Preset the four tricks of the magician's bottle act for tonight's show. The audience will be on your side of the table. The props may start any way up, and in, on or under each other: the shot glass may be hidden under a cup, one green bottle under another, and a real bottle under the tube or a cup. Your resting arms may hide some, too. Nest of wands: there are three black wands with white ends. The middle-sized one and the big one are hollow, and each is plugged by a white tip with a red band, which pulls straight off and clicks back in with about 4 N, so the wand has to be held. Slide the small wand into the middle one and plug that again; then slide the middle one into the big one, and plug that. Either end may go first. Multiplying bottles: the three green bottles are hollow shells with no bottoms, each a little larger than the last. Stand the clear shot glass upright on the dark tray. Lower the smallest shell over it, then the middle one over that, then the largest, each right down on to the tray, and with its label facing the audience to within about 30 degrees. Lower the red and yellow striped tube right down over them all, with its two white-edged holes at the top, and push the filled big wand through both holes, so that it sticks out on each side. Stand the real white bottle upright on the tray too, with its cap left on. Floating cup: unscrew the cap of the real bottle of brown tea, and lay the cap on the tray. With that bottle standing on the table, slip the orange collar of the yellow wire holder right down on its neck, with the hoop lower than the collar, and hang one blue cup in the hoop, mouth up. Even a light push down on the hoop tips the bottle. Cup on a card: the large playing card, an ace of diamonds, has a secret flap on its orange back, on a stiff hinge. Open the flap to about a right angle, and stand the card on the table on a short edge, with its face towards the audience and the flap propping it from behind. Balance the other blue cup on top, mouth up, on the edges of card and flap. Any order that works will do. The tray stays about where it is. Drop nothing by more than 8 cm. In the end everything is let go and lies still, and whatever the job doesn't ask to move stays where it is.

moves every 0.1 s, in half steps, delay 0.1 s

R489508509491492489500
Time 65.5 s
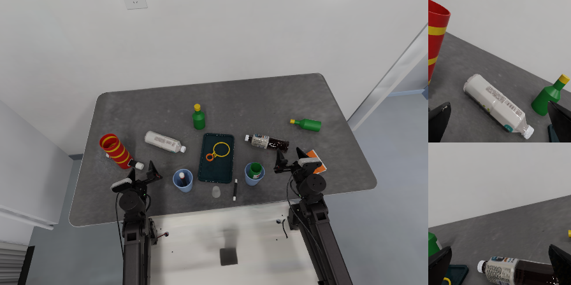C560 R568691355476503597593528522089 L425696339490513599588455515090

R478516515484484480500
R471516521481476473490
R473512523481474471490
R477510523483474472495
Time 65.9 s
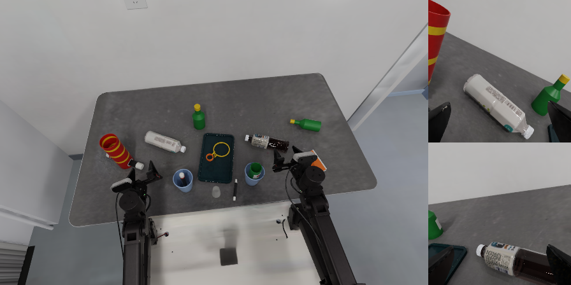C560 R564694359467519592594518530080 L425696339490513599588455515090

R479512524481474471500
R481514524481474471500
R483514524479476471500
R485516524479476471500
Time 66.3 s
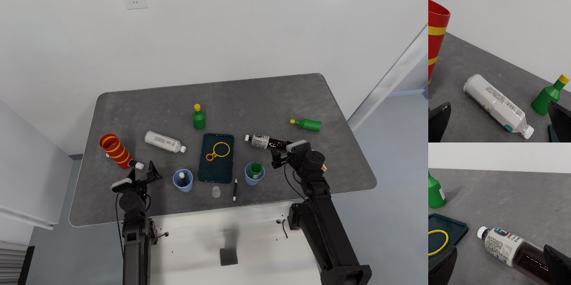C560 R561697364459537583591506542080 L425696339490513599588455515090

R487516525479476473500
R489516523479474473500
R491516523479474473500
R491516523479474471500
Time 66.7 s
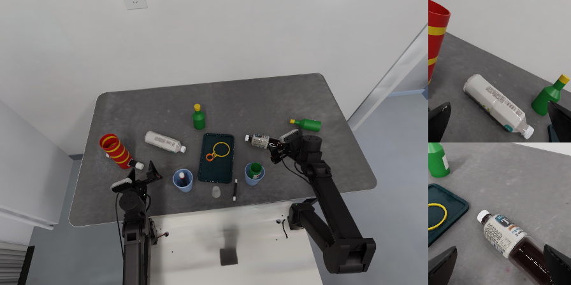C560 R560699369456558568583497556080 L425696339490513599588455515090

R491518521479474471500
R493518521477476471500
R495518522477476473500
R498518520477476473500
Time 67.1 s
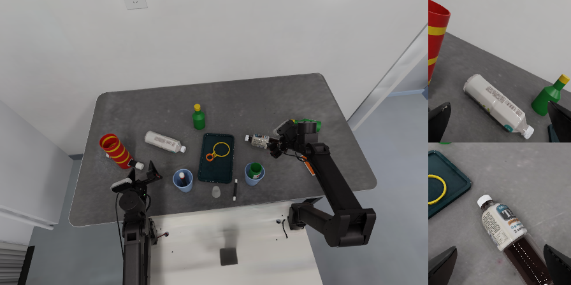C560 R559702374458572555574492567080 L425696339490513599588455515090

R498520518477476473500
R498520518477476471500
R498522518475478471500
R500522518475478473500
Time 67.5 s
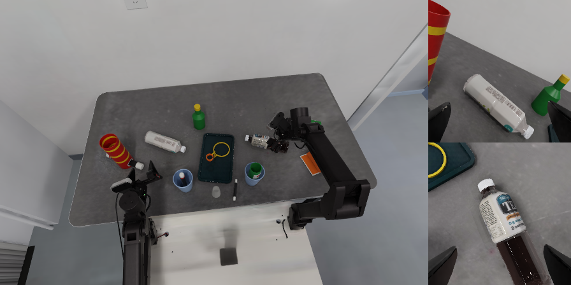C560 R559704379466586538561489579080 L425696339490513599588455515090

R500524514475478473500
R502524514475476473500
R502524512475476473500
R504526513475476473500
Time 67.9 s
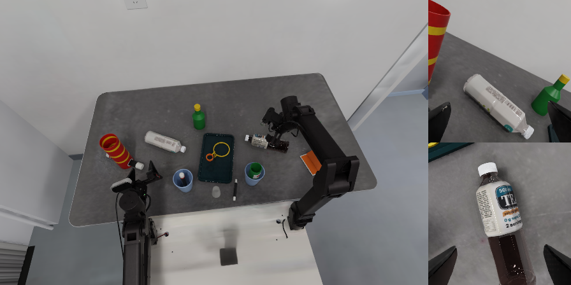C560 R559708384480596520545491589080 L425696339490513599588455515090

R503528510473478472500
R503536508473478472500
R505538505475480475500
R506530501482486482500
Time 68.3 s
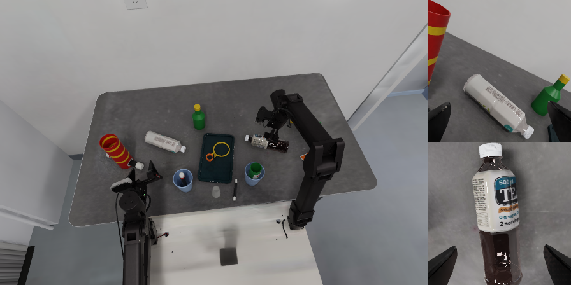C560 R560713387493600506533497594080 L425696339490513599588455515090

R502526498487492490500
R500524496491496495500
R498524498492496497500
R498522498492496497500
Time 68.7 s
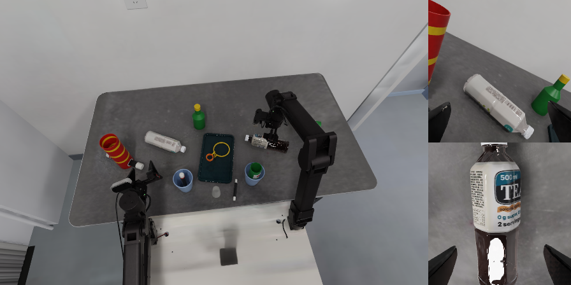C560 R560716387498600502529498596080 L425696339490513599588455515090

R499524496492498497500
R499524496494498497500
R498520498
R498516498
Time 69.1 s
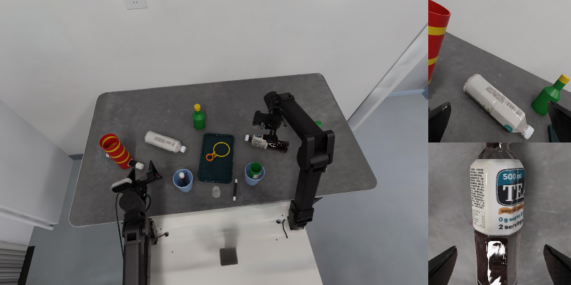C560 R560719387500600501528499596080 L425696339490513599588455515090

R499512496
R499510496494500501500
R499508496494500501500
R497508496
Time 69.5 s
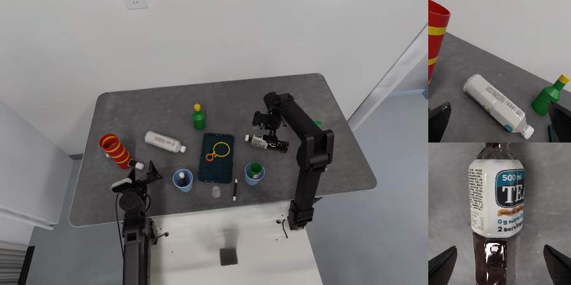C560 R560719388500600501527499596080 L425696339490513599588455515090

R497506496
R497506496
R497502496
hold
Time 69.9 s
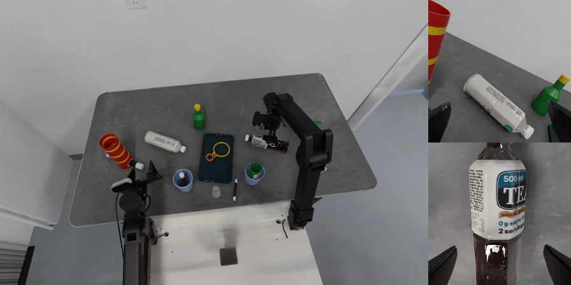C560 R560720387500600499527501596080 L425696339490513599588455515090

hold
hold
hold
R502524500
R502548498498500500500
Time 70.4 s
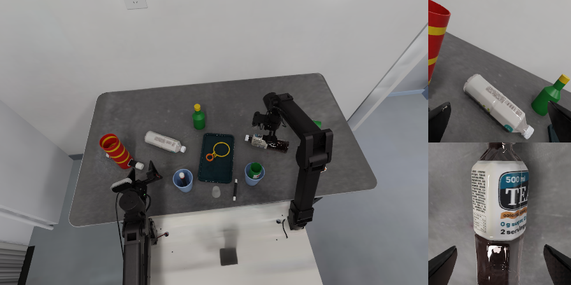C560 R560721387500600498527502596080 L425696339490513599588455515090

R500564498
R500564504
R499556506
R499548506
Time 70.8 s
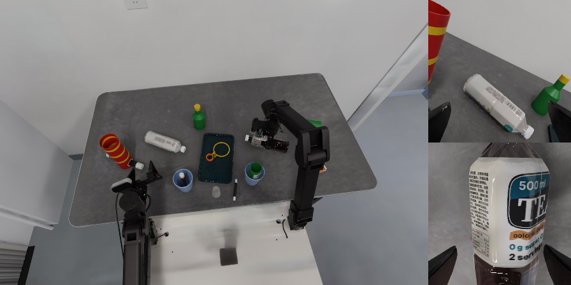C560 R560733386500600496527503596080 L425696339490513599588455515090

R499538506
R500532504
R501518504
R502508502
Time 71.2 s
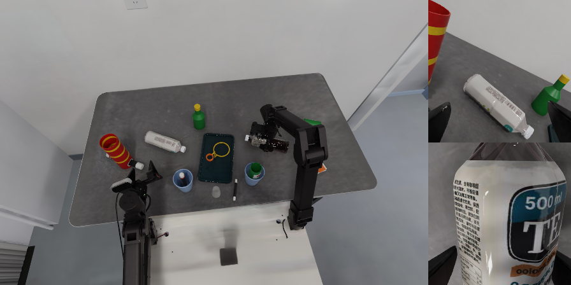C560 R560739386500600497527503596080 L425696339490513599588455515090

R502502502500500500460
R500502502500500500460
R500500500500500500460
R500500498500500500460
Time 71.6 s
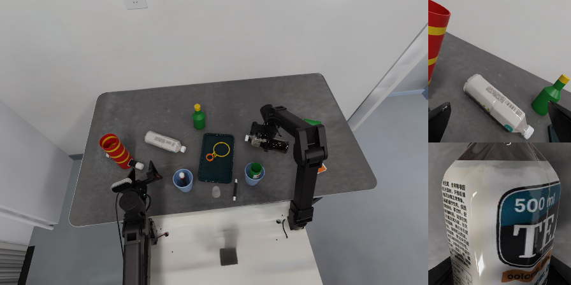C560 R560739387500600498527502596060 L425696339490513599588455515090

R500502498500500500460
R500502498500500500460
L513492506497510512460
L527482511495522524460
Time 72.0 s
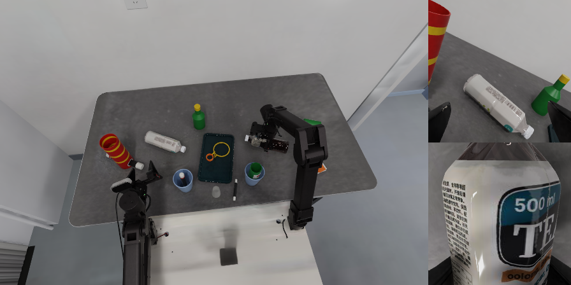C560 R560739387500600498527502596060 L426696339492515598590458514067

L536472515494530530473
L539470513496532532492
L537474513494530533500
L537476513494530533500
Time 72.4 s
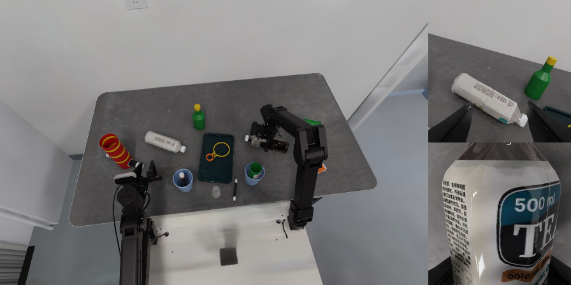C560 R560739387500600498527502596060 L432693341505519598596473500049

L535478512494530533500
L535482512494532533500
L535482512494532533500
L533484510494532533500
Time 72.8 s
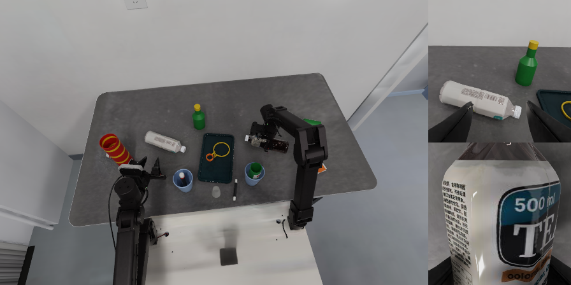C560 R560739387500600498527502596060 L438689344520527594598495480049

L533484510492532533500
L533486510492532531500
R500474500 L533486510492532531500
R500450500 L533486508492532531500
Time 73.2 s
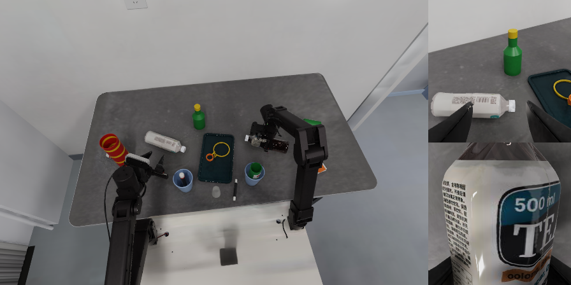C560 R560738386500600496527504596060 L444686346531537587592511462049

R486428500501498504490 L529488508494530530500
R473412509507496511490 L525490507495526528500
R469418508508496513490 L521494507495522522500
R451436504509494521490 L521492507495522522500
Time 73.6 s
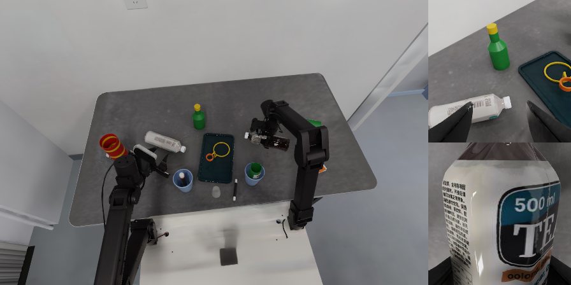C560 R557728386496600496526505596060 L447684347537545581583522450049

R435452502511492528490 L523490507493524523500
R437460504511492526490 L519492506496520520500
R431460507514492530490 L519494506495520522500
R426462509516490532490 L521492507493524525500
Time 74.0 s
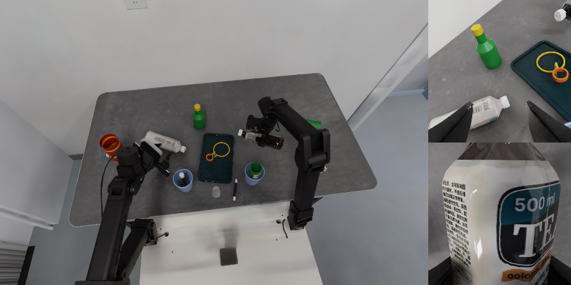C560 R547724384482598498520506598060 L451683349541553575573530439049

R436464510515492528490 L517492506494520519500
R428464509514492532490 L517496506493520521500
R422462508514492536490 L521494507493522523500
R434464510514494532490 L517494506496518520500
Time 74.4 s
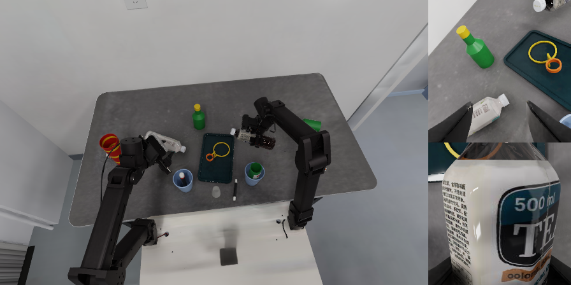C560 R536722383468595500515505599060 L454681351542561567559537429049

R426460509516492534490 L518494504493520521500
R418460510515490538490 L523492507493524523500
R430460511514492534490 L519496506494520519500
R424456509515490538490 L518498504494520519500
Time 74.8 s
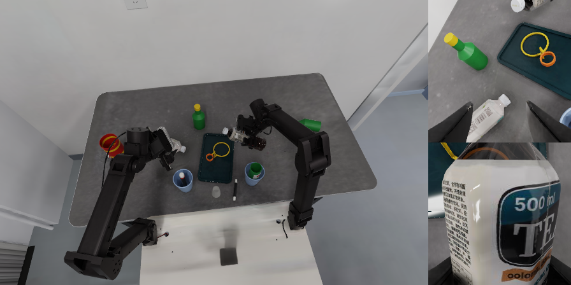C560 R525720383453588502509503600060 L457679352541569560545542421049

R418456508515490540490 L521494507493524523500
R430456509514492536490 L517496506494520519500
R422452508515490540490 L517498506493520521500
R415452505517488544490 L521496507491524525500
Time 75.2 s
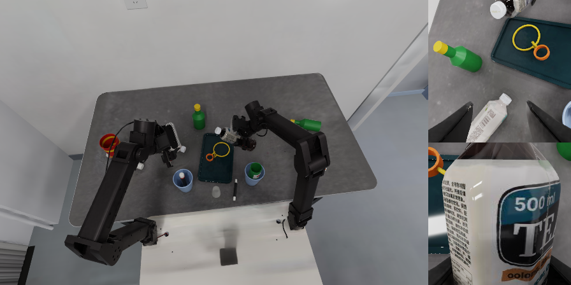C560 R515719382440580502505501600060 L460678354539576552529544415049

R432452510516492536490 L517496506494518517500
R423446506517488542490 L516500504492520519500
R415446504516486546490 L521494507491524525500
R405444500518484553490 L527494509490530529500
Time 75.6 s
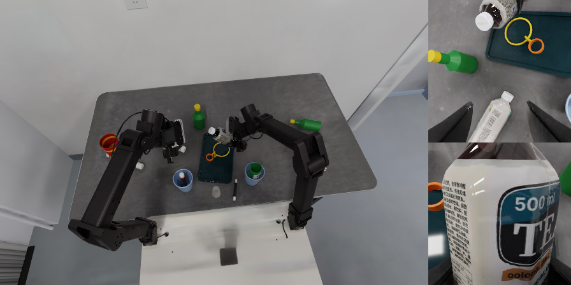C560 R505719381428569503501496600060 L464675357534583545511543411049

R398440495519482557490 L525500507488530531500
R404440492519482557490 L525500509488530531500
R412440493520484553490 L525502509488528531500
R438440496517488540490 L516506502491520521500
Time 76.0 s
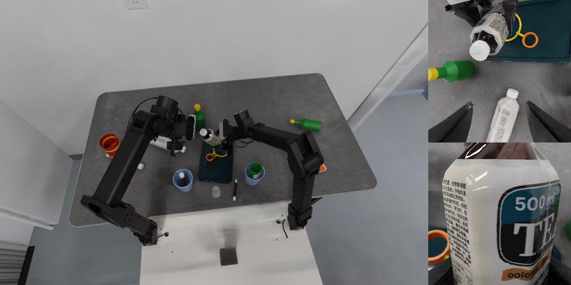C560 R489718378412548500495490599060 L469674360524591534485538409049

R446442493517488538490 L514508502492518519500
R451446490517486538490 L514504504492518517500
R453446490517486538490 L517508506492518517500
R461446491514488532490 L510510501492514515500
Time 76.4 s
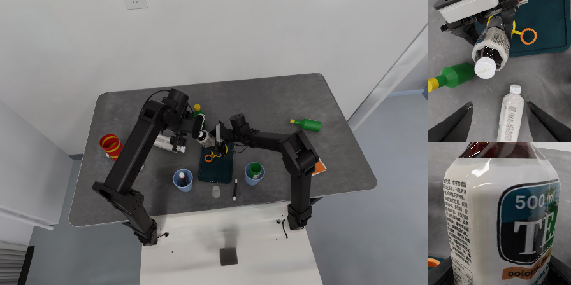C560 R483717376407536498493486599060 L471674362518594530474534410049

R469450492515490528490 L510512501493510511500
R475452493515492526490 L508516501493508509500
R475452491515492524490 L510518501493508507500
R477454489515490524490 L510516501493508505500
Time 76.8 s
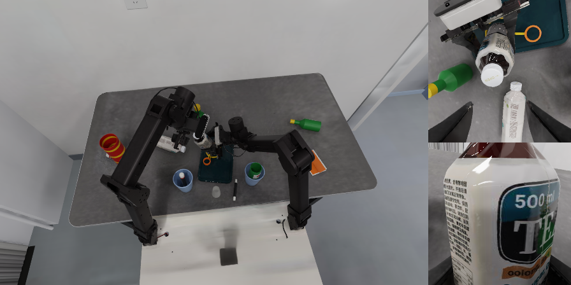C560 R480716374404528497492484598060 L473675363514595528468531411049

R477454489515490524490 L510516501495506505500
R477454489515492524490 L510516503495506505500
R481456494514494520490 L508514501495506505500
R486456496512494516490 L506512501494504503500
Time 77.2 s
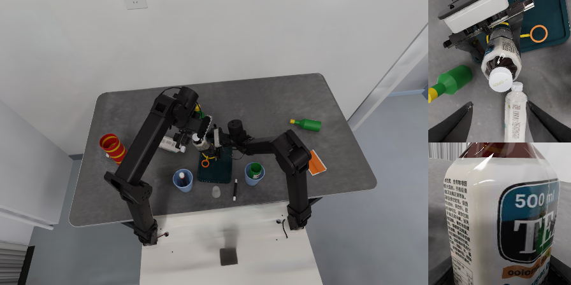C560 R477716372402522495491482598060 L474677364512596527464529411049

R490458501512494514490 L504508497494504501500
R492458501512496514490 L503508494
R492458501512496514490 L503508494
R492458503511496511490 L503508494
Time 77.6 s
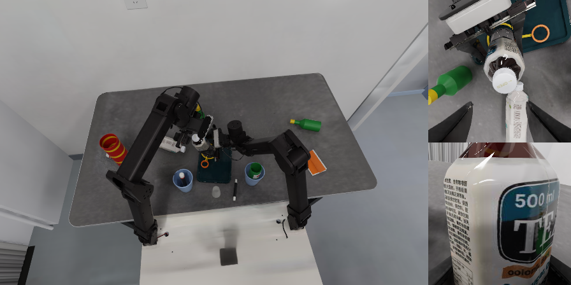C560 R477715371402520494491481598060 L474677364512596526463528412049

R492464503511496509490 L502506496
R496472503507498507490 L502504498
R498482502505500505490
R500490502
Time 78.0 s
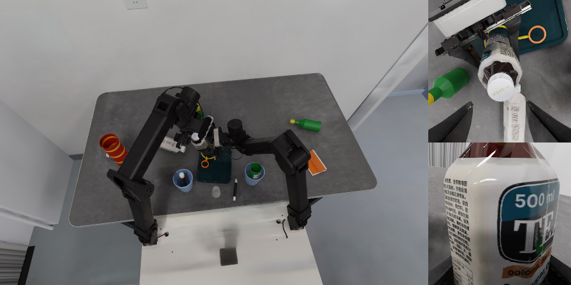C560 R476711372402517494490477597060 L474678364512596524463527411049

R500496502
hold
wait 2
L502510500502500502500
L506516503
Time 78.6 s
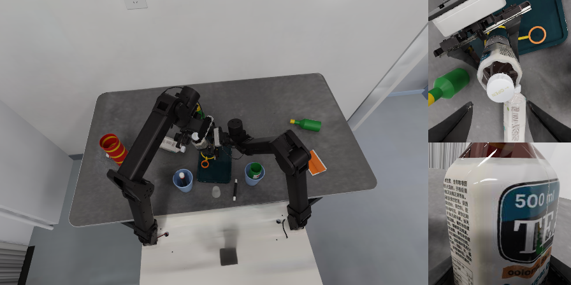C560 R476711372402516494490477597060 L474678364512596524463527411049

L507520507503500504500
L505518509
L501512506
L501508504
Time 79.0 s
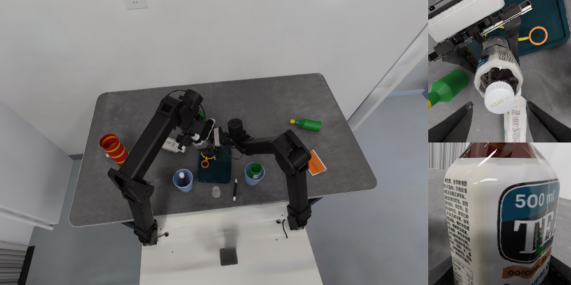C560 R476711372402516494490477597060 L475682365511596524461526412049

L501510504504500502500
L503512504
L503512504
L503512504504500502500
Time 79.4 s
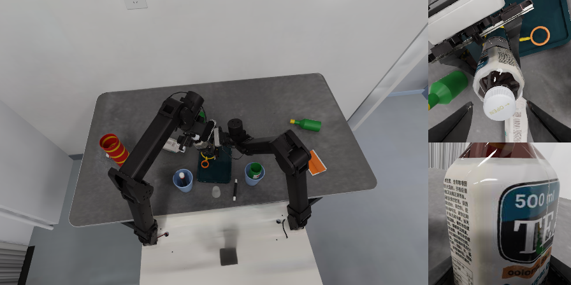C560 R476711372402516494490477597060 L476684365510596525461527412049

L501512504
L501506504504500502460
L500500504504500502460
L500500502502500502465
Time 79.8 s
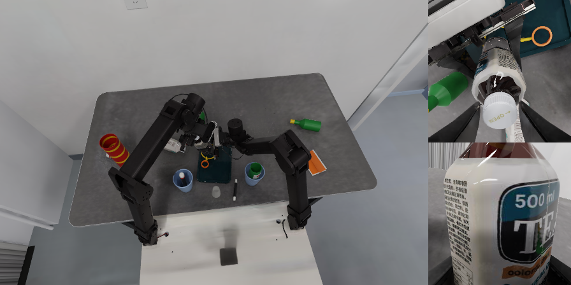C560 R476711372402516494490477597060 L476686366510596526461527412030

L498500500502500502472
L498500500502500502472
L498500500502500502472
L498500500495456489490
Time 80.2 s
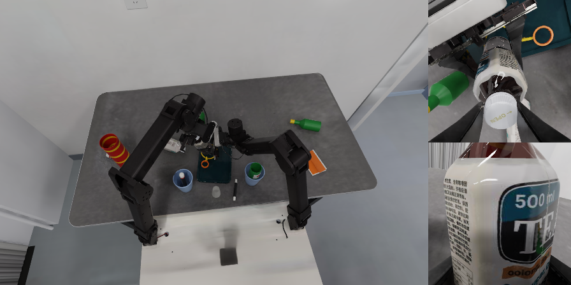C560 R476711372402516494490477597060 L476686366509596526460528412030

L498500500491412477490
L498500500486382466490
L498500504486374464490
L498500504486372464490
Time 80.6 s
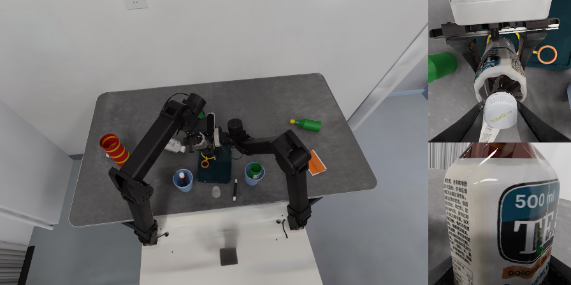C560 R476711371402516493489476596060 L477685365509596525519523405030

L500500504487370462490
L500500504487370462490
L497502506484372464490
L498502504484374464490
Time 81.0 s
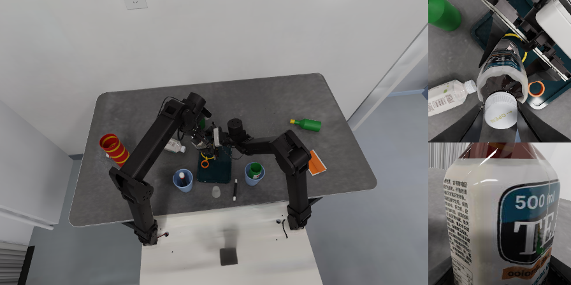C560 R476711372402517495491476597060 L477685365511596526585505447030

L500504502484374464490
R498496498 L500504502485374462490
R498494498 L500506502485374462490
R498494498 L500506502489418476490
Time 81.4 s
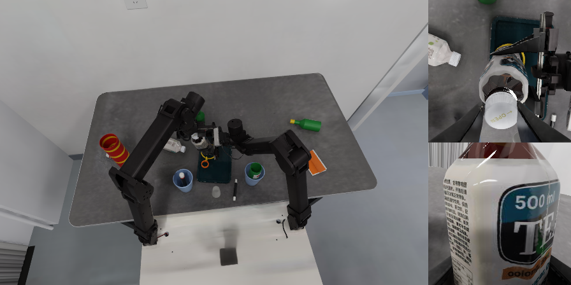C560 R476712372402518495491478597060 L477684366512596527596482521030

R498494498 L500506500493462491490
R498494498 L498506500498488498490
R498494498 L498506500
R498496498 L498506502
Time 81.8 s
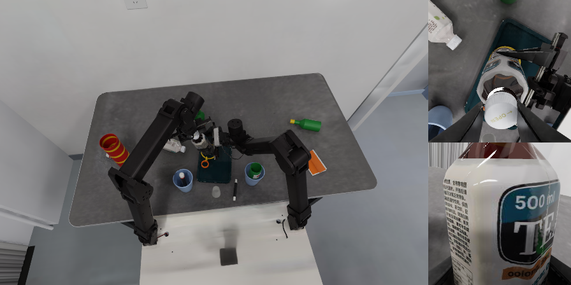C560 R476711372402517495491478597060 L477684366513595527591478536030

R498496498 L498506502
L500506502
R498496498 L498506502
L498504502
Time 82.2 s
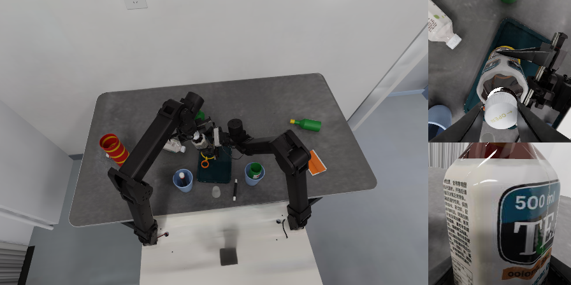C560 R476712372402517495491477597060 L477684366513596526590478537030

R498496498 L498504502
R500496498
R500496498 L498498500
L498492498
L497486496
L497484496
L495482495
R500504500 L495480495
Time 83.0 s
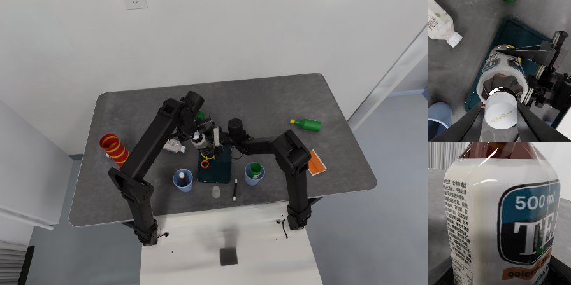C560 R476710372401516494490476596060 L477683365513596525590478537030

R502508502 L493478495
R502510502 L492478497
R503512504 L494482499
R503512504 L494486499
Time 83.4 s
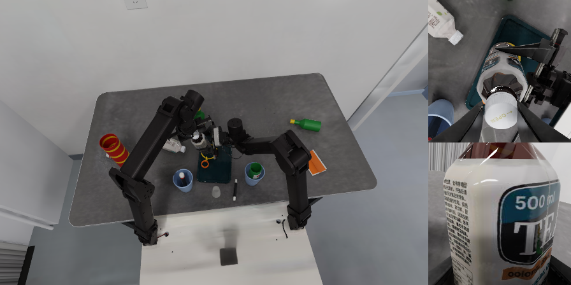C560 R476709371401515493489475596060 L477681365513596525591479537030

R503510504 L494488499
R502510502 L494488501
R502510502 L494488501
R502506502 L496488501
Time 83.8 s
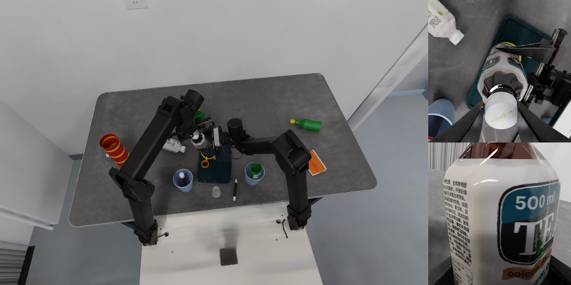C560 R476710371401516493490476597060 L477681365512596525591479537030

L498488500
L498492500
L500496500
hold
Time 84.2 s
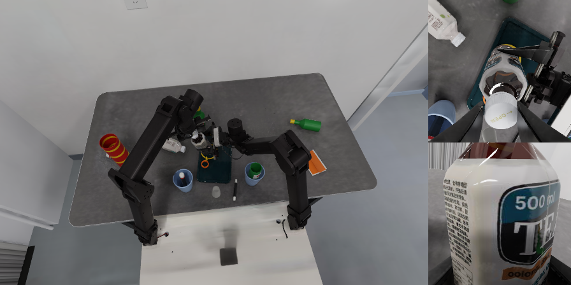C560 R476710372402516494490476597060 L477680365512596526590479537030

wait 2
R523496511498506502490
R546490520496512503490
R562482534495516505490
R566474540499518508490
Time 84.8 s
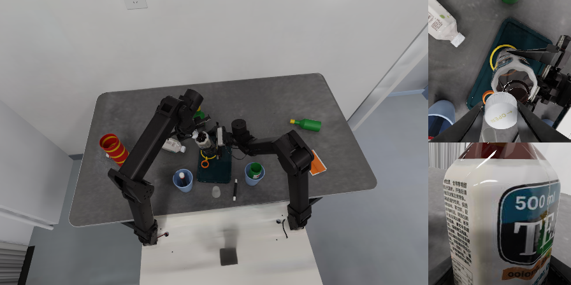C560 R485710376401516502499480598060 L477680365512596526590479537030

R562474538499516508490
R562480538497514508490
R562482538497514508490
R562482538497516508490
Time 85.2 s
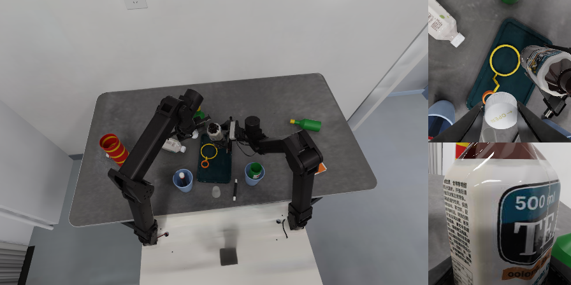C560 R497708384402512514511483598060 L477680365512596526590479537030

R539484523499510506490
R537486525499510506490
R549486530497512506490
R564486538495516505490
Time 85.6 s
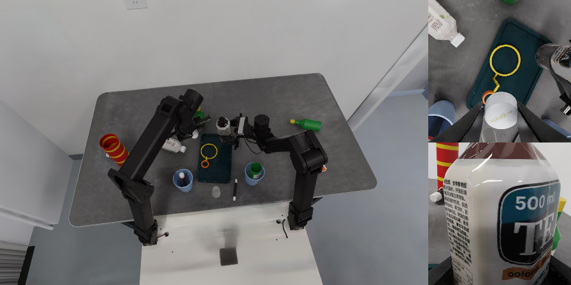C560 R504707389403510520518486597060 L477680365512596526590479537030

R545488530498514504490
R539488525499512506490
R547490528497514506490
R566488540497518508490
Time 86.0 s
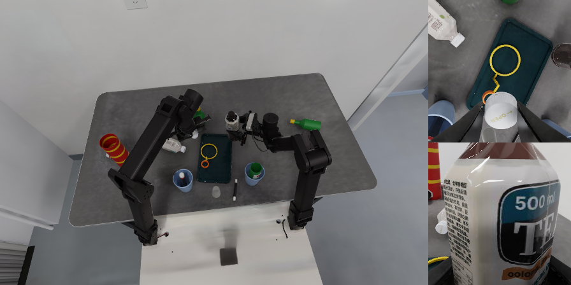C560 R516705396405508531530489595060 L477680365512596526590479537030

R546492532498516504490
R543492528500514504490
R549496530495516505490
R568494539495522507490
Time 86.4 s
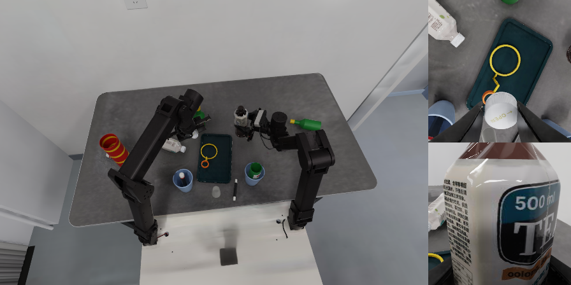C560 R524704401408507538537492592060 L477680365512596526590479537030

R548496532498518504490
R545500528498516504490
R553502529495518505490
R570502539495522507490
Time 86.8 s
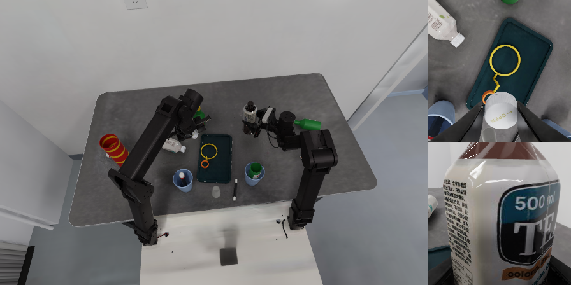C560 R534705406412506548548496588060 L477680365512596526590479537030

R551500530497518506490
R541508525498516504490
R538512521500514504490
R542516521500516504490
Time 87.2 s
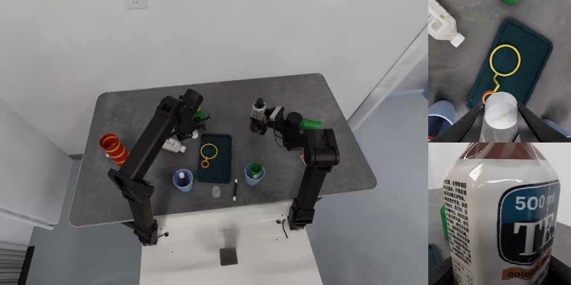C560 R543707411417505556556501583060 L477680365512596526590479537030

R542514521500516504490
R526508515500510502490
R513510510502506502490
R505514507
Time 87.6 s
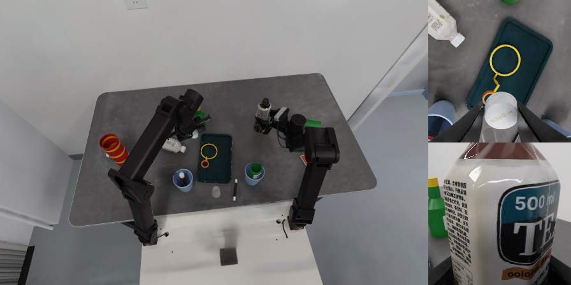C560 R548710413421505561561503579060 L477680365512596526590479537030

R503514504
R503512504
R503512504
R503514504
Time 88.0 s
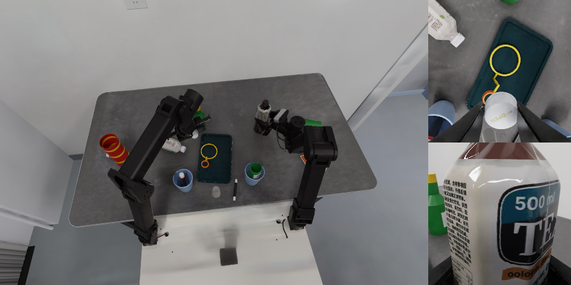C560 R548713413421504561561503579060 L477680365512596526590479537030

R503512504
R503506504
R504502502
R504498502
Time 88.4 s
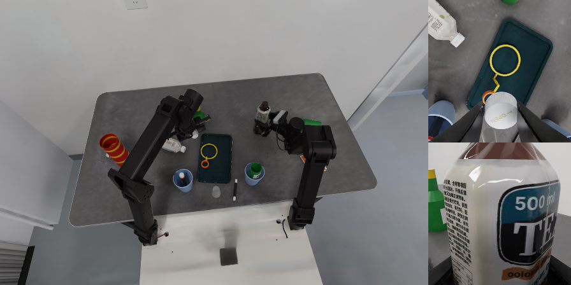C560 R548715413421504561561503579060 L477680365512596526590479537030

R503498504
R503498504
R503498504
R504500502
hold
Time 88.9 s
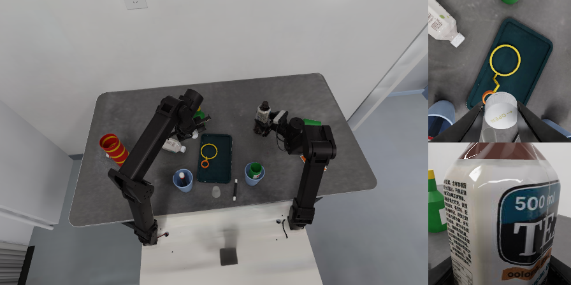C560 R548714413422504562562502578060 L477680365512596526590479537030

hold
R502502500
R502504500500502498490
R502508500
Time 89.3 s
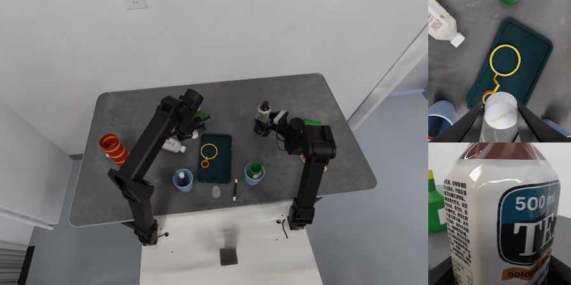C560 R549715414422504563563502578060 L477680365512596526590479537030

R502510500
R500512500
R500510500
R500510500
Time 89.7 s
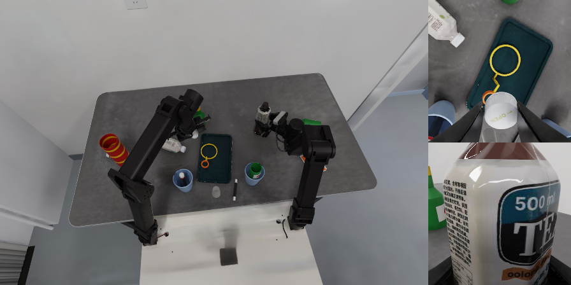C560 R549716414422504563563502578060 L477680365512596526590479537030

R500510500
R500514500
R500516500
R500516500
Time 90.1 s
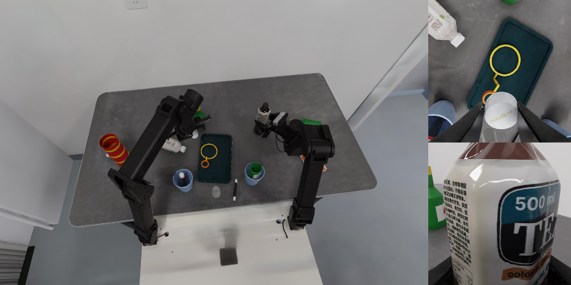C560 R549717414422502563563500578060 L477680365512596526590479537030

R500500500500500500490
hold
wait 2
L513520494496498501490
L524542487492494503490
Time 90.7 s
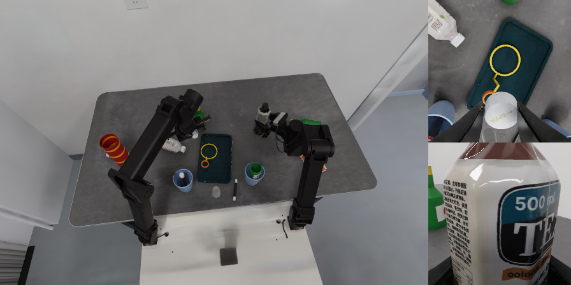C560 R549717414422502563563500578060 L477681364511596526591479537030

L537556480490490503490
L539560479490488503490
L539556481492488501490
L539554479490486501490
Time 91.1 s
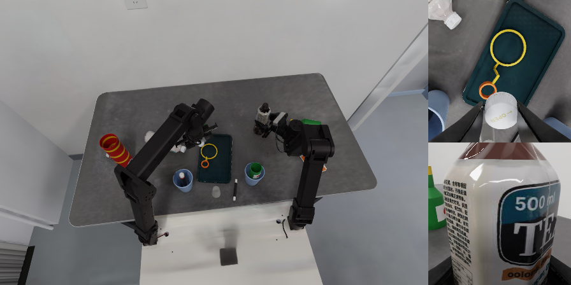C560 R549717414422502563563500578060 L484692360508598519589485542030

L541556479490486501490
L541558477490486503490
L539558477490486503490
L539558475490486503490
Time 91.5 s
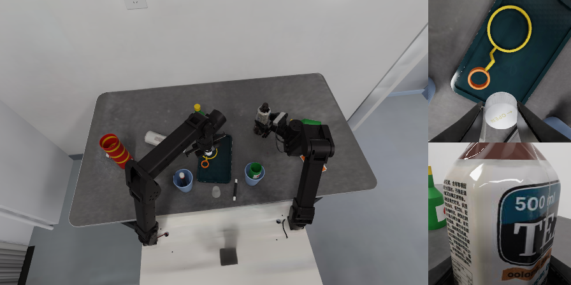C560 R549717414422502563563500578060 L492703355505599513587489549030

L539558475488486502490
L539558475488486502490
L540560473488486501490
L540560473488488501490
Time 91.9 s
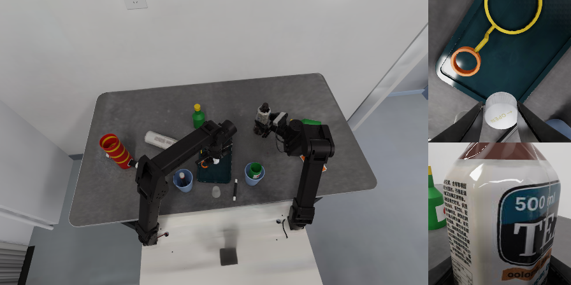C560 R549717414422502563563500578060 L500714351502600506583495555030

L537564474490488501490
L533568478490490501490
L525556481492492501490
L516550488494494501490
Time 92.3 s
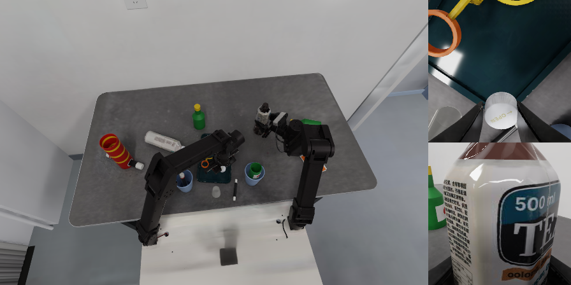C560 R549717414422502563563500578060 L506727347502600501581498559030

L509550493496494501490
R500502500500500500521 L503548494
R500502500500500500521 L500542496
R500500500500500500517 L502530498
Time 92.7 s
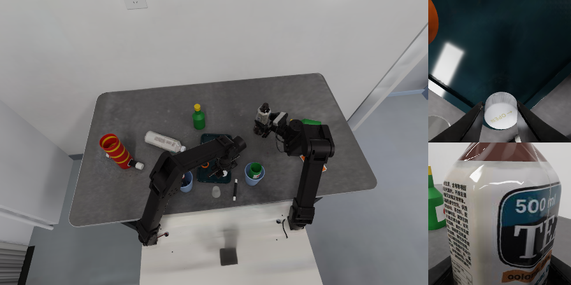C560 R549715414422501563563498578077 L507735347501600500580499561030

R500508498 L500524498
R516510486 L499514496
R532508472 L499506496
R548504458 L499504496498498500516
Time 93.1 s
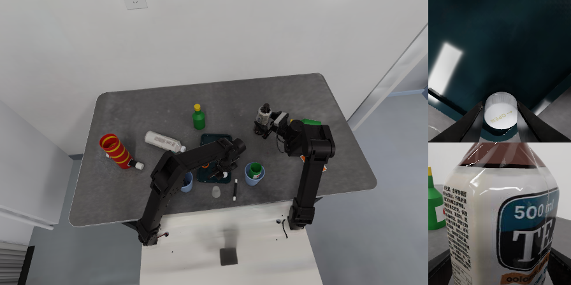C560 R552717412423502564564500577079 L507737347502600501580498561030

R553498450 L499502496498498500516
R541500459 L497502496498498502513
R530484469 L499500496
R528468473 L497500496
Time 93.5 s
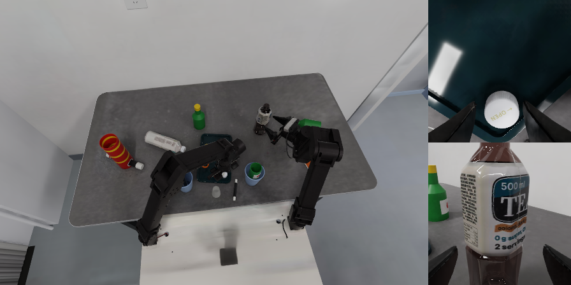C560 R561715405423502564564499577079 L507738346501600500579499561044

R513446475494498501475 L498492498
R499438478490500503475 L500484500
R490438483489500505486 L500480500
R476448483487502504500 L500474500
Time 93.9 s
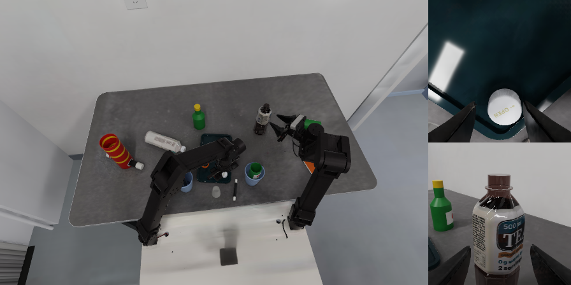C560 R563702401423501564564499577055 L507736346501600500579500561044

R464450483485502506500 L500466500
R458450483485502506500 L500462500
R443452475481504506500 L485434508502496496500
R424452466477506505500 L470406516505490495500
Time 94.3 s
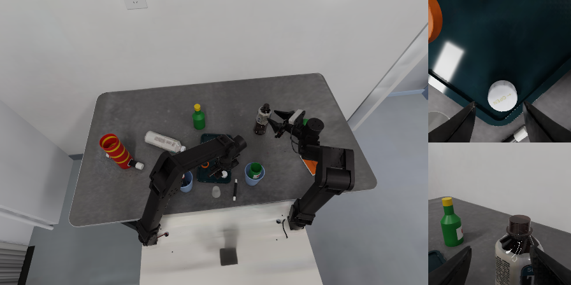C560 R554690397424503565565505576055 L507729347501600500579499562044

R422470464477506503500 L456406527507486495500
R433490470480508501500 L450428530507484495500
R439500472480508501500 L448446530507484495500
R462500483486506500500 L465466522506488497500
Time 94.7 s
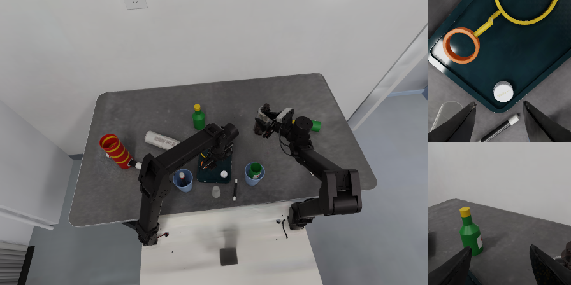C560 R540685391426509567567514573055 L498714352506600505572492569044

R462506479488506501500 L467464522507488495500
R451512472486506498500 L460458529509486495500
R436510462486504498500 L449446538511482493500
R463508477490504499500 L467462524509488495500
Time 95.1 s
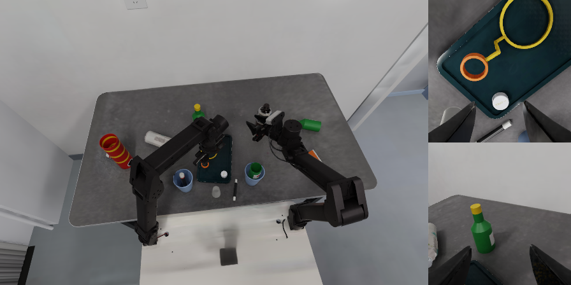C560 R529685384427515567569518570055 L491706358509599511564485575044

R465516477490506497500 L469462524507490495500
R455522470488508497500 L462456530507488495500
R442524461489506495500 L453442536511484493500
R467518476492506497500 L469460522509490495500
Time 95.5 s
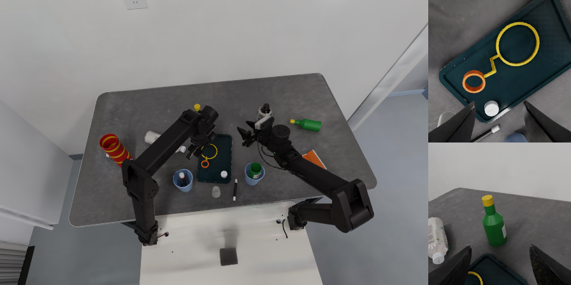C560 R521688379430521568571520567055 L484699363511598516558480579044

R469522474493506495500 L487482508
R460528465493506493500 L498496502
R449532455493504493500
R455536456493506491500
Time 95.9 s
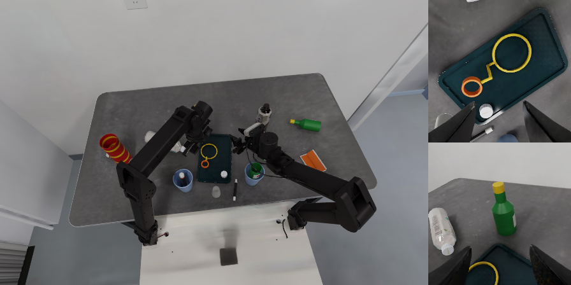C560 R513693372432526569573519565055 L483697364512598517556479580044

R457536456495508491500
R457538454497508492500
R461538455499508492500
R464536453501508492500
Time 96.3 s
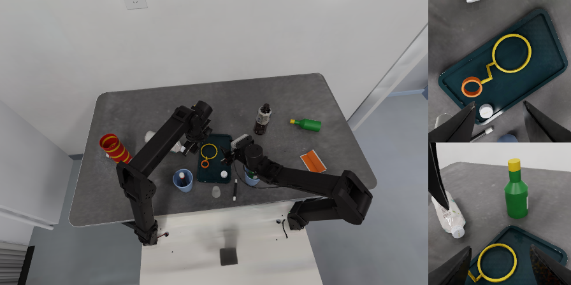C560 R504701363436533569576515563055 L483697364512598518556479580044

R465534453503508492500
R470538452505508495500
R472538452507508495500
R474538452507506495500
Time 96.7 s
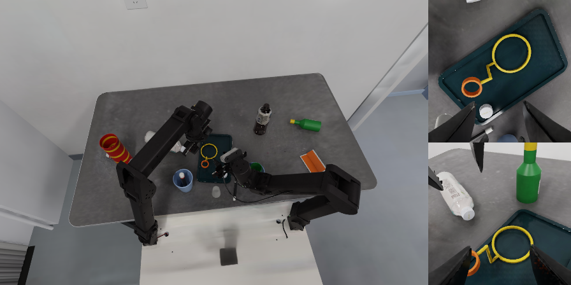C560 R497711351441536572579507561055 L483697364512598518556479580044

R477538459507506495500
R482536468506506497500
R485530474506506499500
R488522480506504501500
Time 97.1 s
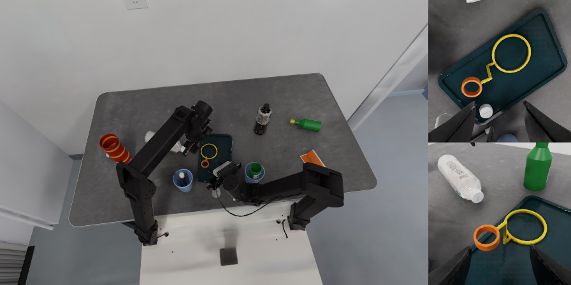C560 R494718345444535575580501560055 L483697364512598518556479580044

R490518485
R495508491
R494506499502504500500
R493510505
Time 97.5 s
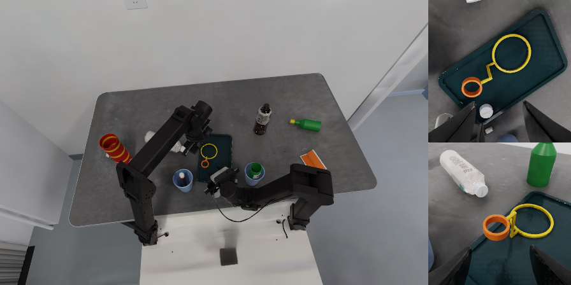C560 R492720343445534576581500559055 L483697364512598518556479580044

R491512507
R491508507
R491506507
R491508507
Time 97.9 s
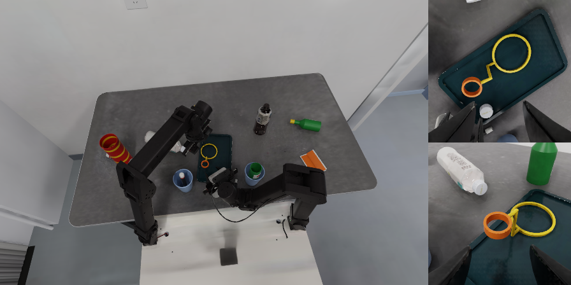C560 R491723344446534577582499558055 L483697364512598518556479580044

R491506505
R494502503
R496500501
hold
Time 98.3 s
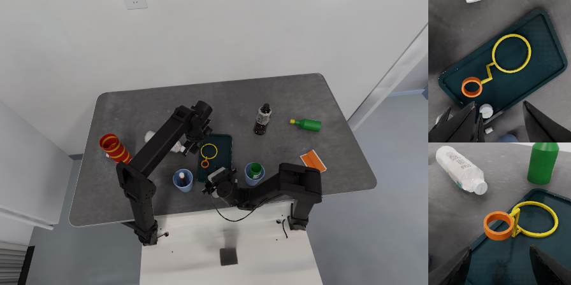C560 R490724345446534577582500558055 L483697364512598518556479580044

hold
hold
R483502520504498502500
R471504539
R469508542
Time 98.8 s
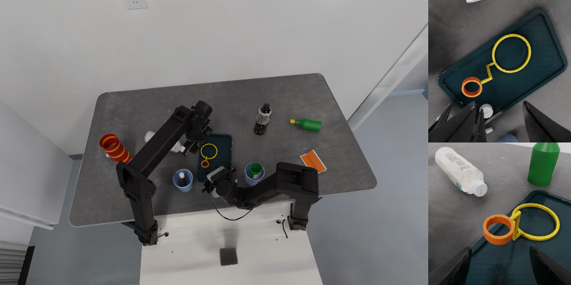C560 R488724349445533577581499558055 L483697364512598518556479580044

R471510537
R478512528
R483508522
R491504511
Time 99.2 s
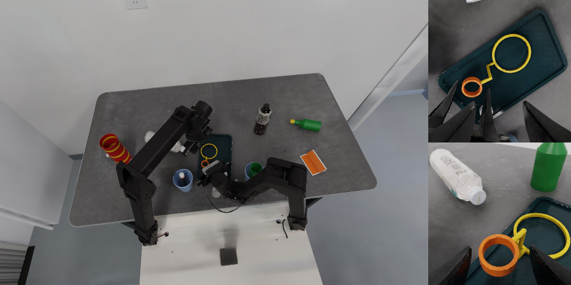C560 R484726355445532577582500558055 L483697364512598518556479580044

R496502503
R498502500500500500460
R498502500502500500460
R500502500500500500460
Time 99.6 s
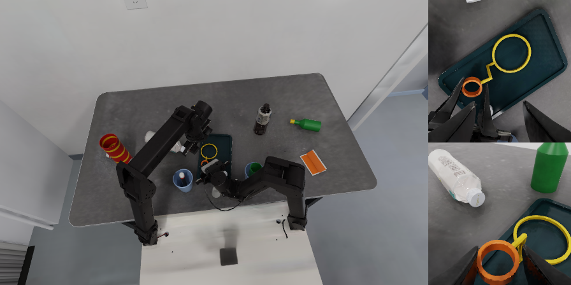C560 R483726356445532577581500558034 L483697364512598518556479580044

R500500498500500500467
R500502498500500500467
R500502498500500500467
R500476498
R502450500
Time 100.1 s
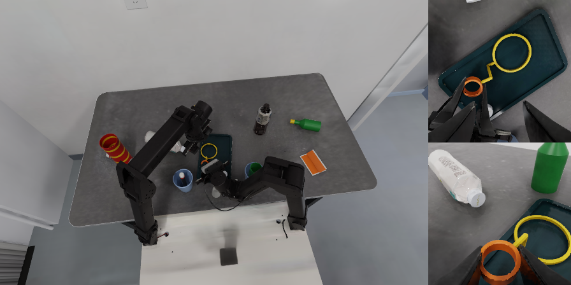C560 R483726356445532577581499558034 L483697364512598518556479580044

R515434512500510500490
R530436522498520498490
R537448523496524498490
R547456528496528498490
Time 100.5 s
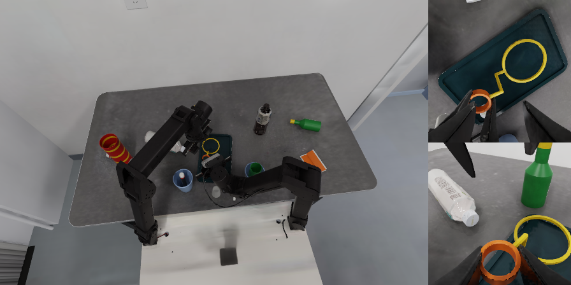C560 R486712358451532581586500551034 L483697364512598518556479580044

R555458531496532500490
R547466528496528500490
R549466528496530500490
R557466529496536500490
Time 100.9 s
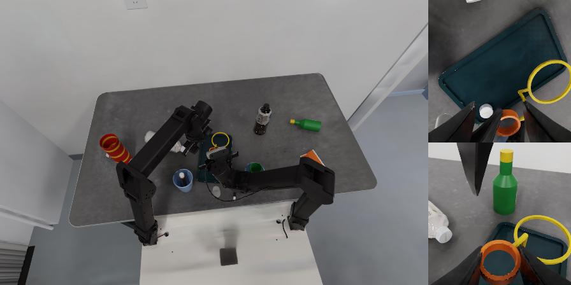C560 R494706363466534588593500536034 L483697364512598518556479580044

R547470524498530500490
R551472525498530500490
R559468528496534500490
R550472522498530500490
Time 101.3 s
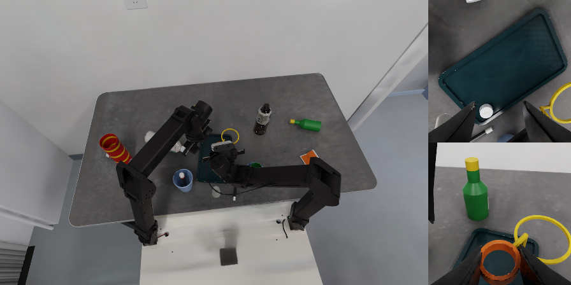C560 R503699368483535592598501518034 L483696364512598518556479580044

R552474521498530500490 L479498491
R559472526496534500490 L458496481
R550474522498528500490 L464498483498500502500
R554474521498530500490 L464506483
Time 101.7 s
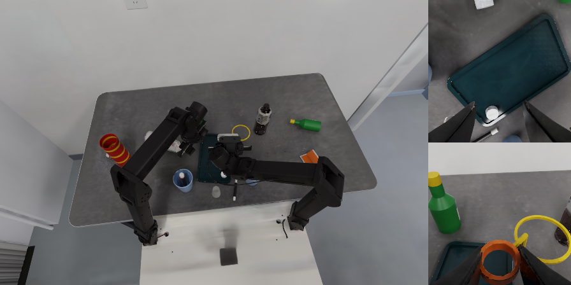C560 R512694372500537593600501499034 L477695361512598518556478580044

R562470524498534498490 L452514478
R552474519500530498490 L460510483
R556478519498530498490 L485504494
R562474524498534498490 L502504500
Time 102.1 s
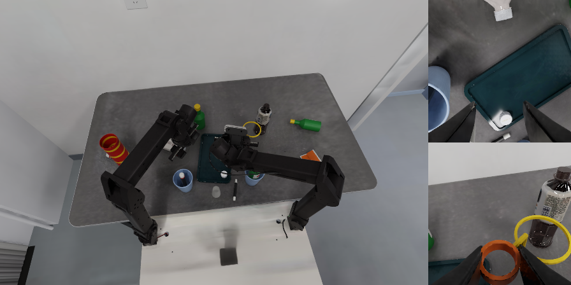C560 R520690376515539591599501483034 L471696358511598517556480580044

R556474521500528498490 L502504500
R556476521500528498490 L500504500
R561472528498532498490
R556474523498530498490 L502504500
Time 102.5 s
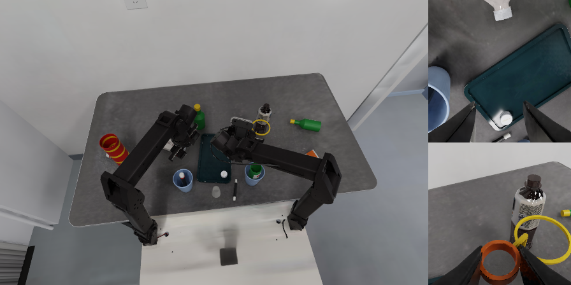C560 R529685381532540586594502465034 L471697358511598517556480580044

R554480521499526496490
R548482522499522496490
R545480524500522496490
R538482519500518496490
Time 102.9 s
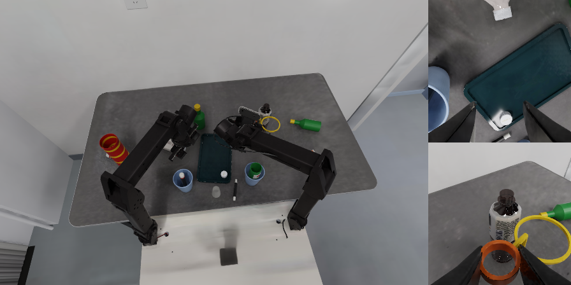C560 R537682386544542580587501452034 L471697358511598517556480580044

R529486512500512496490
R523488511500510496490
R521488511502510496490
R519490510500510496490
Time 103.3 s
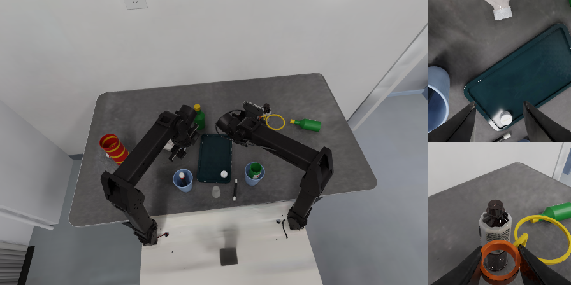C560 R541680388549542577584500446034 L471697358511598517557480580044

R519490510500508496490
R519490510500508496490
R519490508500508496490
R517490508500506496490
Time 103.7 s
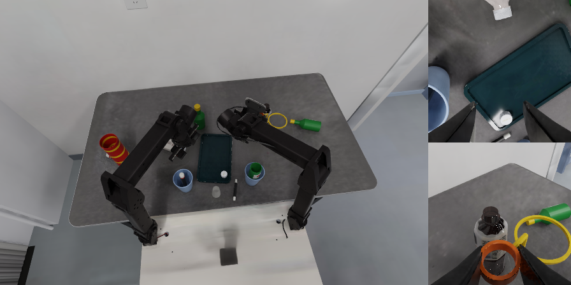C560 R543679391552542574582500443034 L471697358511598517557480580044

R512492503500504496490
R508494501
R506496501
R506496501
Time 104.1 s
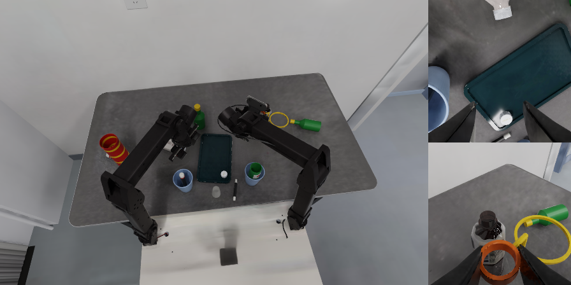C560 R544679391553542574581500442034 L471697358511598517556480580044

R504496499
R504496499
R506496501
R504496500
hold
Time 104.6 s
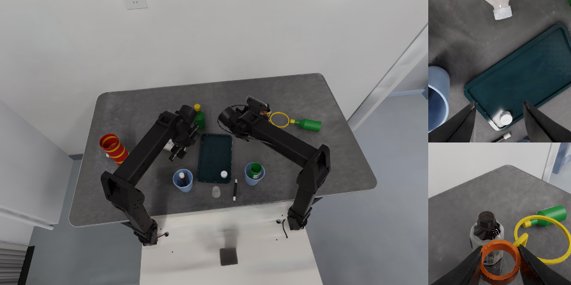C560 R545679391554541574581499442034 L471697358511598517556480580044

hold
hold
hold
R508504517
R516506536502500498490
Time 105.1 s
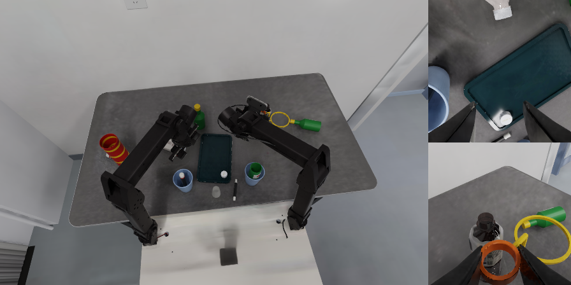C560 R546679393554540574581499441034 L471697358511598517556480580044

R523510557
R524510565
R517510555
R512512548
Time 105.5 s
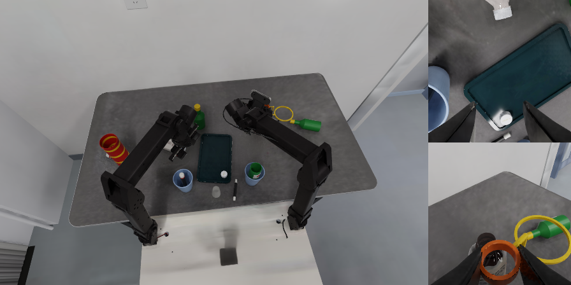C560 R551680402556539573580499439034 L471697358511598517556480580044

R509514543500496502490
R507514539
R506512533
R503510527
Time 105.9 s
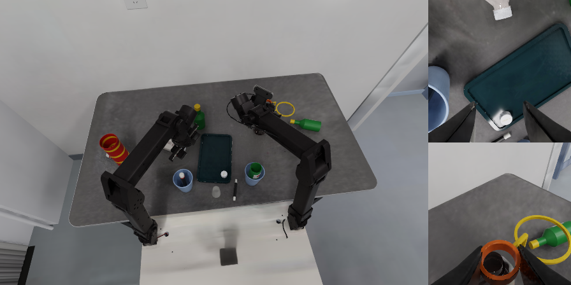C560 R554682409556539573580499440034 L471697358511598517556480580044

R500512520
R496514514
R497516512
R497520512
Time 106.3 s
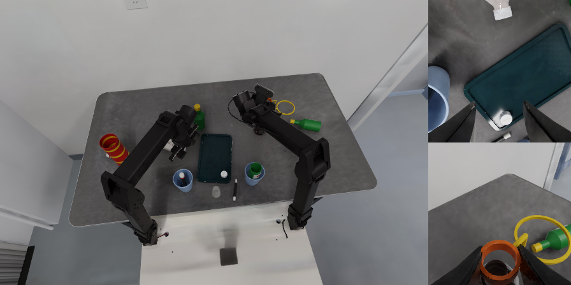C560 R554683411555539574580499440034 L471697358511598517556480580044

R497518512
R497516510
R497510508
R495506505
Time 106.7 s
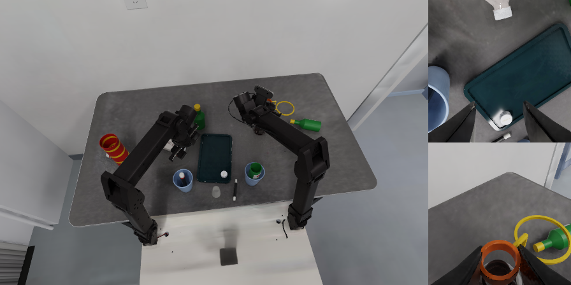C560 R555685412555539573580499440034 L471697358511598517556480580044

R494504503
R494506503
R494506503
R496504503
R496504501
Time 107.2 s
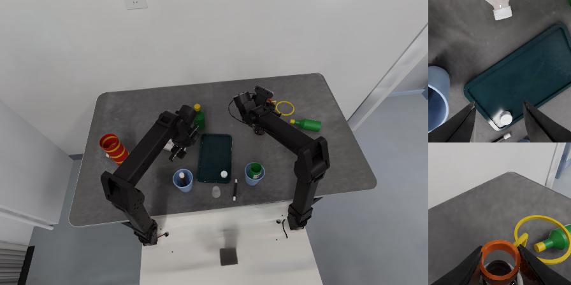C560 R555686413554540574581499441034 L471697358511598517556480580044

hold
hold
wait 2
R500502500502500502490
R502506498
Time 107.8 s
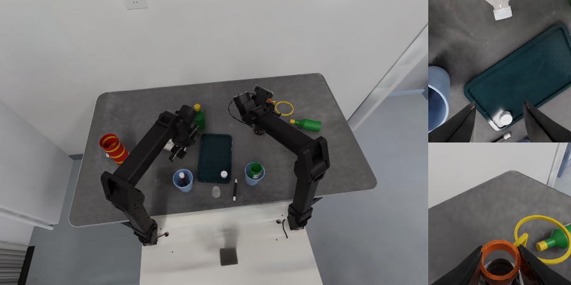C560 R554686413554540574581500441034 L471697358511598517556480580044

R502508498
R502506500
R502504500
R500506500
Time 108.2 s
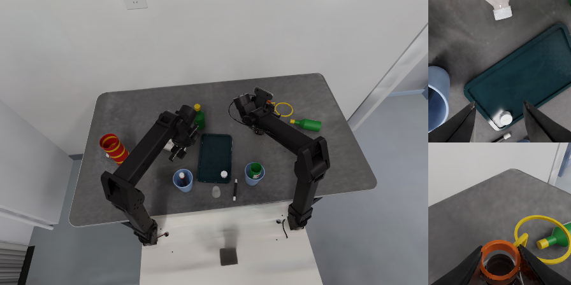C560 R554688412554540574581500441034 L471697358511598517556480580044

hold
hold
hold
hold
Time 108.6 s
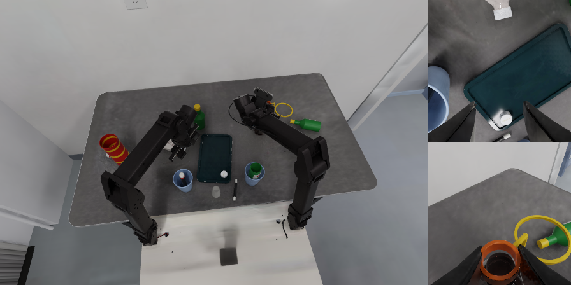C560 R554689412554540574581500441034 L471697358511598517556480580044

R502498500
R502498498
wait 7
R500506500
R500512500
R500514502
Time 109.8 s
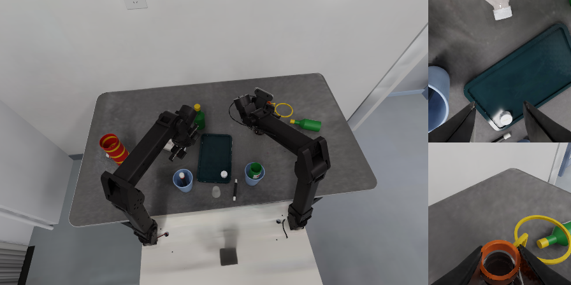C560 R555690412554540574581500441034 L471697358511598517556480580044

R500512502
R500514502
R498516502
R498518502
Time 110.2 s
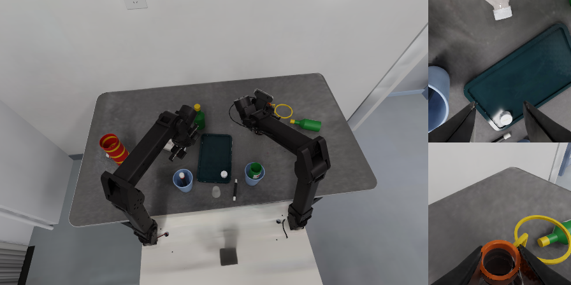C560 R555692412554540574581501441034 L471697358511598517556480580044

R500518502
R500512502
R498508502
R498508500
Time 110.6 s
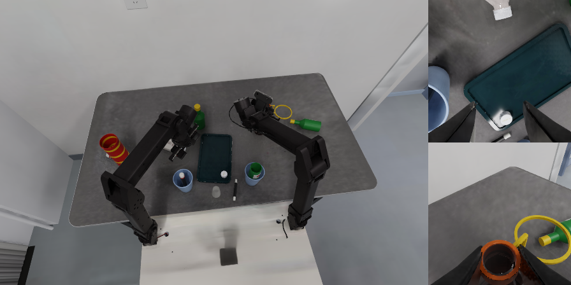C560 R555692412554539575581502441034 L471697358511598517556480580044

R498508500
R498508500
R498510500
R500508500
R500500500500500500490
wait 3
L507488491496506500511
L517474480492514501511
L533490462486524500507
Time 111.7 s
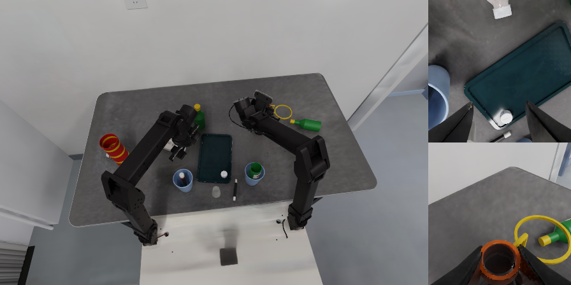C560 R555692412554539575581502441034 L472695357512598515559481579054

L543514447482532500500
L529518461486524500500
L529522463488524501500
L533530458486528500500
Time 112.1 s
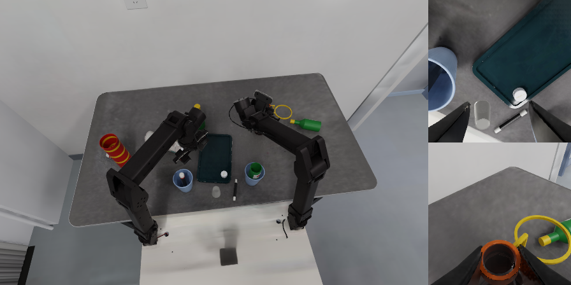C560 R555692412554539575581502441034 L479697350513599505570487570055

L531526464488524501500
R500500500500500500522 L531526464488524501500
R500500500500500500522 L535530458486528500500
R500500500500500500518 L531526464488522499500
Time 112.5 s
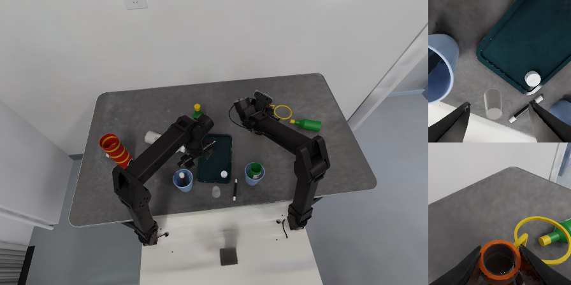C560 R555693412554540574581501441052 L486703342513599493581493558055

R502496500 L531528464488522499500
R502494500 L535532460486528498500
R502494500 L531528464486524498500
R495492491 L526530469488520499500
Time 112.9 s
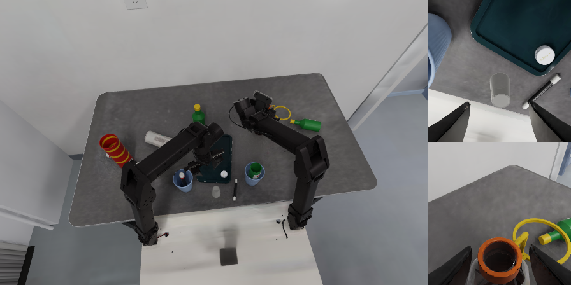C560 R555693412554540574581501441054 L492709335512598483589497546055

R492488487 L522530472492518499500
R492488485 L524534471492518499500
R492490487 L519526478492514499500
R490488485 L512522485496508500500
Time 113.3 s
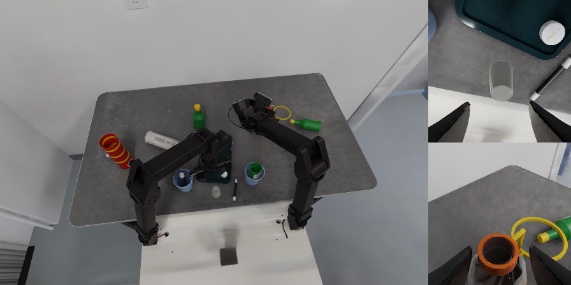C560 R554692410554540574581501441054 L496714331510597477593499537055

R488486482 L505520491
R488486482 L505516493
R492488485 L504512497498502500500
R492488487 L503512494
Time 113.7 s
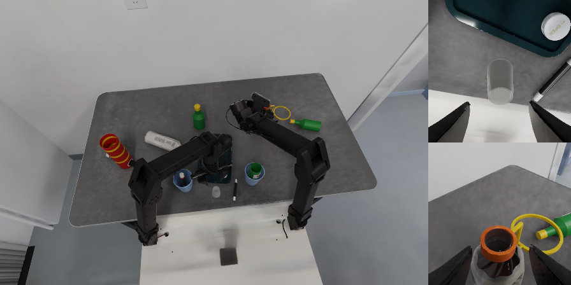C560 R551691407554540574581501441054 L497718329510597476594499535055

R492488487 L501512494
R492488487 L503512494
R495490489 L502508496
R499492494 L502504496
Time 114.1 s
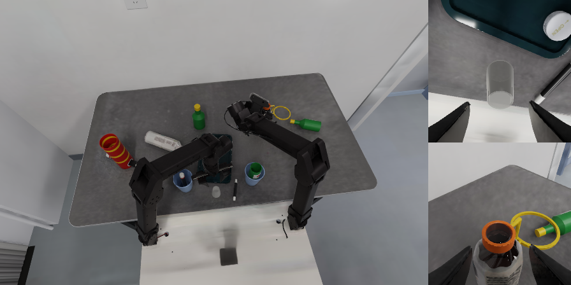C560 R550690406554540574581501441054 L497720329509597476594499535055

R500494496
R500494498
R500494498
R500496498
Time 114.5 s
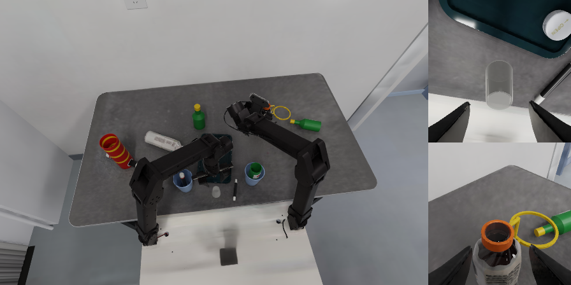C560 R550689405554539574580501441054 L497720329509597476594499535055

hold
hold
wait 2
L499520492500502500500
L500540484498504498500
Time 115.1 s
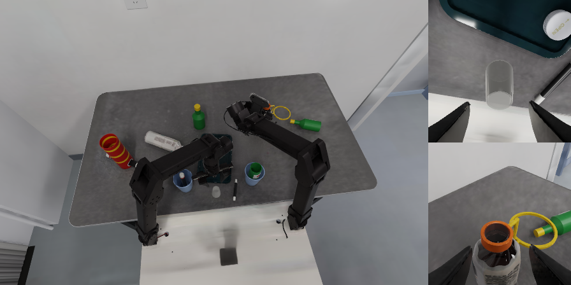C560 R550689405554539574580501440054 L497721328509596475594500534055

L506550485
L511548491
L513542496
L510538497
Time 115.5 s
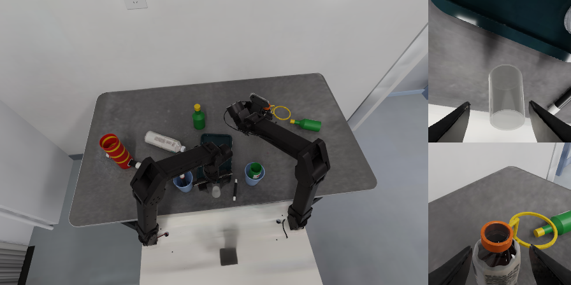C560 R550689405554539574580501440054 L497732324509596474594500533055

L508528499
L506522499
L504512500
L504506502
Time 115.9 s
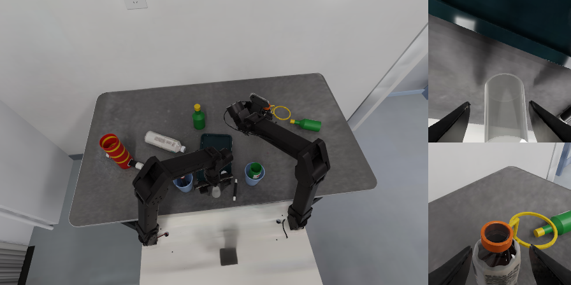C560 R550689405554539574580501440054 L498735324509596474594500533055

L504500502502498498460
L502500502502498500460
L502500502502500500460
L502498502502500498466
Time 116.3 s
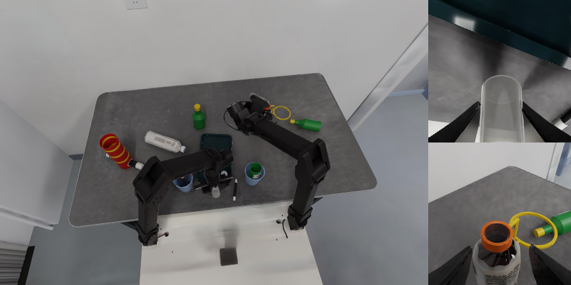C560 R550689405554539574580501440054 L498736323510596475594500534036

L502498502500500498466
L502498502500500500466
R484490482495494505500 L500472502
R470482464493490509500 L500444502502500500490
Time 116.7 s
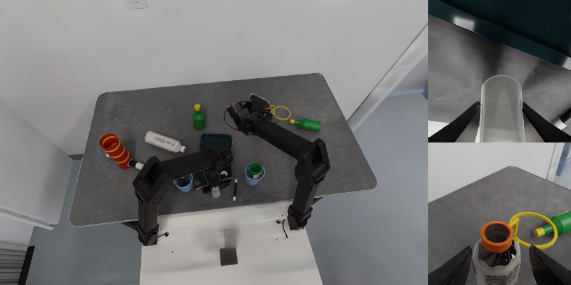C560 R549688404554540574581501441054 L498735324510596475594500534036

R463482457488480519500 L501430512517504496490
R465488461481474524500 L500430520531506492490
R468494468479470526500 L499444528539508491490
R467498472477470525500 L500458534541508491490
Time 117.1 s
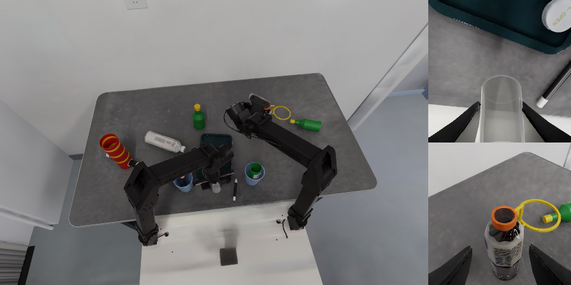C560 R543684397537552577587509452054 L499721326514598490595489530036

R467502474477468525500 L500470536543510491490
R469502476477468525500 L502470536544510489490
R471502476479468526500 L505470537546510488490
R471502476479468526500 L507470539546508488490
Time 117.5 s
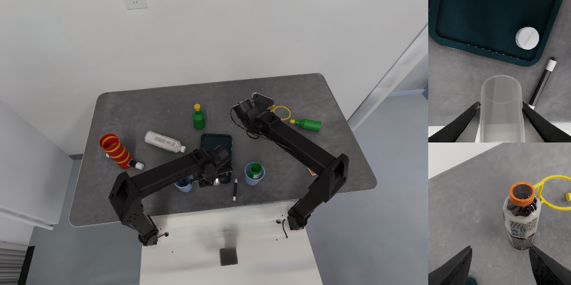C560 R538683392513566574592519467054 L498716331520597514595478520036

R469500476479468526500 L509470539546508490490
R469502476479468526500 L509470541546510488490
R467500476481466526500 L509470541546510488490
R469500476480466528500 L509468541548510488490
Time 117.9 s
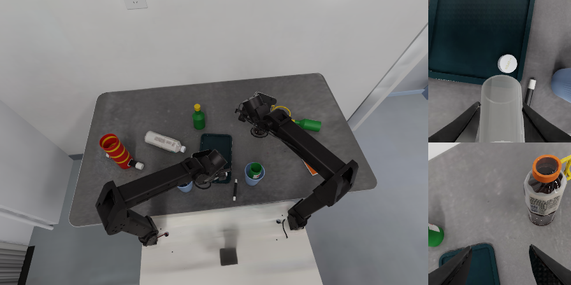C560 R533683387485576563593533482054 L498712337528587540594467506036

R467498474480466528500 L511466542548508488490
R469498474480466528500 L511466540548508488490
R467498472480466528500 L511464540548508486490
R469498472482468528500 L511462540548510486490
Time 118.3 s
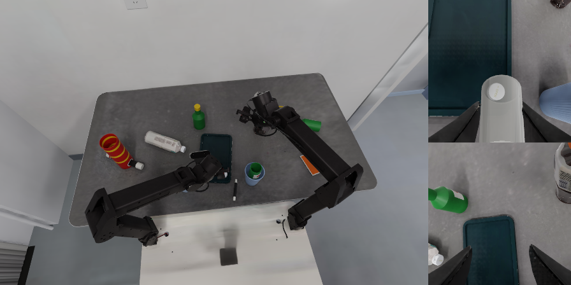C560 R529683383464579550589545492054 L498709342535574557592462493036

R467496470482466528500 L511460540548510486490
R468496468482466528500 L511458540550508486490
R470498466482466528500 L509458539550508484490
R470498466482466528500 L509456537550508484490
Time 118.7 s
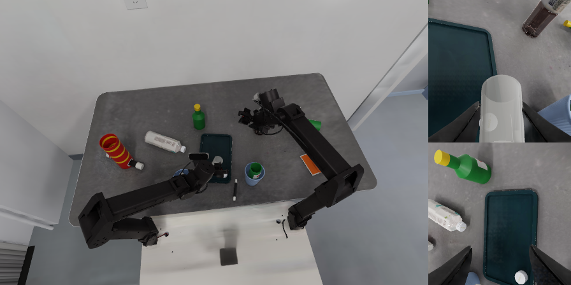C560 R524682378443576532580559501054 L499706347543554572589460476036

R470498464482466530500 L510452535550508484490
R468498462482466530500 L510452533550508484490
R469498460482466530500 L506452531548510484490
R469502458480466530500 L507450527548510484490
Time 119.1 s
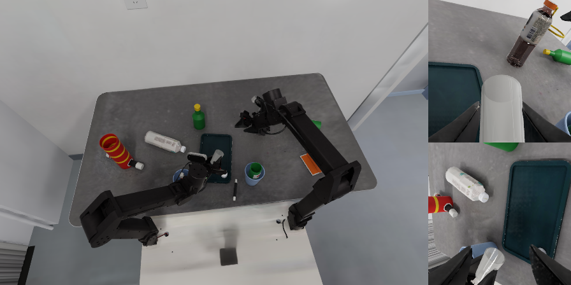C560 R519683371425566508567574507054 L500702353551527582584463460036

R469504456482468528500 L507450523548510484490
R471502460485472526500 L506454517544510485490
R476500467489478523500 L503456510536508488490
R477502475494484517500 L503460506530506490490
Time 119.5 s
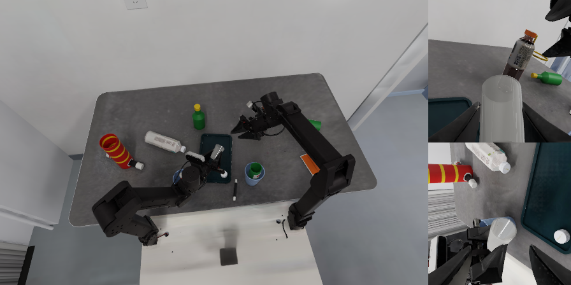C560 R515684365418557492556582508054 L500698356555508583580468450036

R478502483497490512500 L501468504525506491490
R479502489499492510500 L500474502521504493490
R481502492499494508500 L500474500519504494490
R483502492499494508500 L500476500517504494490
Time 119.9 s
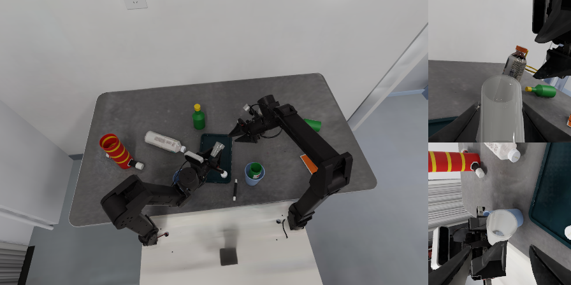C560 R512685363417554488554584508054 L500696357557497582578471445036

R481500492499494508500 L498478502517504494490
R483500494499496508500 L498480500515504494490
R487500494499496508500 L500482498513504496490
R492496497499496506500 L500486496508502497490
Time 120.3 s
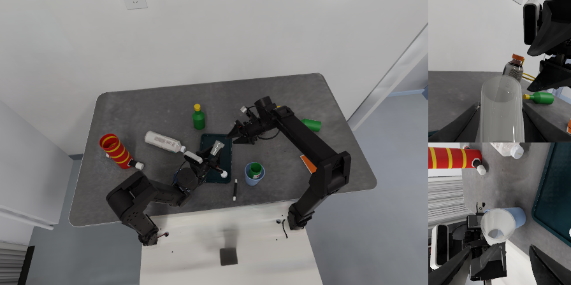C560 R510687362416553487552585508054 L500694358558491581577473442036

R496494498499498506500 L500488498506502499490
R496494498499498506500 L498490498
R496494498499498506500 L500490498
R496494498499496506500 L500492498
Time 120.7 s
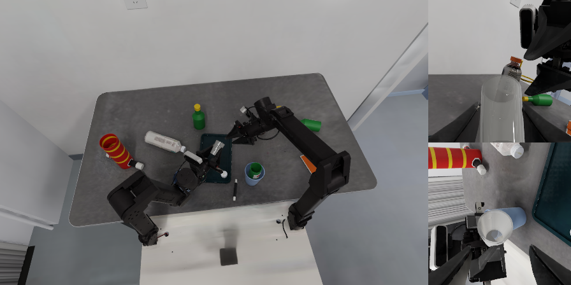C560 R510686362416552486552585508054 L500693358559490580576474441036

R496496500 L500494498
hold
hold
hold
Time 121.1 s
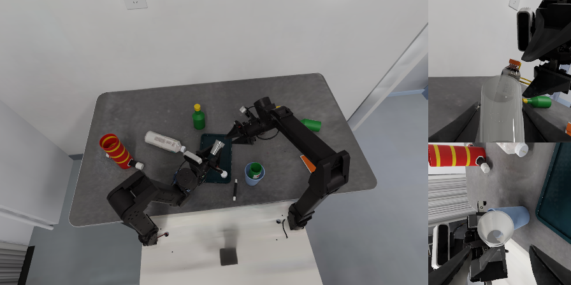C560 R510686361415551485550586508054 L500693358559489580576474441036

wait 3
R483508494502500500500
R469516492502502502500
R465518494
R472514501
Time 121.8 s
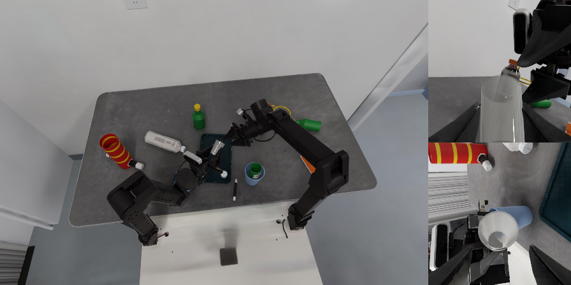C560 R505688359415550484549587509054 L500693358559489580576474441036

R477512503
R482512502
R486514502
R490512503
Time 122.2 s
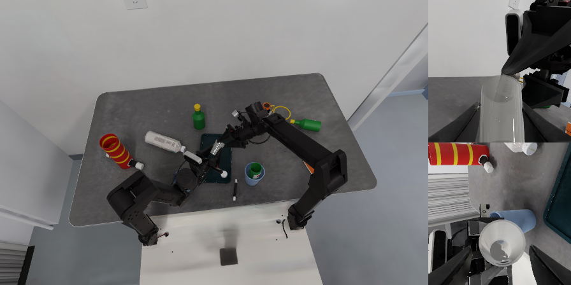C560 R501690359414549485548587509054 L500693358559489580576474441036

R489510505
R488510502
R488512502
R490512503
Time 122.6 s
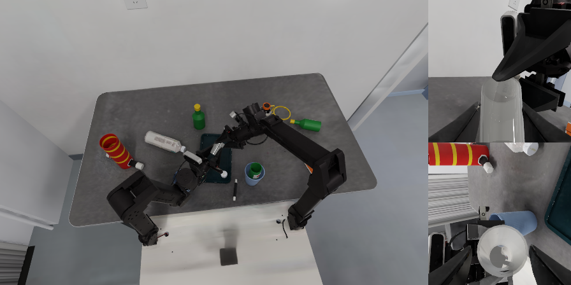C560 R499691359414549485549587509054 L500693358559489580576474441036

R496508503502502498460
R500506504502502498460
R500504504502502498460
R500504504502502500464
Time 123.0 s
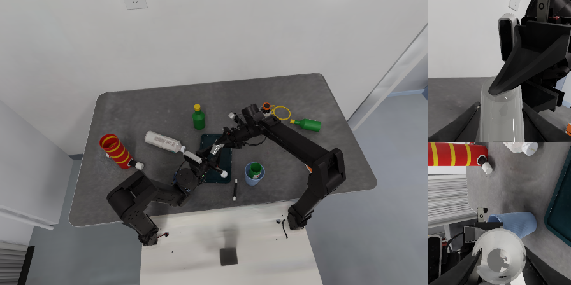C560 R499691359415550485549587509037 L500692358559488580576474441036

R500504504502502500464
R500502504502502500464
hold
hold
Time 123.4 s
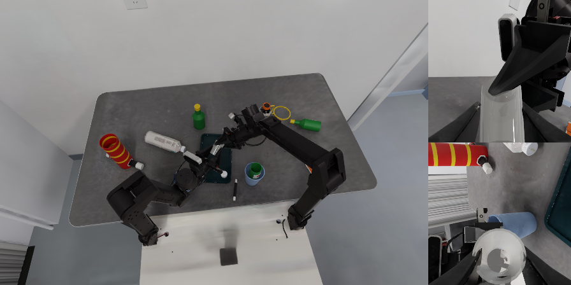C560 R499692359414549486549587509037 L500693358559489580576474441036

hold
hold
L502498500498500498520
L502498502498500498520
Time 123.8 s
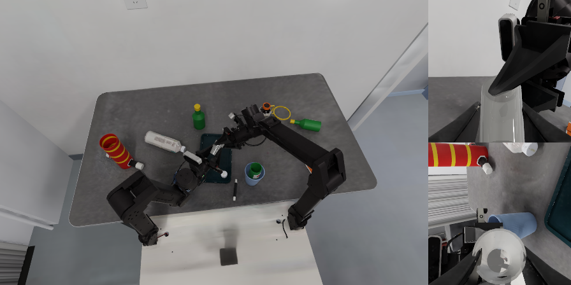C560 R499692359414550486549587509037 L500693358558489580576474441037

L502498502498500498517
R501496494 L498502502
R501498494 L486506486
R501498492 L473510470500498502500
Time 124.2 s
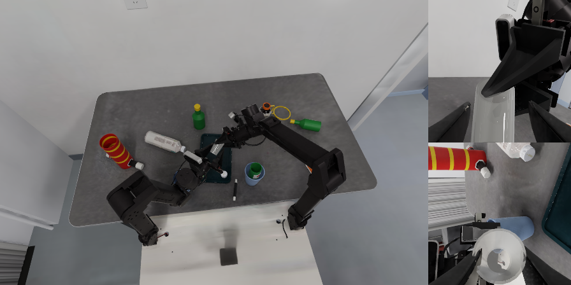C560 R499692360414550487549586510037 L499693356559489580576473440054

R501498494 L462512453
L457510444
L467504460
R498508498509500493490 L473474489
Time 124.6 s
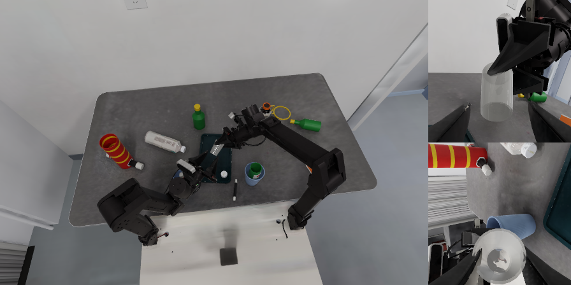C560 R499692359414550486549587509037 L494694348559489580575473440054

R499518496518500488490 L475446509
R500524496522502485490 L478440513
R500524502524502485490 L480448512495500505500
R497522506526502485490 L478448511495500505500
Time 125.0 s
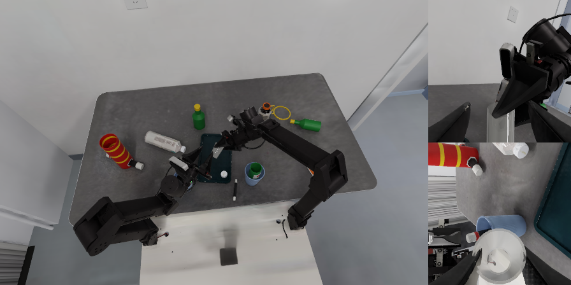C560 R498696357419558493556580519037 L488679349558486580576474440054

R497522508526502485490 L476442511
R499514508519502490490 L487468508
R499514508519504490490 L478470499
R497518508524504487490 L465460492
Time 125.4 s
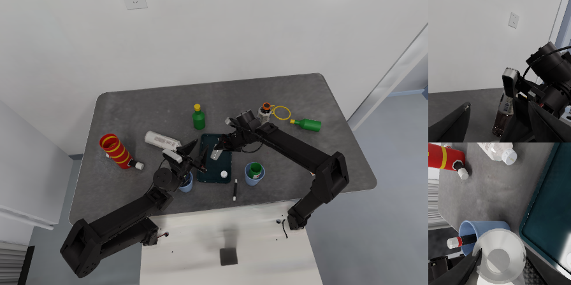C560 R498699357423564499561575526036 L485673350558488580576474441054

R495520507526504485490 L457444487
R497518510526504485490 L463496477
R499518510526504485490 L466544470
R497518510526502485490 L466568466
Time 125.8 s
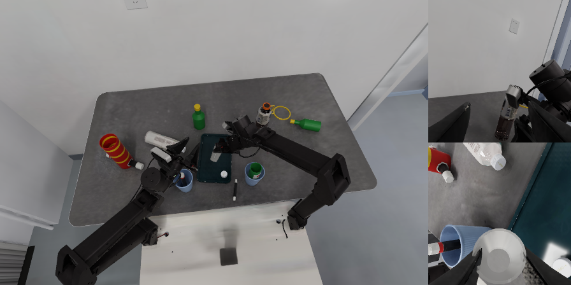C560 R497702357429570509568564535036 L477669346558487580576474441054

R499512510519502490490 L479540477
R499510512519504490490 L479534473
R499512512524504487490 L470542464
R497516510526504485490 L463556459
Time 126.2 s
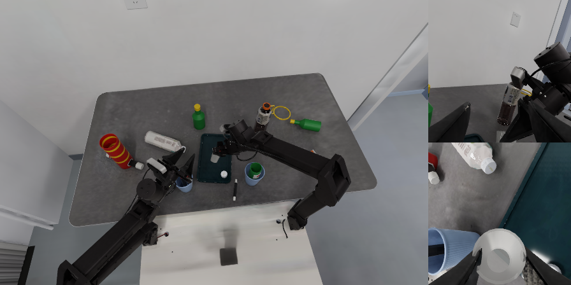C560 R497705357435574517572555542036 L472677340558487580576474441054

R499510510519502490490 L477538475
R498514514524504487490 L493518491
R496520514532504482490 L498506498
R494528513537504478490
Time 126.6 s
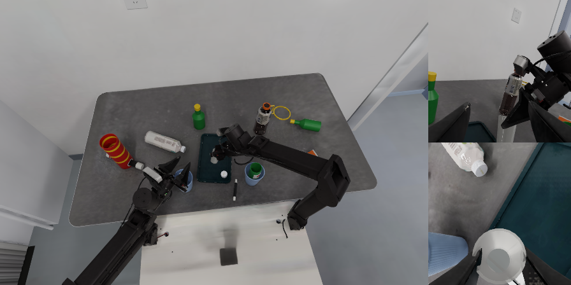C560 R496709357441576527577542548036 L469682336559488580576474441054

R494530515539506477490
R496532518539506477490
R496532518539506479490
R498534520537506480490
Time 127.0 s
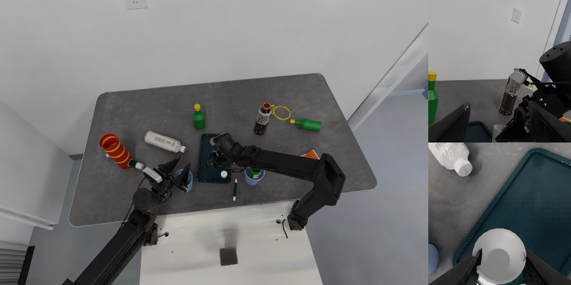C560 R495717358454576545582517555036 L469682336558488580576474441054

R498534518532506484490
R498528516526506487490
R500514514519506492490
R501510512512504498490
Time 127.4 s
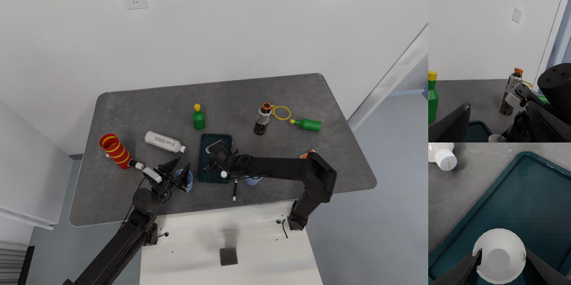C560 R495723359460574554583504556036 L469682336558488580576474441054

R501512510508504499490
R501514510506504499490
R501512508506504499490
R501512508506504499490
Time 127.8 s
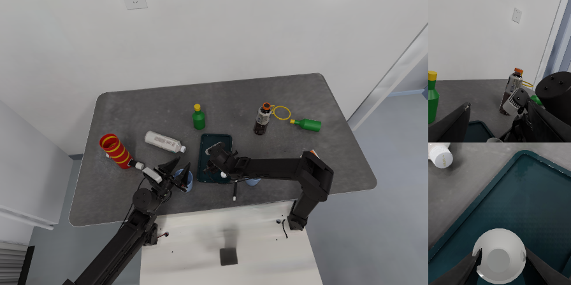C560 R494725359460573556583503556036 L469682336558488580576474441054

R503514508506504499490
R503510508506504499490
R501502508506504499490
R501498508506504499490
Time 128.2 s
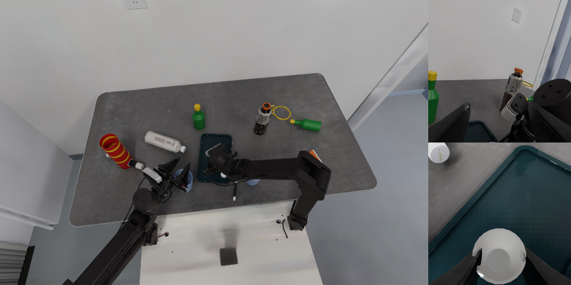C560 R495728359461573557583502555036 L469682336558488580576474441054

R501498506
R501496506
R503496508
R501498506
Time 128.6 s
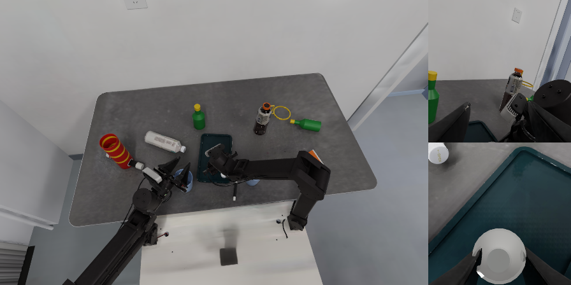C560 R495728360462572558584501555036 L469682336558488580576474441054

hold
hold
hold
hold
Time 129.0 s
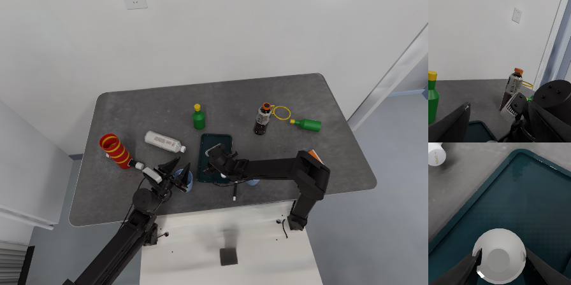C560 R495728360462571559584500554036 L469682336558488580576474441054

R500508502500500502490
R500516504498500504490
R502520502
R500518500
R500510498
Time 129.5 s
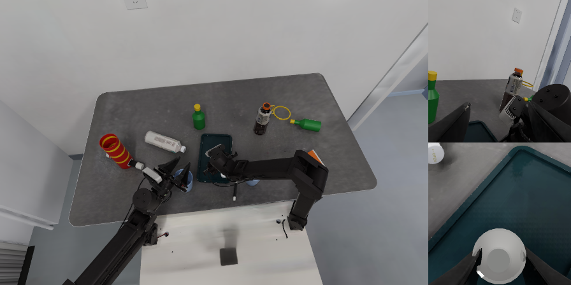C560 R495730360461571559584501554036 L469682336558488580576474441054

R498504498
R500502498500498500522
R500502498500498500522
R500502500500498500519
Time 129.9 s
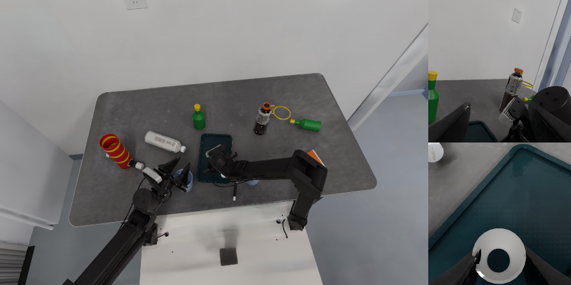C560 R494730361461571559584501554054 L469682336558488580576474441054

hold
R500504498
R502502498
hold
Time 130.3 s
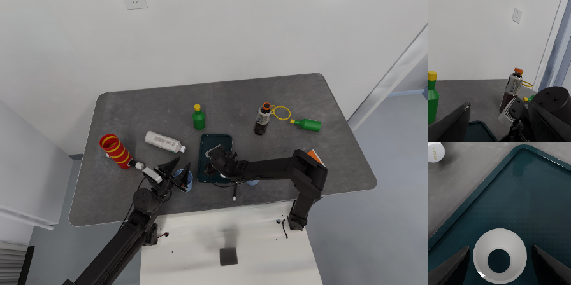C560 R494731360461571558584501555057 L469682336558488580576474441054

hold
hold
R505488491
R510478481
R522464468
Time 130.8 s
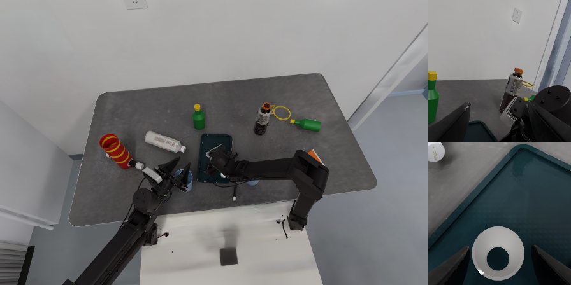C560 R496727358460570558583502555057 L469682336558488580576474441054

R529458459
R532458454497508496509
R532464452495512495509
R548460441497524492505
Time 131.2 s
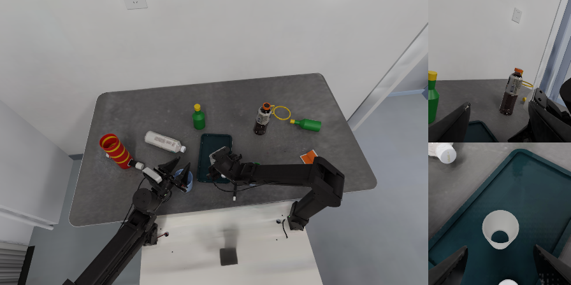C560 R501719349463572559585501552066 L469682336558488580576474441054

R560450435501536490500
R574442437511542493500
R584442442517542496500
R581450452522536503500
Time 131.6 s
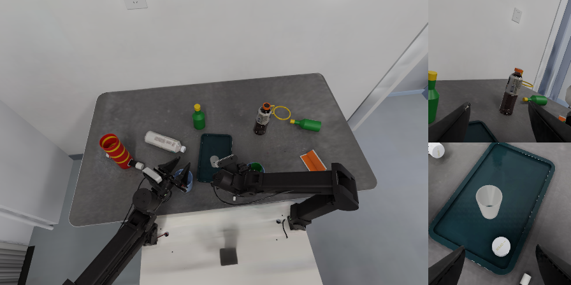C560 R512708336477568570594497534066 L469682336558488580576474441054

R572456459525528507500
R562464467525522509500
R564480468525516511500
R571490464524512515500
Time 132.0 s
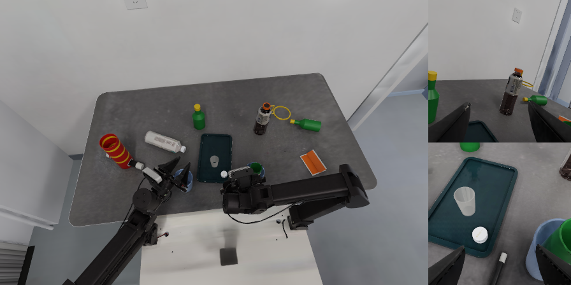C560 R521703329481558579597499524066 L469682336558488580576474441054

R571494464524510517500
R569500482522506515500
R565506498521504511500
R554504505519502508500
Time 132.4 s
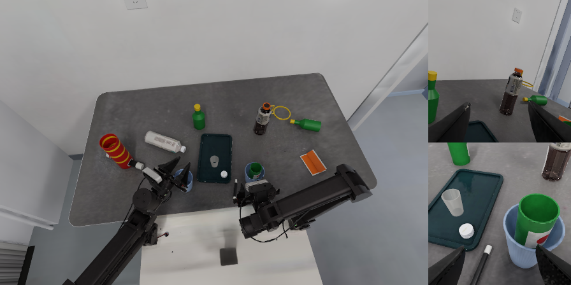C560 R534705324478545586597505522066 L469682336558488580576474441054

R542500503515500508500
R534498504513500506500
R523494513512500501500
R516492520510500497500
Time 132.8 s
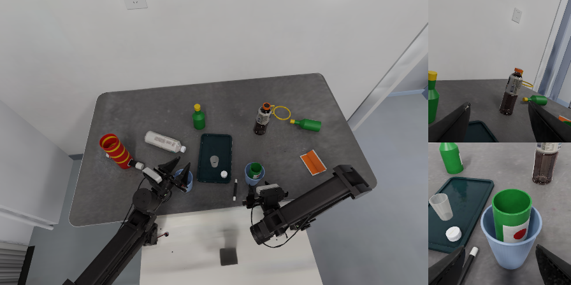C560 R539707325477540589597508521066 L469682336558488580576474441054

R510490519511500495500
R510492517511498493500
R510492519511498495500
R508492519509498495500
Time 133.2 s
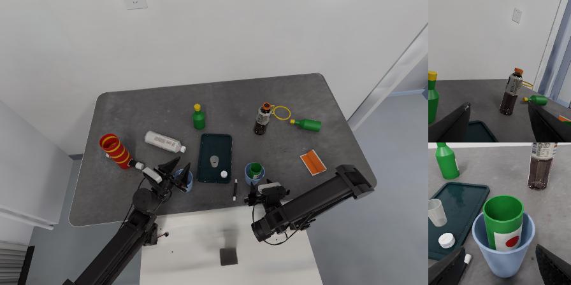C560 R540707327478538590598507521066 L469682336558488580576474441054

R506492515509498495500
R505492509509498495500
R503492504507498495500
R503492504504498497500
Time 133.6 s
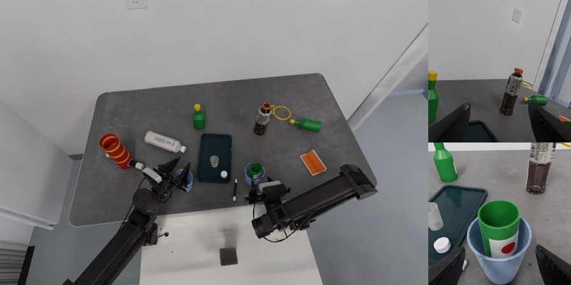C560 R541707329478536591598506521066 L469682336558488580576474441054

R503492504504498497500
R503494504504498497500
R502496502
R502496502
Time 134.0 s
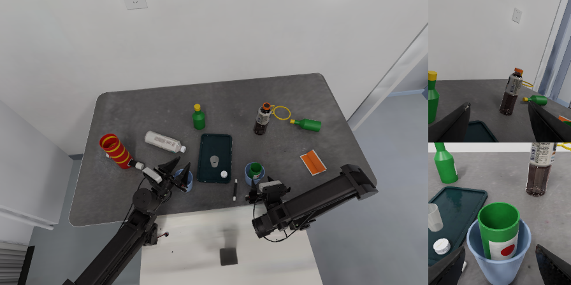C560 R541706329478535591597504522066 L469682336558488580576474441054

hold
hold
hold
hold
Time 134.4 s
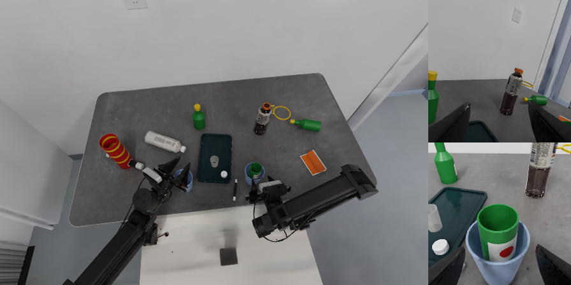C560 R541706329478535591597503522066 L469682336558488580576474441054

R496506520504500497500
R489512537507498495500
R480514544504496497500
R476512545502496498500
R475510539500494498500
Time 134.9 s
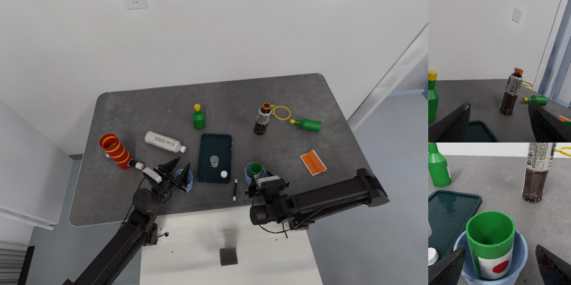C560 R541709338481532593598500520066 L469682336558488580576474441054

R474508531500492500500
R477506523500492502500
R479504520500494504500
R483500510500496504500
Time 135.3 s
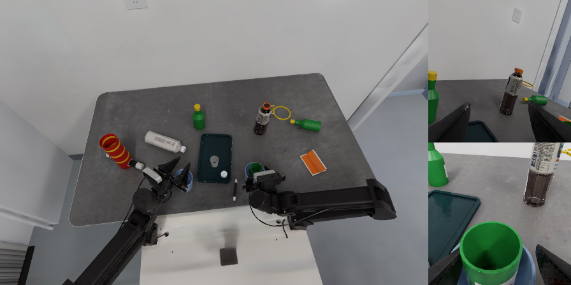C560 R539711343480533592598498522066 L469682336558488580576474441054

R486498502500496504500
R490498499500496504460
R490498499497498506460
R492498499497498506460
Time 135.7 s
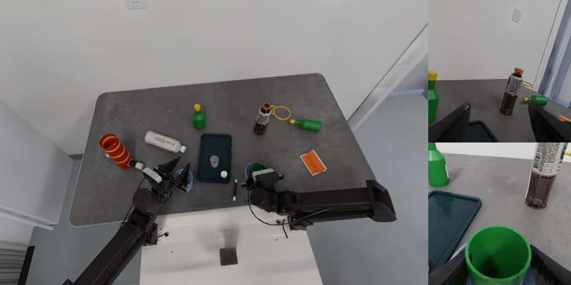C560 R539711344480532592597497522049 L469682336558488580576474441054

R492498499497498506460
R492498499499498506460
R494498499499498506460
R496472500
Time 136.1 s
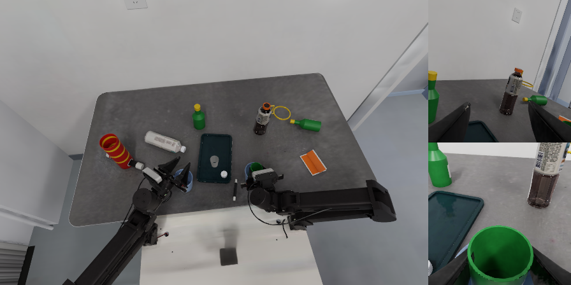C560 R538711343478533592597500523049 L469682336558488580576474441054

R500446500
R502428500
R506426501
R508424501
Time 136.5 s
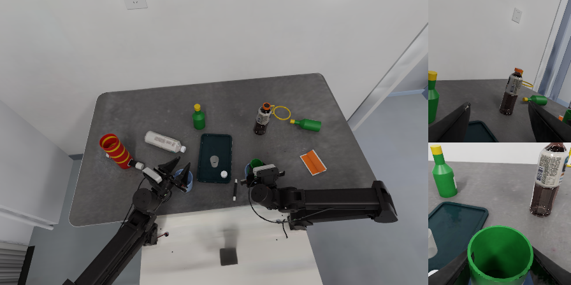C560 R537699344477533592597502524049 L469682336558488580576474441054

R508452501
R508452501
R506440501
R504420500
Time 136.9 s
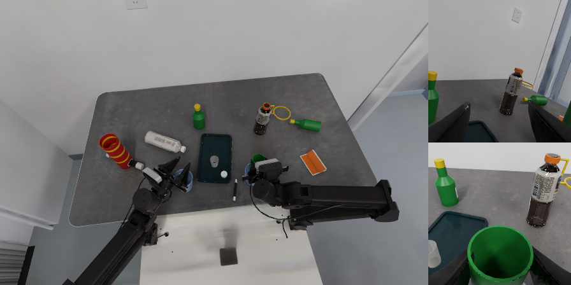C560 R537687344477533592597502524049 L469682336558488580576474441054

R506450501
R498458502495502507490
R488450502489500521490
R480454501484500532490
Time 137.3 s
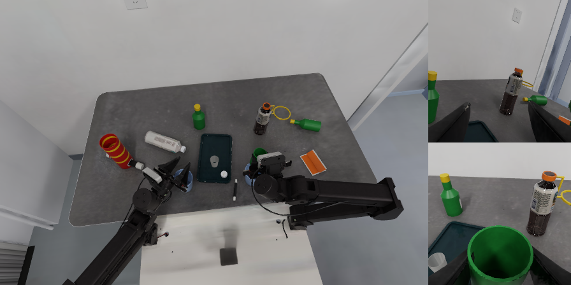C560 R536676344475534591597508524049 L469682336558488580576474441054

R478474501481500536490
R476490499479498536490
R474488501481498540490
R471488502481498542490
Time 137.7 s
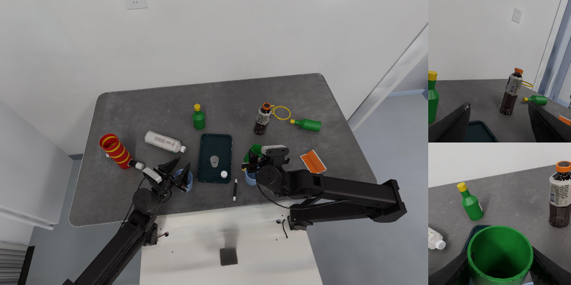C560 R531673344465539585591536521049 L469682336558488580576474441054

R469486502481498542490
R470488500481498542490
R470488500483500542490
R469490502483500542490
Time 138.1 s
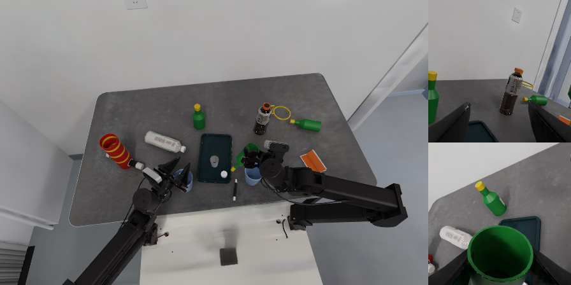C560 R526671344454538580578560516049 L469682336558488580576474441054

R469492502481500542490
R469492502481498542490 L500490484501504494513
R468492502481498540490 L500482470501506490513
R468492502481498540490 L522474467500514482507
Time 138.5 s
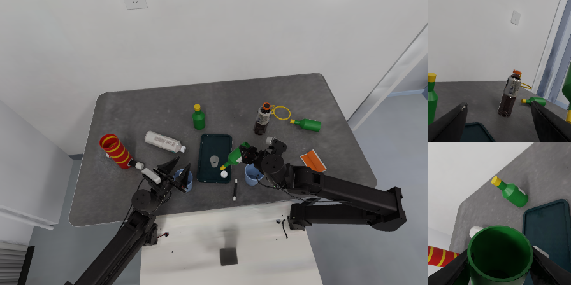C560 R521670345446536576563577509049 L469680333560484579574473439066

R466490502481498542490 L540468473499518476500
R466492502481498542490 L545460477500520470500
R466490502481498542490 L541458479502518468500
R463488503481498542490 L539464479500518468500
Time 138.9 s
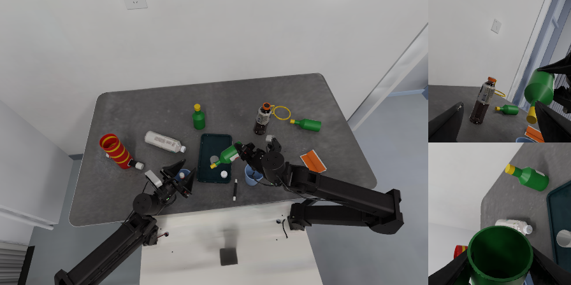C560 R515669345437531571542591499049 L477674329566476571561461431066

R463488503483498542490 L537468478500518468500
R476490501488498529490 L522476487501512478500
R478490501489498525490 L518482502500506486500
R476490501489500525490 L521490511499504492500
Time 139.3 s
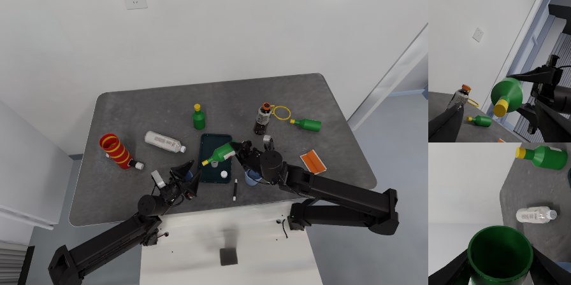C560 R510668345430524568522597489049 L483671327568467566549453427066

R476492501489498525490 L523492513499504494500
R484492502494500517490 L513486506503504494500
R484490500496498516490 L506488501
R484492502496500516490 L502490498
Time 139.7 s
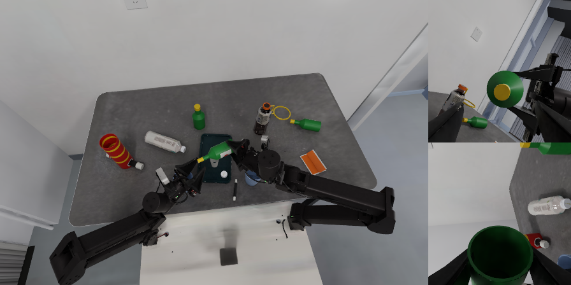C560 R507667346428519567511598484049 L485671329568466565547452426066

R482494500494498515490 L502494498
R482492500494498515490 L502496498
R482492500494498515490 L502496498
R486494500494500513490 L502496498
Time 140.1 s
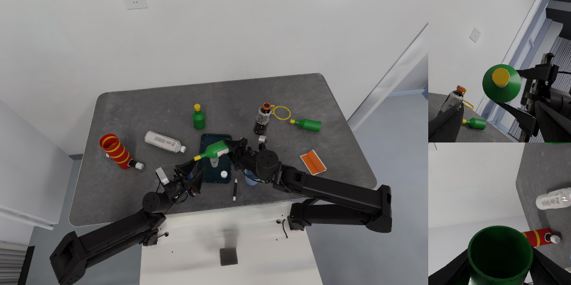C560 R504667346427516566504598480049 L485670328568465565546452426066

R492494499497500508490
R496496500
R498496500
R498496500
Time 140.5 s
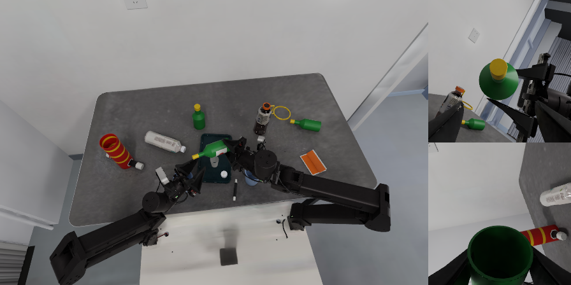C560 R503667346426515566501598479049 L486670328568465564546452425066

hold
hold
hold
hold
hold
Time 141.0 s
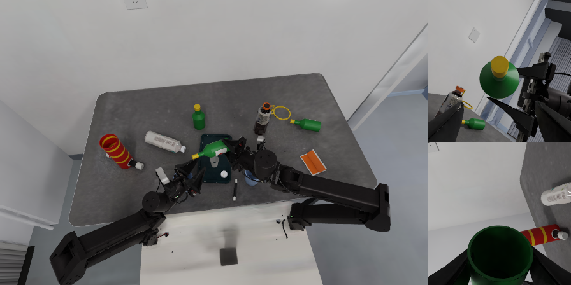C560 R503666346426515566501598479049 L486670328568465564546452425066

L514490516496502503500
L526478533493506505500
L534480538493506505500
L533490530
L527494524
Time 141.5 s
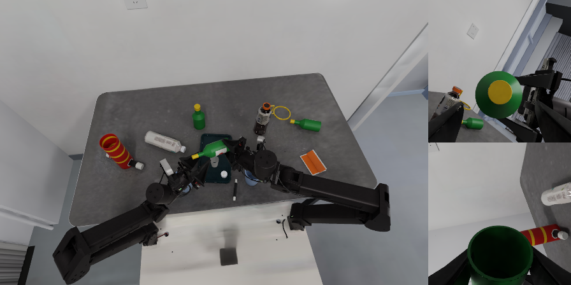C560 R503666346426515566501598479049 L491666334571470563545451426066

L520490521
L516490516
L512492514
L511492511
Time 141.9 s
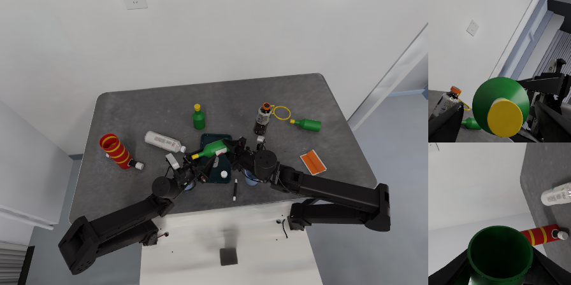C560 R503666346426515566501598479049 L495665338571470563545450426066

L507494507
L505494507
L507496509
L509494511
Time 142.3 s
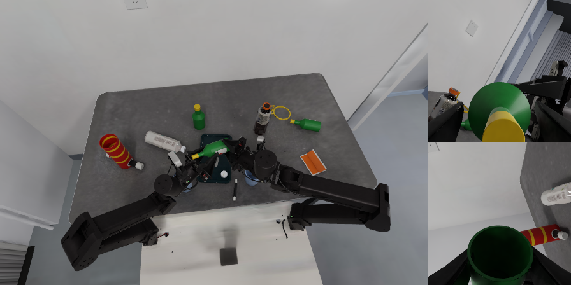C560 R503666346426515566501598479049 L496664339571470563545451425066

L507496509
L501498506502498498460
L498500502502498498460
L498498502500498500460
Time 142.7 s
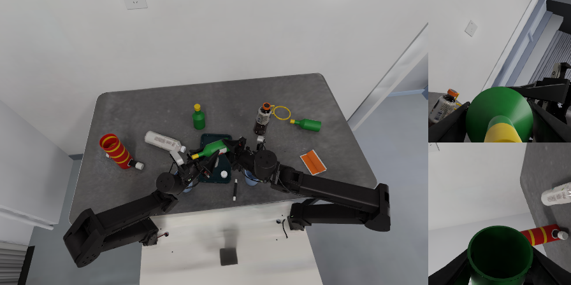C560 R503666346426514566501598479049 L497664340571469563545450426048

L500498500502500500460
L500500500500500500460
L500500500500500500460
hold
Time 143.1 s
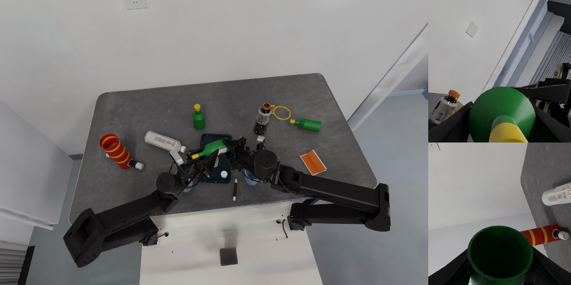C560 R503666346426514566501598479049 L497664340571469563545451426048

hold
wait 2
R500504500500500500519
R500504500500498500519
R500504500500498500516
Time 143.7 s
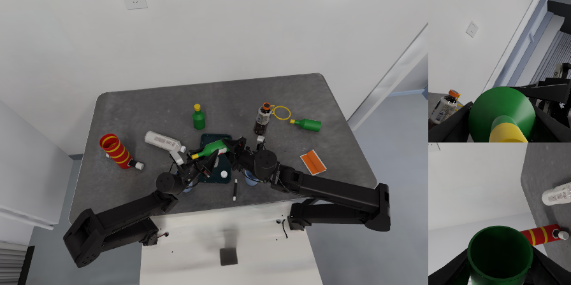C560 R503666346426514566501598479064 L497664340571469563545451426048

hold
R514498488
R527494475
R543494461
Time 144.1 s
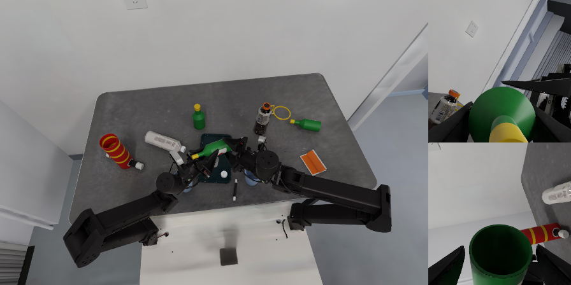C560 R506664343425513565499598480066 L497664340571470563545451426048

R554498454
R542504467
R545508481499504496500
R554512487
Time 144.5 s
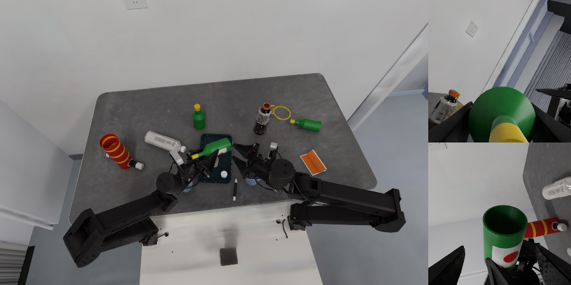C560 R515663337425513565499598480066 L497664340571470563545451426048

R568508490 L510514501494500513490
R567510492 L520528500486502529490
R541512497 L522540503483502540490
R514512498499498494500 L518548504480502544490
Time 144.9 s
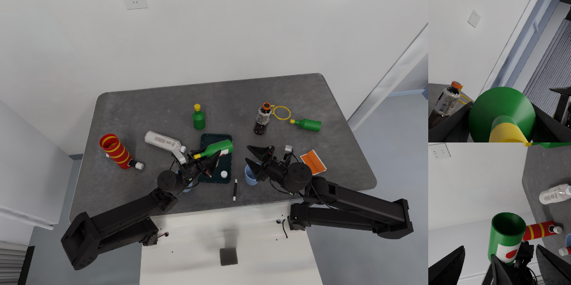C560 R525663336426512566498598480066 L500666340575483564551452428048

R500512496499496494500 L513552506480502546490
R500506498 L510550503482504544490
L506550503482504544490
L504548502483504542490
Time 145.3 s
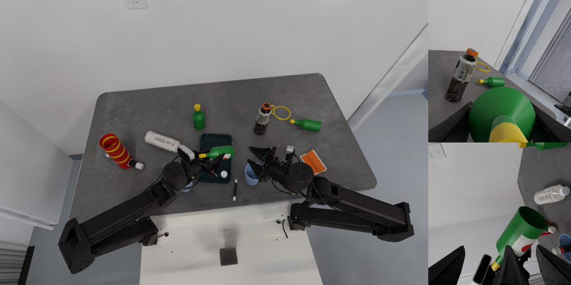C560 R525664336426515565501598479066 L502675341577512563561459432048

L501548504483502542490
L499548506483502542490
L495546505485502542490
L493544505485502542490
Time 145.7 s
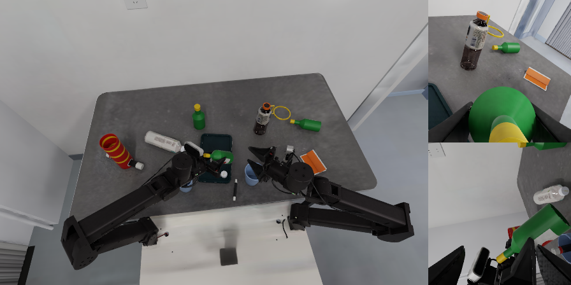C560 R525664336426515565501598479066 L502682341572539558569468435048

L493544505485502542490
L494544503483504542490
L492546503483504542490
L490544503485502542490
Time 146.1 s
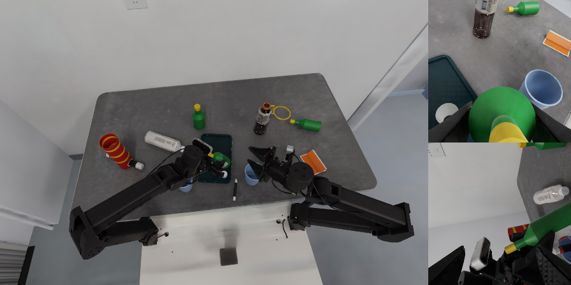C560 R525664336426515565501598479066 L502691342560563550574480436048

L490542503485502540490
L490536501488502535490
L492530501490502529490
L494522501493502523490
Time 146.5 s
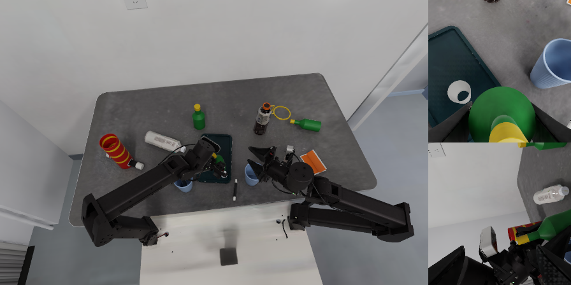C560 R525664336426515565501598479066 L501697342545579542577491436048

L494518503494500517490
L494516503494500515490
L494516503496500516490
L494516503496500516490
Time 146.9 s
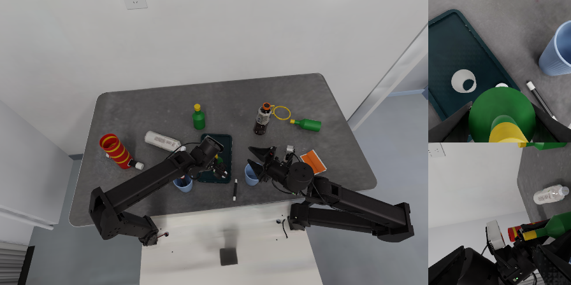C560 R525664336426515565501598479066 L500701342536586538577496436048

L496514503496500514490
L498508504499500508490
L498502502
hold
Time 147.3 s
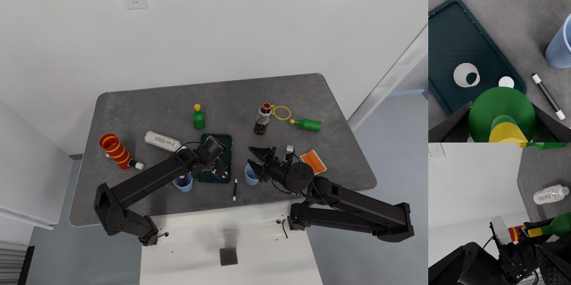C560 R525664336426515565501598479066 L499702342532588536577498436048

hold
hold
hold
hold
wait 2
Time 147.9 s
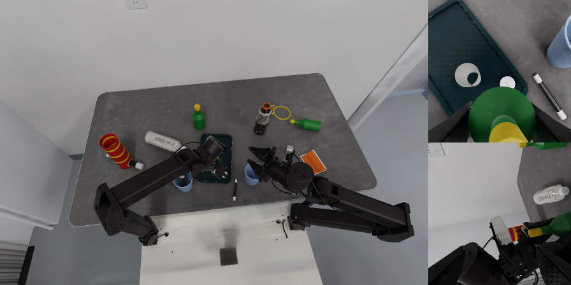C560 R525664336426515565501598479066 L499702342531588537577499436048

L497506524
L494512548500496498490
L492516562
L497514558500496498490
L500510548
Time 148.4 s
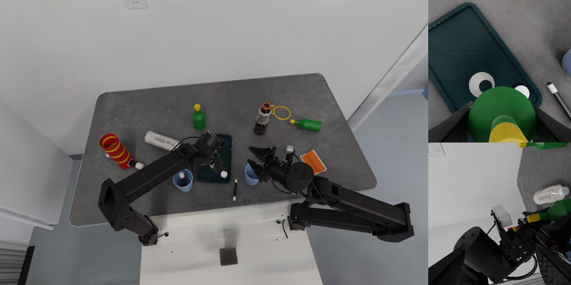C560 R525664336426515565501598479066 L497705353530588538579500439048

L499508538
L499506528
L501512520500500496490
L502514514
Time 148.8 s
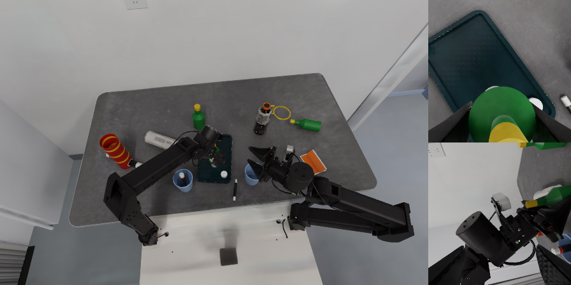C560 R525664336426515565501598479066 L496706358530587539579500439048

L503518510
L501520508
L499522506
L499520506
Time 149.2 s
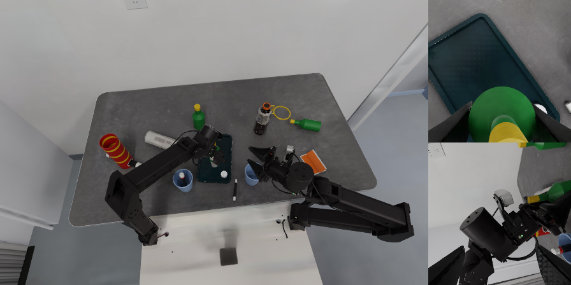C560 R525664336426515565501598479066 L497708360531587539579499439048

L500516504
L502512502
L500508500
L500508500
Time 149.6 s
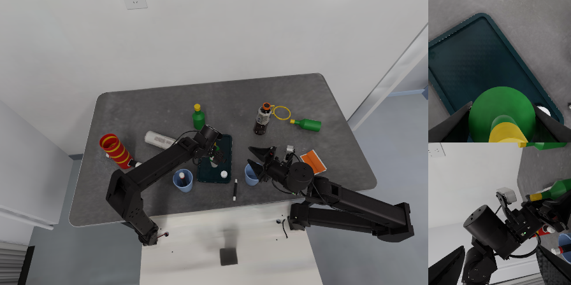C560 R525664336426515565501598479066 L497710361531587539579499439048

L500508498
L500508498
L500506500
hold
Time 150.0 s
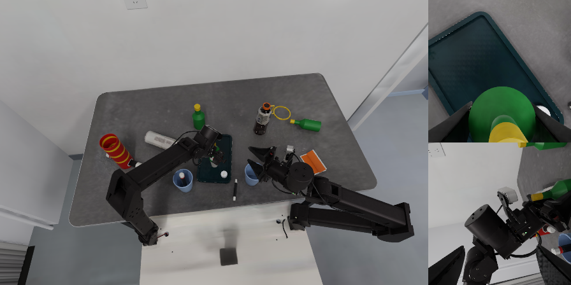C560 R525664336426515565501598479066 L496710361531587539579499439048

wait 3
L500502498
L498504498
L499506496
L500504496
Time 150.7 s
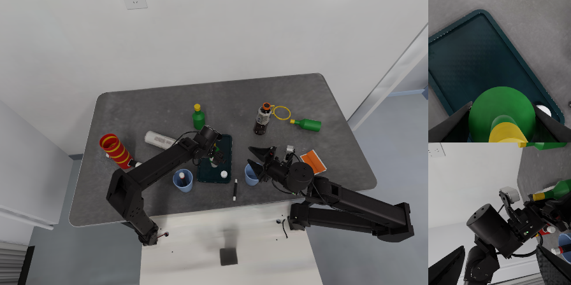C560 R525664336426515565501598479066 L496712360531587538579499439048

hold
hold
hold
hold
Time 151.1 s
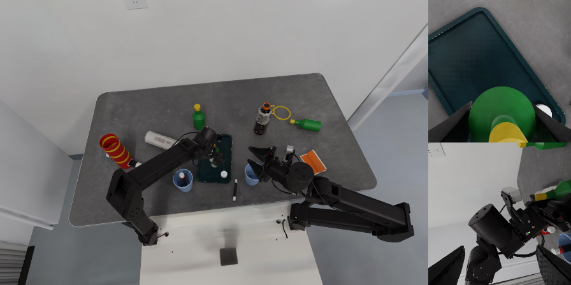C560 R525664336426515565501598479066 L496712360531587538579498439048

hold
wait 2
L498504502
L498510502
L500512502
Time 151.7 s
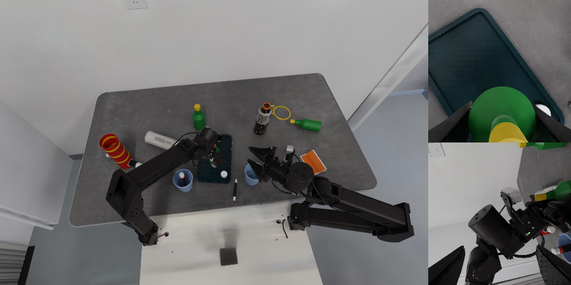C560 R525664336426515565501598479066 L496712360531587538579498439048

L500512502
L500514502
L498518502
L498516502
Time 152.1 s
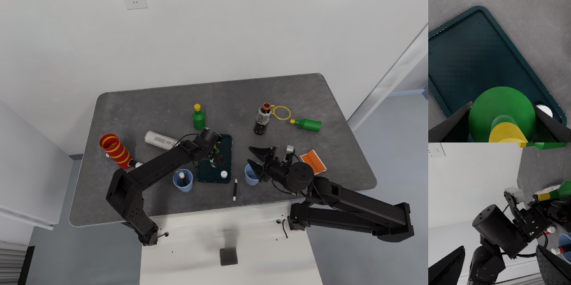C560 R525664336426515565501598479066 L496715360531587539579498439048

L500516504
L500518504
L498518504
L498516502
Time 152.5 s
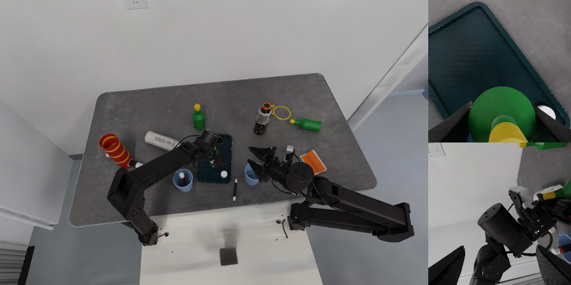C560 R525664336426515565501598479066 L496718360531587539579498439048

L500516502500498502490
L500516502
L500518502
L500518502
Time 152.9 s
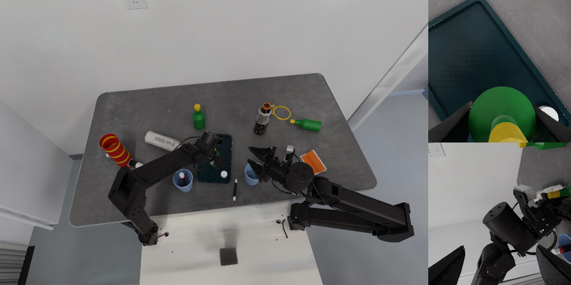C560 R525664336426515565501598479066 L497720360531587538579498439048

L500516502
L498516502
L498516502
L500516502
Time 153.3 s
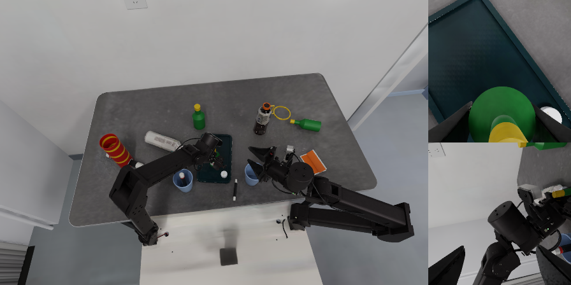C560 R525664336426515565501598479066 L497722360531587538579498439048

L500516502
L498518502
L498518502
L498518504
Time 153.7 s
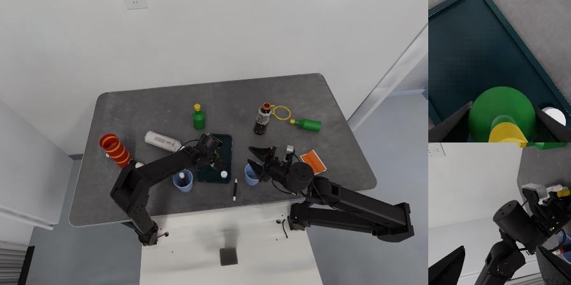C560 R525664336426515565501598479066 L497725360531587538579498439048

L500518504
L498516504
L498510502
L498506502
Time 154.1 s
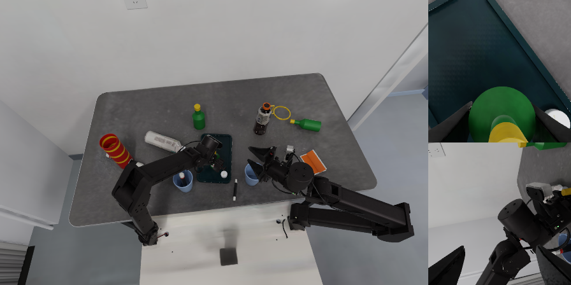C560 R525664336426515565501598479066 L497727360531587539580498439048

L496508500
L496508500
L496506500
L500500500500500500490
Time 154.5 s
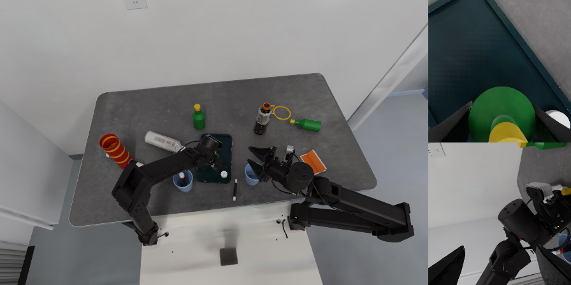C560 R525664336426515565501598479066 L497727360532586539580498439048

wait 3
R514506486503500490500
R526514471508498483500
R529526477514498469523
R523536491517498462523
R517540496519496458512
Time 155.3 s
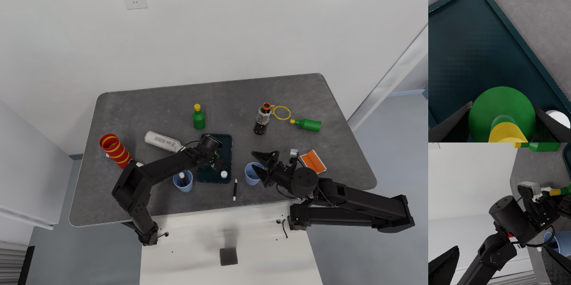C560 R529668331426522564517598486087 L497727360532586539580498439048

R514540498519496458500
R514540500519494458500
R512540501519494458500
R512540499517492458500
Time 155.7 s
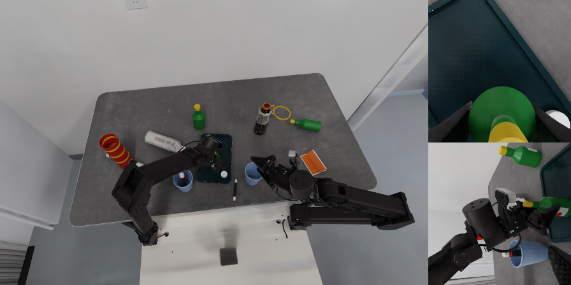C560 R531674330430532564541591498088 L497727360532586539580498439048

R512540499517490458500
R514540500517490458500
R512540498517488458500
R514540498517488458500
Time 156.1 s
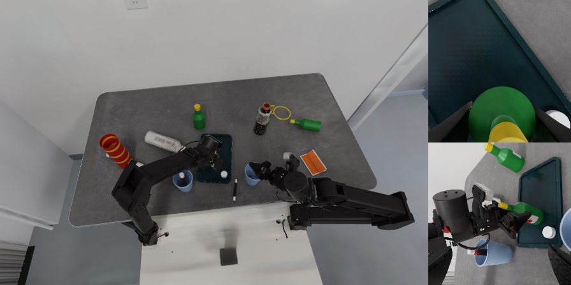C560 R534682330436544563564576512088 L497727360532586539580498439048

R516540500517488458500
R518540500515486458500
R518542498515486458500
R519542496513484457500
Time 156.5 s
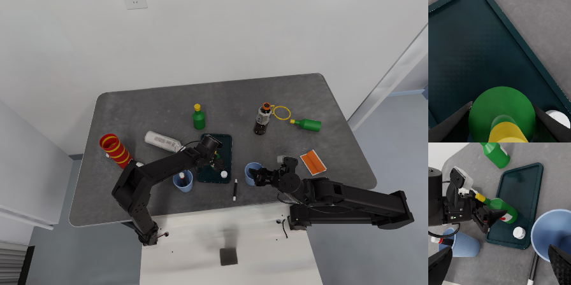C560 R536688329441553562577559523088 L497727360532586539580498439048

R521542497513484457500
R523540497513484457500 L500500500500500500520
R523540497513482459500 L500500500500500500520
R524538499513482459500 L500500500500500500517
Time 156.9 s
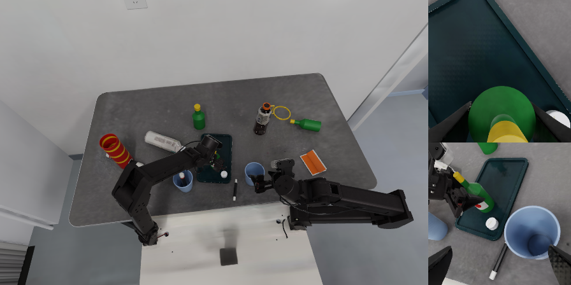C560 R540695328449562560586535536088 L497727360531587539580498439064

R523538497513482459500
R520542500513480459500 L493478491
R522542505513482461500 L488462484
R514526504509488475500 L490468487
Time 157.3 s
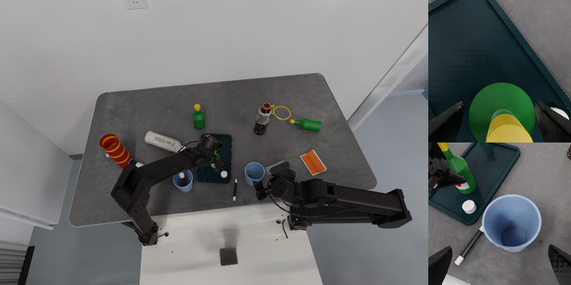C560 R544703328458569559586509550088 L496723359532586539580498439066

R505520507504492484500 L492472487
R501518510503496492500 L492472487
R497516510503496494500 L492468487
R495510507 L495472489
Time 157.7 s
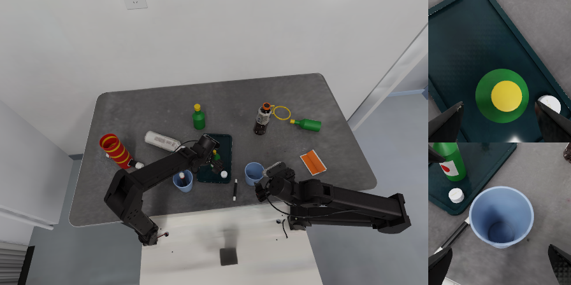C560 R544706329461571559585503553088 L494720356531587539580499439066

R495508507 L497476492
R495508507502500498500 L497478494
R497506508 L497478496
R497506508502498498500 L497478496
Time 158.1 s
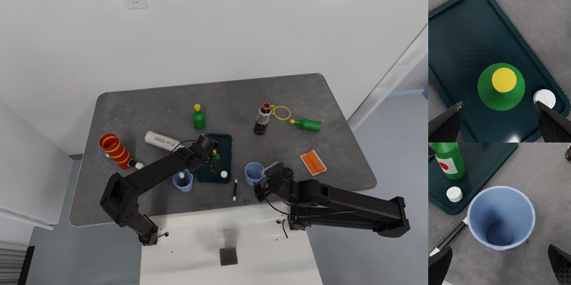C560 R544707330462571559584501554088 L492717355531587538579499439066

R497508506 L499478496
R498506504 L499484496
R498502504 L500488498
L502492500
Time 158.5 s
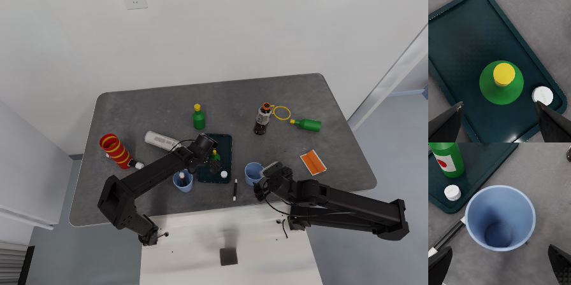C560 R544708331462571559584500555088 L492715354531587539580499439066

L504492500
L504492500
L502492500
L502494502
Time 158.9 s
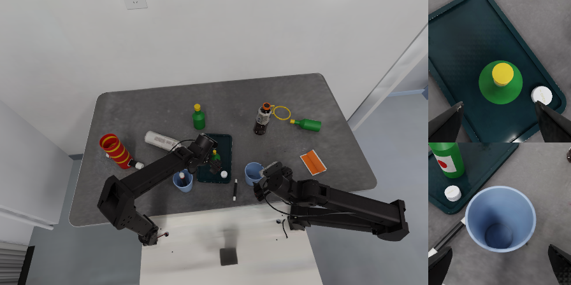C560 R544708331461571559584500555088 L492715354531587539580498439066

L502496502
hold
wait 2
R494514517
R486528534502504500500
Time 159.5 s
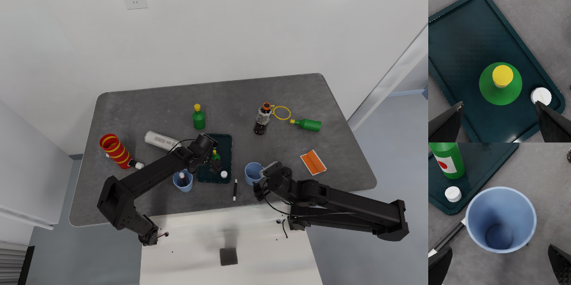C560 R544710333463571560585500552088 L492714354531587539580498439066

R475536537
R470536534
R472530531502494502500
R474526527502494502500
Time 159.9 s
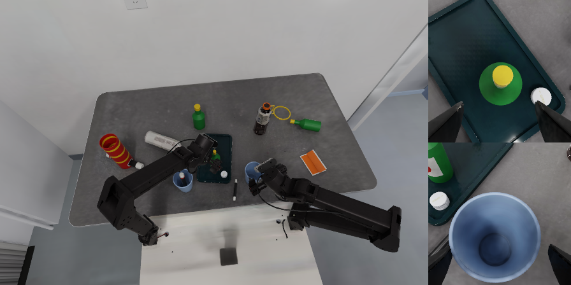C560 R540717339464571560586500551088 L492714354531587539580498439066

R477520521
R482516516
R487508508
R492502503
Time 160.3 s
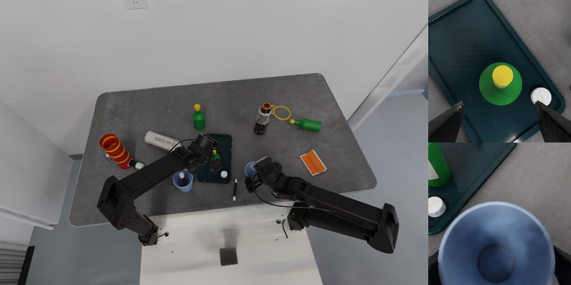C560 R538720343463570561585500552088 L492714354531587539580498439066

R494500499500498500460
R496500498500498500460
R498500498500498500460
R498500498500498500460
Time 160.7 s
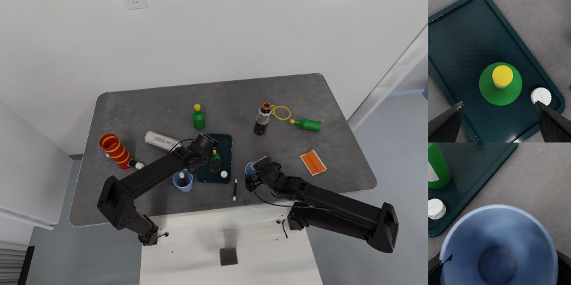C560 R538720343463570561585500552081 L492714354531587539580498439066

R498500498498498500460
R498474498
R498448498
R518418518
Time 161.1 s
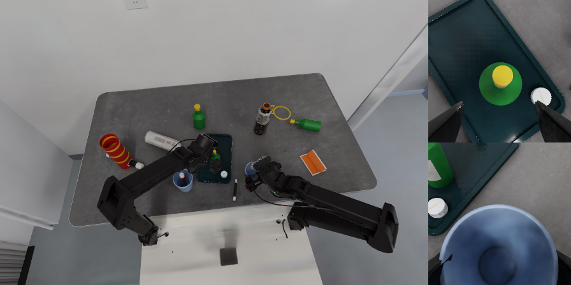C560 R537716343462571560585501553081 L492714354531587539580498439066

R538408533502498500490
R556414549
R562426556500492498490
R554446555498488500490
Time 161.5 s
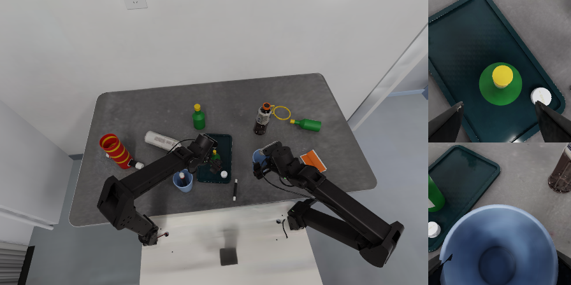C560 R549698354463570561586501551081 L492714354531587539580498439066

R540458547500486500490
R535464545500488502490
R521474529500490502490
R520474533502492502490
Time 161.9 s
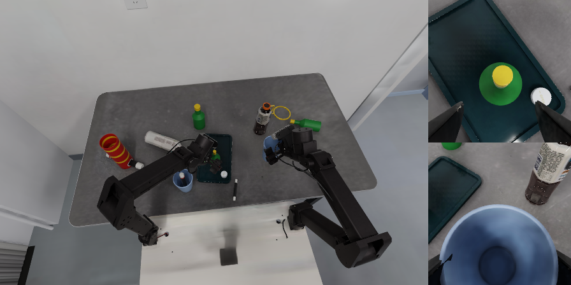C560 R556693362461570559584502554081 L492714354531587539580498439066

R527470542500492502490
R537464555502494502490
R522476535501492504490
R518478534501492504490
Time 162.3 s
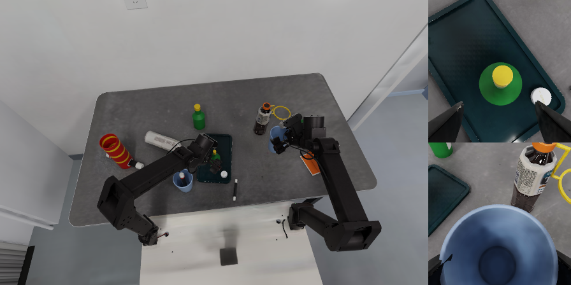C560 R562688370460570558583502555081 L492714354531587539580498439066

R523472545500492504490
R533468559501494504490
R520478537501494504490
R516482536501492504490
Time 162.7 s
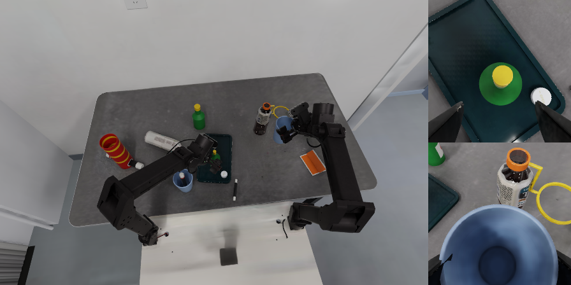C560 R568684379458570557583503556081 L492714354531587539580498439066

R520476549500492504490
R528472564501494504490
R515484538500494504490
R511484540500494504490
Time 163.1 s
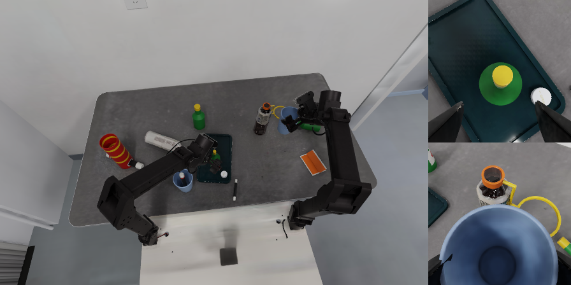C560 R573681389456570557581503558081 L492714354531587539580498439066

R511482554499494506490
R520484569499494506490
R511490544499494506490
R501498540500494504490
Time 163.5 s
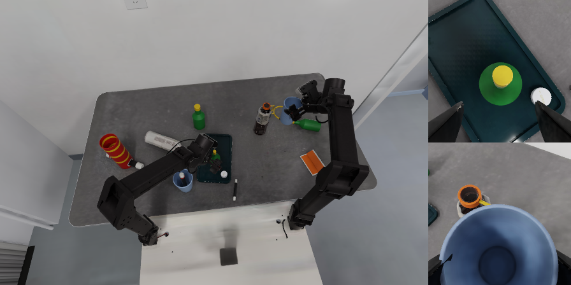C560 R577678401455570555580505560081 L492714354531587539580498439066

R494502546499494506490
R496506552501494506490
R495506542499496506490
R492500529501496504490
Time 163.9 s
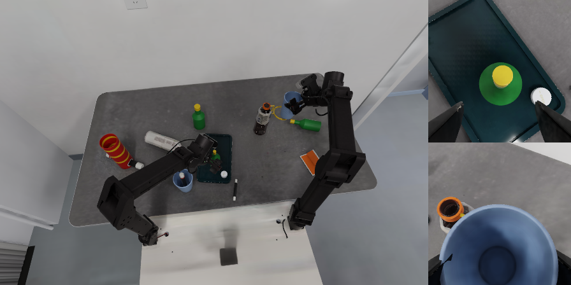C560 R578680409453570555579505561081 L492714354531587539580498439066

R491504521
R492508519
R494508519
R494506517
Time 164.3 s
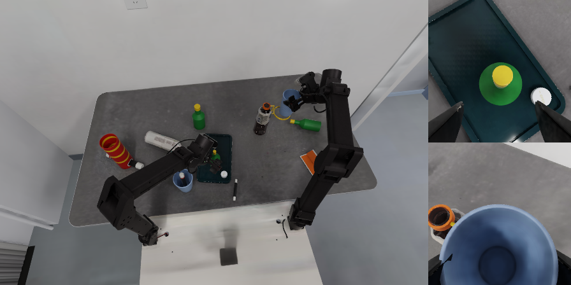C560 R577681412453570554579505561081 L492714354531587539580498439066

R494506515
R494508515
R494508515500498504490
R495504511
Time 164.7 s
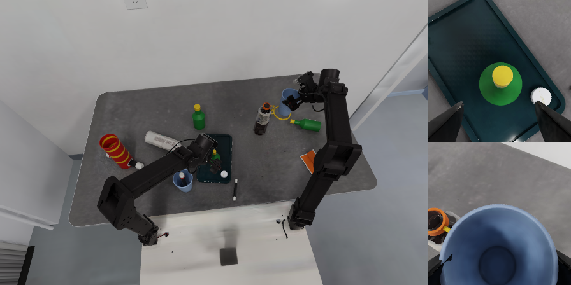C560 R577683415453569554579506562081 L492714354531587539580498439066

R493500505
R494498503
R496498503
R496498501
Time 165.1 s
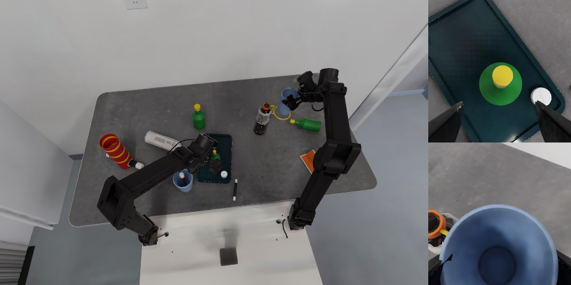C560 R577683415452569554578505562081 L492714354531587539580498439066

R496500501
R496500501
hold
hold
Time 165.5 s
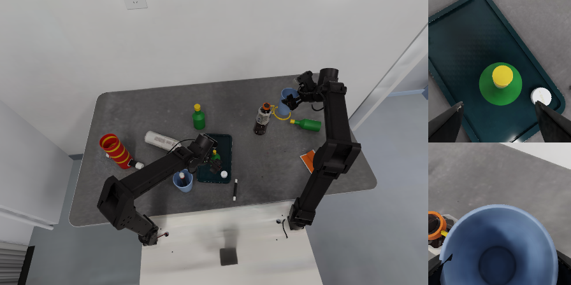C560 R576683416451569554578507562081 L492714354531587539580498439066

hold
hold
hold
R499516496502496502490
R497532494502494502490
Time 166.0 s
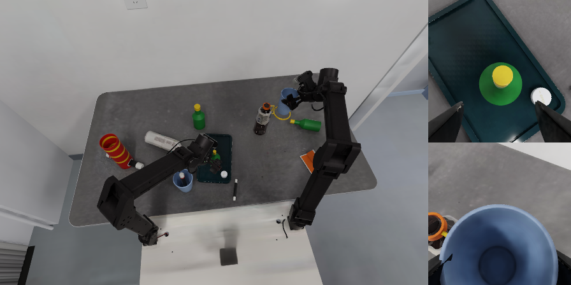C560 R575685415450568553577508563081 L492714354531587539580498439066

R497542496502494500490
R498538500
R500536502
R498536502
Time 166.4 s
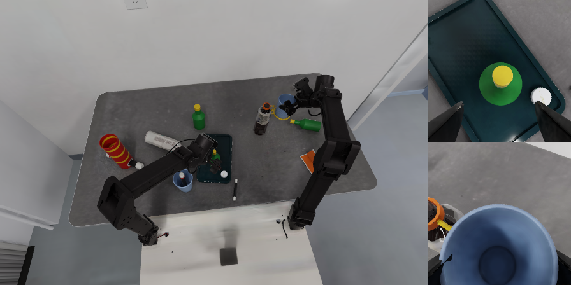C560 R575693414449568552576509564081 L492714354531587539580498439066

R498526502
R500516502
R500510502
R500512500
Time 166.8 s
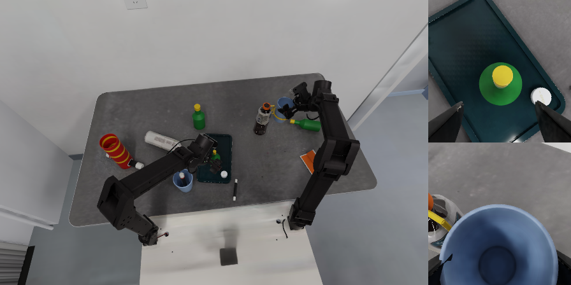C560 R575697414449568552576508564081 L492714354531587539580498439066

R500514500
R500516500
R500516500
R498516502
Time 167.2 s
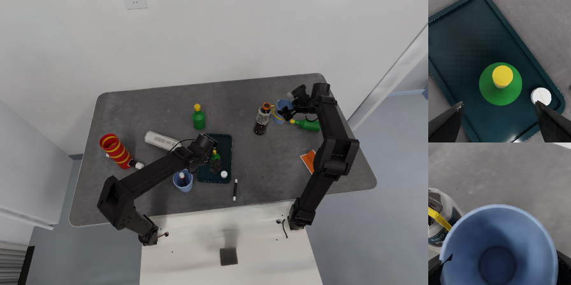C560 R575701414449568552576508564081 L492714354531587539580498439066

R498510502
R500508500
R500508500
R500508500
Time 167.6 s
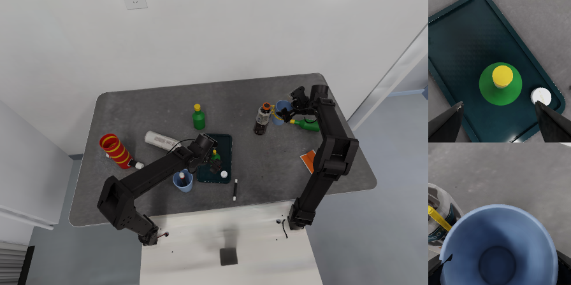C560 R574703414449568552576508565081 L492714354531587539580498439066

R502504500
hold
R500500500502500500514
R500500500502500500509
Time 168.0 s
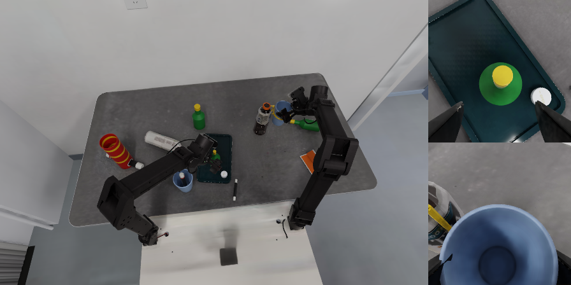C560 R574703414449568553576507565081 L492714354531587539580498439066

R500500500500500500508
hold
hold
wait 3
R512486487
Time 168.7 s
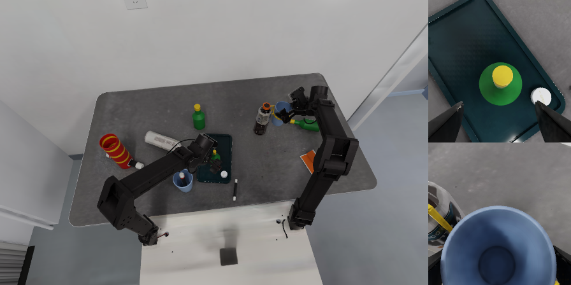C560 R574703414448567553576507565088 L492714354531587539580498439066

R523472475
R539450461
R546438451
R550456454500494496485
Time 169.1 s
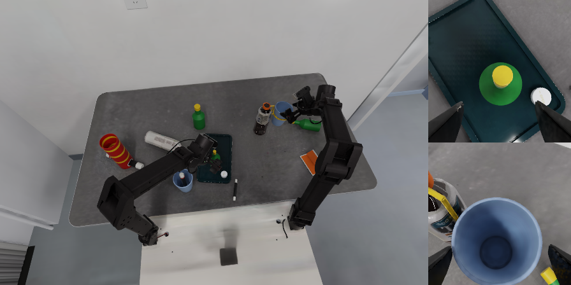C560 R581695408449568554577507564088 L492714354531587539580498439066

R551476462497488490485
R557512479497478479491
R560536491495470473500
R539536495494478481500
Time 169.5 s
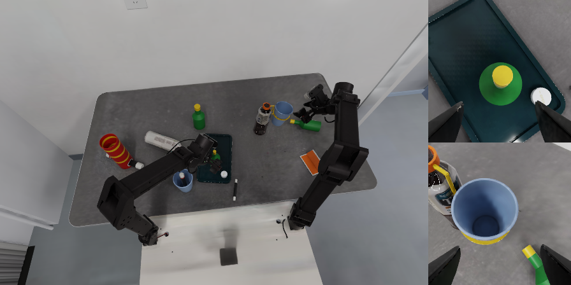C560 R592693405451573548570500572074 L492714354531587539580498439066

R539538497495478479500
R550538504497474473500
R540534503497480479500
R540538499495480477500
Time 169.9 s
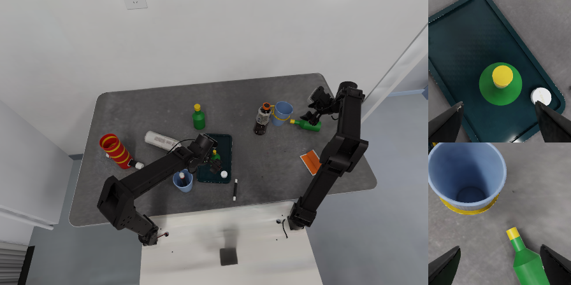C560 R600700406456580540559493580074 L492714354531587539580498439066

R548540506497474473500
R540536503496480481500
R542540499494480481500
R548540504495476475500
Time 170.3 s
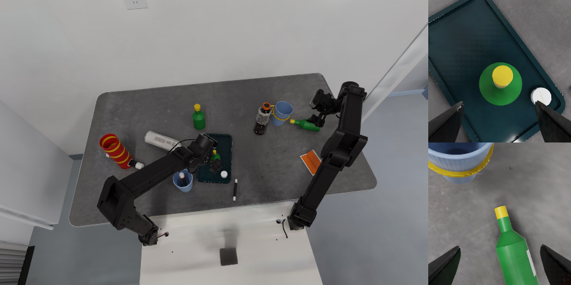C560 R607705408462586534547486587074 L492714354531587539580498439066

R538536501497480479500
R532538498494482483500
R530536502496484485500
R532542502494484485500
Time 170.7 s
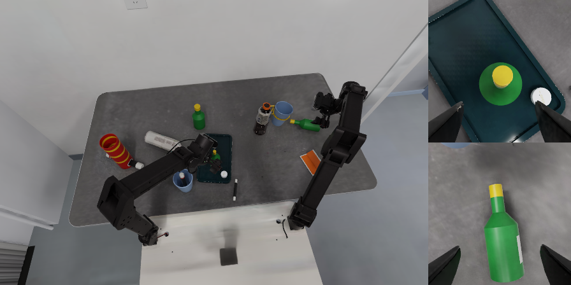C560 R614711410469590530534481592074 L492714354531587539580498439066

R528536501496486487500
R516530500497490492500
R506528501497494496500
R502526500
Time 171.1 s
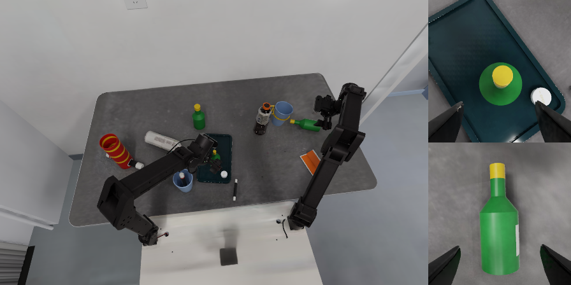C560 R618716411473593527526480594074 L492714354531587539580498439066

R500526500496498498500
R500524500
R500524502498498498500
R500526502
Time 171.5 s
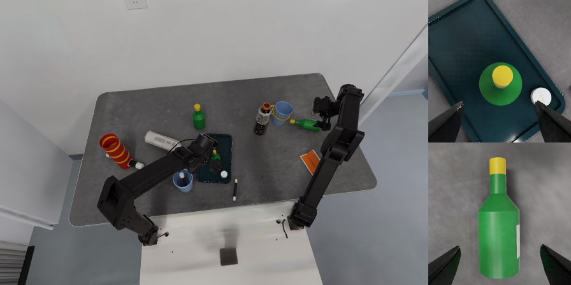C560 R618719411475593527525480595074 L492714354531587539580498439066

R500520500
R500512498
R499510496
R499510496
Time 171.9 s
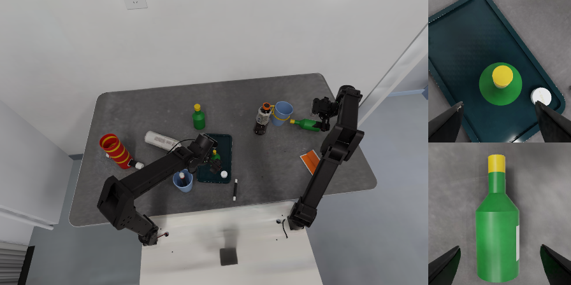C560 R618720412475593527525479595074 L492714354531587539580498439066

R499510496
R499508496
R499504496
hold
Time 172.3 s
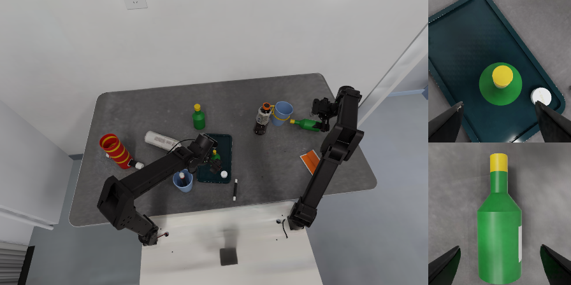C560 R618722411475593526525480595074 L492714354531587539580498439066

hold
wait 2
R497518510500496500500
R494538517
R489552521
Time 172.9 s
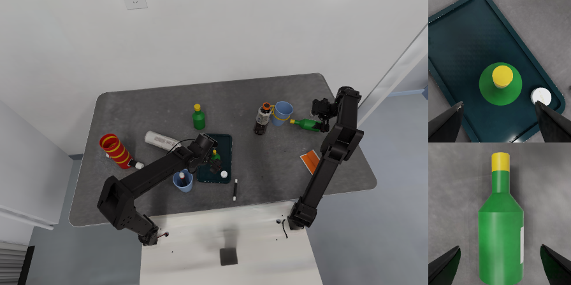C560 R618726413474593525524481595074 L492714354531587539580498439066

R487552521
R490546519
R490540515
R495530511
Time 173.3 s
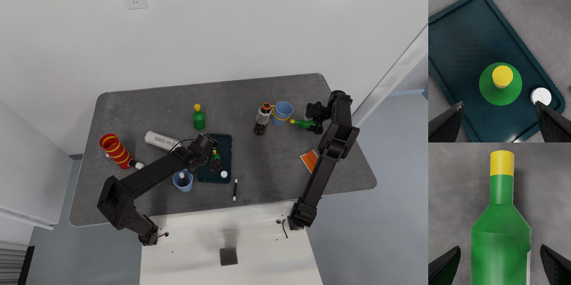C560 R615734415474593525522481596074 L492714354531587539580498439066

R495524511
R497514508
R500508504
R502502502500500498460
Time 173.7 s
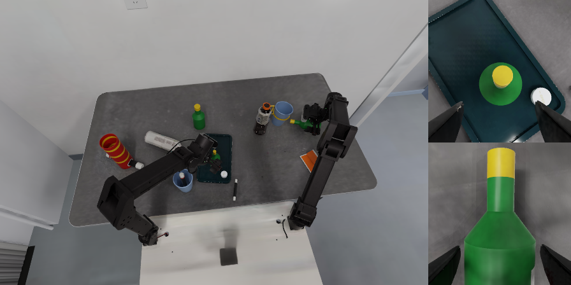C560 R614737416474593525522481595074 L492714354531587539580498439066

R502502500500500500460
R500502500500500500460
R500502500500500500460
R500502500500500500460
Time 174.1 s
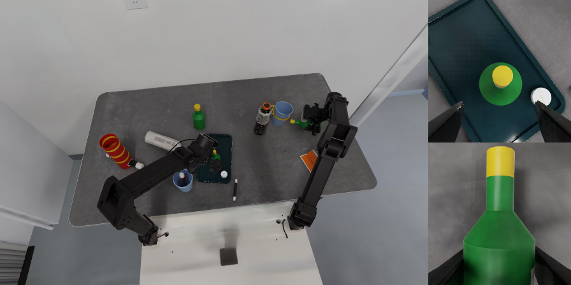C560 R614737416475593525522480595056 L492714354531587539580498439066

R500500500500500500460
R500474500 L477498489
R498448498 L454494478
R495432479502502500490 L445500475
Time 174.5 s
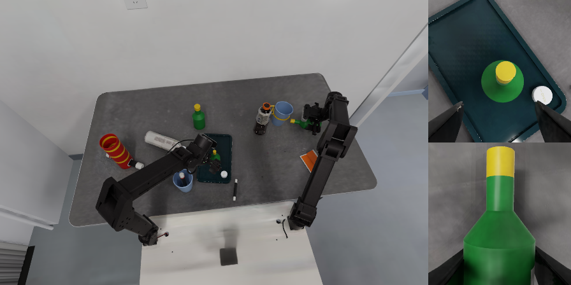C560 R615734417475593525522480595056 L489713353531586540580499440066

R491428461504502500490 L451508476
R490426454 L455512476
R495454473 L472508482
R483450456508502501490 L490482487494498497474
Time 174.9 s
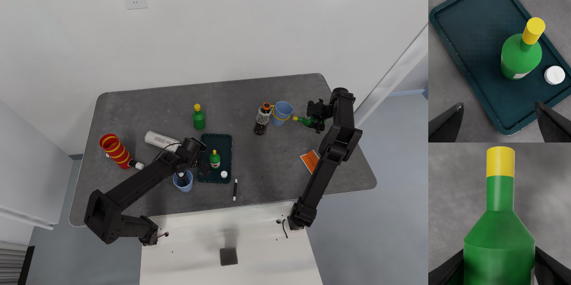C560 R613722409476593527523478595056 L480713349531586540580499441061

R472434430514502502490 L500458486491494493474
R470420432518502502490 L505450495490486487484
R474428450522502501490 L510460501488482484500
R472448452516502502490 L512468503484480484500
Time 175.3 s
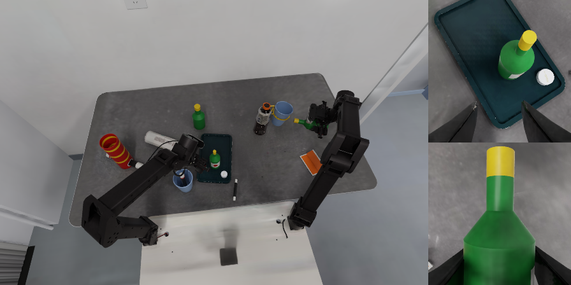C560 R608711397476591534524471593056 L482706350534586539584491446040

R482462469512502501490 L508480501487486488500
R479458471514504502490 L508482503489486489500
R470456462518504502490 L509480505488484486500
R461444455520504502490 L513474510486482484500
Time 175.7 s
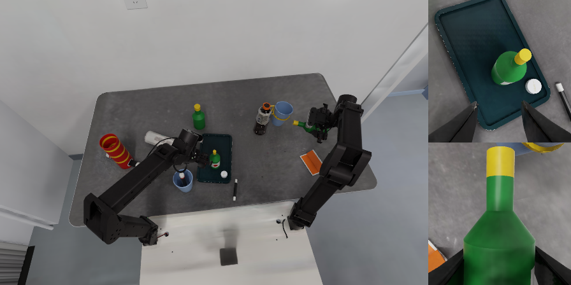C560 R604705389477588541526465590056 L484701351537585537588481455040

R473456474516502502490 L509482505489488489500
R471460476516504500490 L507484505489486489500
R460458469520504500490 L509480507488484486500
R452446462524504501490 L513474512486480484500
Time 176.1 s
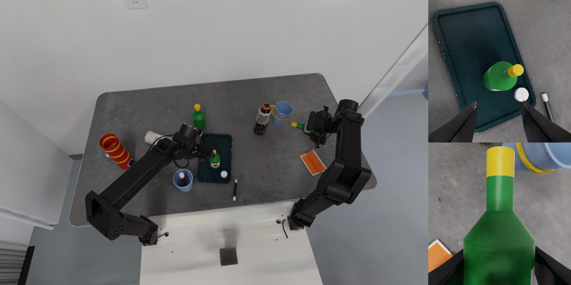C560 R597698382478584550527457586056 L486697353541584535589472465040

R470460478518504500490 L507484505489486489500
R464464481520504502490 L505484505489486489500
R453458476524506501490 L507480507488484486500
R443446471530506500490 L511474511488482484500
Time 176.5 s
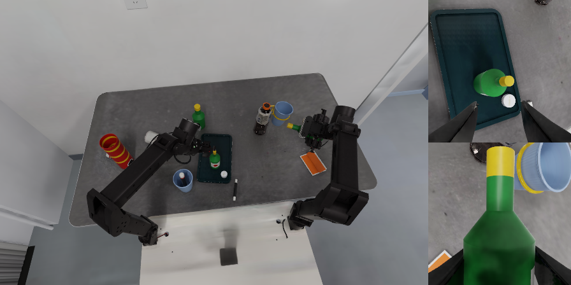C560 R589692376478577559529447580056 L488693355544583535590463476040

R468460484522506501490 L507484507489488489500
R465466490522508501490 L507486507489486489500
R451464486526508499490 L509480509488482486500
R440454482532508500490 L510474513486480482500
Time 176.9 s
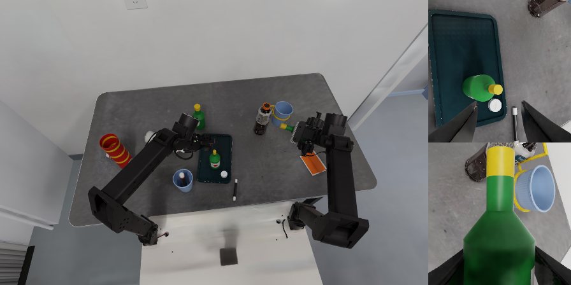C560 R580686372480569570530436571056 L490689358547581534588454487040

R441452491536512500490 L510474513486480482500
R440458495536514502490 L512474514484480482500
R448458498534514504490 L511476511486480484500
R447460502536514504490 L511476511484480482500
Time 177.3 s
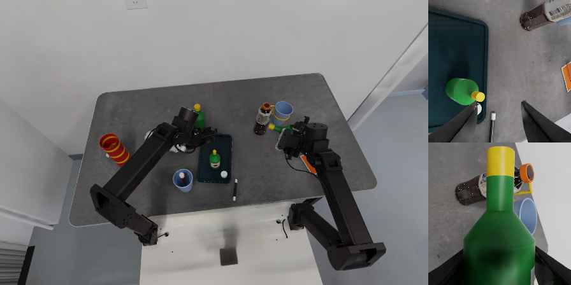C560 R565682369483554583530423556056 L493683361553578535582443503040

R441462503538514503490 L510474513484478482500
R447462503536514504490 L510476513486480484500
R448462510537516507490 L510476513484480484500
R442466513539516507490 L510476515484478482500
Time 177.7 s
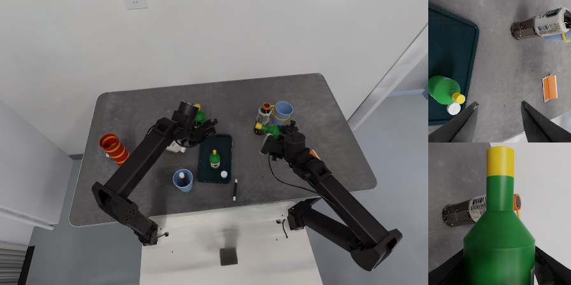C560 R554680369486540591531415542056 L495678364556575535575436516040

R448470512535514508490 L508478513486480484500
R450472514537514511490 L512478514486480484500
R443476517539512509490 L514476518484478482500
R446478515537510509490 L512480516486480484500
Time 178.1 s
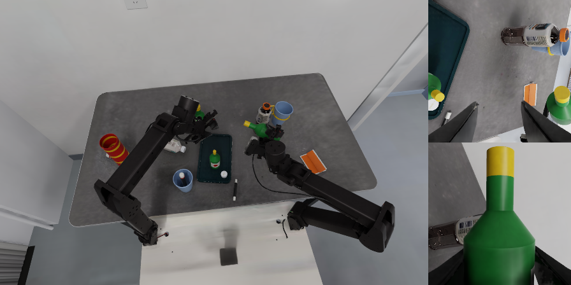C560 R541681372490523597531408525056 L498673368559571537565430531040

R454480516535510510490 L512482514486482484500
R462482517533512512490 L512484514488484486500
R466488516527510509490 L512488514490486487500
R474484513525508511490 L511490511491488489500
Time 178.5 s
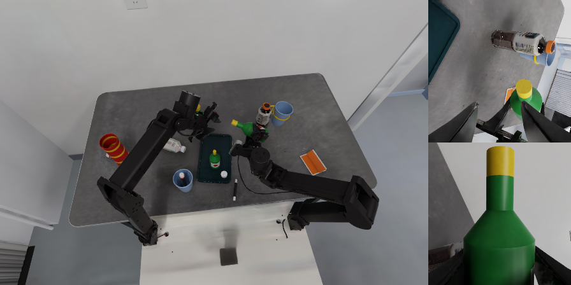C560 R531684375493507600531405509056 L500670370562569539554428542040

R485480508519506510490 L509492509493490493500
R491484507515504510490 L511498509495494493500
R495488507511504507490 L513504510497494496500
R495492507509504507490 L513508510496496498500
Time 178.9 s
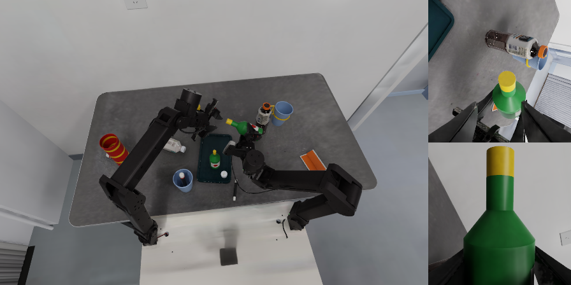C560 R527685377494499600532405501056 L502669372563567539548427548040

R497492508509504507490 L511506509496496498500
R497490508509504507490 L509506509
R497488508509504507490 L509504509498496498500
R497488508509504509490 L511504509498496498500
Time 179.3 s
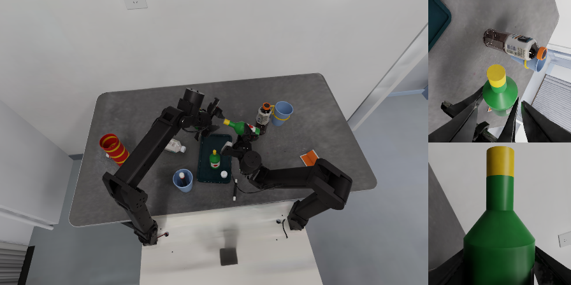C560 R525687378495496600532405498056 L504670374564567539546427550040

R501486504507504509490 L507502507
R506484501507504509490 L501502504
R506482501505504507490
R506484501503504506490
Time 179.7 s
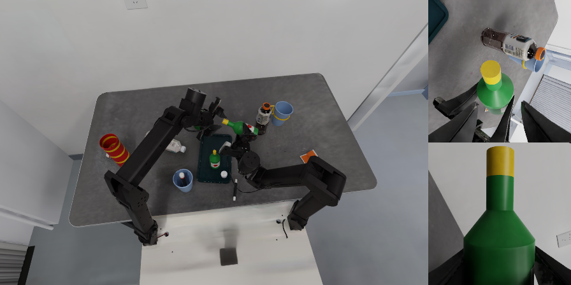C560 R524687379495495600533406497056 L505670374564566539545426550040

R508484501503504506490
R508486501503504506490
R506488501503502504490
R504492500
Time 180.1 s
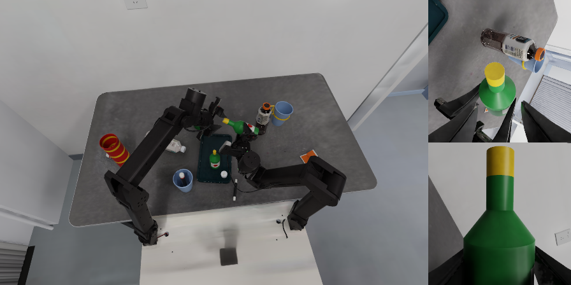C560 R525685379496494600534406495056 L505670374564566540545426550040

R502496500
hold
hold
hold
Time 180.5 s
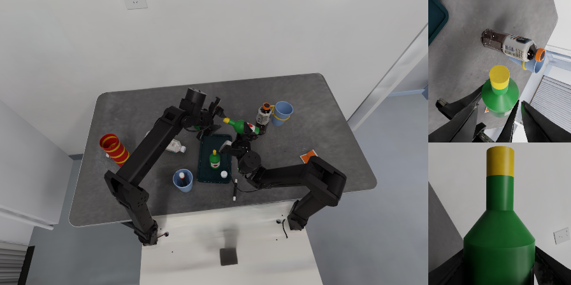C560 R525685379496493600535406494056 L505670374563566540545427551040

hold
L511514509500498498500
L520528519499496496500
L518522516
L521520513
L523516513
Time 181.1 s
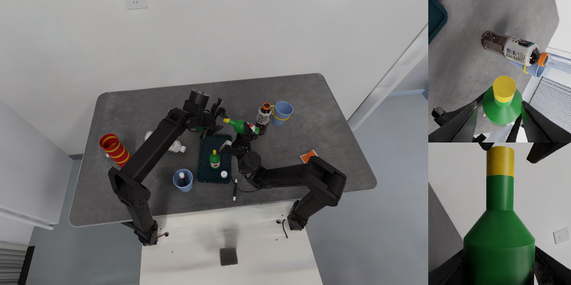C560 R525685379496493600535406494056 L507674377564566541543426552040

L523520511
L517518510
L515512508
L513510508
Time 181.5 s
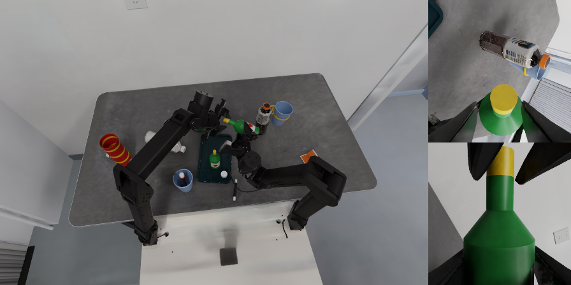C560 R525685379496493600535406494056 L511678379564566540543426552040

L511508505
L511508505
L513508506
L513508506
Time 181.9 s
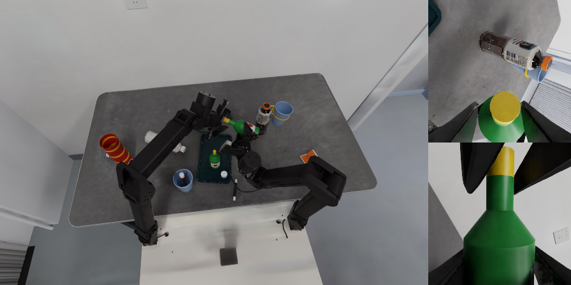C560 R525685379496493600535406494056 L513680380564566540543426552040

L508504503500500498460
L504498502500500498460
L502498500500500498475
L502500498500500500480
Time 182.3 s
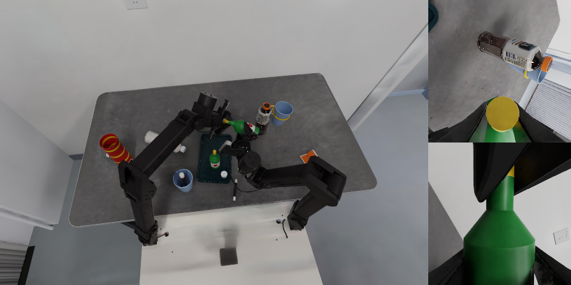C560 R525685379496493600535406495056 L513680381564565541543426552021

L502500498500500500480
L502500498500500500480
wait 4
R500500498500500502519
R498500498500500504519
R498500498500500504516
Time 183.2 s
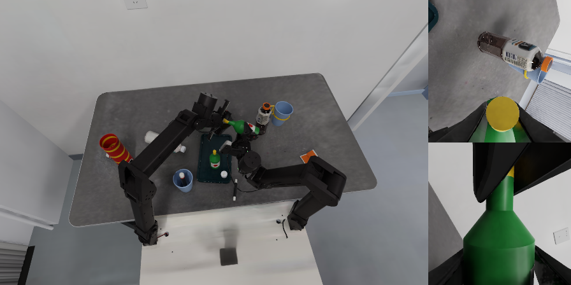C560 R525685379497493600536407494071 L514681380563566541543426552021

L498498502
R500502480498500498500 L498498504
R501504460 L498498504
R501510440
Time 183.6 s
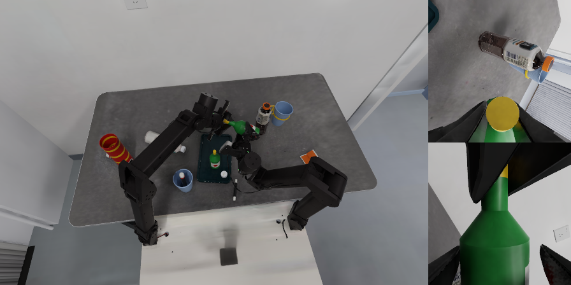C560 R525685375497493600537407495073 L513681381563566541543426552021

R505510428
R505506442
R515476462
R524450471
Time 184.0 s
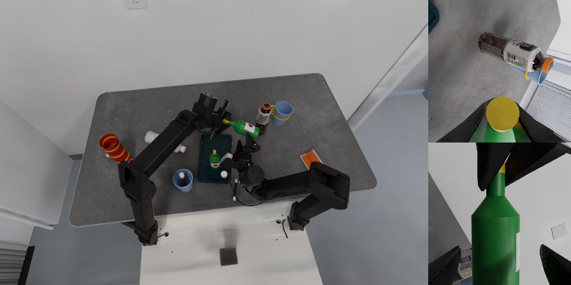C560 R526684365497493600537407494073 L513681381563566541543426552021

R521450476
R519454492497500492500
R522446503497500490500
R524440505499498492500
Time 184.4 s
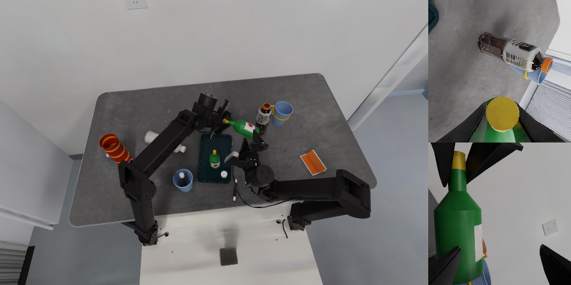C560 R532672362498492600538408494073 L513680381563566541543426552021

R526442505499498494500
R528444503497496492500
R530446502497496494500
R514472502499496494500 L499494488509512507490
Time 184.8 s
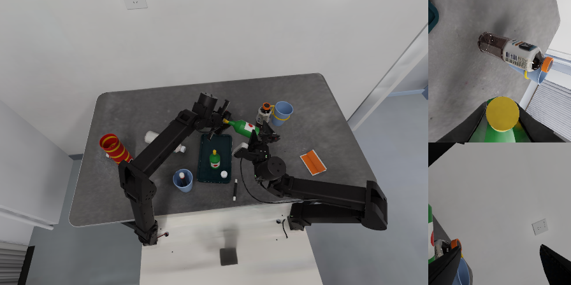C560 R538659363498492600538408494073 L513680381563566541543426552021

R500496502499498494500 L499488478519522512490
R494504501 L497482473524528515490
R496504500 L495480473526530515490
R496502500 L491488477526530519490
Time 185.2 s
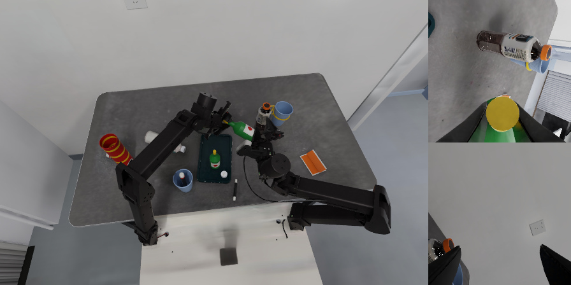C560 R539658363497492600537407494073 L513677378564565540555424534021

L489490478526530519490
L488488480526530519490
L488486482528530518490
L486486482528530518490
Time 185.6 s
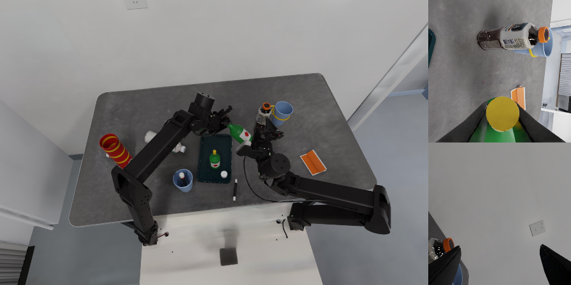C560 R539658363497493600535407494073 L511675374564567538568428511021

L486484484528532518490
L484488484526532517490
L484490484526530517490
L486484482526530517490
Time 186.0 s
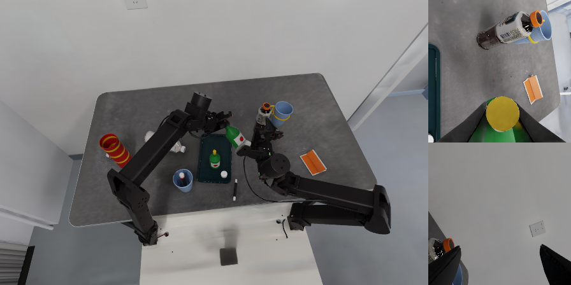C560 R538658363497493600535407494073 L508673372564567537575436486021

L486486482526530517490
L486490484526530517490
L486486484528530516490
L486486484528532518490
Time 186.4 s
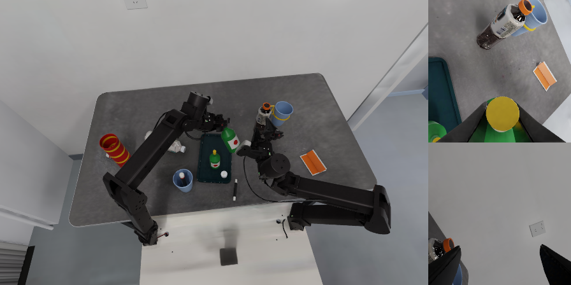C560 R538658363497493600535407494073 L505670369564568536577450459021

L484490482526532517490
L484492482524532517490
L486490482526530515490
L486492482526530515490
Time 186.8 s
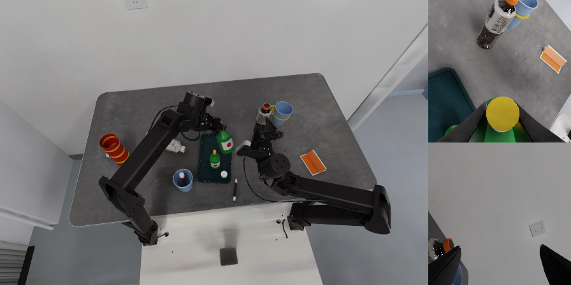C560 R538658363497493600535407494073 L503669366563569535572464441021

L486492482526530517490
L484498482526530517490
L484500482526532517490
L484504482526532517490
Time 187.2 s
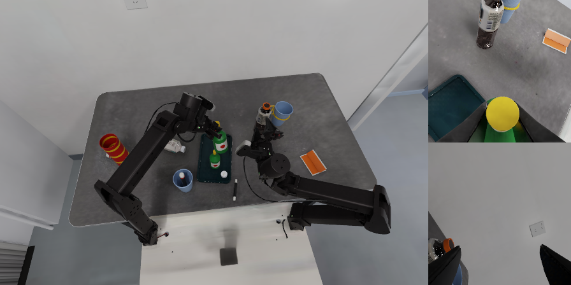C560 R538658363497493600535407494073 L500668363562570535562483424021

L486510482526530517490
L492516485517522512490
L497516492509512505490
L500514498506506501490
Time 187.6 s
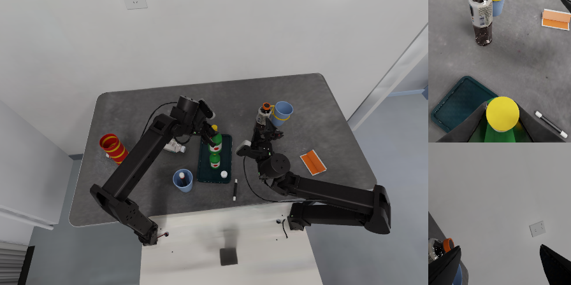C560 R538658363497493600535407494073 L498671361561572534551496414021

L500514498
L500512498504502500490
L500512496
L500506498
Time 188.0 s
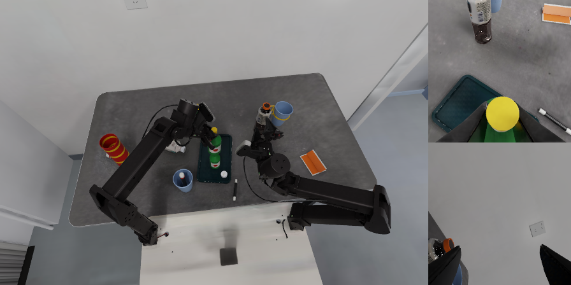C560 R538658363497493600535407494073 L497674361561572534550498413021

hold
hold
hold
hold
L501516494502504498490
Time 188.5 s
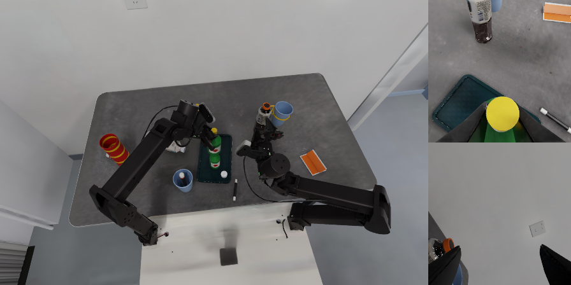C560 R538658363497493600535407494073 L497674361561572534550499413021

L503532494502508496490
L502550496502508496490
L504558500
L504558502
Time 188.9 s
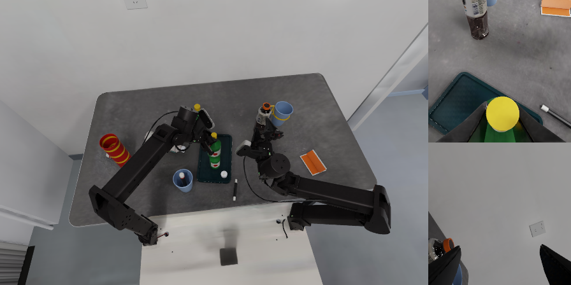C560 R538658363497493600535407494073 L497684359562571533547499412021

L504552502
L504542502
L504536502
L502532502
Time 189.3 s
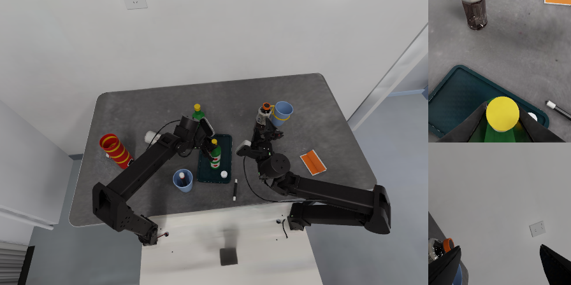C560 R538658363497493600535407494073 L497694360563571533547500412021

L502532500
L502532502
L502532502
L502536502
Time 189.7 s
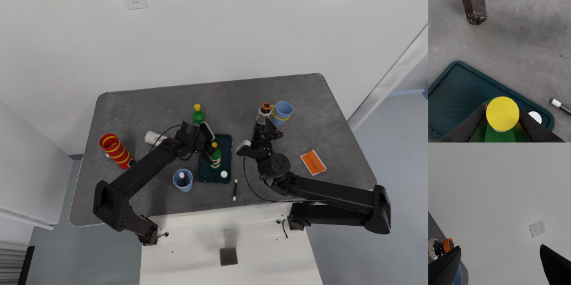C560 R538658363497493600535407494073 L497700360563570533547500412021

L502536500
L504534500
L504534500
L502530500
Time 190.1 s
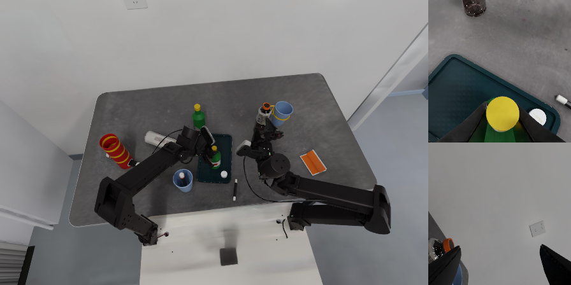C560 R538658363497493600535407494073 L497707360563570533547500412021

L502526500
L502520502
L502516500
L502510500
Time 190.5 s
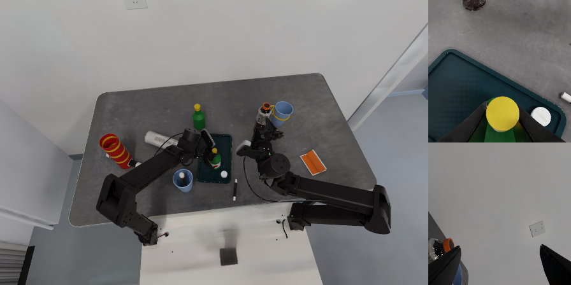C560 R538658363497493600535407494073 L498712360563570534547500412021

L502504498
L500504498498500500520
L500504498498500500520
L500506498498500500516
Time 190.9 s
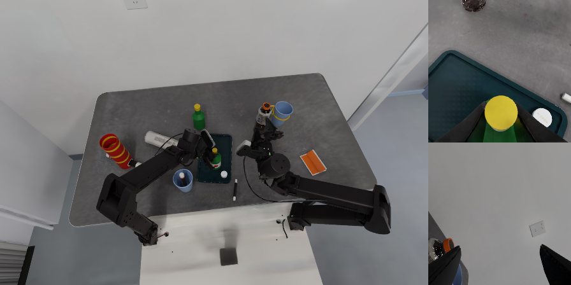C560 R538658363497493600535407494073 L498712360563570534547500412038

L498506498
L500504498
hold
hold
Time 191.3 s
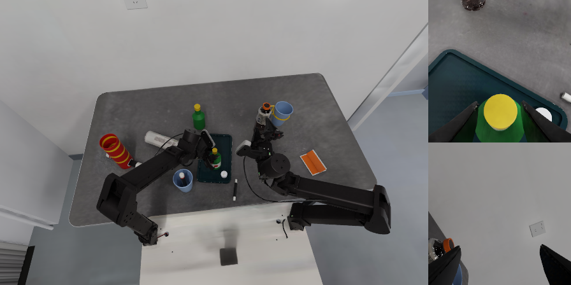C560 R538658363497493600535407494073 L498712360563570533547500412039

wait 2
L487488492
L475474487
L459456477
L451446472
L454452484502492502500
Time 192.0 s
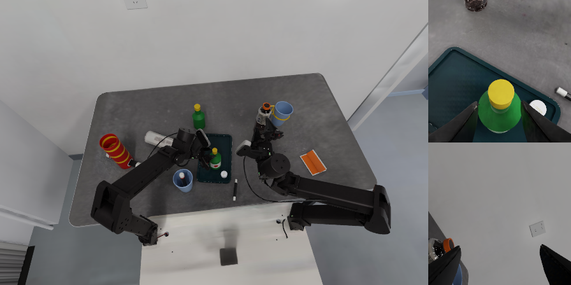C560 R538658363497493600535407494073 L490704356563569534548499412039

L464462502502482500500
L475476525504470500509
L481484542506460499509
L490488551508456499505
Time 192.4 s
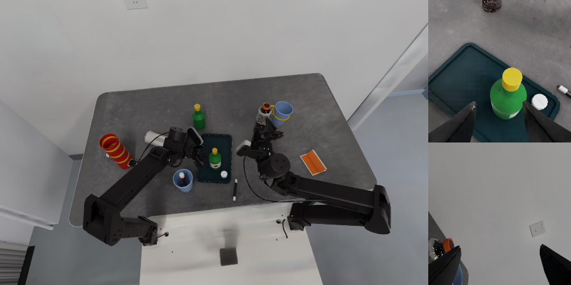C560 R538658363497493600535407494073 L486700359557569544561500420047

L494490552510456497500
L494494550508454497500
L494494552508454497500
L494494552508454497500
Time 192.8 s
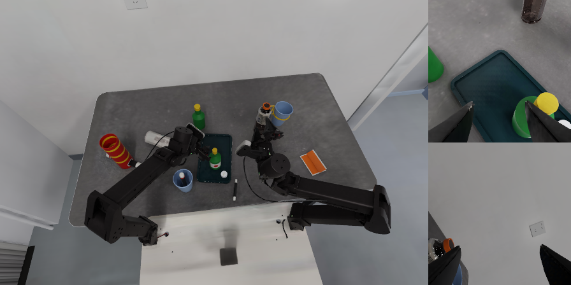C560 R538658363497493600535407494073 L486701367544567560579503439048

L494490552510454497500
L496486552513454496500
L496488552513454496500
L494488552511454495500
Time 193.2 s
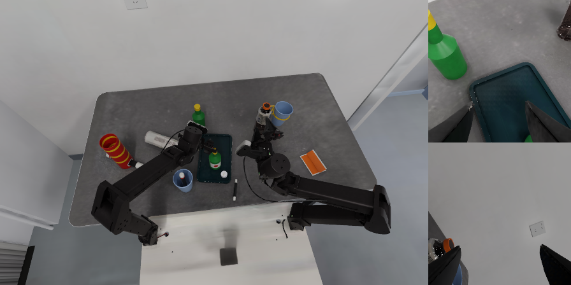C560 R538658363497493600535407494073 L486701376527563573592504462048

L494488552511454495500
L494488550510454497500
L494490548510454497500
L492492545510454497500
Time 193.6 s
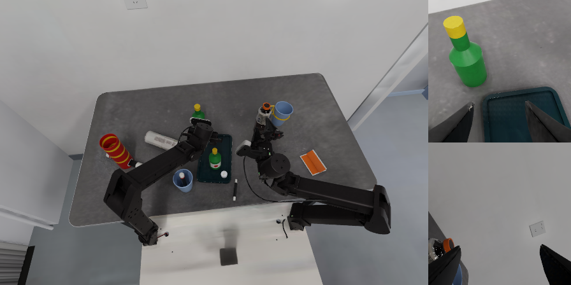C560 R538658363497493600535407494073 L486701385507559580599504488048

L490496545510452497500
L488496545510452499500
L487496543508454499500
L485496542508454499500
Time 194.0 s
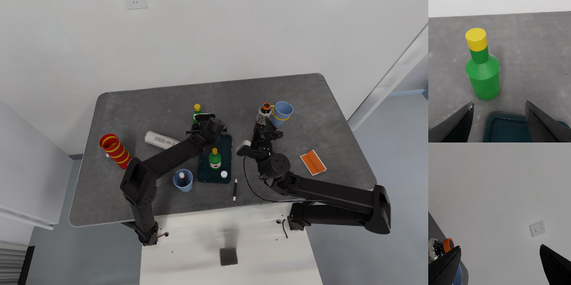C560 R538658363497493600535407494073 L486701394486555582599503515048

L485498542508454499500
L483504542508456501500
L481506538506462503500
L478506532506468503500
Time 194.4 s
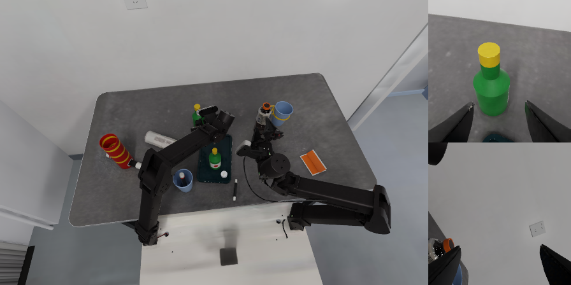C560 R538658363497493600535407494073 L486702403467553578592500539048

L480500518504480502500
L482500514503488504500
L484502514503490504500
L484504514503492504500
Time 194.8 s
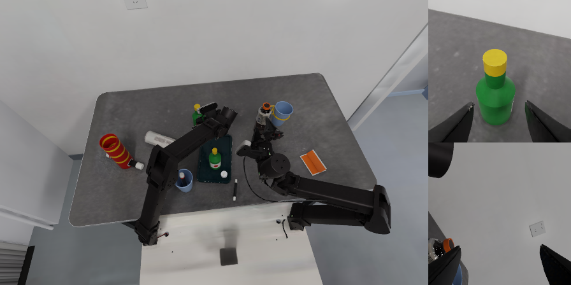C560 R538658363497493600535407494073 L484703406461552576588499547048

L484504514501492504500
L486500514501492504500
L486502512501492504500
L485504510501494504500
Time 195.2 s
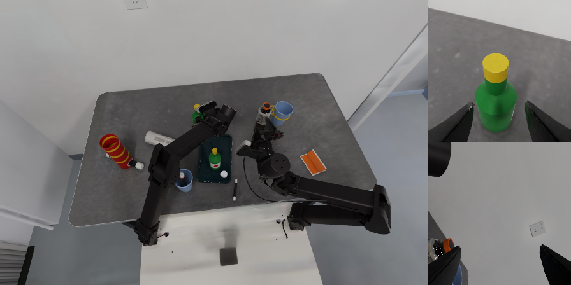C560 R538658363497493600535407494073 L482704409459552575587499549048

L487502506501494504500
L491498505501496504500
L494498501501496504500
L494496499501496504500
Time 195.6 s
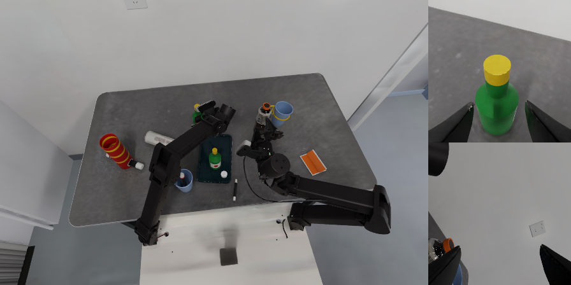C560 R538658363497493600535407494073 L482705410458552575587498550048

L494498499501498504500
L492498499501498506500
L496498500
hold
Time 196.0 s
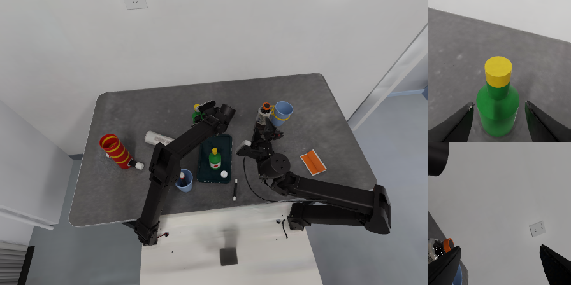C560 R538658363497493600535407494073 L481704410457550575586499551048

hold
hold
hold
L490510515
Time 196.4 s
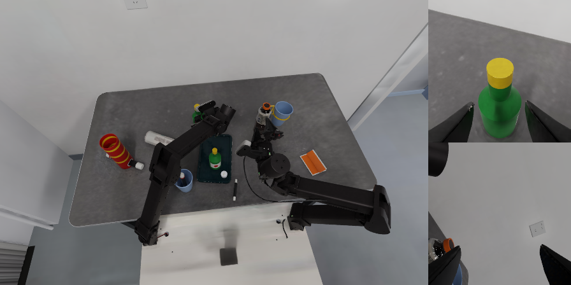C560 R538658363497493600535407494073 L481704410456550575586500551048

L480520530
L475528541500498498500
L477528541
L485522536
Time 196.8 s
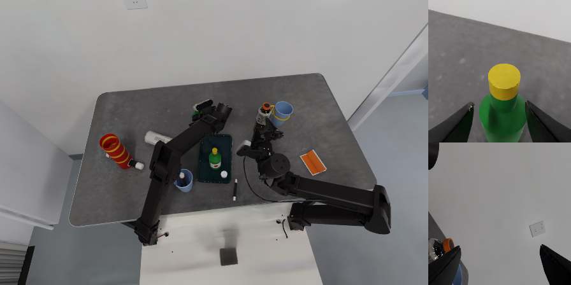C560 R538658363497493600535407494073 L476709416454550573585501552048

L488514533
L491510527
L491510523
L496506516
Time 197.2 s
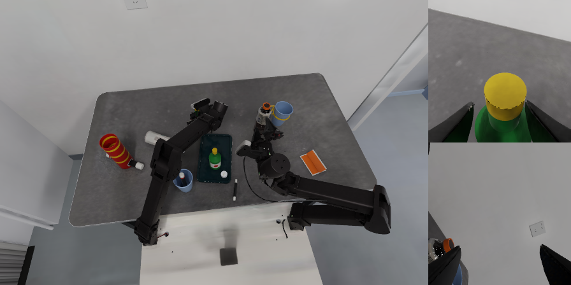C560 R538658363497493600535407494073 L474712420455550574585501552048

L501500508
L503498504500500496460
L503498504500500496460
L504500502500500496466
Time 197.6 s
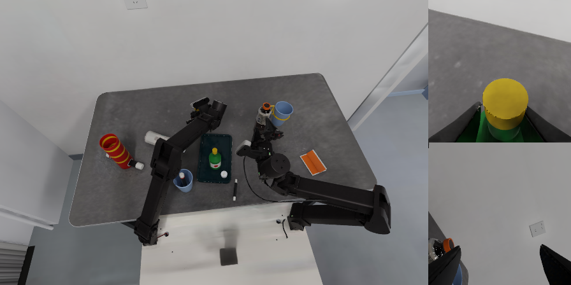C560 R538658363497493600535407494073 L473712421455550574585501552029

L502502502500502496472
L502502502500502496472
L504502502500502498472
L502476500
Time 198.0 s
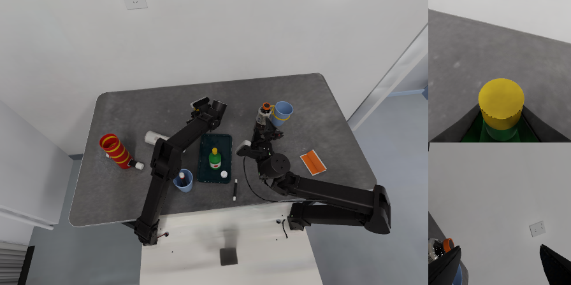C560 R538658363497493600535407494073 L474712421455551574586500552029

L502450500
L508430487500514500490
L511422473502528500490
L518432468504538502490
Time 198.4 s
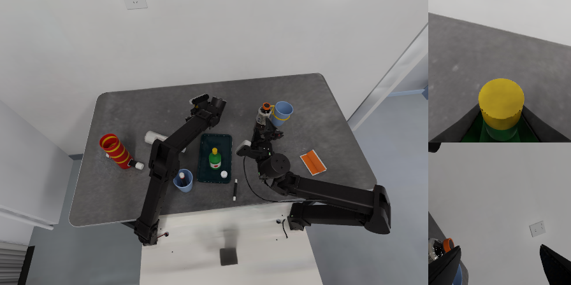C560 R538658363497493600535407494073 L475703419463553576590499544029

L524446469504542502490
L524458469503544504490
L524460467504544502490
L522456468506544503490
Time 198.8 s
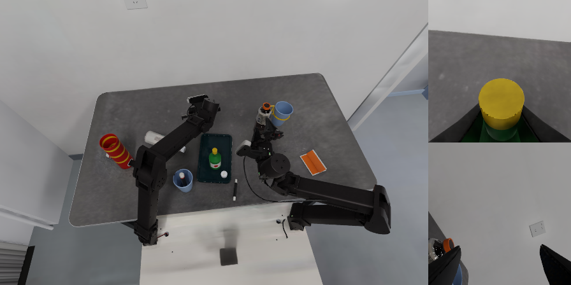C560 R538658363497493600535407494073 L479696411488553584599499515029

L520456468506542503490
L520458468506542503490
L520460466504544500490
L518462466504544500490
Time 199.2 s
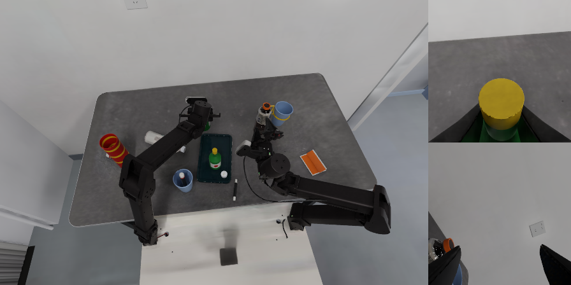C560 R538658363497493600535407494073 L482691404508553584600498491029

L518462466506544503490
L521462464506544503490
L519460462506544501490
L519462460506544501490
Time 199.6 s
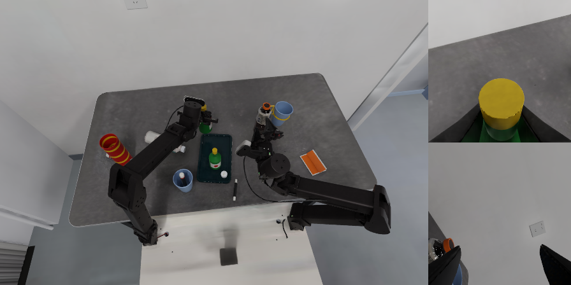C560 R538658363497493600535407494073 L485685398531552580594498465029

L517466460504544502490
L519468458504544502490
L517468458504544502490
L519462458506546501490
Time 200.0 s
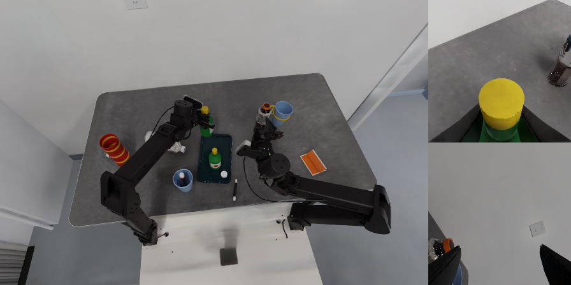C560 R538658363497493600535407494073 L488681389553553566579497439029

L517460458506546501490
L518460456506546501490
L518460454506546501490
L518462452506546501490
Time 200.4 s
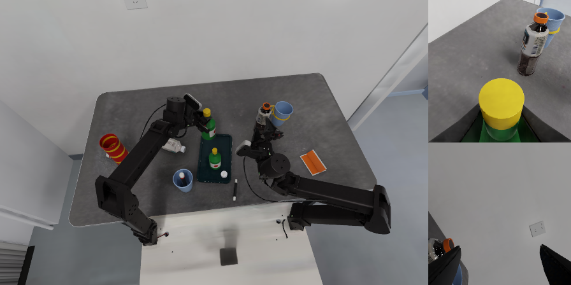C560 R538658363497493600535407494073 L491676383568552552562497422029

L518464452506546501490
L518470452506546501490
L516474452504546500490
L514474449504546499490
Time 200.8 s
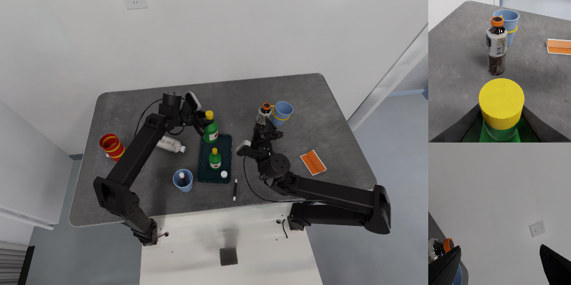C560 R538658363497493600535407494073 L494670374580552529536497407029

L514474449504546499490
L515476447504546499490
L513480447504546499490
L511488447502546498490
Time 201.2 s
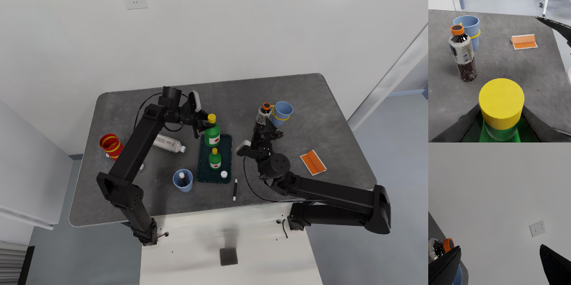C560 R538658363497493600535407494073 L496667367585551510513498401029

L510494451502542498490
L507496459502532498490
L506502470502520498490
L506506481502512496490
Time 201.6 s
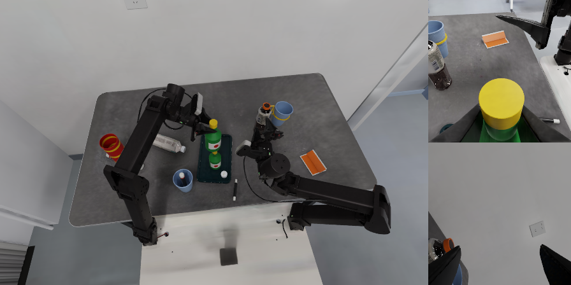C560 R538658363497493600535407494073 L497668362585552494494498400029

L506508487502510496490
L505508489500508496490
L503506488500508496490
L503510488500508496490
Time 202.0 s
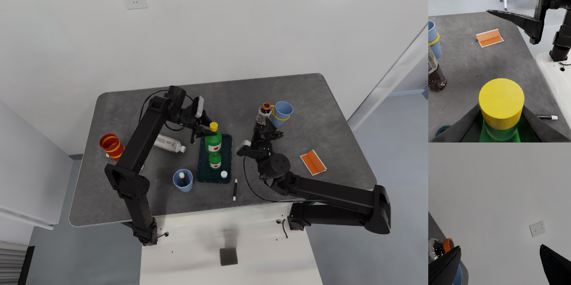C560 R538658363497493600535407494073 L497670361585552492491498400029

L503506488500506496490
L505500491
L505494493
L503490492
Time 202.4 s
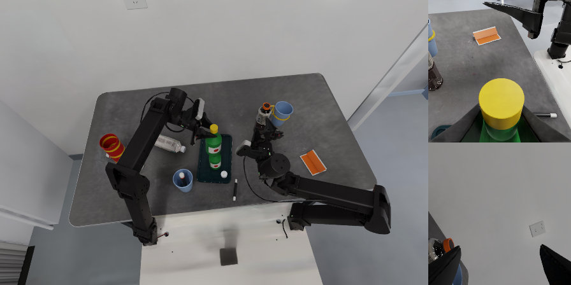C560 R538658363497493600535407494073 L497672360585552490490498401029

L503490490
L503490490
L503490490
L503492492
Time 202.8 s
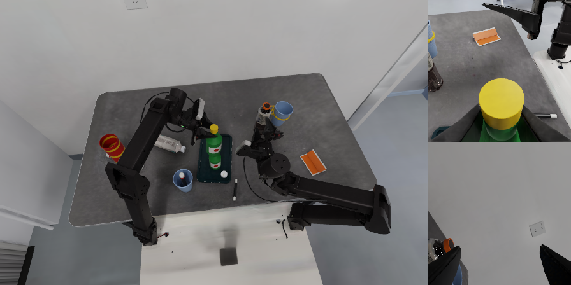C560 R538658363497493600535407494073 L498672360585551490489498401029

L500496496
hold
hold
hold
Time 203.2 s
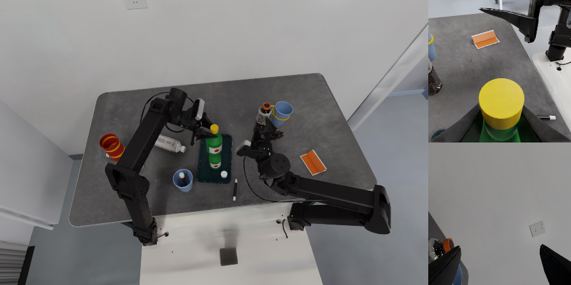C560 R538658363497493600535407494073 L498671359586551489489499401029

hold
L500514502502486498490
L500530504506474497490
L503546510508478497490
L504560519506488499490
L502570516502494500490
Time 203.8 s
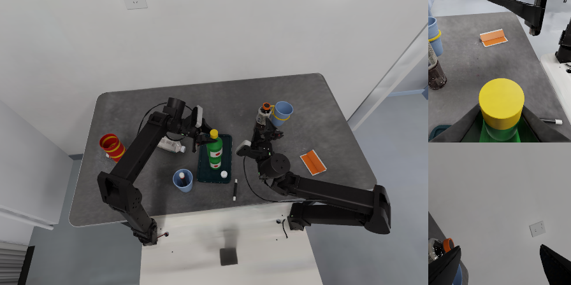C560 R538658363497493600535407494073 L498680358587549499498500400029

L499568512
L499554512
L499546512504496502490
L499542512
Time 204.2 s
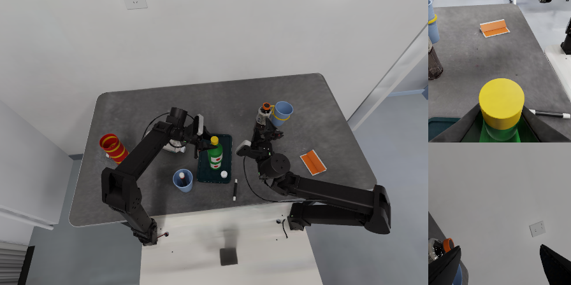C560 R538658363497493600535407494073 L498691358587548499499501400029

L499544510
L499544508
L499542508
L499542510
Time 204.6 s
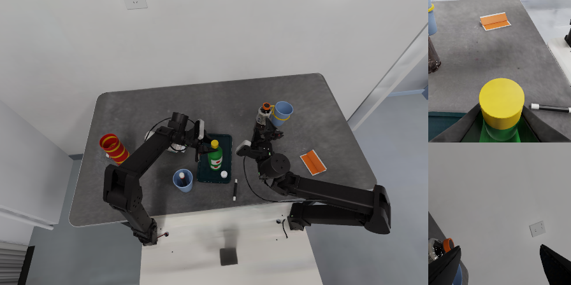C560 R538658363497493600535407494073 L498698358587549499499500400029

L499542510
L497542510
L497542510
L499538510
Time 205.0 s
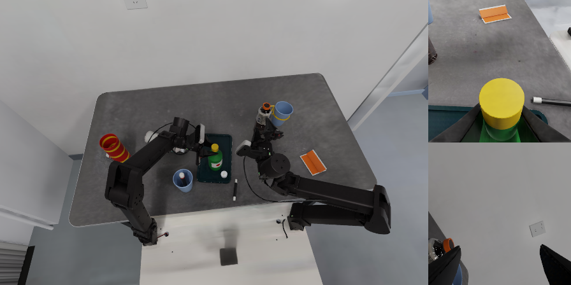C560 R538658363497493600535407494073 L498706358587549499499500400029

L499532510
L499526510
L497522508
L497514508
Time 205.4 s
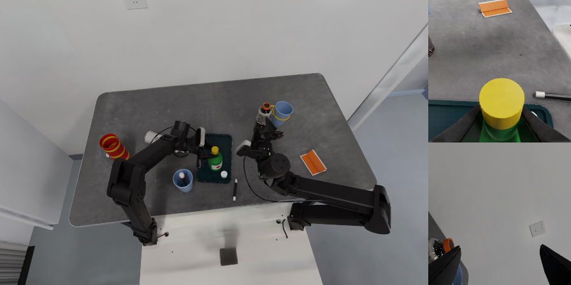C560 R538658363497493600535407494073 L498710358587549499499500400029

L497508508
L497506508504498500520
L497506508502498502520
L497504508502498502517
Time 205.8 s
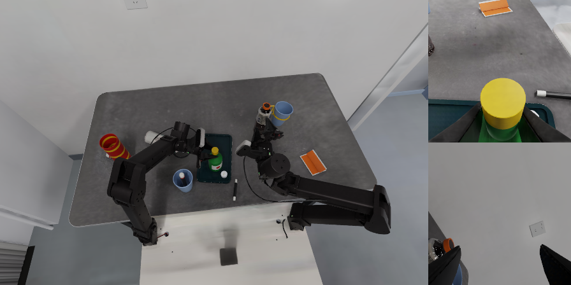C560 R538658363497493600535407494073 L498711359587549500499501400046

L497504508
L499504508
L499502506
L500500504
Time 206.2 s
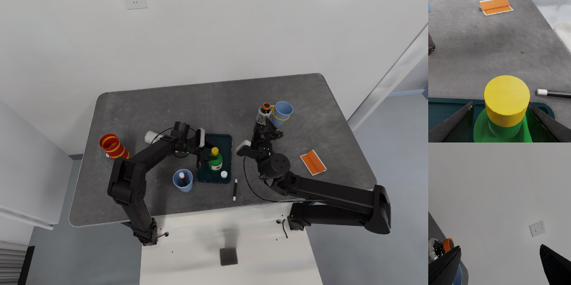C560 R538658363497493600535407494073 L498711359587549500500501400048

hold
hold
L486492500
L470484500
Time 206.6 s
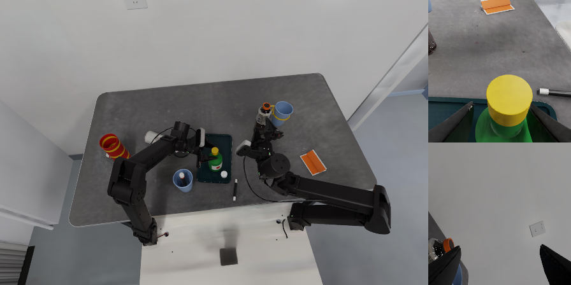C560 R538658363497493600535407494073 L497711360587550501500501400048

L450472496
L438462492
L459472489
L463482493500506504500
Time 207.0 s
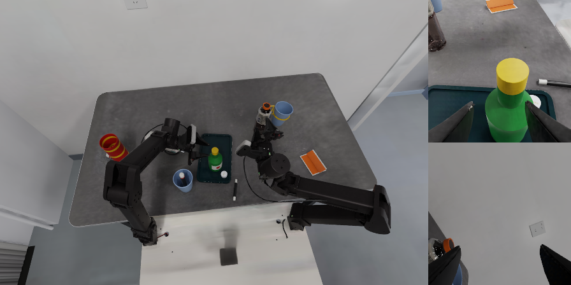C560 R538658363497493600535407494073 L487705360586551502501502400048

L456486499499506508500
L436492512501508520532
L431506518502512531532
L453510506501510524520
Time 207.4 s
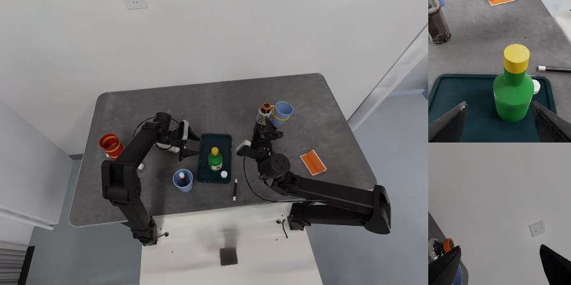C560 R538658363497493600535407494073 L477703365581559501497505400076

L455512504499510526500
L450510516500512530500
L438514525502512536500
L437516520501512538500
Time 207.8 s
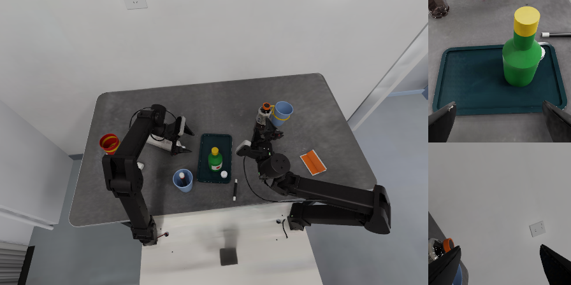C560 R538658363497493600535407494073 L468705369568573499490507401080

L439516519501514540500
L439514519501514538500
L439516519501512538500
L437516518501512538500
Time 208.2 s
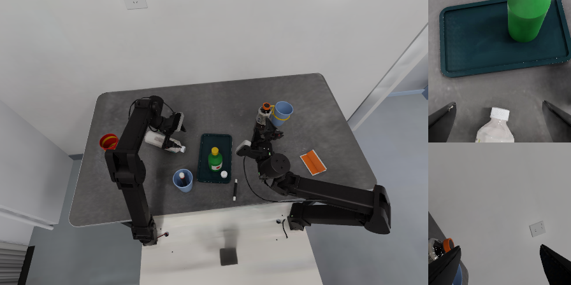C560 R538658363497493600535407494073 L457707375547588498481508402080

L439514521501512538500
L437514520499512538500
L437518520499512540500
L437520518499512538500
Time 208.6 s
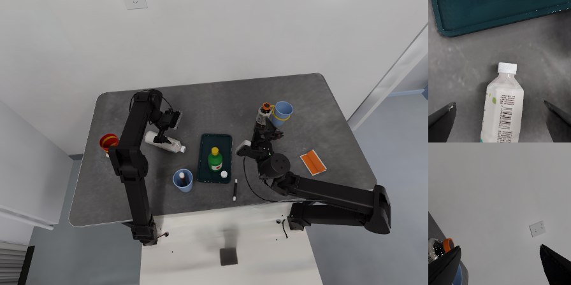C560 R538658363497493600535407494073 L445709382524597499472506404080

L459514507497508524500
L467516506498506520500
L467520506498506520500
L467522508500506520500
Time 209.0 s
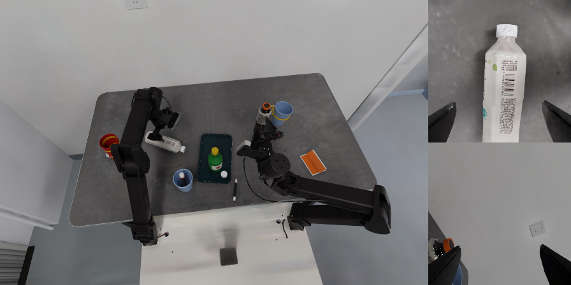C560 R538658363497493600535407494073 L437712385507600500467502406080

L473518509500506516500
L481520504499504510500
L488524497495502505500
L493524495496502503500
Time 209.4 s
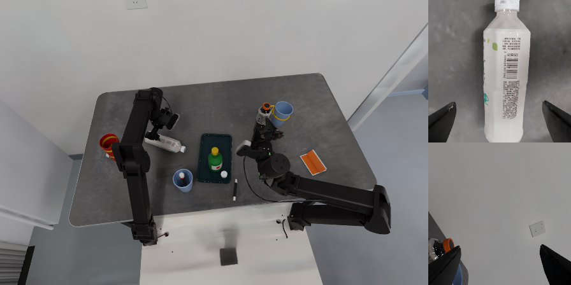C560 R538658363497493600535407494073 L434714387501600501465502406080

L495524495496502503500
L495522495
L495522493
L497520494496502501500
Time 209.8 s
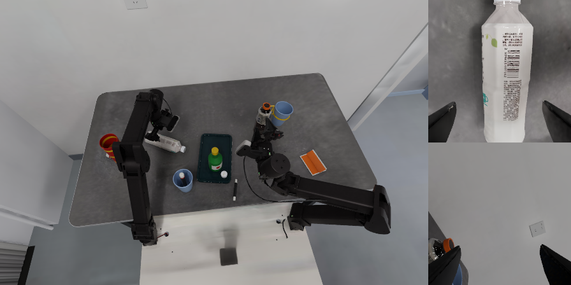C560 R538658363497493600535407494073 L433717388499600502464501407080

L499514492
L501508492
L501506490
L501504490
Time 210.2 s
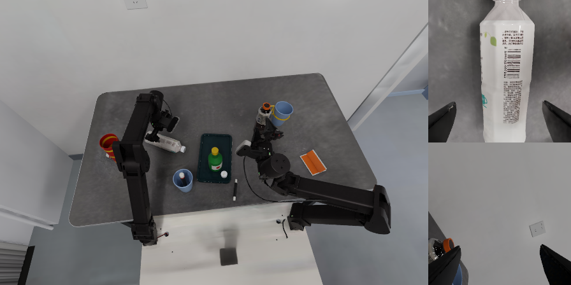C560 R538658363497493600535407494073 L433718388499600501464501407080

L501504490
L501504492
L501502494
hold
hold
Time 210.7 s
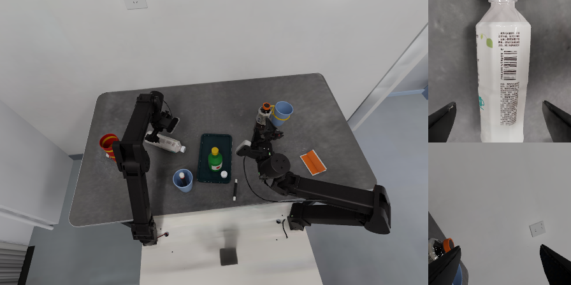C560 R538658363497493600535407494073 L433719387499600500464499407080

hold
hold
L500522500
L500546500
L502556502500498502500
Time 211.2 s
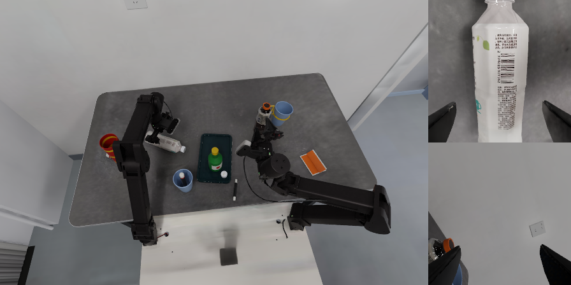C560 R538658363497493600535407494073 L433723386499600498463498407080

L501554508
L499548508
L497544506
L497534506
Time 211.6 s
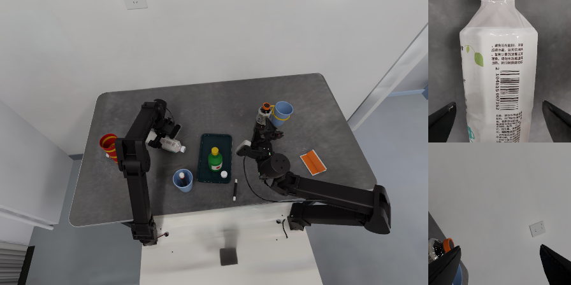C560 R538658363497493600535407494073 L433732386498600498463497407080

L497528506
L497516506
L498508504
L498504504502498500460
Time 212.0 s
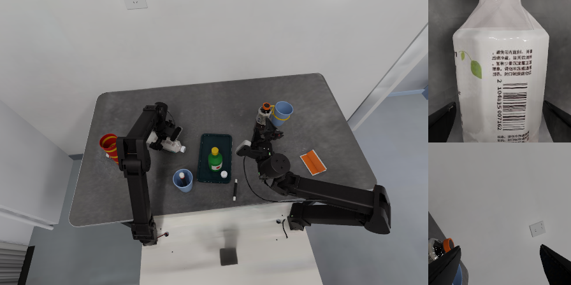C560 R538658363497493600535407494073 L433735386498600499463498407080

L498502502500498500460
L498500504500498500460
L498500502500498500460
L498500502500498500460
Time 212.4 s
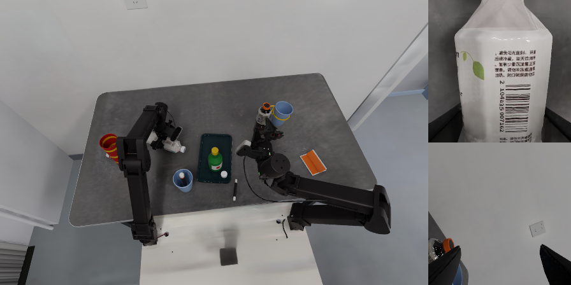C560 R538658363497493600535407494073 L433735386498600499463498407062

L498500502500498500460
L498474500
L498448500
L500410500
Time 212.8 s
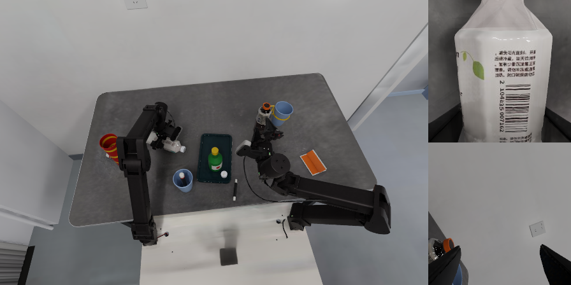C560 R538658363497493600535407494073 L433733386498600497464496407062

L502382502
L523394497502496484490
L545420492500492470490
L562452492497490459490
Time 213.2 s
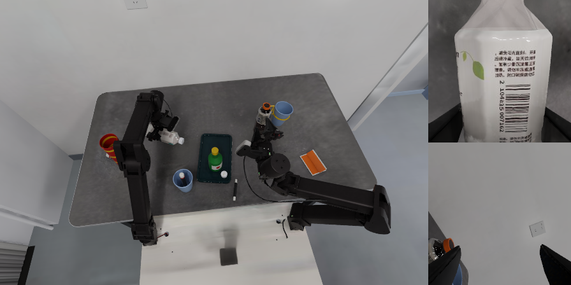C560 R538658363497493600535407494073 L435716387505600498467500406062

L565464498497490455490
L564474502497490455490
L566474502497488455490
L570472503500488454490
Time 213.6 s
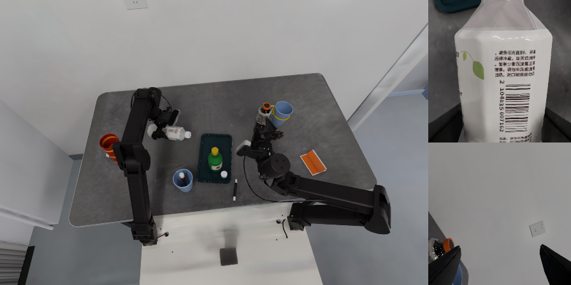C560 R538658363497493600535407494073 L447712386532595497476505403062

L572470505500488452490
L570470505502488452490
L572466505502488450490
L572462507502488450490
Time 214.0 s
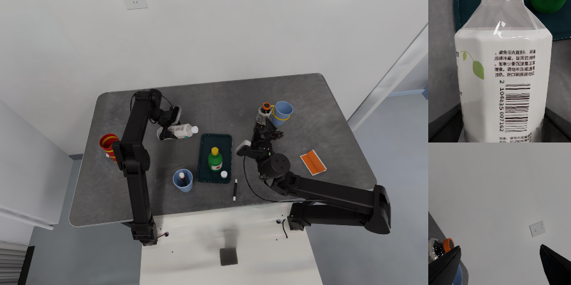C560 R538658363497493600535407494073 L455711386552586498485507401062

L573460509504488448490
L576458507504488448490
L578456508504490448490
L578452508505490446490
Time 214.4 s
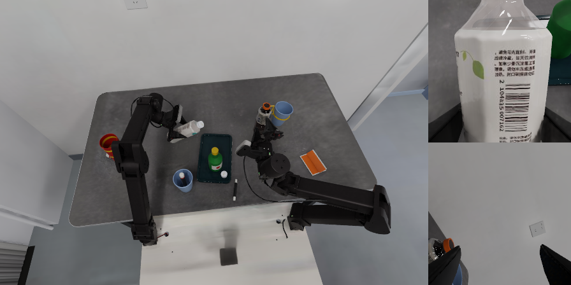C560 R538658363497493600535407494073 L466709387571570503496508400062

L576452507505490446490
L575448509505490444490
L575446509507492444490
L573444509507492444490
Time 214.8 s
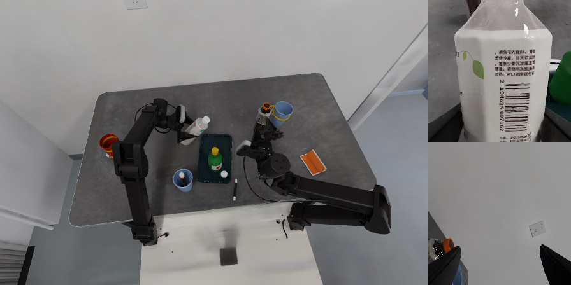C560 R538658363497493600535407494073 L478708388587548510509504401062

L572442507507492444490
L570440507509494445490
L568440506511496445490
L560446503512496449490
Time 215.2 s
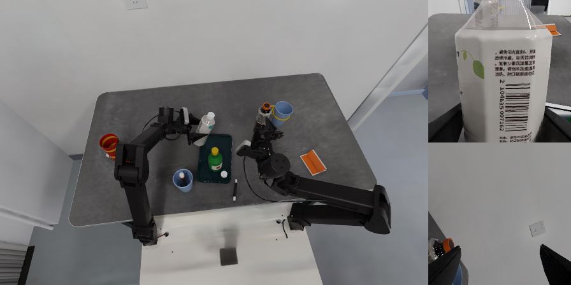C560 R538658363497493600535407494073 L488707389595526519520499402062

L552454500511498457490
L541466497510500465490
L525468497513500479490
L512476499514500488490
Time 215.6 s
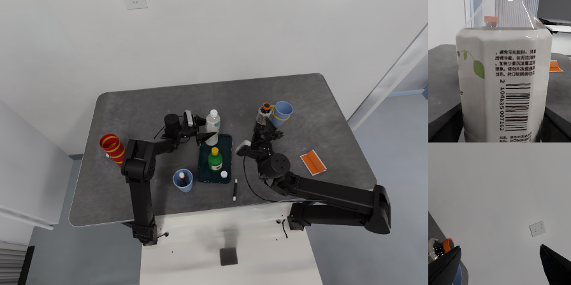C560 R538658363497493600535407494073 L496706389597507521522494403062

L506484503513500494490
L506492501513500494490
L506492499513500496490
L506490499515500496490
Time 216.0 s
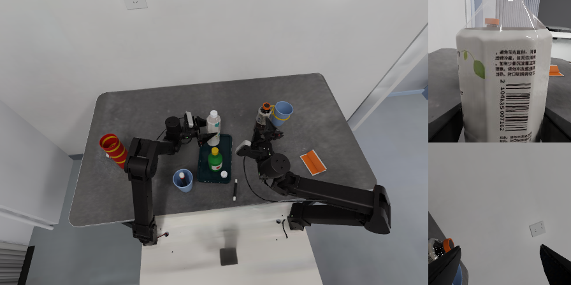C560 R538658363497493600535407494073 L496708390597504522522494403062

L506490499513500496490
L506490499513500496490
L506484501513500496490
L504478500515500496490
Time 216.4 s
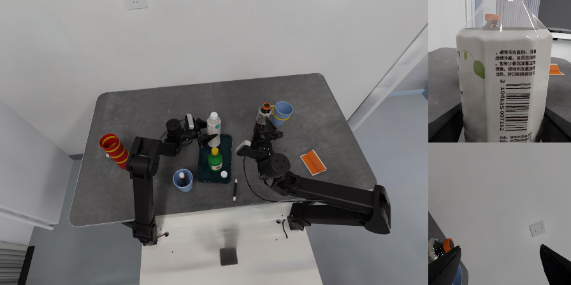C560 R538658363497493600535407494073 L497710390597504522522493403062

L504476500514500498490
L504474500514500498490
L504476500512500498490
L504476500514500498490
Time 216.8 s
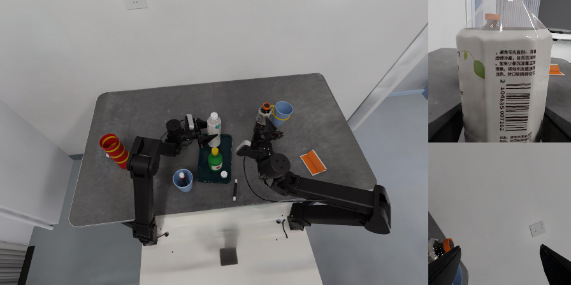C560 R538658363497493600535407494073 L497710390597503522522494403062

L502478498510500497490
L500484500508500499490
L500490500
hold
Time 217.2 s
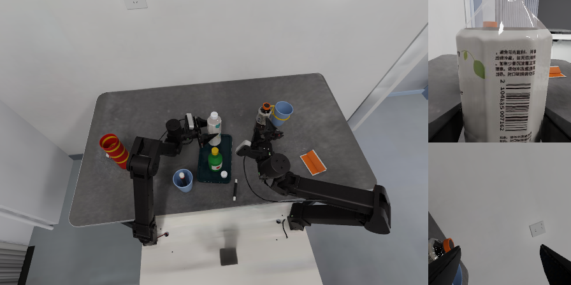C560 R538658363497493600535407494073 L497707390597501522522499403062

hold
hold
L498506500502500498490
L498514502502498496490
L498516500
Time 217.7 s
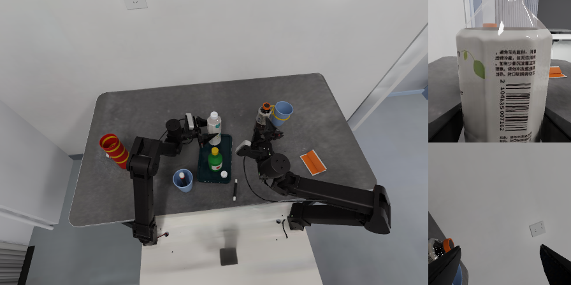C560 R538658363497493600535407494073 L497708390597499523523501403062

L498520500
L498520500
L498524502
L498526502
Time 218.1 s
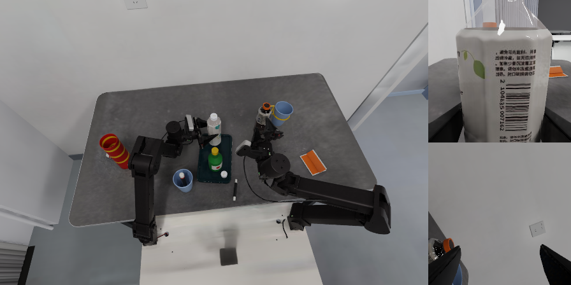C560 R538658363497493600535407494073 L497710390597499523523502403062

L498522500
L498512500
L498508500
L498510502
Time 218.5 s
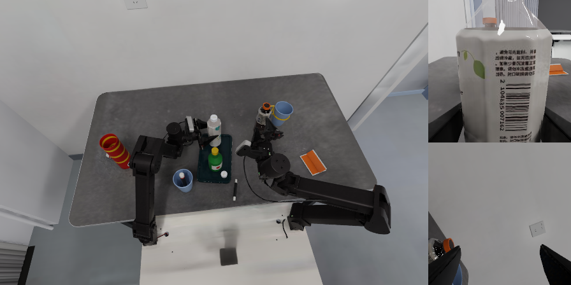C560 R538658363497493600535407494073 L497711390597499523523501403062

L498508502
L498508500
L498506500
L498506502
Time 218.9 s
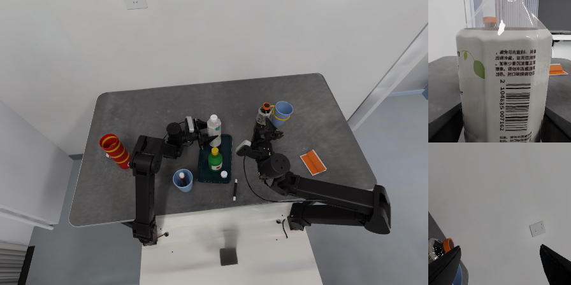C560 R538658363497493600535407494073 L497712389597499523523500403062

L498504502
hold
hold
hold
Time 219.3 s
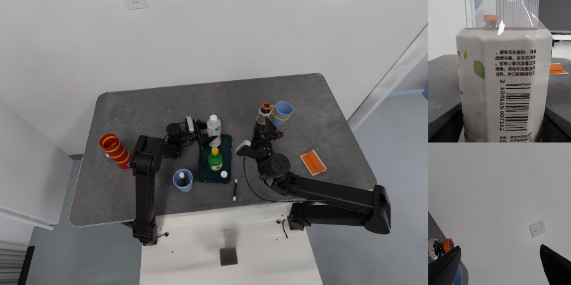C560 R538658363497493600535407494073 L497712390597499523523500403062

L500504500
L500508500502500500490
L500512500
L500510500
L500510500
L500510500
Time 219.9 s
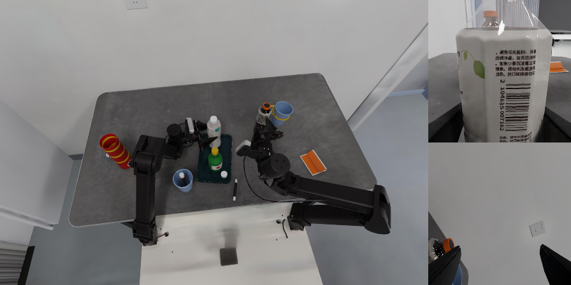C560 R538658363497493600535407494073 L497715390597499523523500403062

L500510500
L500514502
L500514502
L500512502
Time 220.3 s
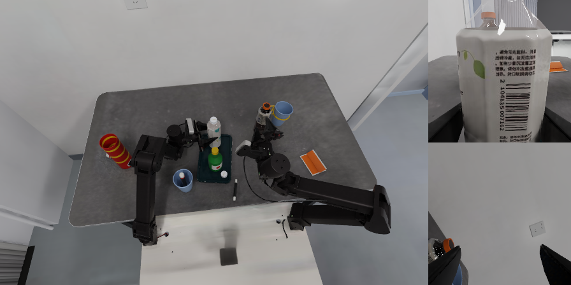C560 R538658363497493600535407494073 L497714389598498522522502402062

L500514502
L500514502
L500514502
L500514502
L500512502
L500500500500500500490
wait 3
R492494485492500503500
R486488470485498506500
R469498472474498511463
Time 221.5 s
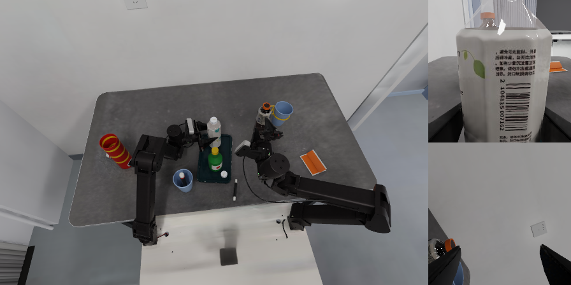C560 R536656360496496600537407498073 L497715389598498522522502402062

R456512484464498512463
R445532485460498513477
R444544481458498513495
R445548475458498515500
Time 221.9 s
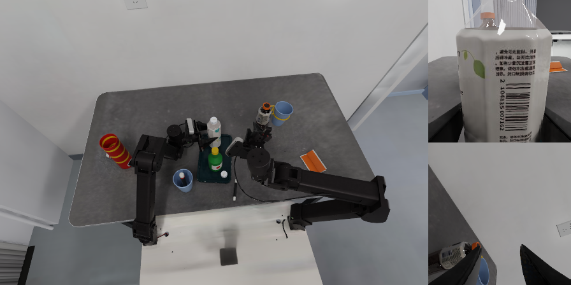C560 R524659357492522597545414523037 L497715389598498522522502402062

R445548473458498517500
R445550469460498517500
R444550467460500517500
R465534477474500511500
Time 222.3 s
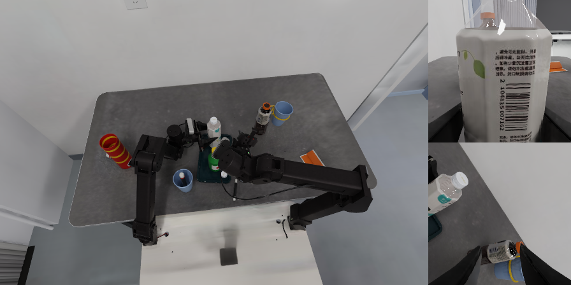C560 R514666352488542590551425542037 L497715389598498522522502402062

R467532478474500511500
R455532472470500514500
R461530475474498511500
R463534475475498509500
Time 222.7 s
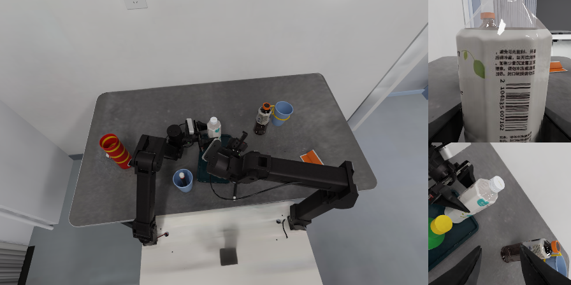C560 R506672347483556581555437554037 L497715389598498522522502402062

R453536472472498511500
R459532475475498509500
R459534471475498509500
R454536468472498511500
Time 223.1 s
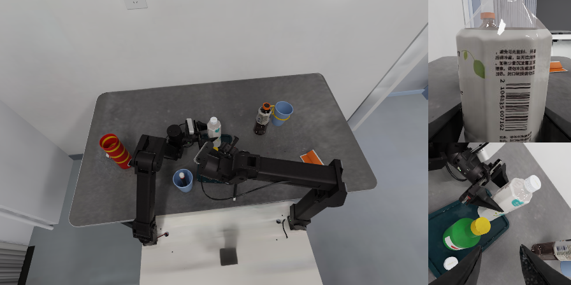C560 R498677343478566571558450564037 L497715389598498522522502402062

R459534473475498509500
R457536470475498509500 L500500500500500500519
R452536468472498511500 L500500500500500500519
R455536472475498509500 L500500500500500500516
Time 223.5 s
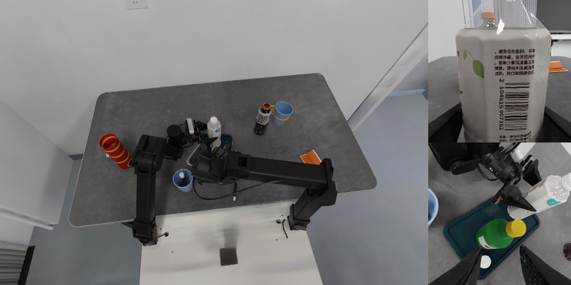C560 R490684337473576558560466573037 L497715390597498523523503403078

R451536472474498511500
R447538469472498513500
R451536472474498511500
R451540472477498509500 L485500494
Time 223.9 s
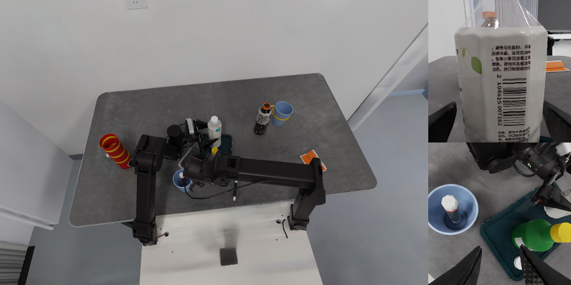C560 R481691331466583544560483578037 L497715390597498523523503403079

R451540476479500509500 L473500493
R452540478479500509500 L469500490
R467526486485500506500 L481496492
R477518493491500505500 L479496489
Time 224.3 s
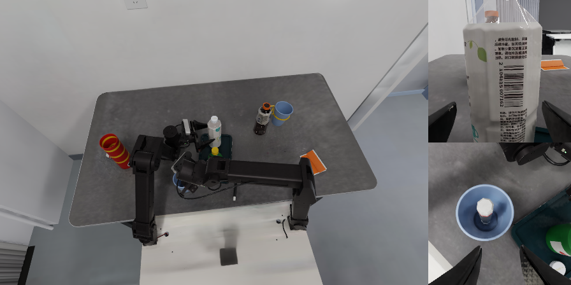C560 R473697326462586533560496580037 L492716389597498523523502403079

R484516500 L475496489
R486518502498500502500 L473498489
R490518503 L479498491
R494516503 L483496492
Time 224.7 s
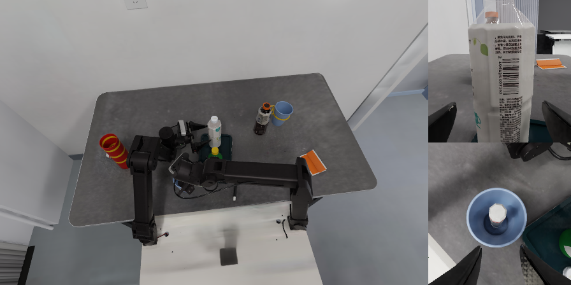C560 R470699326460586531560500580037 L487716388597498523523502403079

R494516503498500500500 L485496492
R494516503 L487496492
R494516501 L487498492
R494514501 L487498492
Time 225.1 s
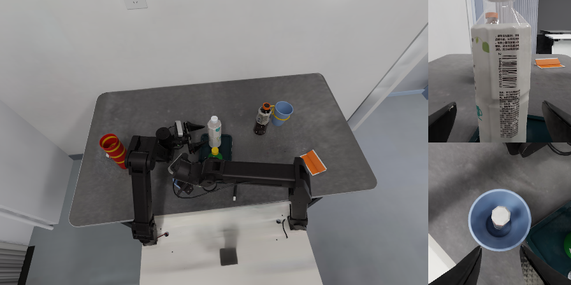C560 R469701326459586530560501580037 L484716387597498523523502403079

R498512504 L493498493
R500510504 L497496494
R500506502 L500496496
R500506502 L500496496
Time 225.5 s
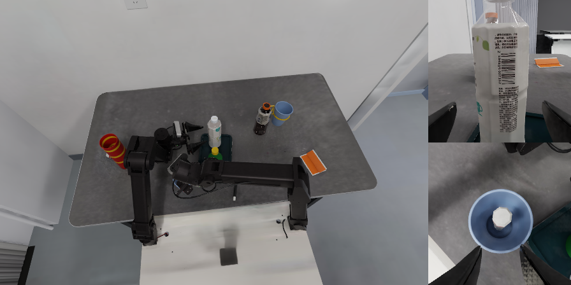C560 R469702326459587529560501580037 L483716387597498523523502403079

R500506504 L500496496
R500506504 L500496496
hold
hold
hold
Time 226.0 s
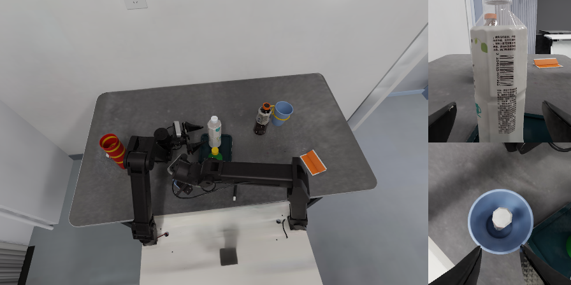C560 R469702327460587530560500580037 L483715386597498522523502403079

hold
R493518511
R485534520
R479546522
R476546517
R476538513
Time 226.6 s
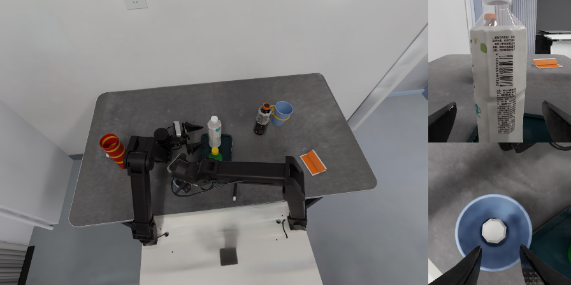C560 R466710331461587531561499579037 L483715386597498522523502403079

R479534509
R483526506
R485522504
R492510501
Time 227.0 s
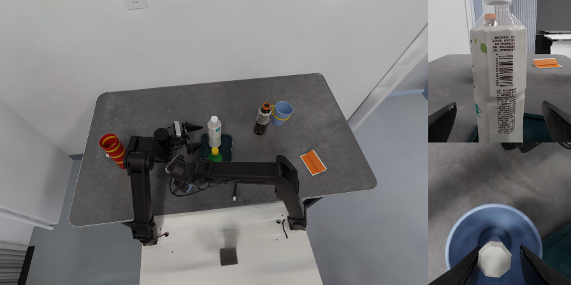C560 R463716333461587531561500579037 L483715386597498522523502403079

R496504500
R498500498498498502463
R498500498498498502463
R498498498498498500478
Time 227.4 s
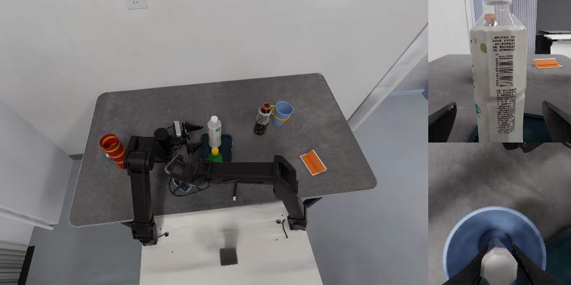C560 R463717333460587530561500580020 L483715386597498522523502403079

R498498498498498500481
R500498498498498500481
R500500498500500500481
R500474498
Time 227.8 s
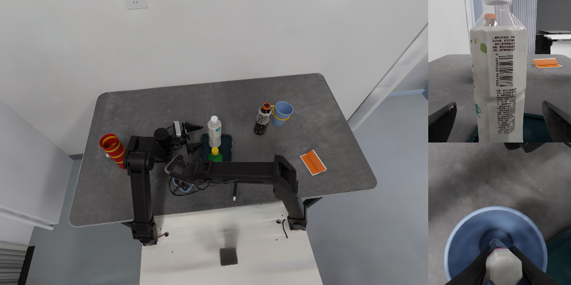C560 R463717333460587529560501580020 L483715386597498522523502403079

R500448500
R500428500
R504424499
R506426499
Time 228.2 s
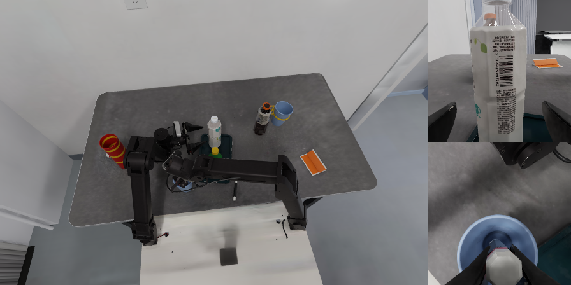C560 R462705333459587529560501580020 L483715386597498522523502403079

R508410499 L476470497
R508398499 L453440492
R528412505495498505490 L447412487
R547436514492496515490 L458406485
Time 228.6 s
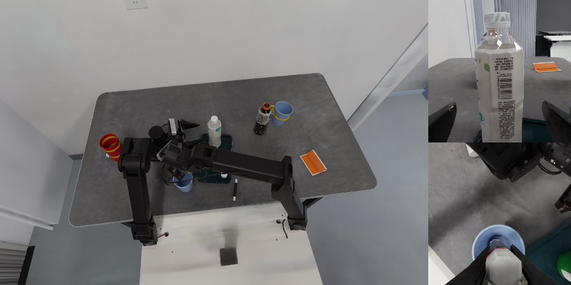C560 R464685333456585528559504581020 L476702385597497523523505403079

R550466522489494523490 L472416480
R541482527490494529490 L476428481
R532494522490492529490 L480442481494500501500
R535498527490490533490 L477470475492494497460
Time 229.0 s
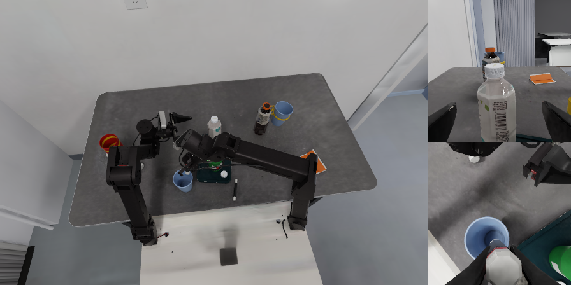C560 R473683338445581522557517581020 L472689381597497522522504403079

R544496532489490539490 L472494468491488495460
R542496533491490537490 L490508452491490495471
R533494526494490535490 L509504441493492495490
R530498522494490533490 L522508434493496495500
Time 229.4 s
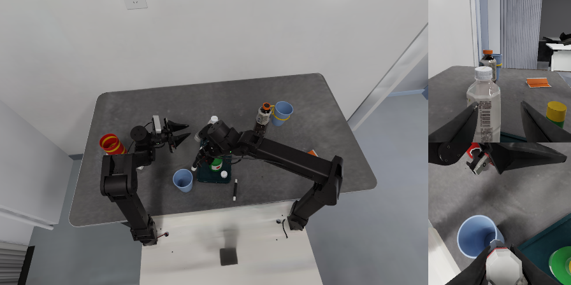C560 R483685344429569514549534581020 L470689371596496527527498404038

R517494512495492522490 L513504461496496498500
R516492514497492522490 L509508461496496498500
R524498515495492526490 L508516449494496497500
R535502525493492527490 L512522433492498497500
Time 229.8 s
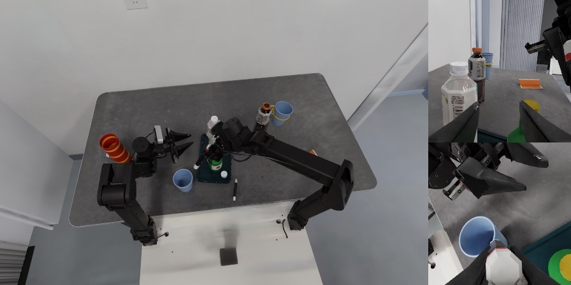C560 R489687348420560508541544580020 L473692361596496528528493404037

R518496514498492520490 L507510459
R511492509500492518490 L502512466496496500500
R509494507498492518490 L496516465496496500500
R513496512498494518490 L497518461496498500500
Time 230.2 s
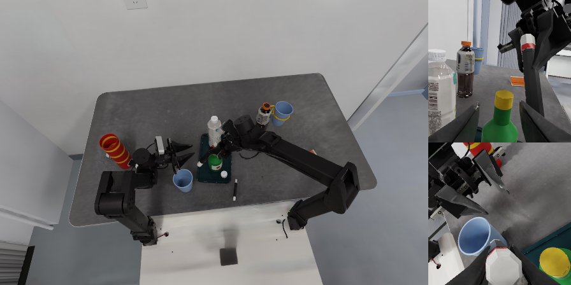C560 R493688352414551504534551579019 L474695351595496530529488405037

R509494509498494516490 L496514469498498498500
R505492505501494512490 L497510475
R504492502501496510490 L496506481498498500500
R502494500501496508490 L497502490
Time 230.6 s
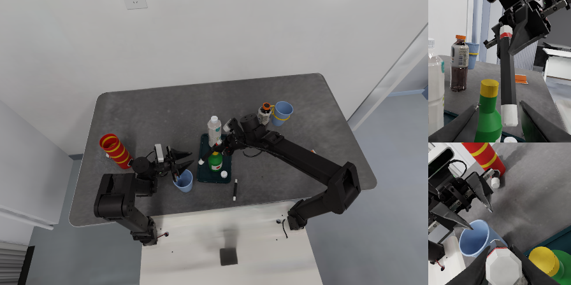C560 R495689353411546502531554578019 L473697346595496530530487405037

R500494498501496506490 L505504495
R498492498 L510506497502500500500
R499492496 L512504498506498501500
R498494498 L512502499506498501500
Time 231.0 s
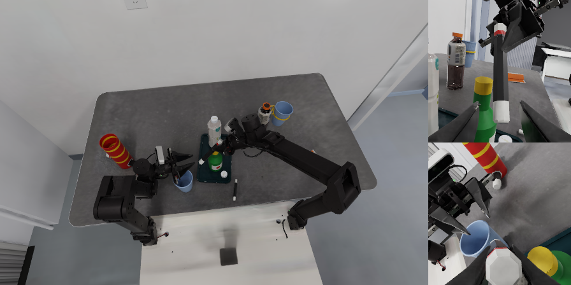C560 R495689354411545502529555578019 L475698345595496530529487405037

R498494498 L512502499506498501500
R498494498 L508502501
hold
hold
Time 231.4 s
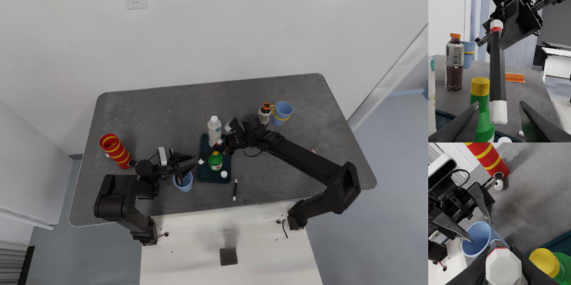C560 R495688353410544501528555579019 L477698344595496530529488405037

hold
hold
hold
hold
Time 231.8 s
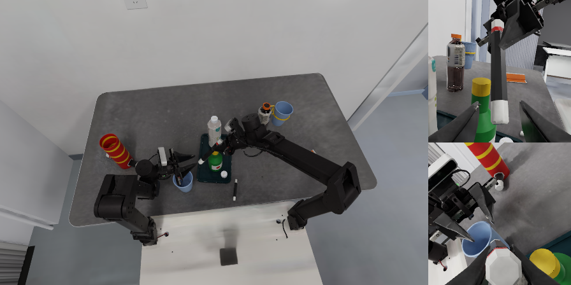C560 R495688353410544501528555579019 L477698345595496530530489405037

L519498508500498502500
L536498515498498502500
L536498517498496504500
L528498518
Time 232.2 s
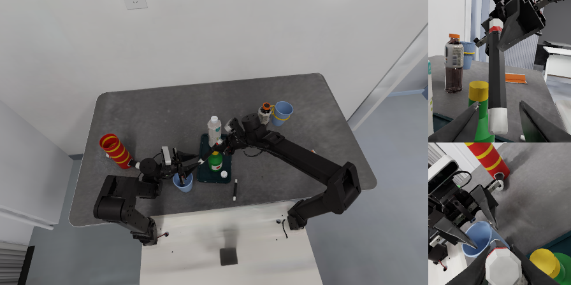C560 R495688353410544501528555579019 L482698346595497531531489405037

L524498515
L521498513
L517498508
L511498507
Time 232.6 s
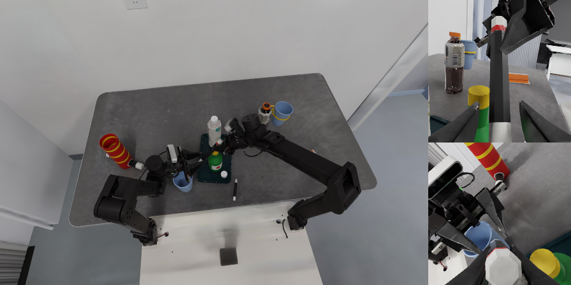C560 R495688353410544501528555579019 L486698348595498532531489406037

L511496507
L513496508
L515496508
L511498507
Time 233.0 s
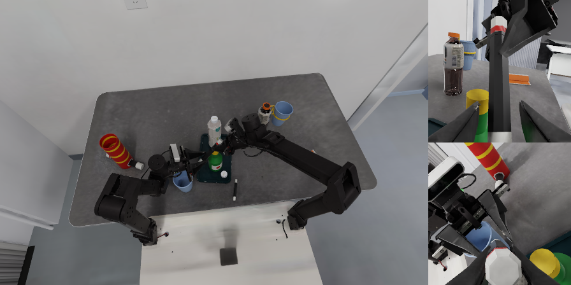C560 R495688353410544501528555579019 L488698349595498532531489406037

L505498507500500498463
L503498504500500498463
L502494502500500498478
L502494502500500500482
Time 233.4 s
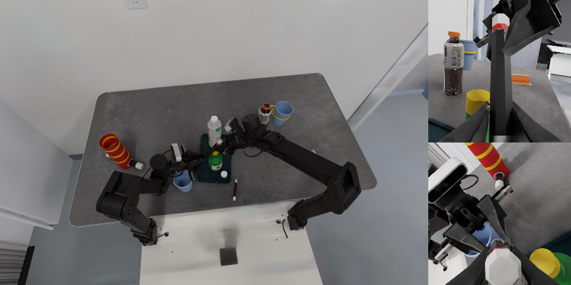C560 R495688353410544501528555579019 L489699349595498532532488406019

L502494502500500500482
L502494502500500500482
L500496502
L500496502
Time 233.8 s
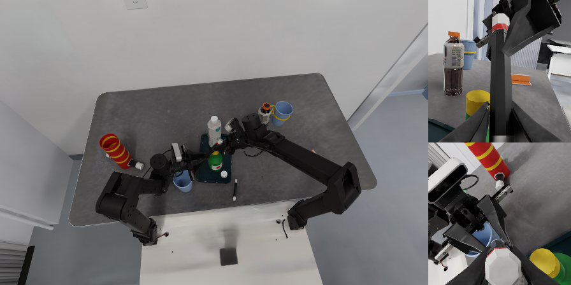C560 R495688353410544501528555579019 L489698349595498532532488406019

hold
hold
R500504502500502498518
R500506502500504498518
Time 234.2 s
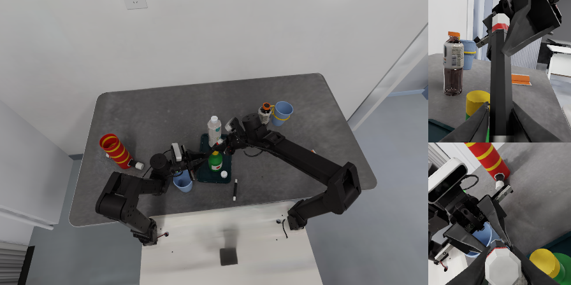C560 R495688353410544501528555579021 L489698349595498532532488406019

R500506502500502498515
hold
R520488499
R539478497
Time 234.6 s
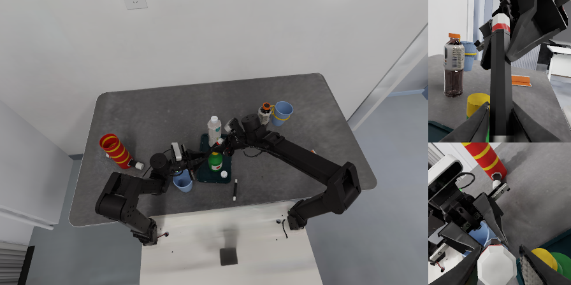C560 R496688354411545503529554579036 L489698350595498532532488406019

R557468495
R565466492
R554474491
R552486486496494501500
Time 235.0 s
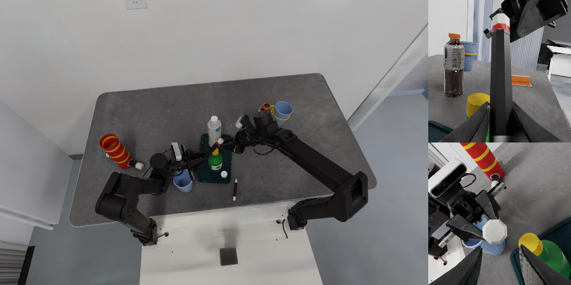C560 R507682354410544504530553579036 L489697350595498532532489406019

R561492483496496500500
R569498482
R567504480
R557508481502488498500
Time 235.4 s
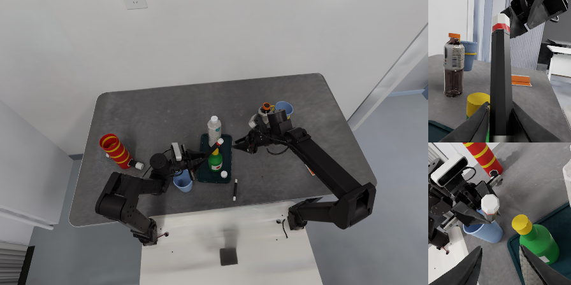C560 R520682353411545503530553579036 L489698349595498532532489406019

R549506480508482497500
R531514480517474494500 L507514495498502516490
R517526480521470493500 L511526489494504532490
R508534481525466491500 L516538486491506541490
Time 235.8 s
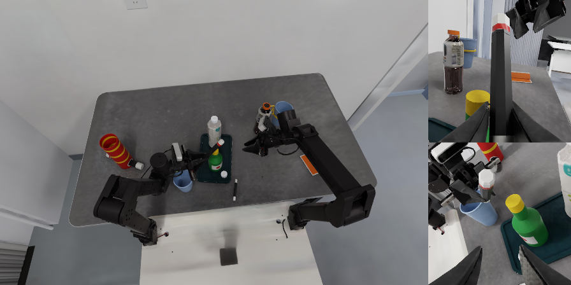C560 R525685351413549497522544587036 L490699348595506531531491406019

R506536483526468489500 L516546486491506543490
R506538485526468489500 L516548482490508545490
R506540487526470489500 L516544482492508545490
R504540486526470489500 L515542480493508543490
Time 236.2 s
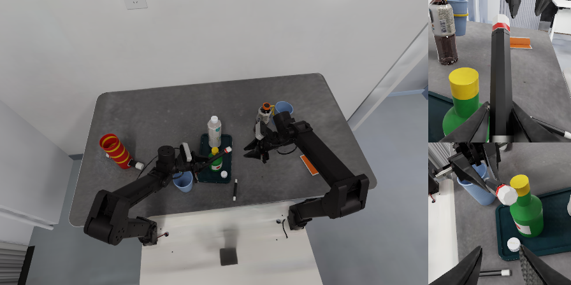C560 R526693350419557489507528596036 L493706346591533526530494405019

R504540486526470489500 L515542480493506543490
R508544487524468489500 L515538480493506543490
R509544489522468489500 L514538482493506541490
R505544489520472488500 L510536481493506539490
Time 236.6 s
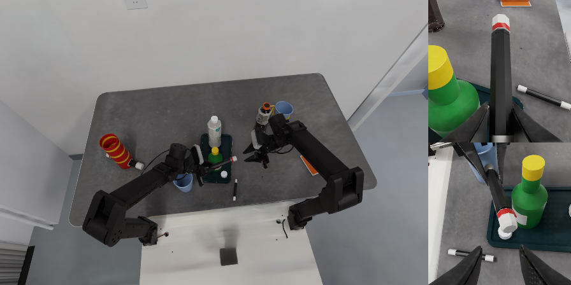C560 R527702349427566484487509599036 L496715342577560520527498404019

R503540490517476492500 L508530483494506533490
R501534492515480494500 L508520485495504526490
R501518494506488497500 L505510493496502514490
R495512491 L502500496
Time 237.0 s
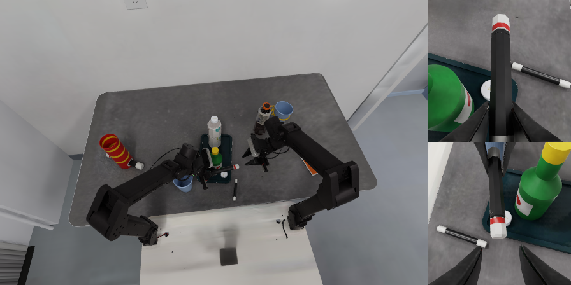C560 R527708348432571483476500597036 L497719340568572516525499403019

R491512491 L502494500
R489512491496498500500 L504492500
R491512491 L504492500
R491512491 L504492500
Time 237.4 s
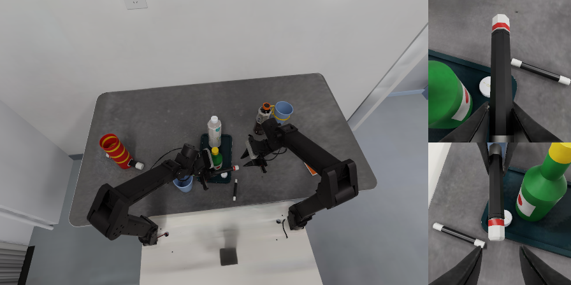C560 R526710348432571483474499597036 L497719340567572516525499403019

R491512491496502501500 L504494500
R491508491 L504496499
R495504491 L502496498
R499500494
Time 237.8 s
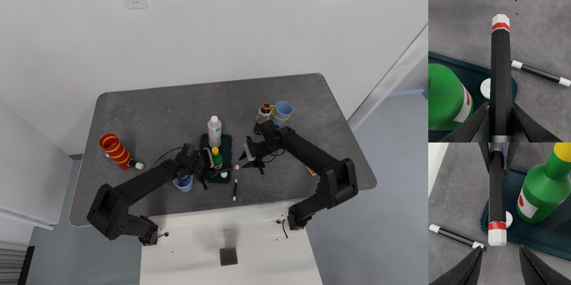C560 R524712348432571483475498597036 L497718340568572516525499403019

R501498492
R501498492
R501498492
R501498492
R501498492
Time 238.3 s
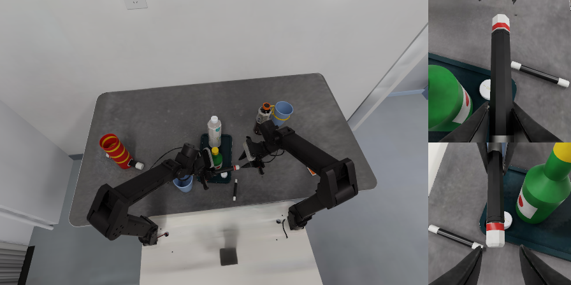C560 R524712348432571483475499597036 L497718340568572516525498403019

R499498494
R499498496
hold
hold
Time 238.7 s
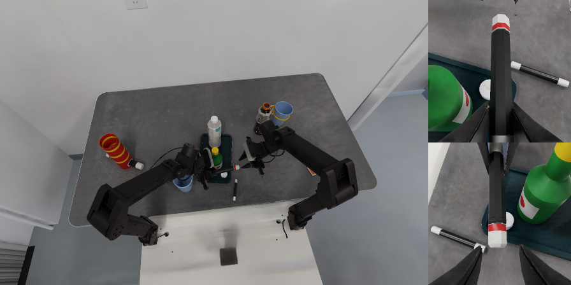C560 R524712347432571482475500597036 L497718340568572516525498403019

hold
hold
R492510497498498502500
R486520496496496501500
R480524496
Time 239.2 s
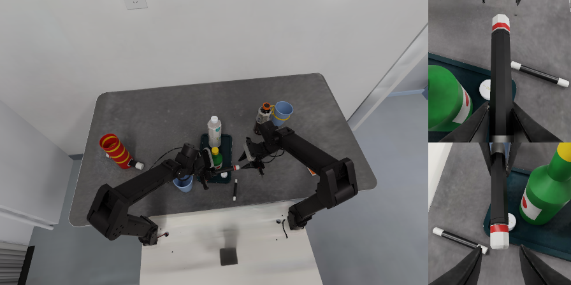C560 R523714346432570480474502597036 L497718340568572516525498403019

R478522497
R480518500
R484516502
R490508503
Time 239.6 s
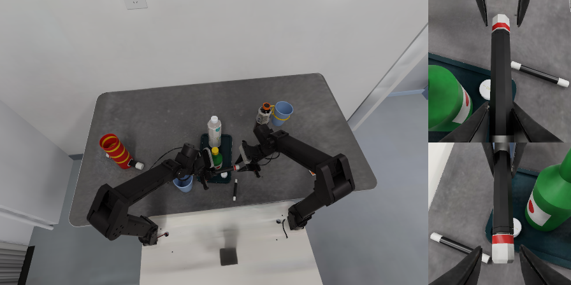C560 R520717345431570479473503596036 L497718340568572516525498403019

R496504503
R500502504502500500464
R501502504502500500464
R501502504502500500478
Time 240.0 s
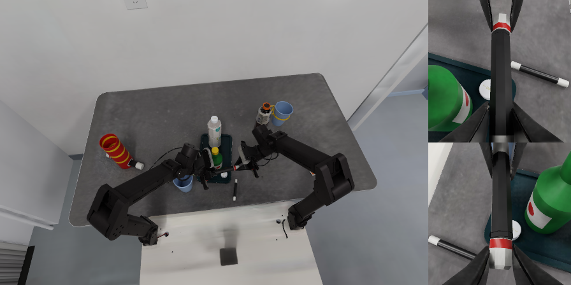C560 R519717345431569479473503596019 L497718339568572516524498403019

R500502502502500500482
R500502502502500500482
R500502502502500498482
R512502503
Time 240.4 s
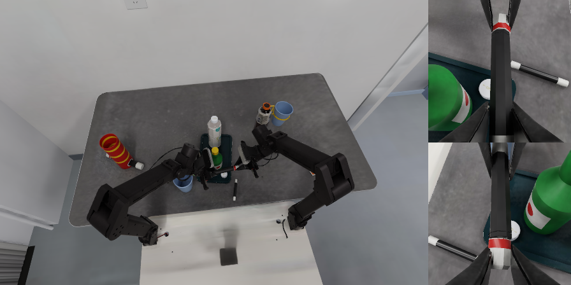C560 R519718345431569479473502596019 L497718340568572516525498403019

R523502507
R531502508
R537506509
R533504506
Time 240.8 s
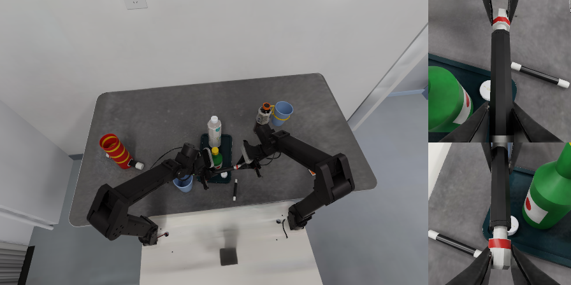C560 R523718347431570480474502596019 L497718340568571516525499403019

R528500505
R531514508
R535526508
R530550504
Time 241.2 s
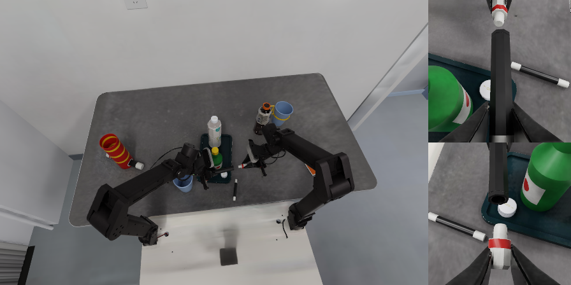C560 R531722349432571481474502597019 L497718340568572516525498403019

R520564500500498500490
R508548501
R505540505
R507542505
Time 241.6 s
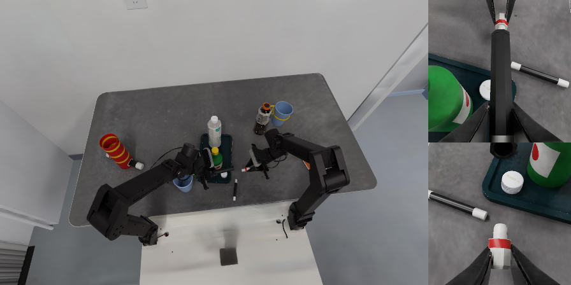C560 R533732349432571480473502596019 L497718340568572516525498403019

R508542503
R504534502
R500524502
R498520500
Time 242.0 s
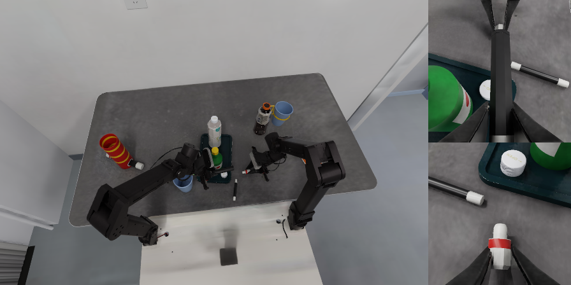C560 R534739349432571480473501596019 L497718340568572516525498403019

R498510500
hold
R498498498500500500519
R498498498500500500519
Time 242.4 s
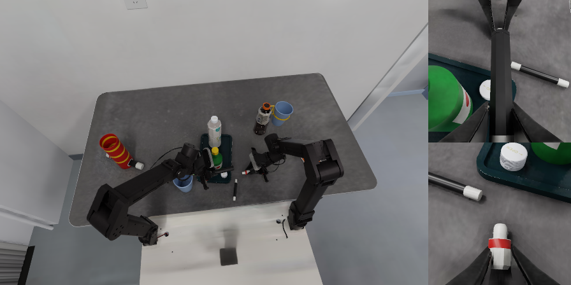C560 R534740350432571481473501596021 L497718340568572516525498403019

R500498498500500500515
hold
hold
hold
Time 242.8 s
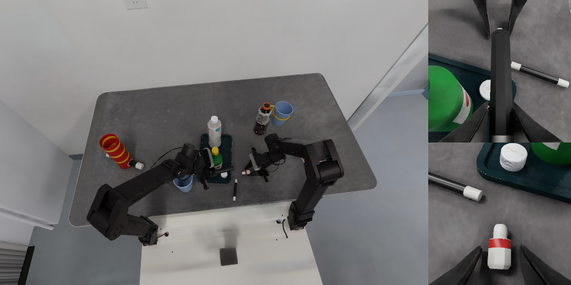C560 R534739349432571481473501596036 L497718340568572516525498403019

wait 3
R508492501
R516484504
R527472507
R533466510
R532462502498508498500
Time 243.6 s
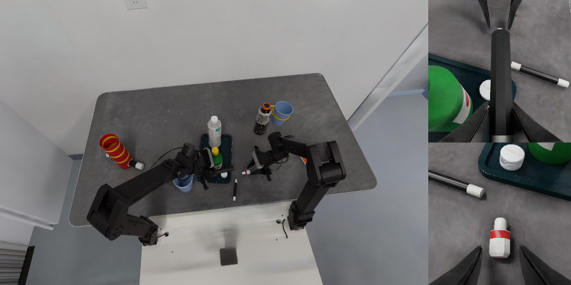C560 R538735351432571481474501597036 L497718340568572516525498403019

R527460495497518496500
R512470487493530493492
R500482484489538491492
R490490485489542489495
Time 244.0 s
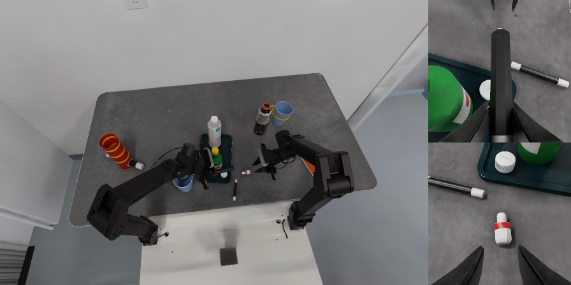C560 R540728347432573491493506600029 L497718340568572516525498403019

R486492486489544489500
R484494486489546489500
R483494488491546489500
R481494490491546489500
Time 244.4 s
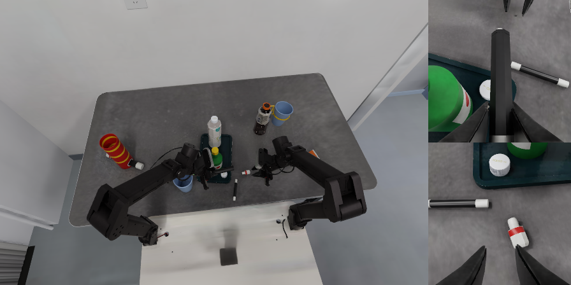C560 R537727343436577501515511598029 L497718340568572516525498403019

R481492490491548489500
R481492488493548489500
R481494490493550491500
R481494490493550491500
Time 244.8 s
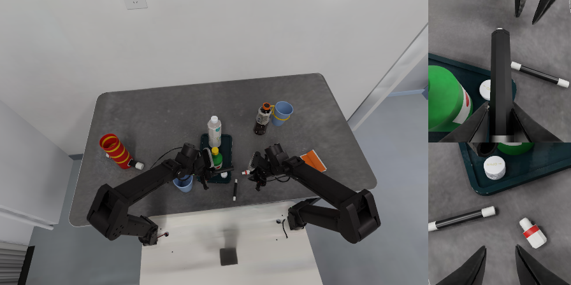C560 R533726337445583513544515588029 L497718340568572516525498403019

R481492492493550491500
R481490490495550491500
R483490490495550491500
R481488490495550491500
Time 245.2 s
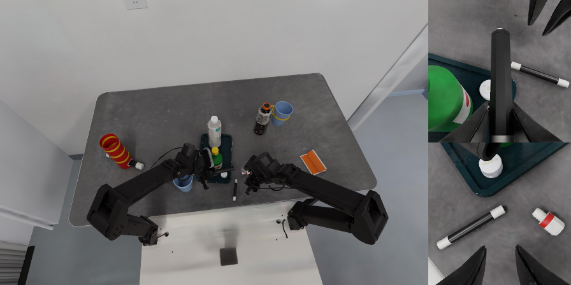C560 R530726333455587520564516575029 L497718340568572516525498403019

R481488490495550491500
R481490488495550491500
R483490490497550492500
R483492488497550492500
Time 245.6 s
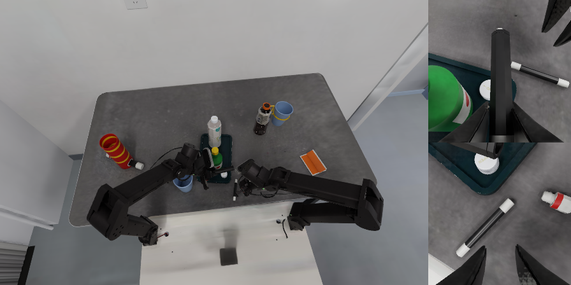C560 R526725328468591525583514555029 L497718340568572516525498403019

R481490488497550492500
R482492486497550492500
R484492486497550492500
R486494486497550492500
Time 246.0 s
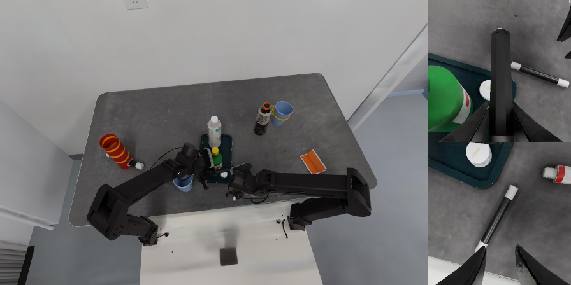C560 R522725323482595527595509529029 L497718340568572516525498403019

R485496488499548492500
R485500488499548492500
R487502490499544492500
R492500497501532494500
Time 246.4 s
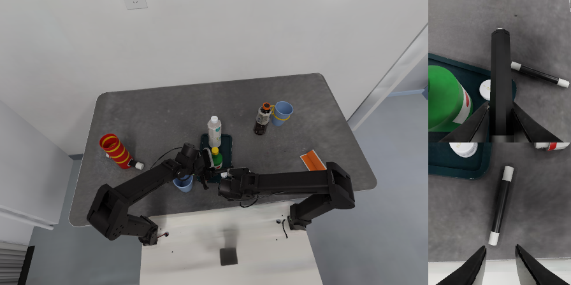C560 R519726319496597525600504502029 L497718340568572516525498403019

R498506504502520496500
R497510508504512499500
R495512507504510499500
R493512507504508499500
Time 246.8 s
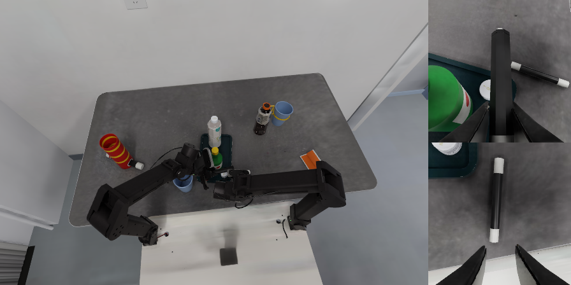C560 R518728318501597524600501492029 L497718340568572516525498403019

R495512507504508500500
R493510509504508500500
R495506509504506500500
R497500510
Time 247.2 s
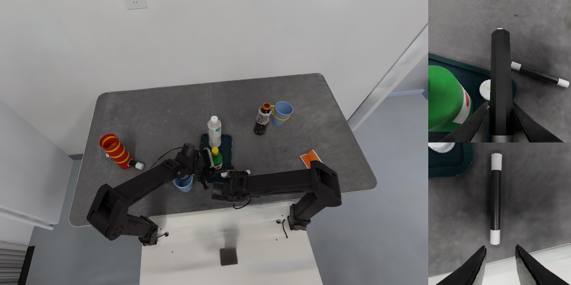C560 R518730318503597523599500489029 L497718340568572516525498403019

R495496509506500503500
R495496509506500501500
R497496510506500501500
R497498510506500501500
R499498510
R499498506
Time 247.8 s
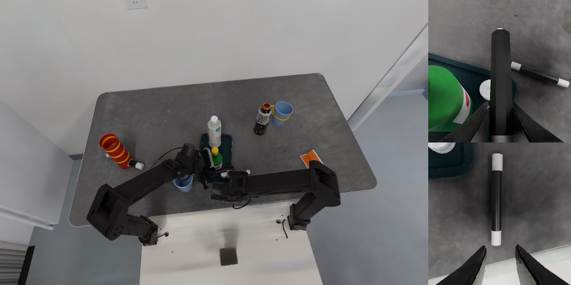C560 R518730318502597524599501489029 L497718340568572516525498403019

hold
hold
hold
hold
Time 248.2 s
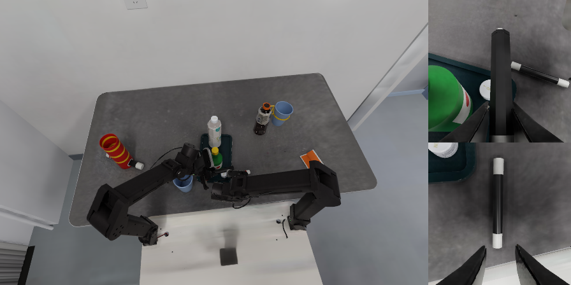C560 R518730319502597525599501489029 L497718340568572516525498403019

R499520506
R501538512
R498544514500502500500
R497538512
R495528509
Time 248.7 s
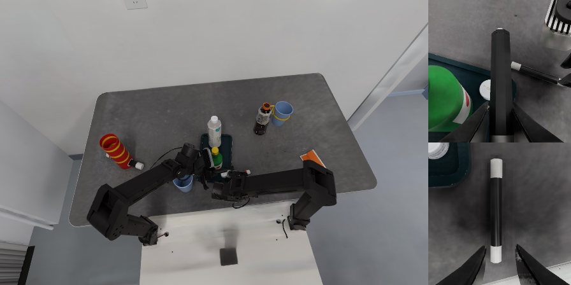C560 R518738321503597526599501487029 L497718340568572516525498403019

R497524508
R498514504
R498506500
R498502500500500500471
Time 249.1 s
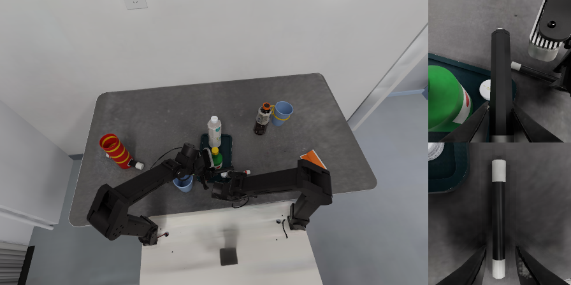C560 R518740322502597526599501487029 L497718340568572516525498403019

R500502500500500500471
R500500500500500500485
R500500500500500500491
R500500500500500500491
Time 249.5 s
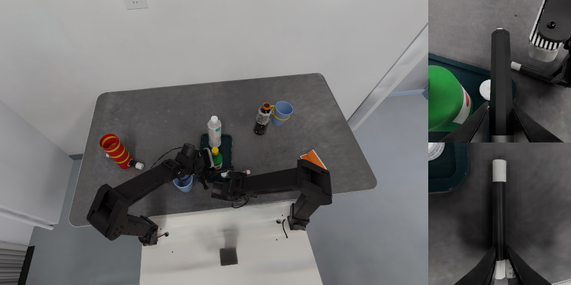C560 R518740322502597526599501487010 L497718340568572516525498403019

R500500500500500500491
R500472500
R500446500
R510410501500494498491
R522390501499490496491
R537404507499474496491
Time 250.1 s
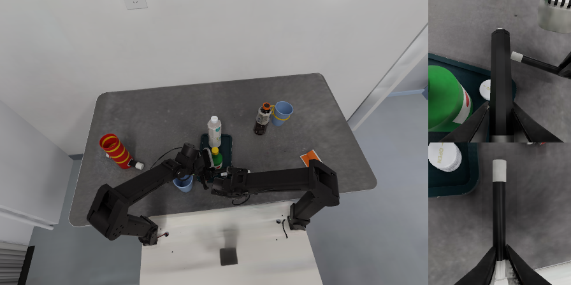C560 R518725323500597526599503489010 L497718340568572516525498403019

R551430514501462494491
R550462516501456494491
R542482515499452496491
R534494516498452498491
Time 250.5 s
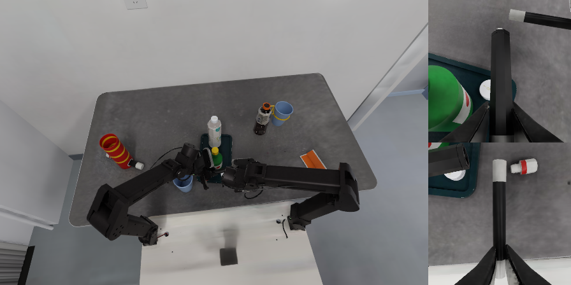C560 R527715326495596526599501517010 L497718340568572516525498403019

R530496518498452500491
R524500519498450502491
R522500521500450502491
R518502520500450502491
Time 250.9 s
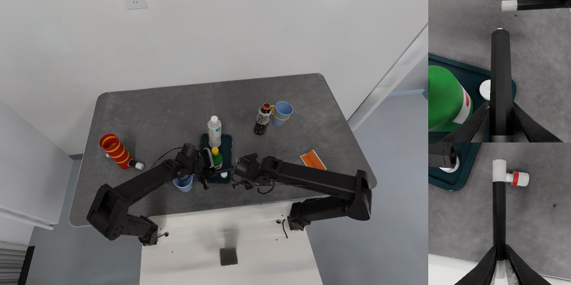C560 R533715330490597523591500540010 L497718340568572516525498403019

R516502520500450502491
R514502520500450504491
R513502522500448504491
R511502522500448504491
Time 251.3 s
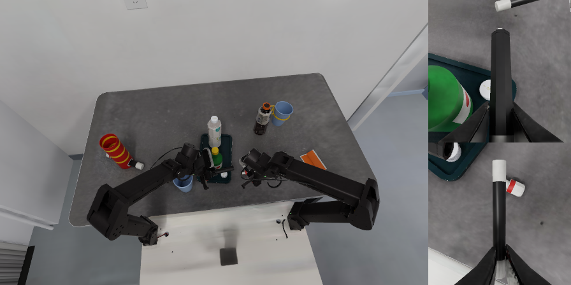C560 R539716335484597518574500567010 L497718340568572516525498403019

R509502521499448506491
R507500521499448506491
R505500523501448506491
R503500523501448506491
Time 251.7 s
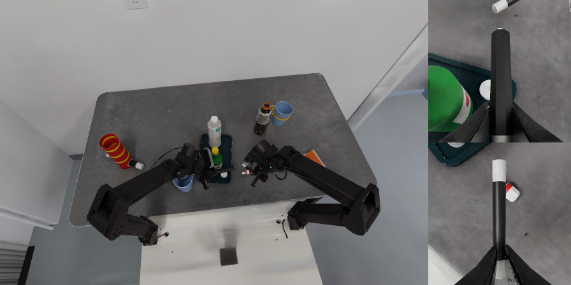C560 R543717339480597512555501584010 L497718340568572516525498403019

R501498524501448508491
R499496524501450508491
R499496522501450508491
R500494520499450508491
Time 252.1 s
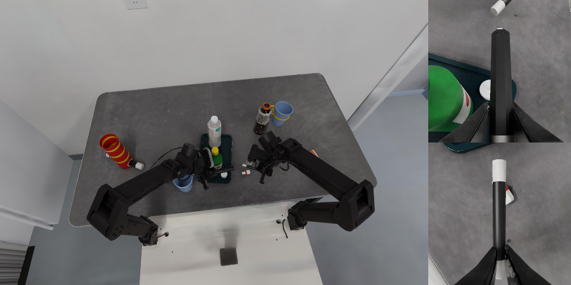C560 R545718344477597506529501596010 L497718340568572516525498403019

R498494520499448508491
R494494519499448508491
R492494517499450508491
R484494516499450508491
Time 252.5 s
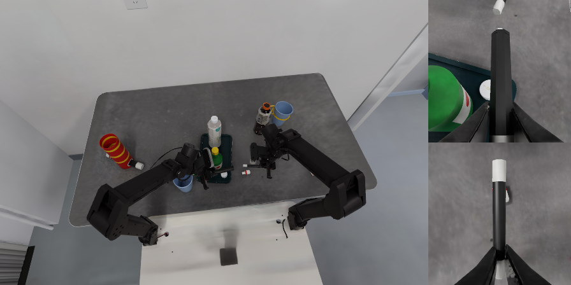C560 R547718349476597499500501600010 L497718340568572516525498403019

R478492515497452508491
R471492504497466508491
R470494494497482508491
R471494490497492508491
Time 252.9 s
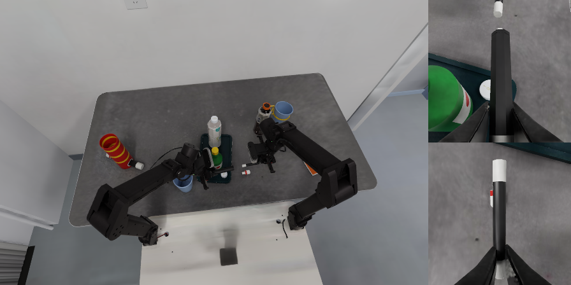C560 R544718352477597494478501598010 L497718340568572516525498403019

R471494492497494508491
R471494492497496508491
R473494493497496508491
R474494495497498508491
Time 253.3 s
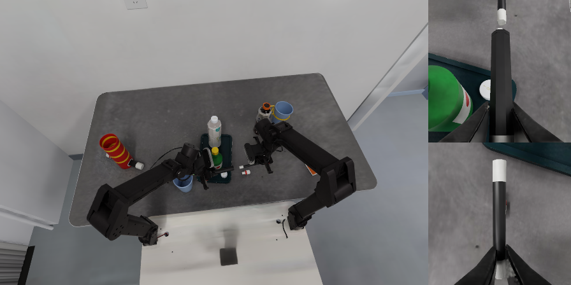C560 R541718351477597492475502597010 L497718340568572516525498403019

R480494496497500508491
R484494496497500508491
R486494496497500508491
R486494496497500508491
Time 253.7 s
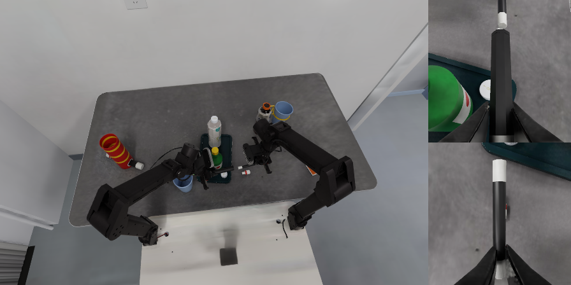C560 R540718351477597492475502597010 L497718340568572516525498403019

R486494496497500508491
R486494496497500508491
R490496497
R494498497
R496498500
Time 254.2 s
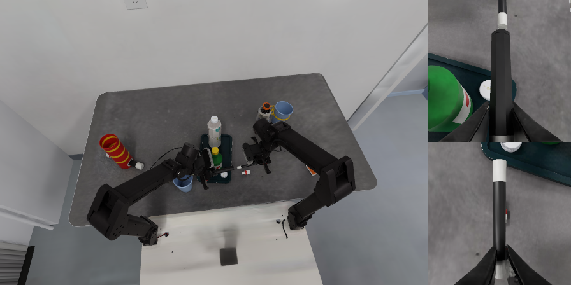C560 R539717351474596491474502597010 L497718340568572516525498403019

hold
hold
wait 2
R494498499
R490496499
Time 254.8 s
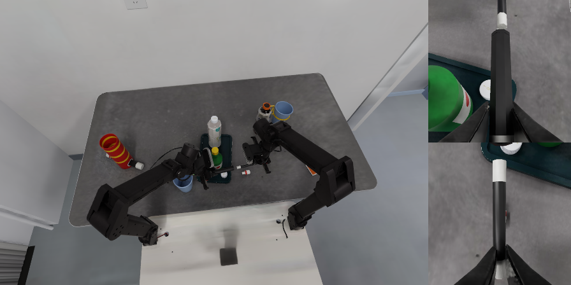C560 R539717351474596491474502597010 L497718340568572516525498403019

R488496499
R488496499
R492498499
hold
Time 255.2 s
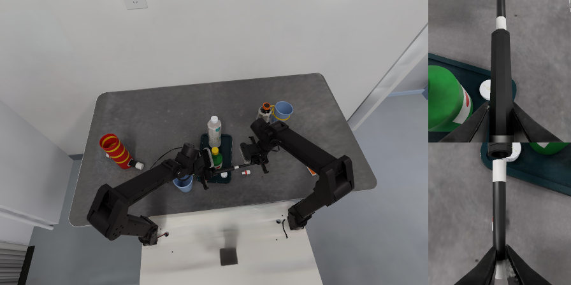C560 R536716350473596491474502597010 L497718340568572516525498403019

hold
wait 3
R496500500
R492500499
R492500499
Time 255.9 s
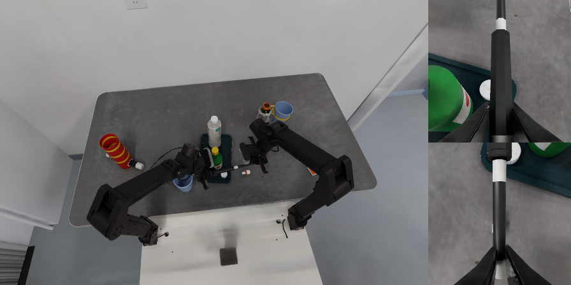C560 R535716350473596491474502597010 L497718340568572516525498403019

R492500499
R494500499
hold
hold
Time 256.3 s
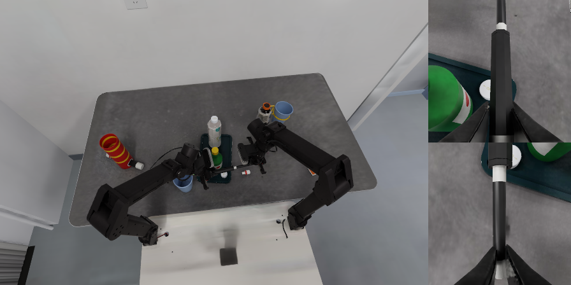C560 R534716350474596491474502597010 L497718340568572516525498403019

hold
R494500499
R486500496500500498491
R475500493
R467500492
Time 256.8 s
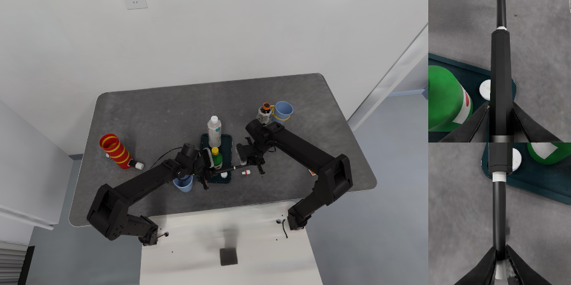C560 R531716349475596491474502597010 L497718340568572516525498403019

R465500492498500498491
R468500494
R477500493
R488500497
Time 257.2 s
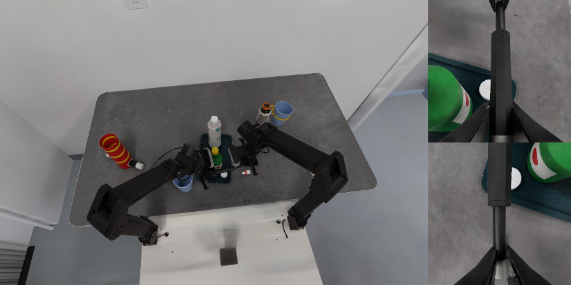C560 R525716347475596490474503596010 L497718340568572516525498403019

R490500499
R488500499500502498491
R484500498
R484500498
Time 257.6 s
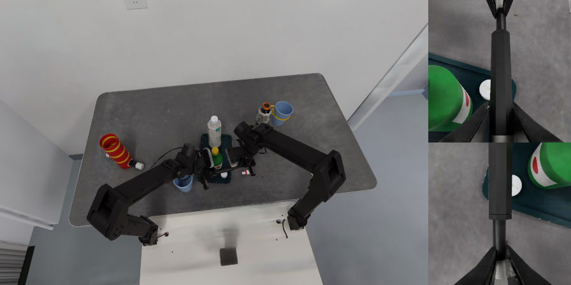C560 R523716347476597490474504597010 L497718340568572516525498403019

R486500498
R488500499
R494500501
hold
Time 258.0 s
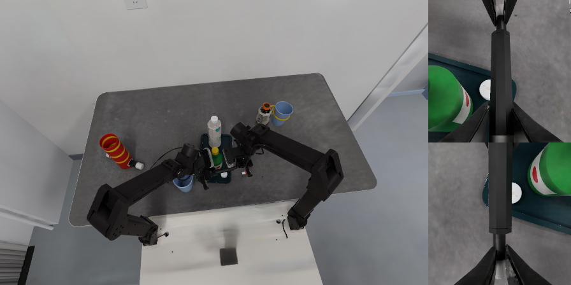C560 R521716346476597490474504597010 L497718340568572516525498403019

hold
hold
R500500502502500498519
R500500502502498498519
R498500502502498498515
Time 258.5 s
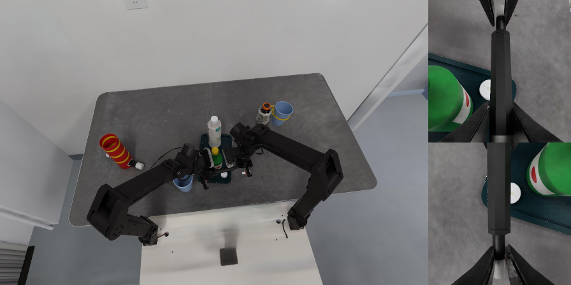C560 R521716347477597491474503597026 L497718340568572516525499403019

hold
R504490500
R508478501498500500500
R512464501
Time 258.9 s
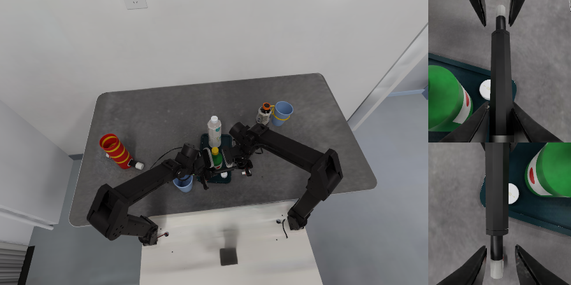C560 R521714347477597492474502597028 L497718340568572516525499403019

R514456500
R528470505495498505508
R539488513493498509508
R546520516492498515505
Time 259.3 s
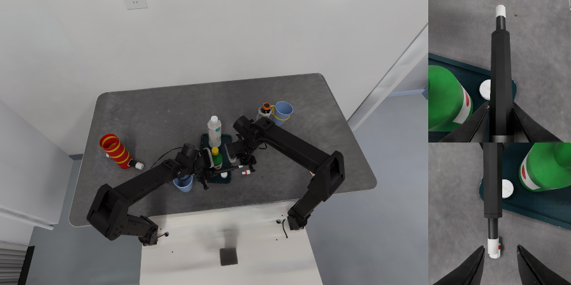C560 R525709350474596491475503597035 L497718340568572516525499403019

R543544511492496519500
R541556513493494521500
R519532510498494516500
R520530504500496516500
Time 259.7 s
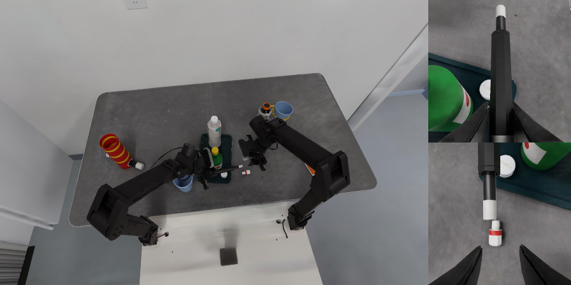C560 R534717353466593486475505597036 L497718340568572516525499403019

R524534499500498518500
R530538500500498516500
R520528500502496516500
R514520500502496514500
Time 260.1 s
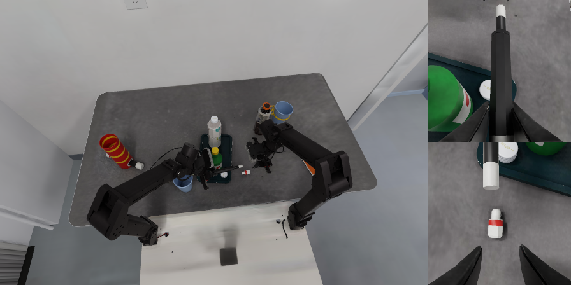C560 R539724353457589486474503597036 L497718340568572516525499403019

R506518497501498510500
R497516494499498506500
R495514493
R495514493
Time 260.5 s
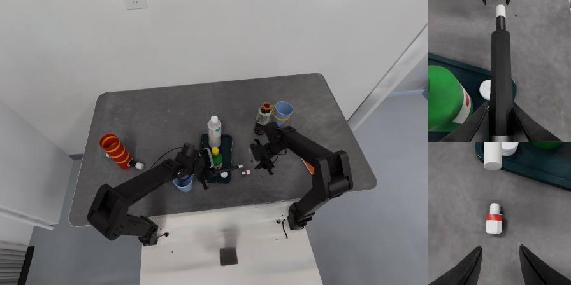C560 R540728353455588487474501596036 L497718340568572516525499403019

R495516491500500504500
R495516493
R495512493
R495506495
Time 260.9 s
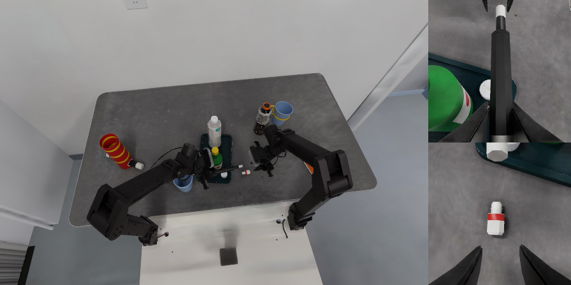C560 R540730352454588488474500596036 L497718340568572516525499403019

R495502493
R497500494
R497500494
R497500494
R497500494
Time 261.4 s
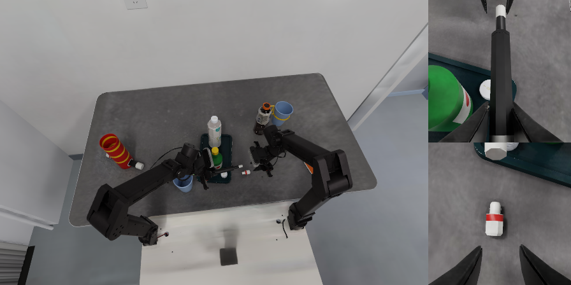C560 R540731352454588488474499596036 L497718340568572516525499403019

R499500496
hold
hold
hold
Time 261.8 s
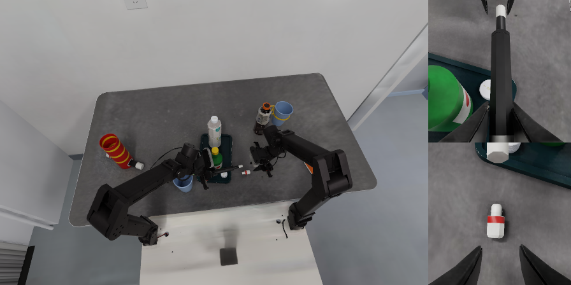C560 R540731352453587487474500596036 L497718340568572516525499403019

R491516493498504504500
R484534486498508504500
R479538491500506504500
R478532501
R481524506
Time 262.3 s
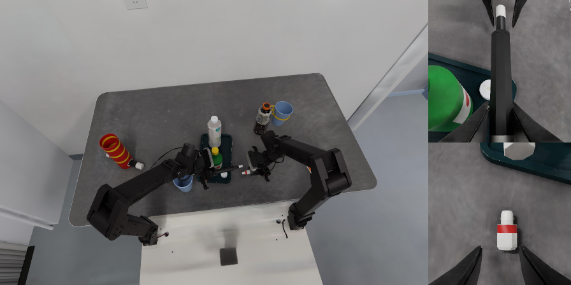C560 R537737349451586486477502597036 L497718340568572516525499403019

R483520504
R491512505
R495504505
R498500504502502500464
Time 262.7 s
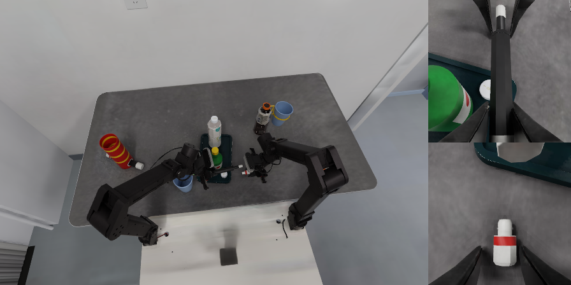C560 R535740349451586487477502597036 L497718340568572516525499403019

R500500504502500500464
R500500504502500500478
R500500504502500500483
R500500504502500500483
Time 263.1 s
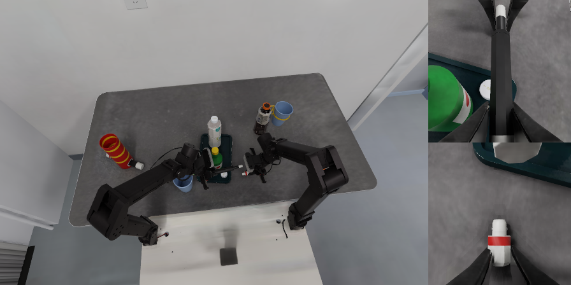C560 R535740349451586487477502597018 L497718340568572516525499403019

R500500502502500500483
R500478502
R500458500
R508432501498498498490
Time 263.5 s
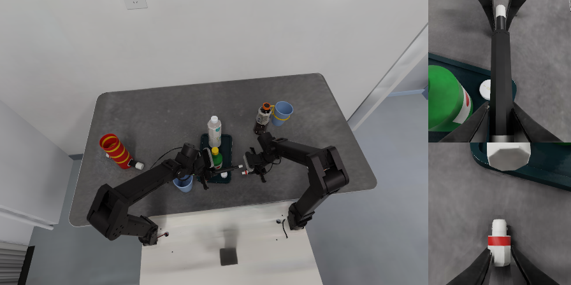C560 R534736350450586489477499597018 L497718340568572516525499403019

R514418500497496496490
R526416499495494495490
R536420500495494495490
R521452495495494495490
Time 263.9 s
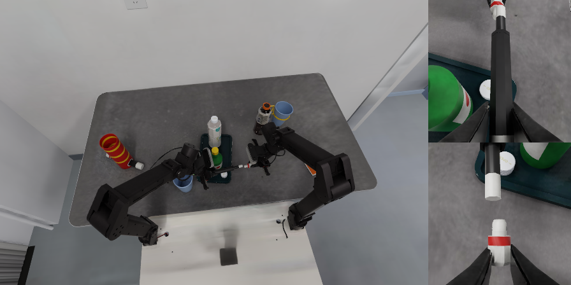C560 R538720352451586487475501597018 L497718340568572516525499403019

R499480488496496498490
R489496489
R489496493
R489496495
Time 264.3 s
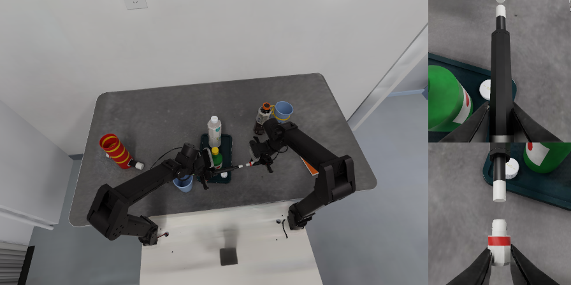C560 R536717350452586484473503596018 L497718340568572516525499403019

R490496499
R496498501
hold
hold
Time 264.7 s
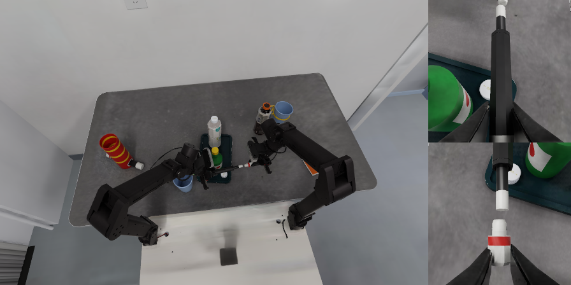C560 R535717350452586484473503596018 L497718340568572516525499403019

hold
R492498501
R484498500500500500490
R474498497
R470500494
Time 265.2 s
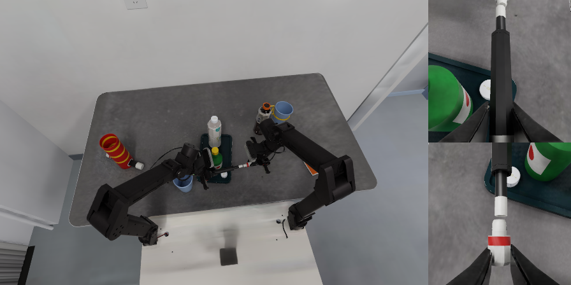C560 R533717349452586484473503596018 L497718340568572516525499403019

R470500494
R476500495
R482500498
R490500499
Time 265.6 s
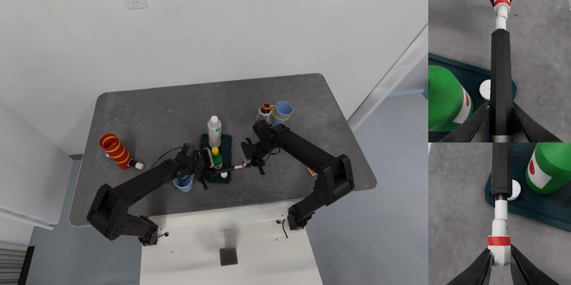C560 R528717348452586484473503596018 L497718340568572516525498403019

R490500501
R488500499
R484500498
R484502498
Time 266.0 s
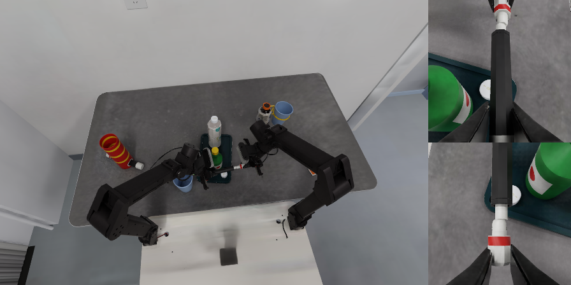C560 R526717347452586484473503596018 L497718340568572516525498403019

R490500501
R496500503
hold
hold
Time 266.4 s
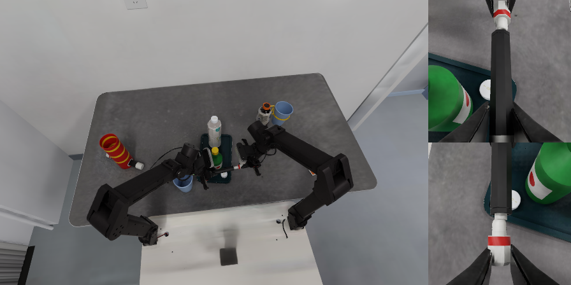C560 R525717347452586484473503596018 L497718340568572516525498403019

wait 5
R498500500
R494500497
R492500497
R492500499
R490500499
R486500496
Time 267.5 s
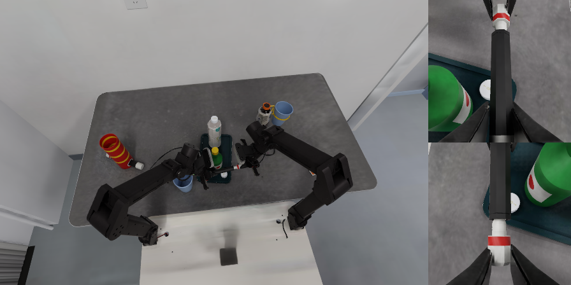C560 R523717347452587484473503596018 L497718340568572516525498403019

R484500496
R484500496
R484500496
R480498496
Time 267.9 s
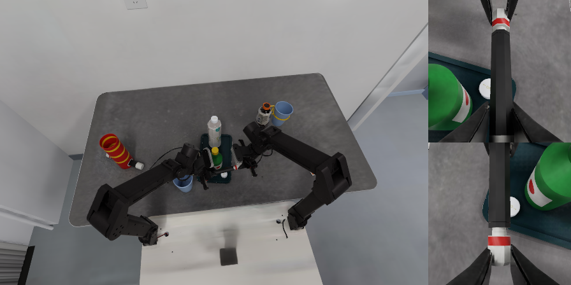C560 R521718346454588485474503596018 L497718339567572516525498403019

R477496493 L504498502
R473494493497498508490 L506496503
R473494493497498508490 L504496500
R473494491497498508490 L504498500
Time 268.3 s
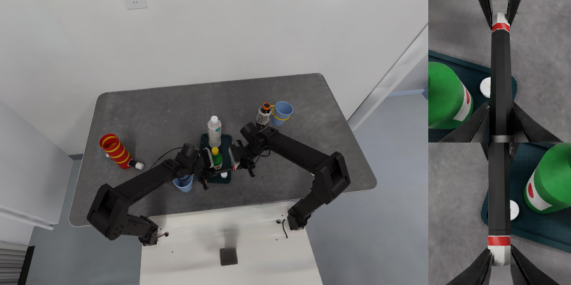C560 R519718346455588485475503597018 L497719340567573516526498403019

R475492491499498508490 L506496499
R477490493499496510490 L506494501
R477490493497496512490 L506492501
R477490493497496512490 L506492501
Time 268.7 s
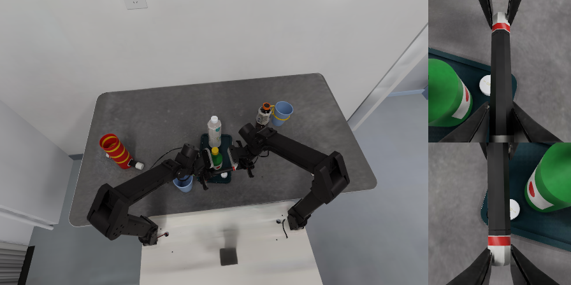C560 R519719346457589486475503597018 L496719340566573516526498403019

R477488491497496512490 L506492501
R477488491497496512490 L506492501
R477488491497496512490 L506492501
R477488491497496512490 L506492501
R467484488496494520519 L508492501
R456478482493492525519 L508492501
R458478483493492523515 L506494499
R485492492497498508500 L492506499
R512494503500502496500 L490510499497498506490
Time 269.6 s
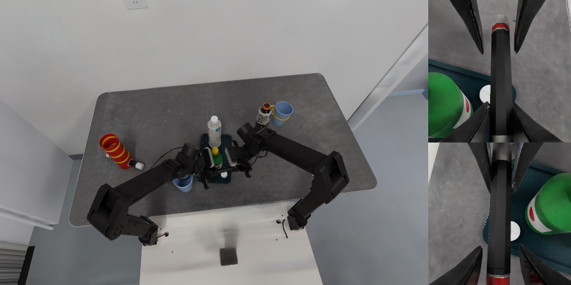C560 R514716344449584482472503596036 L498717340570570516524499403019

R529490510503504490500 L492510499499498506490
R535476510501502490500 L494506501
R532464506 L496504501
R544458499
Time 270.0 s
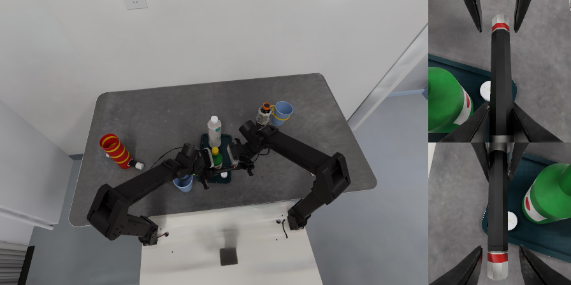C560 R518712346452586484474503596036 L498718340568571516525499403019

R561458496
R567456494
R543472491
R546480488 L511506493
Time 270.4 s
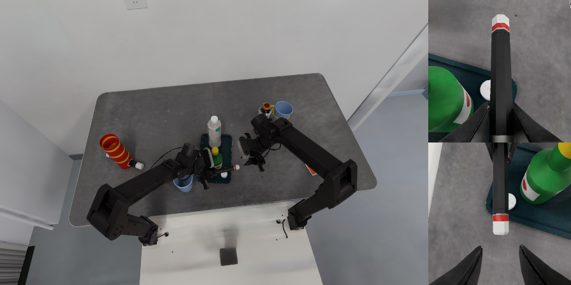C560 R529704347453587485475503597036 L497718340568572516524499403019

R560482485 L520512484498500502490
R575478483 L529516481
R550486484 L520512488
R550486484 L534510486
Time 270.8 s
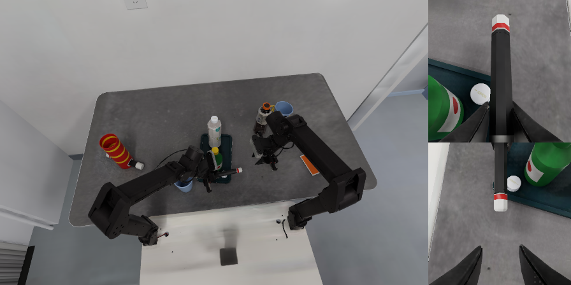C560 R541701346453587485475503597036 L502721337567573515524499403019

R560480487 L551510482500500500490
R572474485 L561510477
R548480484 L544504489500500498490
R530480490498500502500 L551498492502500496490
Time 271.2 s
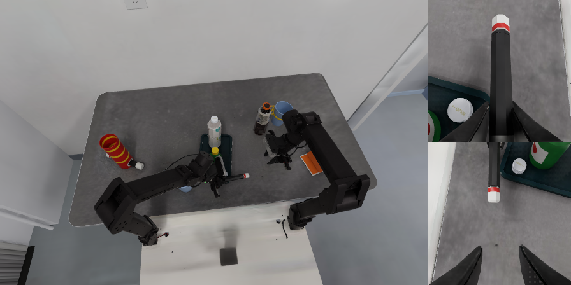C560 R551698345453587485475503597036 L510723332566574513522498402019

R522476499496506500500 L566498488502502496490
R524472505496510498500 L577498483502504496490
R528488503495516495540 L577490494502504496490
R532504504493522493540 L579484500502504496490
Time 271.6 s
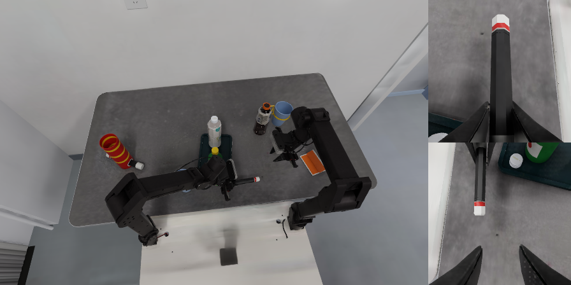C560 R556694347453588489482503598059 L524723330567573512517500402019

R532512506491526491538 L576482501502504496490
R533516508491528491519 L564492524502504498490
R535518508493530489507 L553500547502504500490
R533516506495528491500 L540504551502506500490
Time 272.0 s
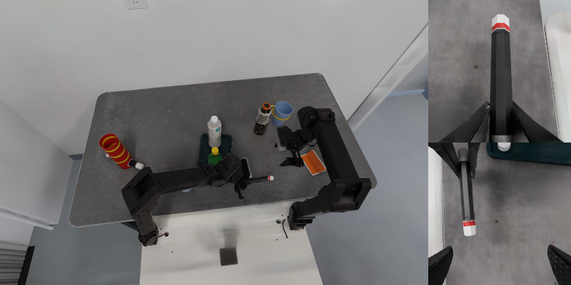C560 R562696349457590493498507600087 L535722334568572511515501401019

R535516508495528491500 L525526543
R539520509493532491500 L513548542
R533518506493526491500 L506548535
R539520509493528489500 L505540523
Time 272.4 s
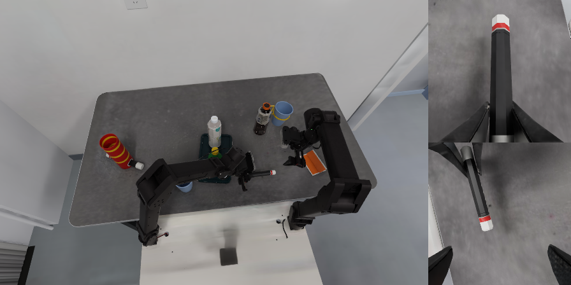C560 R568699351461592498516509598087 L537730342567574510514501401019

R549522510493534489500 L510538513501504494490
R559528513492540487500 L509540507
R559528513492540487500 L502540502
R559528513494540487500 L504528499
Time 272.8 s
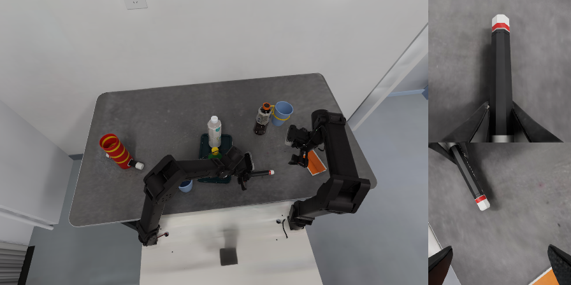C560 R578704354468595502539511591087 L538737344568573509513501401019

R561526512494542487500 L504522500
R561526514494542487500 L502512500
R563528514492542487500 L502506498
R563530514492540487500 L502502498500500498519
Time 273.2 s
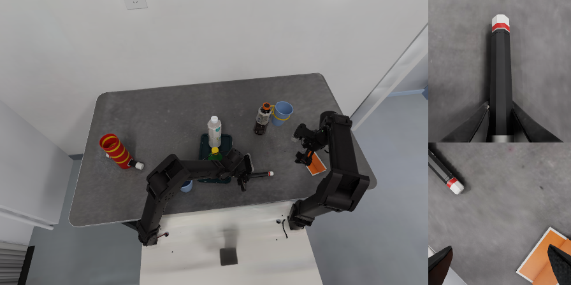C560 R589708357477597506562510578087 L538739344569572510513501401019

R565532512494540487500 L502504498500500498519
R565534514494540487500 L502504498500500500515
R565534514494542485500 L500504496
R559536513494538487500 L491496495
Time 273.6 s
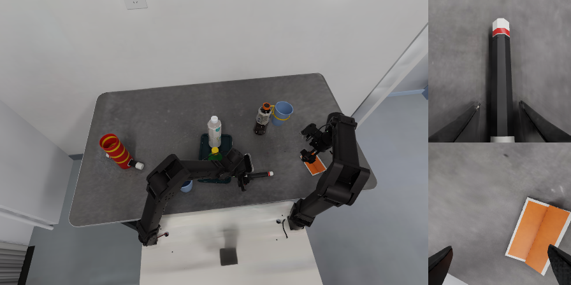C560 R601714360487599505580507559087 L538739344569572510512502401036

R549536510495532489500 L484488496
R539532509497526492500 L482484498
R526520505499518494500 L488486501
R516518502499512496500 L484488496
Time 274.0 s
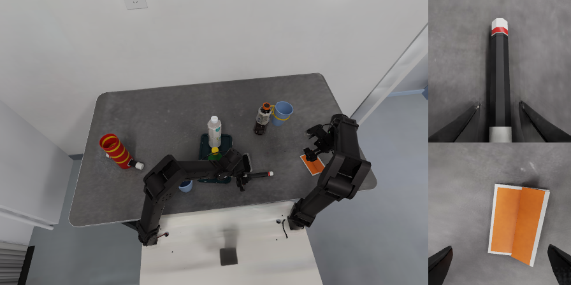C560 R608720362494600505589503545087 L536737344569572510513502401036

R510520499498506498500 L480486496
R508520499498504500500 L482482498
R508516499498504498500 L484486498
R506514499 L486490496
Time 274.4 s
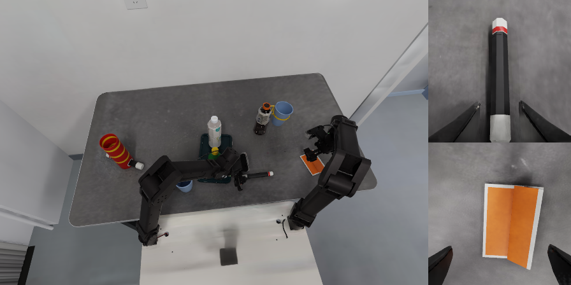C560 R609723362495600505591503542087 L533734343569572510513502401036

R506514499498504498500 L486490496
R506514499 L486488498
R506514499498504500500 L488488499
R504510497 L492492499
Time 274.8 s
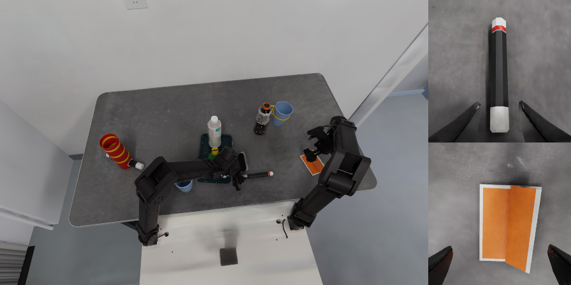C560 R610725363496600505591502540087 L531732343569572510513502401036

R502506496 L494498497
R500502496 L496500498
R500502496
R500502496
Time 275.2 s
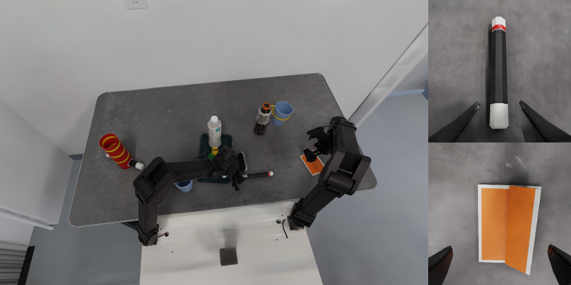C560 R610725363496600504592502540087 L531732343569572510513501401036

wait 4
R504504500
R508510501496502498500
R508510501
R508510503
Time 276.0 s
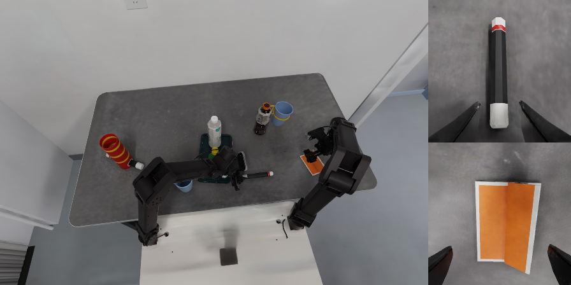C560 R611727362497600502592502539087 L531732343569572510513501401036

R507510505498500498500
R508510503
R508510503496502498500
R510512503
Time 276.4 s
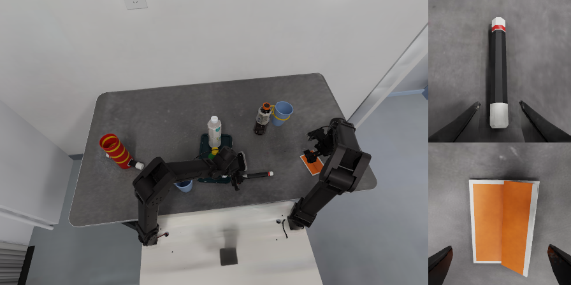C560 R613729362498600500592502538087 L531732343569572510513501401036

R508510503496502498500
R505510505
R501512504
R500510504
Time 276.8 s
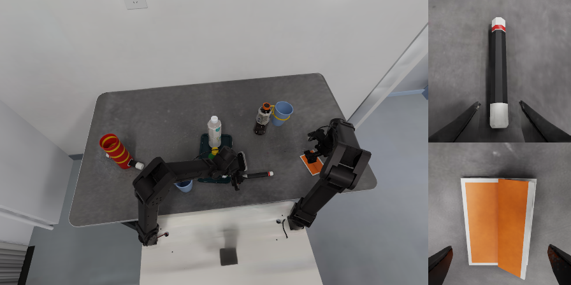C560 R614731363499600499593502537087 L531732343569572510513501401036

R500512502
R500516502
R498514502
R498512502
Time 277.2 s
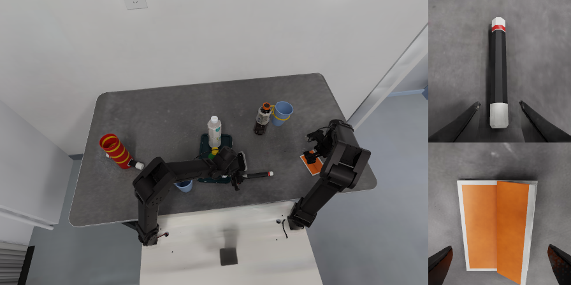C560 R614733362499600499593502537087 L531732343569572510513501401036

R498514502
R500512502
R500512502
R500514502
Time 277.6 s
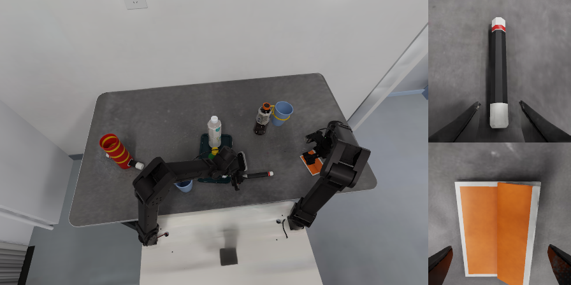C560 R614735363499600499593501537087 L531732343569572510513501401036

R498514502
R498514502
R500514502
R500512502
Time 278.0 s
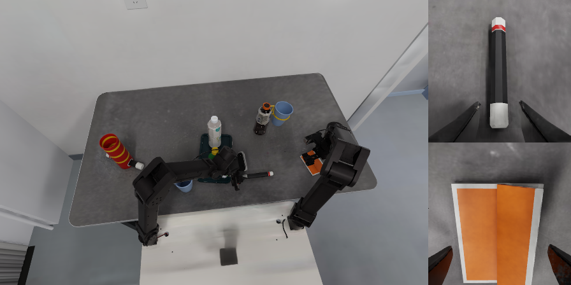C560 R614738362499600499593502537087 L531732343569572510513501401036

R498510502
R498510502
R498510500
R498510502
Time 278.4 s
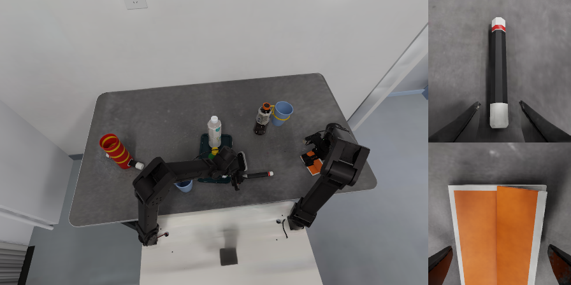C560 R614739362499600499593501537087 L531732343569572510513501401036

R500510502
R500510502
R498510500
R498510500
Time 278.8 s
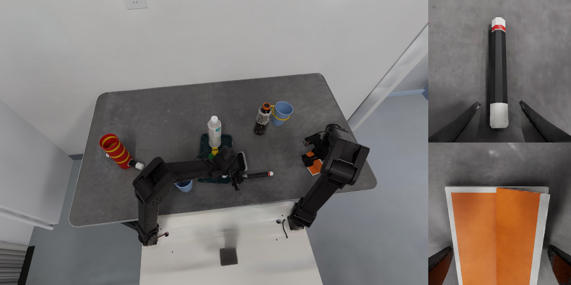C560 R614740363499600499593501537087 L531732343569572510513501401036

R500500500
hold
R500500498
hold
R500500500500500500460
R498500500500500500460
R498500500500500500460
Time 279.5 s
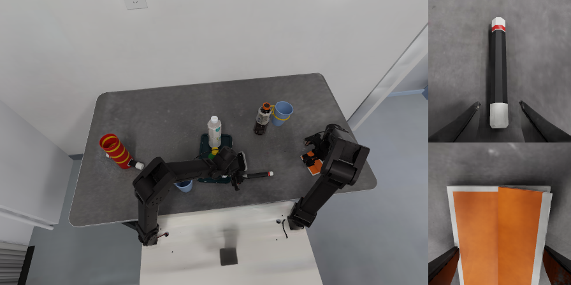C560 R614740362499600499593501537075 L531732343569572510513501401036

R500500500500500500460
R500500500500500500460
R498486500
R498474500
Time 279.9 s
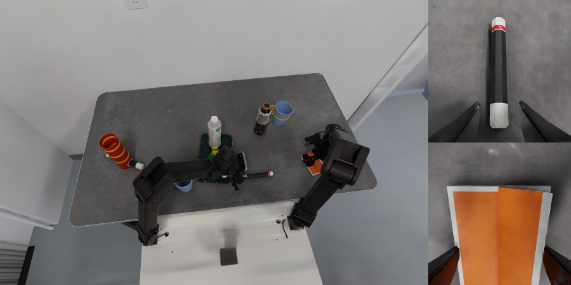C560 R614740362499600499593501537075 L531732343569572510513501401036

R500464500
R500464500
R500478498
R500490498
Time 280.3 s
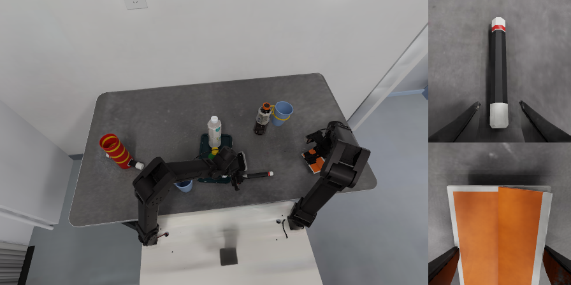C560 R614734363499600500593501537075 L531732343569572510513501401036

hold
hold
hold
R502496502
hold
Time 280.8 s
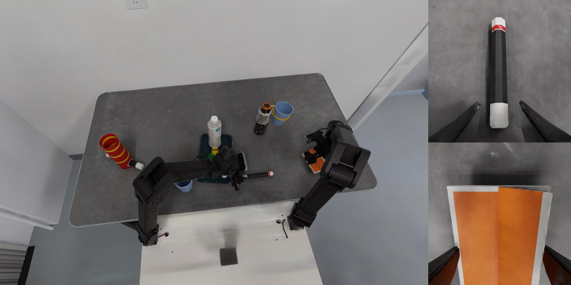C560 R614734363499600499593501537075 L531732343569572510513501401036

hold
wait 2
L487474494
L475446489
L471434486
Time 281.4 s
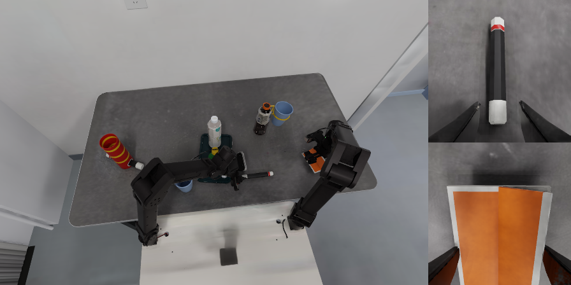C560 R614734363499600499593501537075 L528725342569571510513502401036

R486478500501496504490 L469424476
R472456501503492506490 L468416466
R447450502506486513490 L462422465
R429460503508482519490 L460438469
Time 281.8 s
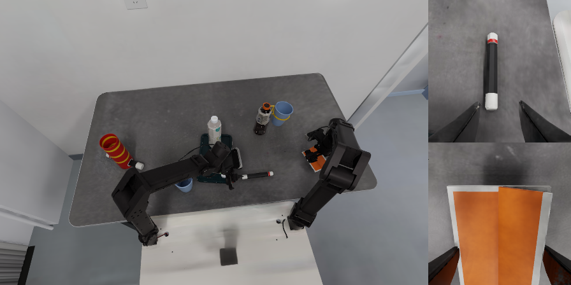C560 R610728363497600502592502540075 L522711337570571510512502401036

R421466502507480521490 L455452472
R421468504507478521490 L442474479
R421470506509478521490 L432490483
R423474506509478521490 L431500487
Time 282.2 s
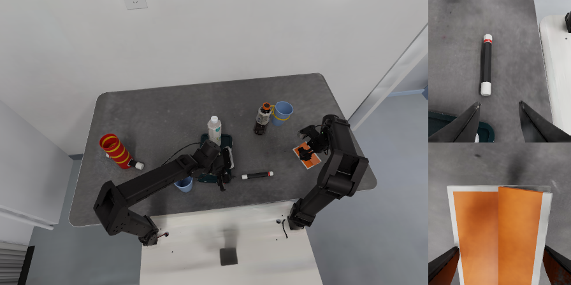C560 R597722364485599505585511552075 L512704333569571510513502401036

R421474506509478521490 L450484498498500500477
R417474504509478521490 L467470506494496499477
R421476504509480521490 L475464509494494499487
R421476504509480521490 L481458522488490497500
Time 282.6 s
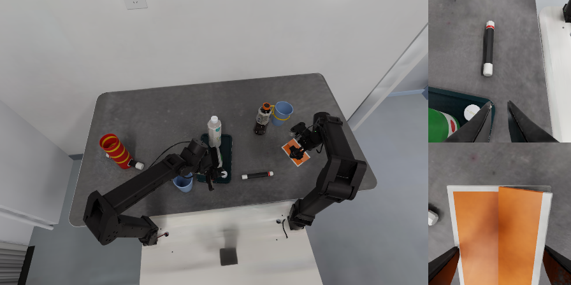C560 R583717365473596508575516564075 L504701333569572510516499401014

R419478504509478521490 L486458533483484494500
R423478505509478521490 L489462537481480494500
R421476506511478524490 L491464537479480493500
R419474506511478524490 L493464539477480493500
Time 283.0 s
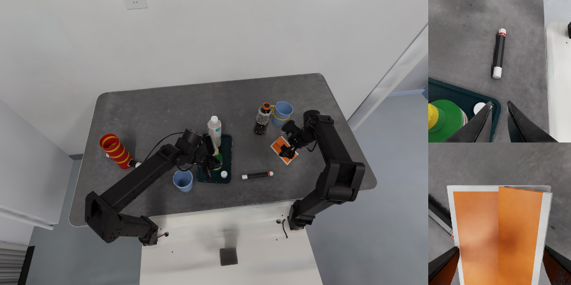C560 R570714365461592507564521574075 L501693340570570511527488404014

R423474506511480522490 L495468538479480493500
R422474508511478522490 L497470538479480493500
R420474508511478522490 L497468540479478493500
R422474508511480524490 L497468540479480493500
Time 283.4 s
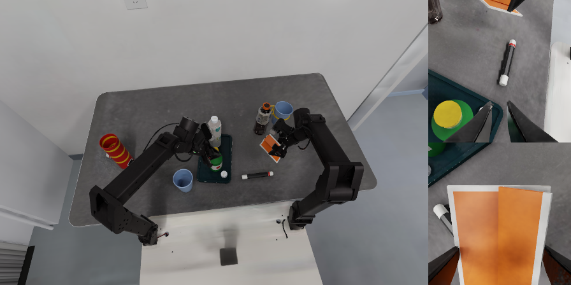C560 R556710366449586507550523583075 L500688349572569511538475411014

R421474506511480524490 L499470538479480493500
R419472506511478524490 L499470540477478493500
R421472506511478522490 L499472540479478493500
R423472505509480523490 L499472540479478493500
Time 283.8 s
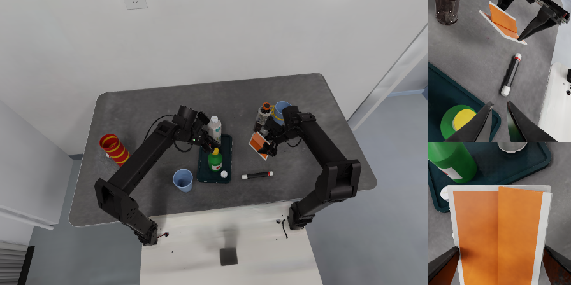C560 R542706367439579504535523591075 L500682357573567512548462421014

R421472502509478523490 L499472542477478493500
R423472503509480523490 L499474540479480493500
R425472501511480522490 L501478538478480495500
R432472500509482521490 L504482535480482496500
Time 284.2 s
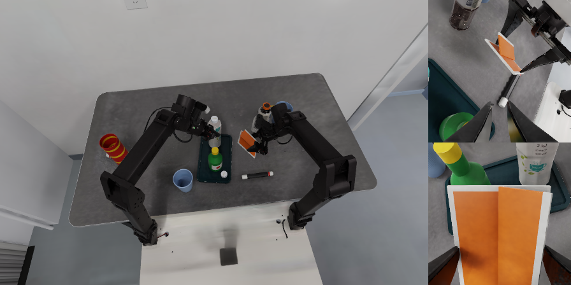C560 R530702367430572500521521596075 L500677365574566513556451433014

R440474499508484519490 L504486531482484496500
R452478498506486517490 L503490527486488496500
R464482498504490513490 L502492518490492497500
R470484498503492510490 L506498513494494497500
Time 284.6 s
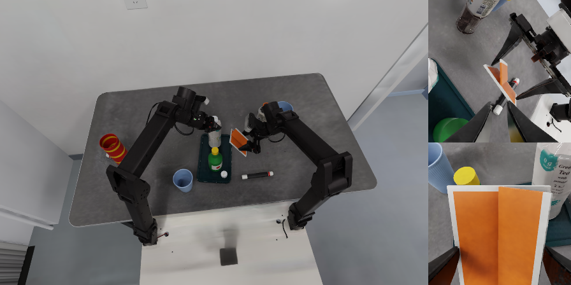C560 R521699366425566496512518598075 L501675370574566513560444442014

R472486497503494510490 L513504512496494500500
R474486497503494510490 L514504514496494500500
R476488497503494508490 L514504514
R478488495503494508490 L510504515500496500500
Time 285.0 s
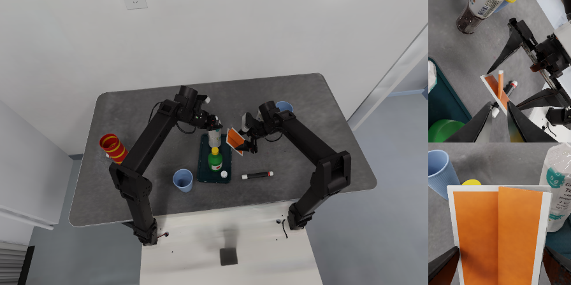C560 R518698366424564495508517598075 L502676371574565513561442446014

R476488497503494508490 L510504513500496500500
R476488497501494510490 L512504516500496500500
R482490498501494508490 L509502511
R488490499501496506490 L505500509
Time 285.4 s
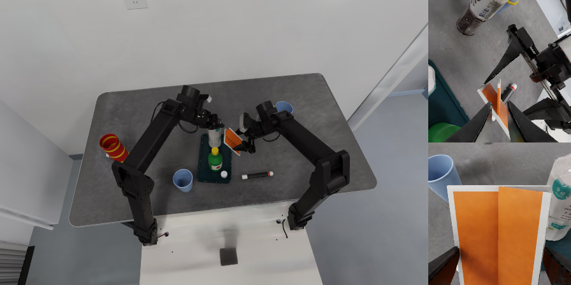C560 R515697366422563494505516598075 L504677372575565513561440448014

R492492499 L503500506
R492492499 L501500506
R494494499 L501498506
R494494499 L501500506
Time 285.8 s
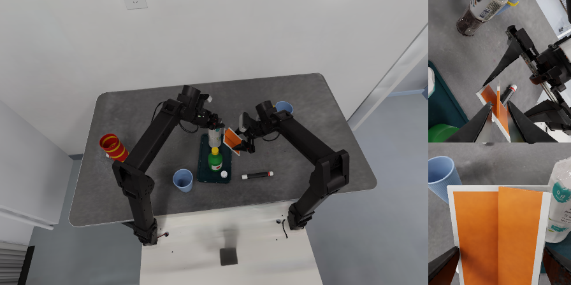C560 R515697366422562494505516599075 L504677373575565513561441448014

R494496499 L501500504
R496498500
hold
hold
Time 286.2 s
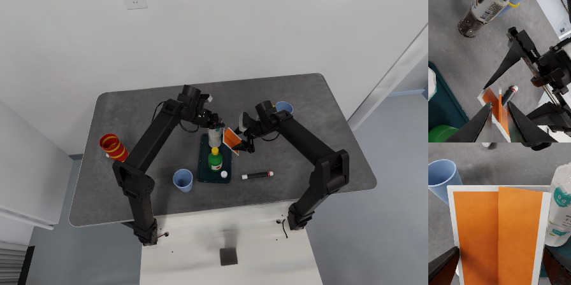C560 R514696366421561493504516599075 L504677373574565514562441448014

hold
L506504501
L510510501498500498500
L514514502
L512516501
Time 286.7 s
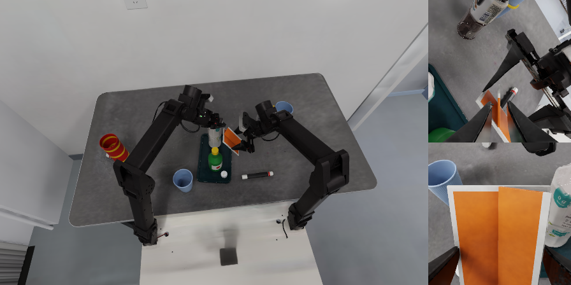C560 R514696366421561493504516599075 L506678374575565514561441448014

L514516500
L514516502
L514518502
L514518502
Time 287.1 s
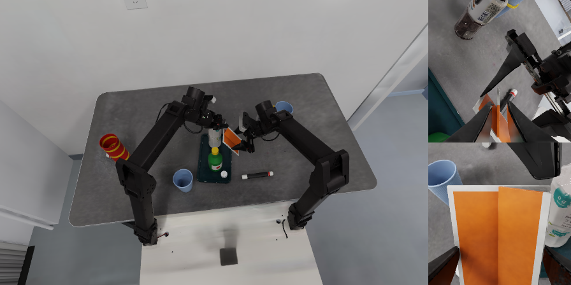C560 R514696366421561493504516599075 L509680374575565514561441447014

L514518502
L514518504
L508512503
L502508500
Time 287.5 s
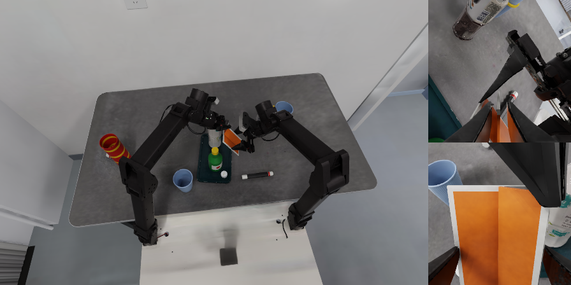C560 R514696366421561493504516599075 L511682375575565514561441448014

L498506498498500500487
L498504498498500500487
L498504498
hold
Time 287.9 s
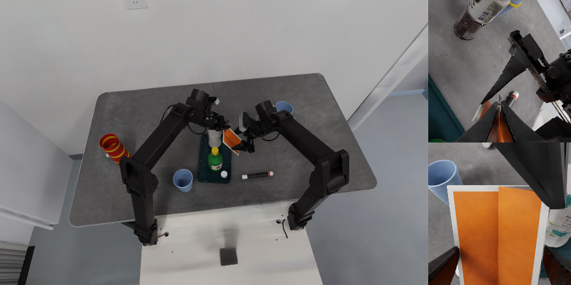C560 R514696366421561493504516599075 L511683375575565514561441448003

hold
hold
L503498494508512499499
L505494493519524496499
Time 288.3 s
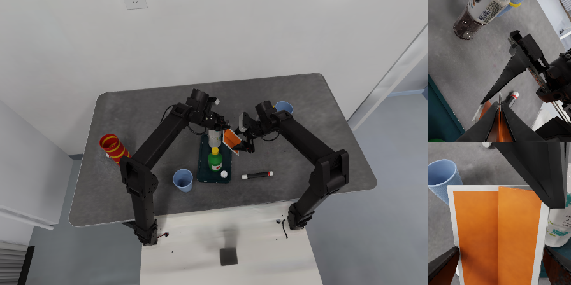C560 R514696365421561493504516599075 L511683375575564514560441447003

L507492489527534495499
L507494489527536493499
L507494489527536493499
L507494489527538493499
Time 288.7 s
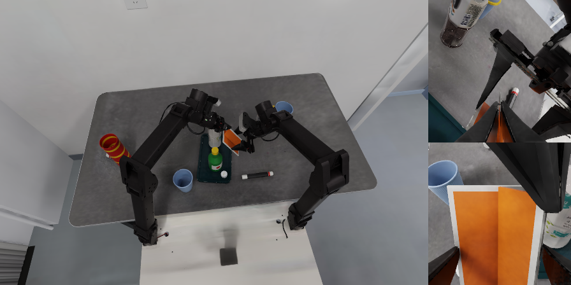C560 R514696365421561493503516599075 L512682373580560508546449427002

L506496487529538494499
L504496486529536494499
L504496486527536495499
L504498486527536495499
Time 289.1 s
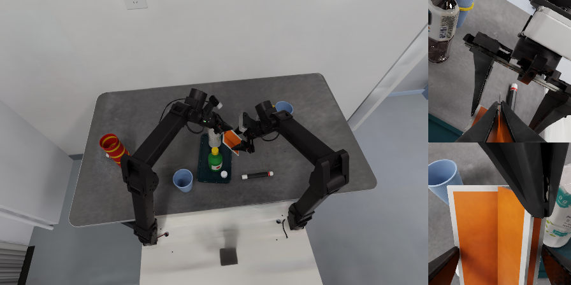C560 R514696365421561493504516599076 L513681371583556500526461412002

L502498486527536495499
L500498484527536495499
L500500484527536495499
L498500484527536493499
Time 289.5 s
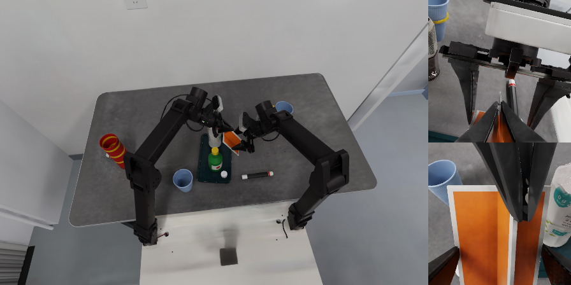C560 R514696366421561493504516599076 L513680368584553489501478402003

L499500490519522496499
L499502494508510499499
hold
hold
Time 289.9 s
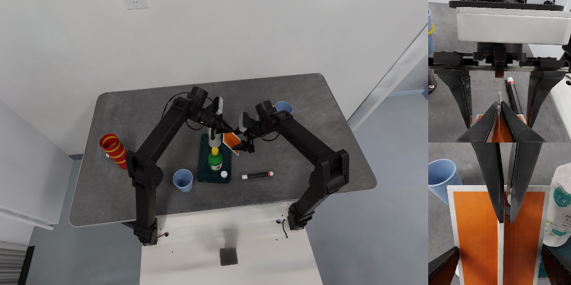C560 R514696366421561493504516599076 L513680368584553487495484401003

hold
R500498500498500502514
R500498498498502502514
R498498498498502502511
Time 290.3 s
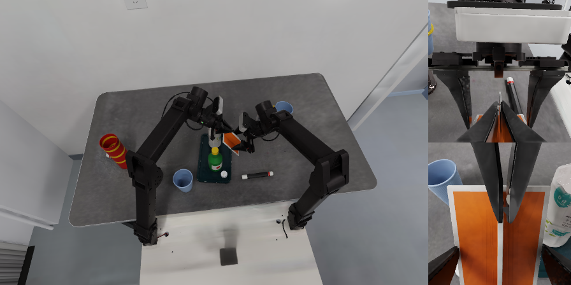C560 R514696365421561493504516599087 L513680367584553486494484402003

hold
R512494501
R524486501500500498500
R542470501
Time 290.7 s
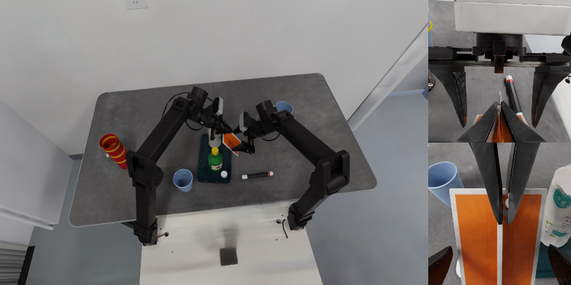C560 R516695366421561494505516599088 L513681367583553486495483402003

R552460500
R535474496 L479484505498494500499
R513492492 L459472509496488501499
R501500494 L438460508493480505499
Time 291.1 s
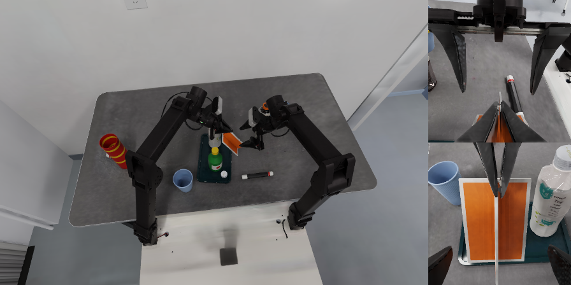C560 R523690367421561494505516599088 L510679369584554489498483402003

L433456502493478507499
L434460500493478509499
L429470501491474511499
L425476501488468515499
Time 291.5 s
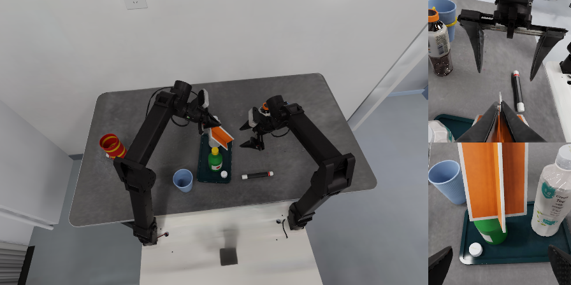C560 R523690366421561494505516599088 L497671370582557499512480403003

L448486500491476511499
L454496500489474511499
L447502503486468512499
L436506508486460514499
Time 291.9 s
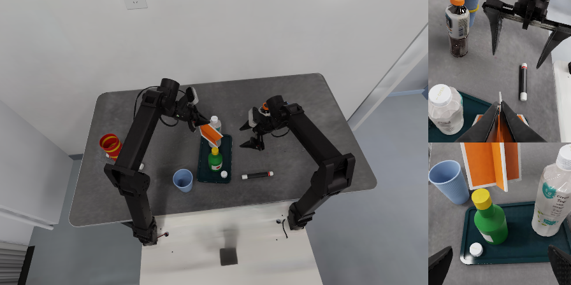C560 R523690366421561494505516599088 L487669370577563510531477408003

L438508510488458515499
L441516517488460515499
L441518521488460515499
L443522523488458515499
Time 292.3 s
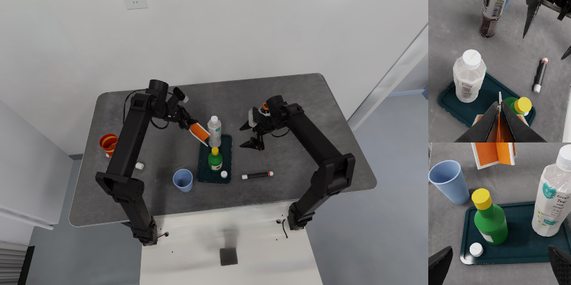C560 R523690366421561494504516599088 L475671373565572524557474422003

L445524523488458515499
L446526526490458515499
L444528527490458515499
L444530529490458515499
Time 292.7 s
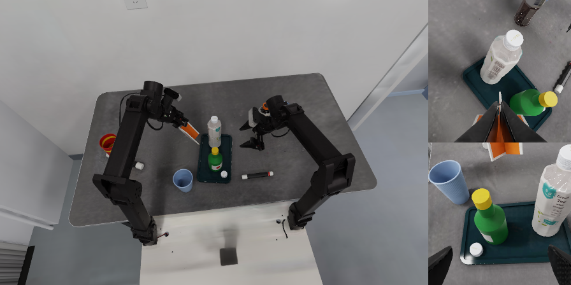C560 R523690366421561494504516599088 L467675377553579532574476437003

L446530532490458515499
L445536535490458515499
L445540537488458515499
L445542539490458515499
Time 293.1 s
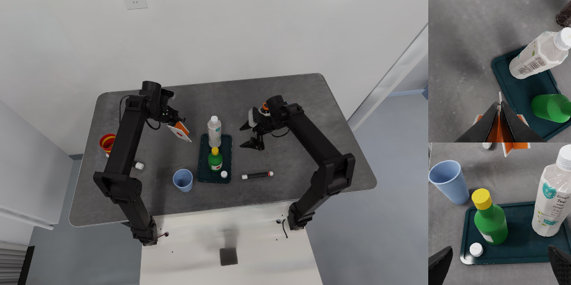C560 R523690366421561494504516599088 L458682383537585537589480459003

L445542539490458515499
L446542544492458515499
L446544546492458515499
L464526530497472512499
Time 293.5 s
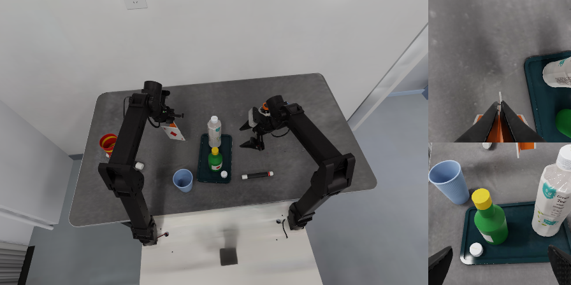C560 R523690366421561494504516599088 L449691390519591537598486483003

L464528530497472510499
L459534537497468512499
L462536534495472511499
L466538528495476509499
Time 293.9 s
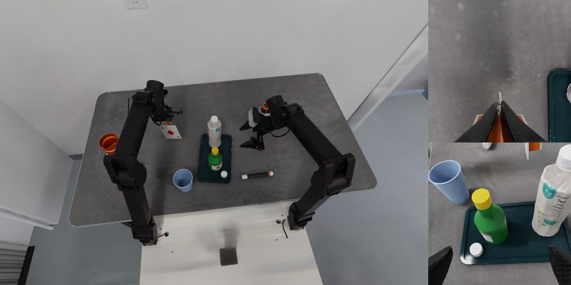C560 R523690366421561494504516599088 L443698396508593536600492499003

L472534527497480508499
L473536525497480508499
L475532521499482508499
L480518516501486506499
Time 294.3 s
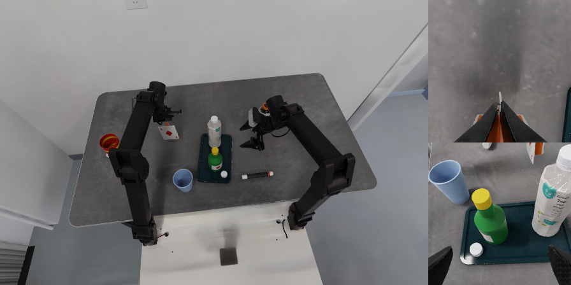C560 R523690366421561494504516599088 L440704400502594533600495508003

L484516512501490506499
L487518506500492504499
L489518505500494504499
L492520503500496504499
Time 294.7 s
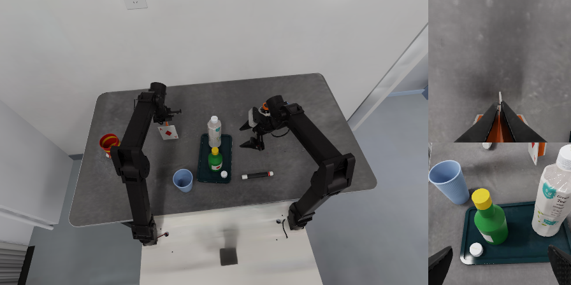C560 R523690366421561494504516599088 L439707402500594534599496512003

L492520503
L492520503501496504499
L492518503501494504499
L492510503501496504499
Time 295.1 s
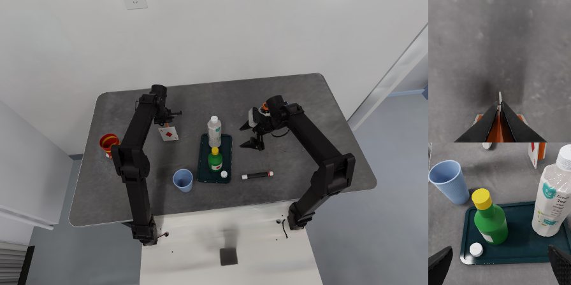C560 R522690366421561494504516599088 L439710402499594533599497512003

L492502503
L492500501
L492502499
L492502499
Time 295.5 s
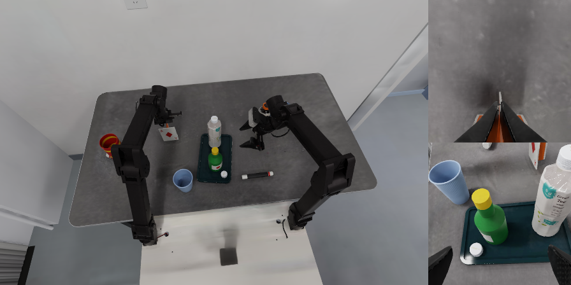C560 R523690366421561494504516599088 L438711402499594534599497512003

L494500499
L496498500
hold
hold
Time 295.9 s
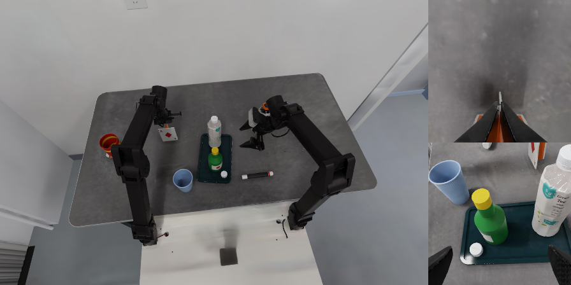C560 R523690366421561494504516599088 L438711402497594534599498513003

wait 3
L500506502
L500512502498498500499
L498514502
L500516502
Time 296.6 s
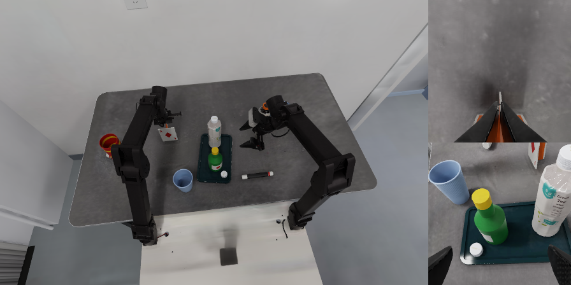C560 R523690366421561494504516599088 L438711402497594534599498514003

L500516502
L500516502
L500516500
L500518500
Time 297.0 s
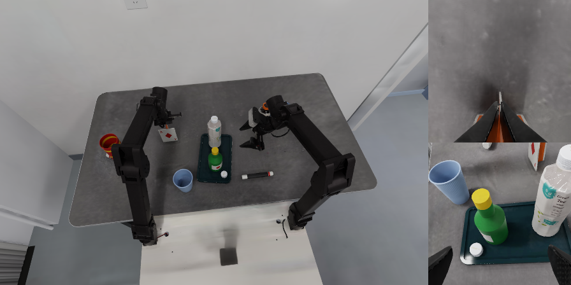C560 R523690366421561494504516599088 L438713402497594534599498514003

L500516500
L500510502
L500506502
L500506500
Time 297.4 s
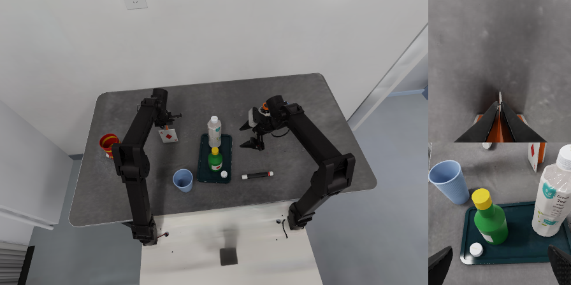C560 R522690366421561494504516599088 L437715402497594534599498514003

L500506500
L500506500
L500506500
L500506500
L502504500
L500500500
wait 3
L500500500500500500514
L500500500500500500512
L500500500500500500508
hold
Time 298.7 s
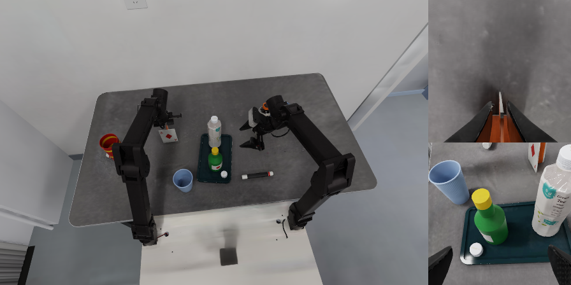C560 R522690366421561494504516599088 L437715402497594533599498514013

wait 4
L501476490
L502452482
L506442470502502500540
L511444463504504499540
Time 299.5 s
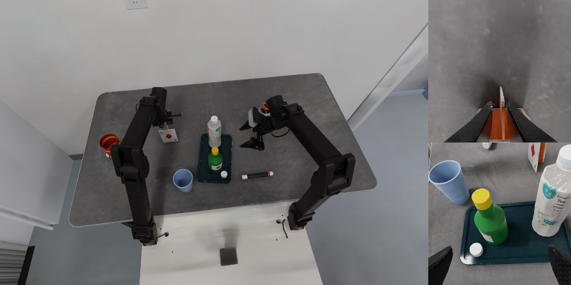C560 R522690366421561494504516599088 L437709400497594534599498514027

L515462445506510499540
L519478432508514499540
L520482436510516499531
L522484440512518498515
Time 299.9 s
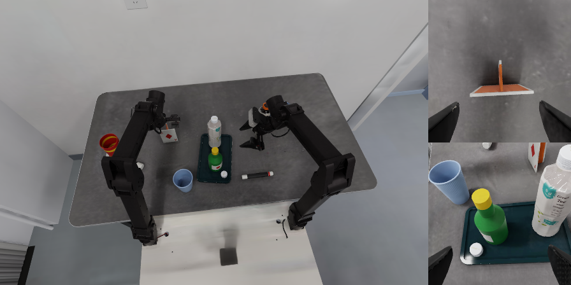C560 R522690366421561494504516599088 L440703387499593538600498508086

L522492436514518498500
L523494432514518498500
L522494434514520498500
L522494434517520496500
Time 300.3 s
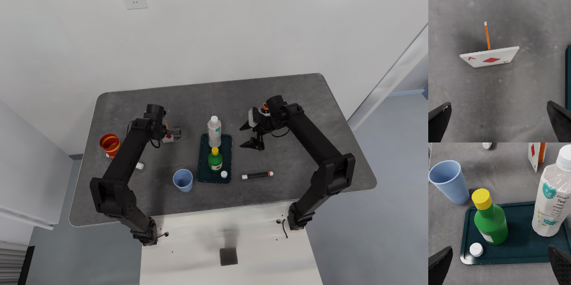C560 R522690366421561494504516599088 L443702373505590544600497497089

L522496434515520496500
L522496434515520496500
L523496432514520498500
L521498432514520498500
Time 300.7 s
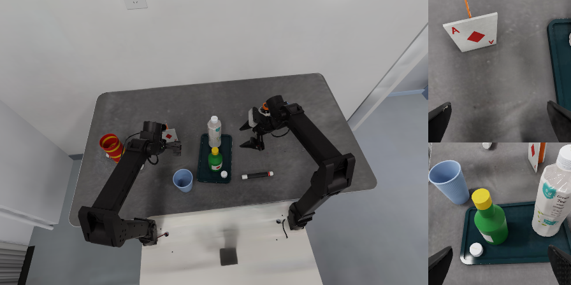C560 R522690366421561494504516599088 L446702357512585551598496483089

L521498432514520498500
L521498430514520498500
L523498430515520496500
L523498428515520496500
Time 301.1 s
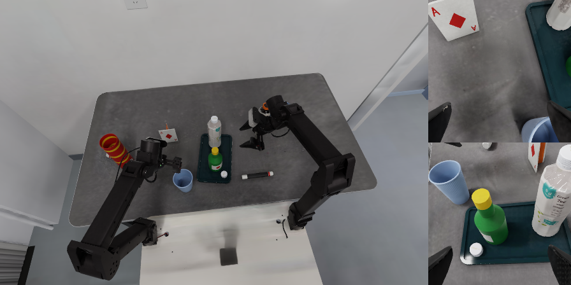C560 R522690366421561494504516599088 L449702345519581556596496473089

L521502426512520498500
L519502426512518498500
L518504434510516497500
L517504446510514497500
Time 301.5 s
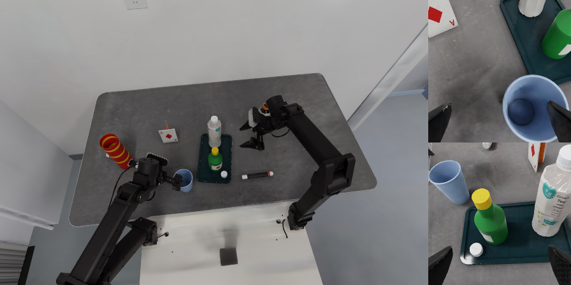C560 R522690366421561494504516599088 L453703331527576560592498461089

L513506457508510499500
L510504465506508499500
L505502472506504499500
L504502480
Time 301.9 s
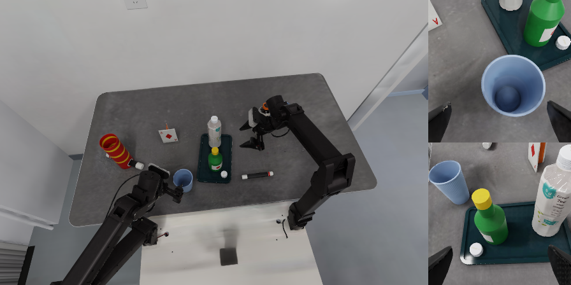C560 R522690366421561494504516599088 L456704324532573561589499454089

L505506491502502498500
L506510497
L510510499504502497500
L512506501506502497500
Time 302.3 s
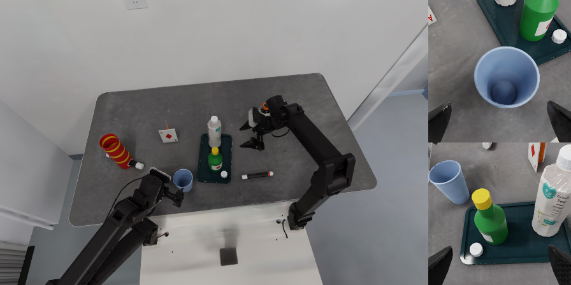C560 R522690366421561494504516599088 L457706322533573560588500453089

L510506501506502497500
L510504503504500497500
L506500503
L503496504
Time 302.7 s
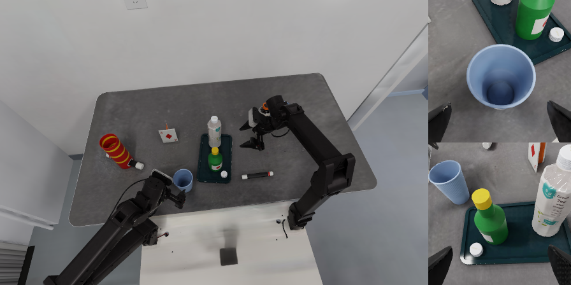C560 R522690366421561494504516599088 L458708322534572561588500452089

L502496502
L502496502
L502496502
L502496502
L502496502
hold
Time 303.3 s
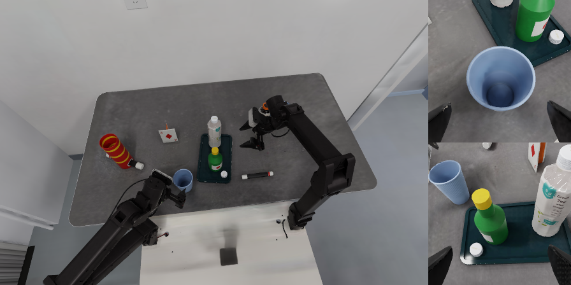C560 R522690366421561494504516599088 L458708322534571561588500452089

hold
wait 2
L508516513
L517532528
L521540539502502498500
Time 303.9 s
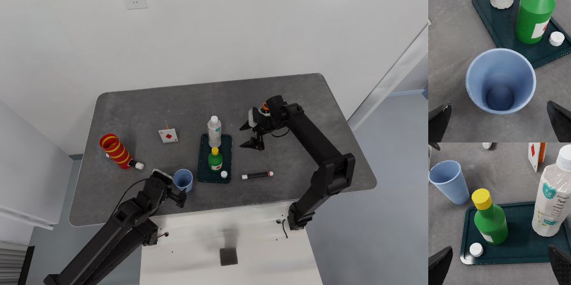C560 R522690366421561494504516599088 L459711324533572561588500453089

L523536541
L522530535
L520524531
L517520524
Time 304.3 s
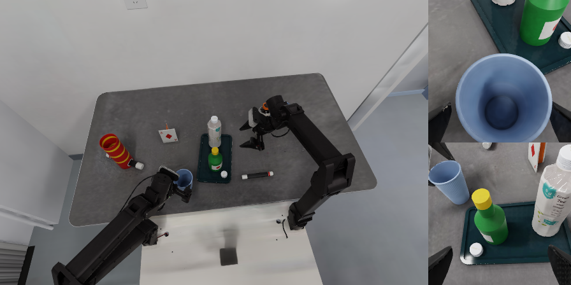C560 R522690366421561494504516599088 L462718331534571562588500453089

L513516522
L508508513
L503502504
L502500500500502500460
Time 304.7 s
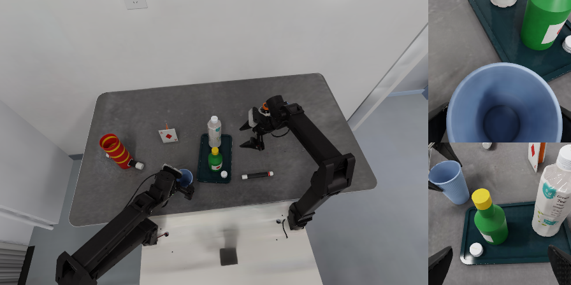C560 R522690366421561494504516599088 L464720334534570563588500453085

L502500498498502500460
L502500500500502500460
L502502498498502500460
L502500500498502500460
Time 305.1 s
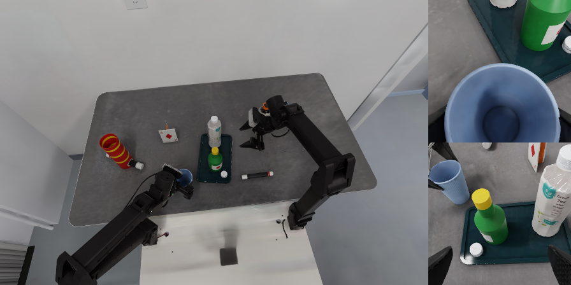C560 R522690366421561494504516599088 L464720334534570563588500452081

L500474500
L500446500
L490420531502496500490
L480412560502490500490
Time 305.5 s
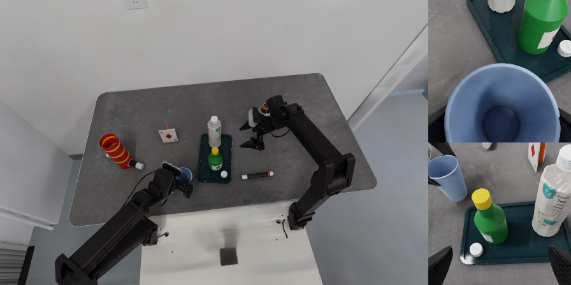C560 R522690366421561494504516599088 L463709337534571562589499454081

L479434572502490502490
L483454568500492500490
L484466566500494500490
L490472547
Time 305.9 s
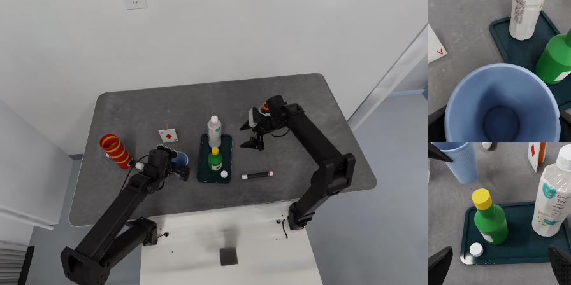C560 R522690366421561494504516599088 L459702349530572563591499459081

L490472549504496500490
L487468559502494500490
L483462572502490500490
L490472551502494498490
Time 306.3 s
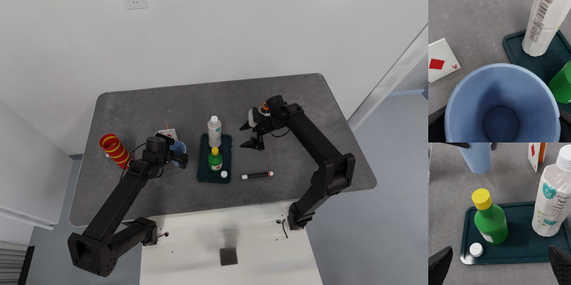C560 R522690366421561494504516599088 L457697359527571565593499463081

L490476547502494498490
L492474551502494500490
L489470553504494500490
L489476543502494500490
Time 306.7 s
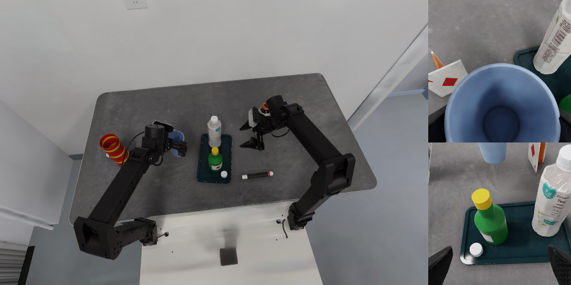C560 R522690366421561494504516599088 L455693368525571566594498466081

L490484531
L495486526500496500490
L495488522
L495486522
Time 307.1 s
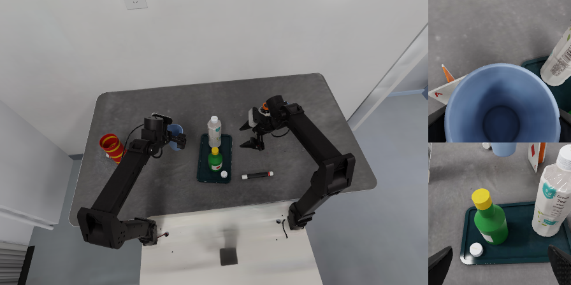C560 R522690366421561494504516599088 L454691373523571566595499468081

L496488518502496500490
L498490516
L496490518
L496488520500496500490
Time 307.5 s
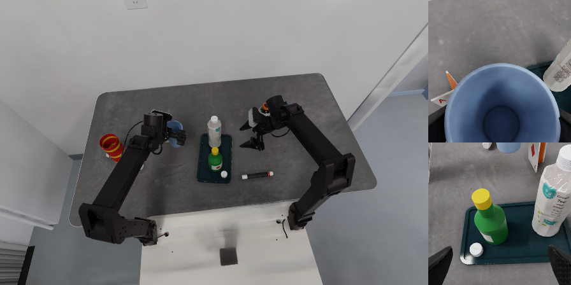C560 R522690366421561494504516599088 L454690376522571566595499469081

L496490514
L497494506
L498498504
L498496504
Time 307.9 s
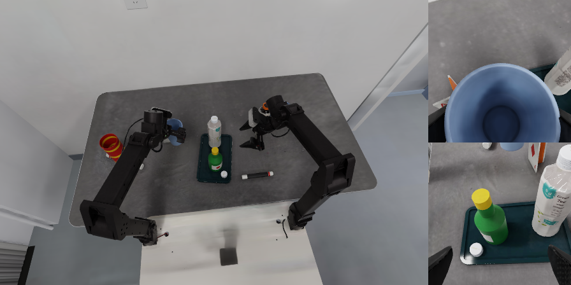C560 R522690366421561494504516599088 L454689377522572566595499470081

L498496504
L498496504
L498496504
hold
hold
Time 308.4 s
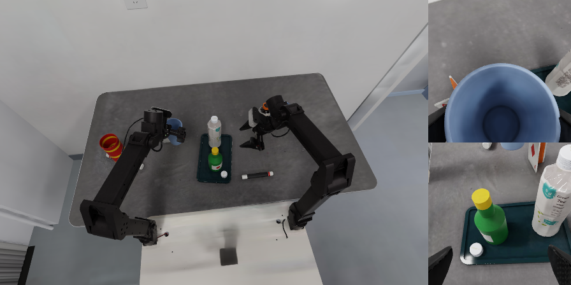C560 R522690366421561494504516599088 L453689378521571567596499471081

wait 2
L488500517
L476498531
L464496546
L463492552
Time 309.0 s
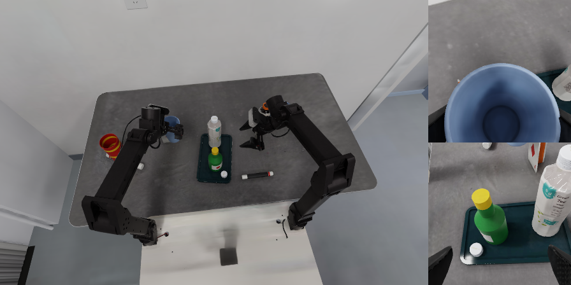C560 R522690366421561494504516599088 L449688383520571567596498473081

L470494543
L478498533
L482500530500506500490
L480500528
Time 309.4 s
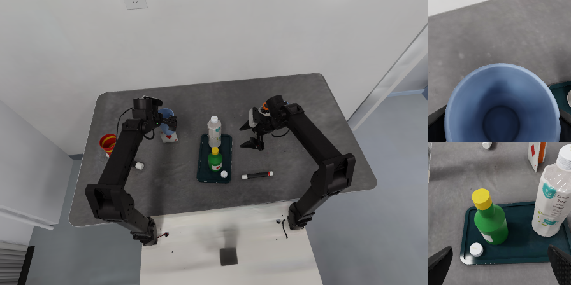C560 R522690366421561494504516599088 L442687392520571567596499472081

L485500522
L490500517
L497502510
L500508504
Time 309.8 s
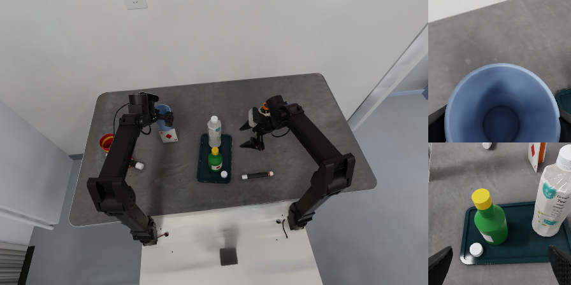C560 R522690366421561494504516599088 L439687395520571567596499472081

L501512504
L499516506
L499518506
L499520506
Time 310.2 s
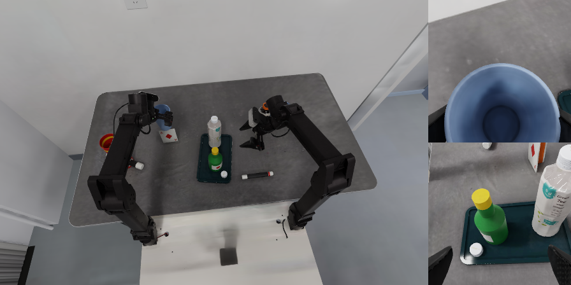C560 R522690366421561494504516599088 L439688396521571567596499472081

L501516504
L502510502
L504506499
L504506499
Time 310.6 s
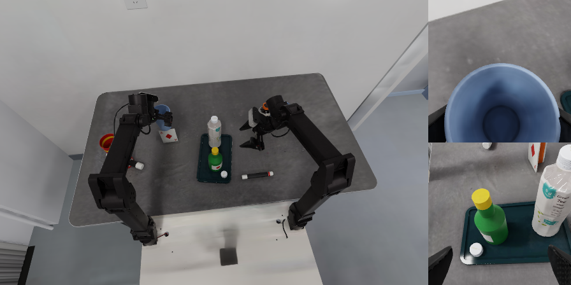C560 R522690366421561494504516599088 L438690397521571567596499472081

L504506499
L504506499
L504506499
L502504500
hold
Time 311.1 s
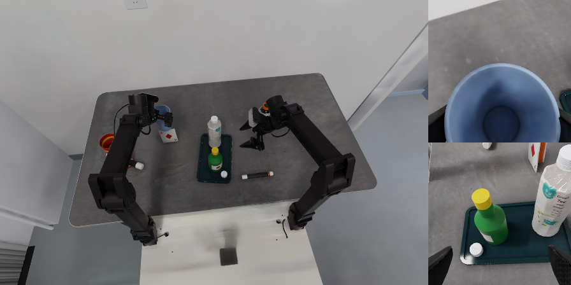C560 R522690366421561494504516599088 L439690397522571567596499471081

hold
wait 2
L500504500
L500510500498500500490
L500510498
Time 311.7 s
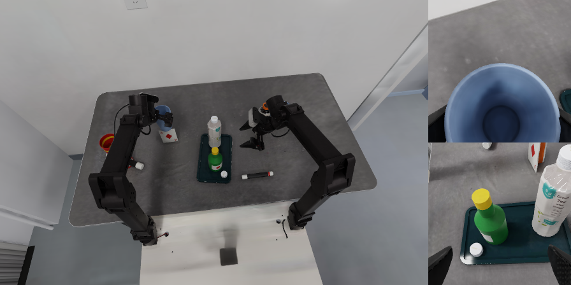C560 R522690366421561494504516599088 L439691397522571567596498471081

L500508498
L500506500
L500506500
L500506500
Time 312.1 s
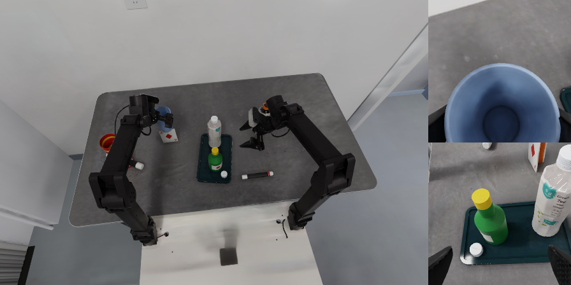C560 R522690366421561494504516599088 L439692397522571566596498471081

L500508500
L498506498
L499506496
L499506496498498502514
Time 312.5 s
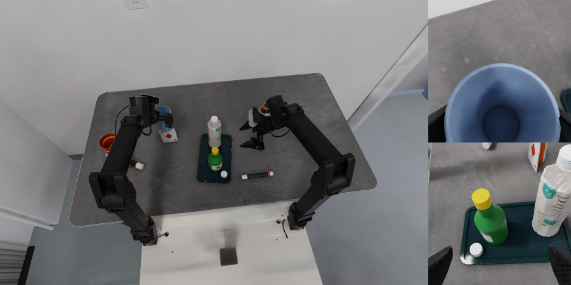C560 R522690366421561494504516599088 L439692397522571567595498470081

L499506496498498502510
L499506496498498502508
L498502498
hold
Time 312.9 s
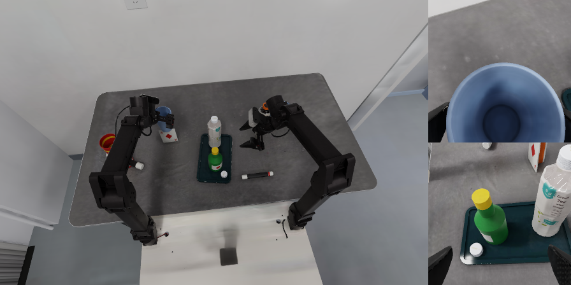C560 R522690366421561494504516599088 L439693397521571567596499471089

hold
hold
hold
L496484485
L492468469
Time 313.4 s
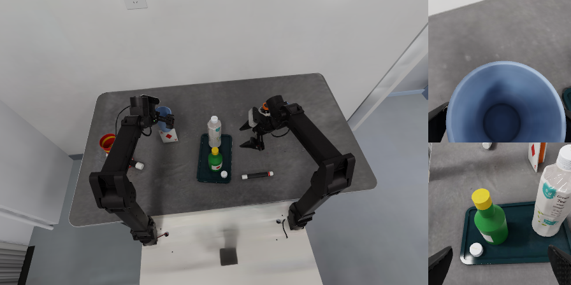C560 R522690366421561494504516599088 L438693396521572566596499471089

L484448450
L481440439
L479456439498494500500
L477474445498484498500
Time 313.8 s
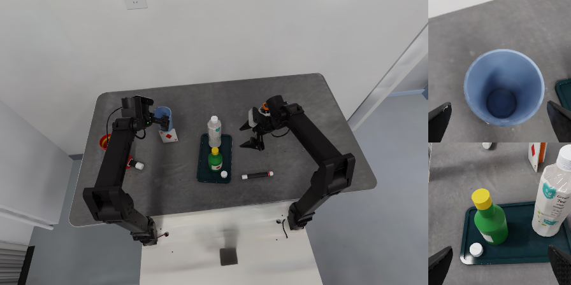C560 R522690366421561494504516599088 L435681385519571568597499474089

L474504452498470498460
L469522458498460498460
L470528466500456498471
L471526472502456498490
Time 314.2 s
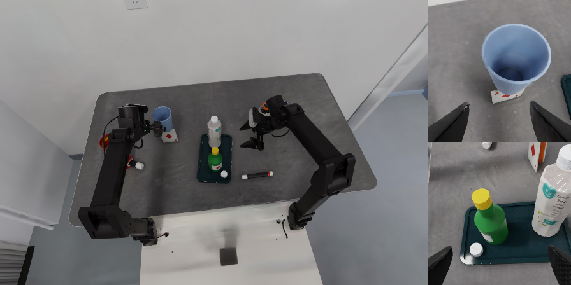C560 R522690366421561494504516599088 L431685377505572569600498494049

L473528474502456498500
L473530474502456498500
L475532475504454499500
L475532475504454500500
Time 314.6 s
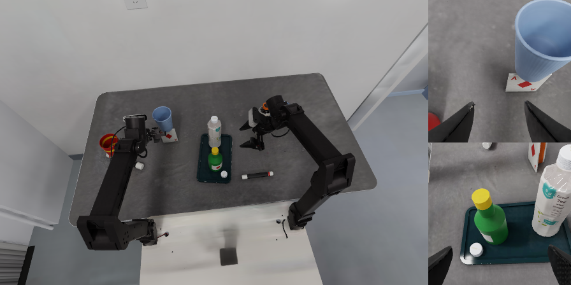C560 R522690366421561494504516599088 L427692371487573567598498520047

L475532475504454499500
L475532475504454499500
L475534473504454499500
L477536473504452500500
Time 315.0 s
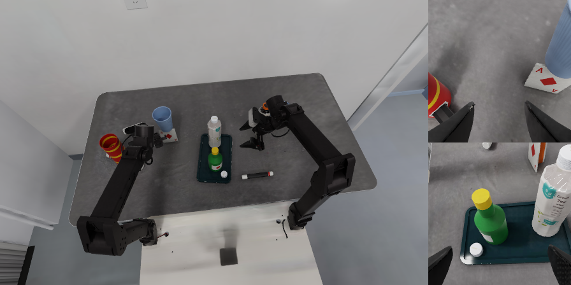C560 R522690366421561494504516599088 L424699366470573562589498546047

L477536473504452500500
L477538471502452500500
L476542469502454500500
L478544467502454500500
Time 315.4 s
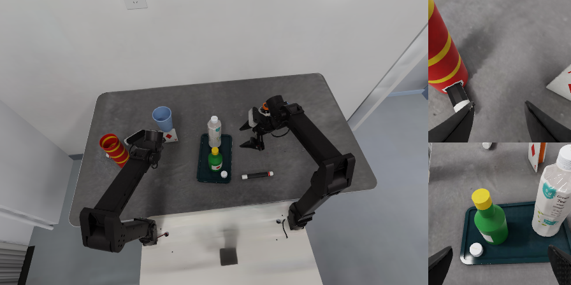C560 R522690366421561494504516599088 L420707361454572552573498568047

L478544467502452500500
L478546467500452500500
L478546469500458502500
L479542473502466502500
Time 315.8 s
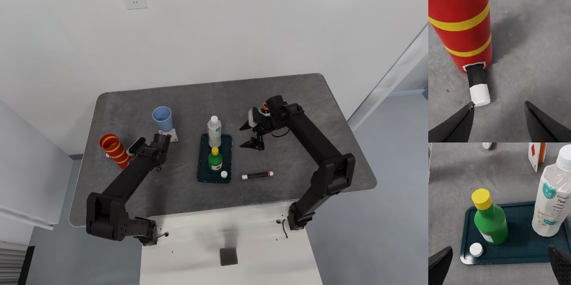C560 R522690366421561494504516599088 L418716356442573537552498586047

L480534479502472502500
L484522486501478504500
L481516492500486504500
L481514494500492504500
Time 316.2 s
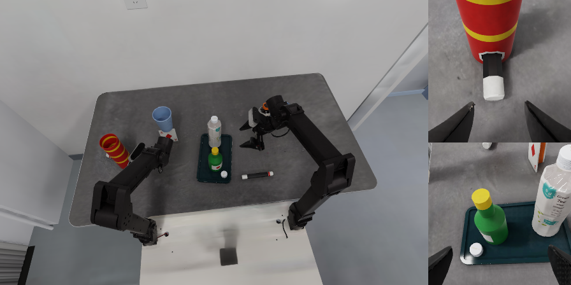C560 R522690366421561494504516599088 L416722354438573529540497592047

L482512498500494504500
L484512498
L484512498
L484512498498496504500
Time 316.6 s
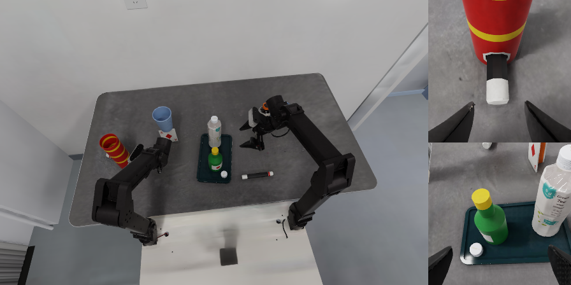C560 R522690366421561494504516599088 L413725354437573528537496593047

L486510498
L488506497
L492502497
L494500497
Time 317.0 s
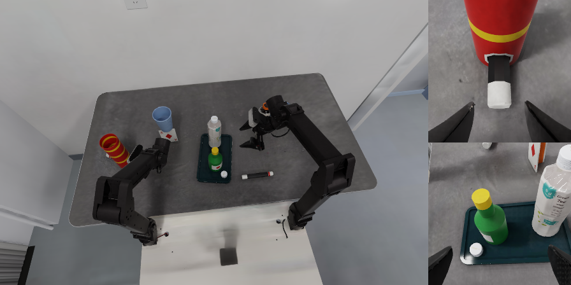C560 R522690366421561494504516599088 L412726354437573528536496593047

L495500495
L495500495
L495498495
L494498497
L494500497
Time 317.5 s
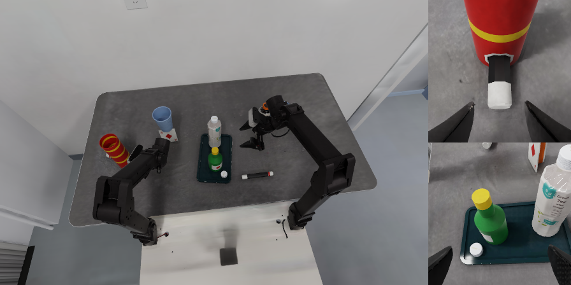C560 R522690366421561494504516599088 L412726354437572527537497593047

L496500498
hold
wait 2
L487514506
L472530513
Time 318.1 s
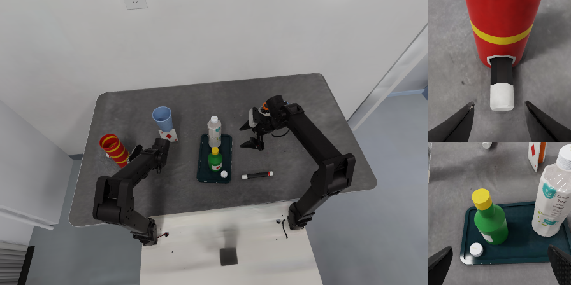C560 R522690366421561494504516599088 L410727354435572526536499593047

L466538518502500500500
L469538522
L475534521
L479530520504502499500
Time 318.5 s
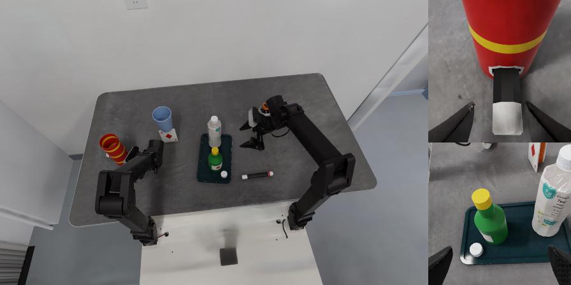C560 R522690366421561494504516599088 L404733356435571525535499594047

L484524516
L488520515
L497512512
L501506508
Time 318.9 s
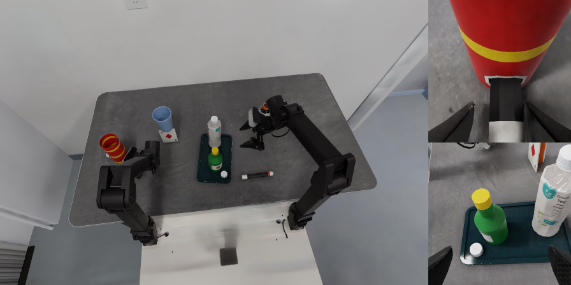C560 R522690366421561494504516599088 L401737358434571526535498594047

L503502504500502498460
L503502504500502498460
L503504504500502498468
L503502504500502498473
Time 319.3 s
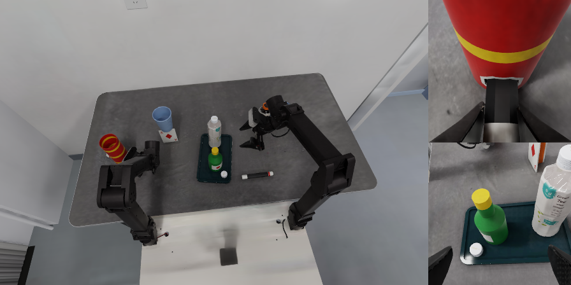C560 R522690366421561494504516599088 L401737358434570526536498593028

L504502502500502498473
L504502502500502498473
L508500501
L512498499
L523498495
L528498489
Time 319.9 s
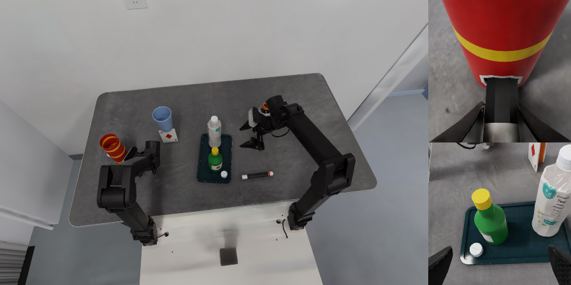C560 R522690366421561494504516599088 L402737358435571527537498593028

L530498488
L528498485
L528498483
L526498483
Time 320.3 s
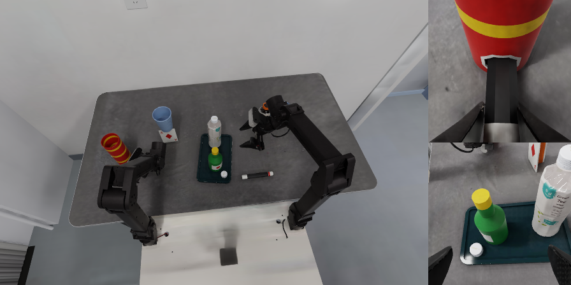C560 R522690366421561494504516599088 L408737356436572528538498593028

L526498483
L526498483
L524498485
L518498486
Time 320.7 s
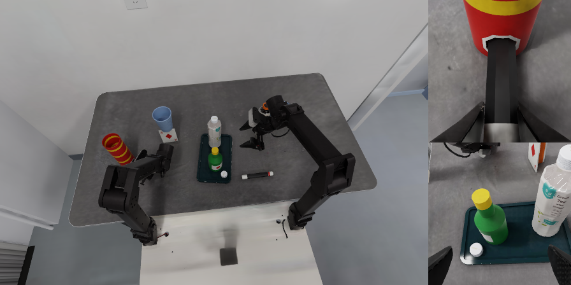C560 R522690366421561494504516599088 L414737354436572528538498593028

L513496490
L507496493
L507496493
L509496493
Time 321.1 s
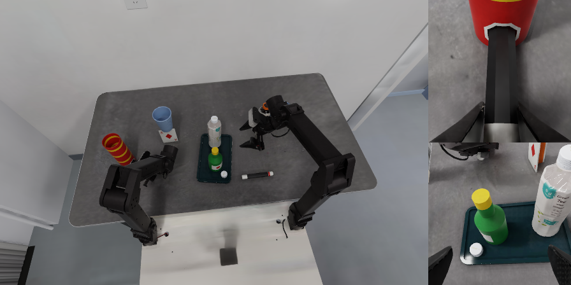C560 R522690366421561494504516599088 L417737353436571528537497593028

L511496491
L511496493
L507496495
L500496496
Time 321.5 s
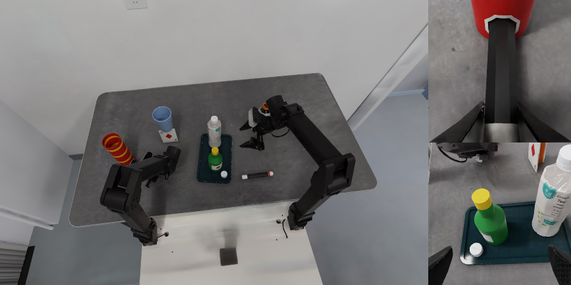C560 R522690366421561494504516599088 L419737352436571528537498593028

L498496498
L496496498
L496496498
L496496498
L496496498
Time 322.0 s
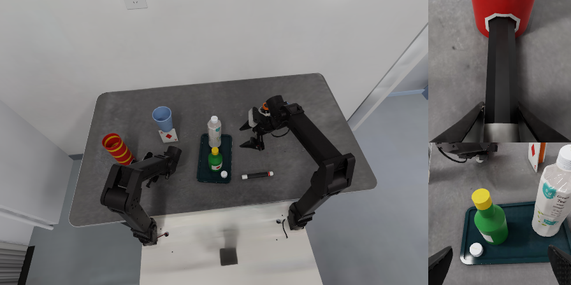C560 R522690366421561494504516599088 L419737352436571527537498593028

L498496500
L498496500
L498496502
L498498502
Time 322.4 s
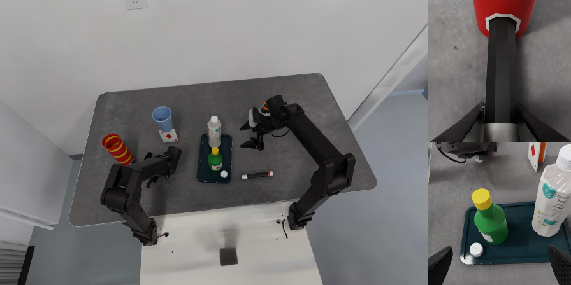C560 R522690366421561494504516599088 L419737352435571527536498593028

L498498502
L498496502
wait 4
L506498501
L510498499
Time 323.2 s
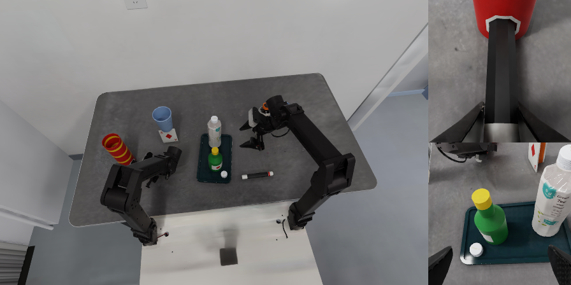C560 R522690366421561494504516599088 L419736352435571527536498593028

L514500498
L513500496
L521500491
L530500488
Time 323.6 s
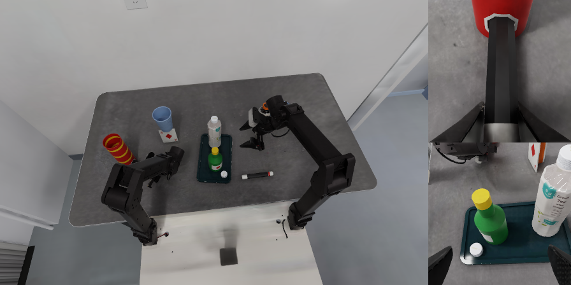C560 R522690366421561494504516599088 L422736351435571528537497593028

L534502484
L532502484
L532500482
L532500482
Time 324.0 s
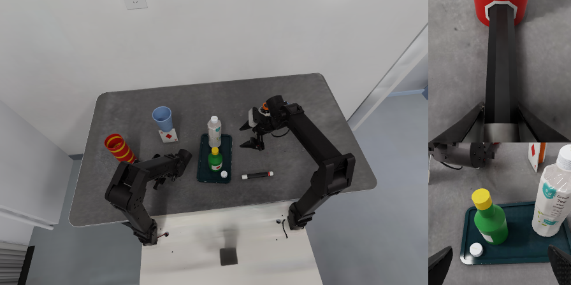C560 R522690366421561494504516599088 L430736349435571528537497593028

L531500482
L524502483
L520502484
L509502489
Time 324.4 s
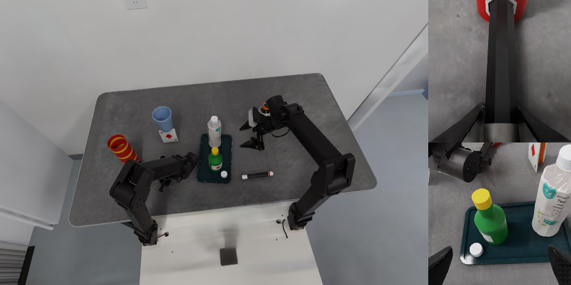C560 R522690366421561494504516599088 L434736347435570528537497593028

L509502491
L509502489
L514502488
L514502488
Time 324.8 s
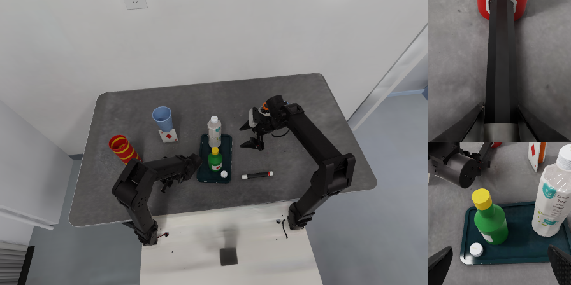C560 R522690366421561494504516599088 L436736346435570528536496593028

L512502487
L505502489
L501502492
L499504494
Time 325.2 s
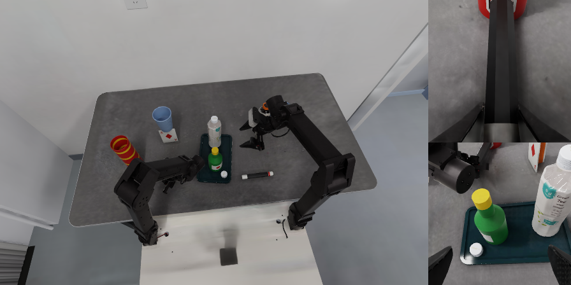C560 R522690366421561494504516599088 L438736346435570528536496593028

L499504494
L499502492
L499502492
L499502494
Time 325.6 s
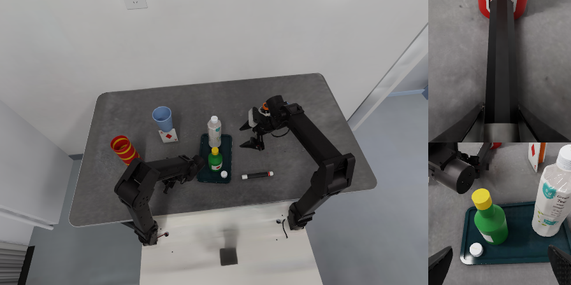C560 R522690366421561494504516599088 L438736345435570528536497593028

L499502496
hold
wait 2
L502502498
L502502498
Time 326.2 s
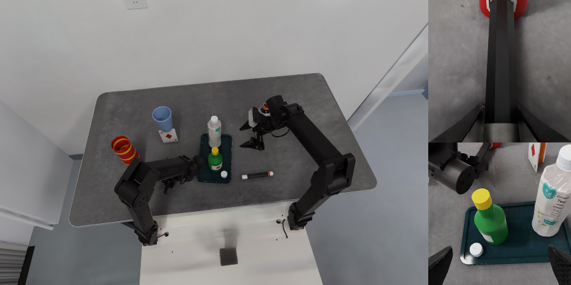C560 R522690366421561494504516599088 L438736345434570527536498593028

L504502499
L506502499
L506502499
L506502501
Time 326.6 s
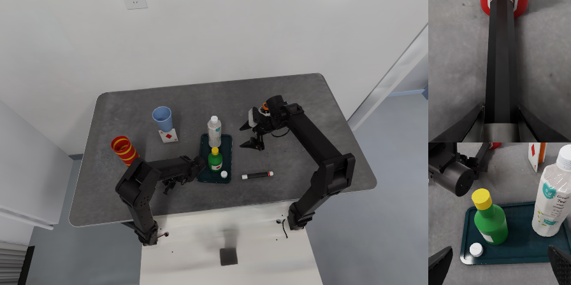C560 R522690366421561494504516599088 L439737344434570527536498593028

L506500501
L508502501
L508502499
L508502499
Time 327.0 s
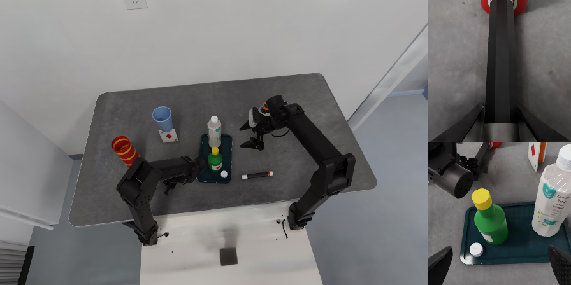C560 R522690366421561494504516599088 L439737344434570527537498593028

L506502499
L506502499
L508500499
L510500497
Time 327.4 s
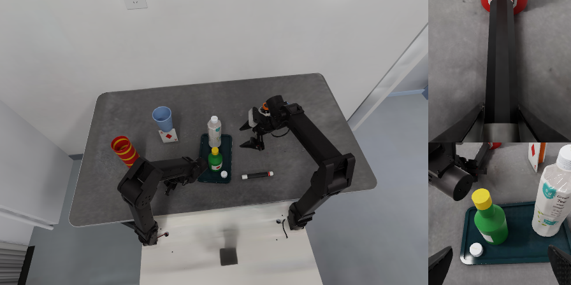C560 R522690366421561494504516599088 L440737344434570527537498593028

L512500498
L512500498
L510500497
L511500495
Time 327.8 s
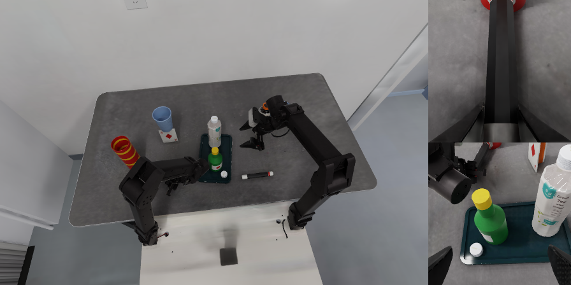C560 R522690366421561494504516599088 L442737343434570528537498593028

L508502497
L504502499
hold
hold
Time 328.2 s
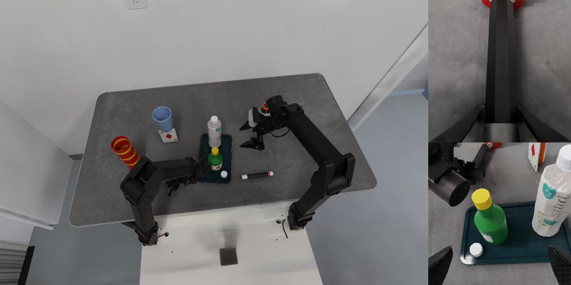C560 R522690366421561494504516599088 L443737343434570527537498593028

hold
hold
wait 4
L508500497
L515500492
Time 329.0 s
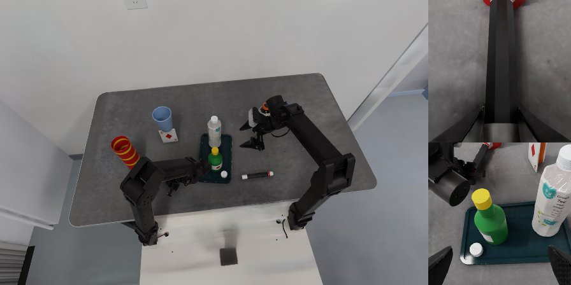C560 R522690366421561494504516599088 L443737343434570527536498593028

L520500488
L518500488
L528484483498506502490
L537468480498514502490
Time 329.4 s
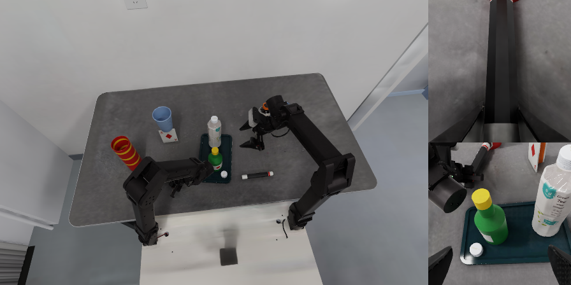C560 R522690366421561494504516599088 L448736341435571528537498593028

L533468480498526504490
L522474483498536504490
L512484485497542506490
L509488491500546504490
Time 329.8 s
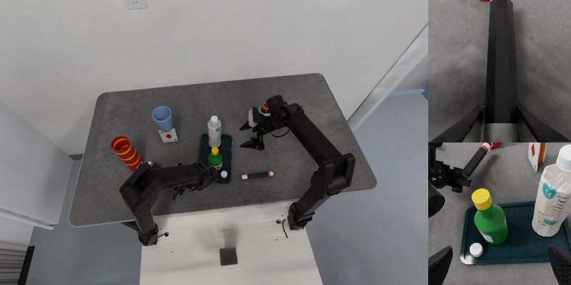C560 R522690366421561494504516599088 L453731337442571539554499584028

L507494495500546504490
L508494499501546504490
L508494499501546504490
L508494499501546504490
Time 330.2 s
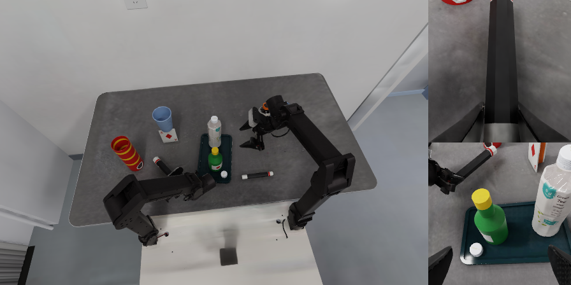C560 R522690366421561494504516599088 L454730335454572553575499566028

L508494501501548504490
L510496501503548504490
L510496499503546504490
L512496498501546504490
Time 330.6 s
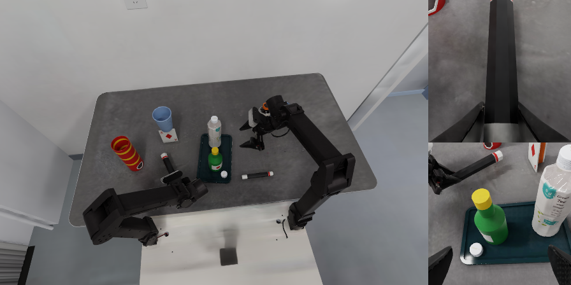C560 R522690366421561494504516599088 L454730333469571564591501542028

L514498498502546502490
L514498498502548500490
L515500496500546500490
L517502496502546500490
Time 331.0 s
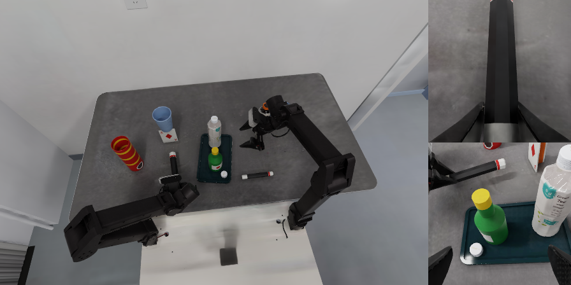C560 R522690366421561494504516599088 L455730331487571569599502516028

L519512494502546500490
L519518494502546500490
L518524500502532498490
L518526504504520497490
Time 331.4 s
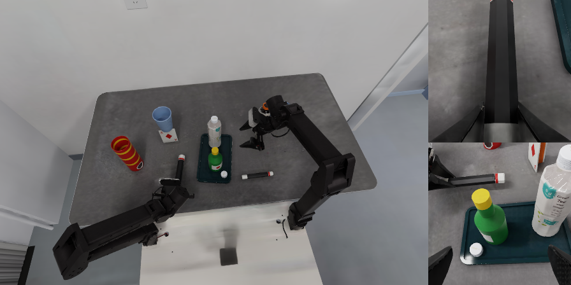C560 R522690366421561494504516599088 L455735329503573569600504491028

L517520508505510495490
L515512510507504493490
L515504508505502493490
L512500503503504494490
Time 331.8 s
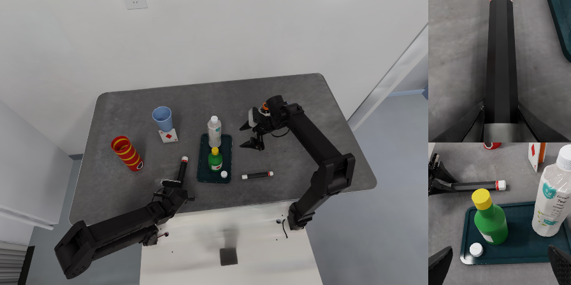C560 R522690366421561494504516599088 L456739330505571570599504489028

L510498501500504496519
L510498501500504496519
L510498501500504496516
L510498501
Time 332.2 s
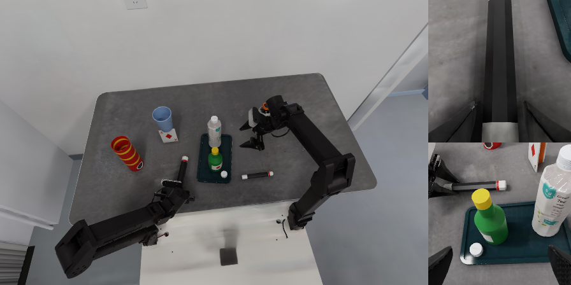C560 R522690366421561494504516599088 L456739330506572569599504488045

L508498503
L504498502
hold
hold
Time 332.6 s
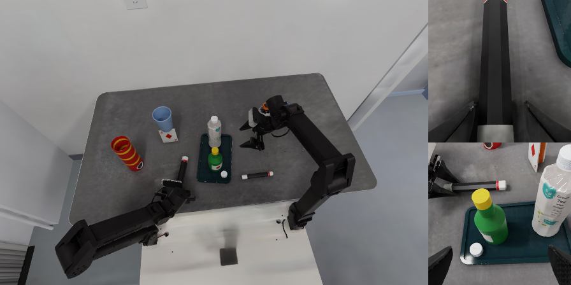C560 R522690366421561494504516599088 L457739330507571570599502487045

hold
L500486486
L498470469
L490454450
L485442440
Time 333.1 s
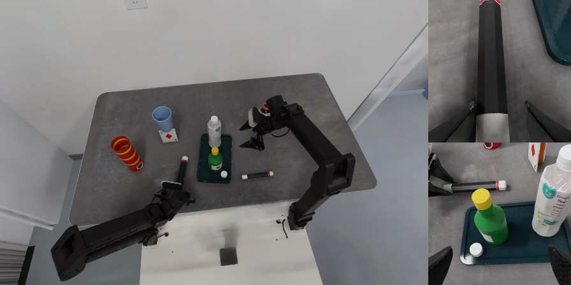C560 R522690366421561494504516599088 L458733325511571570599501484045

L477446457500486498540
L468452482501478494540
L459454519509472489530
L456454543518472488511
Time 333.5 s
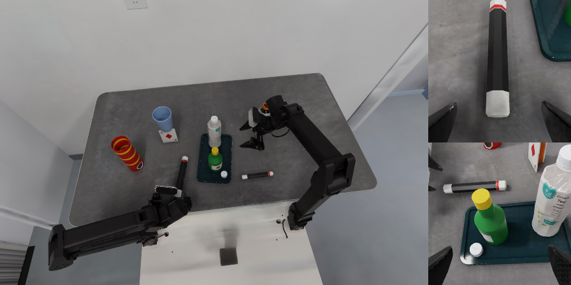C560 R522690366421561494504516599088 L455724321507570572600497494086

L465464542517478492500
L458458545523482497500
L443452549528478499500
L432444548532476504500
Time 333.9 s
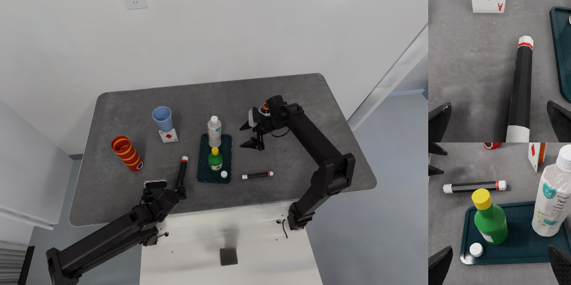C560 R522690366421561494504516599088 L445717330497558581599491510089

L428442541531476508500
L424440531531476512500
L422440525529476514500
L421440520528478518500
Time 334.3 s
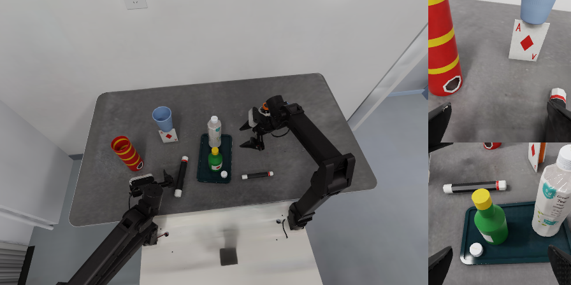C560 R522690366421561494504516599088 L430706336478540589596493527089

L421438518526478519500
L433446522522484519500
L449458522518490514500
L463470522513494512500
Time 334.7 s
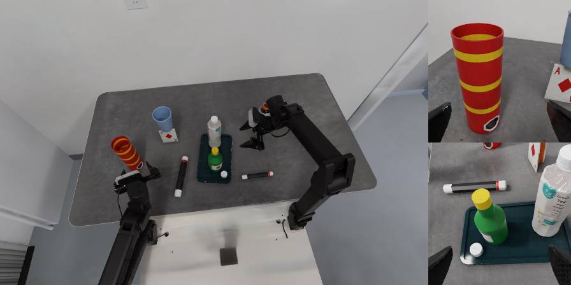C560 R522690366421561494504516599088 L416697339461525589592498540089

L472476517511496509500
L478480513509498505500
L484486514508500503500
L488492515
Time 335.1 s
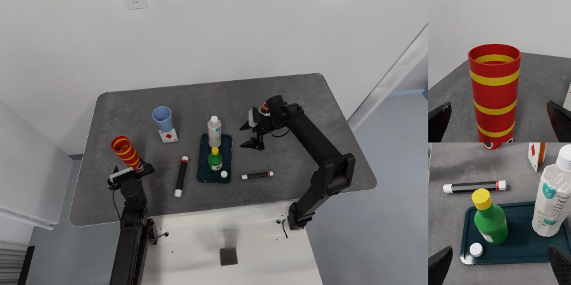C560 R522690366421561494504516599088 L411694342458518589590500543089

L488494513504502502500
L490494513
L492494513504502502500
L491494511
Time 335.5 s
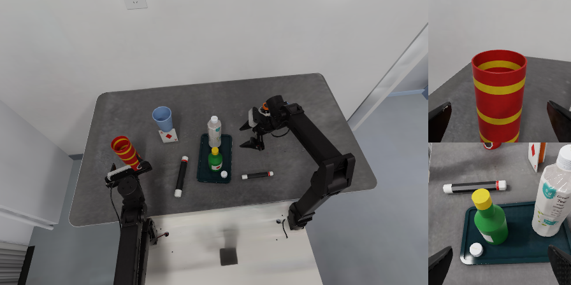C560 R522690366421561494504516599088 L408694344457517589590500543089

L491494509504500500500
L497496508
L501498504
hold
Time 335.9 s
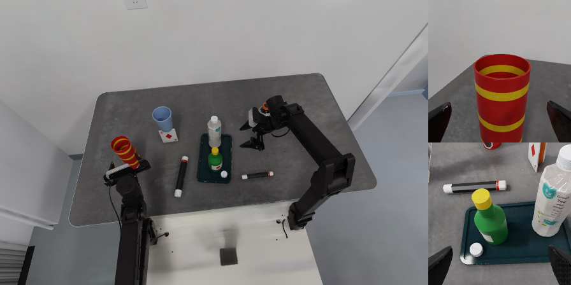C560 R522690366421561494504516599088 L407693345457516589590500543089

hold
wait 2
L491500523502502500500
L480502546504504500500
L475502557506504501500
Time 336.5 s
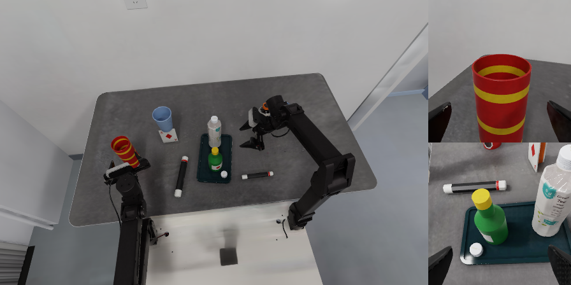C560 R522690366421561494504516599088 L405695349457517589590500543089

L476494560506504503500
L477490554506502503500
L480486548508502503500
L483490536506500503500
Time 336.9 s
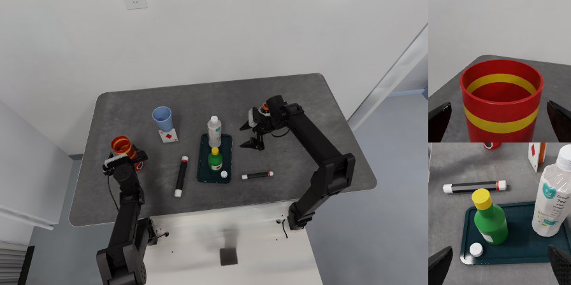C560 R522690366421561494504516599088 L401697359458516590591499542089

L486490531
L492490517
L497490508
L500492504502502500460
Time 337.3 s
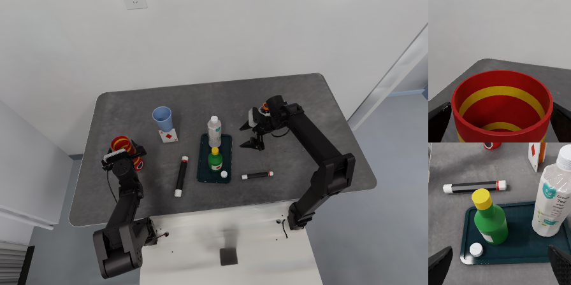C560 R522690366421561494504516599088 L399696362458515590591499542082

L500494504502502500460
L500494502502500500460
L500494502502500500460
L500494502500500500460
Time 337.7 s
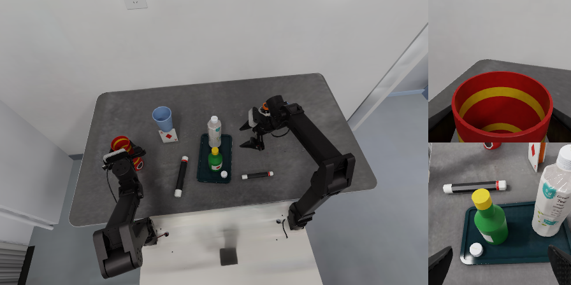C560 R522690366421561494504516599088 L399696362458515590591499542073

L500494502500500500460
L500470502
L500444500
L514442500500502484490
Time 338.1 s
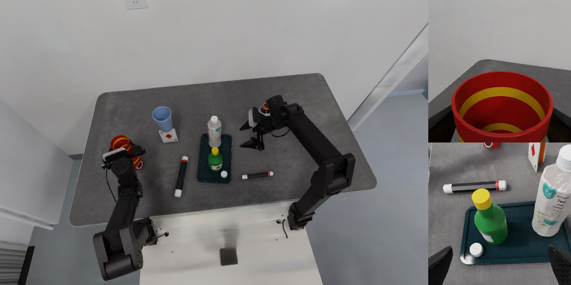C560 R522690366421561494504516599088 L399689363459514590591498542073

L529462498496502467490
L535488496491504457490
L533498494492502455490
L535504494494502455490
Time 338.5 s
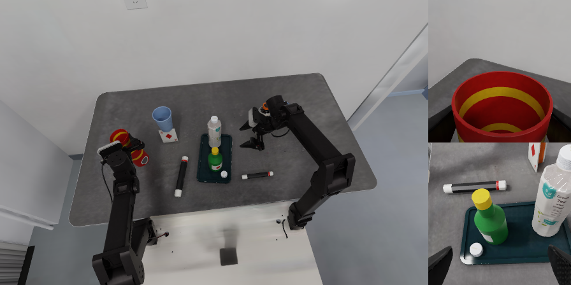C560 R522690366421561494504516599088 L405684362465526590589478540073

L539502497494502453490
L537502497496502453490
L537500497496502455490
L537502495496502455490
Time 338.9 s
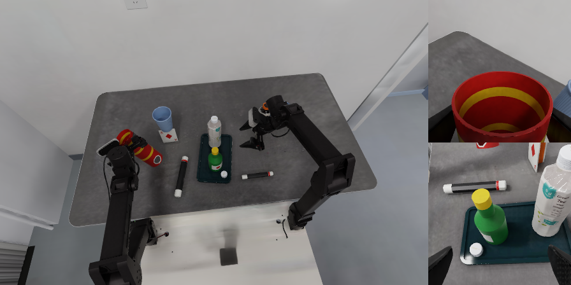C560 R522690366421561494504516599088 L411684362474535590581458540073

L537500497496502455490
L537502497496502453490
L537502497496504453490
L539502495496504453490
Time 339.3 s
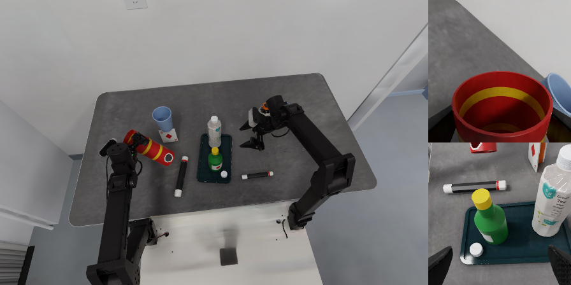C560 R522690366421561494504516599088 L419684362489544589565436540073

L539500495496502455490
L537500497496502455490
L537500497496502455490
L537500497494502453490
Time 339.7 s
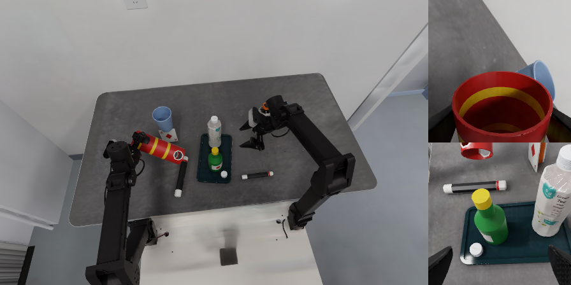C560 R522690366421561494504516599088 L424684361501547588549423541073

L537498497494502455490
L537498497496504455490
L537498495496504455490
R507480493501502506500 L537498495496502453490
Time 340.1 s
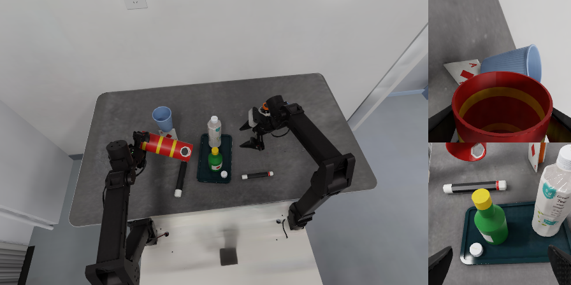C560 R523689366421561494504516599088 L431683361517547587524413543073

R512460485502506512500 L537500495496502453490
R494444469507510525500 L537502497496502455490
R475442461508512533500 L537500497496504455490
R475458477507508523500 L525498497498502469490
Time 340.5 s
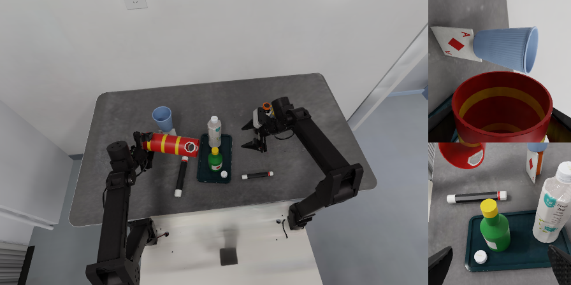C560 R522682361414551501508512599088 L437683360529543585503411545073

R470458480507510525500 L525498497498502469490
R465458471508512529500 L529500496497502463490
R472462480507510523500 L525500497498504471490
R472454484509512525500 L527498495498504471490
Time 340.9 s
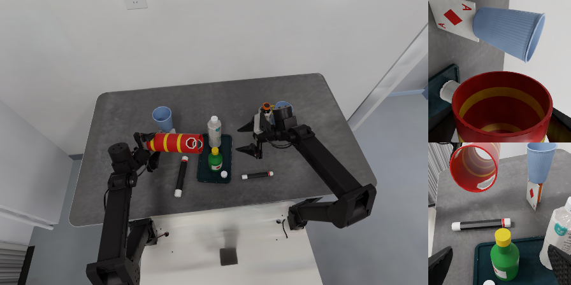C560 R516674355407536508512508599088 L441683360538538584485413546073

R465456475508514529500 L531496496496502465490
R458444469514516536500 L537498495495504457490
R457436472515518538500 L537496497496504453490
R459440477513520538500 L537494497496504453490
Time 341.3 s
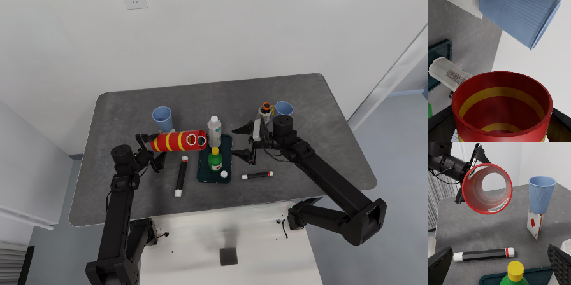C560 R509667348403518515516504599088 L446684359547531583468419549073

R458442479511520538500 L537492495496504455490
R475460493507516525500 L525494495498504469490
R476466497505516521500 L519494496499502476490
R472472497505514521500 L519496496499502476490
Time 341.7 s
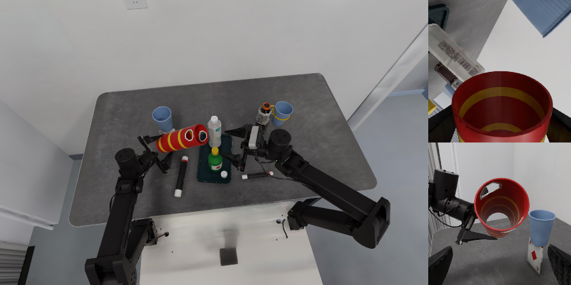C560 R502661344403502524524503597088 L451683359553522582452428550073

R470474494507512521500 L519496496499502476490
R476476501506512519500 L516496498499502480490
R481480506504508513500 L514496498498502482490
R485484508503506508500 L512500498498502484490
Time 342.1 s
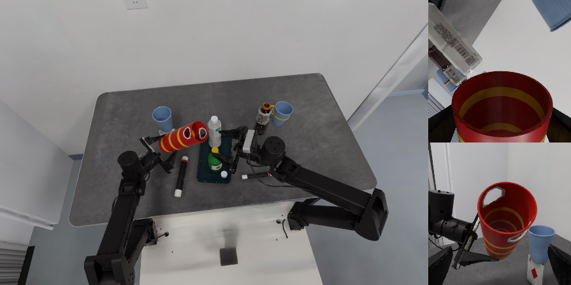C560 R496658343404492528528502596088 L454683359556515581443436551073

R487488508501506506500 L512500498498502484490
R487486506501504506500 L512500498498502486490
R489486507501504506500 L510498497498502486490
R489486507501504506500 L508500497498502486490
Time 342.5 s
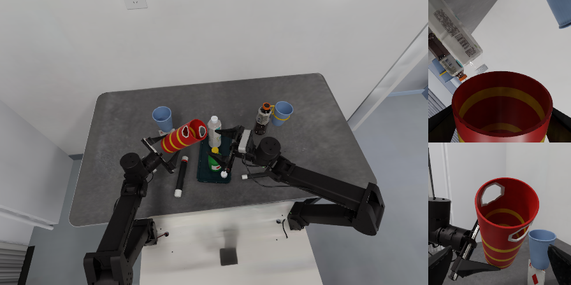C560 R493658343404491528528502596088 L456682358558511581439441552073

R491486507503504504500 L508502497498500488490
R497488506501504504500 L506500497499500494490
R501488504501504504500
R503490504
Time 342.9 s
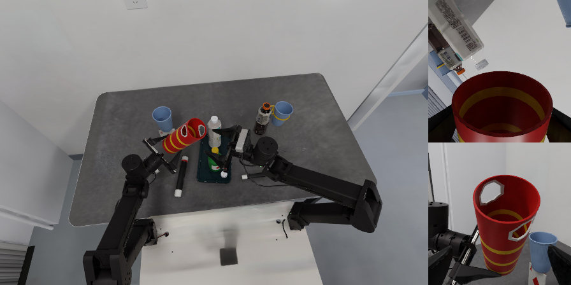C560 R492658344405490528528502596088 L457682358559509580436444553073

R503490504
R503490504
R503492504
R501492504
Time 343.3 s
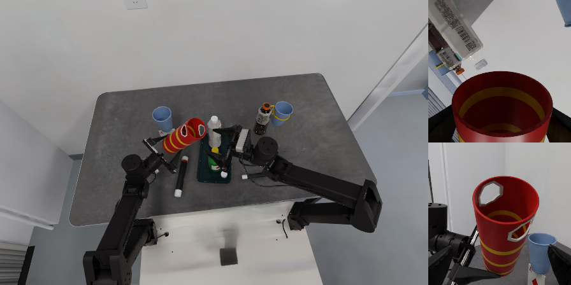C560 R492657344405489529529502596088 L457682358559509581436444553073

R502494502
hold
hold
hold
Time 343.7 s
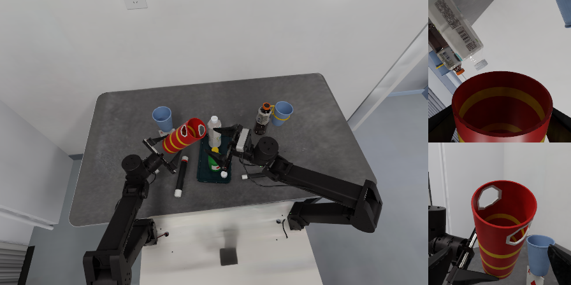C560 R492656344405488530530502595088 L457682358559509581436444553073

hold
R478498513500498500500
R457496525498496502500
R445496523
R450494514
R463492509
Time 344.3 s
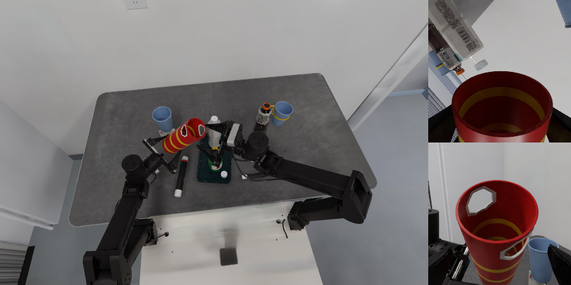C560 R483656349405489528528503596088 L457682358559509581436444553073

R471494508
R475498507
R477498505
R481498506
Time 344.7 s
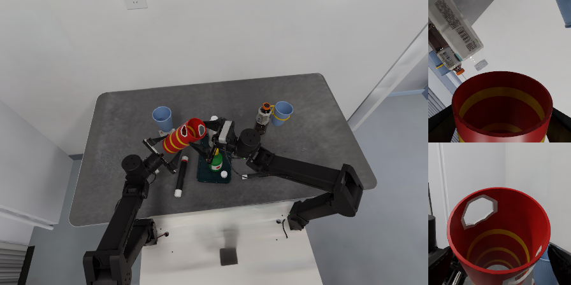C560 R478655350405488528528503596088 L457682358559509581436444553073

R485500504
R485502504
R486500502
R484500502
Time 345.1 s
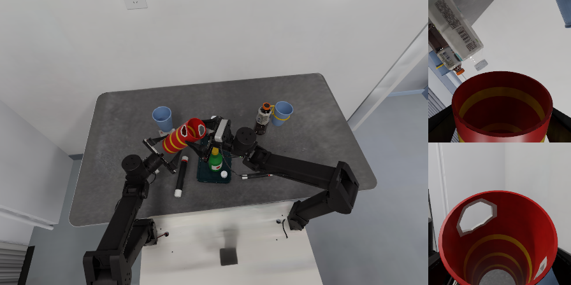C560 R475654351405488528528504596088 L457682358559509581436444553073

R488500502
R492502503500500498460
R496502501500500500460
R498506500500500498460
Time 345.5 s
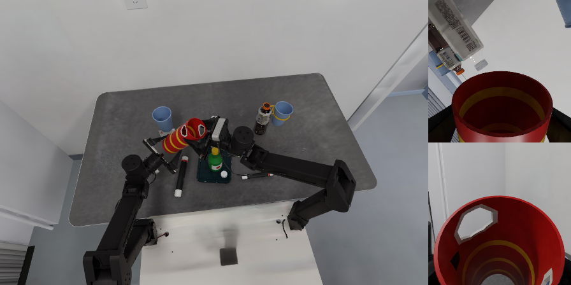C560 R474654351405488528528503596073 L457682358559509581436444553073

R498506500500500498460
R498506500500500498460
R498506500500500498460
R498506500
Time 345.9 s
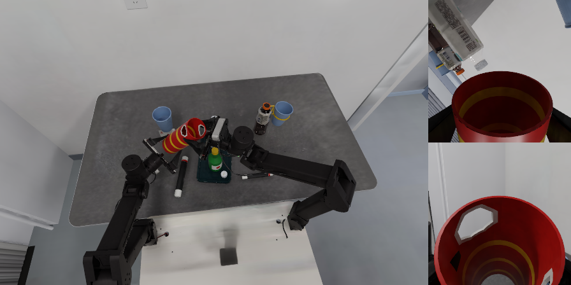C560 R474654352405488528528503596073 L456683358558509581436445553073

R498504500
R498504500
R498504500
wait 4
L502500500502504500517
L502500500502504500517
L502500498502504500515
R504488500 L498504500
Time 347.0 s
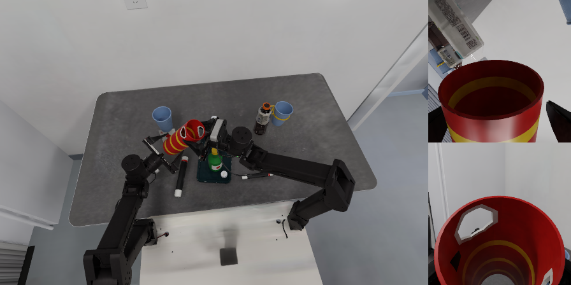C560 R473656352405491528528504596073 L457682358560508580437444553089

R504486500501500506490 L482502482
R504486499 L468500464498496500500
R504490499 L460502447
R502496500 L459506440
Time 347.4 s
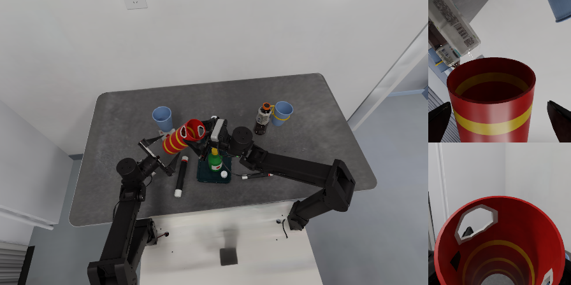C560 R473655351405489528528503596073 L451680352558506582435443550089

L467506443494504501500
R515498508496502487490 L486508466494506499500
R531496514491504473490 L500508486494504499500
R540494517490506465490
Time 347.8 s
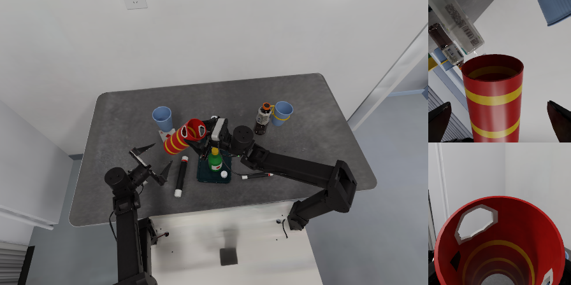C560 R476654352405495530529504595073 L447681345559508581436444553089

R540500515489506460490
R538510515487504458490
R540510515487504456490
R543508513487504458490
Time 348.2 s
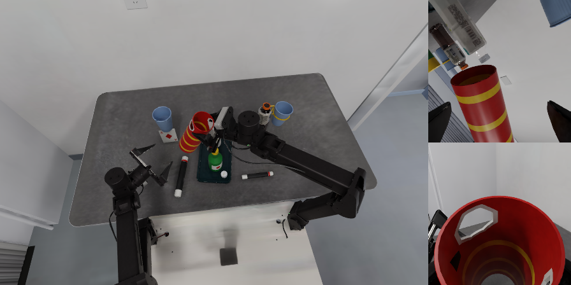C560 R484651356408519533534503594073 L447681345559509580436445553089

R543508513487504458490
R541520513487504460490
R537526511488504464490
R531526508492504471490
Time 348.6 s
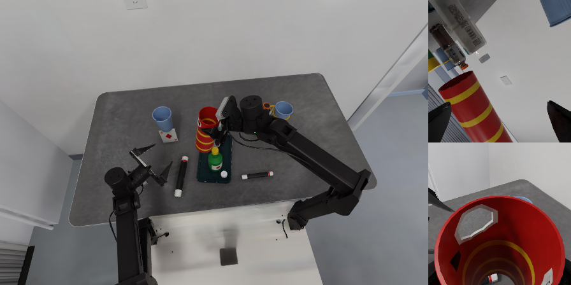C560 R491651359415542533537502593073 L447681345559509580436445553089

R520524504496502481490
R510524501499500490490
R504522500
R502518500
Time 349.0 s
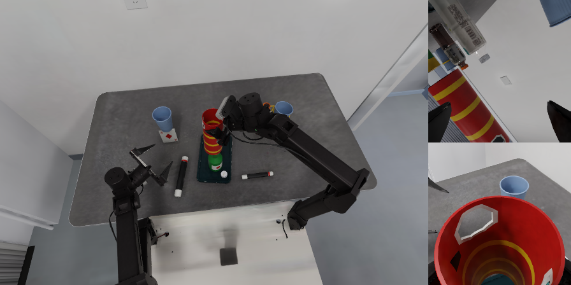C560 R493656359420550533538501592073 L447681345559509580436445553089

R502512502
R502510502
R502508502500500500490
hold
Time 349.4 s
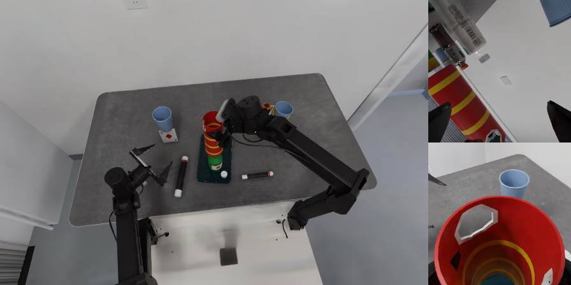C560 R493659360420550533539501592073 L447681345559509580436445553089

hold
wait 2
R502514500
R502530500500498498490
R502550502
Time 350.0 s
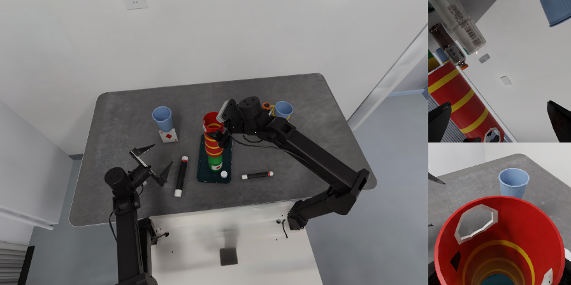C560 R494661360420550533538501592073 L447681345559509580436445553089

R500560500
R498562502
R498558502
R498546502
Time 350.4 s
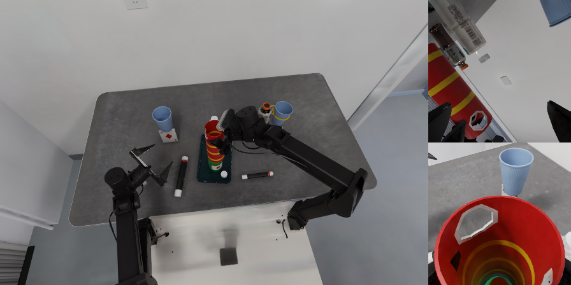C560 R494674360421552532538501592073 L447681345559509580436445553089

R498538502
R496532501
R498532500
R498534500
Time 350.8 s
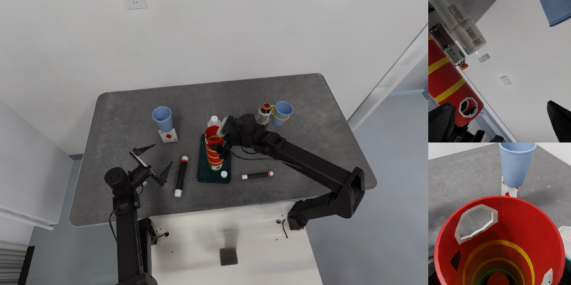C560 R494682360420551532538501592073 L447681345559509580436445553089

R498532500
R498530500
R498532502
R498534502
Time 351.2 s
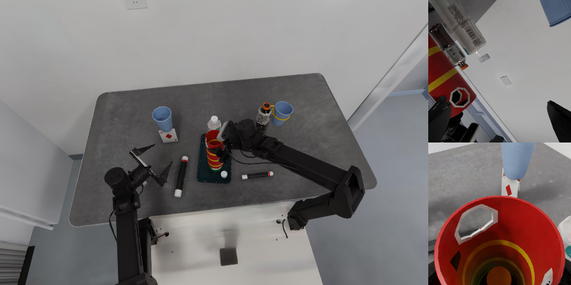C560 R494689359420551532538501592073 L447681345559509580436445553089

R500534502
R498532500
R498532500
R498530500
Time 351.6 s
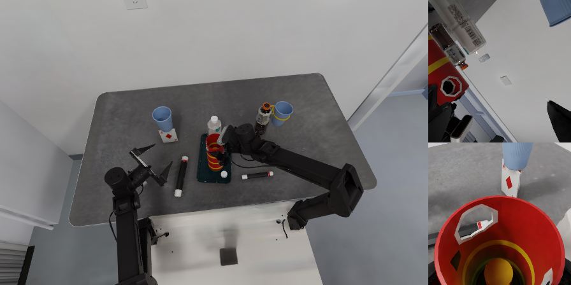C560 R494696360420551532538501592073 L447681345559509580436445553089

R498526500
R498518502
R498514502
R500508500 L495510489501502510500
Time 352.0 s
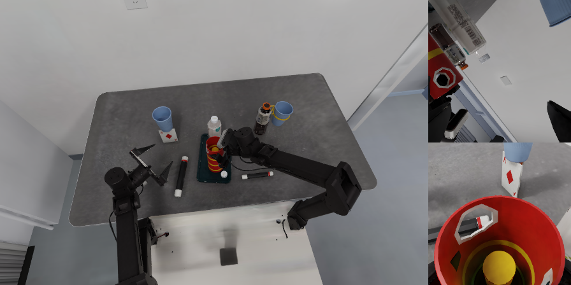C560 R494700360420551533538501592073 L447681345559509580436445553089

R500504498 L493522479501502520500
L506538481500506532460
L522548489499508540460
L527552495499508542470
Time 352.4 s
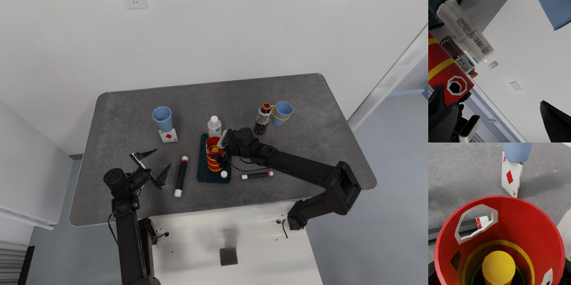C560 R494700360420550533538501592073 L449686342559519579448434555056

L525550497499508544490
L523548495499510544500
L521548493499510544500
L518548488499512542500
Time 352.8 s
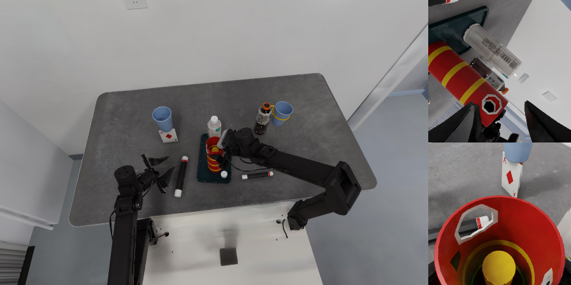C560 R494700360420550533538501593073 L454695341557535574471424558047

L516544488499514542500
L514542486499516540500
L514540484501516540500
L510540483501518540500
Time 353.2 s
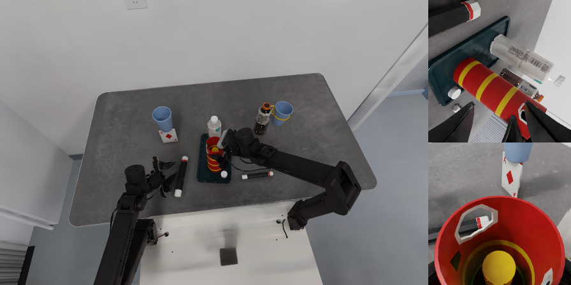C560 R494700360420550533538501593073 L458702338554550568498420560047

L508538483501518540500
L504534480501518540500
L504534480501520540500
L500532480501520538500
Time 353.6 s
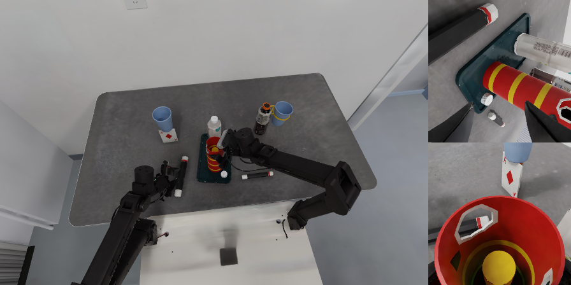C560 R494700360420550533538500593073 L461708334549562561525423558047

L500532480501520538500
L499528480503522539500
L496526481503522539500
L492524481503522537500
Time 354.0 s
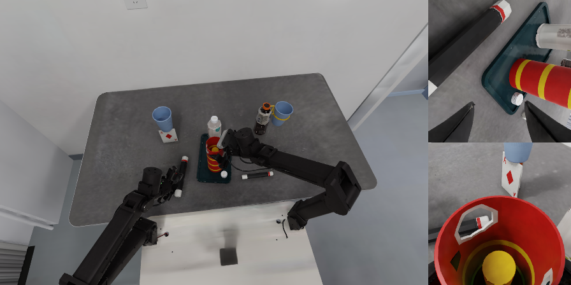C560 R494700360420550533538500593073 L462713330543572555550431551047

L492524481503522537500
L490522483503524537500
L490520483503524539500
L490518485505524537500
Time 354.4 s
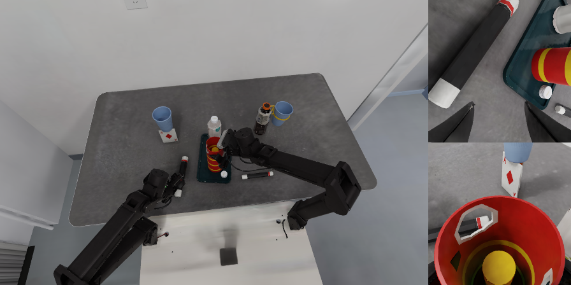C560 R494700360420550533538500593073 L461717326533580550574445538047

L488518484505524537500
R500502500500500500517 L486516486503526537500
R500502500500500500517 L486516486503526537500
R500500500500500500514 L485514488506526535500
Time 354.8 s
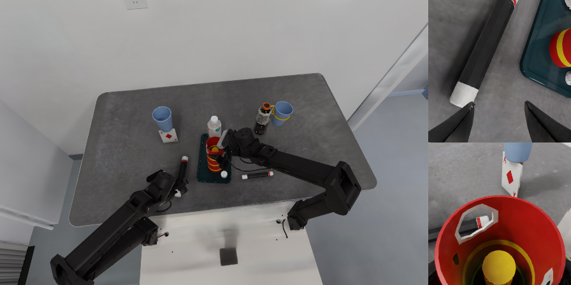C560 R494701359420551532538501593087 L460719323525584548588459524047

R498496504 L483512490506526535500
R510488497 L483512492506526535500
R521480493 L483512492506526535500
R536472486 L485512494506524533500
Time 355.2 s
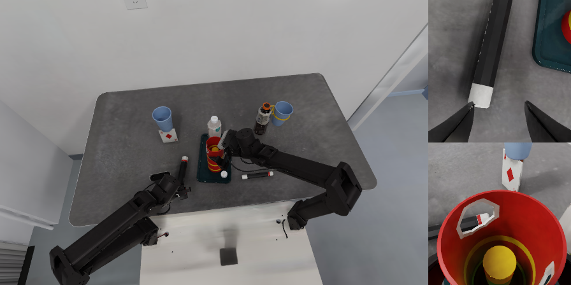C560 R497698358420550533538500592088 L458722321515587547598480504047

R540476483 L486512498504522529500
R536480482 L486512498503518525500
R530486486 L490514501502512518500
R524490487 L492518503502506512500
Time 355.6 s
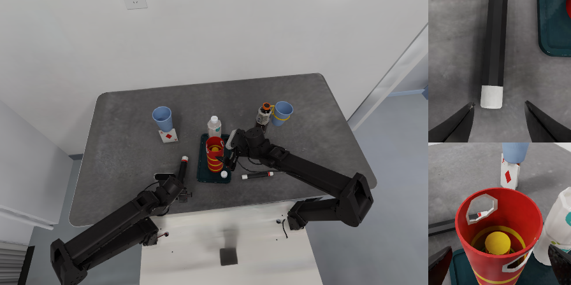C560 R503694356420550533538500592088 L457723321510587548599492494047

R519490490 L491518505501504510500
R517492492 L493514505501502508500
R515494494 L493512505501502506500
R513494494 L494512503501502506500
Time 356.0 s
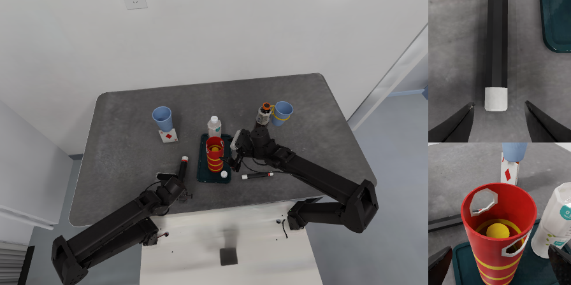C560 R506692355420550533538500592088 L456725321508587548599496490047

R513492494 L494514503501502506500
R513492494 L493514505501502506500
R509494495 L494510503
R502498496 L496506501
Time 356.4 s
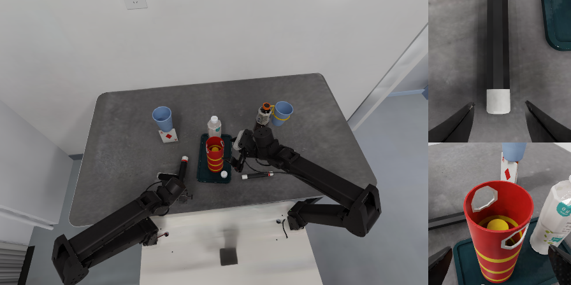C560 R508691354420550533538500592088 L456726322507587548599498488047

L496506500
L496506500
L494506501
L496504500
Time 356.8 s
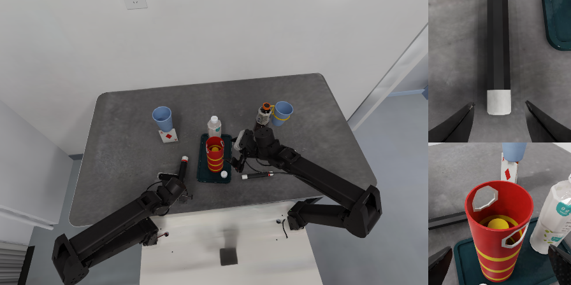C560 R508691354420550533538500592088 L456727322507587548599499489047

hold
hold
hold
hold
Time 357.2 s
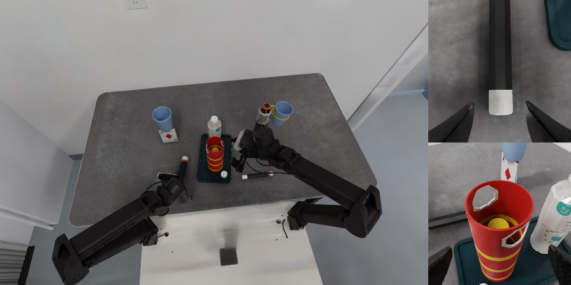C560 R508691353420550533538501593088 L456727322506587548599499489047

L500522514
L503544527
L506550531500500498500
L512542532
L511530528503502494500
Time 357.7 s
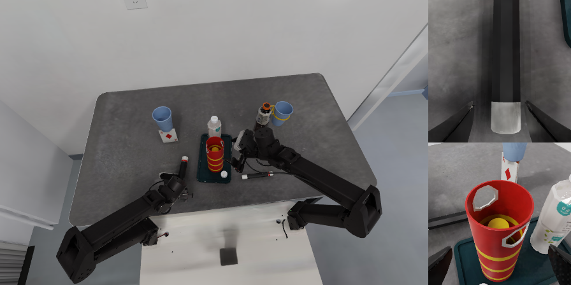C560 R508691353420550533538501593088 L455736326504588548600500491047

L509524521503502494500
L508512513
L507504505
L504500502500504498460
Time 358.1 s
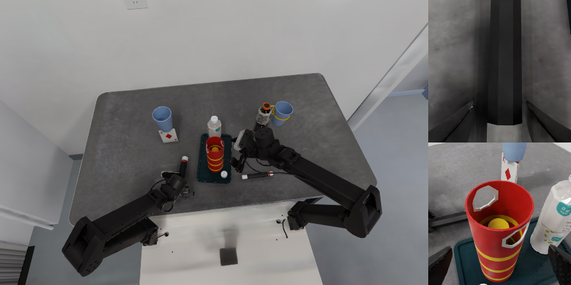C560 R508691353420550533538500593088 L456739329505587549600499491047

L502500500500502500460
L504500500500502500468
L502500500500502500473
L502500500500502498473
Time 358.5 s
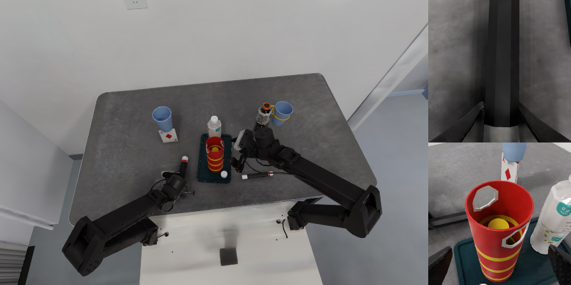C560 R508691353420550533538500593088 L456739329506587549600499491028

L502498500500502498473
L502474498
L500450500
L507430491500508500490
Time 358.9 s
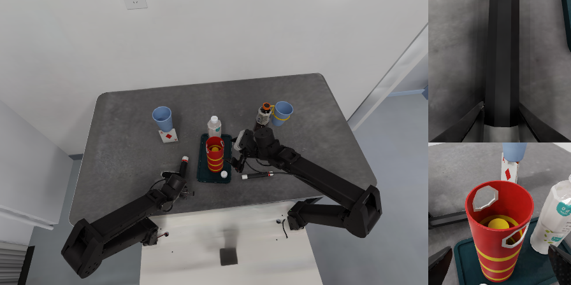C560 R508691353420550533538500593088 L456735329507587549599498490028

L513428479500516502490
L509446477498516502490
L512470471500524502490
L519484464500534502490
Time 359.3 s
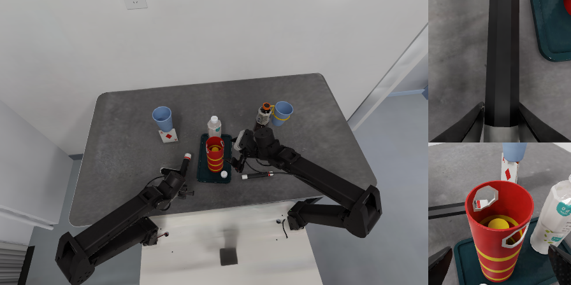C560 R508691353420550533538500593088 L459725324513587547597498476028

L525494463500540502490
L523504465500542502490
R518498488500494498460 L522512467500542500490
R535498476501490494460 L524514469502544500490
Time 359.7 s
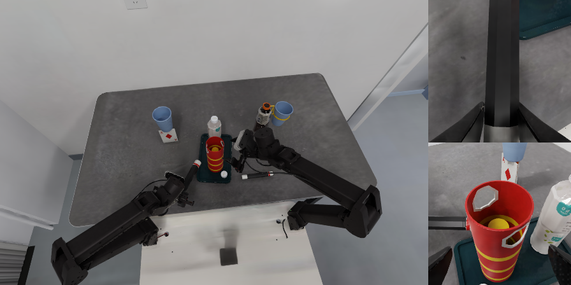C560 R509691353419550532537500593075 L462725318523588543589498455028

R538520466499478488472 L525514475502544500490
R533542462498468484491 L529512481502544498490
R527558459496464481500 L528512485502544498490
R521556460498462484500 L528512489502544496490
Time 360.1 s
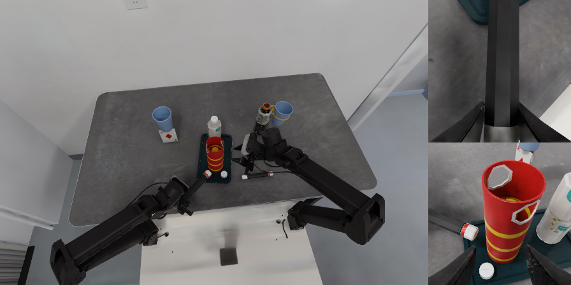C560 R516697347419557517519498598047 L466729313534588534572499431028

R519556462498462484500 L529510496502544496490
R521554462498460484500 L530506500502544496490
R521554460498460484500 L533500506504544497490
R519552460498460486500 L535498512504546497490
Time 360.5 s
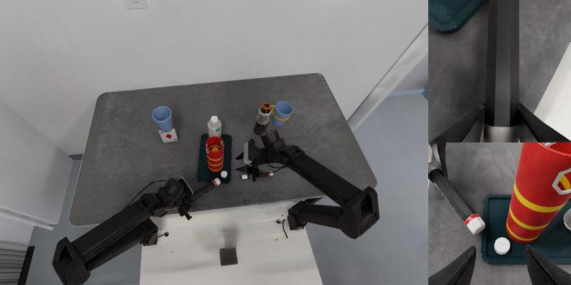C560 R520707341424565497495499600047 L470732313540589523552498415028

R511548463499466488500 L535488527504542497490
R506542468499472490500 L532480532503536494490
R503536474499478492500 L529478528503528494490
R503528478497484494500 L522484519503522494490
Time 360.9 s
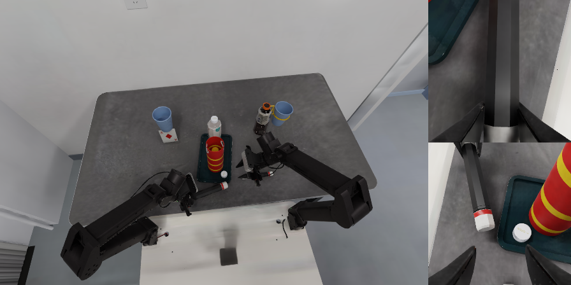C560 R521714337429570487481499598047 L474731318544588516536499407028

R498522482497490496500 L518486516503516494490
R494518485496496498500 L516484516501514494490
R493516489 L516484516501512494490
R495514495498498498500 L515484512501510494490
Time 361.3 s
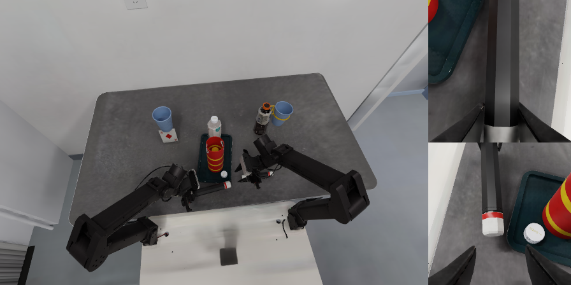C560 R520718335431570483476500597047 L475729321545588513529499404028

R495512495 L515486510499510496490
R495514493 L515486512499508496490
R495512493 L513488510499508496490
R499508494 L510490503499506496490
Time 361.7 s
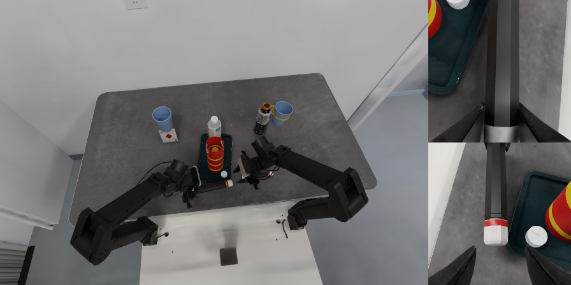C560 R518720334431570483475499597047 L477728323546588512525500403028

R500504496 L508492499499504494490
R502504496 L506492497499502494490
R502504496 L506492497
R502504496 L506494497
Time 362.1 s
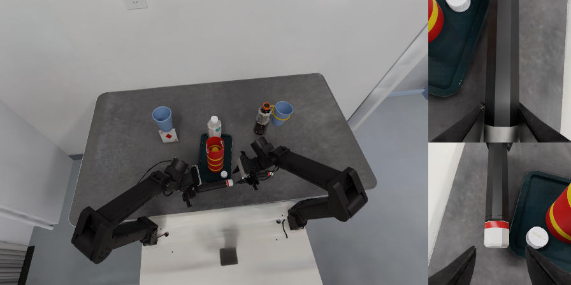C560 R518720334431570483475499597047 L477728324546588511525500403028

R502504496 L506496497
R502502496 L506496499
R502502496 L504498499
hold
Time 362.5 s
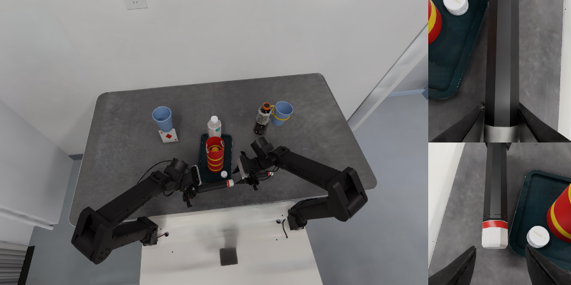C560 R518720334432571482475500597047 L477728323548587510524498403028

hold
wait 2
R491514495500500504500
R483528490497502508500
R473530491497502508500
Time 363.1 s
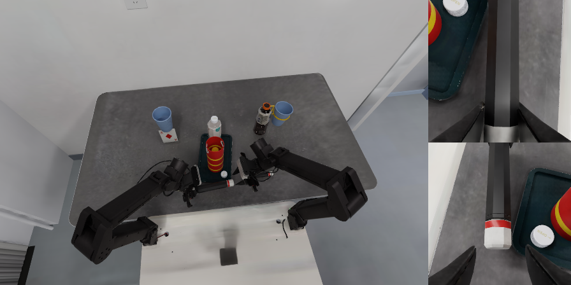C560 R518724332432571482476502597047 L478728323548587510524498403028

R464524496499502508500
R466518498501500506500
R472516501
R483508504
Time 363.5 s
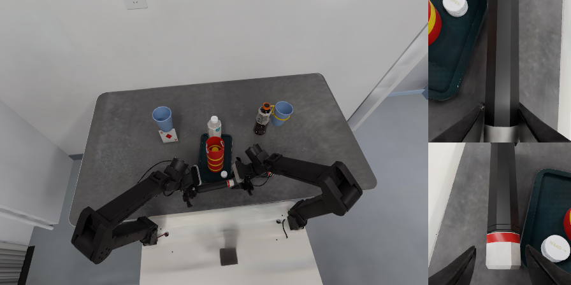C560 R512728331430569481476502597047 L478728323548587510524498403028

R491502505
R498498504502502502460
R498498502502502500460
R498498502502500500468
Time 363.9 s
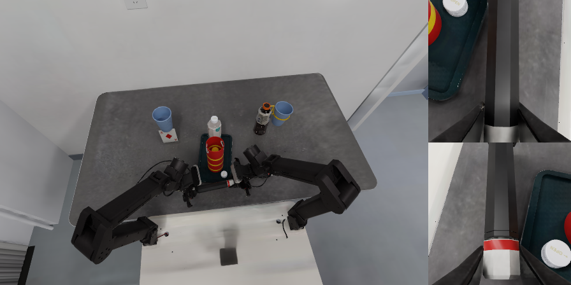C560 R512729331430569482477502597028 L478728323548587510524498403028

R498498502502500502473
R498498502502500502473
R498498502502500502473
R510498503
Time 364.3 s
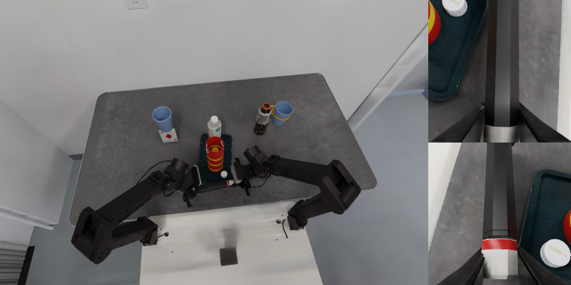C560 R512729331430569482477501597028 L478728323548587510524498403028

R519498506
R528500505
R532506504 L494502497
R534508504 L492504497
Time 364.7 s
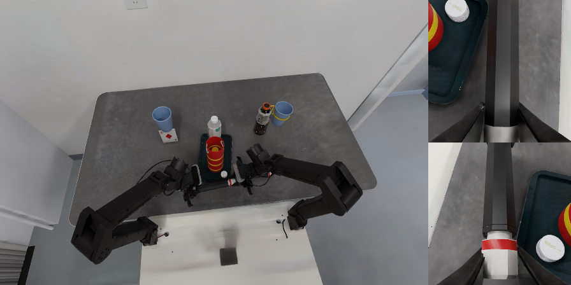C560 R515728332429568483477500597028 L478727323549587510524498403028

R530504502
R539506495
R550510488498498498490
R560516475
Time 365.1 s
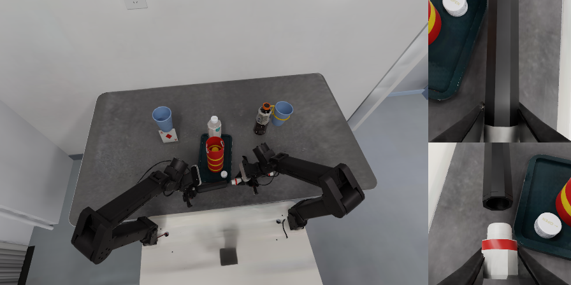C560 R522730333429569484478500598028 L478727323548587510524498403028

R563522465499496496490
R553526466
R542526473498496498490
R524524483
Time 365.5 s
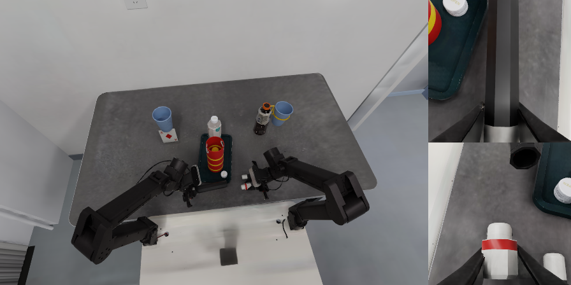C560 R533734329431571483477501597028 L477727323548587510524498403028

R511524489
R503520494
R499516496
R498508498
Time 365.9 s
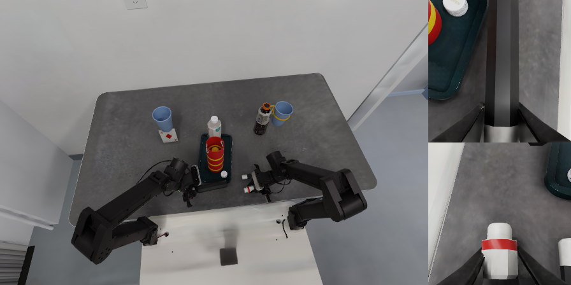C560 R534739328432571483476501597028 L477727323548587510524498403028

R499502496
R499498496500500502520
R499498494498500502520
R500500496498500500516
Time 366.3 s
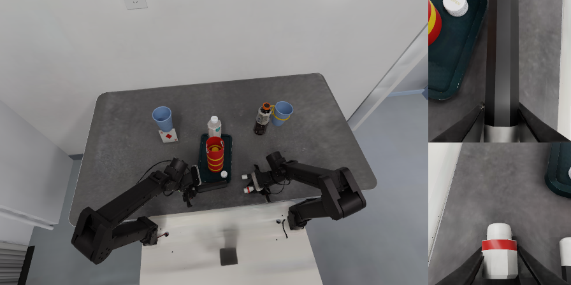C560 R534739328431571484476500597044 L477727323548587510524498403028

R501500494
R500500496
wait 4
R510490501
R520480502
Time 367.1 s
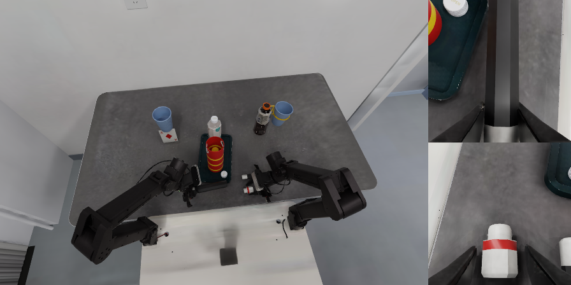C560 R535739328432571483477501597046 L477727323548587510524498403028

R533464506
R541456507
R545460514500498498491
R542468519501498494491
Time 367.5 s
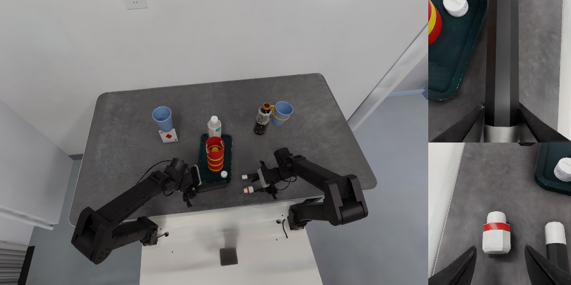C560 R541731331431571485478500598042 L477727323548587510524498403028

R546478536504500486494
R550486549505504478500
R547492546505504476500
R544496538505504478500
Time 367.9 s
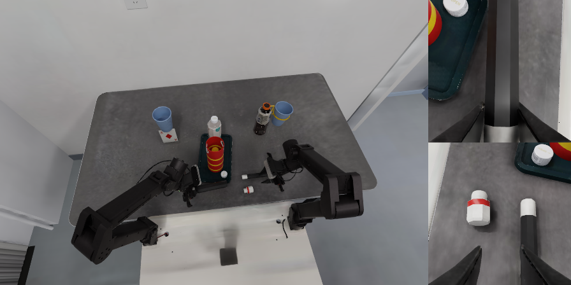C560 R550727340439578489482500598037 L477727323548587510524498403028

R540498531502504480500
R537498527502502482500
R532498522500502486500
R526500517499502488500
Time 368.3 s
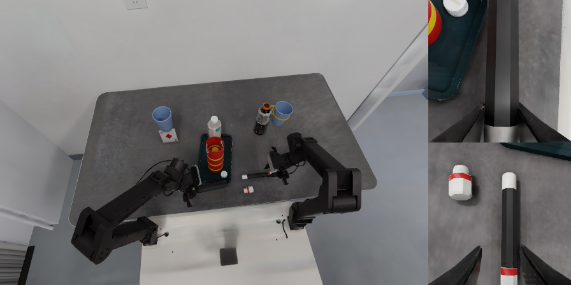C560 R555726345445583491484500599037 L477727323548587510524498403028

R519500510499500490500
R511506507501500492500
R507512505501500494500
R505518507501500494500
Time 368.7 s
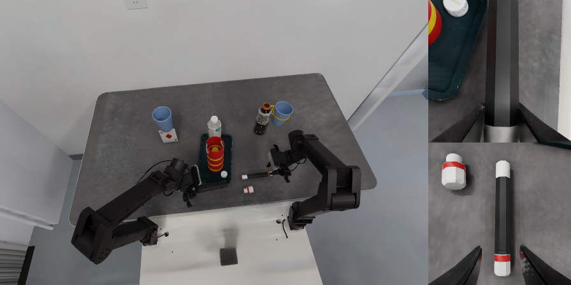C560 R557727347448585492485500599037 L477727323548587510524498403028

R505518507501500494500
R505518507501502494500
R503512504
R504508502
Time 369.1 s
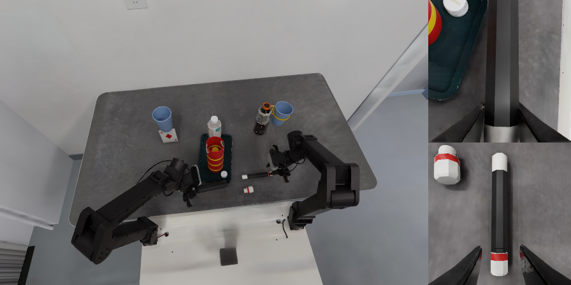C560 R557730347449586492485500599037 L477727323548587510524498403028

R504504502
R504504500
R504504500
R504504500
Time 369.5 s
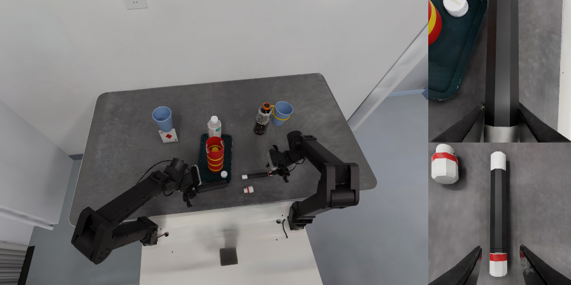C560 R557730348449586493486500599037 L477727323548587510524498403028

hold
hold
hold
hold
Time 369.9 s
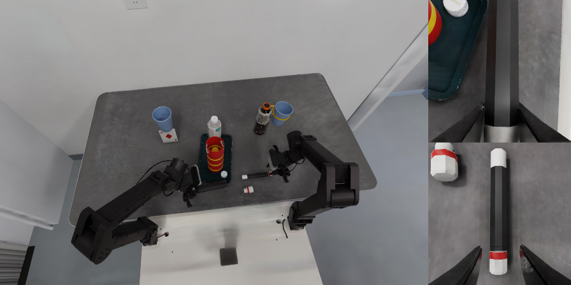C560 R557730348450586492486500599037 L477727323548587510524498403028

R490518499
R480536498500500498500
R478540499
R479534503
R483528504
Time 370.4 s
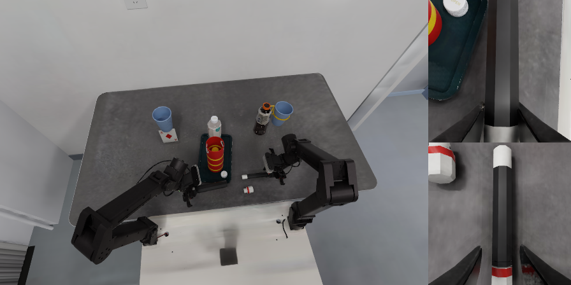C560 R553738347451587492485501599037 L477727323548587510524498403028

R488522502
R494512503
R498504502
R500500502500500498463
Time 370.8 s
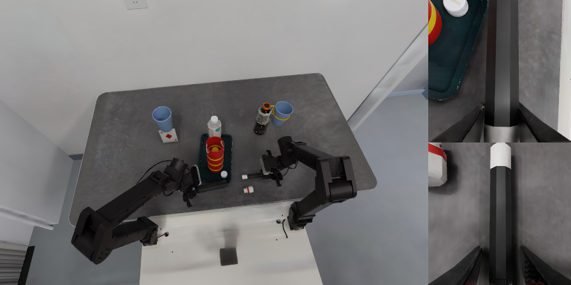C560 R552740347451587492485501599037 L477727323548587510524498403028

R500500500500500498463
R500500500500500500478
R502500502500500500482
R500498502500498500482
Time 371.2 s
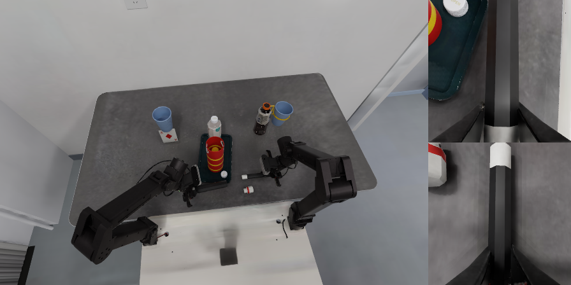C560 R552740347451587492485501599019 L477727323548587510524498403028

R500498500500498500482
R500480500
R500460500
R480448483500496502490
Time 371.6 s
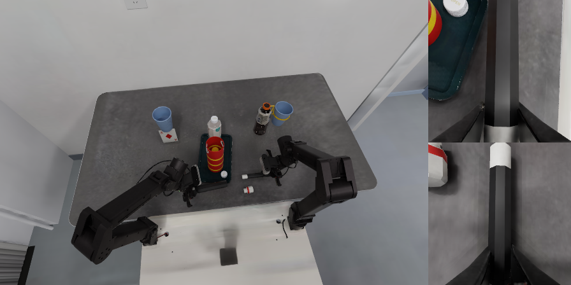C560 R552737347452587493485500599019 L477727323548587510524498403028

R460450465498490504490
R453466460495490505490
R458482469495494505490
R465490475495496505490
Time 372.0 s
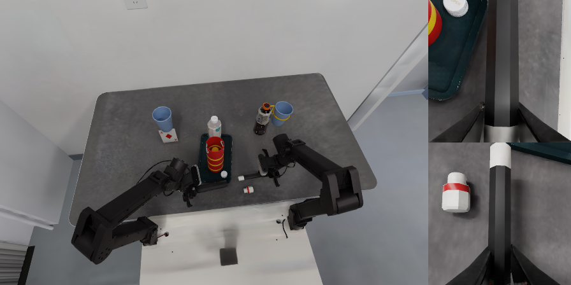C560 R545730341451587489478500598019 L477727323548587510524498403028

R470492480497496506490
R475492487
R477494491
R478494495
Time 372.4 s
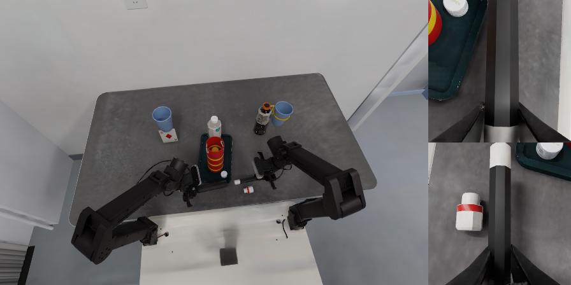C560 R541729338451586487476502597019 L477727323548587510524498403028

R480496498
R480496498
R480496498
R482496498
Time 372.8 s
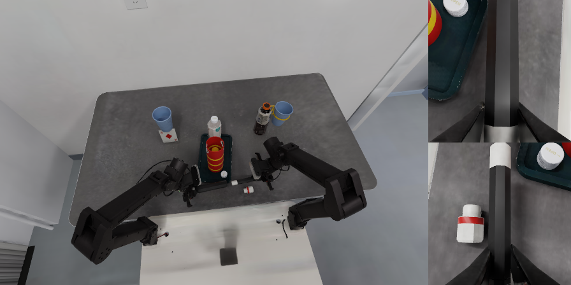C560 R538729337451586486476502597019 L477727323548587510524498403028

R490498501
R496498503
R498498502
hold
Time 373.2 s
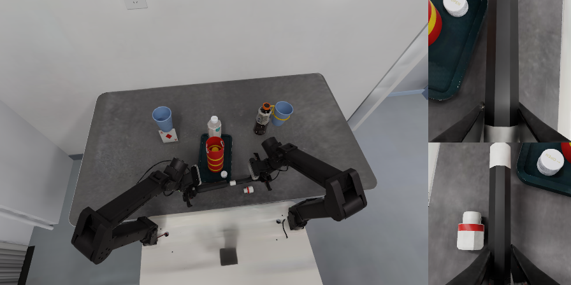C560 R537729337450586487476502597019 L477727323548587510524498403028

R498498502
R498500504
R498500502
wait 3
R494496499
R488494499
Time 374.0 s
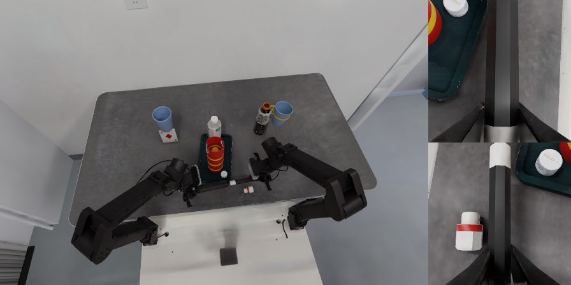C560 R536729337450586487477502597019 L477727323548587510524498403028

R486492498
R486492500
R492494501
R498496504
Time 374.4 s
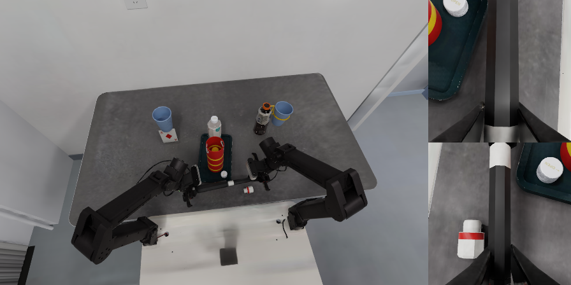C560 R535728336450585486477502597019 L477727323548587510524498403028

R500498504
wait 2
R496500501
R492500501
R490500501
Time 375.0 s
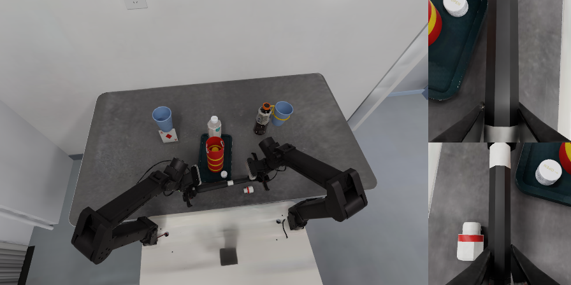C560 R534728336450585486476502597019 L477727323548587510524498403028

R490502501
R494502501
R496500501
hold
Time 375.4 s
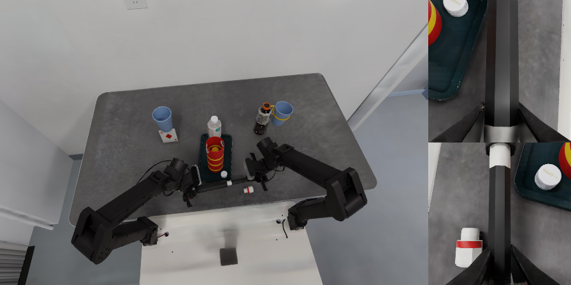C560 R532728336450585487477502597019 L477727323548587510524498403028

hold
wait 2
R492500501
R482498498
R470498494
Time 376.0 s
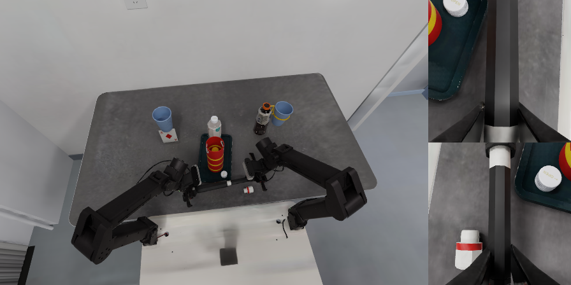C560 R530728336450586487476501597019 L477727323548587510524498403028

R465498494500500498490
R459498493
R457498493
R459498493
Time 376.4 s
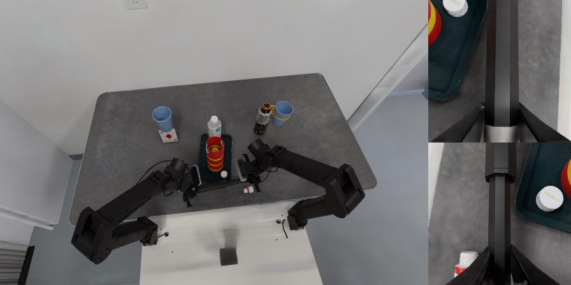C560 R523728334451586486475502597019 L478727323548587510524498403028

R464498496500502498490
R472498497
R484500500
R486500500
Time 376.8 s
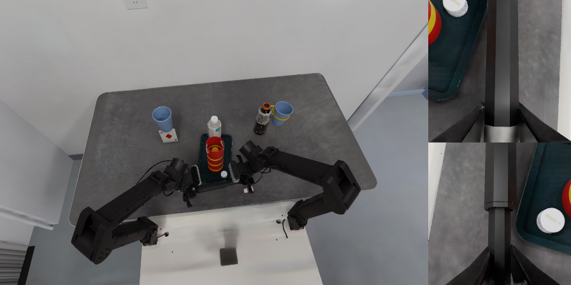C560 R518727333452586486476502597019 L477727323548587510524498403028

R486500500
R484498500
R484500500
R484500500
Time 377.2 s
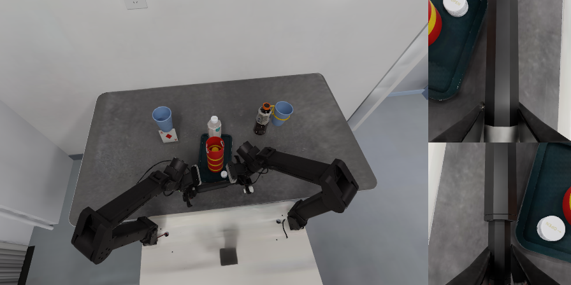C560 R515727332452587486476502597019 L477727323548587510524498403028

R484500500
R490498501
R496498501
hold
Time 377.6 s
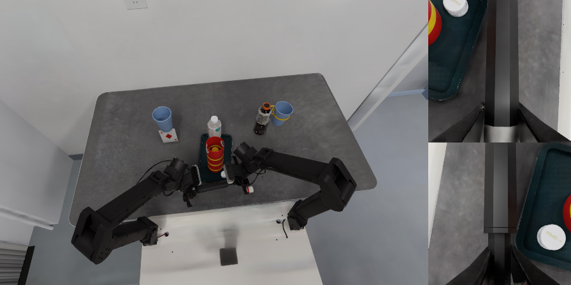C560 R514727332452587486476502597019 L477727323548587510524498403028

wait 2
R500500504502498498519
R500500504504498499519
R500502502502498498515
hold
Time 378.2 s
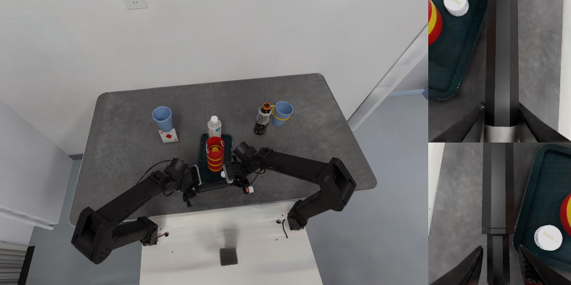C560 R513727333452587487476501597036 L477727323548587511524499403028

R508492501
R514482502
R522466503
R526458505
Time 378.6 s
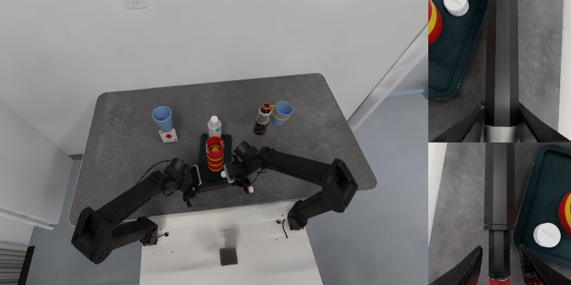C560 R515724333452587488475500597036 L477727323548587511524499403028

R538464501498500500509
R547476496496500500509
R562496490496500500506
R570514485
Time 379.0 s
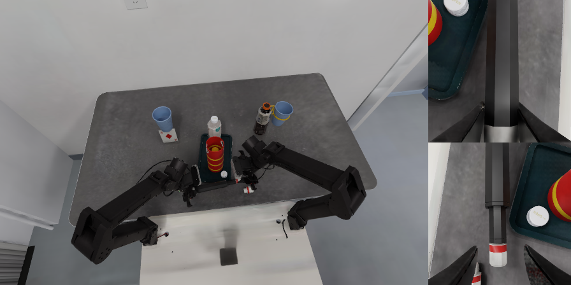C560 R523719334452587489477500597045 L477727323548587511524499403028

R565520482
R554518485
R546516486500498502500
R540514487
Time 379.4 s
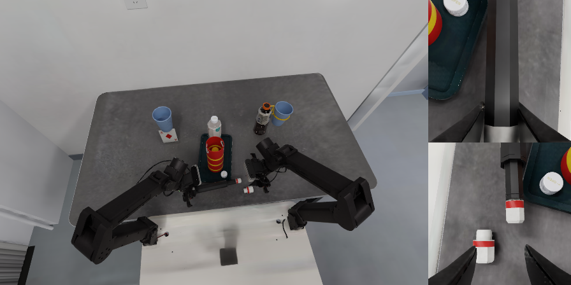C560 R536723332453587489478500597045 L477727323548587510524498403028

R532510488
R526508489
R515506490
R507508491
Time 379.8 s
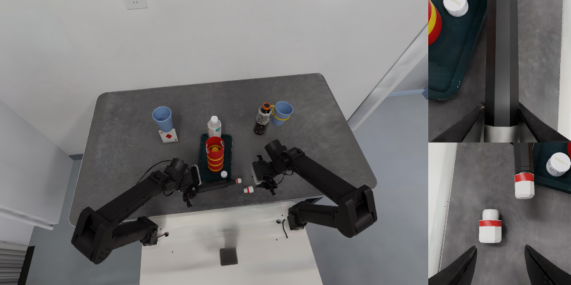C560 R540724331452587490477499597045 L477727323548587510524498403028

R503512490
R501514492
R499514494
R500512496
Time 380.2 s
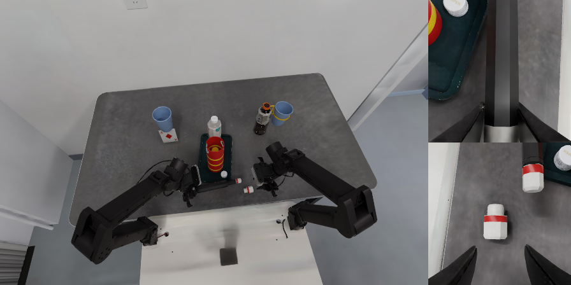C560 R541727330453587489477500597045 L477727323548587510524498403028

R500510496
R499506496
R497502496
R497498496
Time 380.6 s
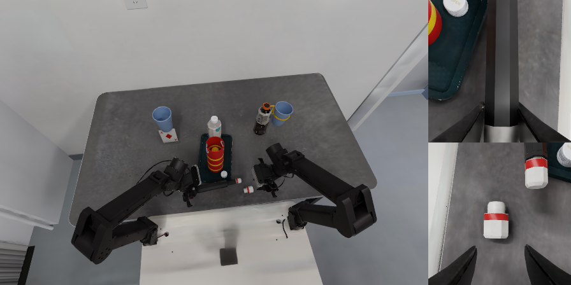C560 R541728330453587489477499597045 L477727323548587510524498403028

R499500496
R499500496
R499498494
R499498496
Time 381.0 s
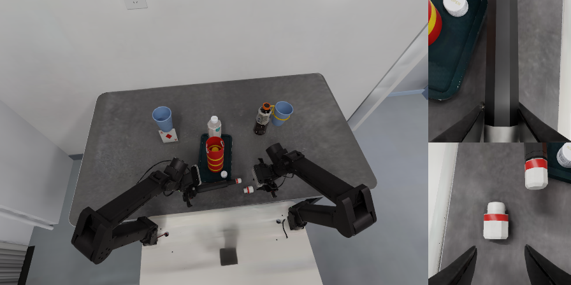C560 R541728330452587489477500597045 L477727323548587510524498403028

hold
hold
hold
R491522495498502498500
R481542490498504498500
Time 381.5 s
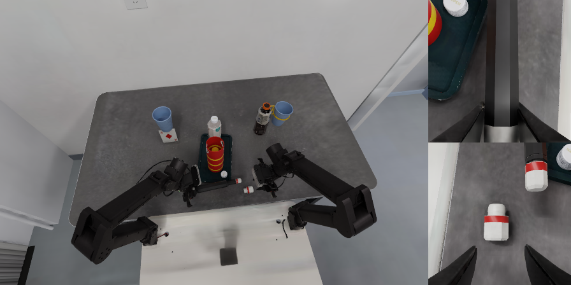C560 R541729329452587488477501597045 L477727323548587510524498403028

R476546495
R477538503502506498500
R481530508
R485524506
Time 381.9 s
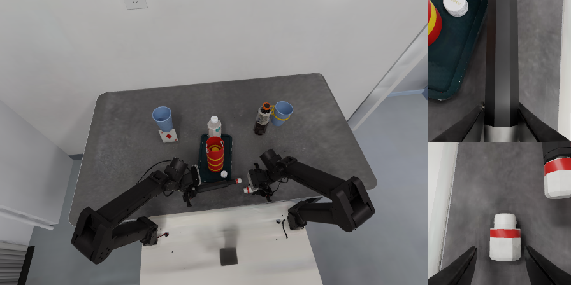C560 R536737327452587487478503598045 L477727323548587510524498403028

R493514507
R497506506
R501502506504502499460
R501502506504500499460
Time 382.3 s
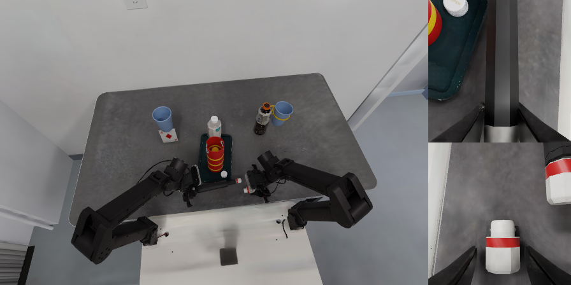C560 R536738327452587488479502598032 L477727323548587510524498403028

R501502504502500498469
R501502504502500498473
R501502504502500498473
R501502504502500498473
R501478504
R501452504
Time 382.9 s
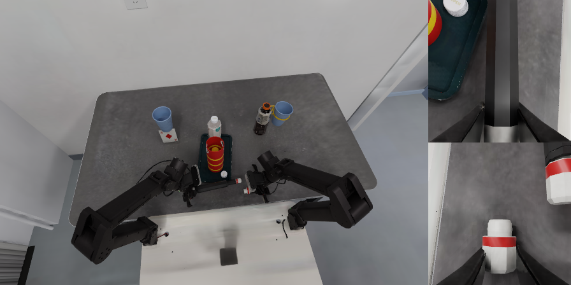C560 R536736329453588489479501598028 L477727323548587510524498403028

R506450515
R511466524496498501490
R511480524496496501490
R506480517495494505490
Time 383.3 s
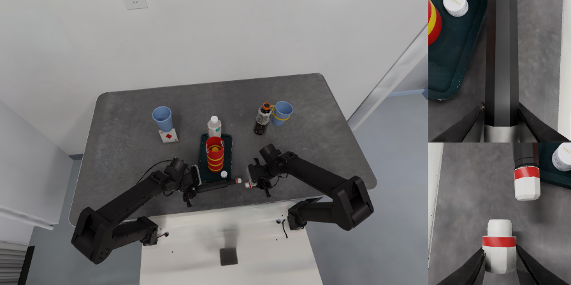C560 R538731334454588490479500598028 L477727323548587510524498403028

R502482512495496505490
R501486506497498506490
R492490501497498506490
R484490498495498505490
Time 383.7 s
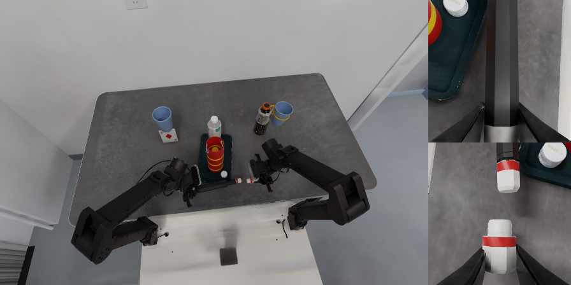C560 R538729337453588490478500598028 L477727323548587510524498403028

R480490500495498505490
R478492497496498503490
R478492497
R484492498
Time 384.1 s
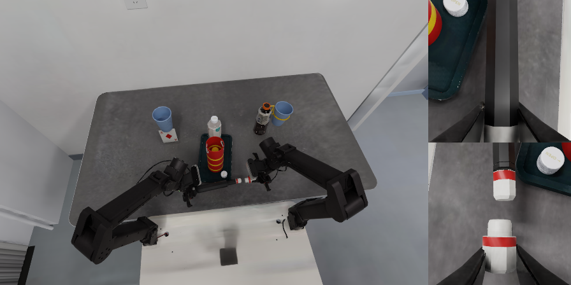C560 R535729337453588488476501597028 L477727323548587510524498403028

R492494499
R496496498
R496496498
R496496498
R496496498
R496496498
R496496498
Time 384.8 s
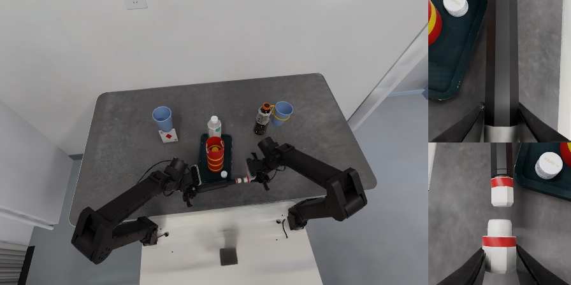C560 R535728337453587488476501597028 L477727323548587510524498403028

R498496498
hold
hold
hold
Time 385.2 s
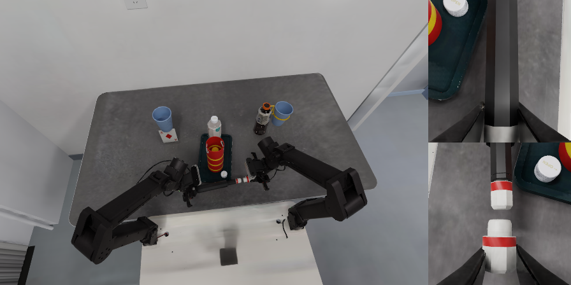C560 R534728337452587487476501597028 L477727323548587510524498403028

R490498499500498504490
R482496496497494506490
R471496492497496506490
R465498492
R461500493
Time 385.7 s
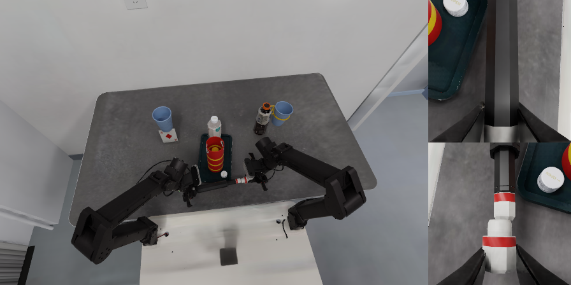C560 R529727335450585484474503596028 L477727323548587510524498403028

R460500495
R464500498
R470500500
R475502503
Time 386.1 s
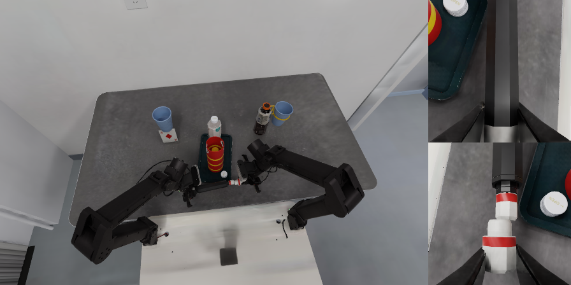C560 R523727333450585484474503596028 L477727323548587510524498403028

R485502504
R489502505
R487500504
R485500504
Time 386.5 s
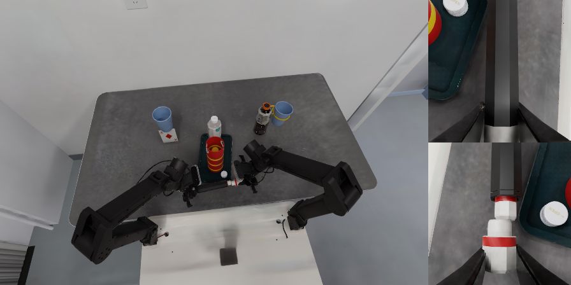C560 R521727333450585484474503597028 L477727323548587510524498403028

R483502504
R483502504
R489502505
R495500505
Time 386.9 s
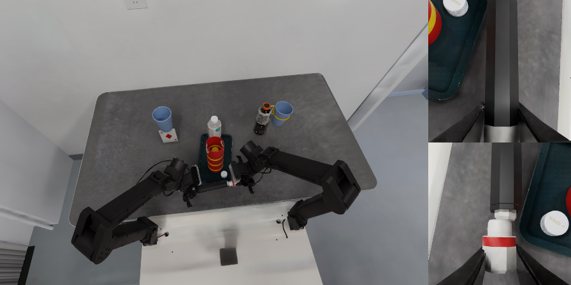C560 R518727332450585484474503597028 L477727323548587510524498403028

R499502508
R499502506
R499502508
R499502508
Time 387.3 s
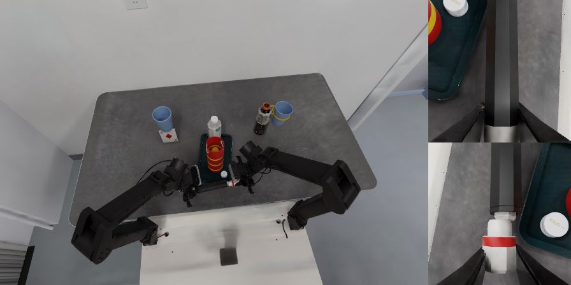C560 R518727332450585484474503597028 L477727323548587510524498403028

R499502506
R501500504
hold
hold
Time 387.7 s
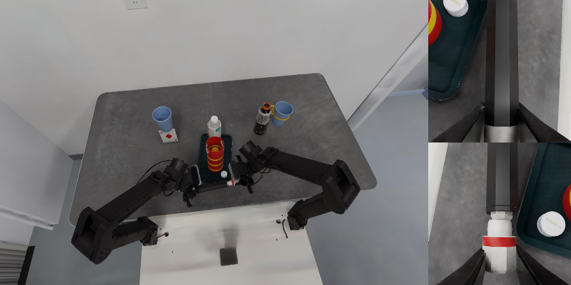C560 R518727333450585485475502597028 L477727323548587510524498403028

hold
R496500498
R494498497
R492498497
R490498499
R488500497
R486500496
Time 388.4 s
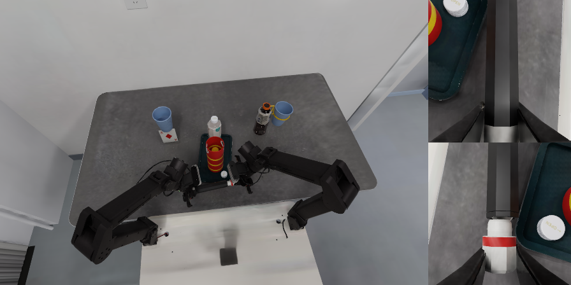C560 R516727333450586485474502597028 L477727323548587510524498403028

R484500496
R480498496
R481498494
R483498494
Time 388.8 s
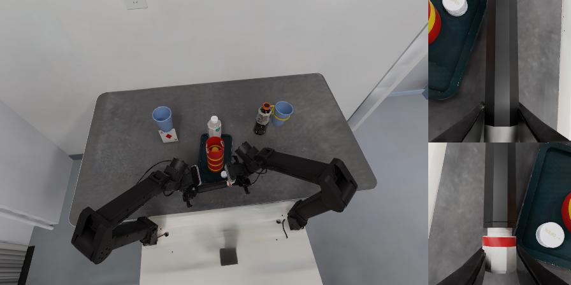C560 R514728332452586486475501597028 L477728323547587510524498403028

R479496493
R475494493497498506490 L504498502
R473494491497498506490 L506498503
R475494489497498506490
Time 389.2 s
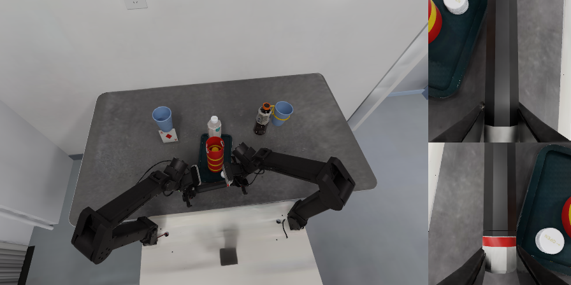C560 R512728332453587487476501597028 L477728323547588510524498403028

R477492489497498508490 L506496501
R479490491497498510490 L506496503
R479490491497496510490 L506496503
R479490493497496510490 L508496503
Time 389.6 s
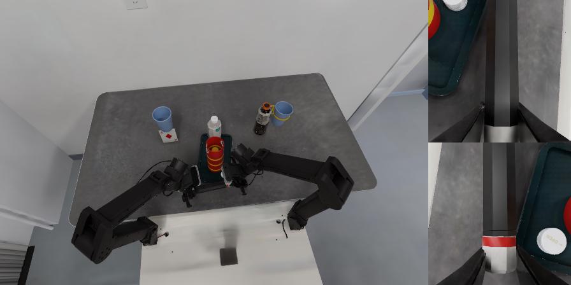C560 R512729332454588488476501597028 L477728323546588510524498403028

R479488493497496512490 L506496503
R479488491497496512490 L506494503
R479488491497496512490 L508494501
R479488491497496512490 L508496501
R469482488494494517519 L506496503
R460476485491492521519 L506496503
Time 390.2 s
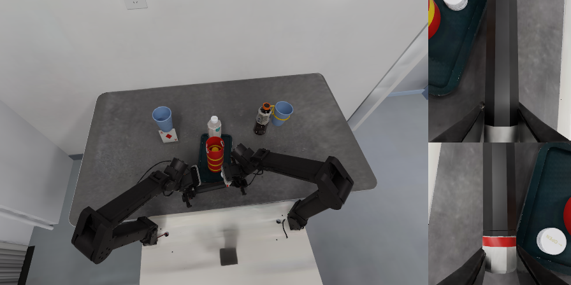C560 R512729332454588488476501597030 L477728323547588510525498403028

R462478483491494521515 L506496501
R487492492495498507500 L489506493497500508490
R514496500499502496500 L487510492495500509490
R532490506501502490500 L488508497497498508490
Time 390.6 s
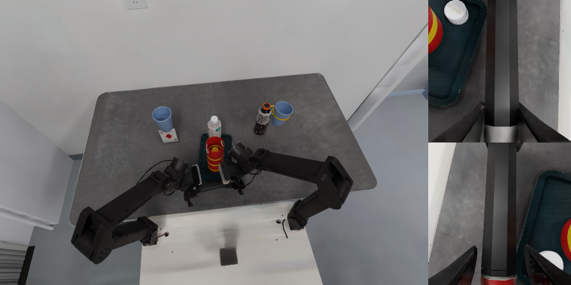C560 R507725330447583484473502596045 L478727323549586510523498403028

R539472509503502490500 L492504499
R537460507503500494500 L496502500
R524472501 L480482501
R512492498 L462460501498498504490
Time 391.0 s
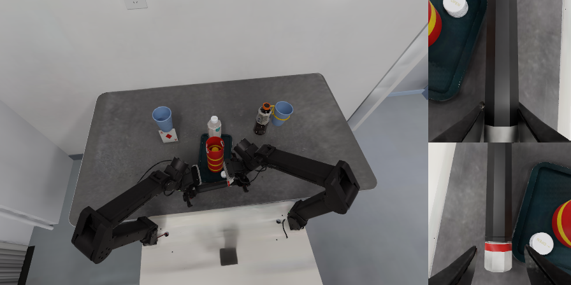C560 R513719332449585486474500597045 L476727324547588510525498403028

R504502497 L453444504
L453444504
R502502498 L455444504
R502502496 L474464499498506498490
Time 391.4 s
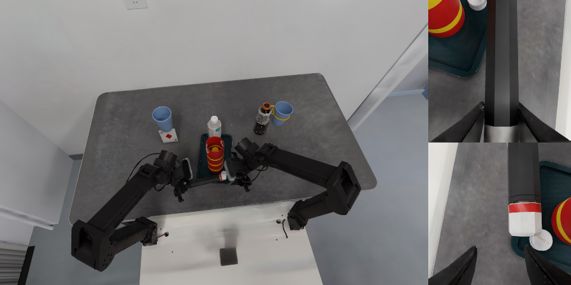C560 R513719332450585486474501597045 L467715327546588512527499404028

L469470506498506498490
L457468519497504496490
L448460528
L468474512499506496490
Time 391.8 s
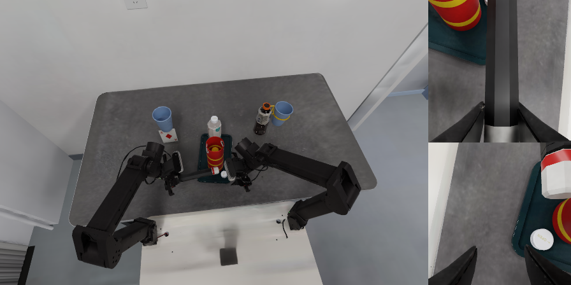C560 R513719332450586486474501597045 L458708332546588512527500404028

L468474512499506496490
L459470521497506496490
L450464532497504496490
L470476516497506496490
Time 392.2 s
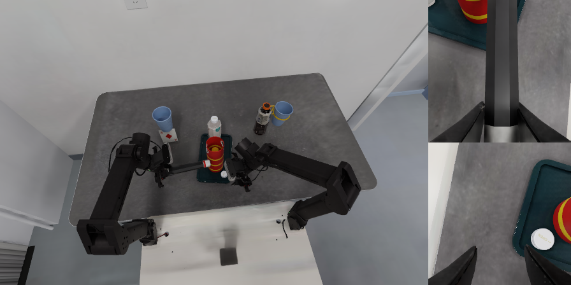C560 R513719332450586485474501597045 L449703338546588512526500403028

R516498498 L476476517497506494490
R529496498 L473472521497504494490
R533496496 L470472527497502494490
R527496495 L480476518497504494490
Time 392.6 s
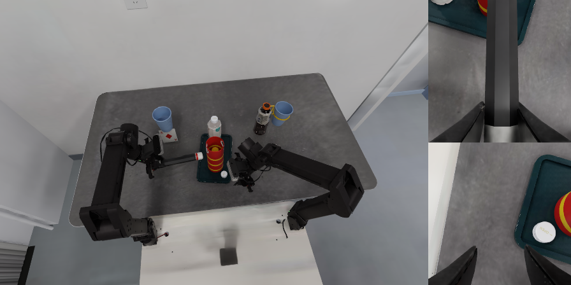C560 R517719331450585486474501597045 L443699343546588512525500403028

R517498496 L491486505495504493490
R519502496 L508492501497502494490
R521504497 L518494500497500494490
R523502497 L522494503497500494490
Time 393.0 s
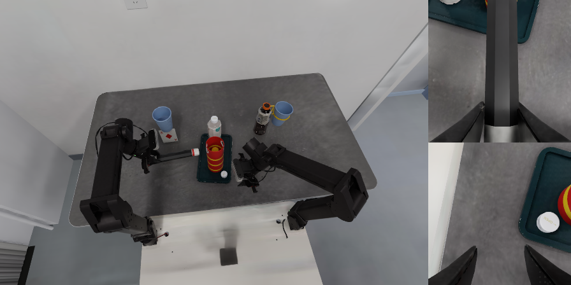C560 R521719331450585485474501597045 L442697345547588511523500403028

R519502496 L520494504497500494490
R517502496 L518494504497500494490
R515502496 L516494502497500494490
R514502498 L518496502497500494490
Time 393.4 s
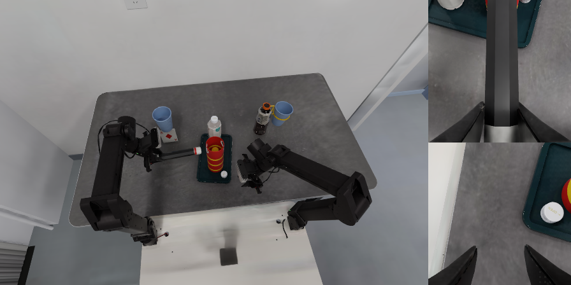C560 R525719330450585485474501597045 L443696347547587511523500403028

R512502498 L516496502497498494490
R508500497 L514496500497498494490
L510498497497500496490
L508498497497500496490
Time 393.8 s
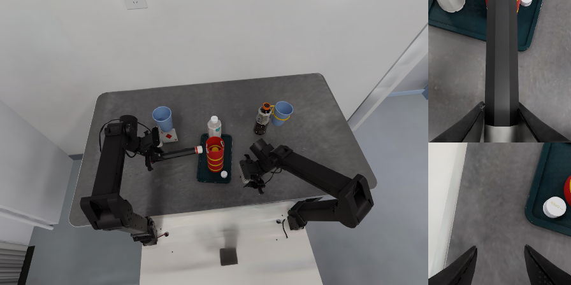C560 R526719330450585485474501596045 L445696347548587511523499403028

L506498497497500496490
L507498495497500496490
L506498497
L504500497
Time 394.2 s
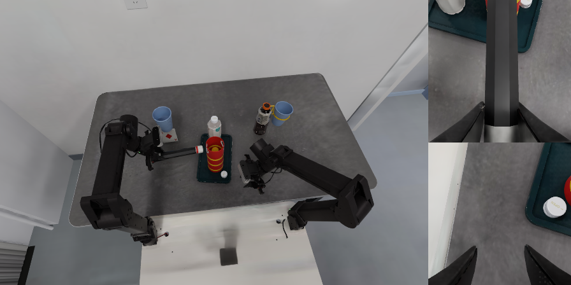C560 R526719330450585485474501596045 L445696347549587511523499403028

hold
hold
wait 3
L506500499
L510498499
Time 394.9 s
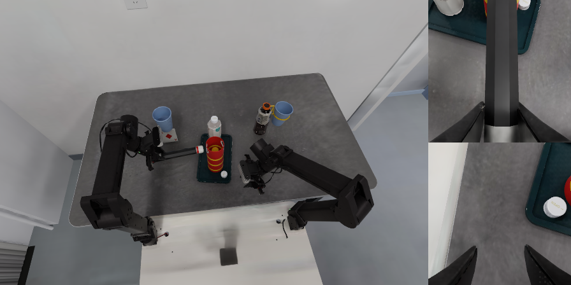C560 R526719330450585485474501596045 L446696347549586509523497403028

L512498499
L512498499
L512498501
L512500503
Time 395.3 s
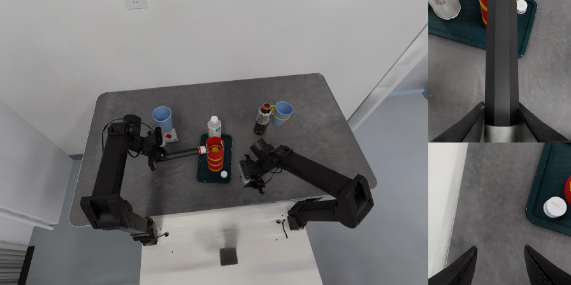C560 R526719330450585485474501596045 L449695346550586509523497403028

L512502503
L512502503
L512504503
L511504505
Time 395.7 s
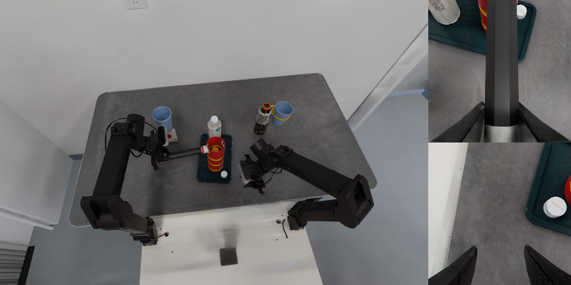C560 R526719330450585485474501596045 L451695347550586509523497403028

L509504505
L509504505
L509506507
L507504507
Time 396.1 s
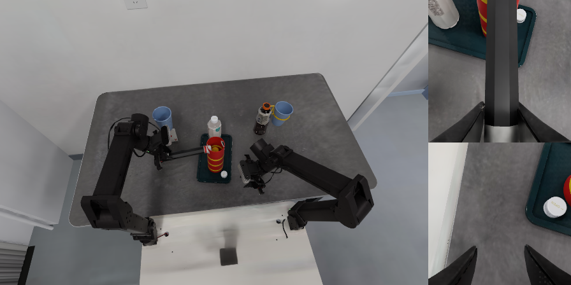C560 R526719330450585485474501596045 L454695347550586509523497403028

L507506507
L509504505502498500490
L509504507
L511504507
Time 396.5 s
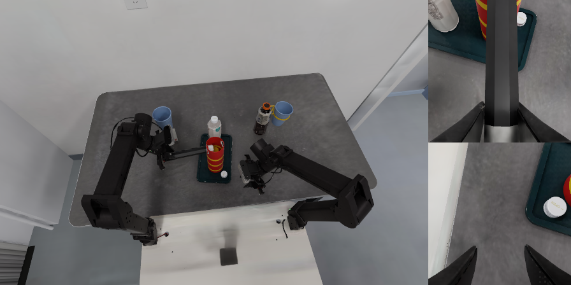C560 R526719330450585485474501596045 L456696348550586509523496403028

L513504508
L511504505
L509504507
L511504507
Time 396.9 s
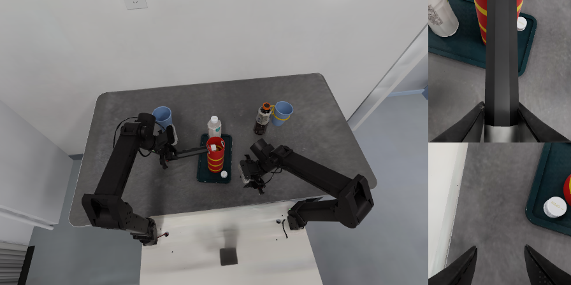C560 R526719330450585485474501596045 L459696348551586509523496403028

L509504509502500500490
L509504509
L511504509
L513502508
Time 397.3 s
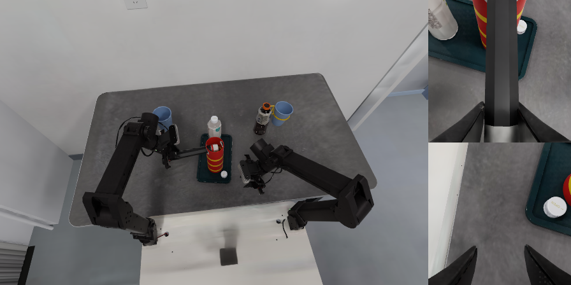C560 R526719330450585485474501596045 L461696349551585509523496403028

L511502507
L511502509
L509502509
L503502508
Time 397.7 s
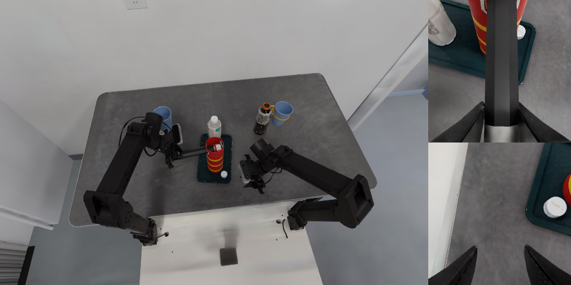C560 R526719330450585485474501596045 L464696349552585508523495403028

L499502508
L497502508
L495502507
L495502507
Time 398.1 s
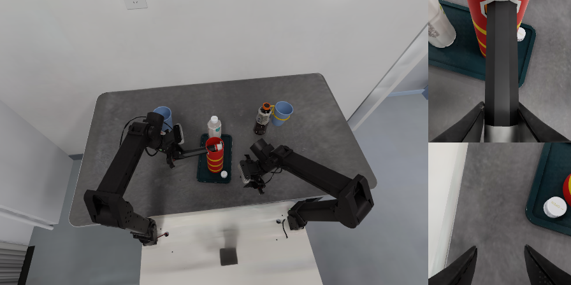C560 R526719330450585485474501596045 L465696350552585508523496403028

L495502507
L495502505
L498500504
hold
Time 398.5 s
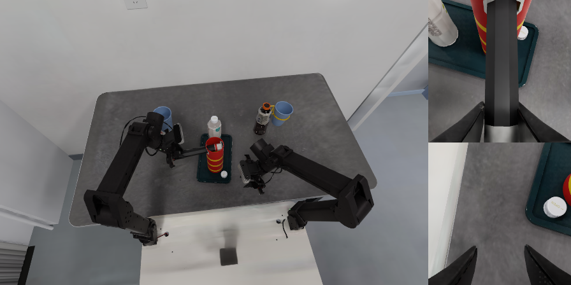C560 R526719330450585485474501596045 L464697350551586509523497403028

hold
L499500496502494498490
L499498490502490498490
L500496486500486498490
L501498490500490500490
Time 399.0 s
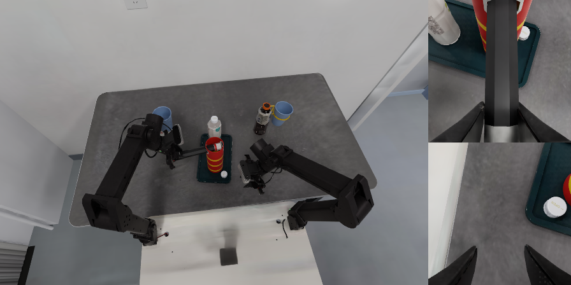C560 R526719330450585485474501596045 L464696349551585513528498404028

L503500494
hold
hold
hold
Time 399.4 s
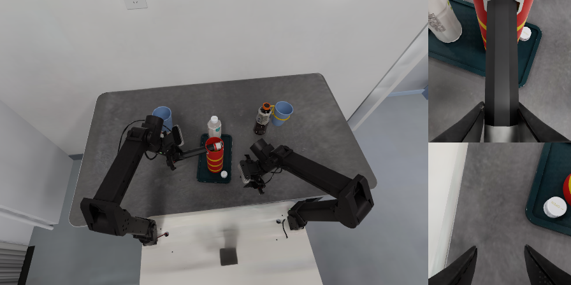C560 R526719330450585485474501596045 L464696348550585514530498405028

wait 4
L504500500
L510500499
L512500499
L512500501
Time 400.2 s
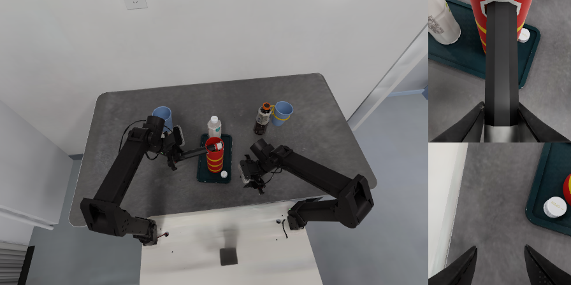C560 R526719330450585485474501596045 L466696348550585514530498405028

L512500503
L511500505
L513500506
L515500508
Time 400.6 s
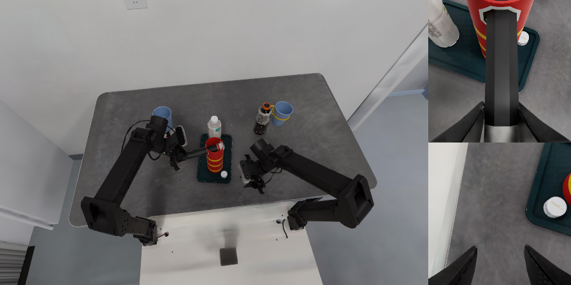C560 R526719330450585485474501596045 L468697348550585513530497405028

L513498508
L511498507
L511498507
L511498507
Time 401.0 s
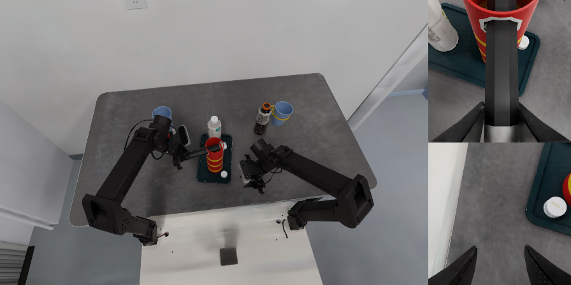C560 R526719330450585485474501596045 L470697349550585513530497405028

L511498507
L513498508
L513498508
L511498507
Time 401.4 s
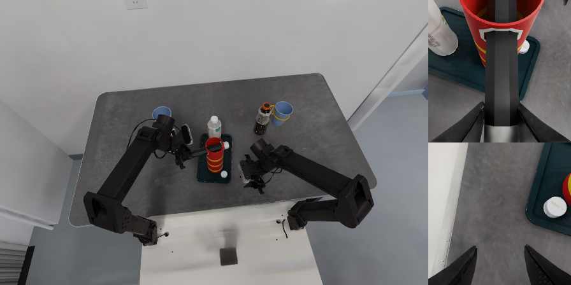C560 R526719330450585485474501596045 L473697350550585513530497405028

L513498508500500500490
L511498507
L511498507
L513498508
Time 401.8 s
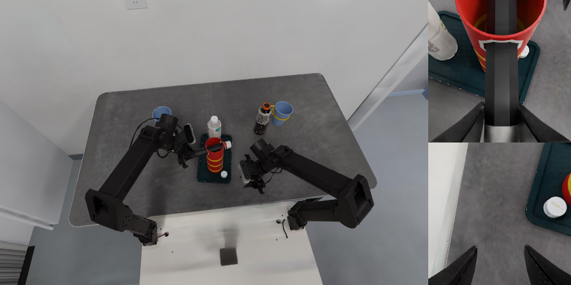C560 R526719330450585485474501596045 L475697350551585513530497405028

L513498510
L513498510
L513498510500502500490
L511498509
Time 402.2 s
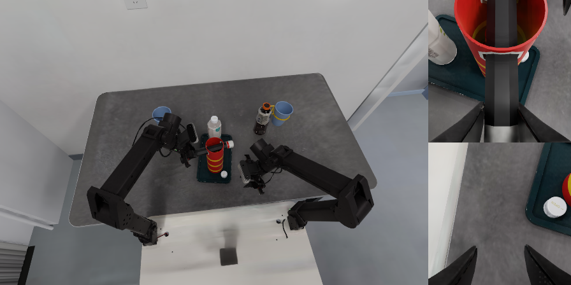C560 R526719330450585485474501596045 L478697351551585512529497404028

L511498507
L513498508
L511498507
L505498507
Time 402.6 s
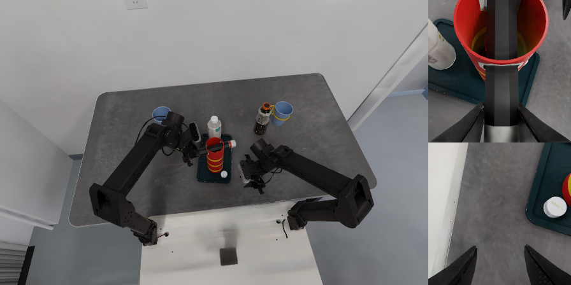C560 R526719330450585485474501596045 L480697352551585512528496404028

L501498506
L501498504
L501498504
L500498504
L500498504
hold
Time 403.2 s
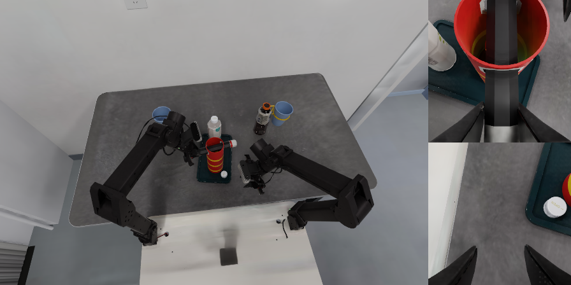C560 R526719330450585485474501596045 L480697353551585512529497404028

hold
hold
hold
L500500500500500500519
L500500500500500500519
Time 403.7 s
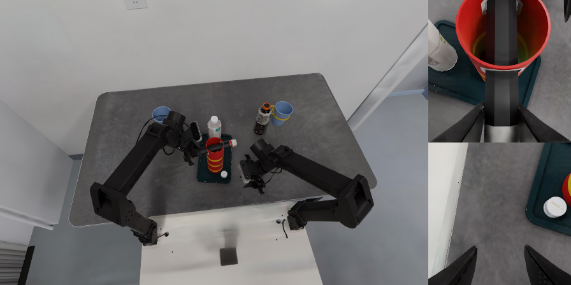C560 R526719330450585485474501596045 L480696353551585512529497404029

L500500500500500500516
hold
hold
hold
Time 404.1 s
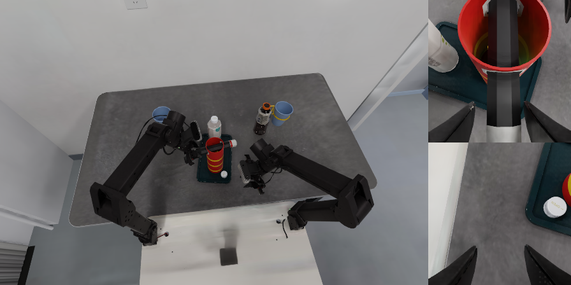C560 R526719330450585485474501596045 L480696353551585513529497404045

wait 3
L490488497
L483476494
L473454491
L469444488
L477460489
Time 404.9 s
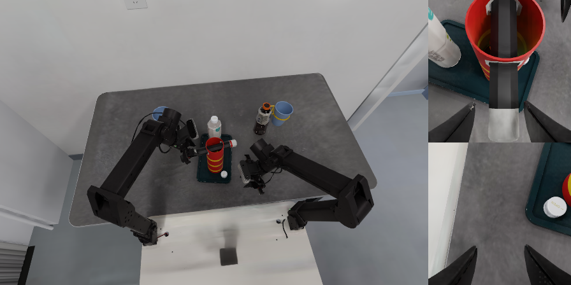C560 R526719330450585485474501596045 L476689352551585513530497405045

R504494502 L487468490
R508488503 L491466493
R508486503 L492462497
R506486501 L493470495
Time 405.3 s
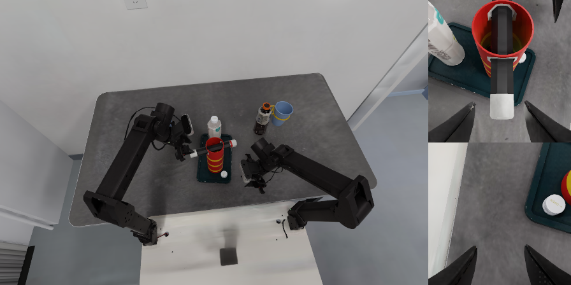C560 R528718330450585485474501597045 L473682351551585513529498404045

R504488500 L495478495
R502490500 L495482495
R502492500 L496484498
R502492500 L496484498
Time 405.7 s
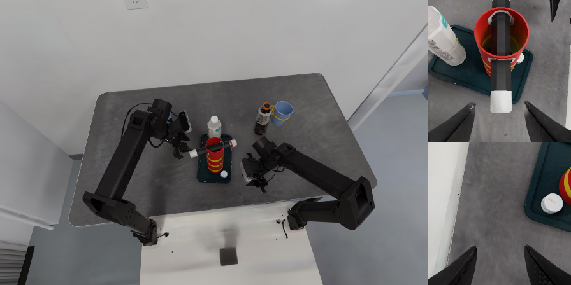C560 R528716330450586485474502597045 L472678351551585513529497404045

R502490502 L498484498
R502492502 L498486498
R502494500 L498490498
R500496500 L498496498
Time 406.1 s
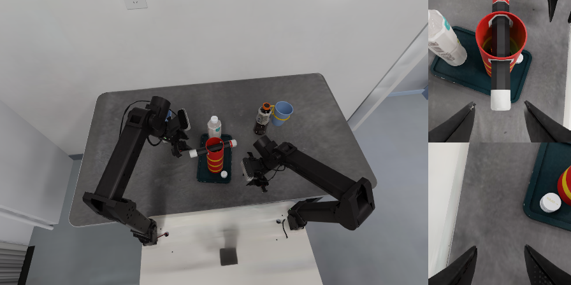C560 R529715331450586485474502597045 L472676351551585513529497404045

R498496500
hold
hold
hold
hold
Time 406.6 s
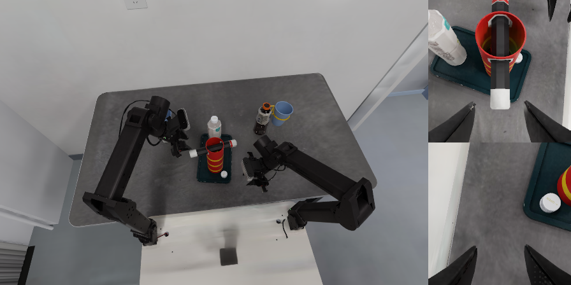C560 R529715331450585485474501597045 L472675350551585513529497404045

hold
hold
hold
hold
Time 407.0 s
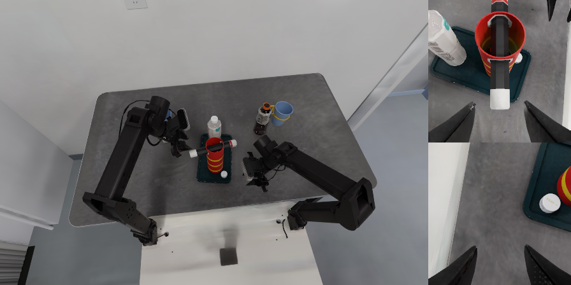C560 R529715331450585485474501597045 L472675350551585512529497404045

hold
hold
hold
hold
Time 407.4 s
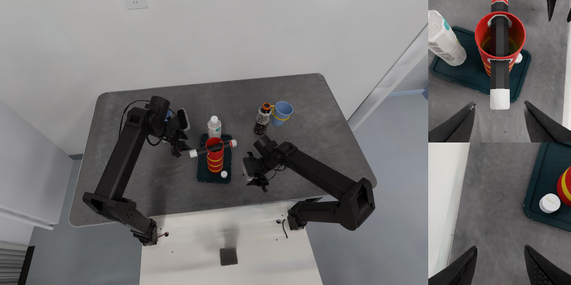C560 R529715331450585485474501597045 L472675350551585512529497404045

hold
hold
hold
hold
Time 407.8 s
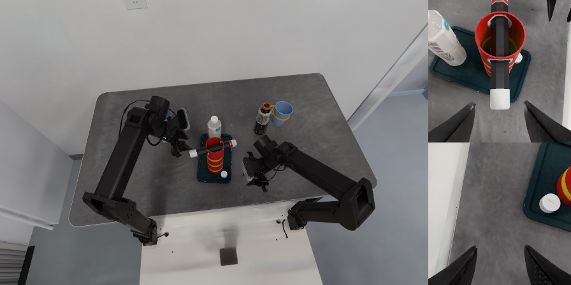C560 R529715331450585485474501597045 L472675350551585512529497404045

done
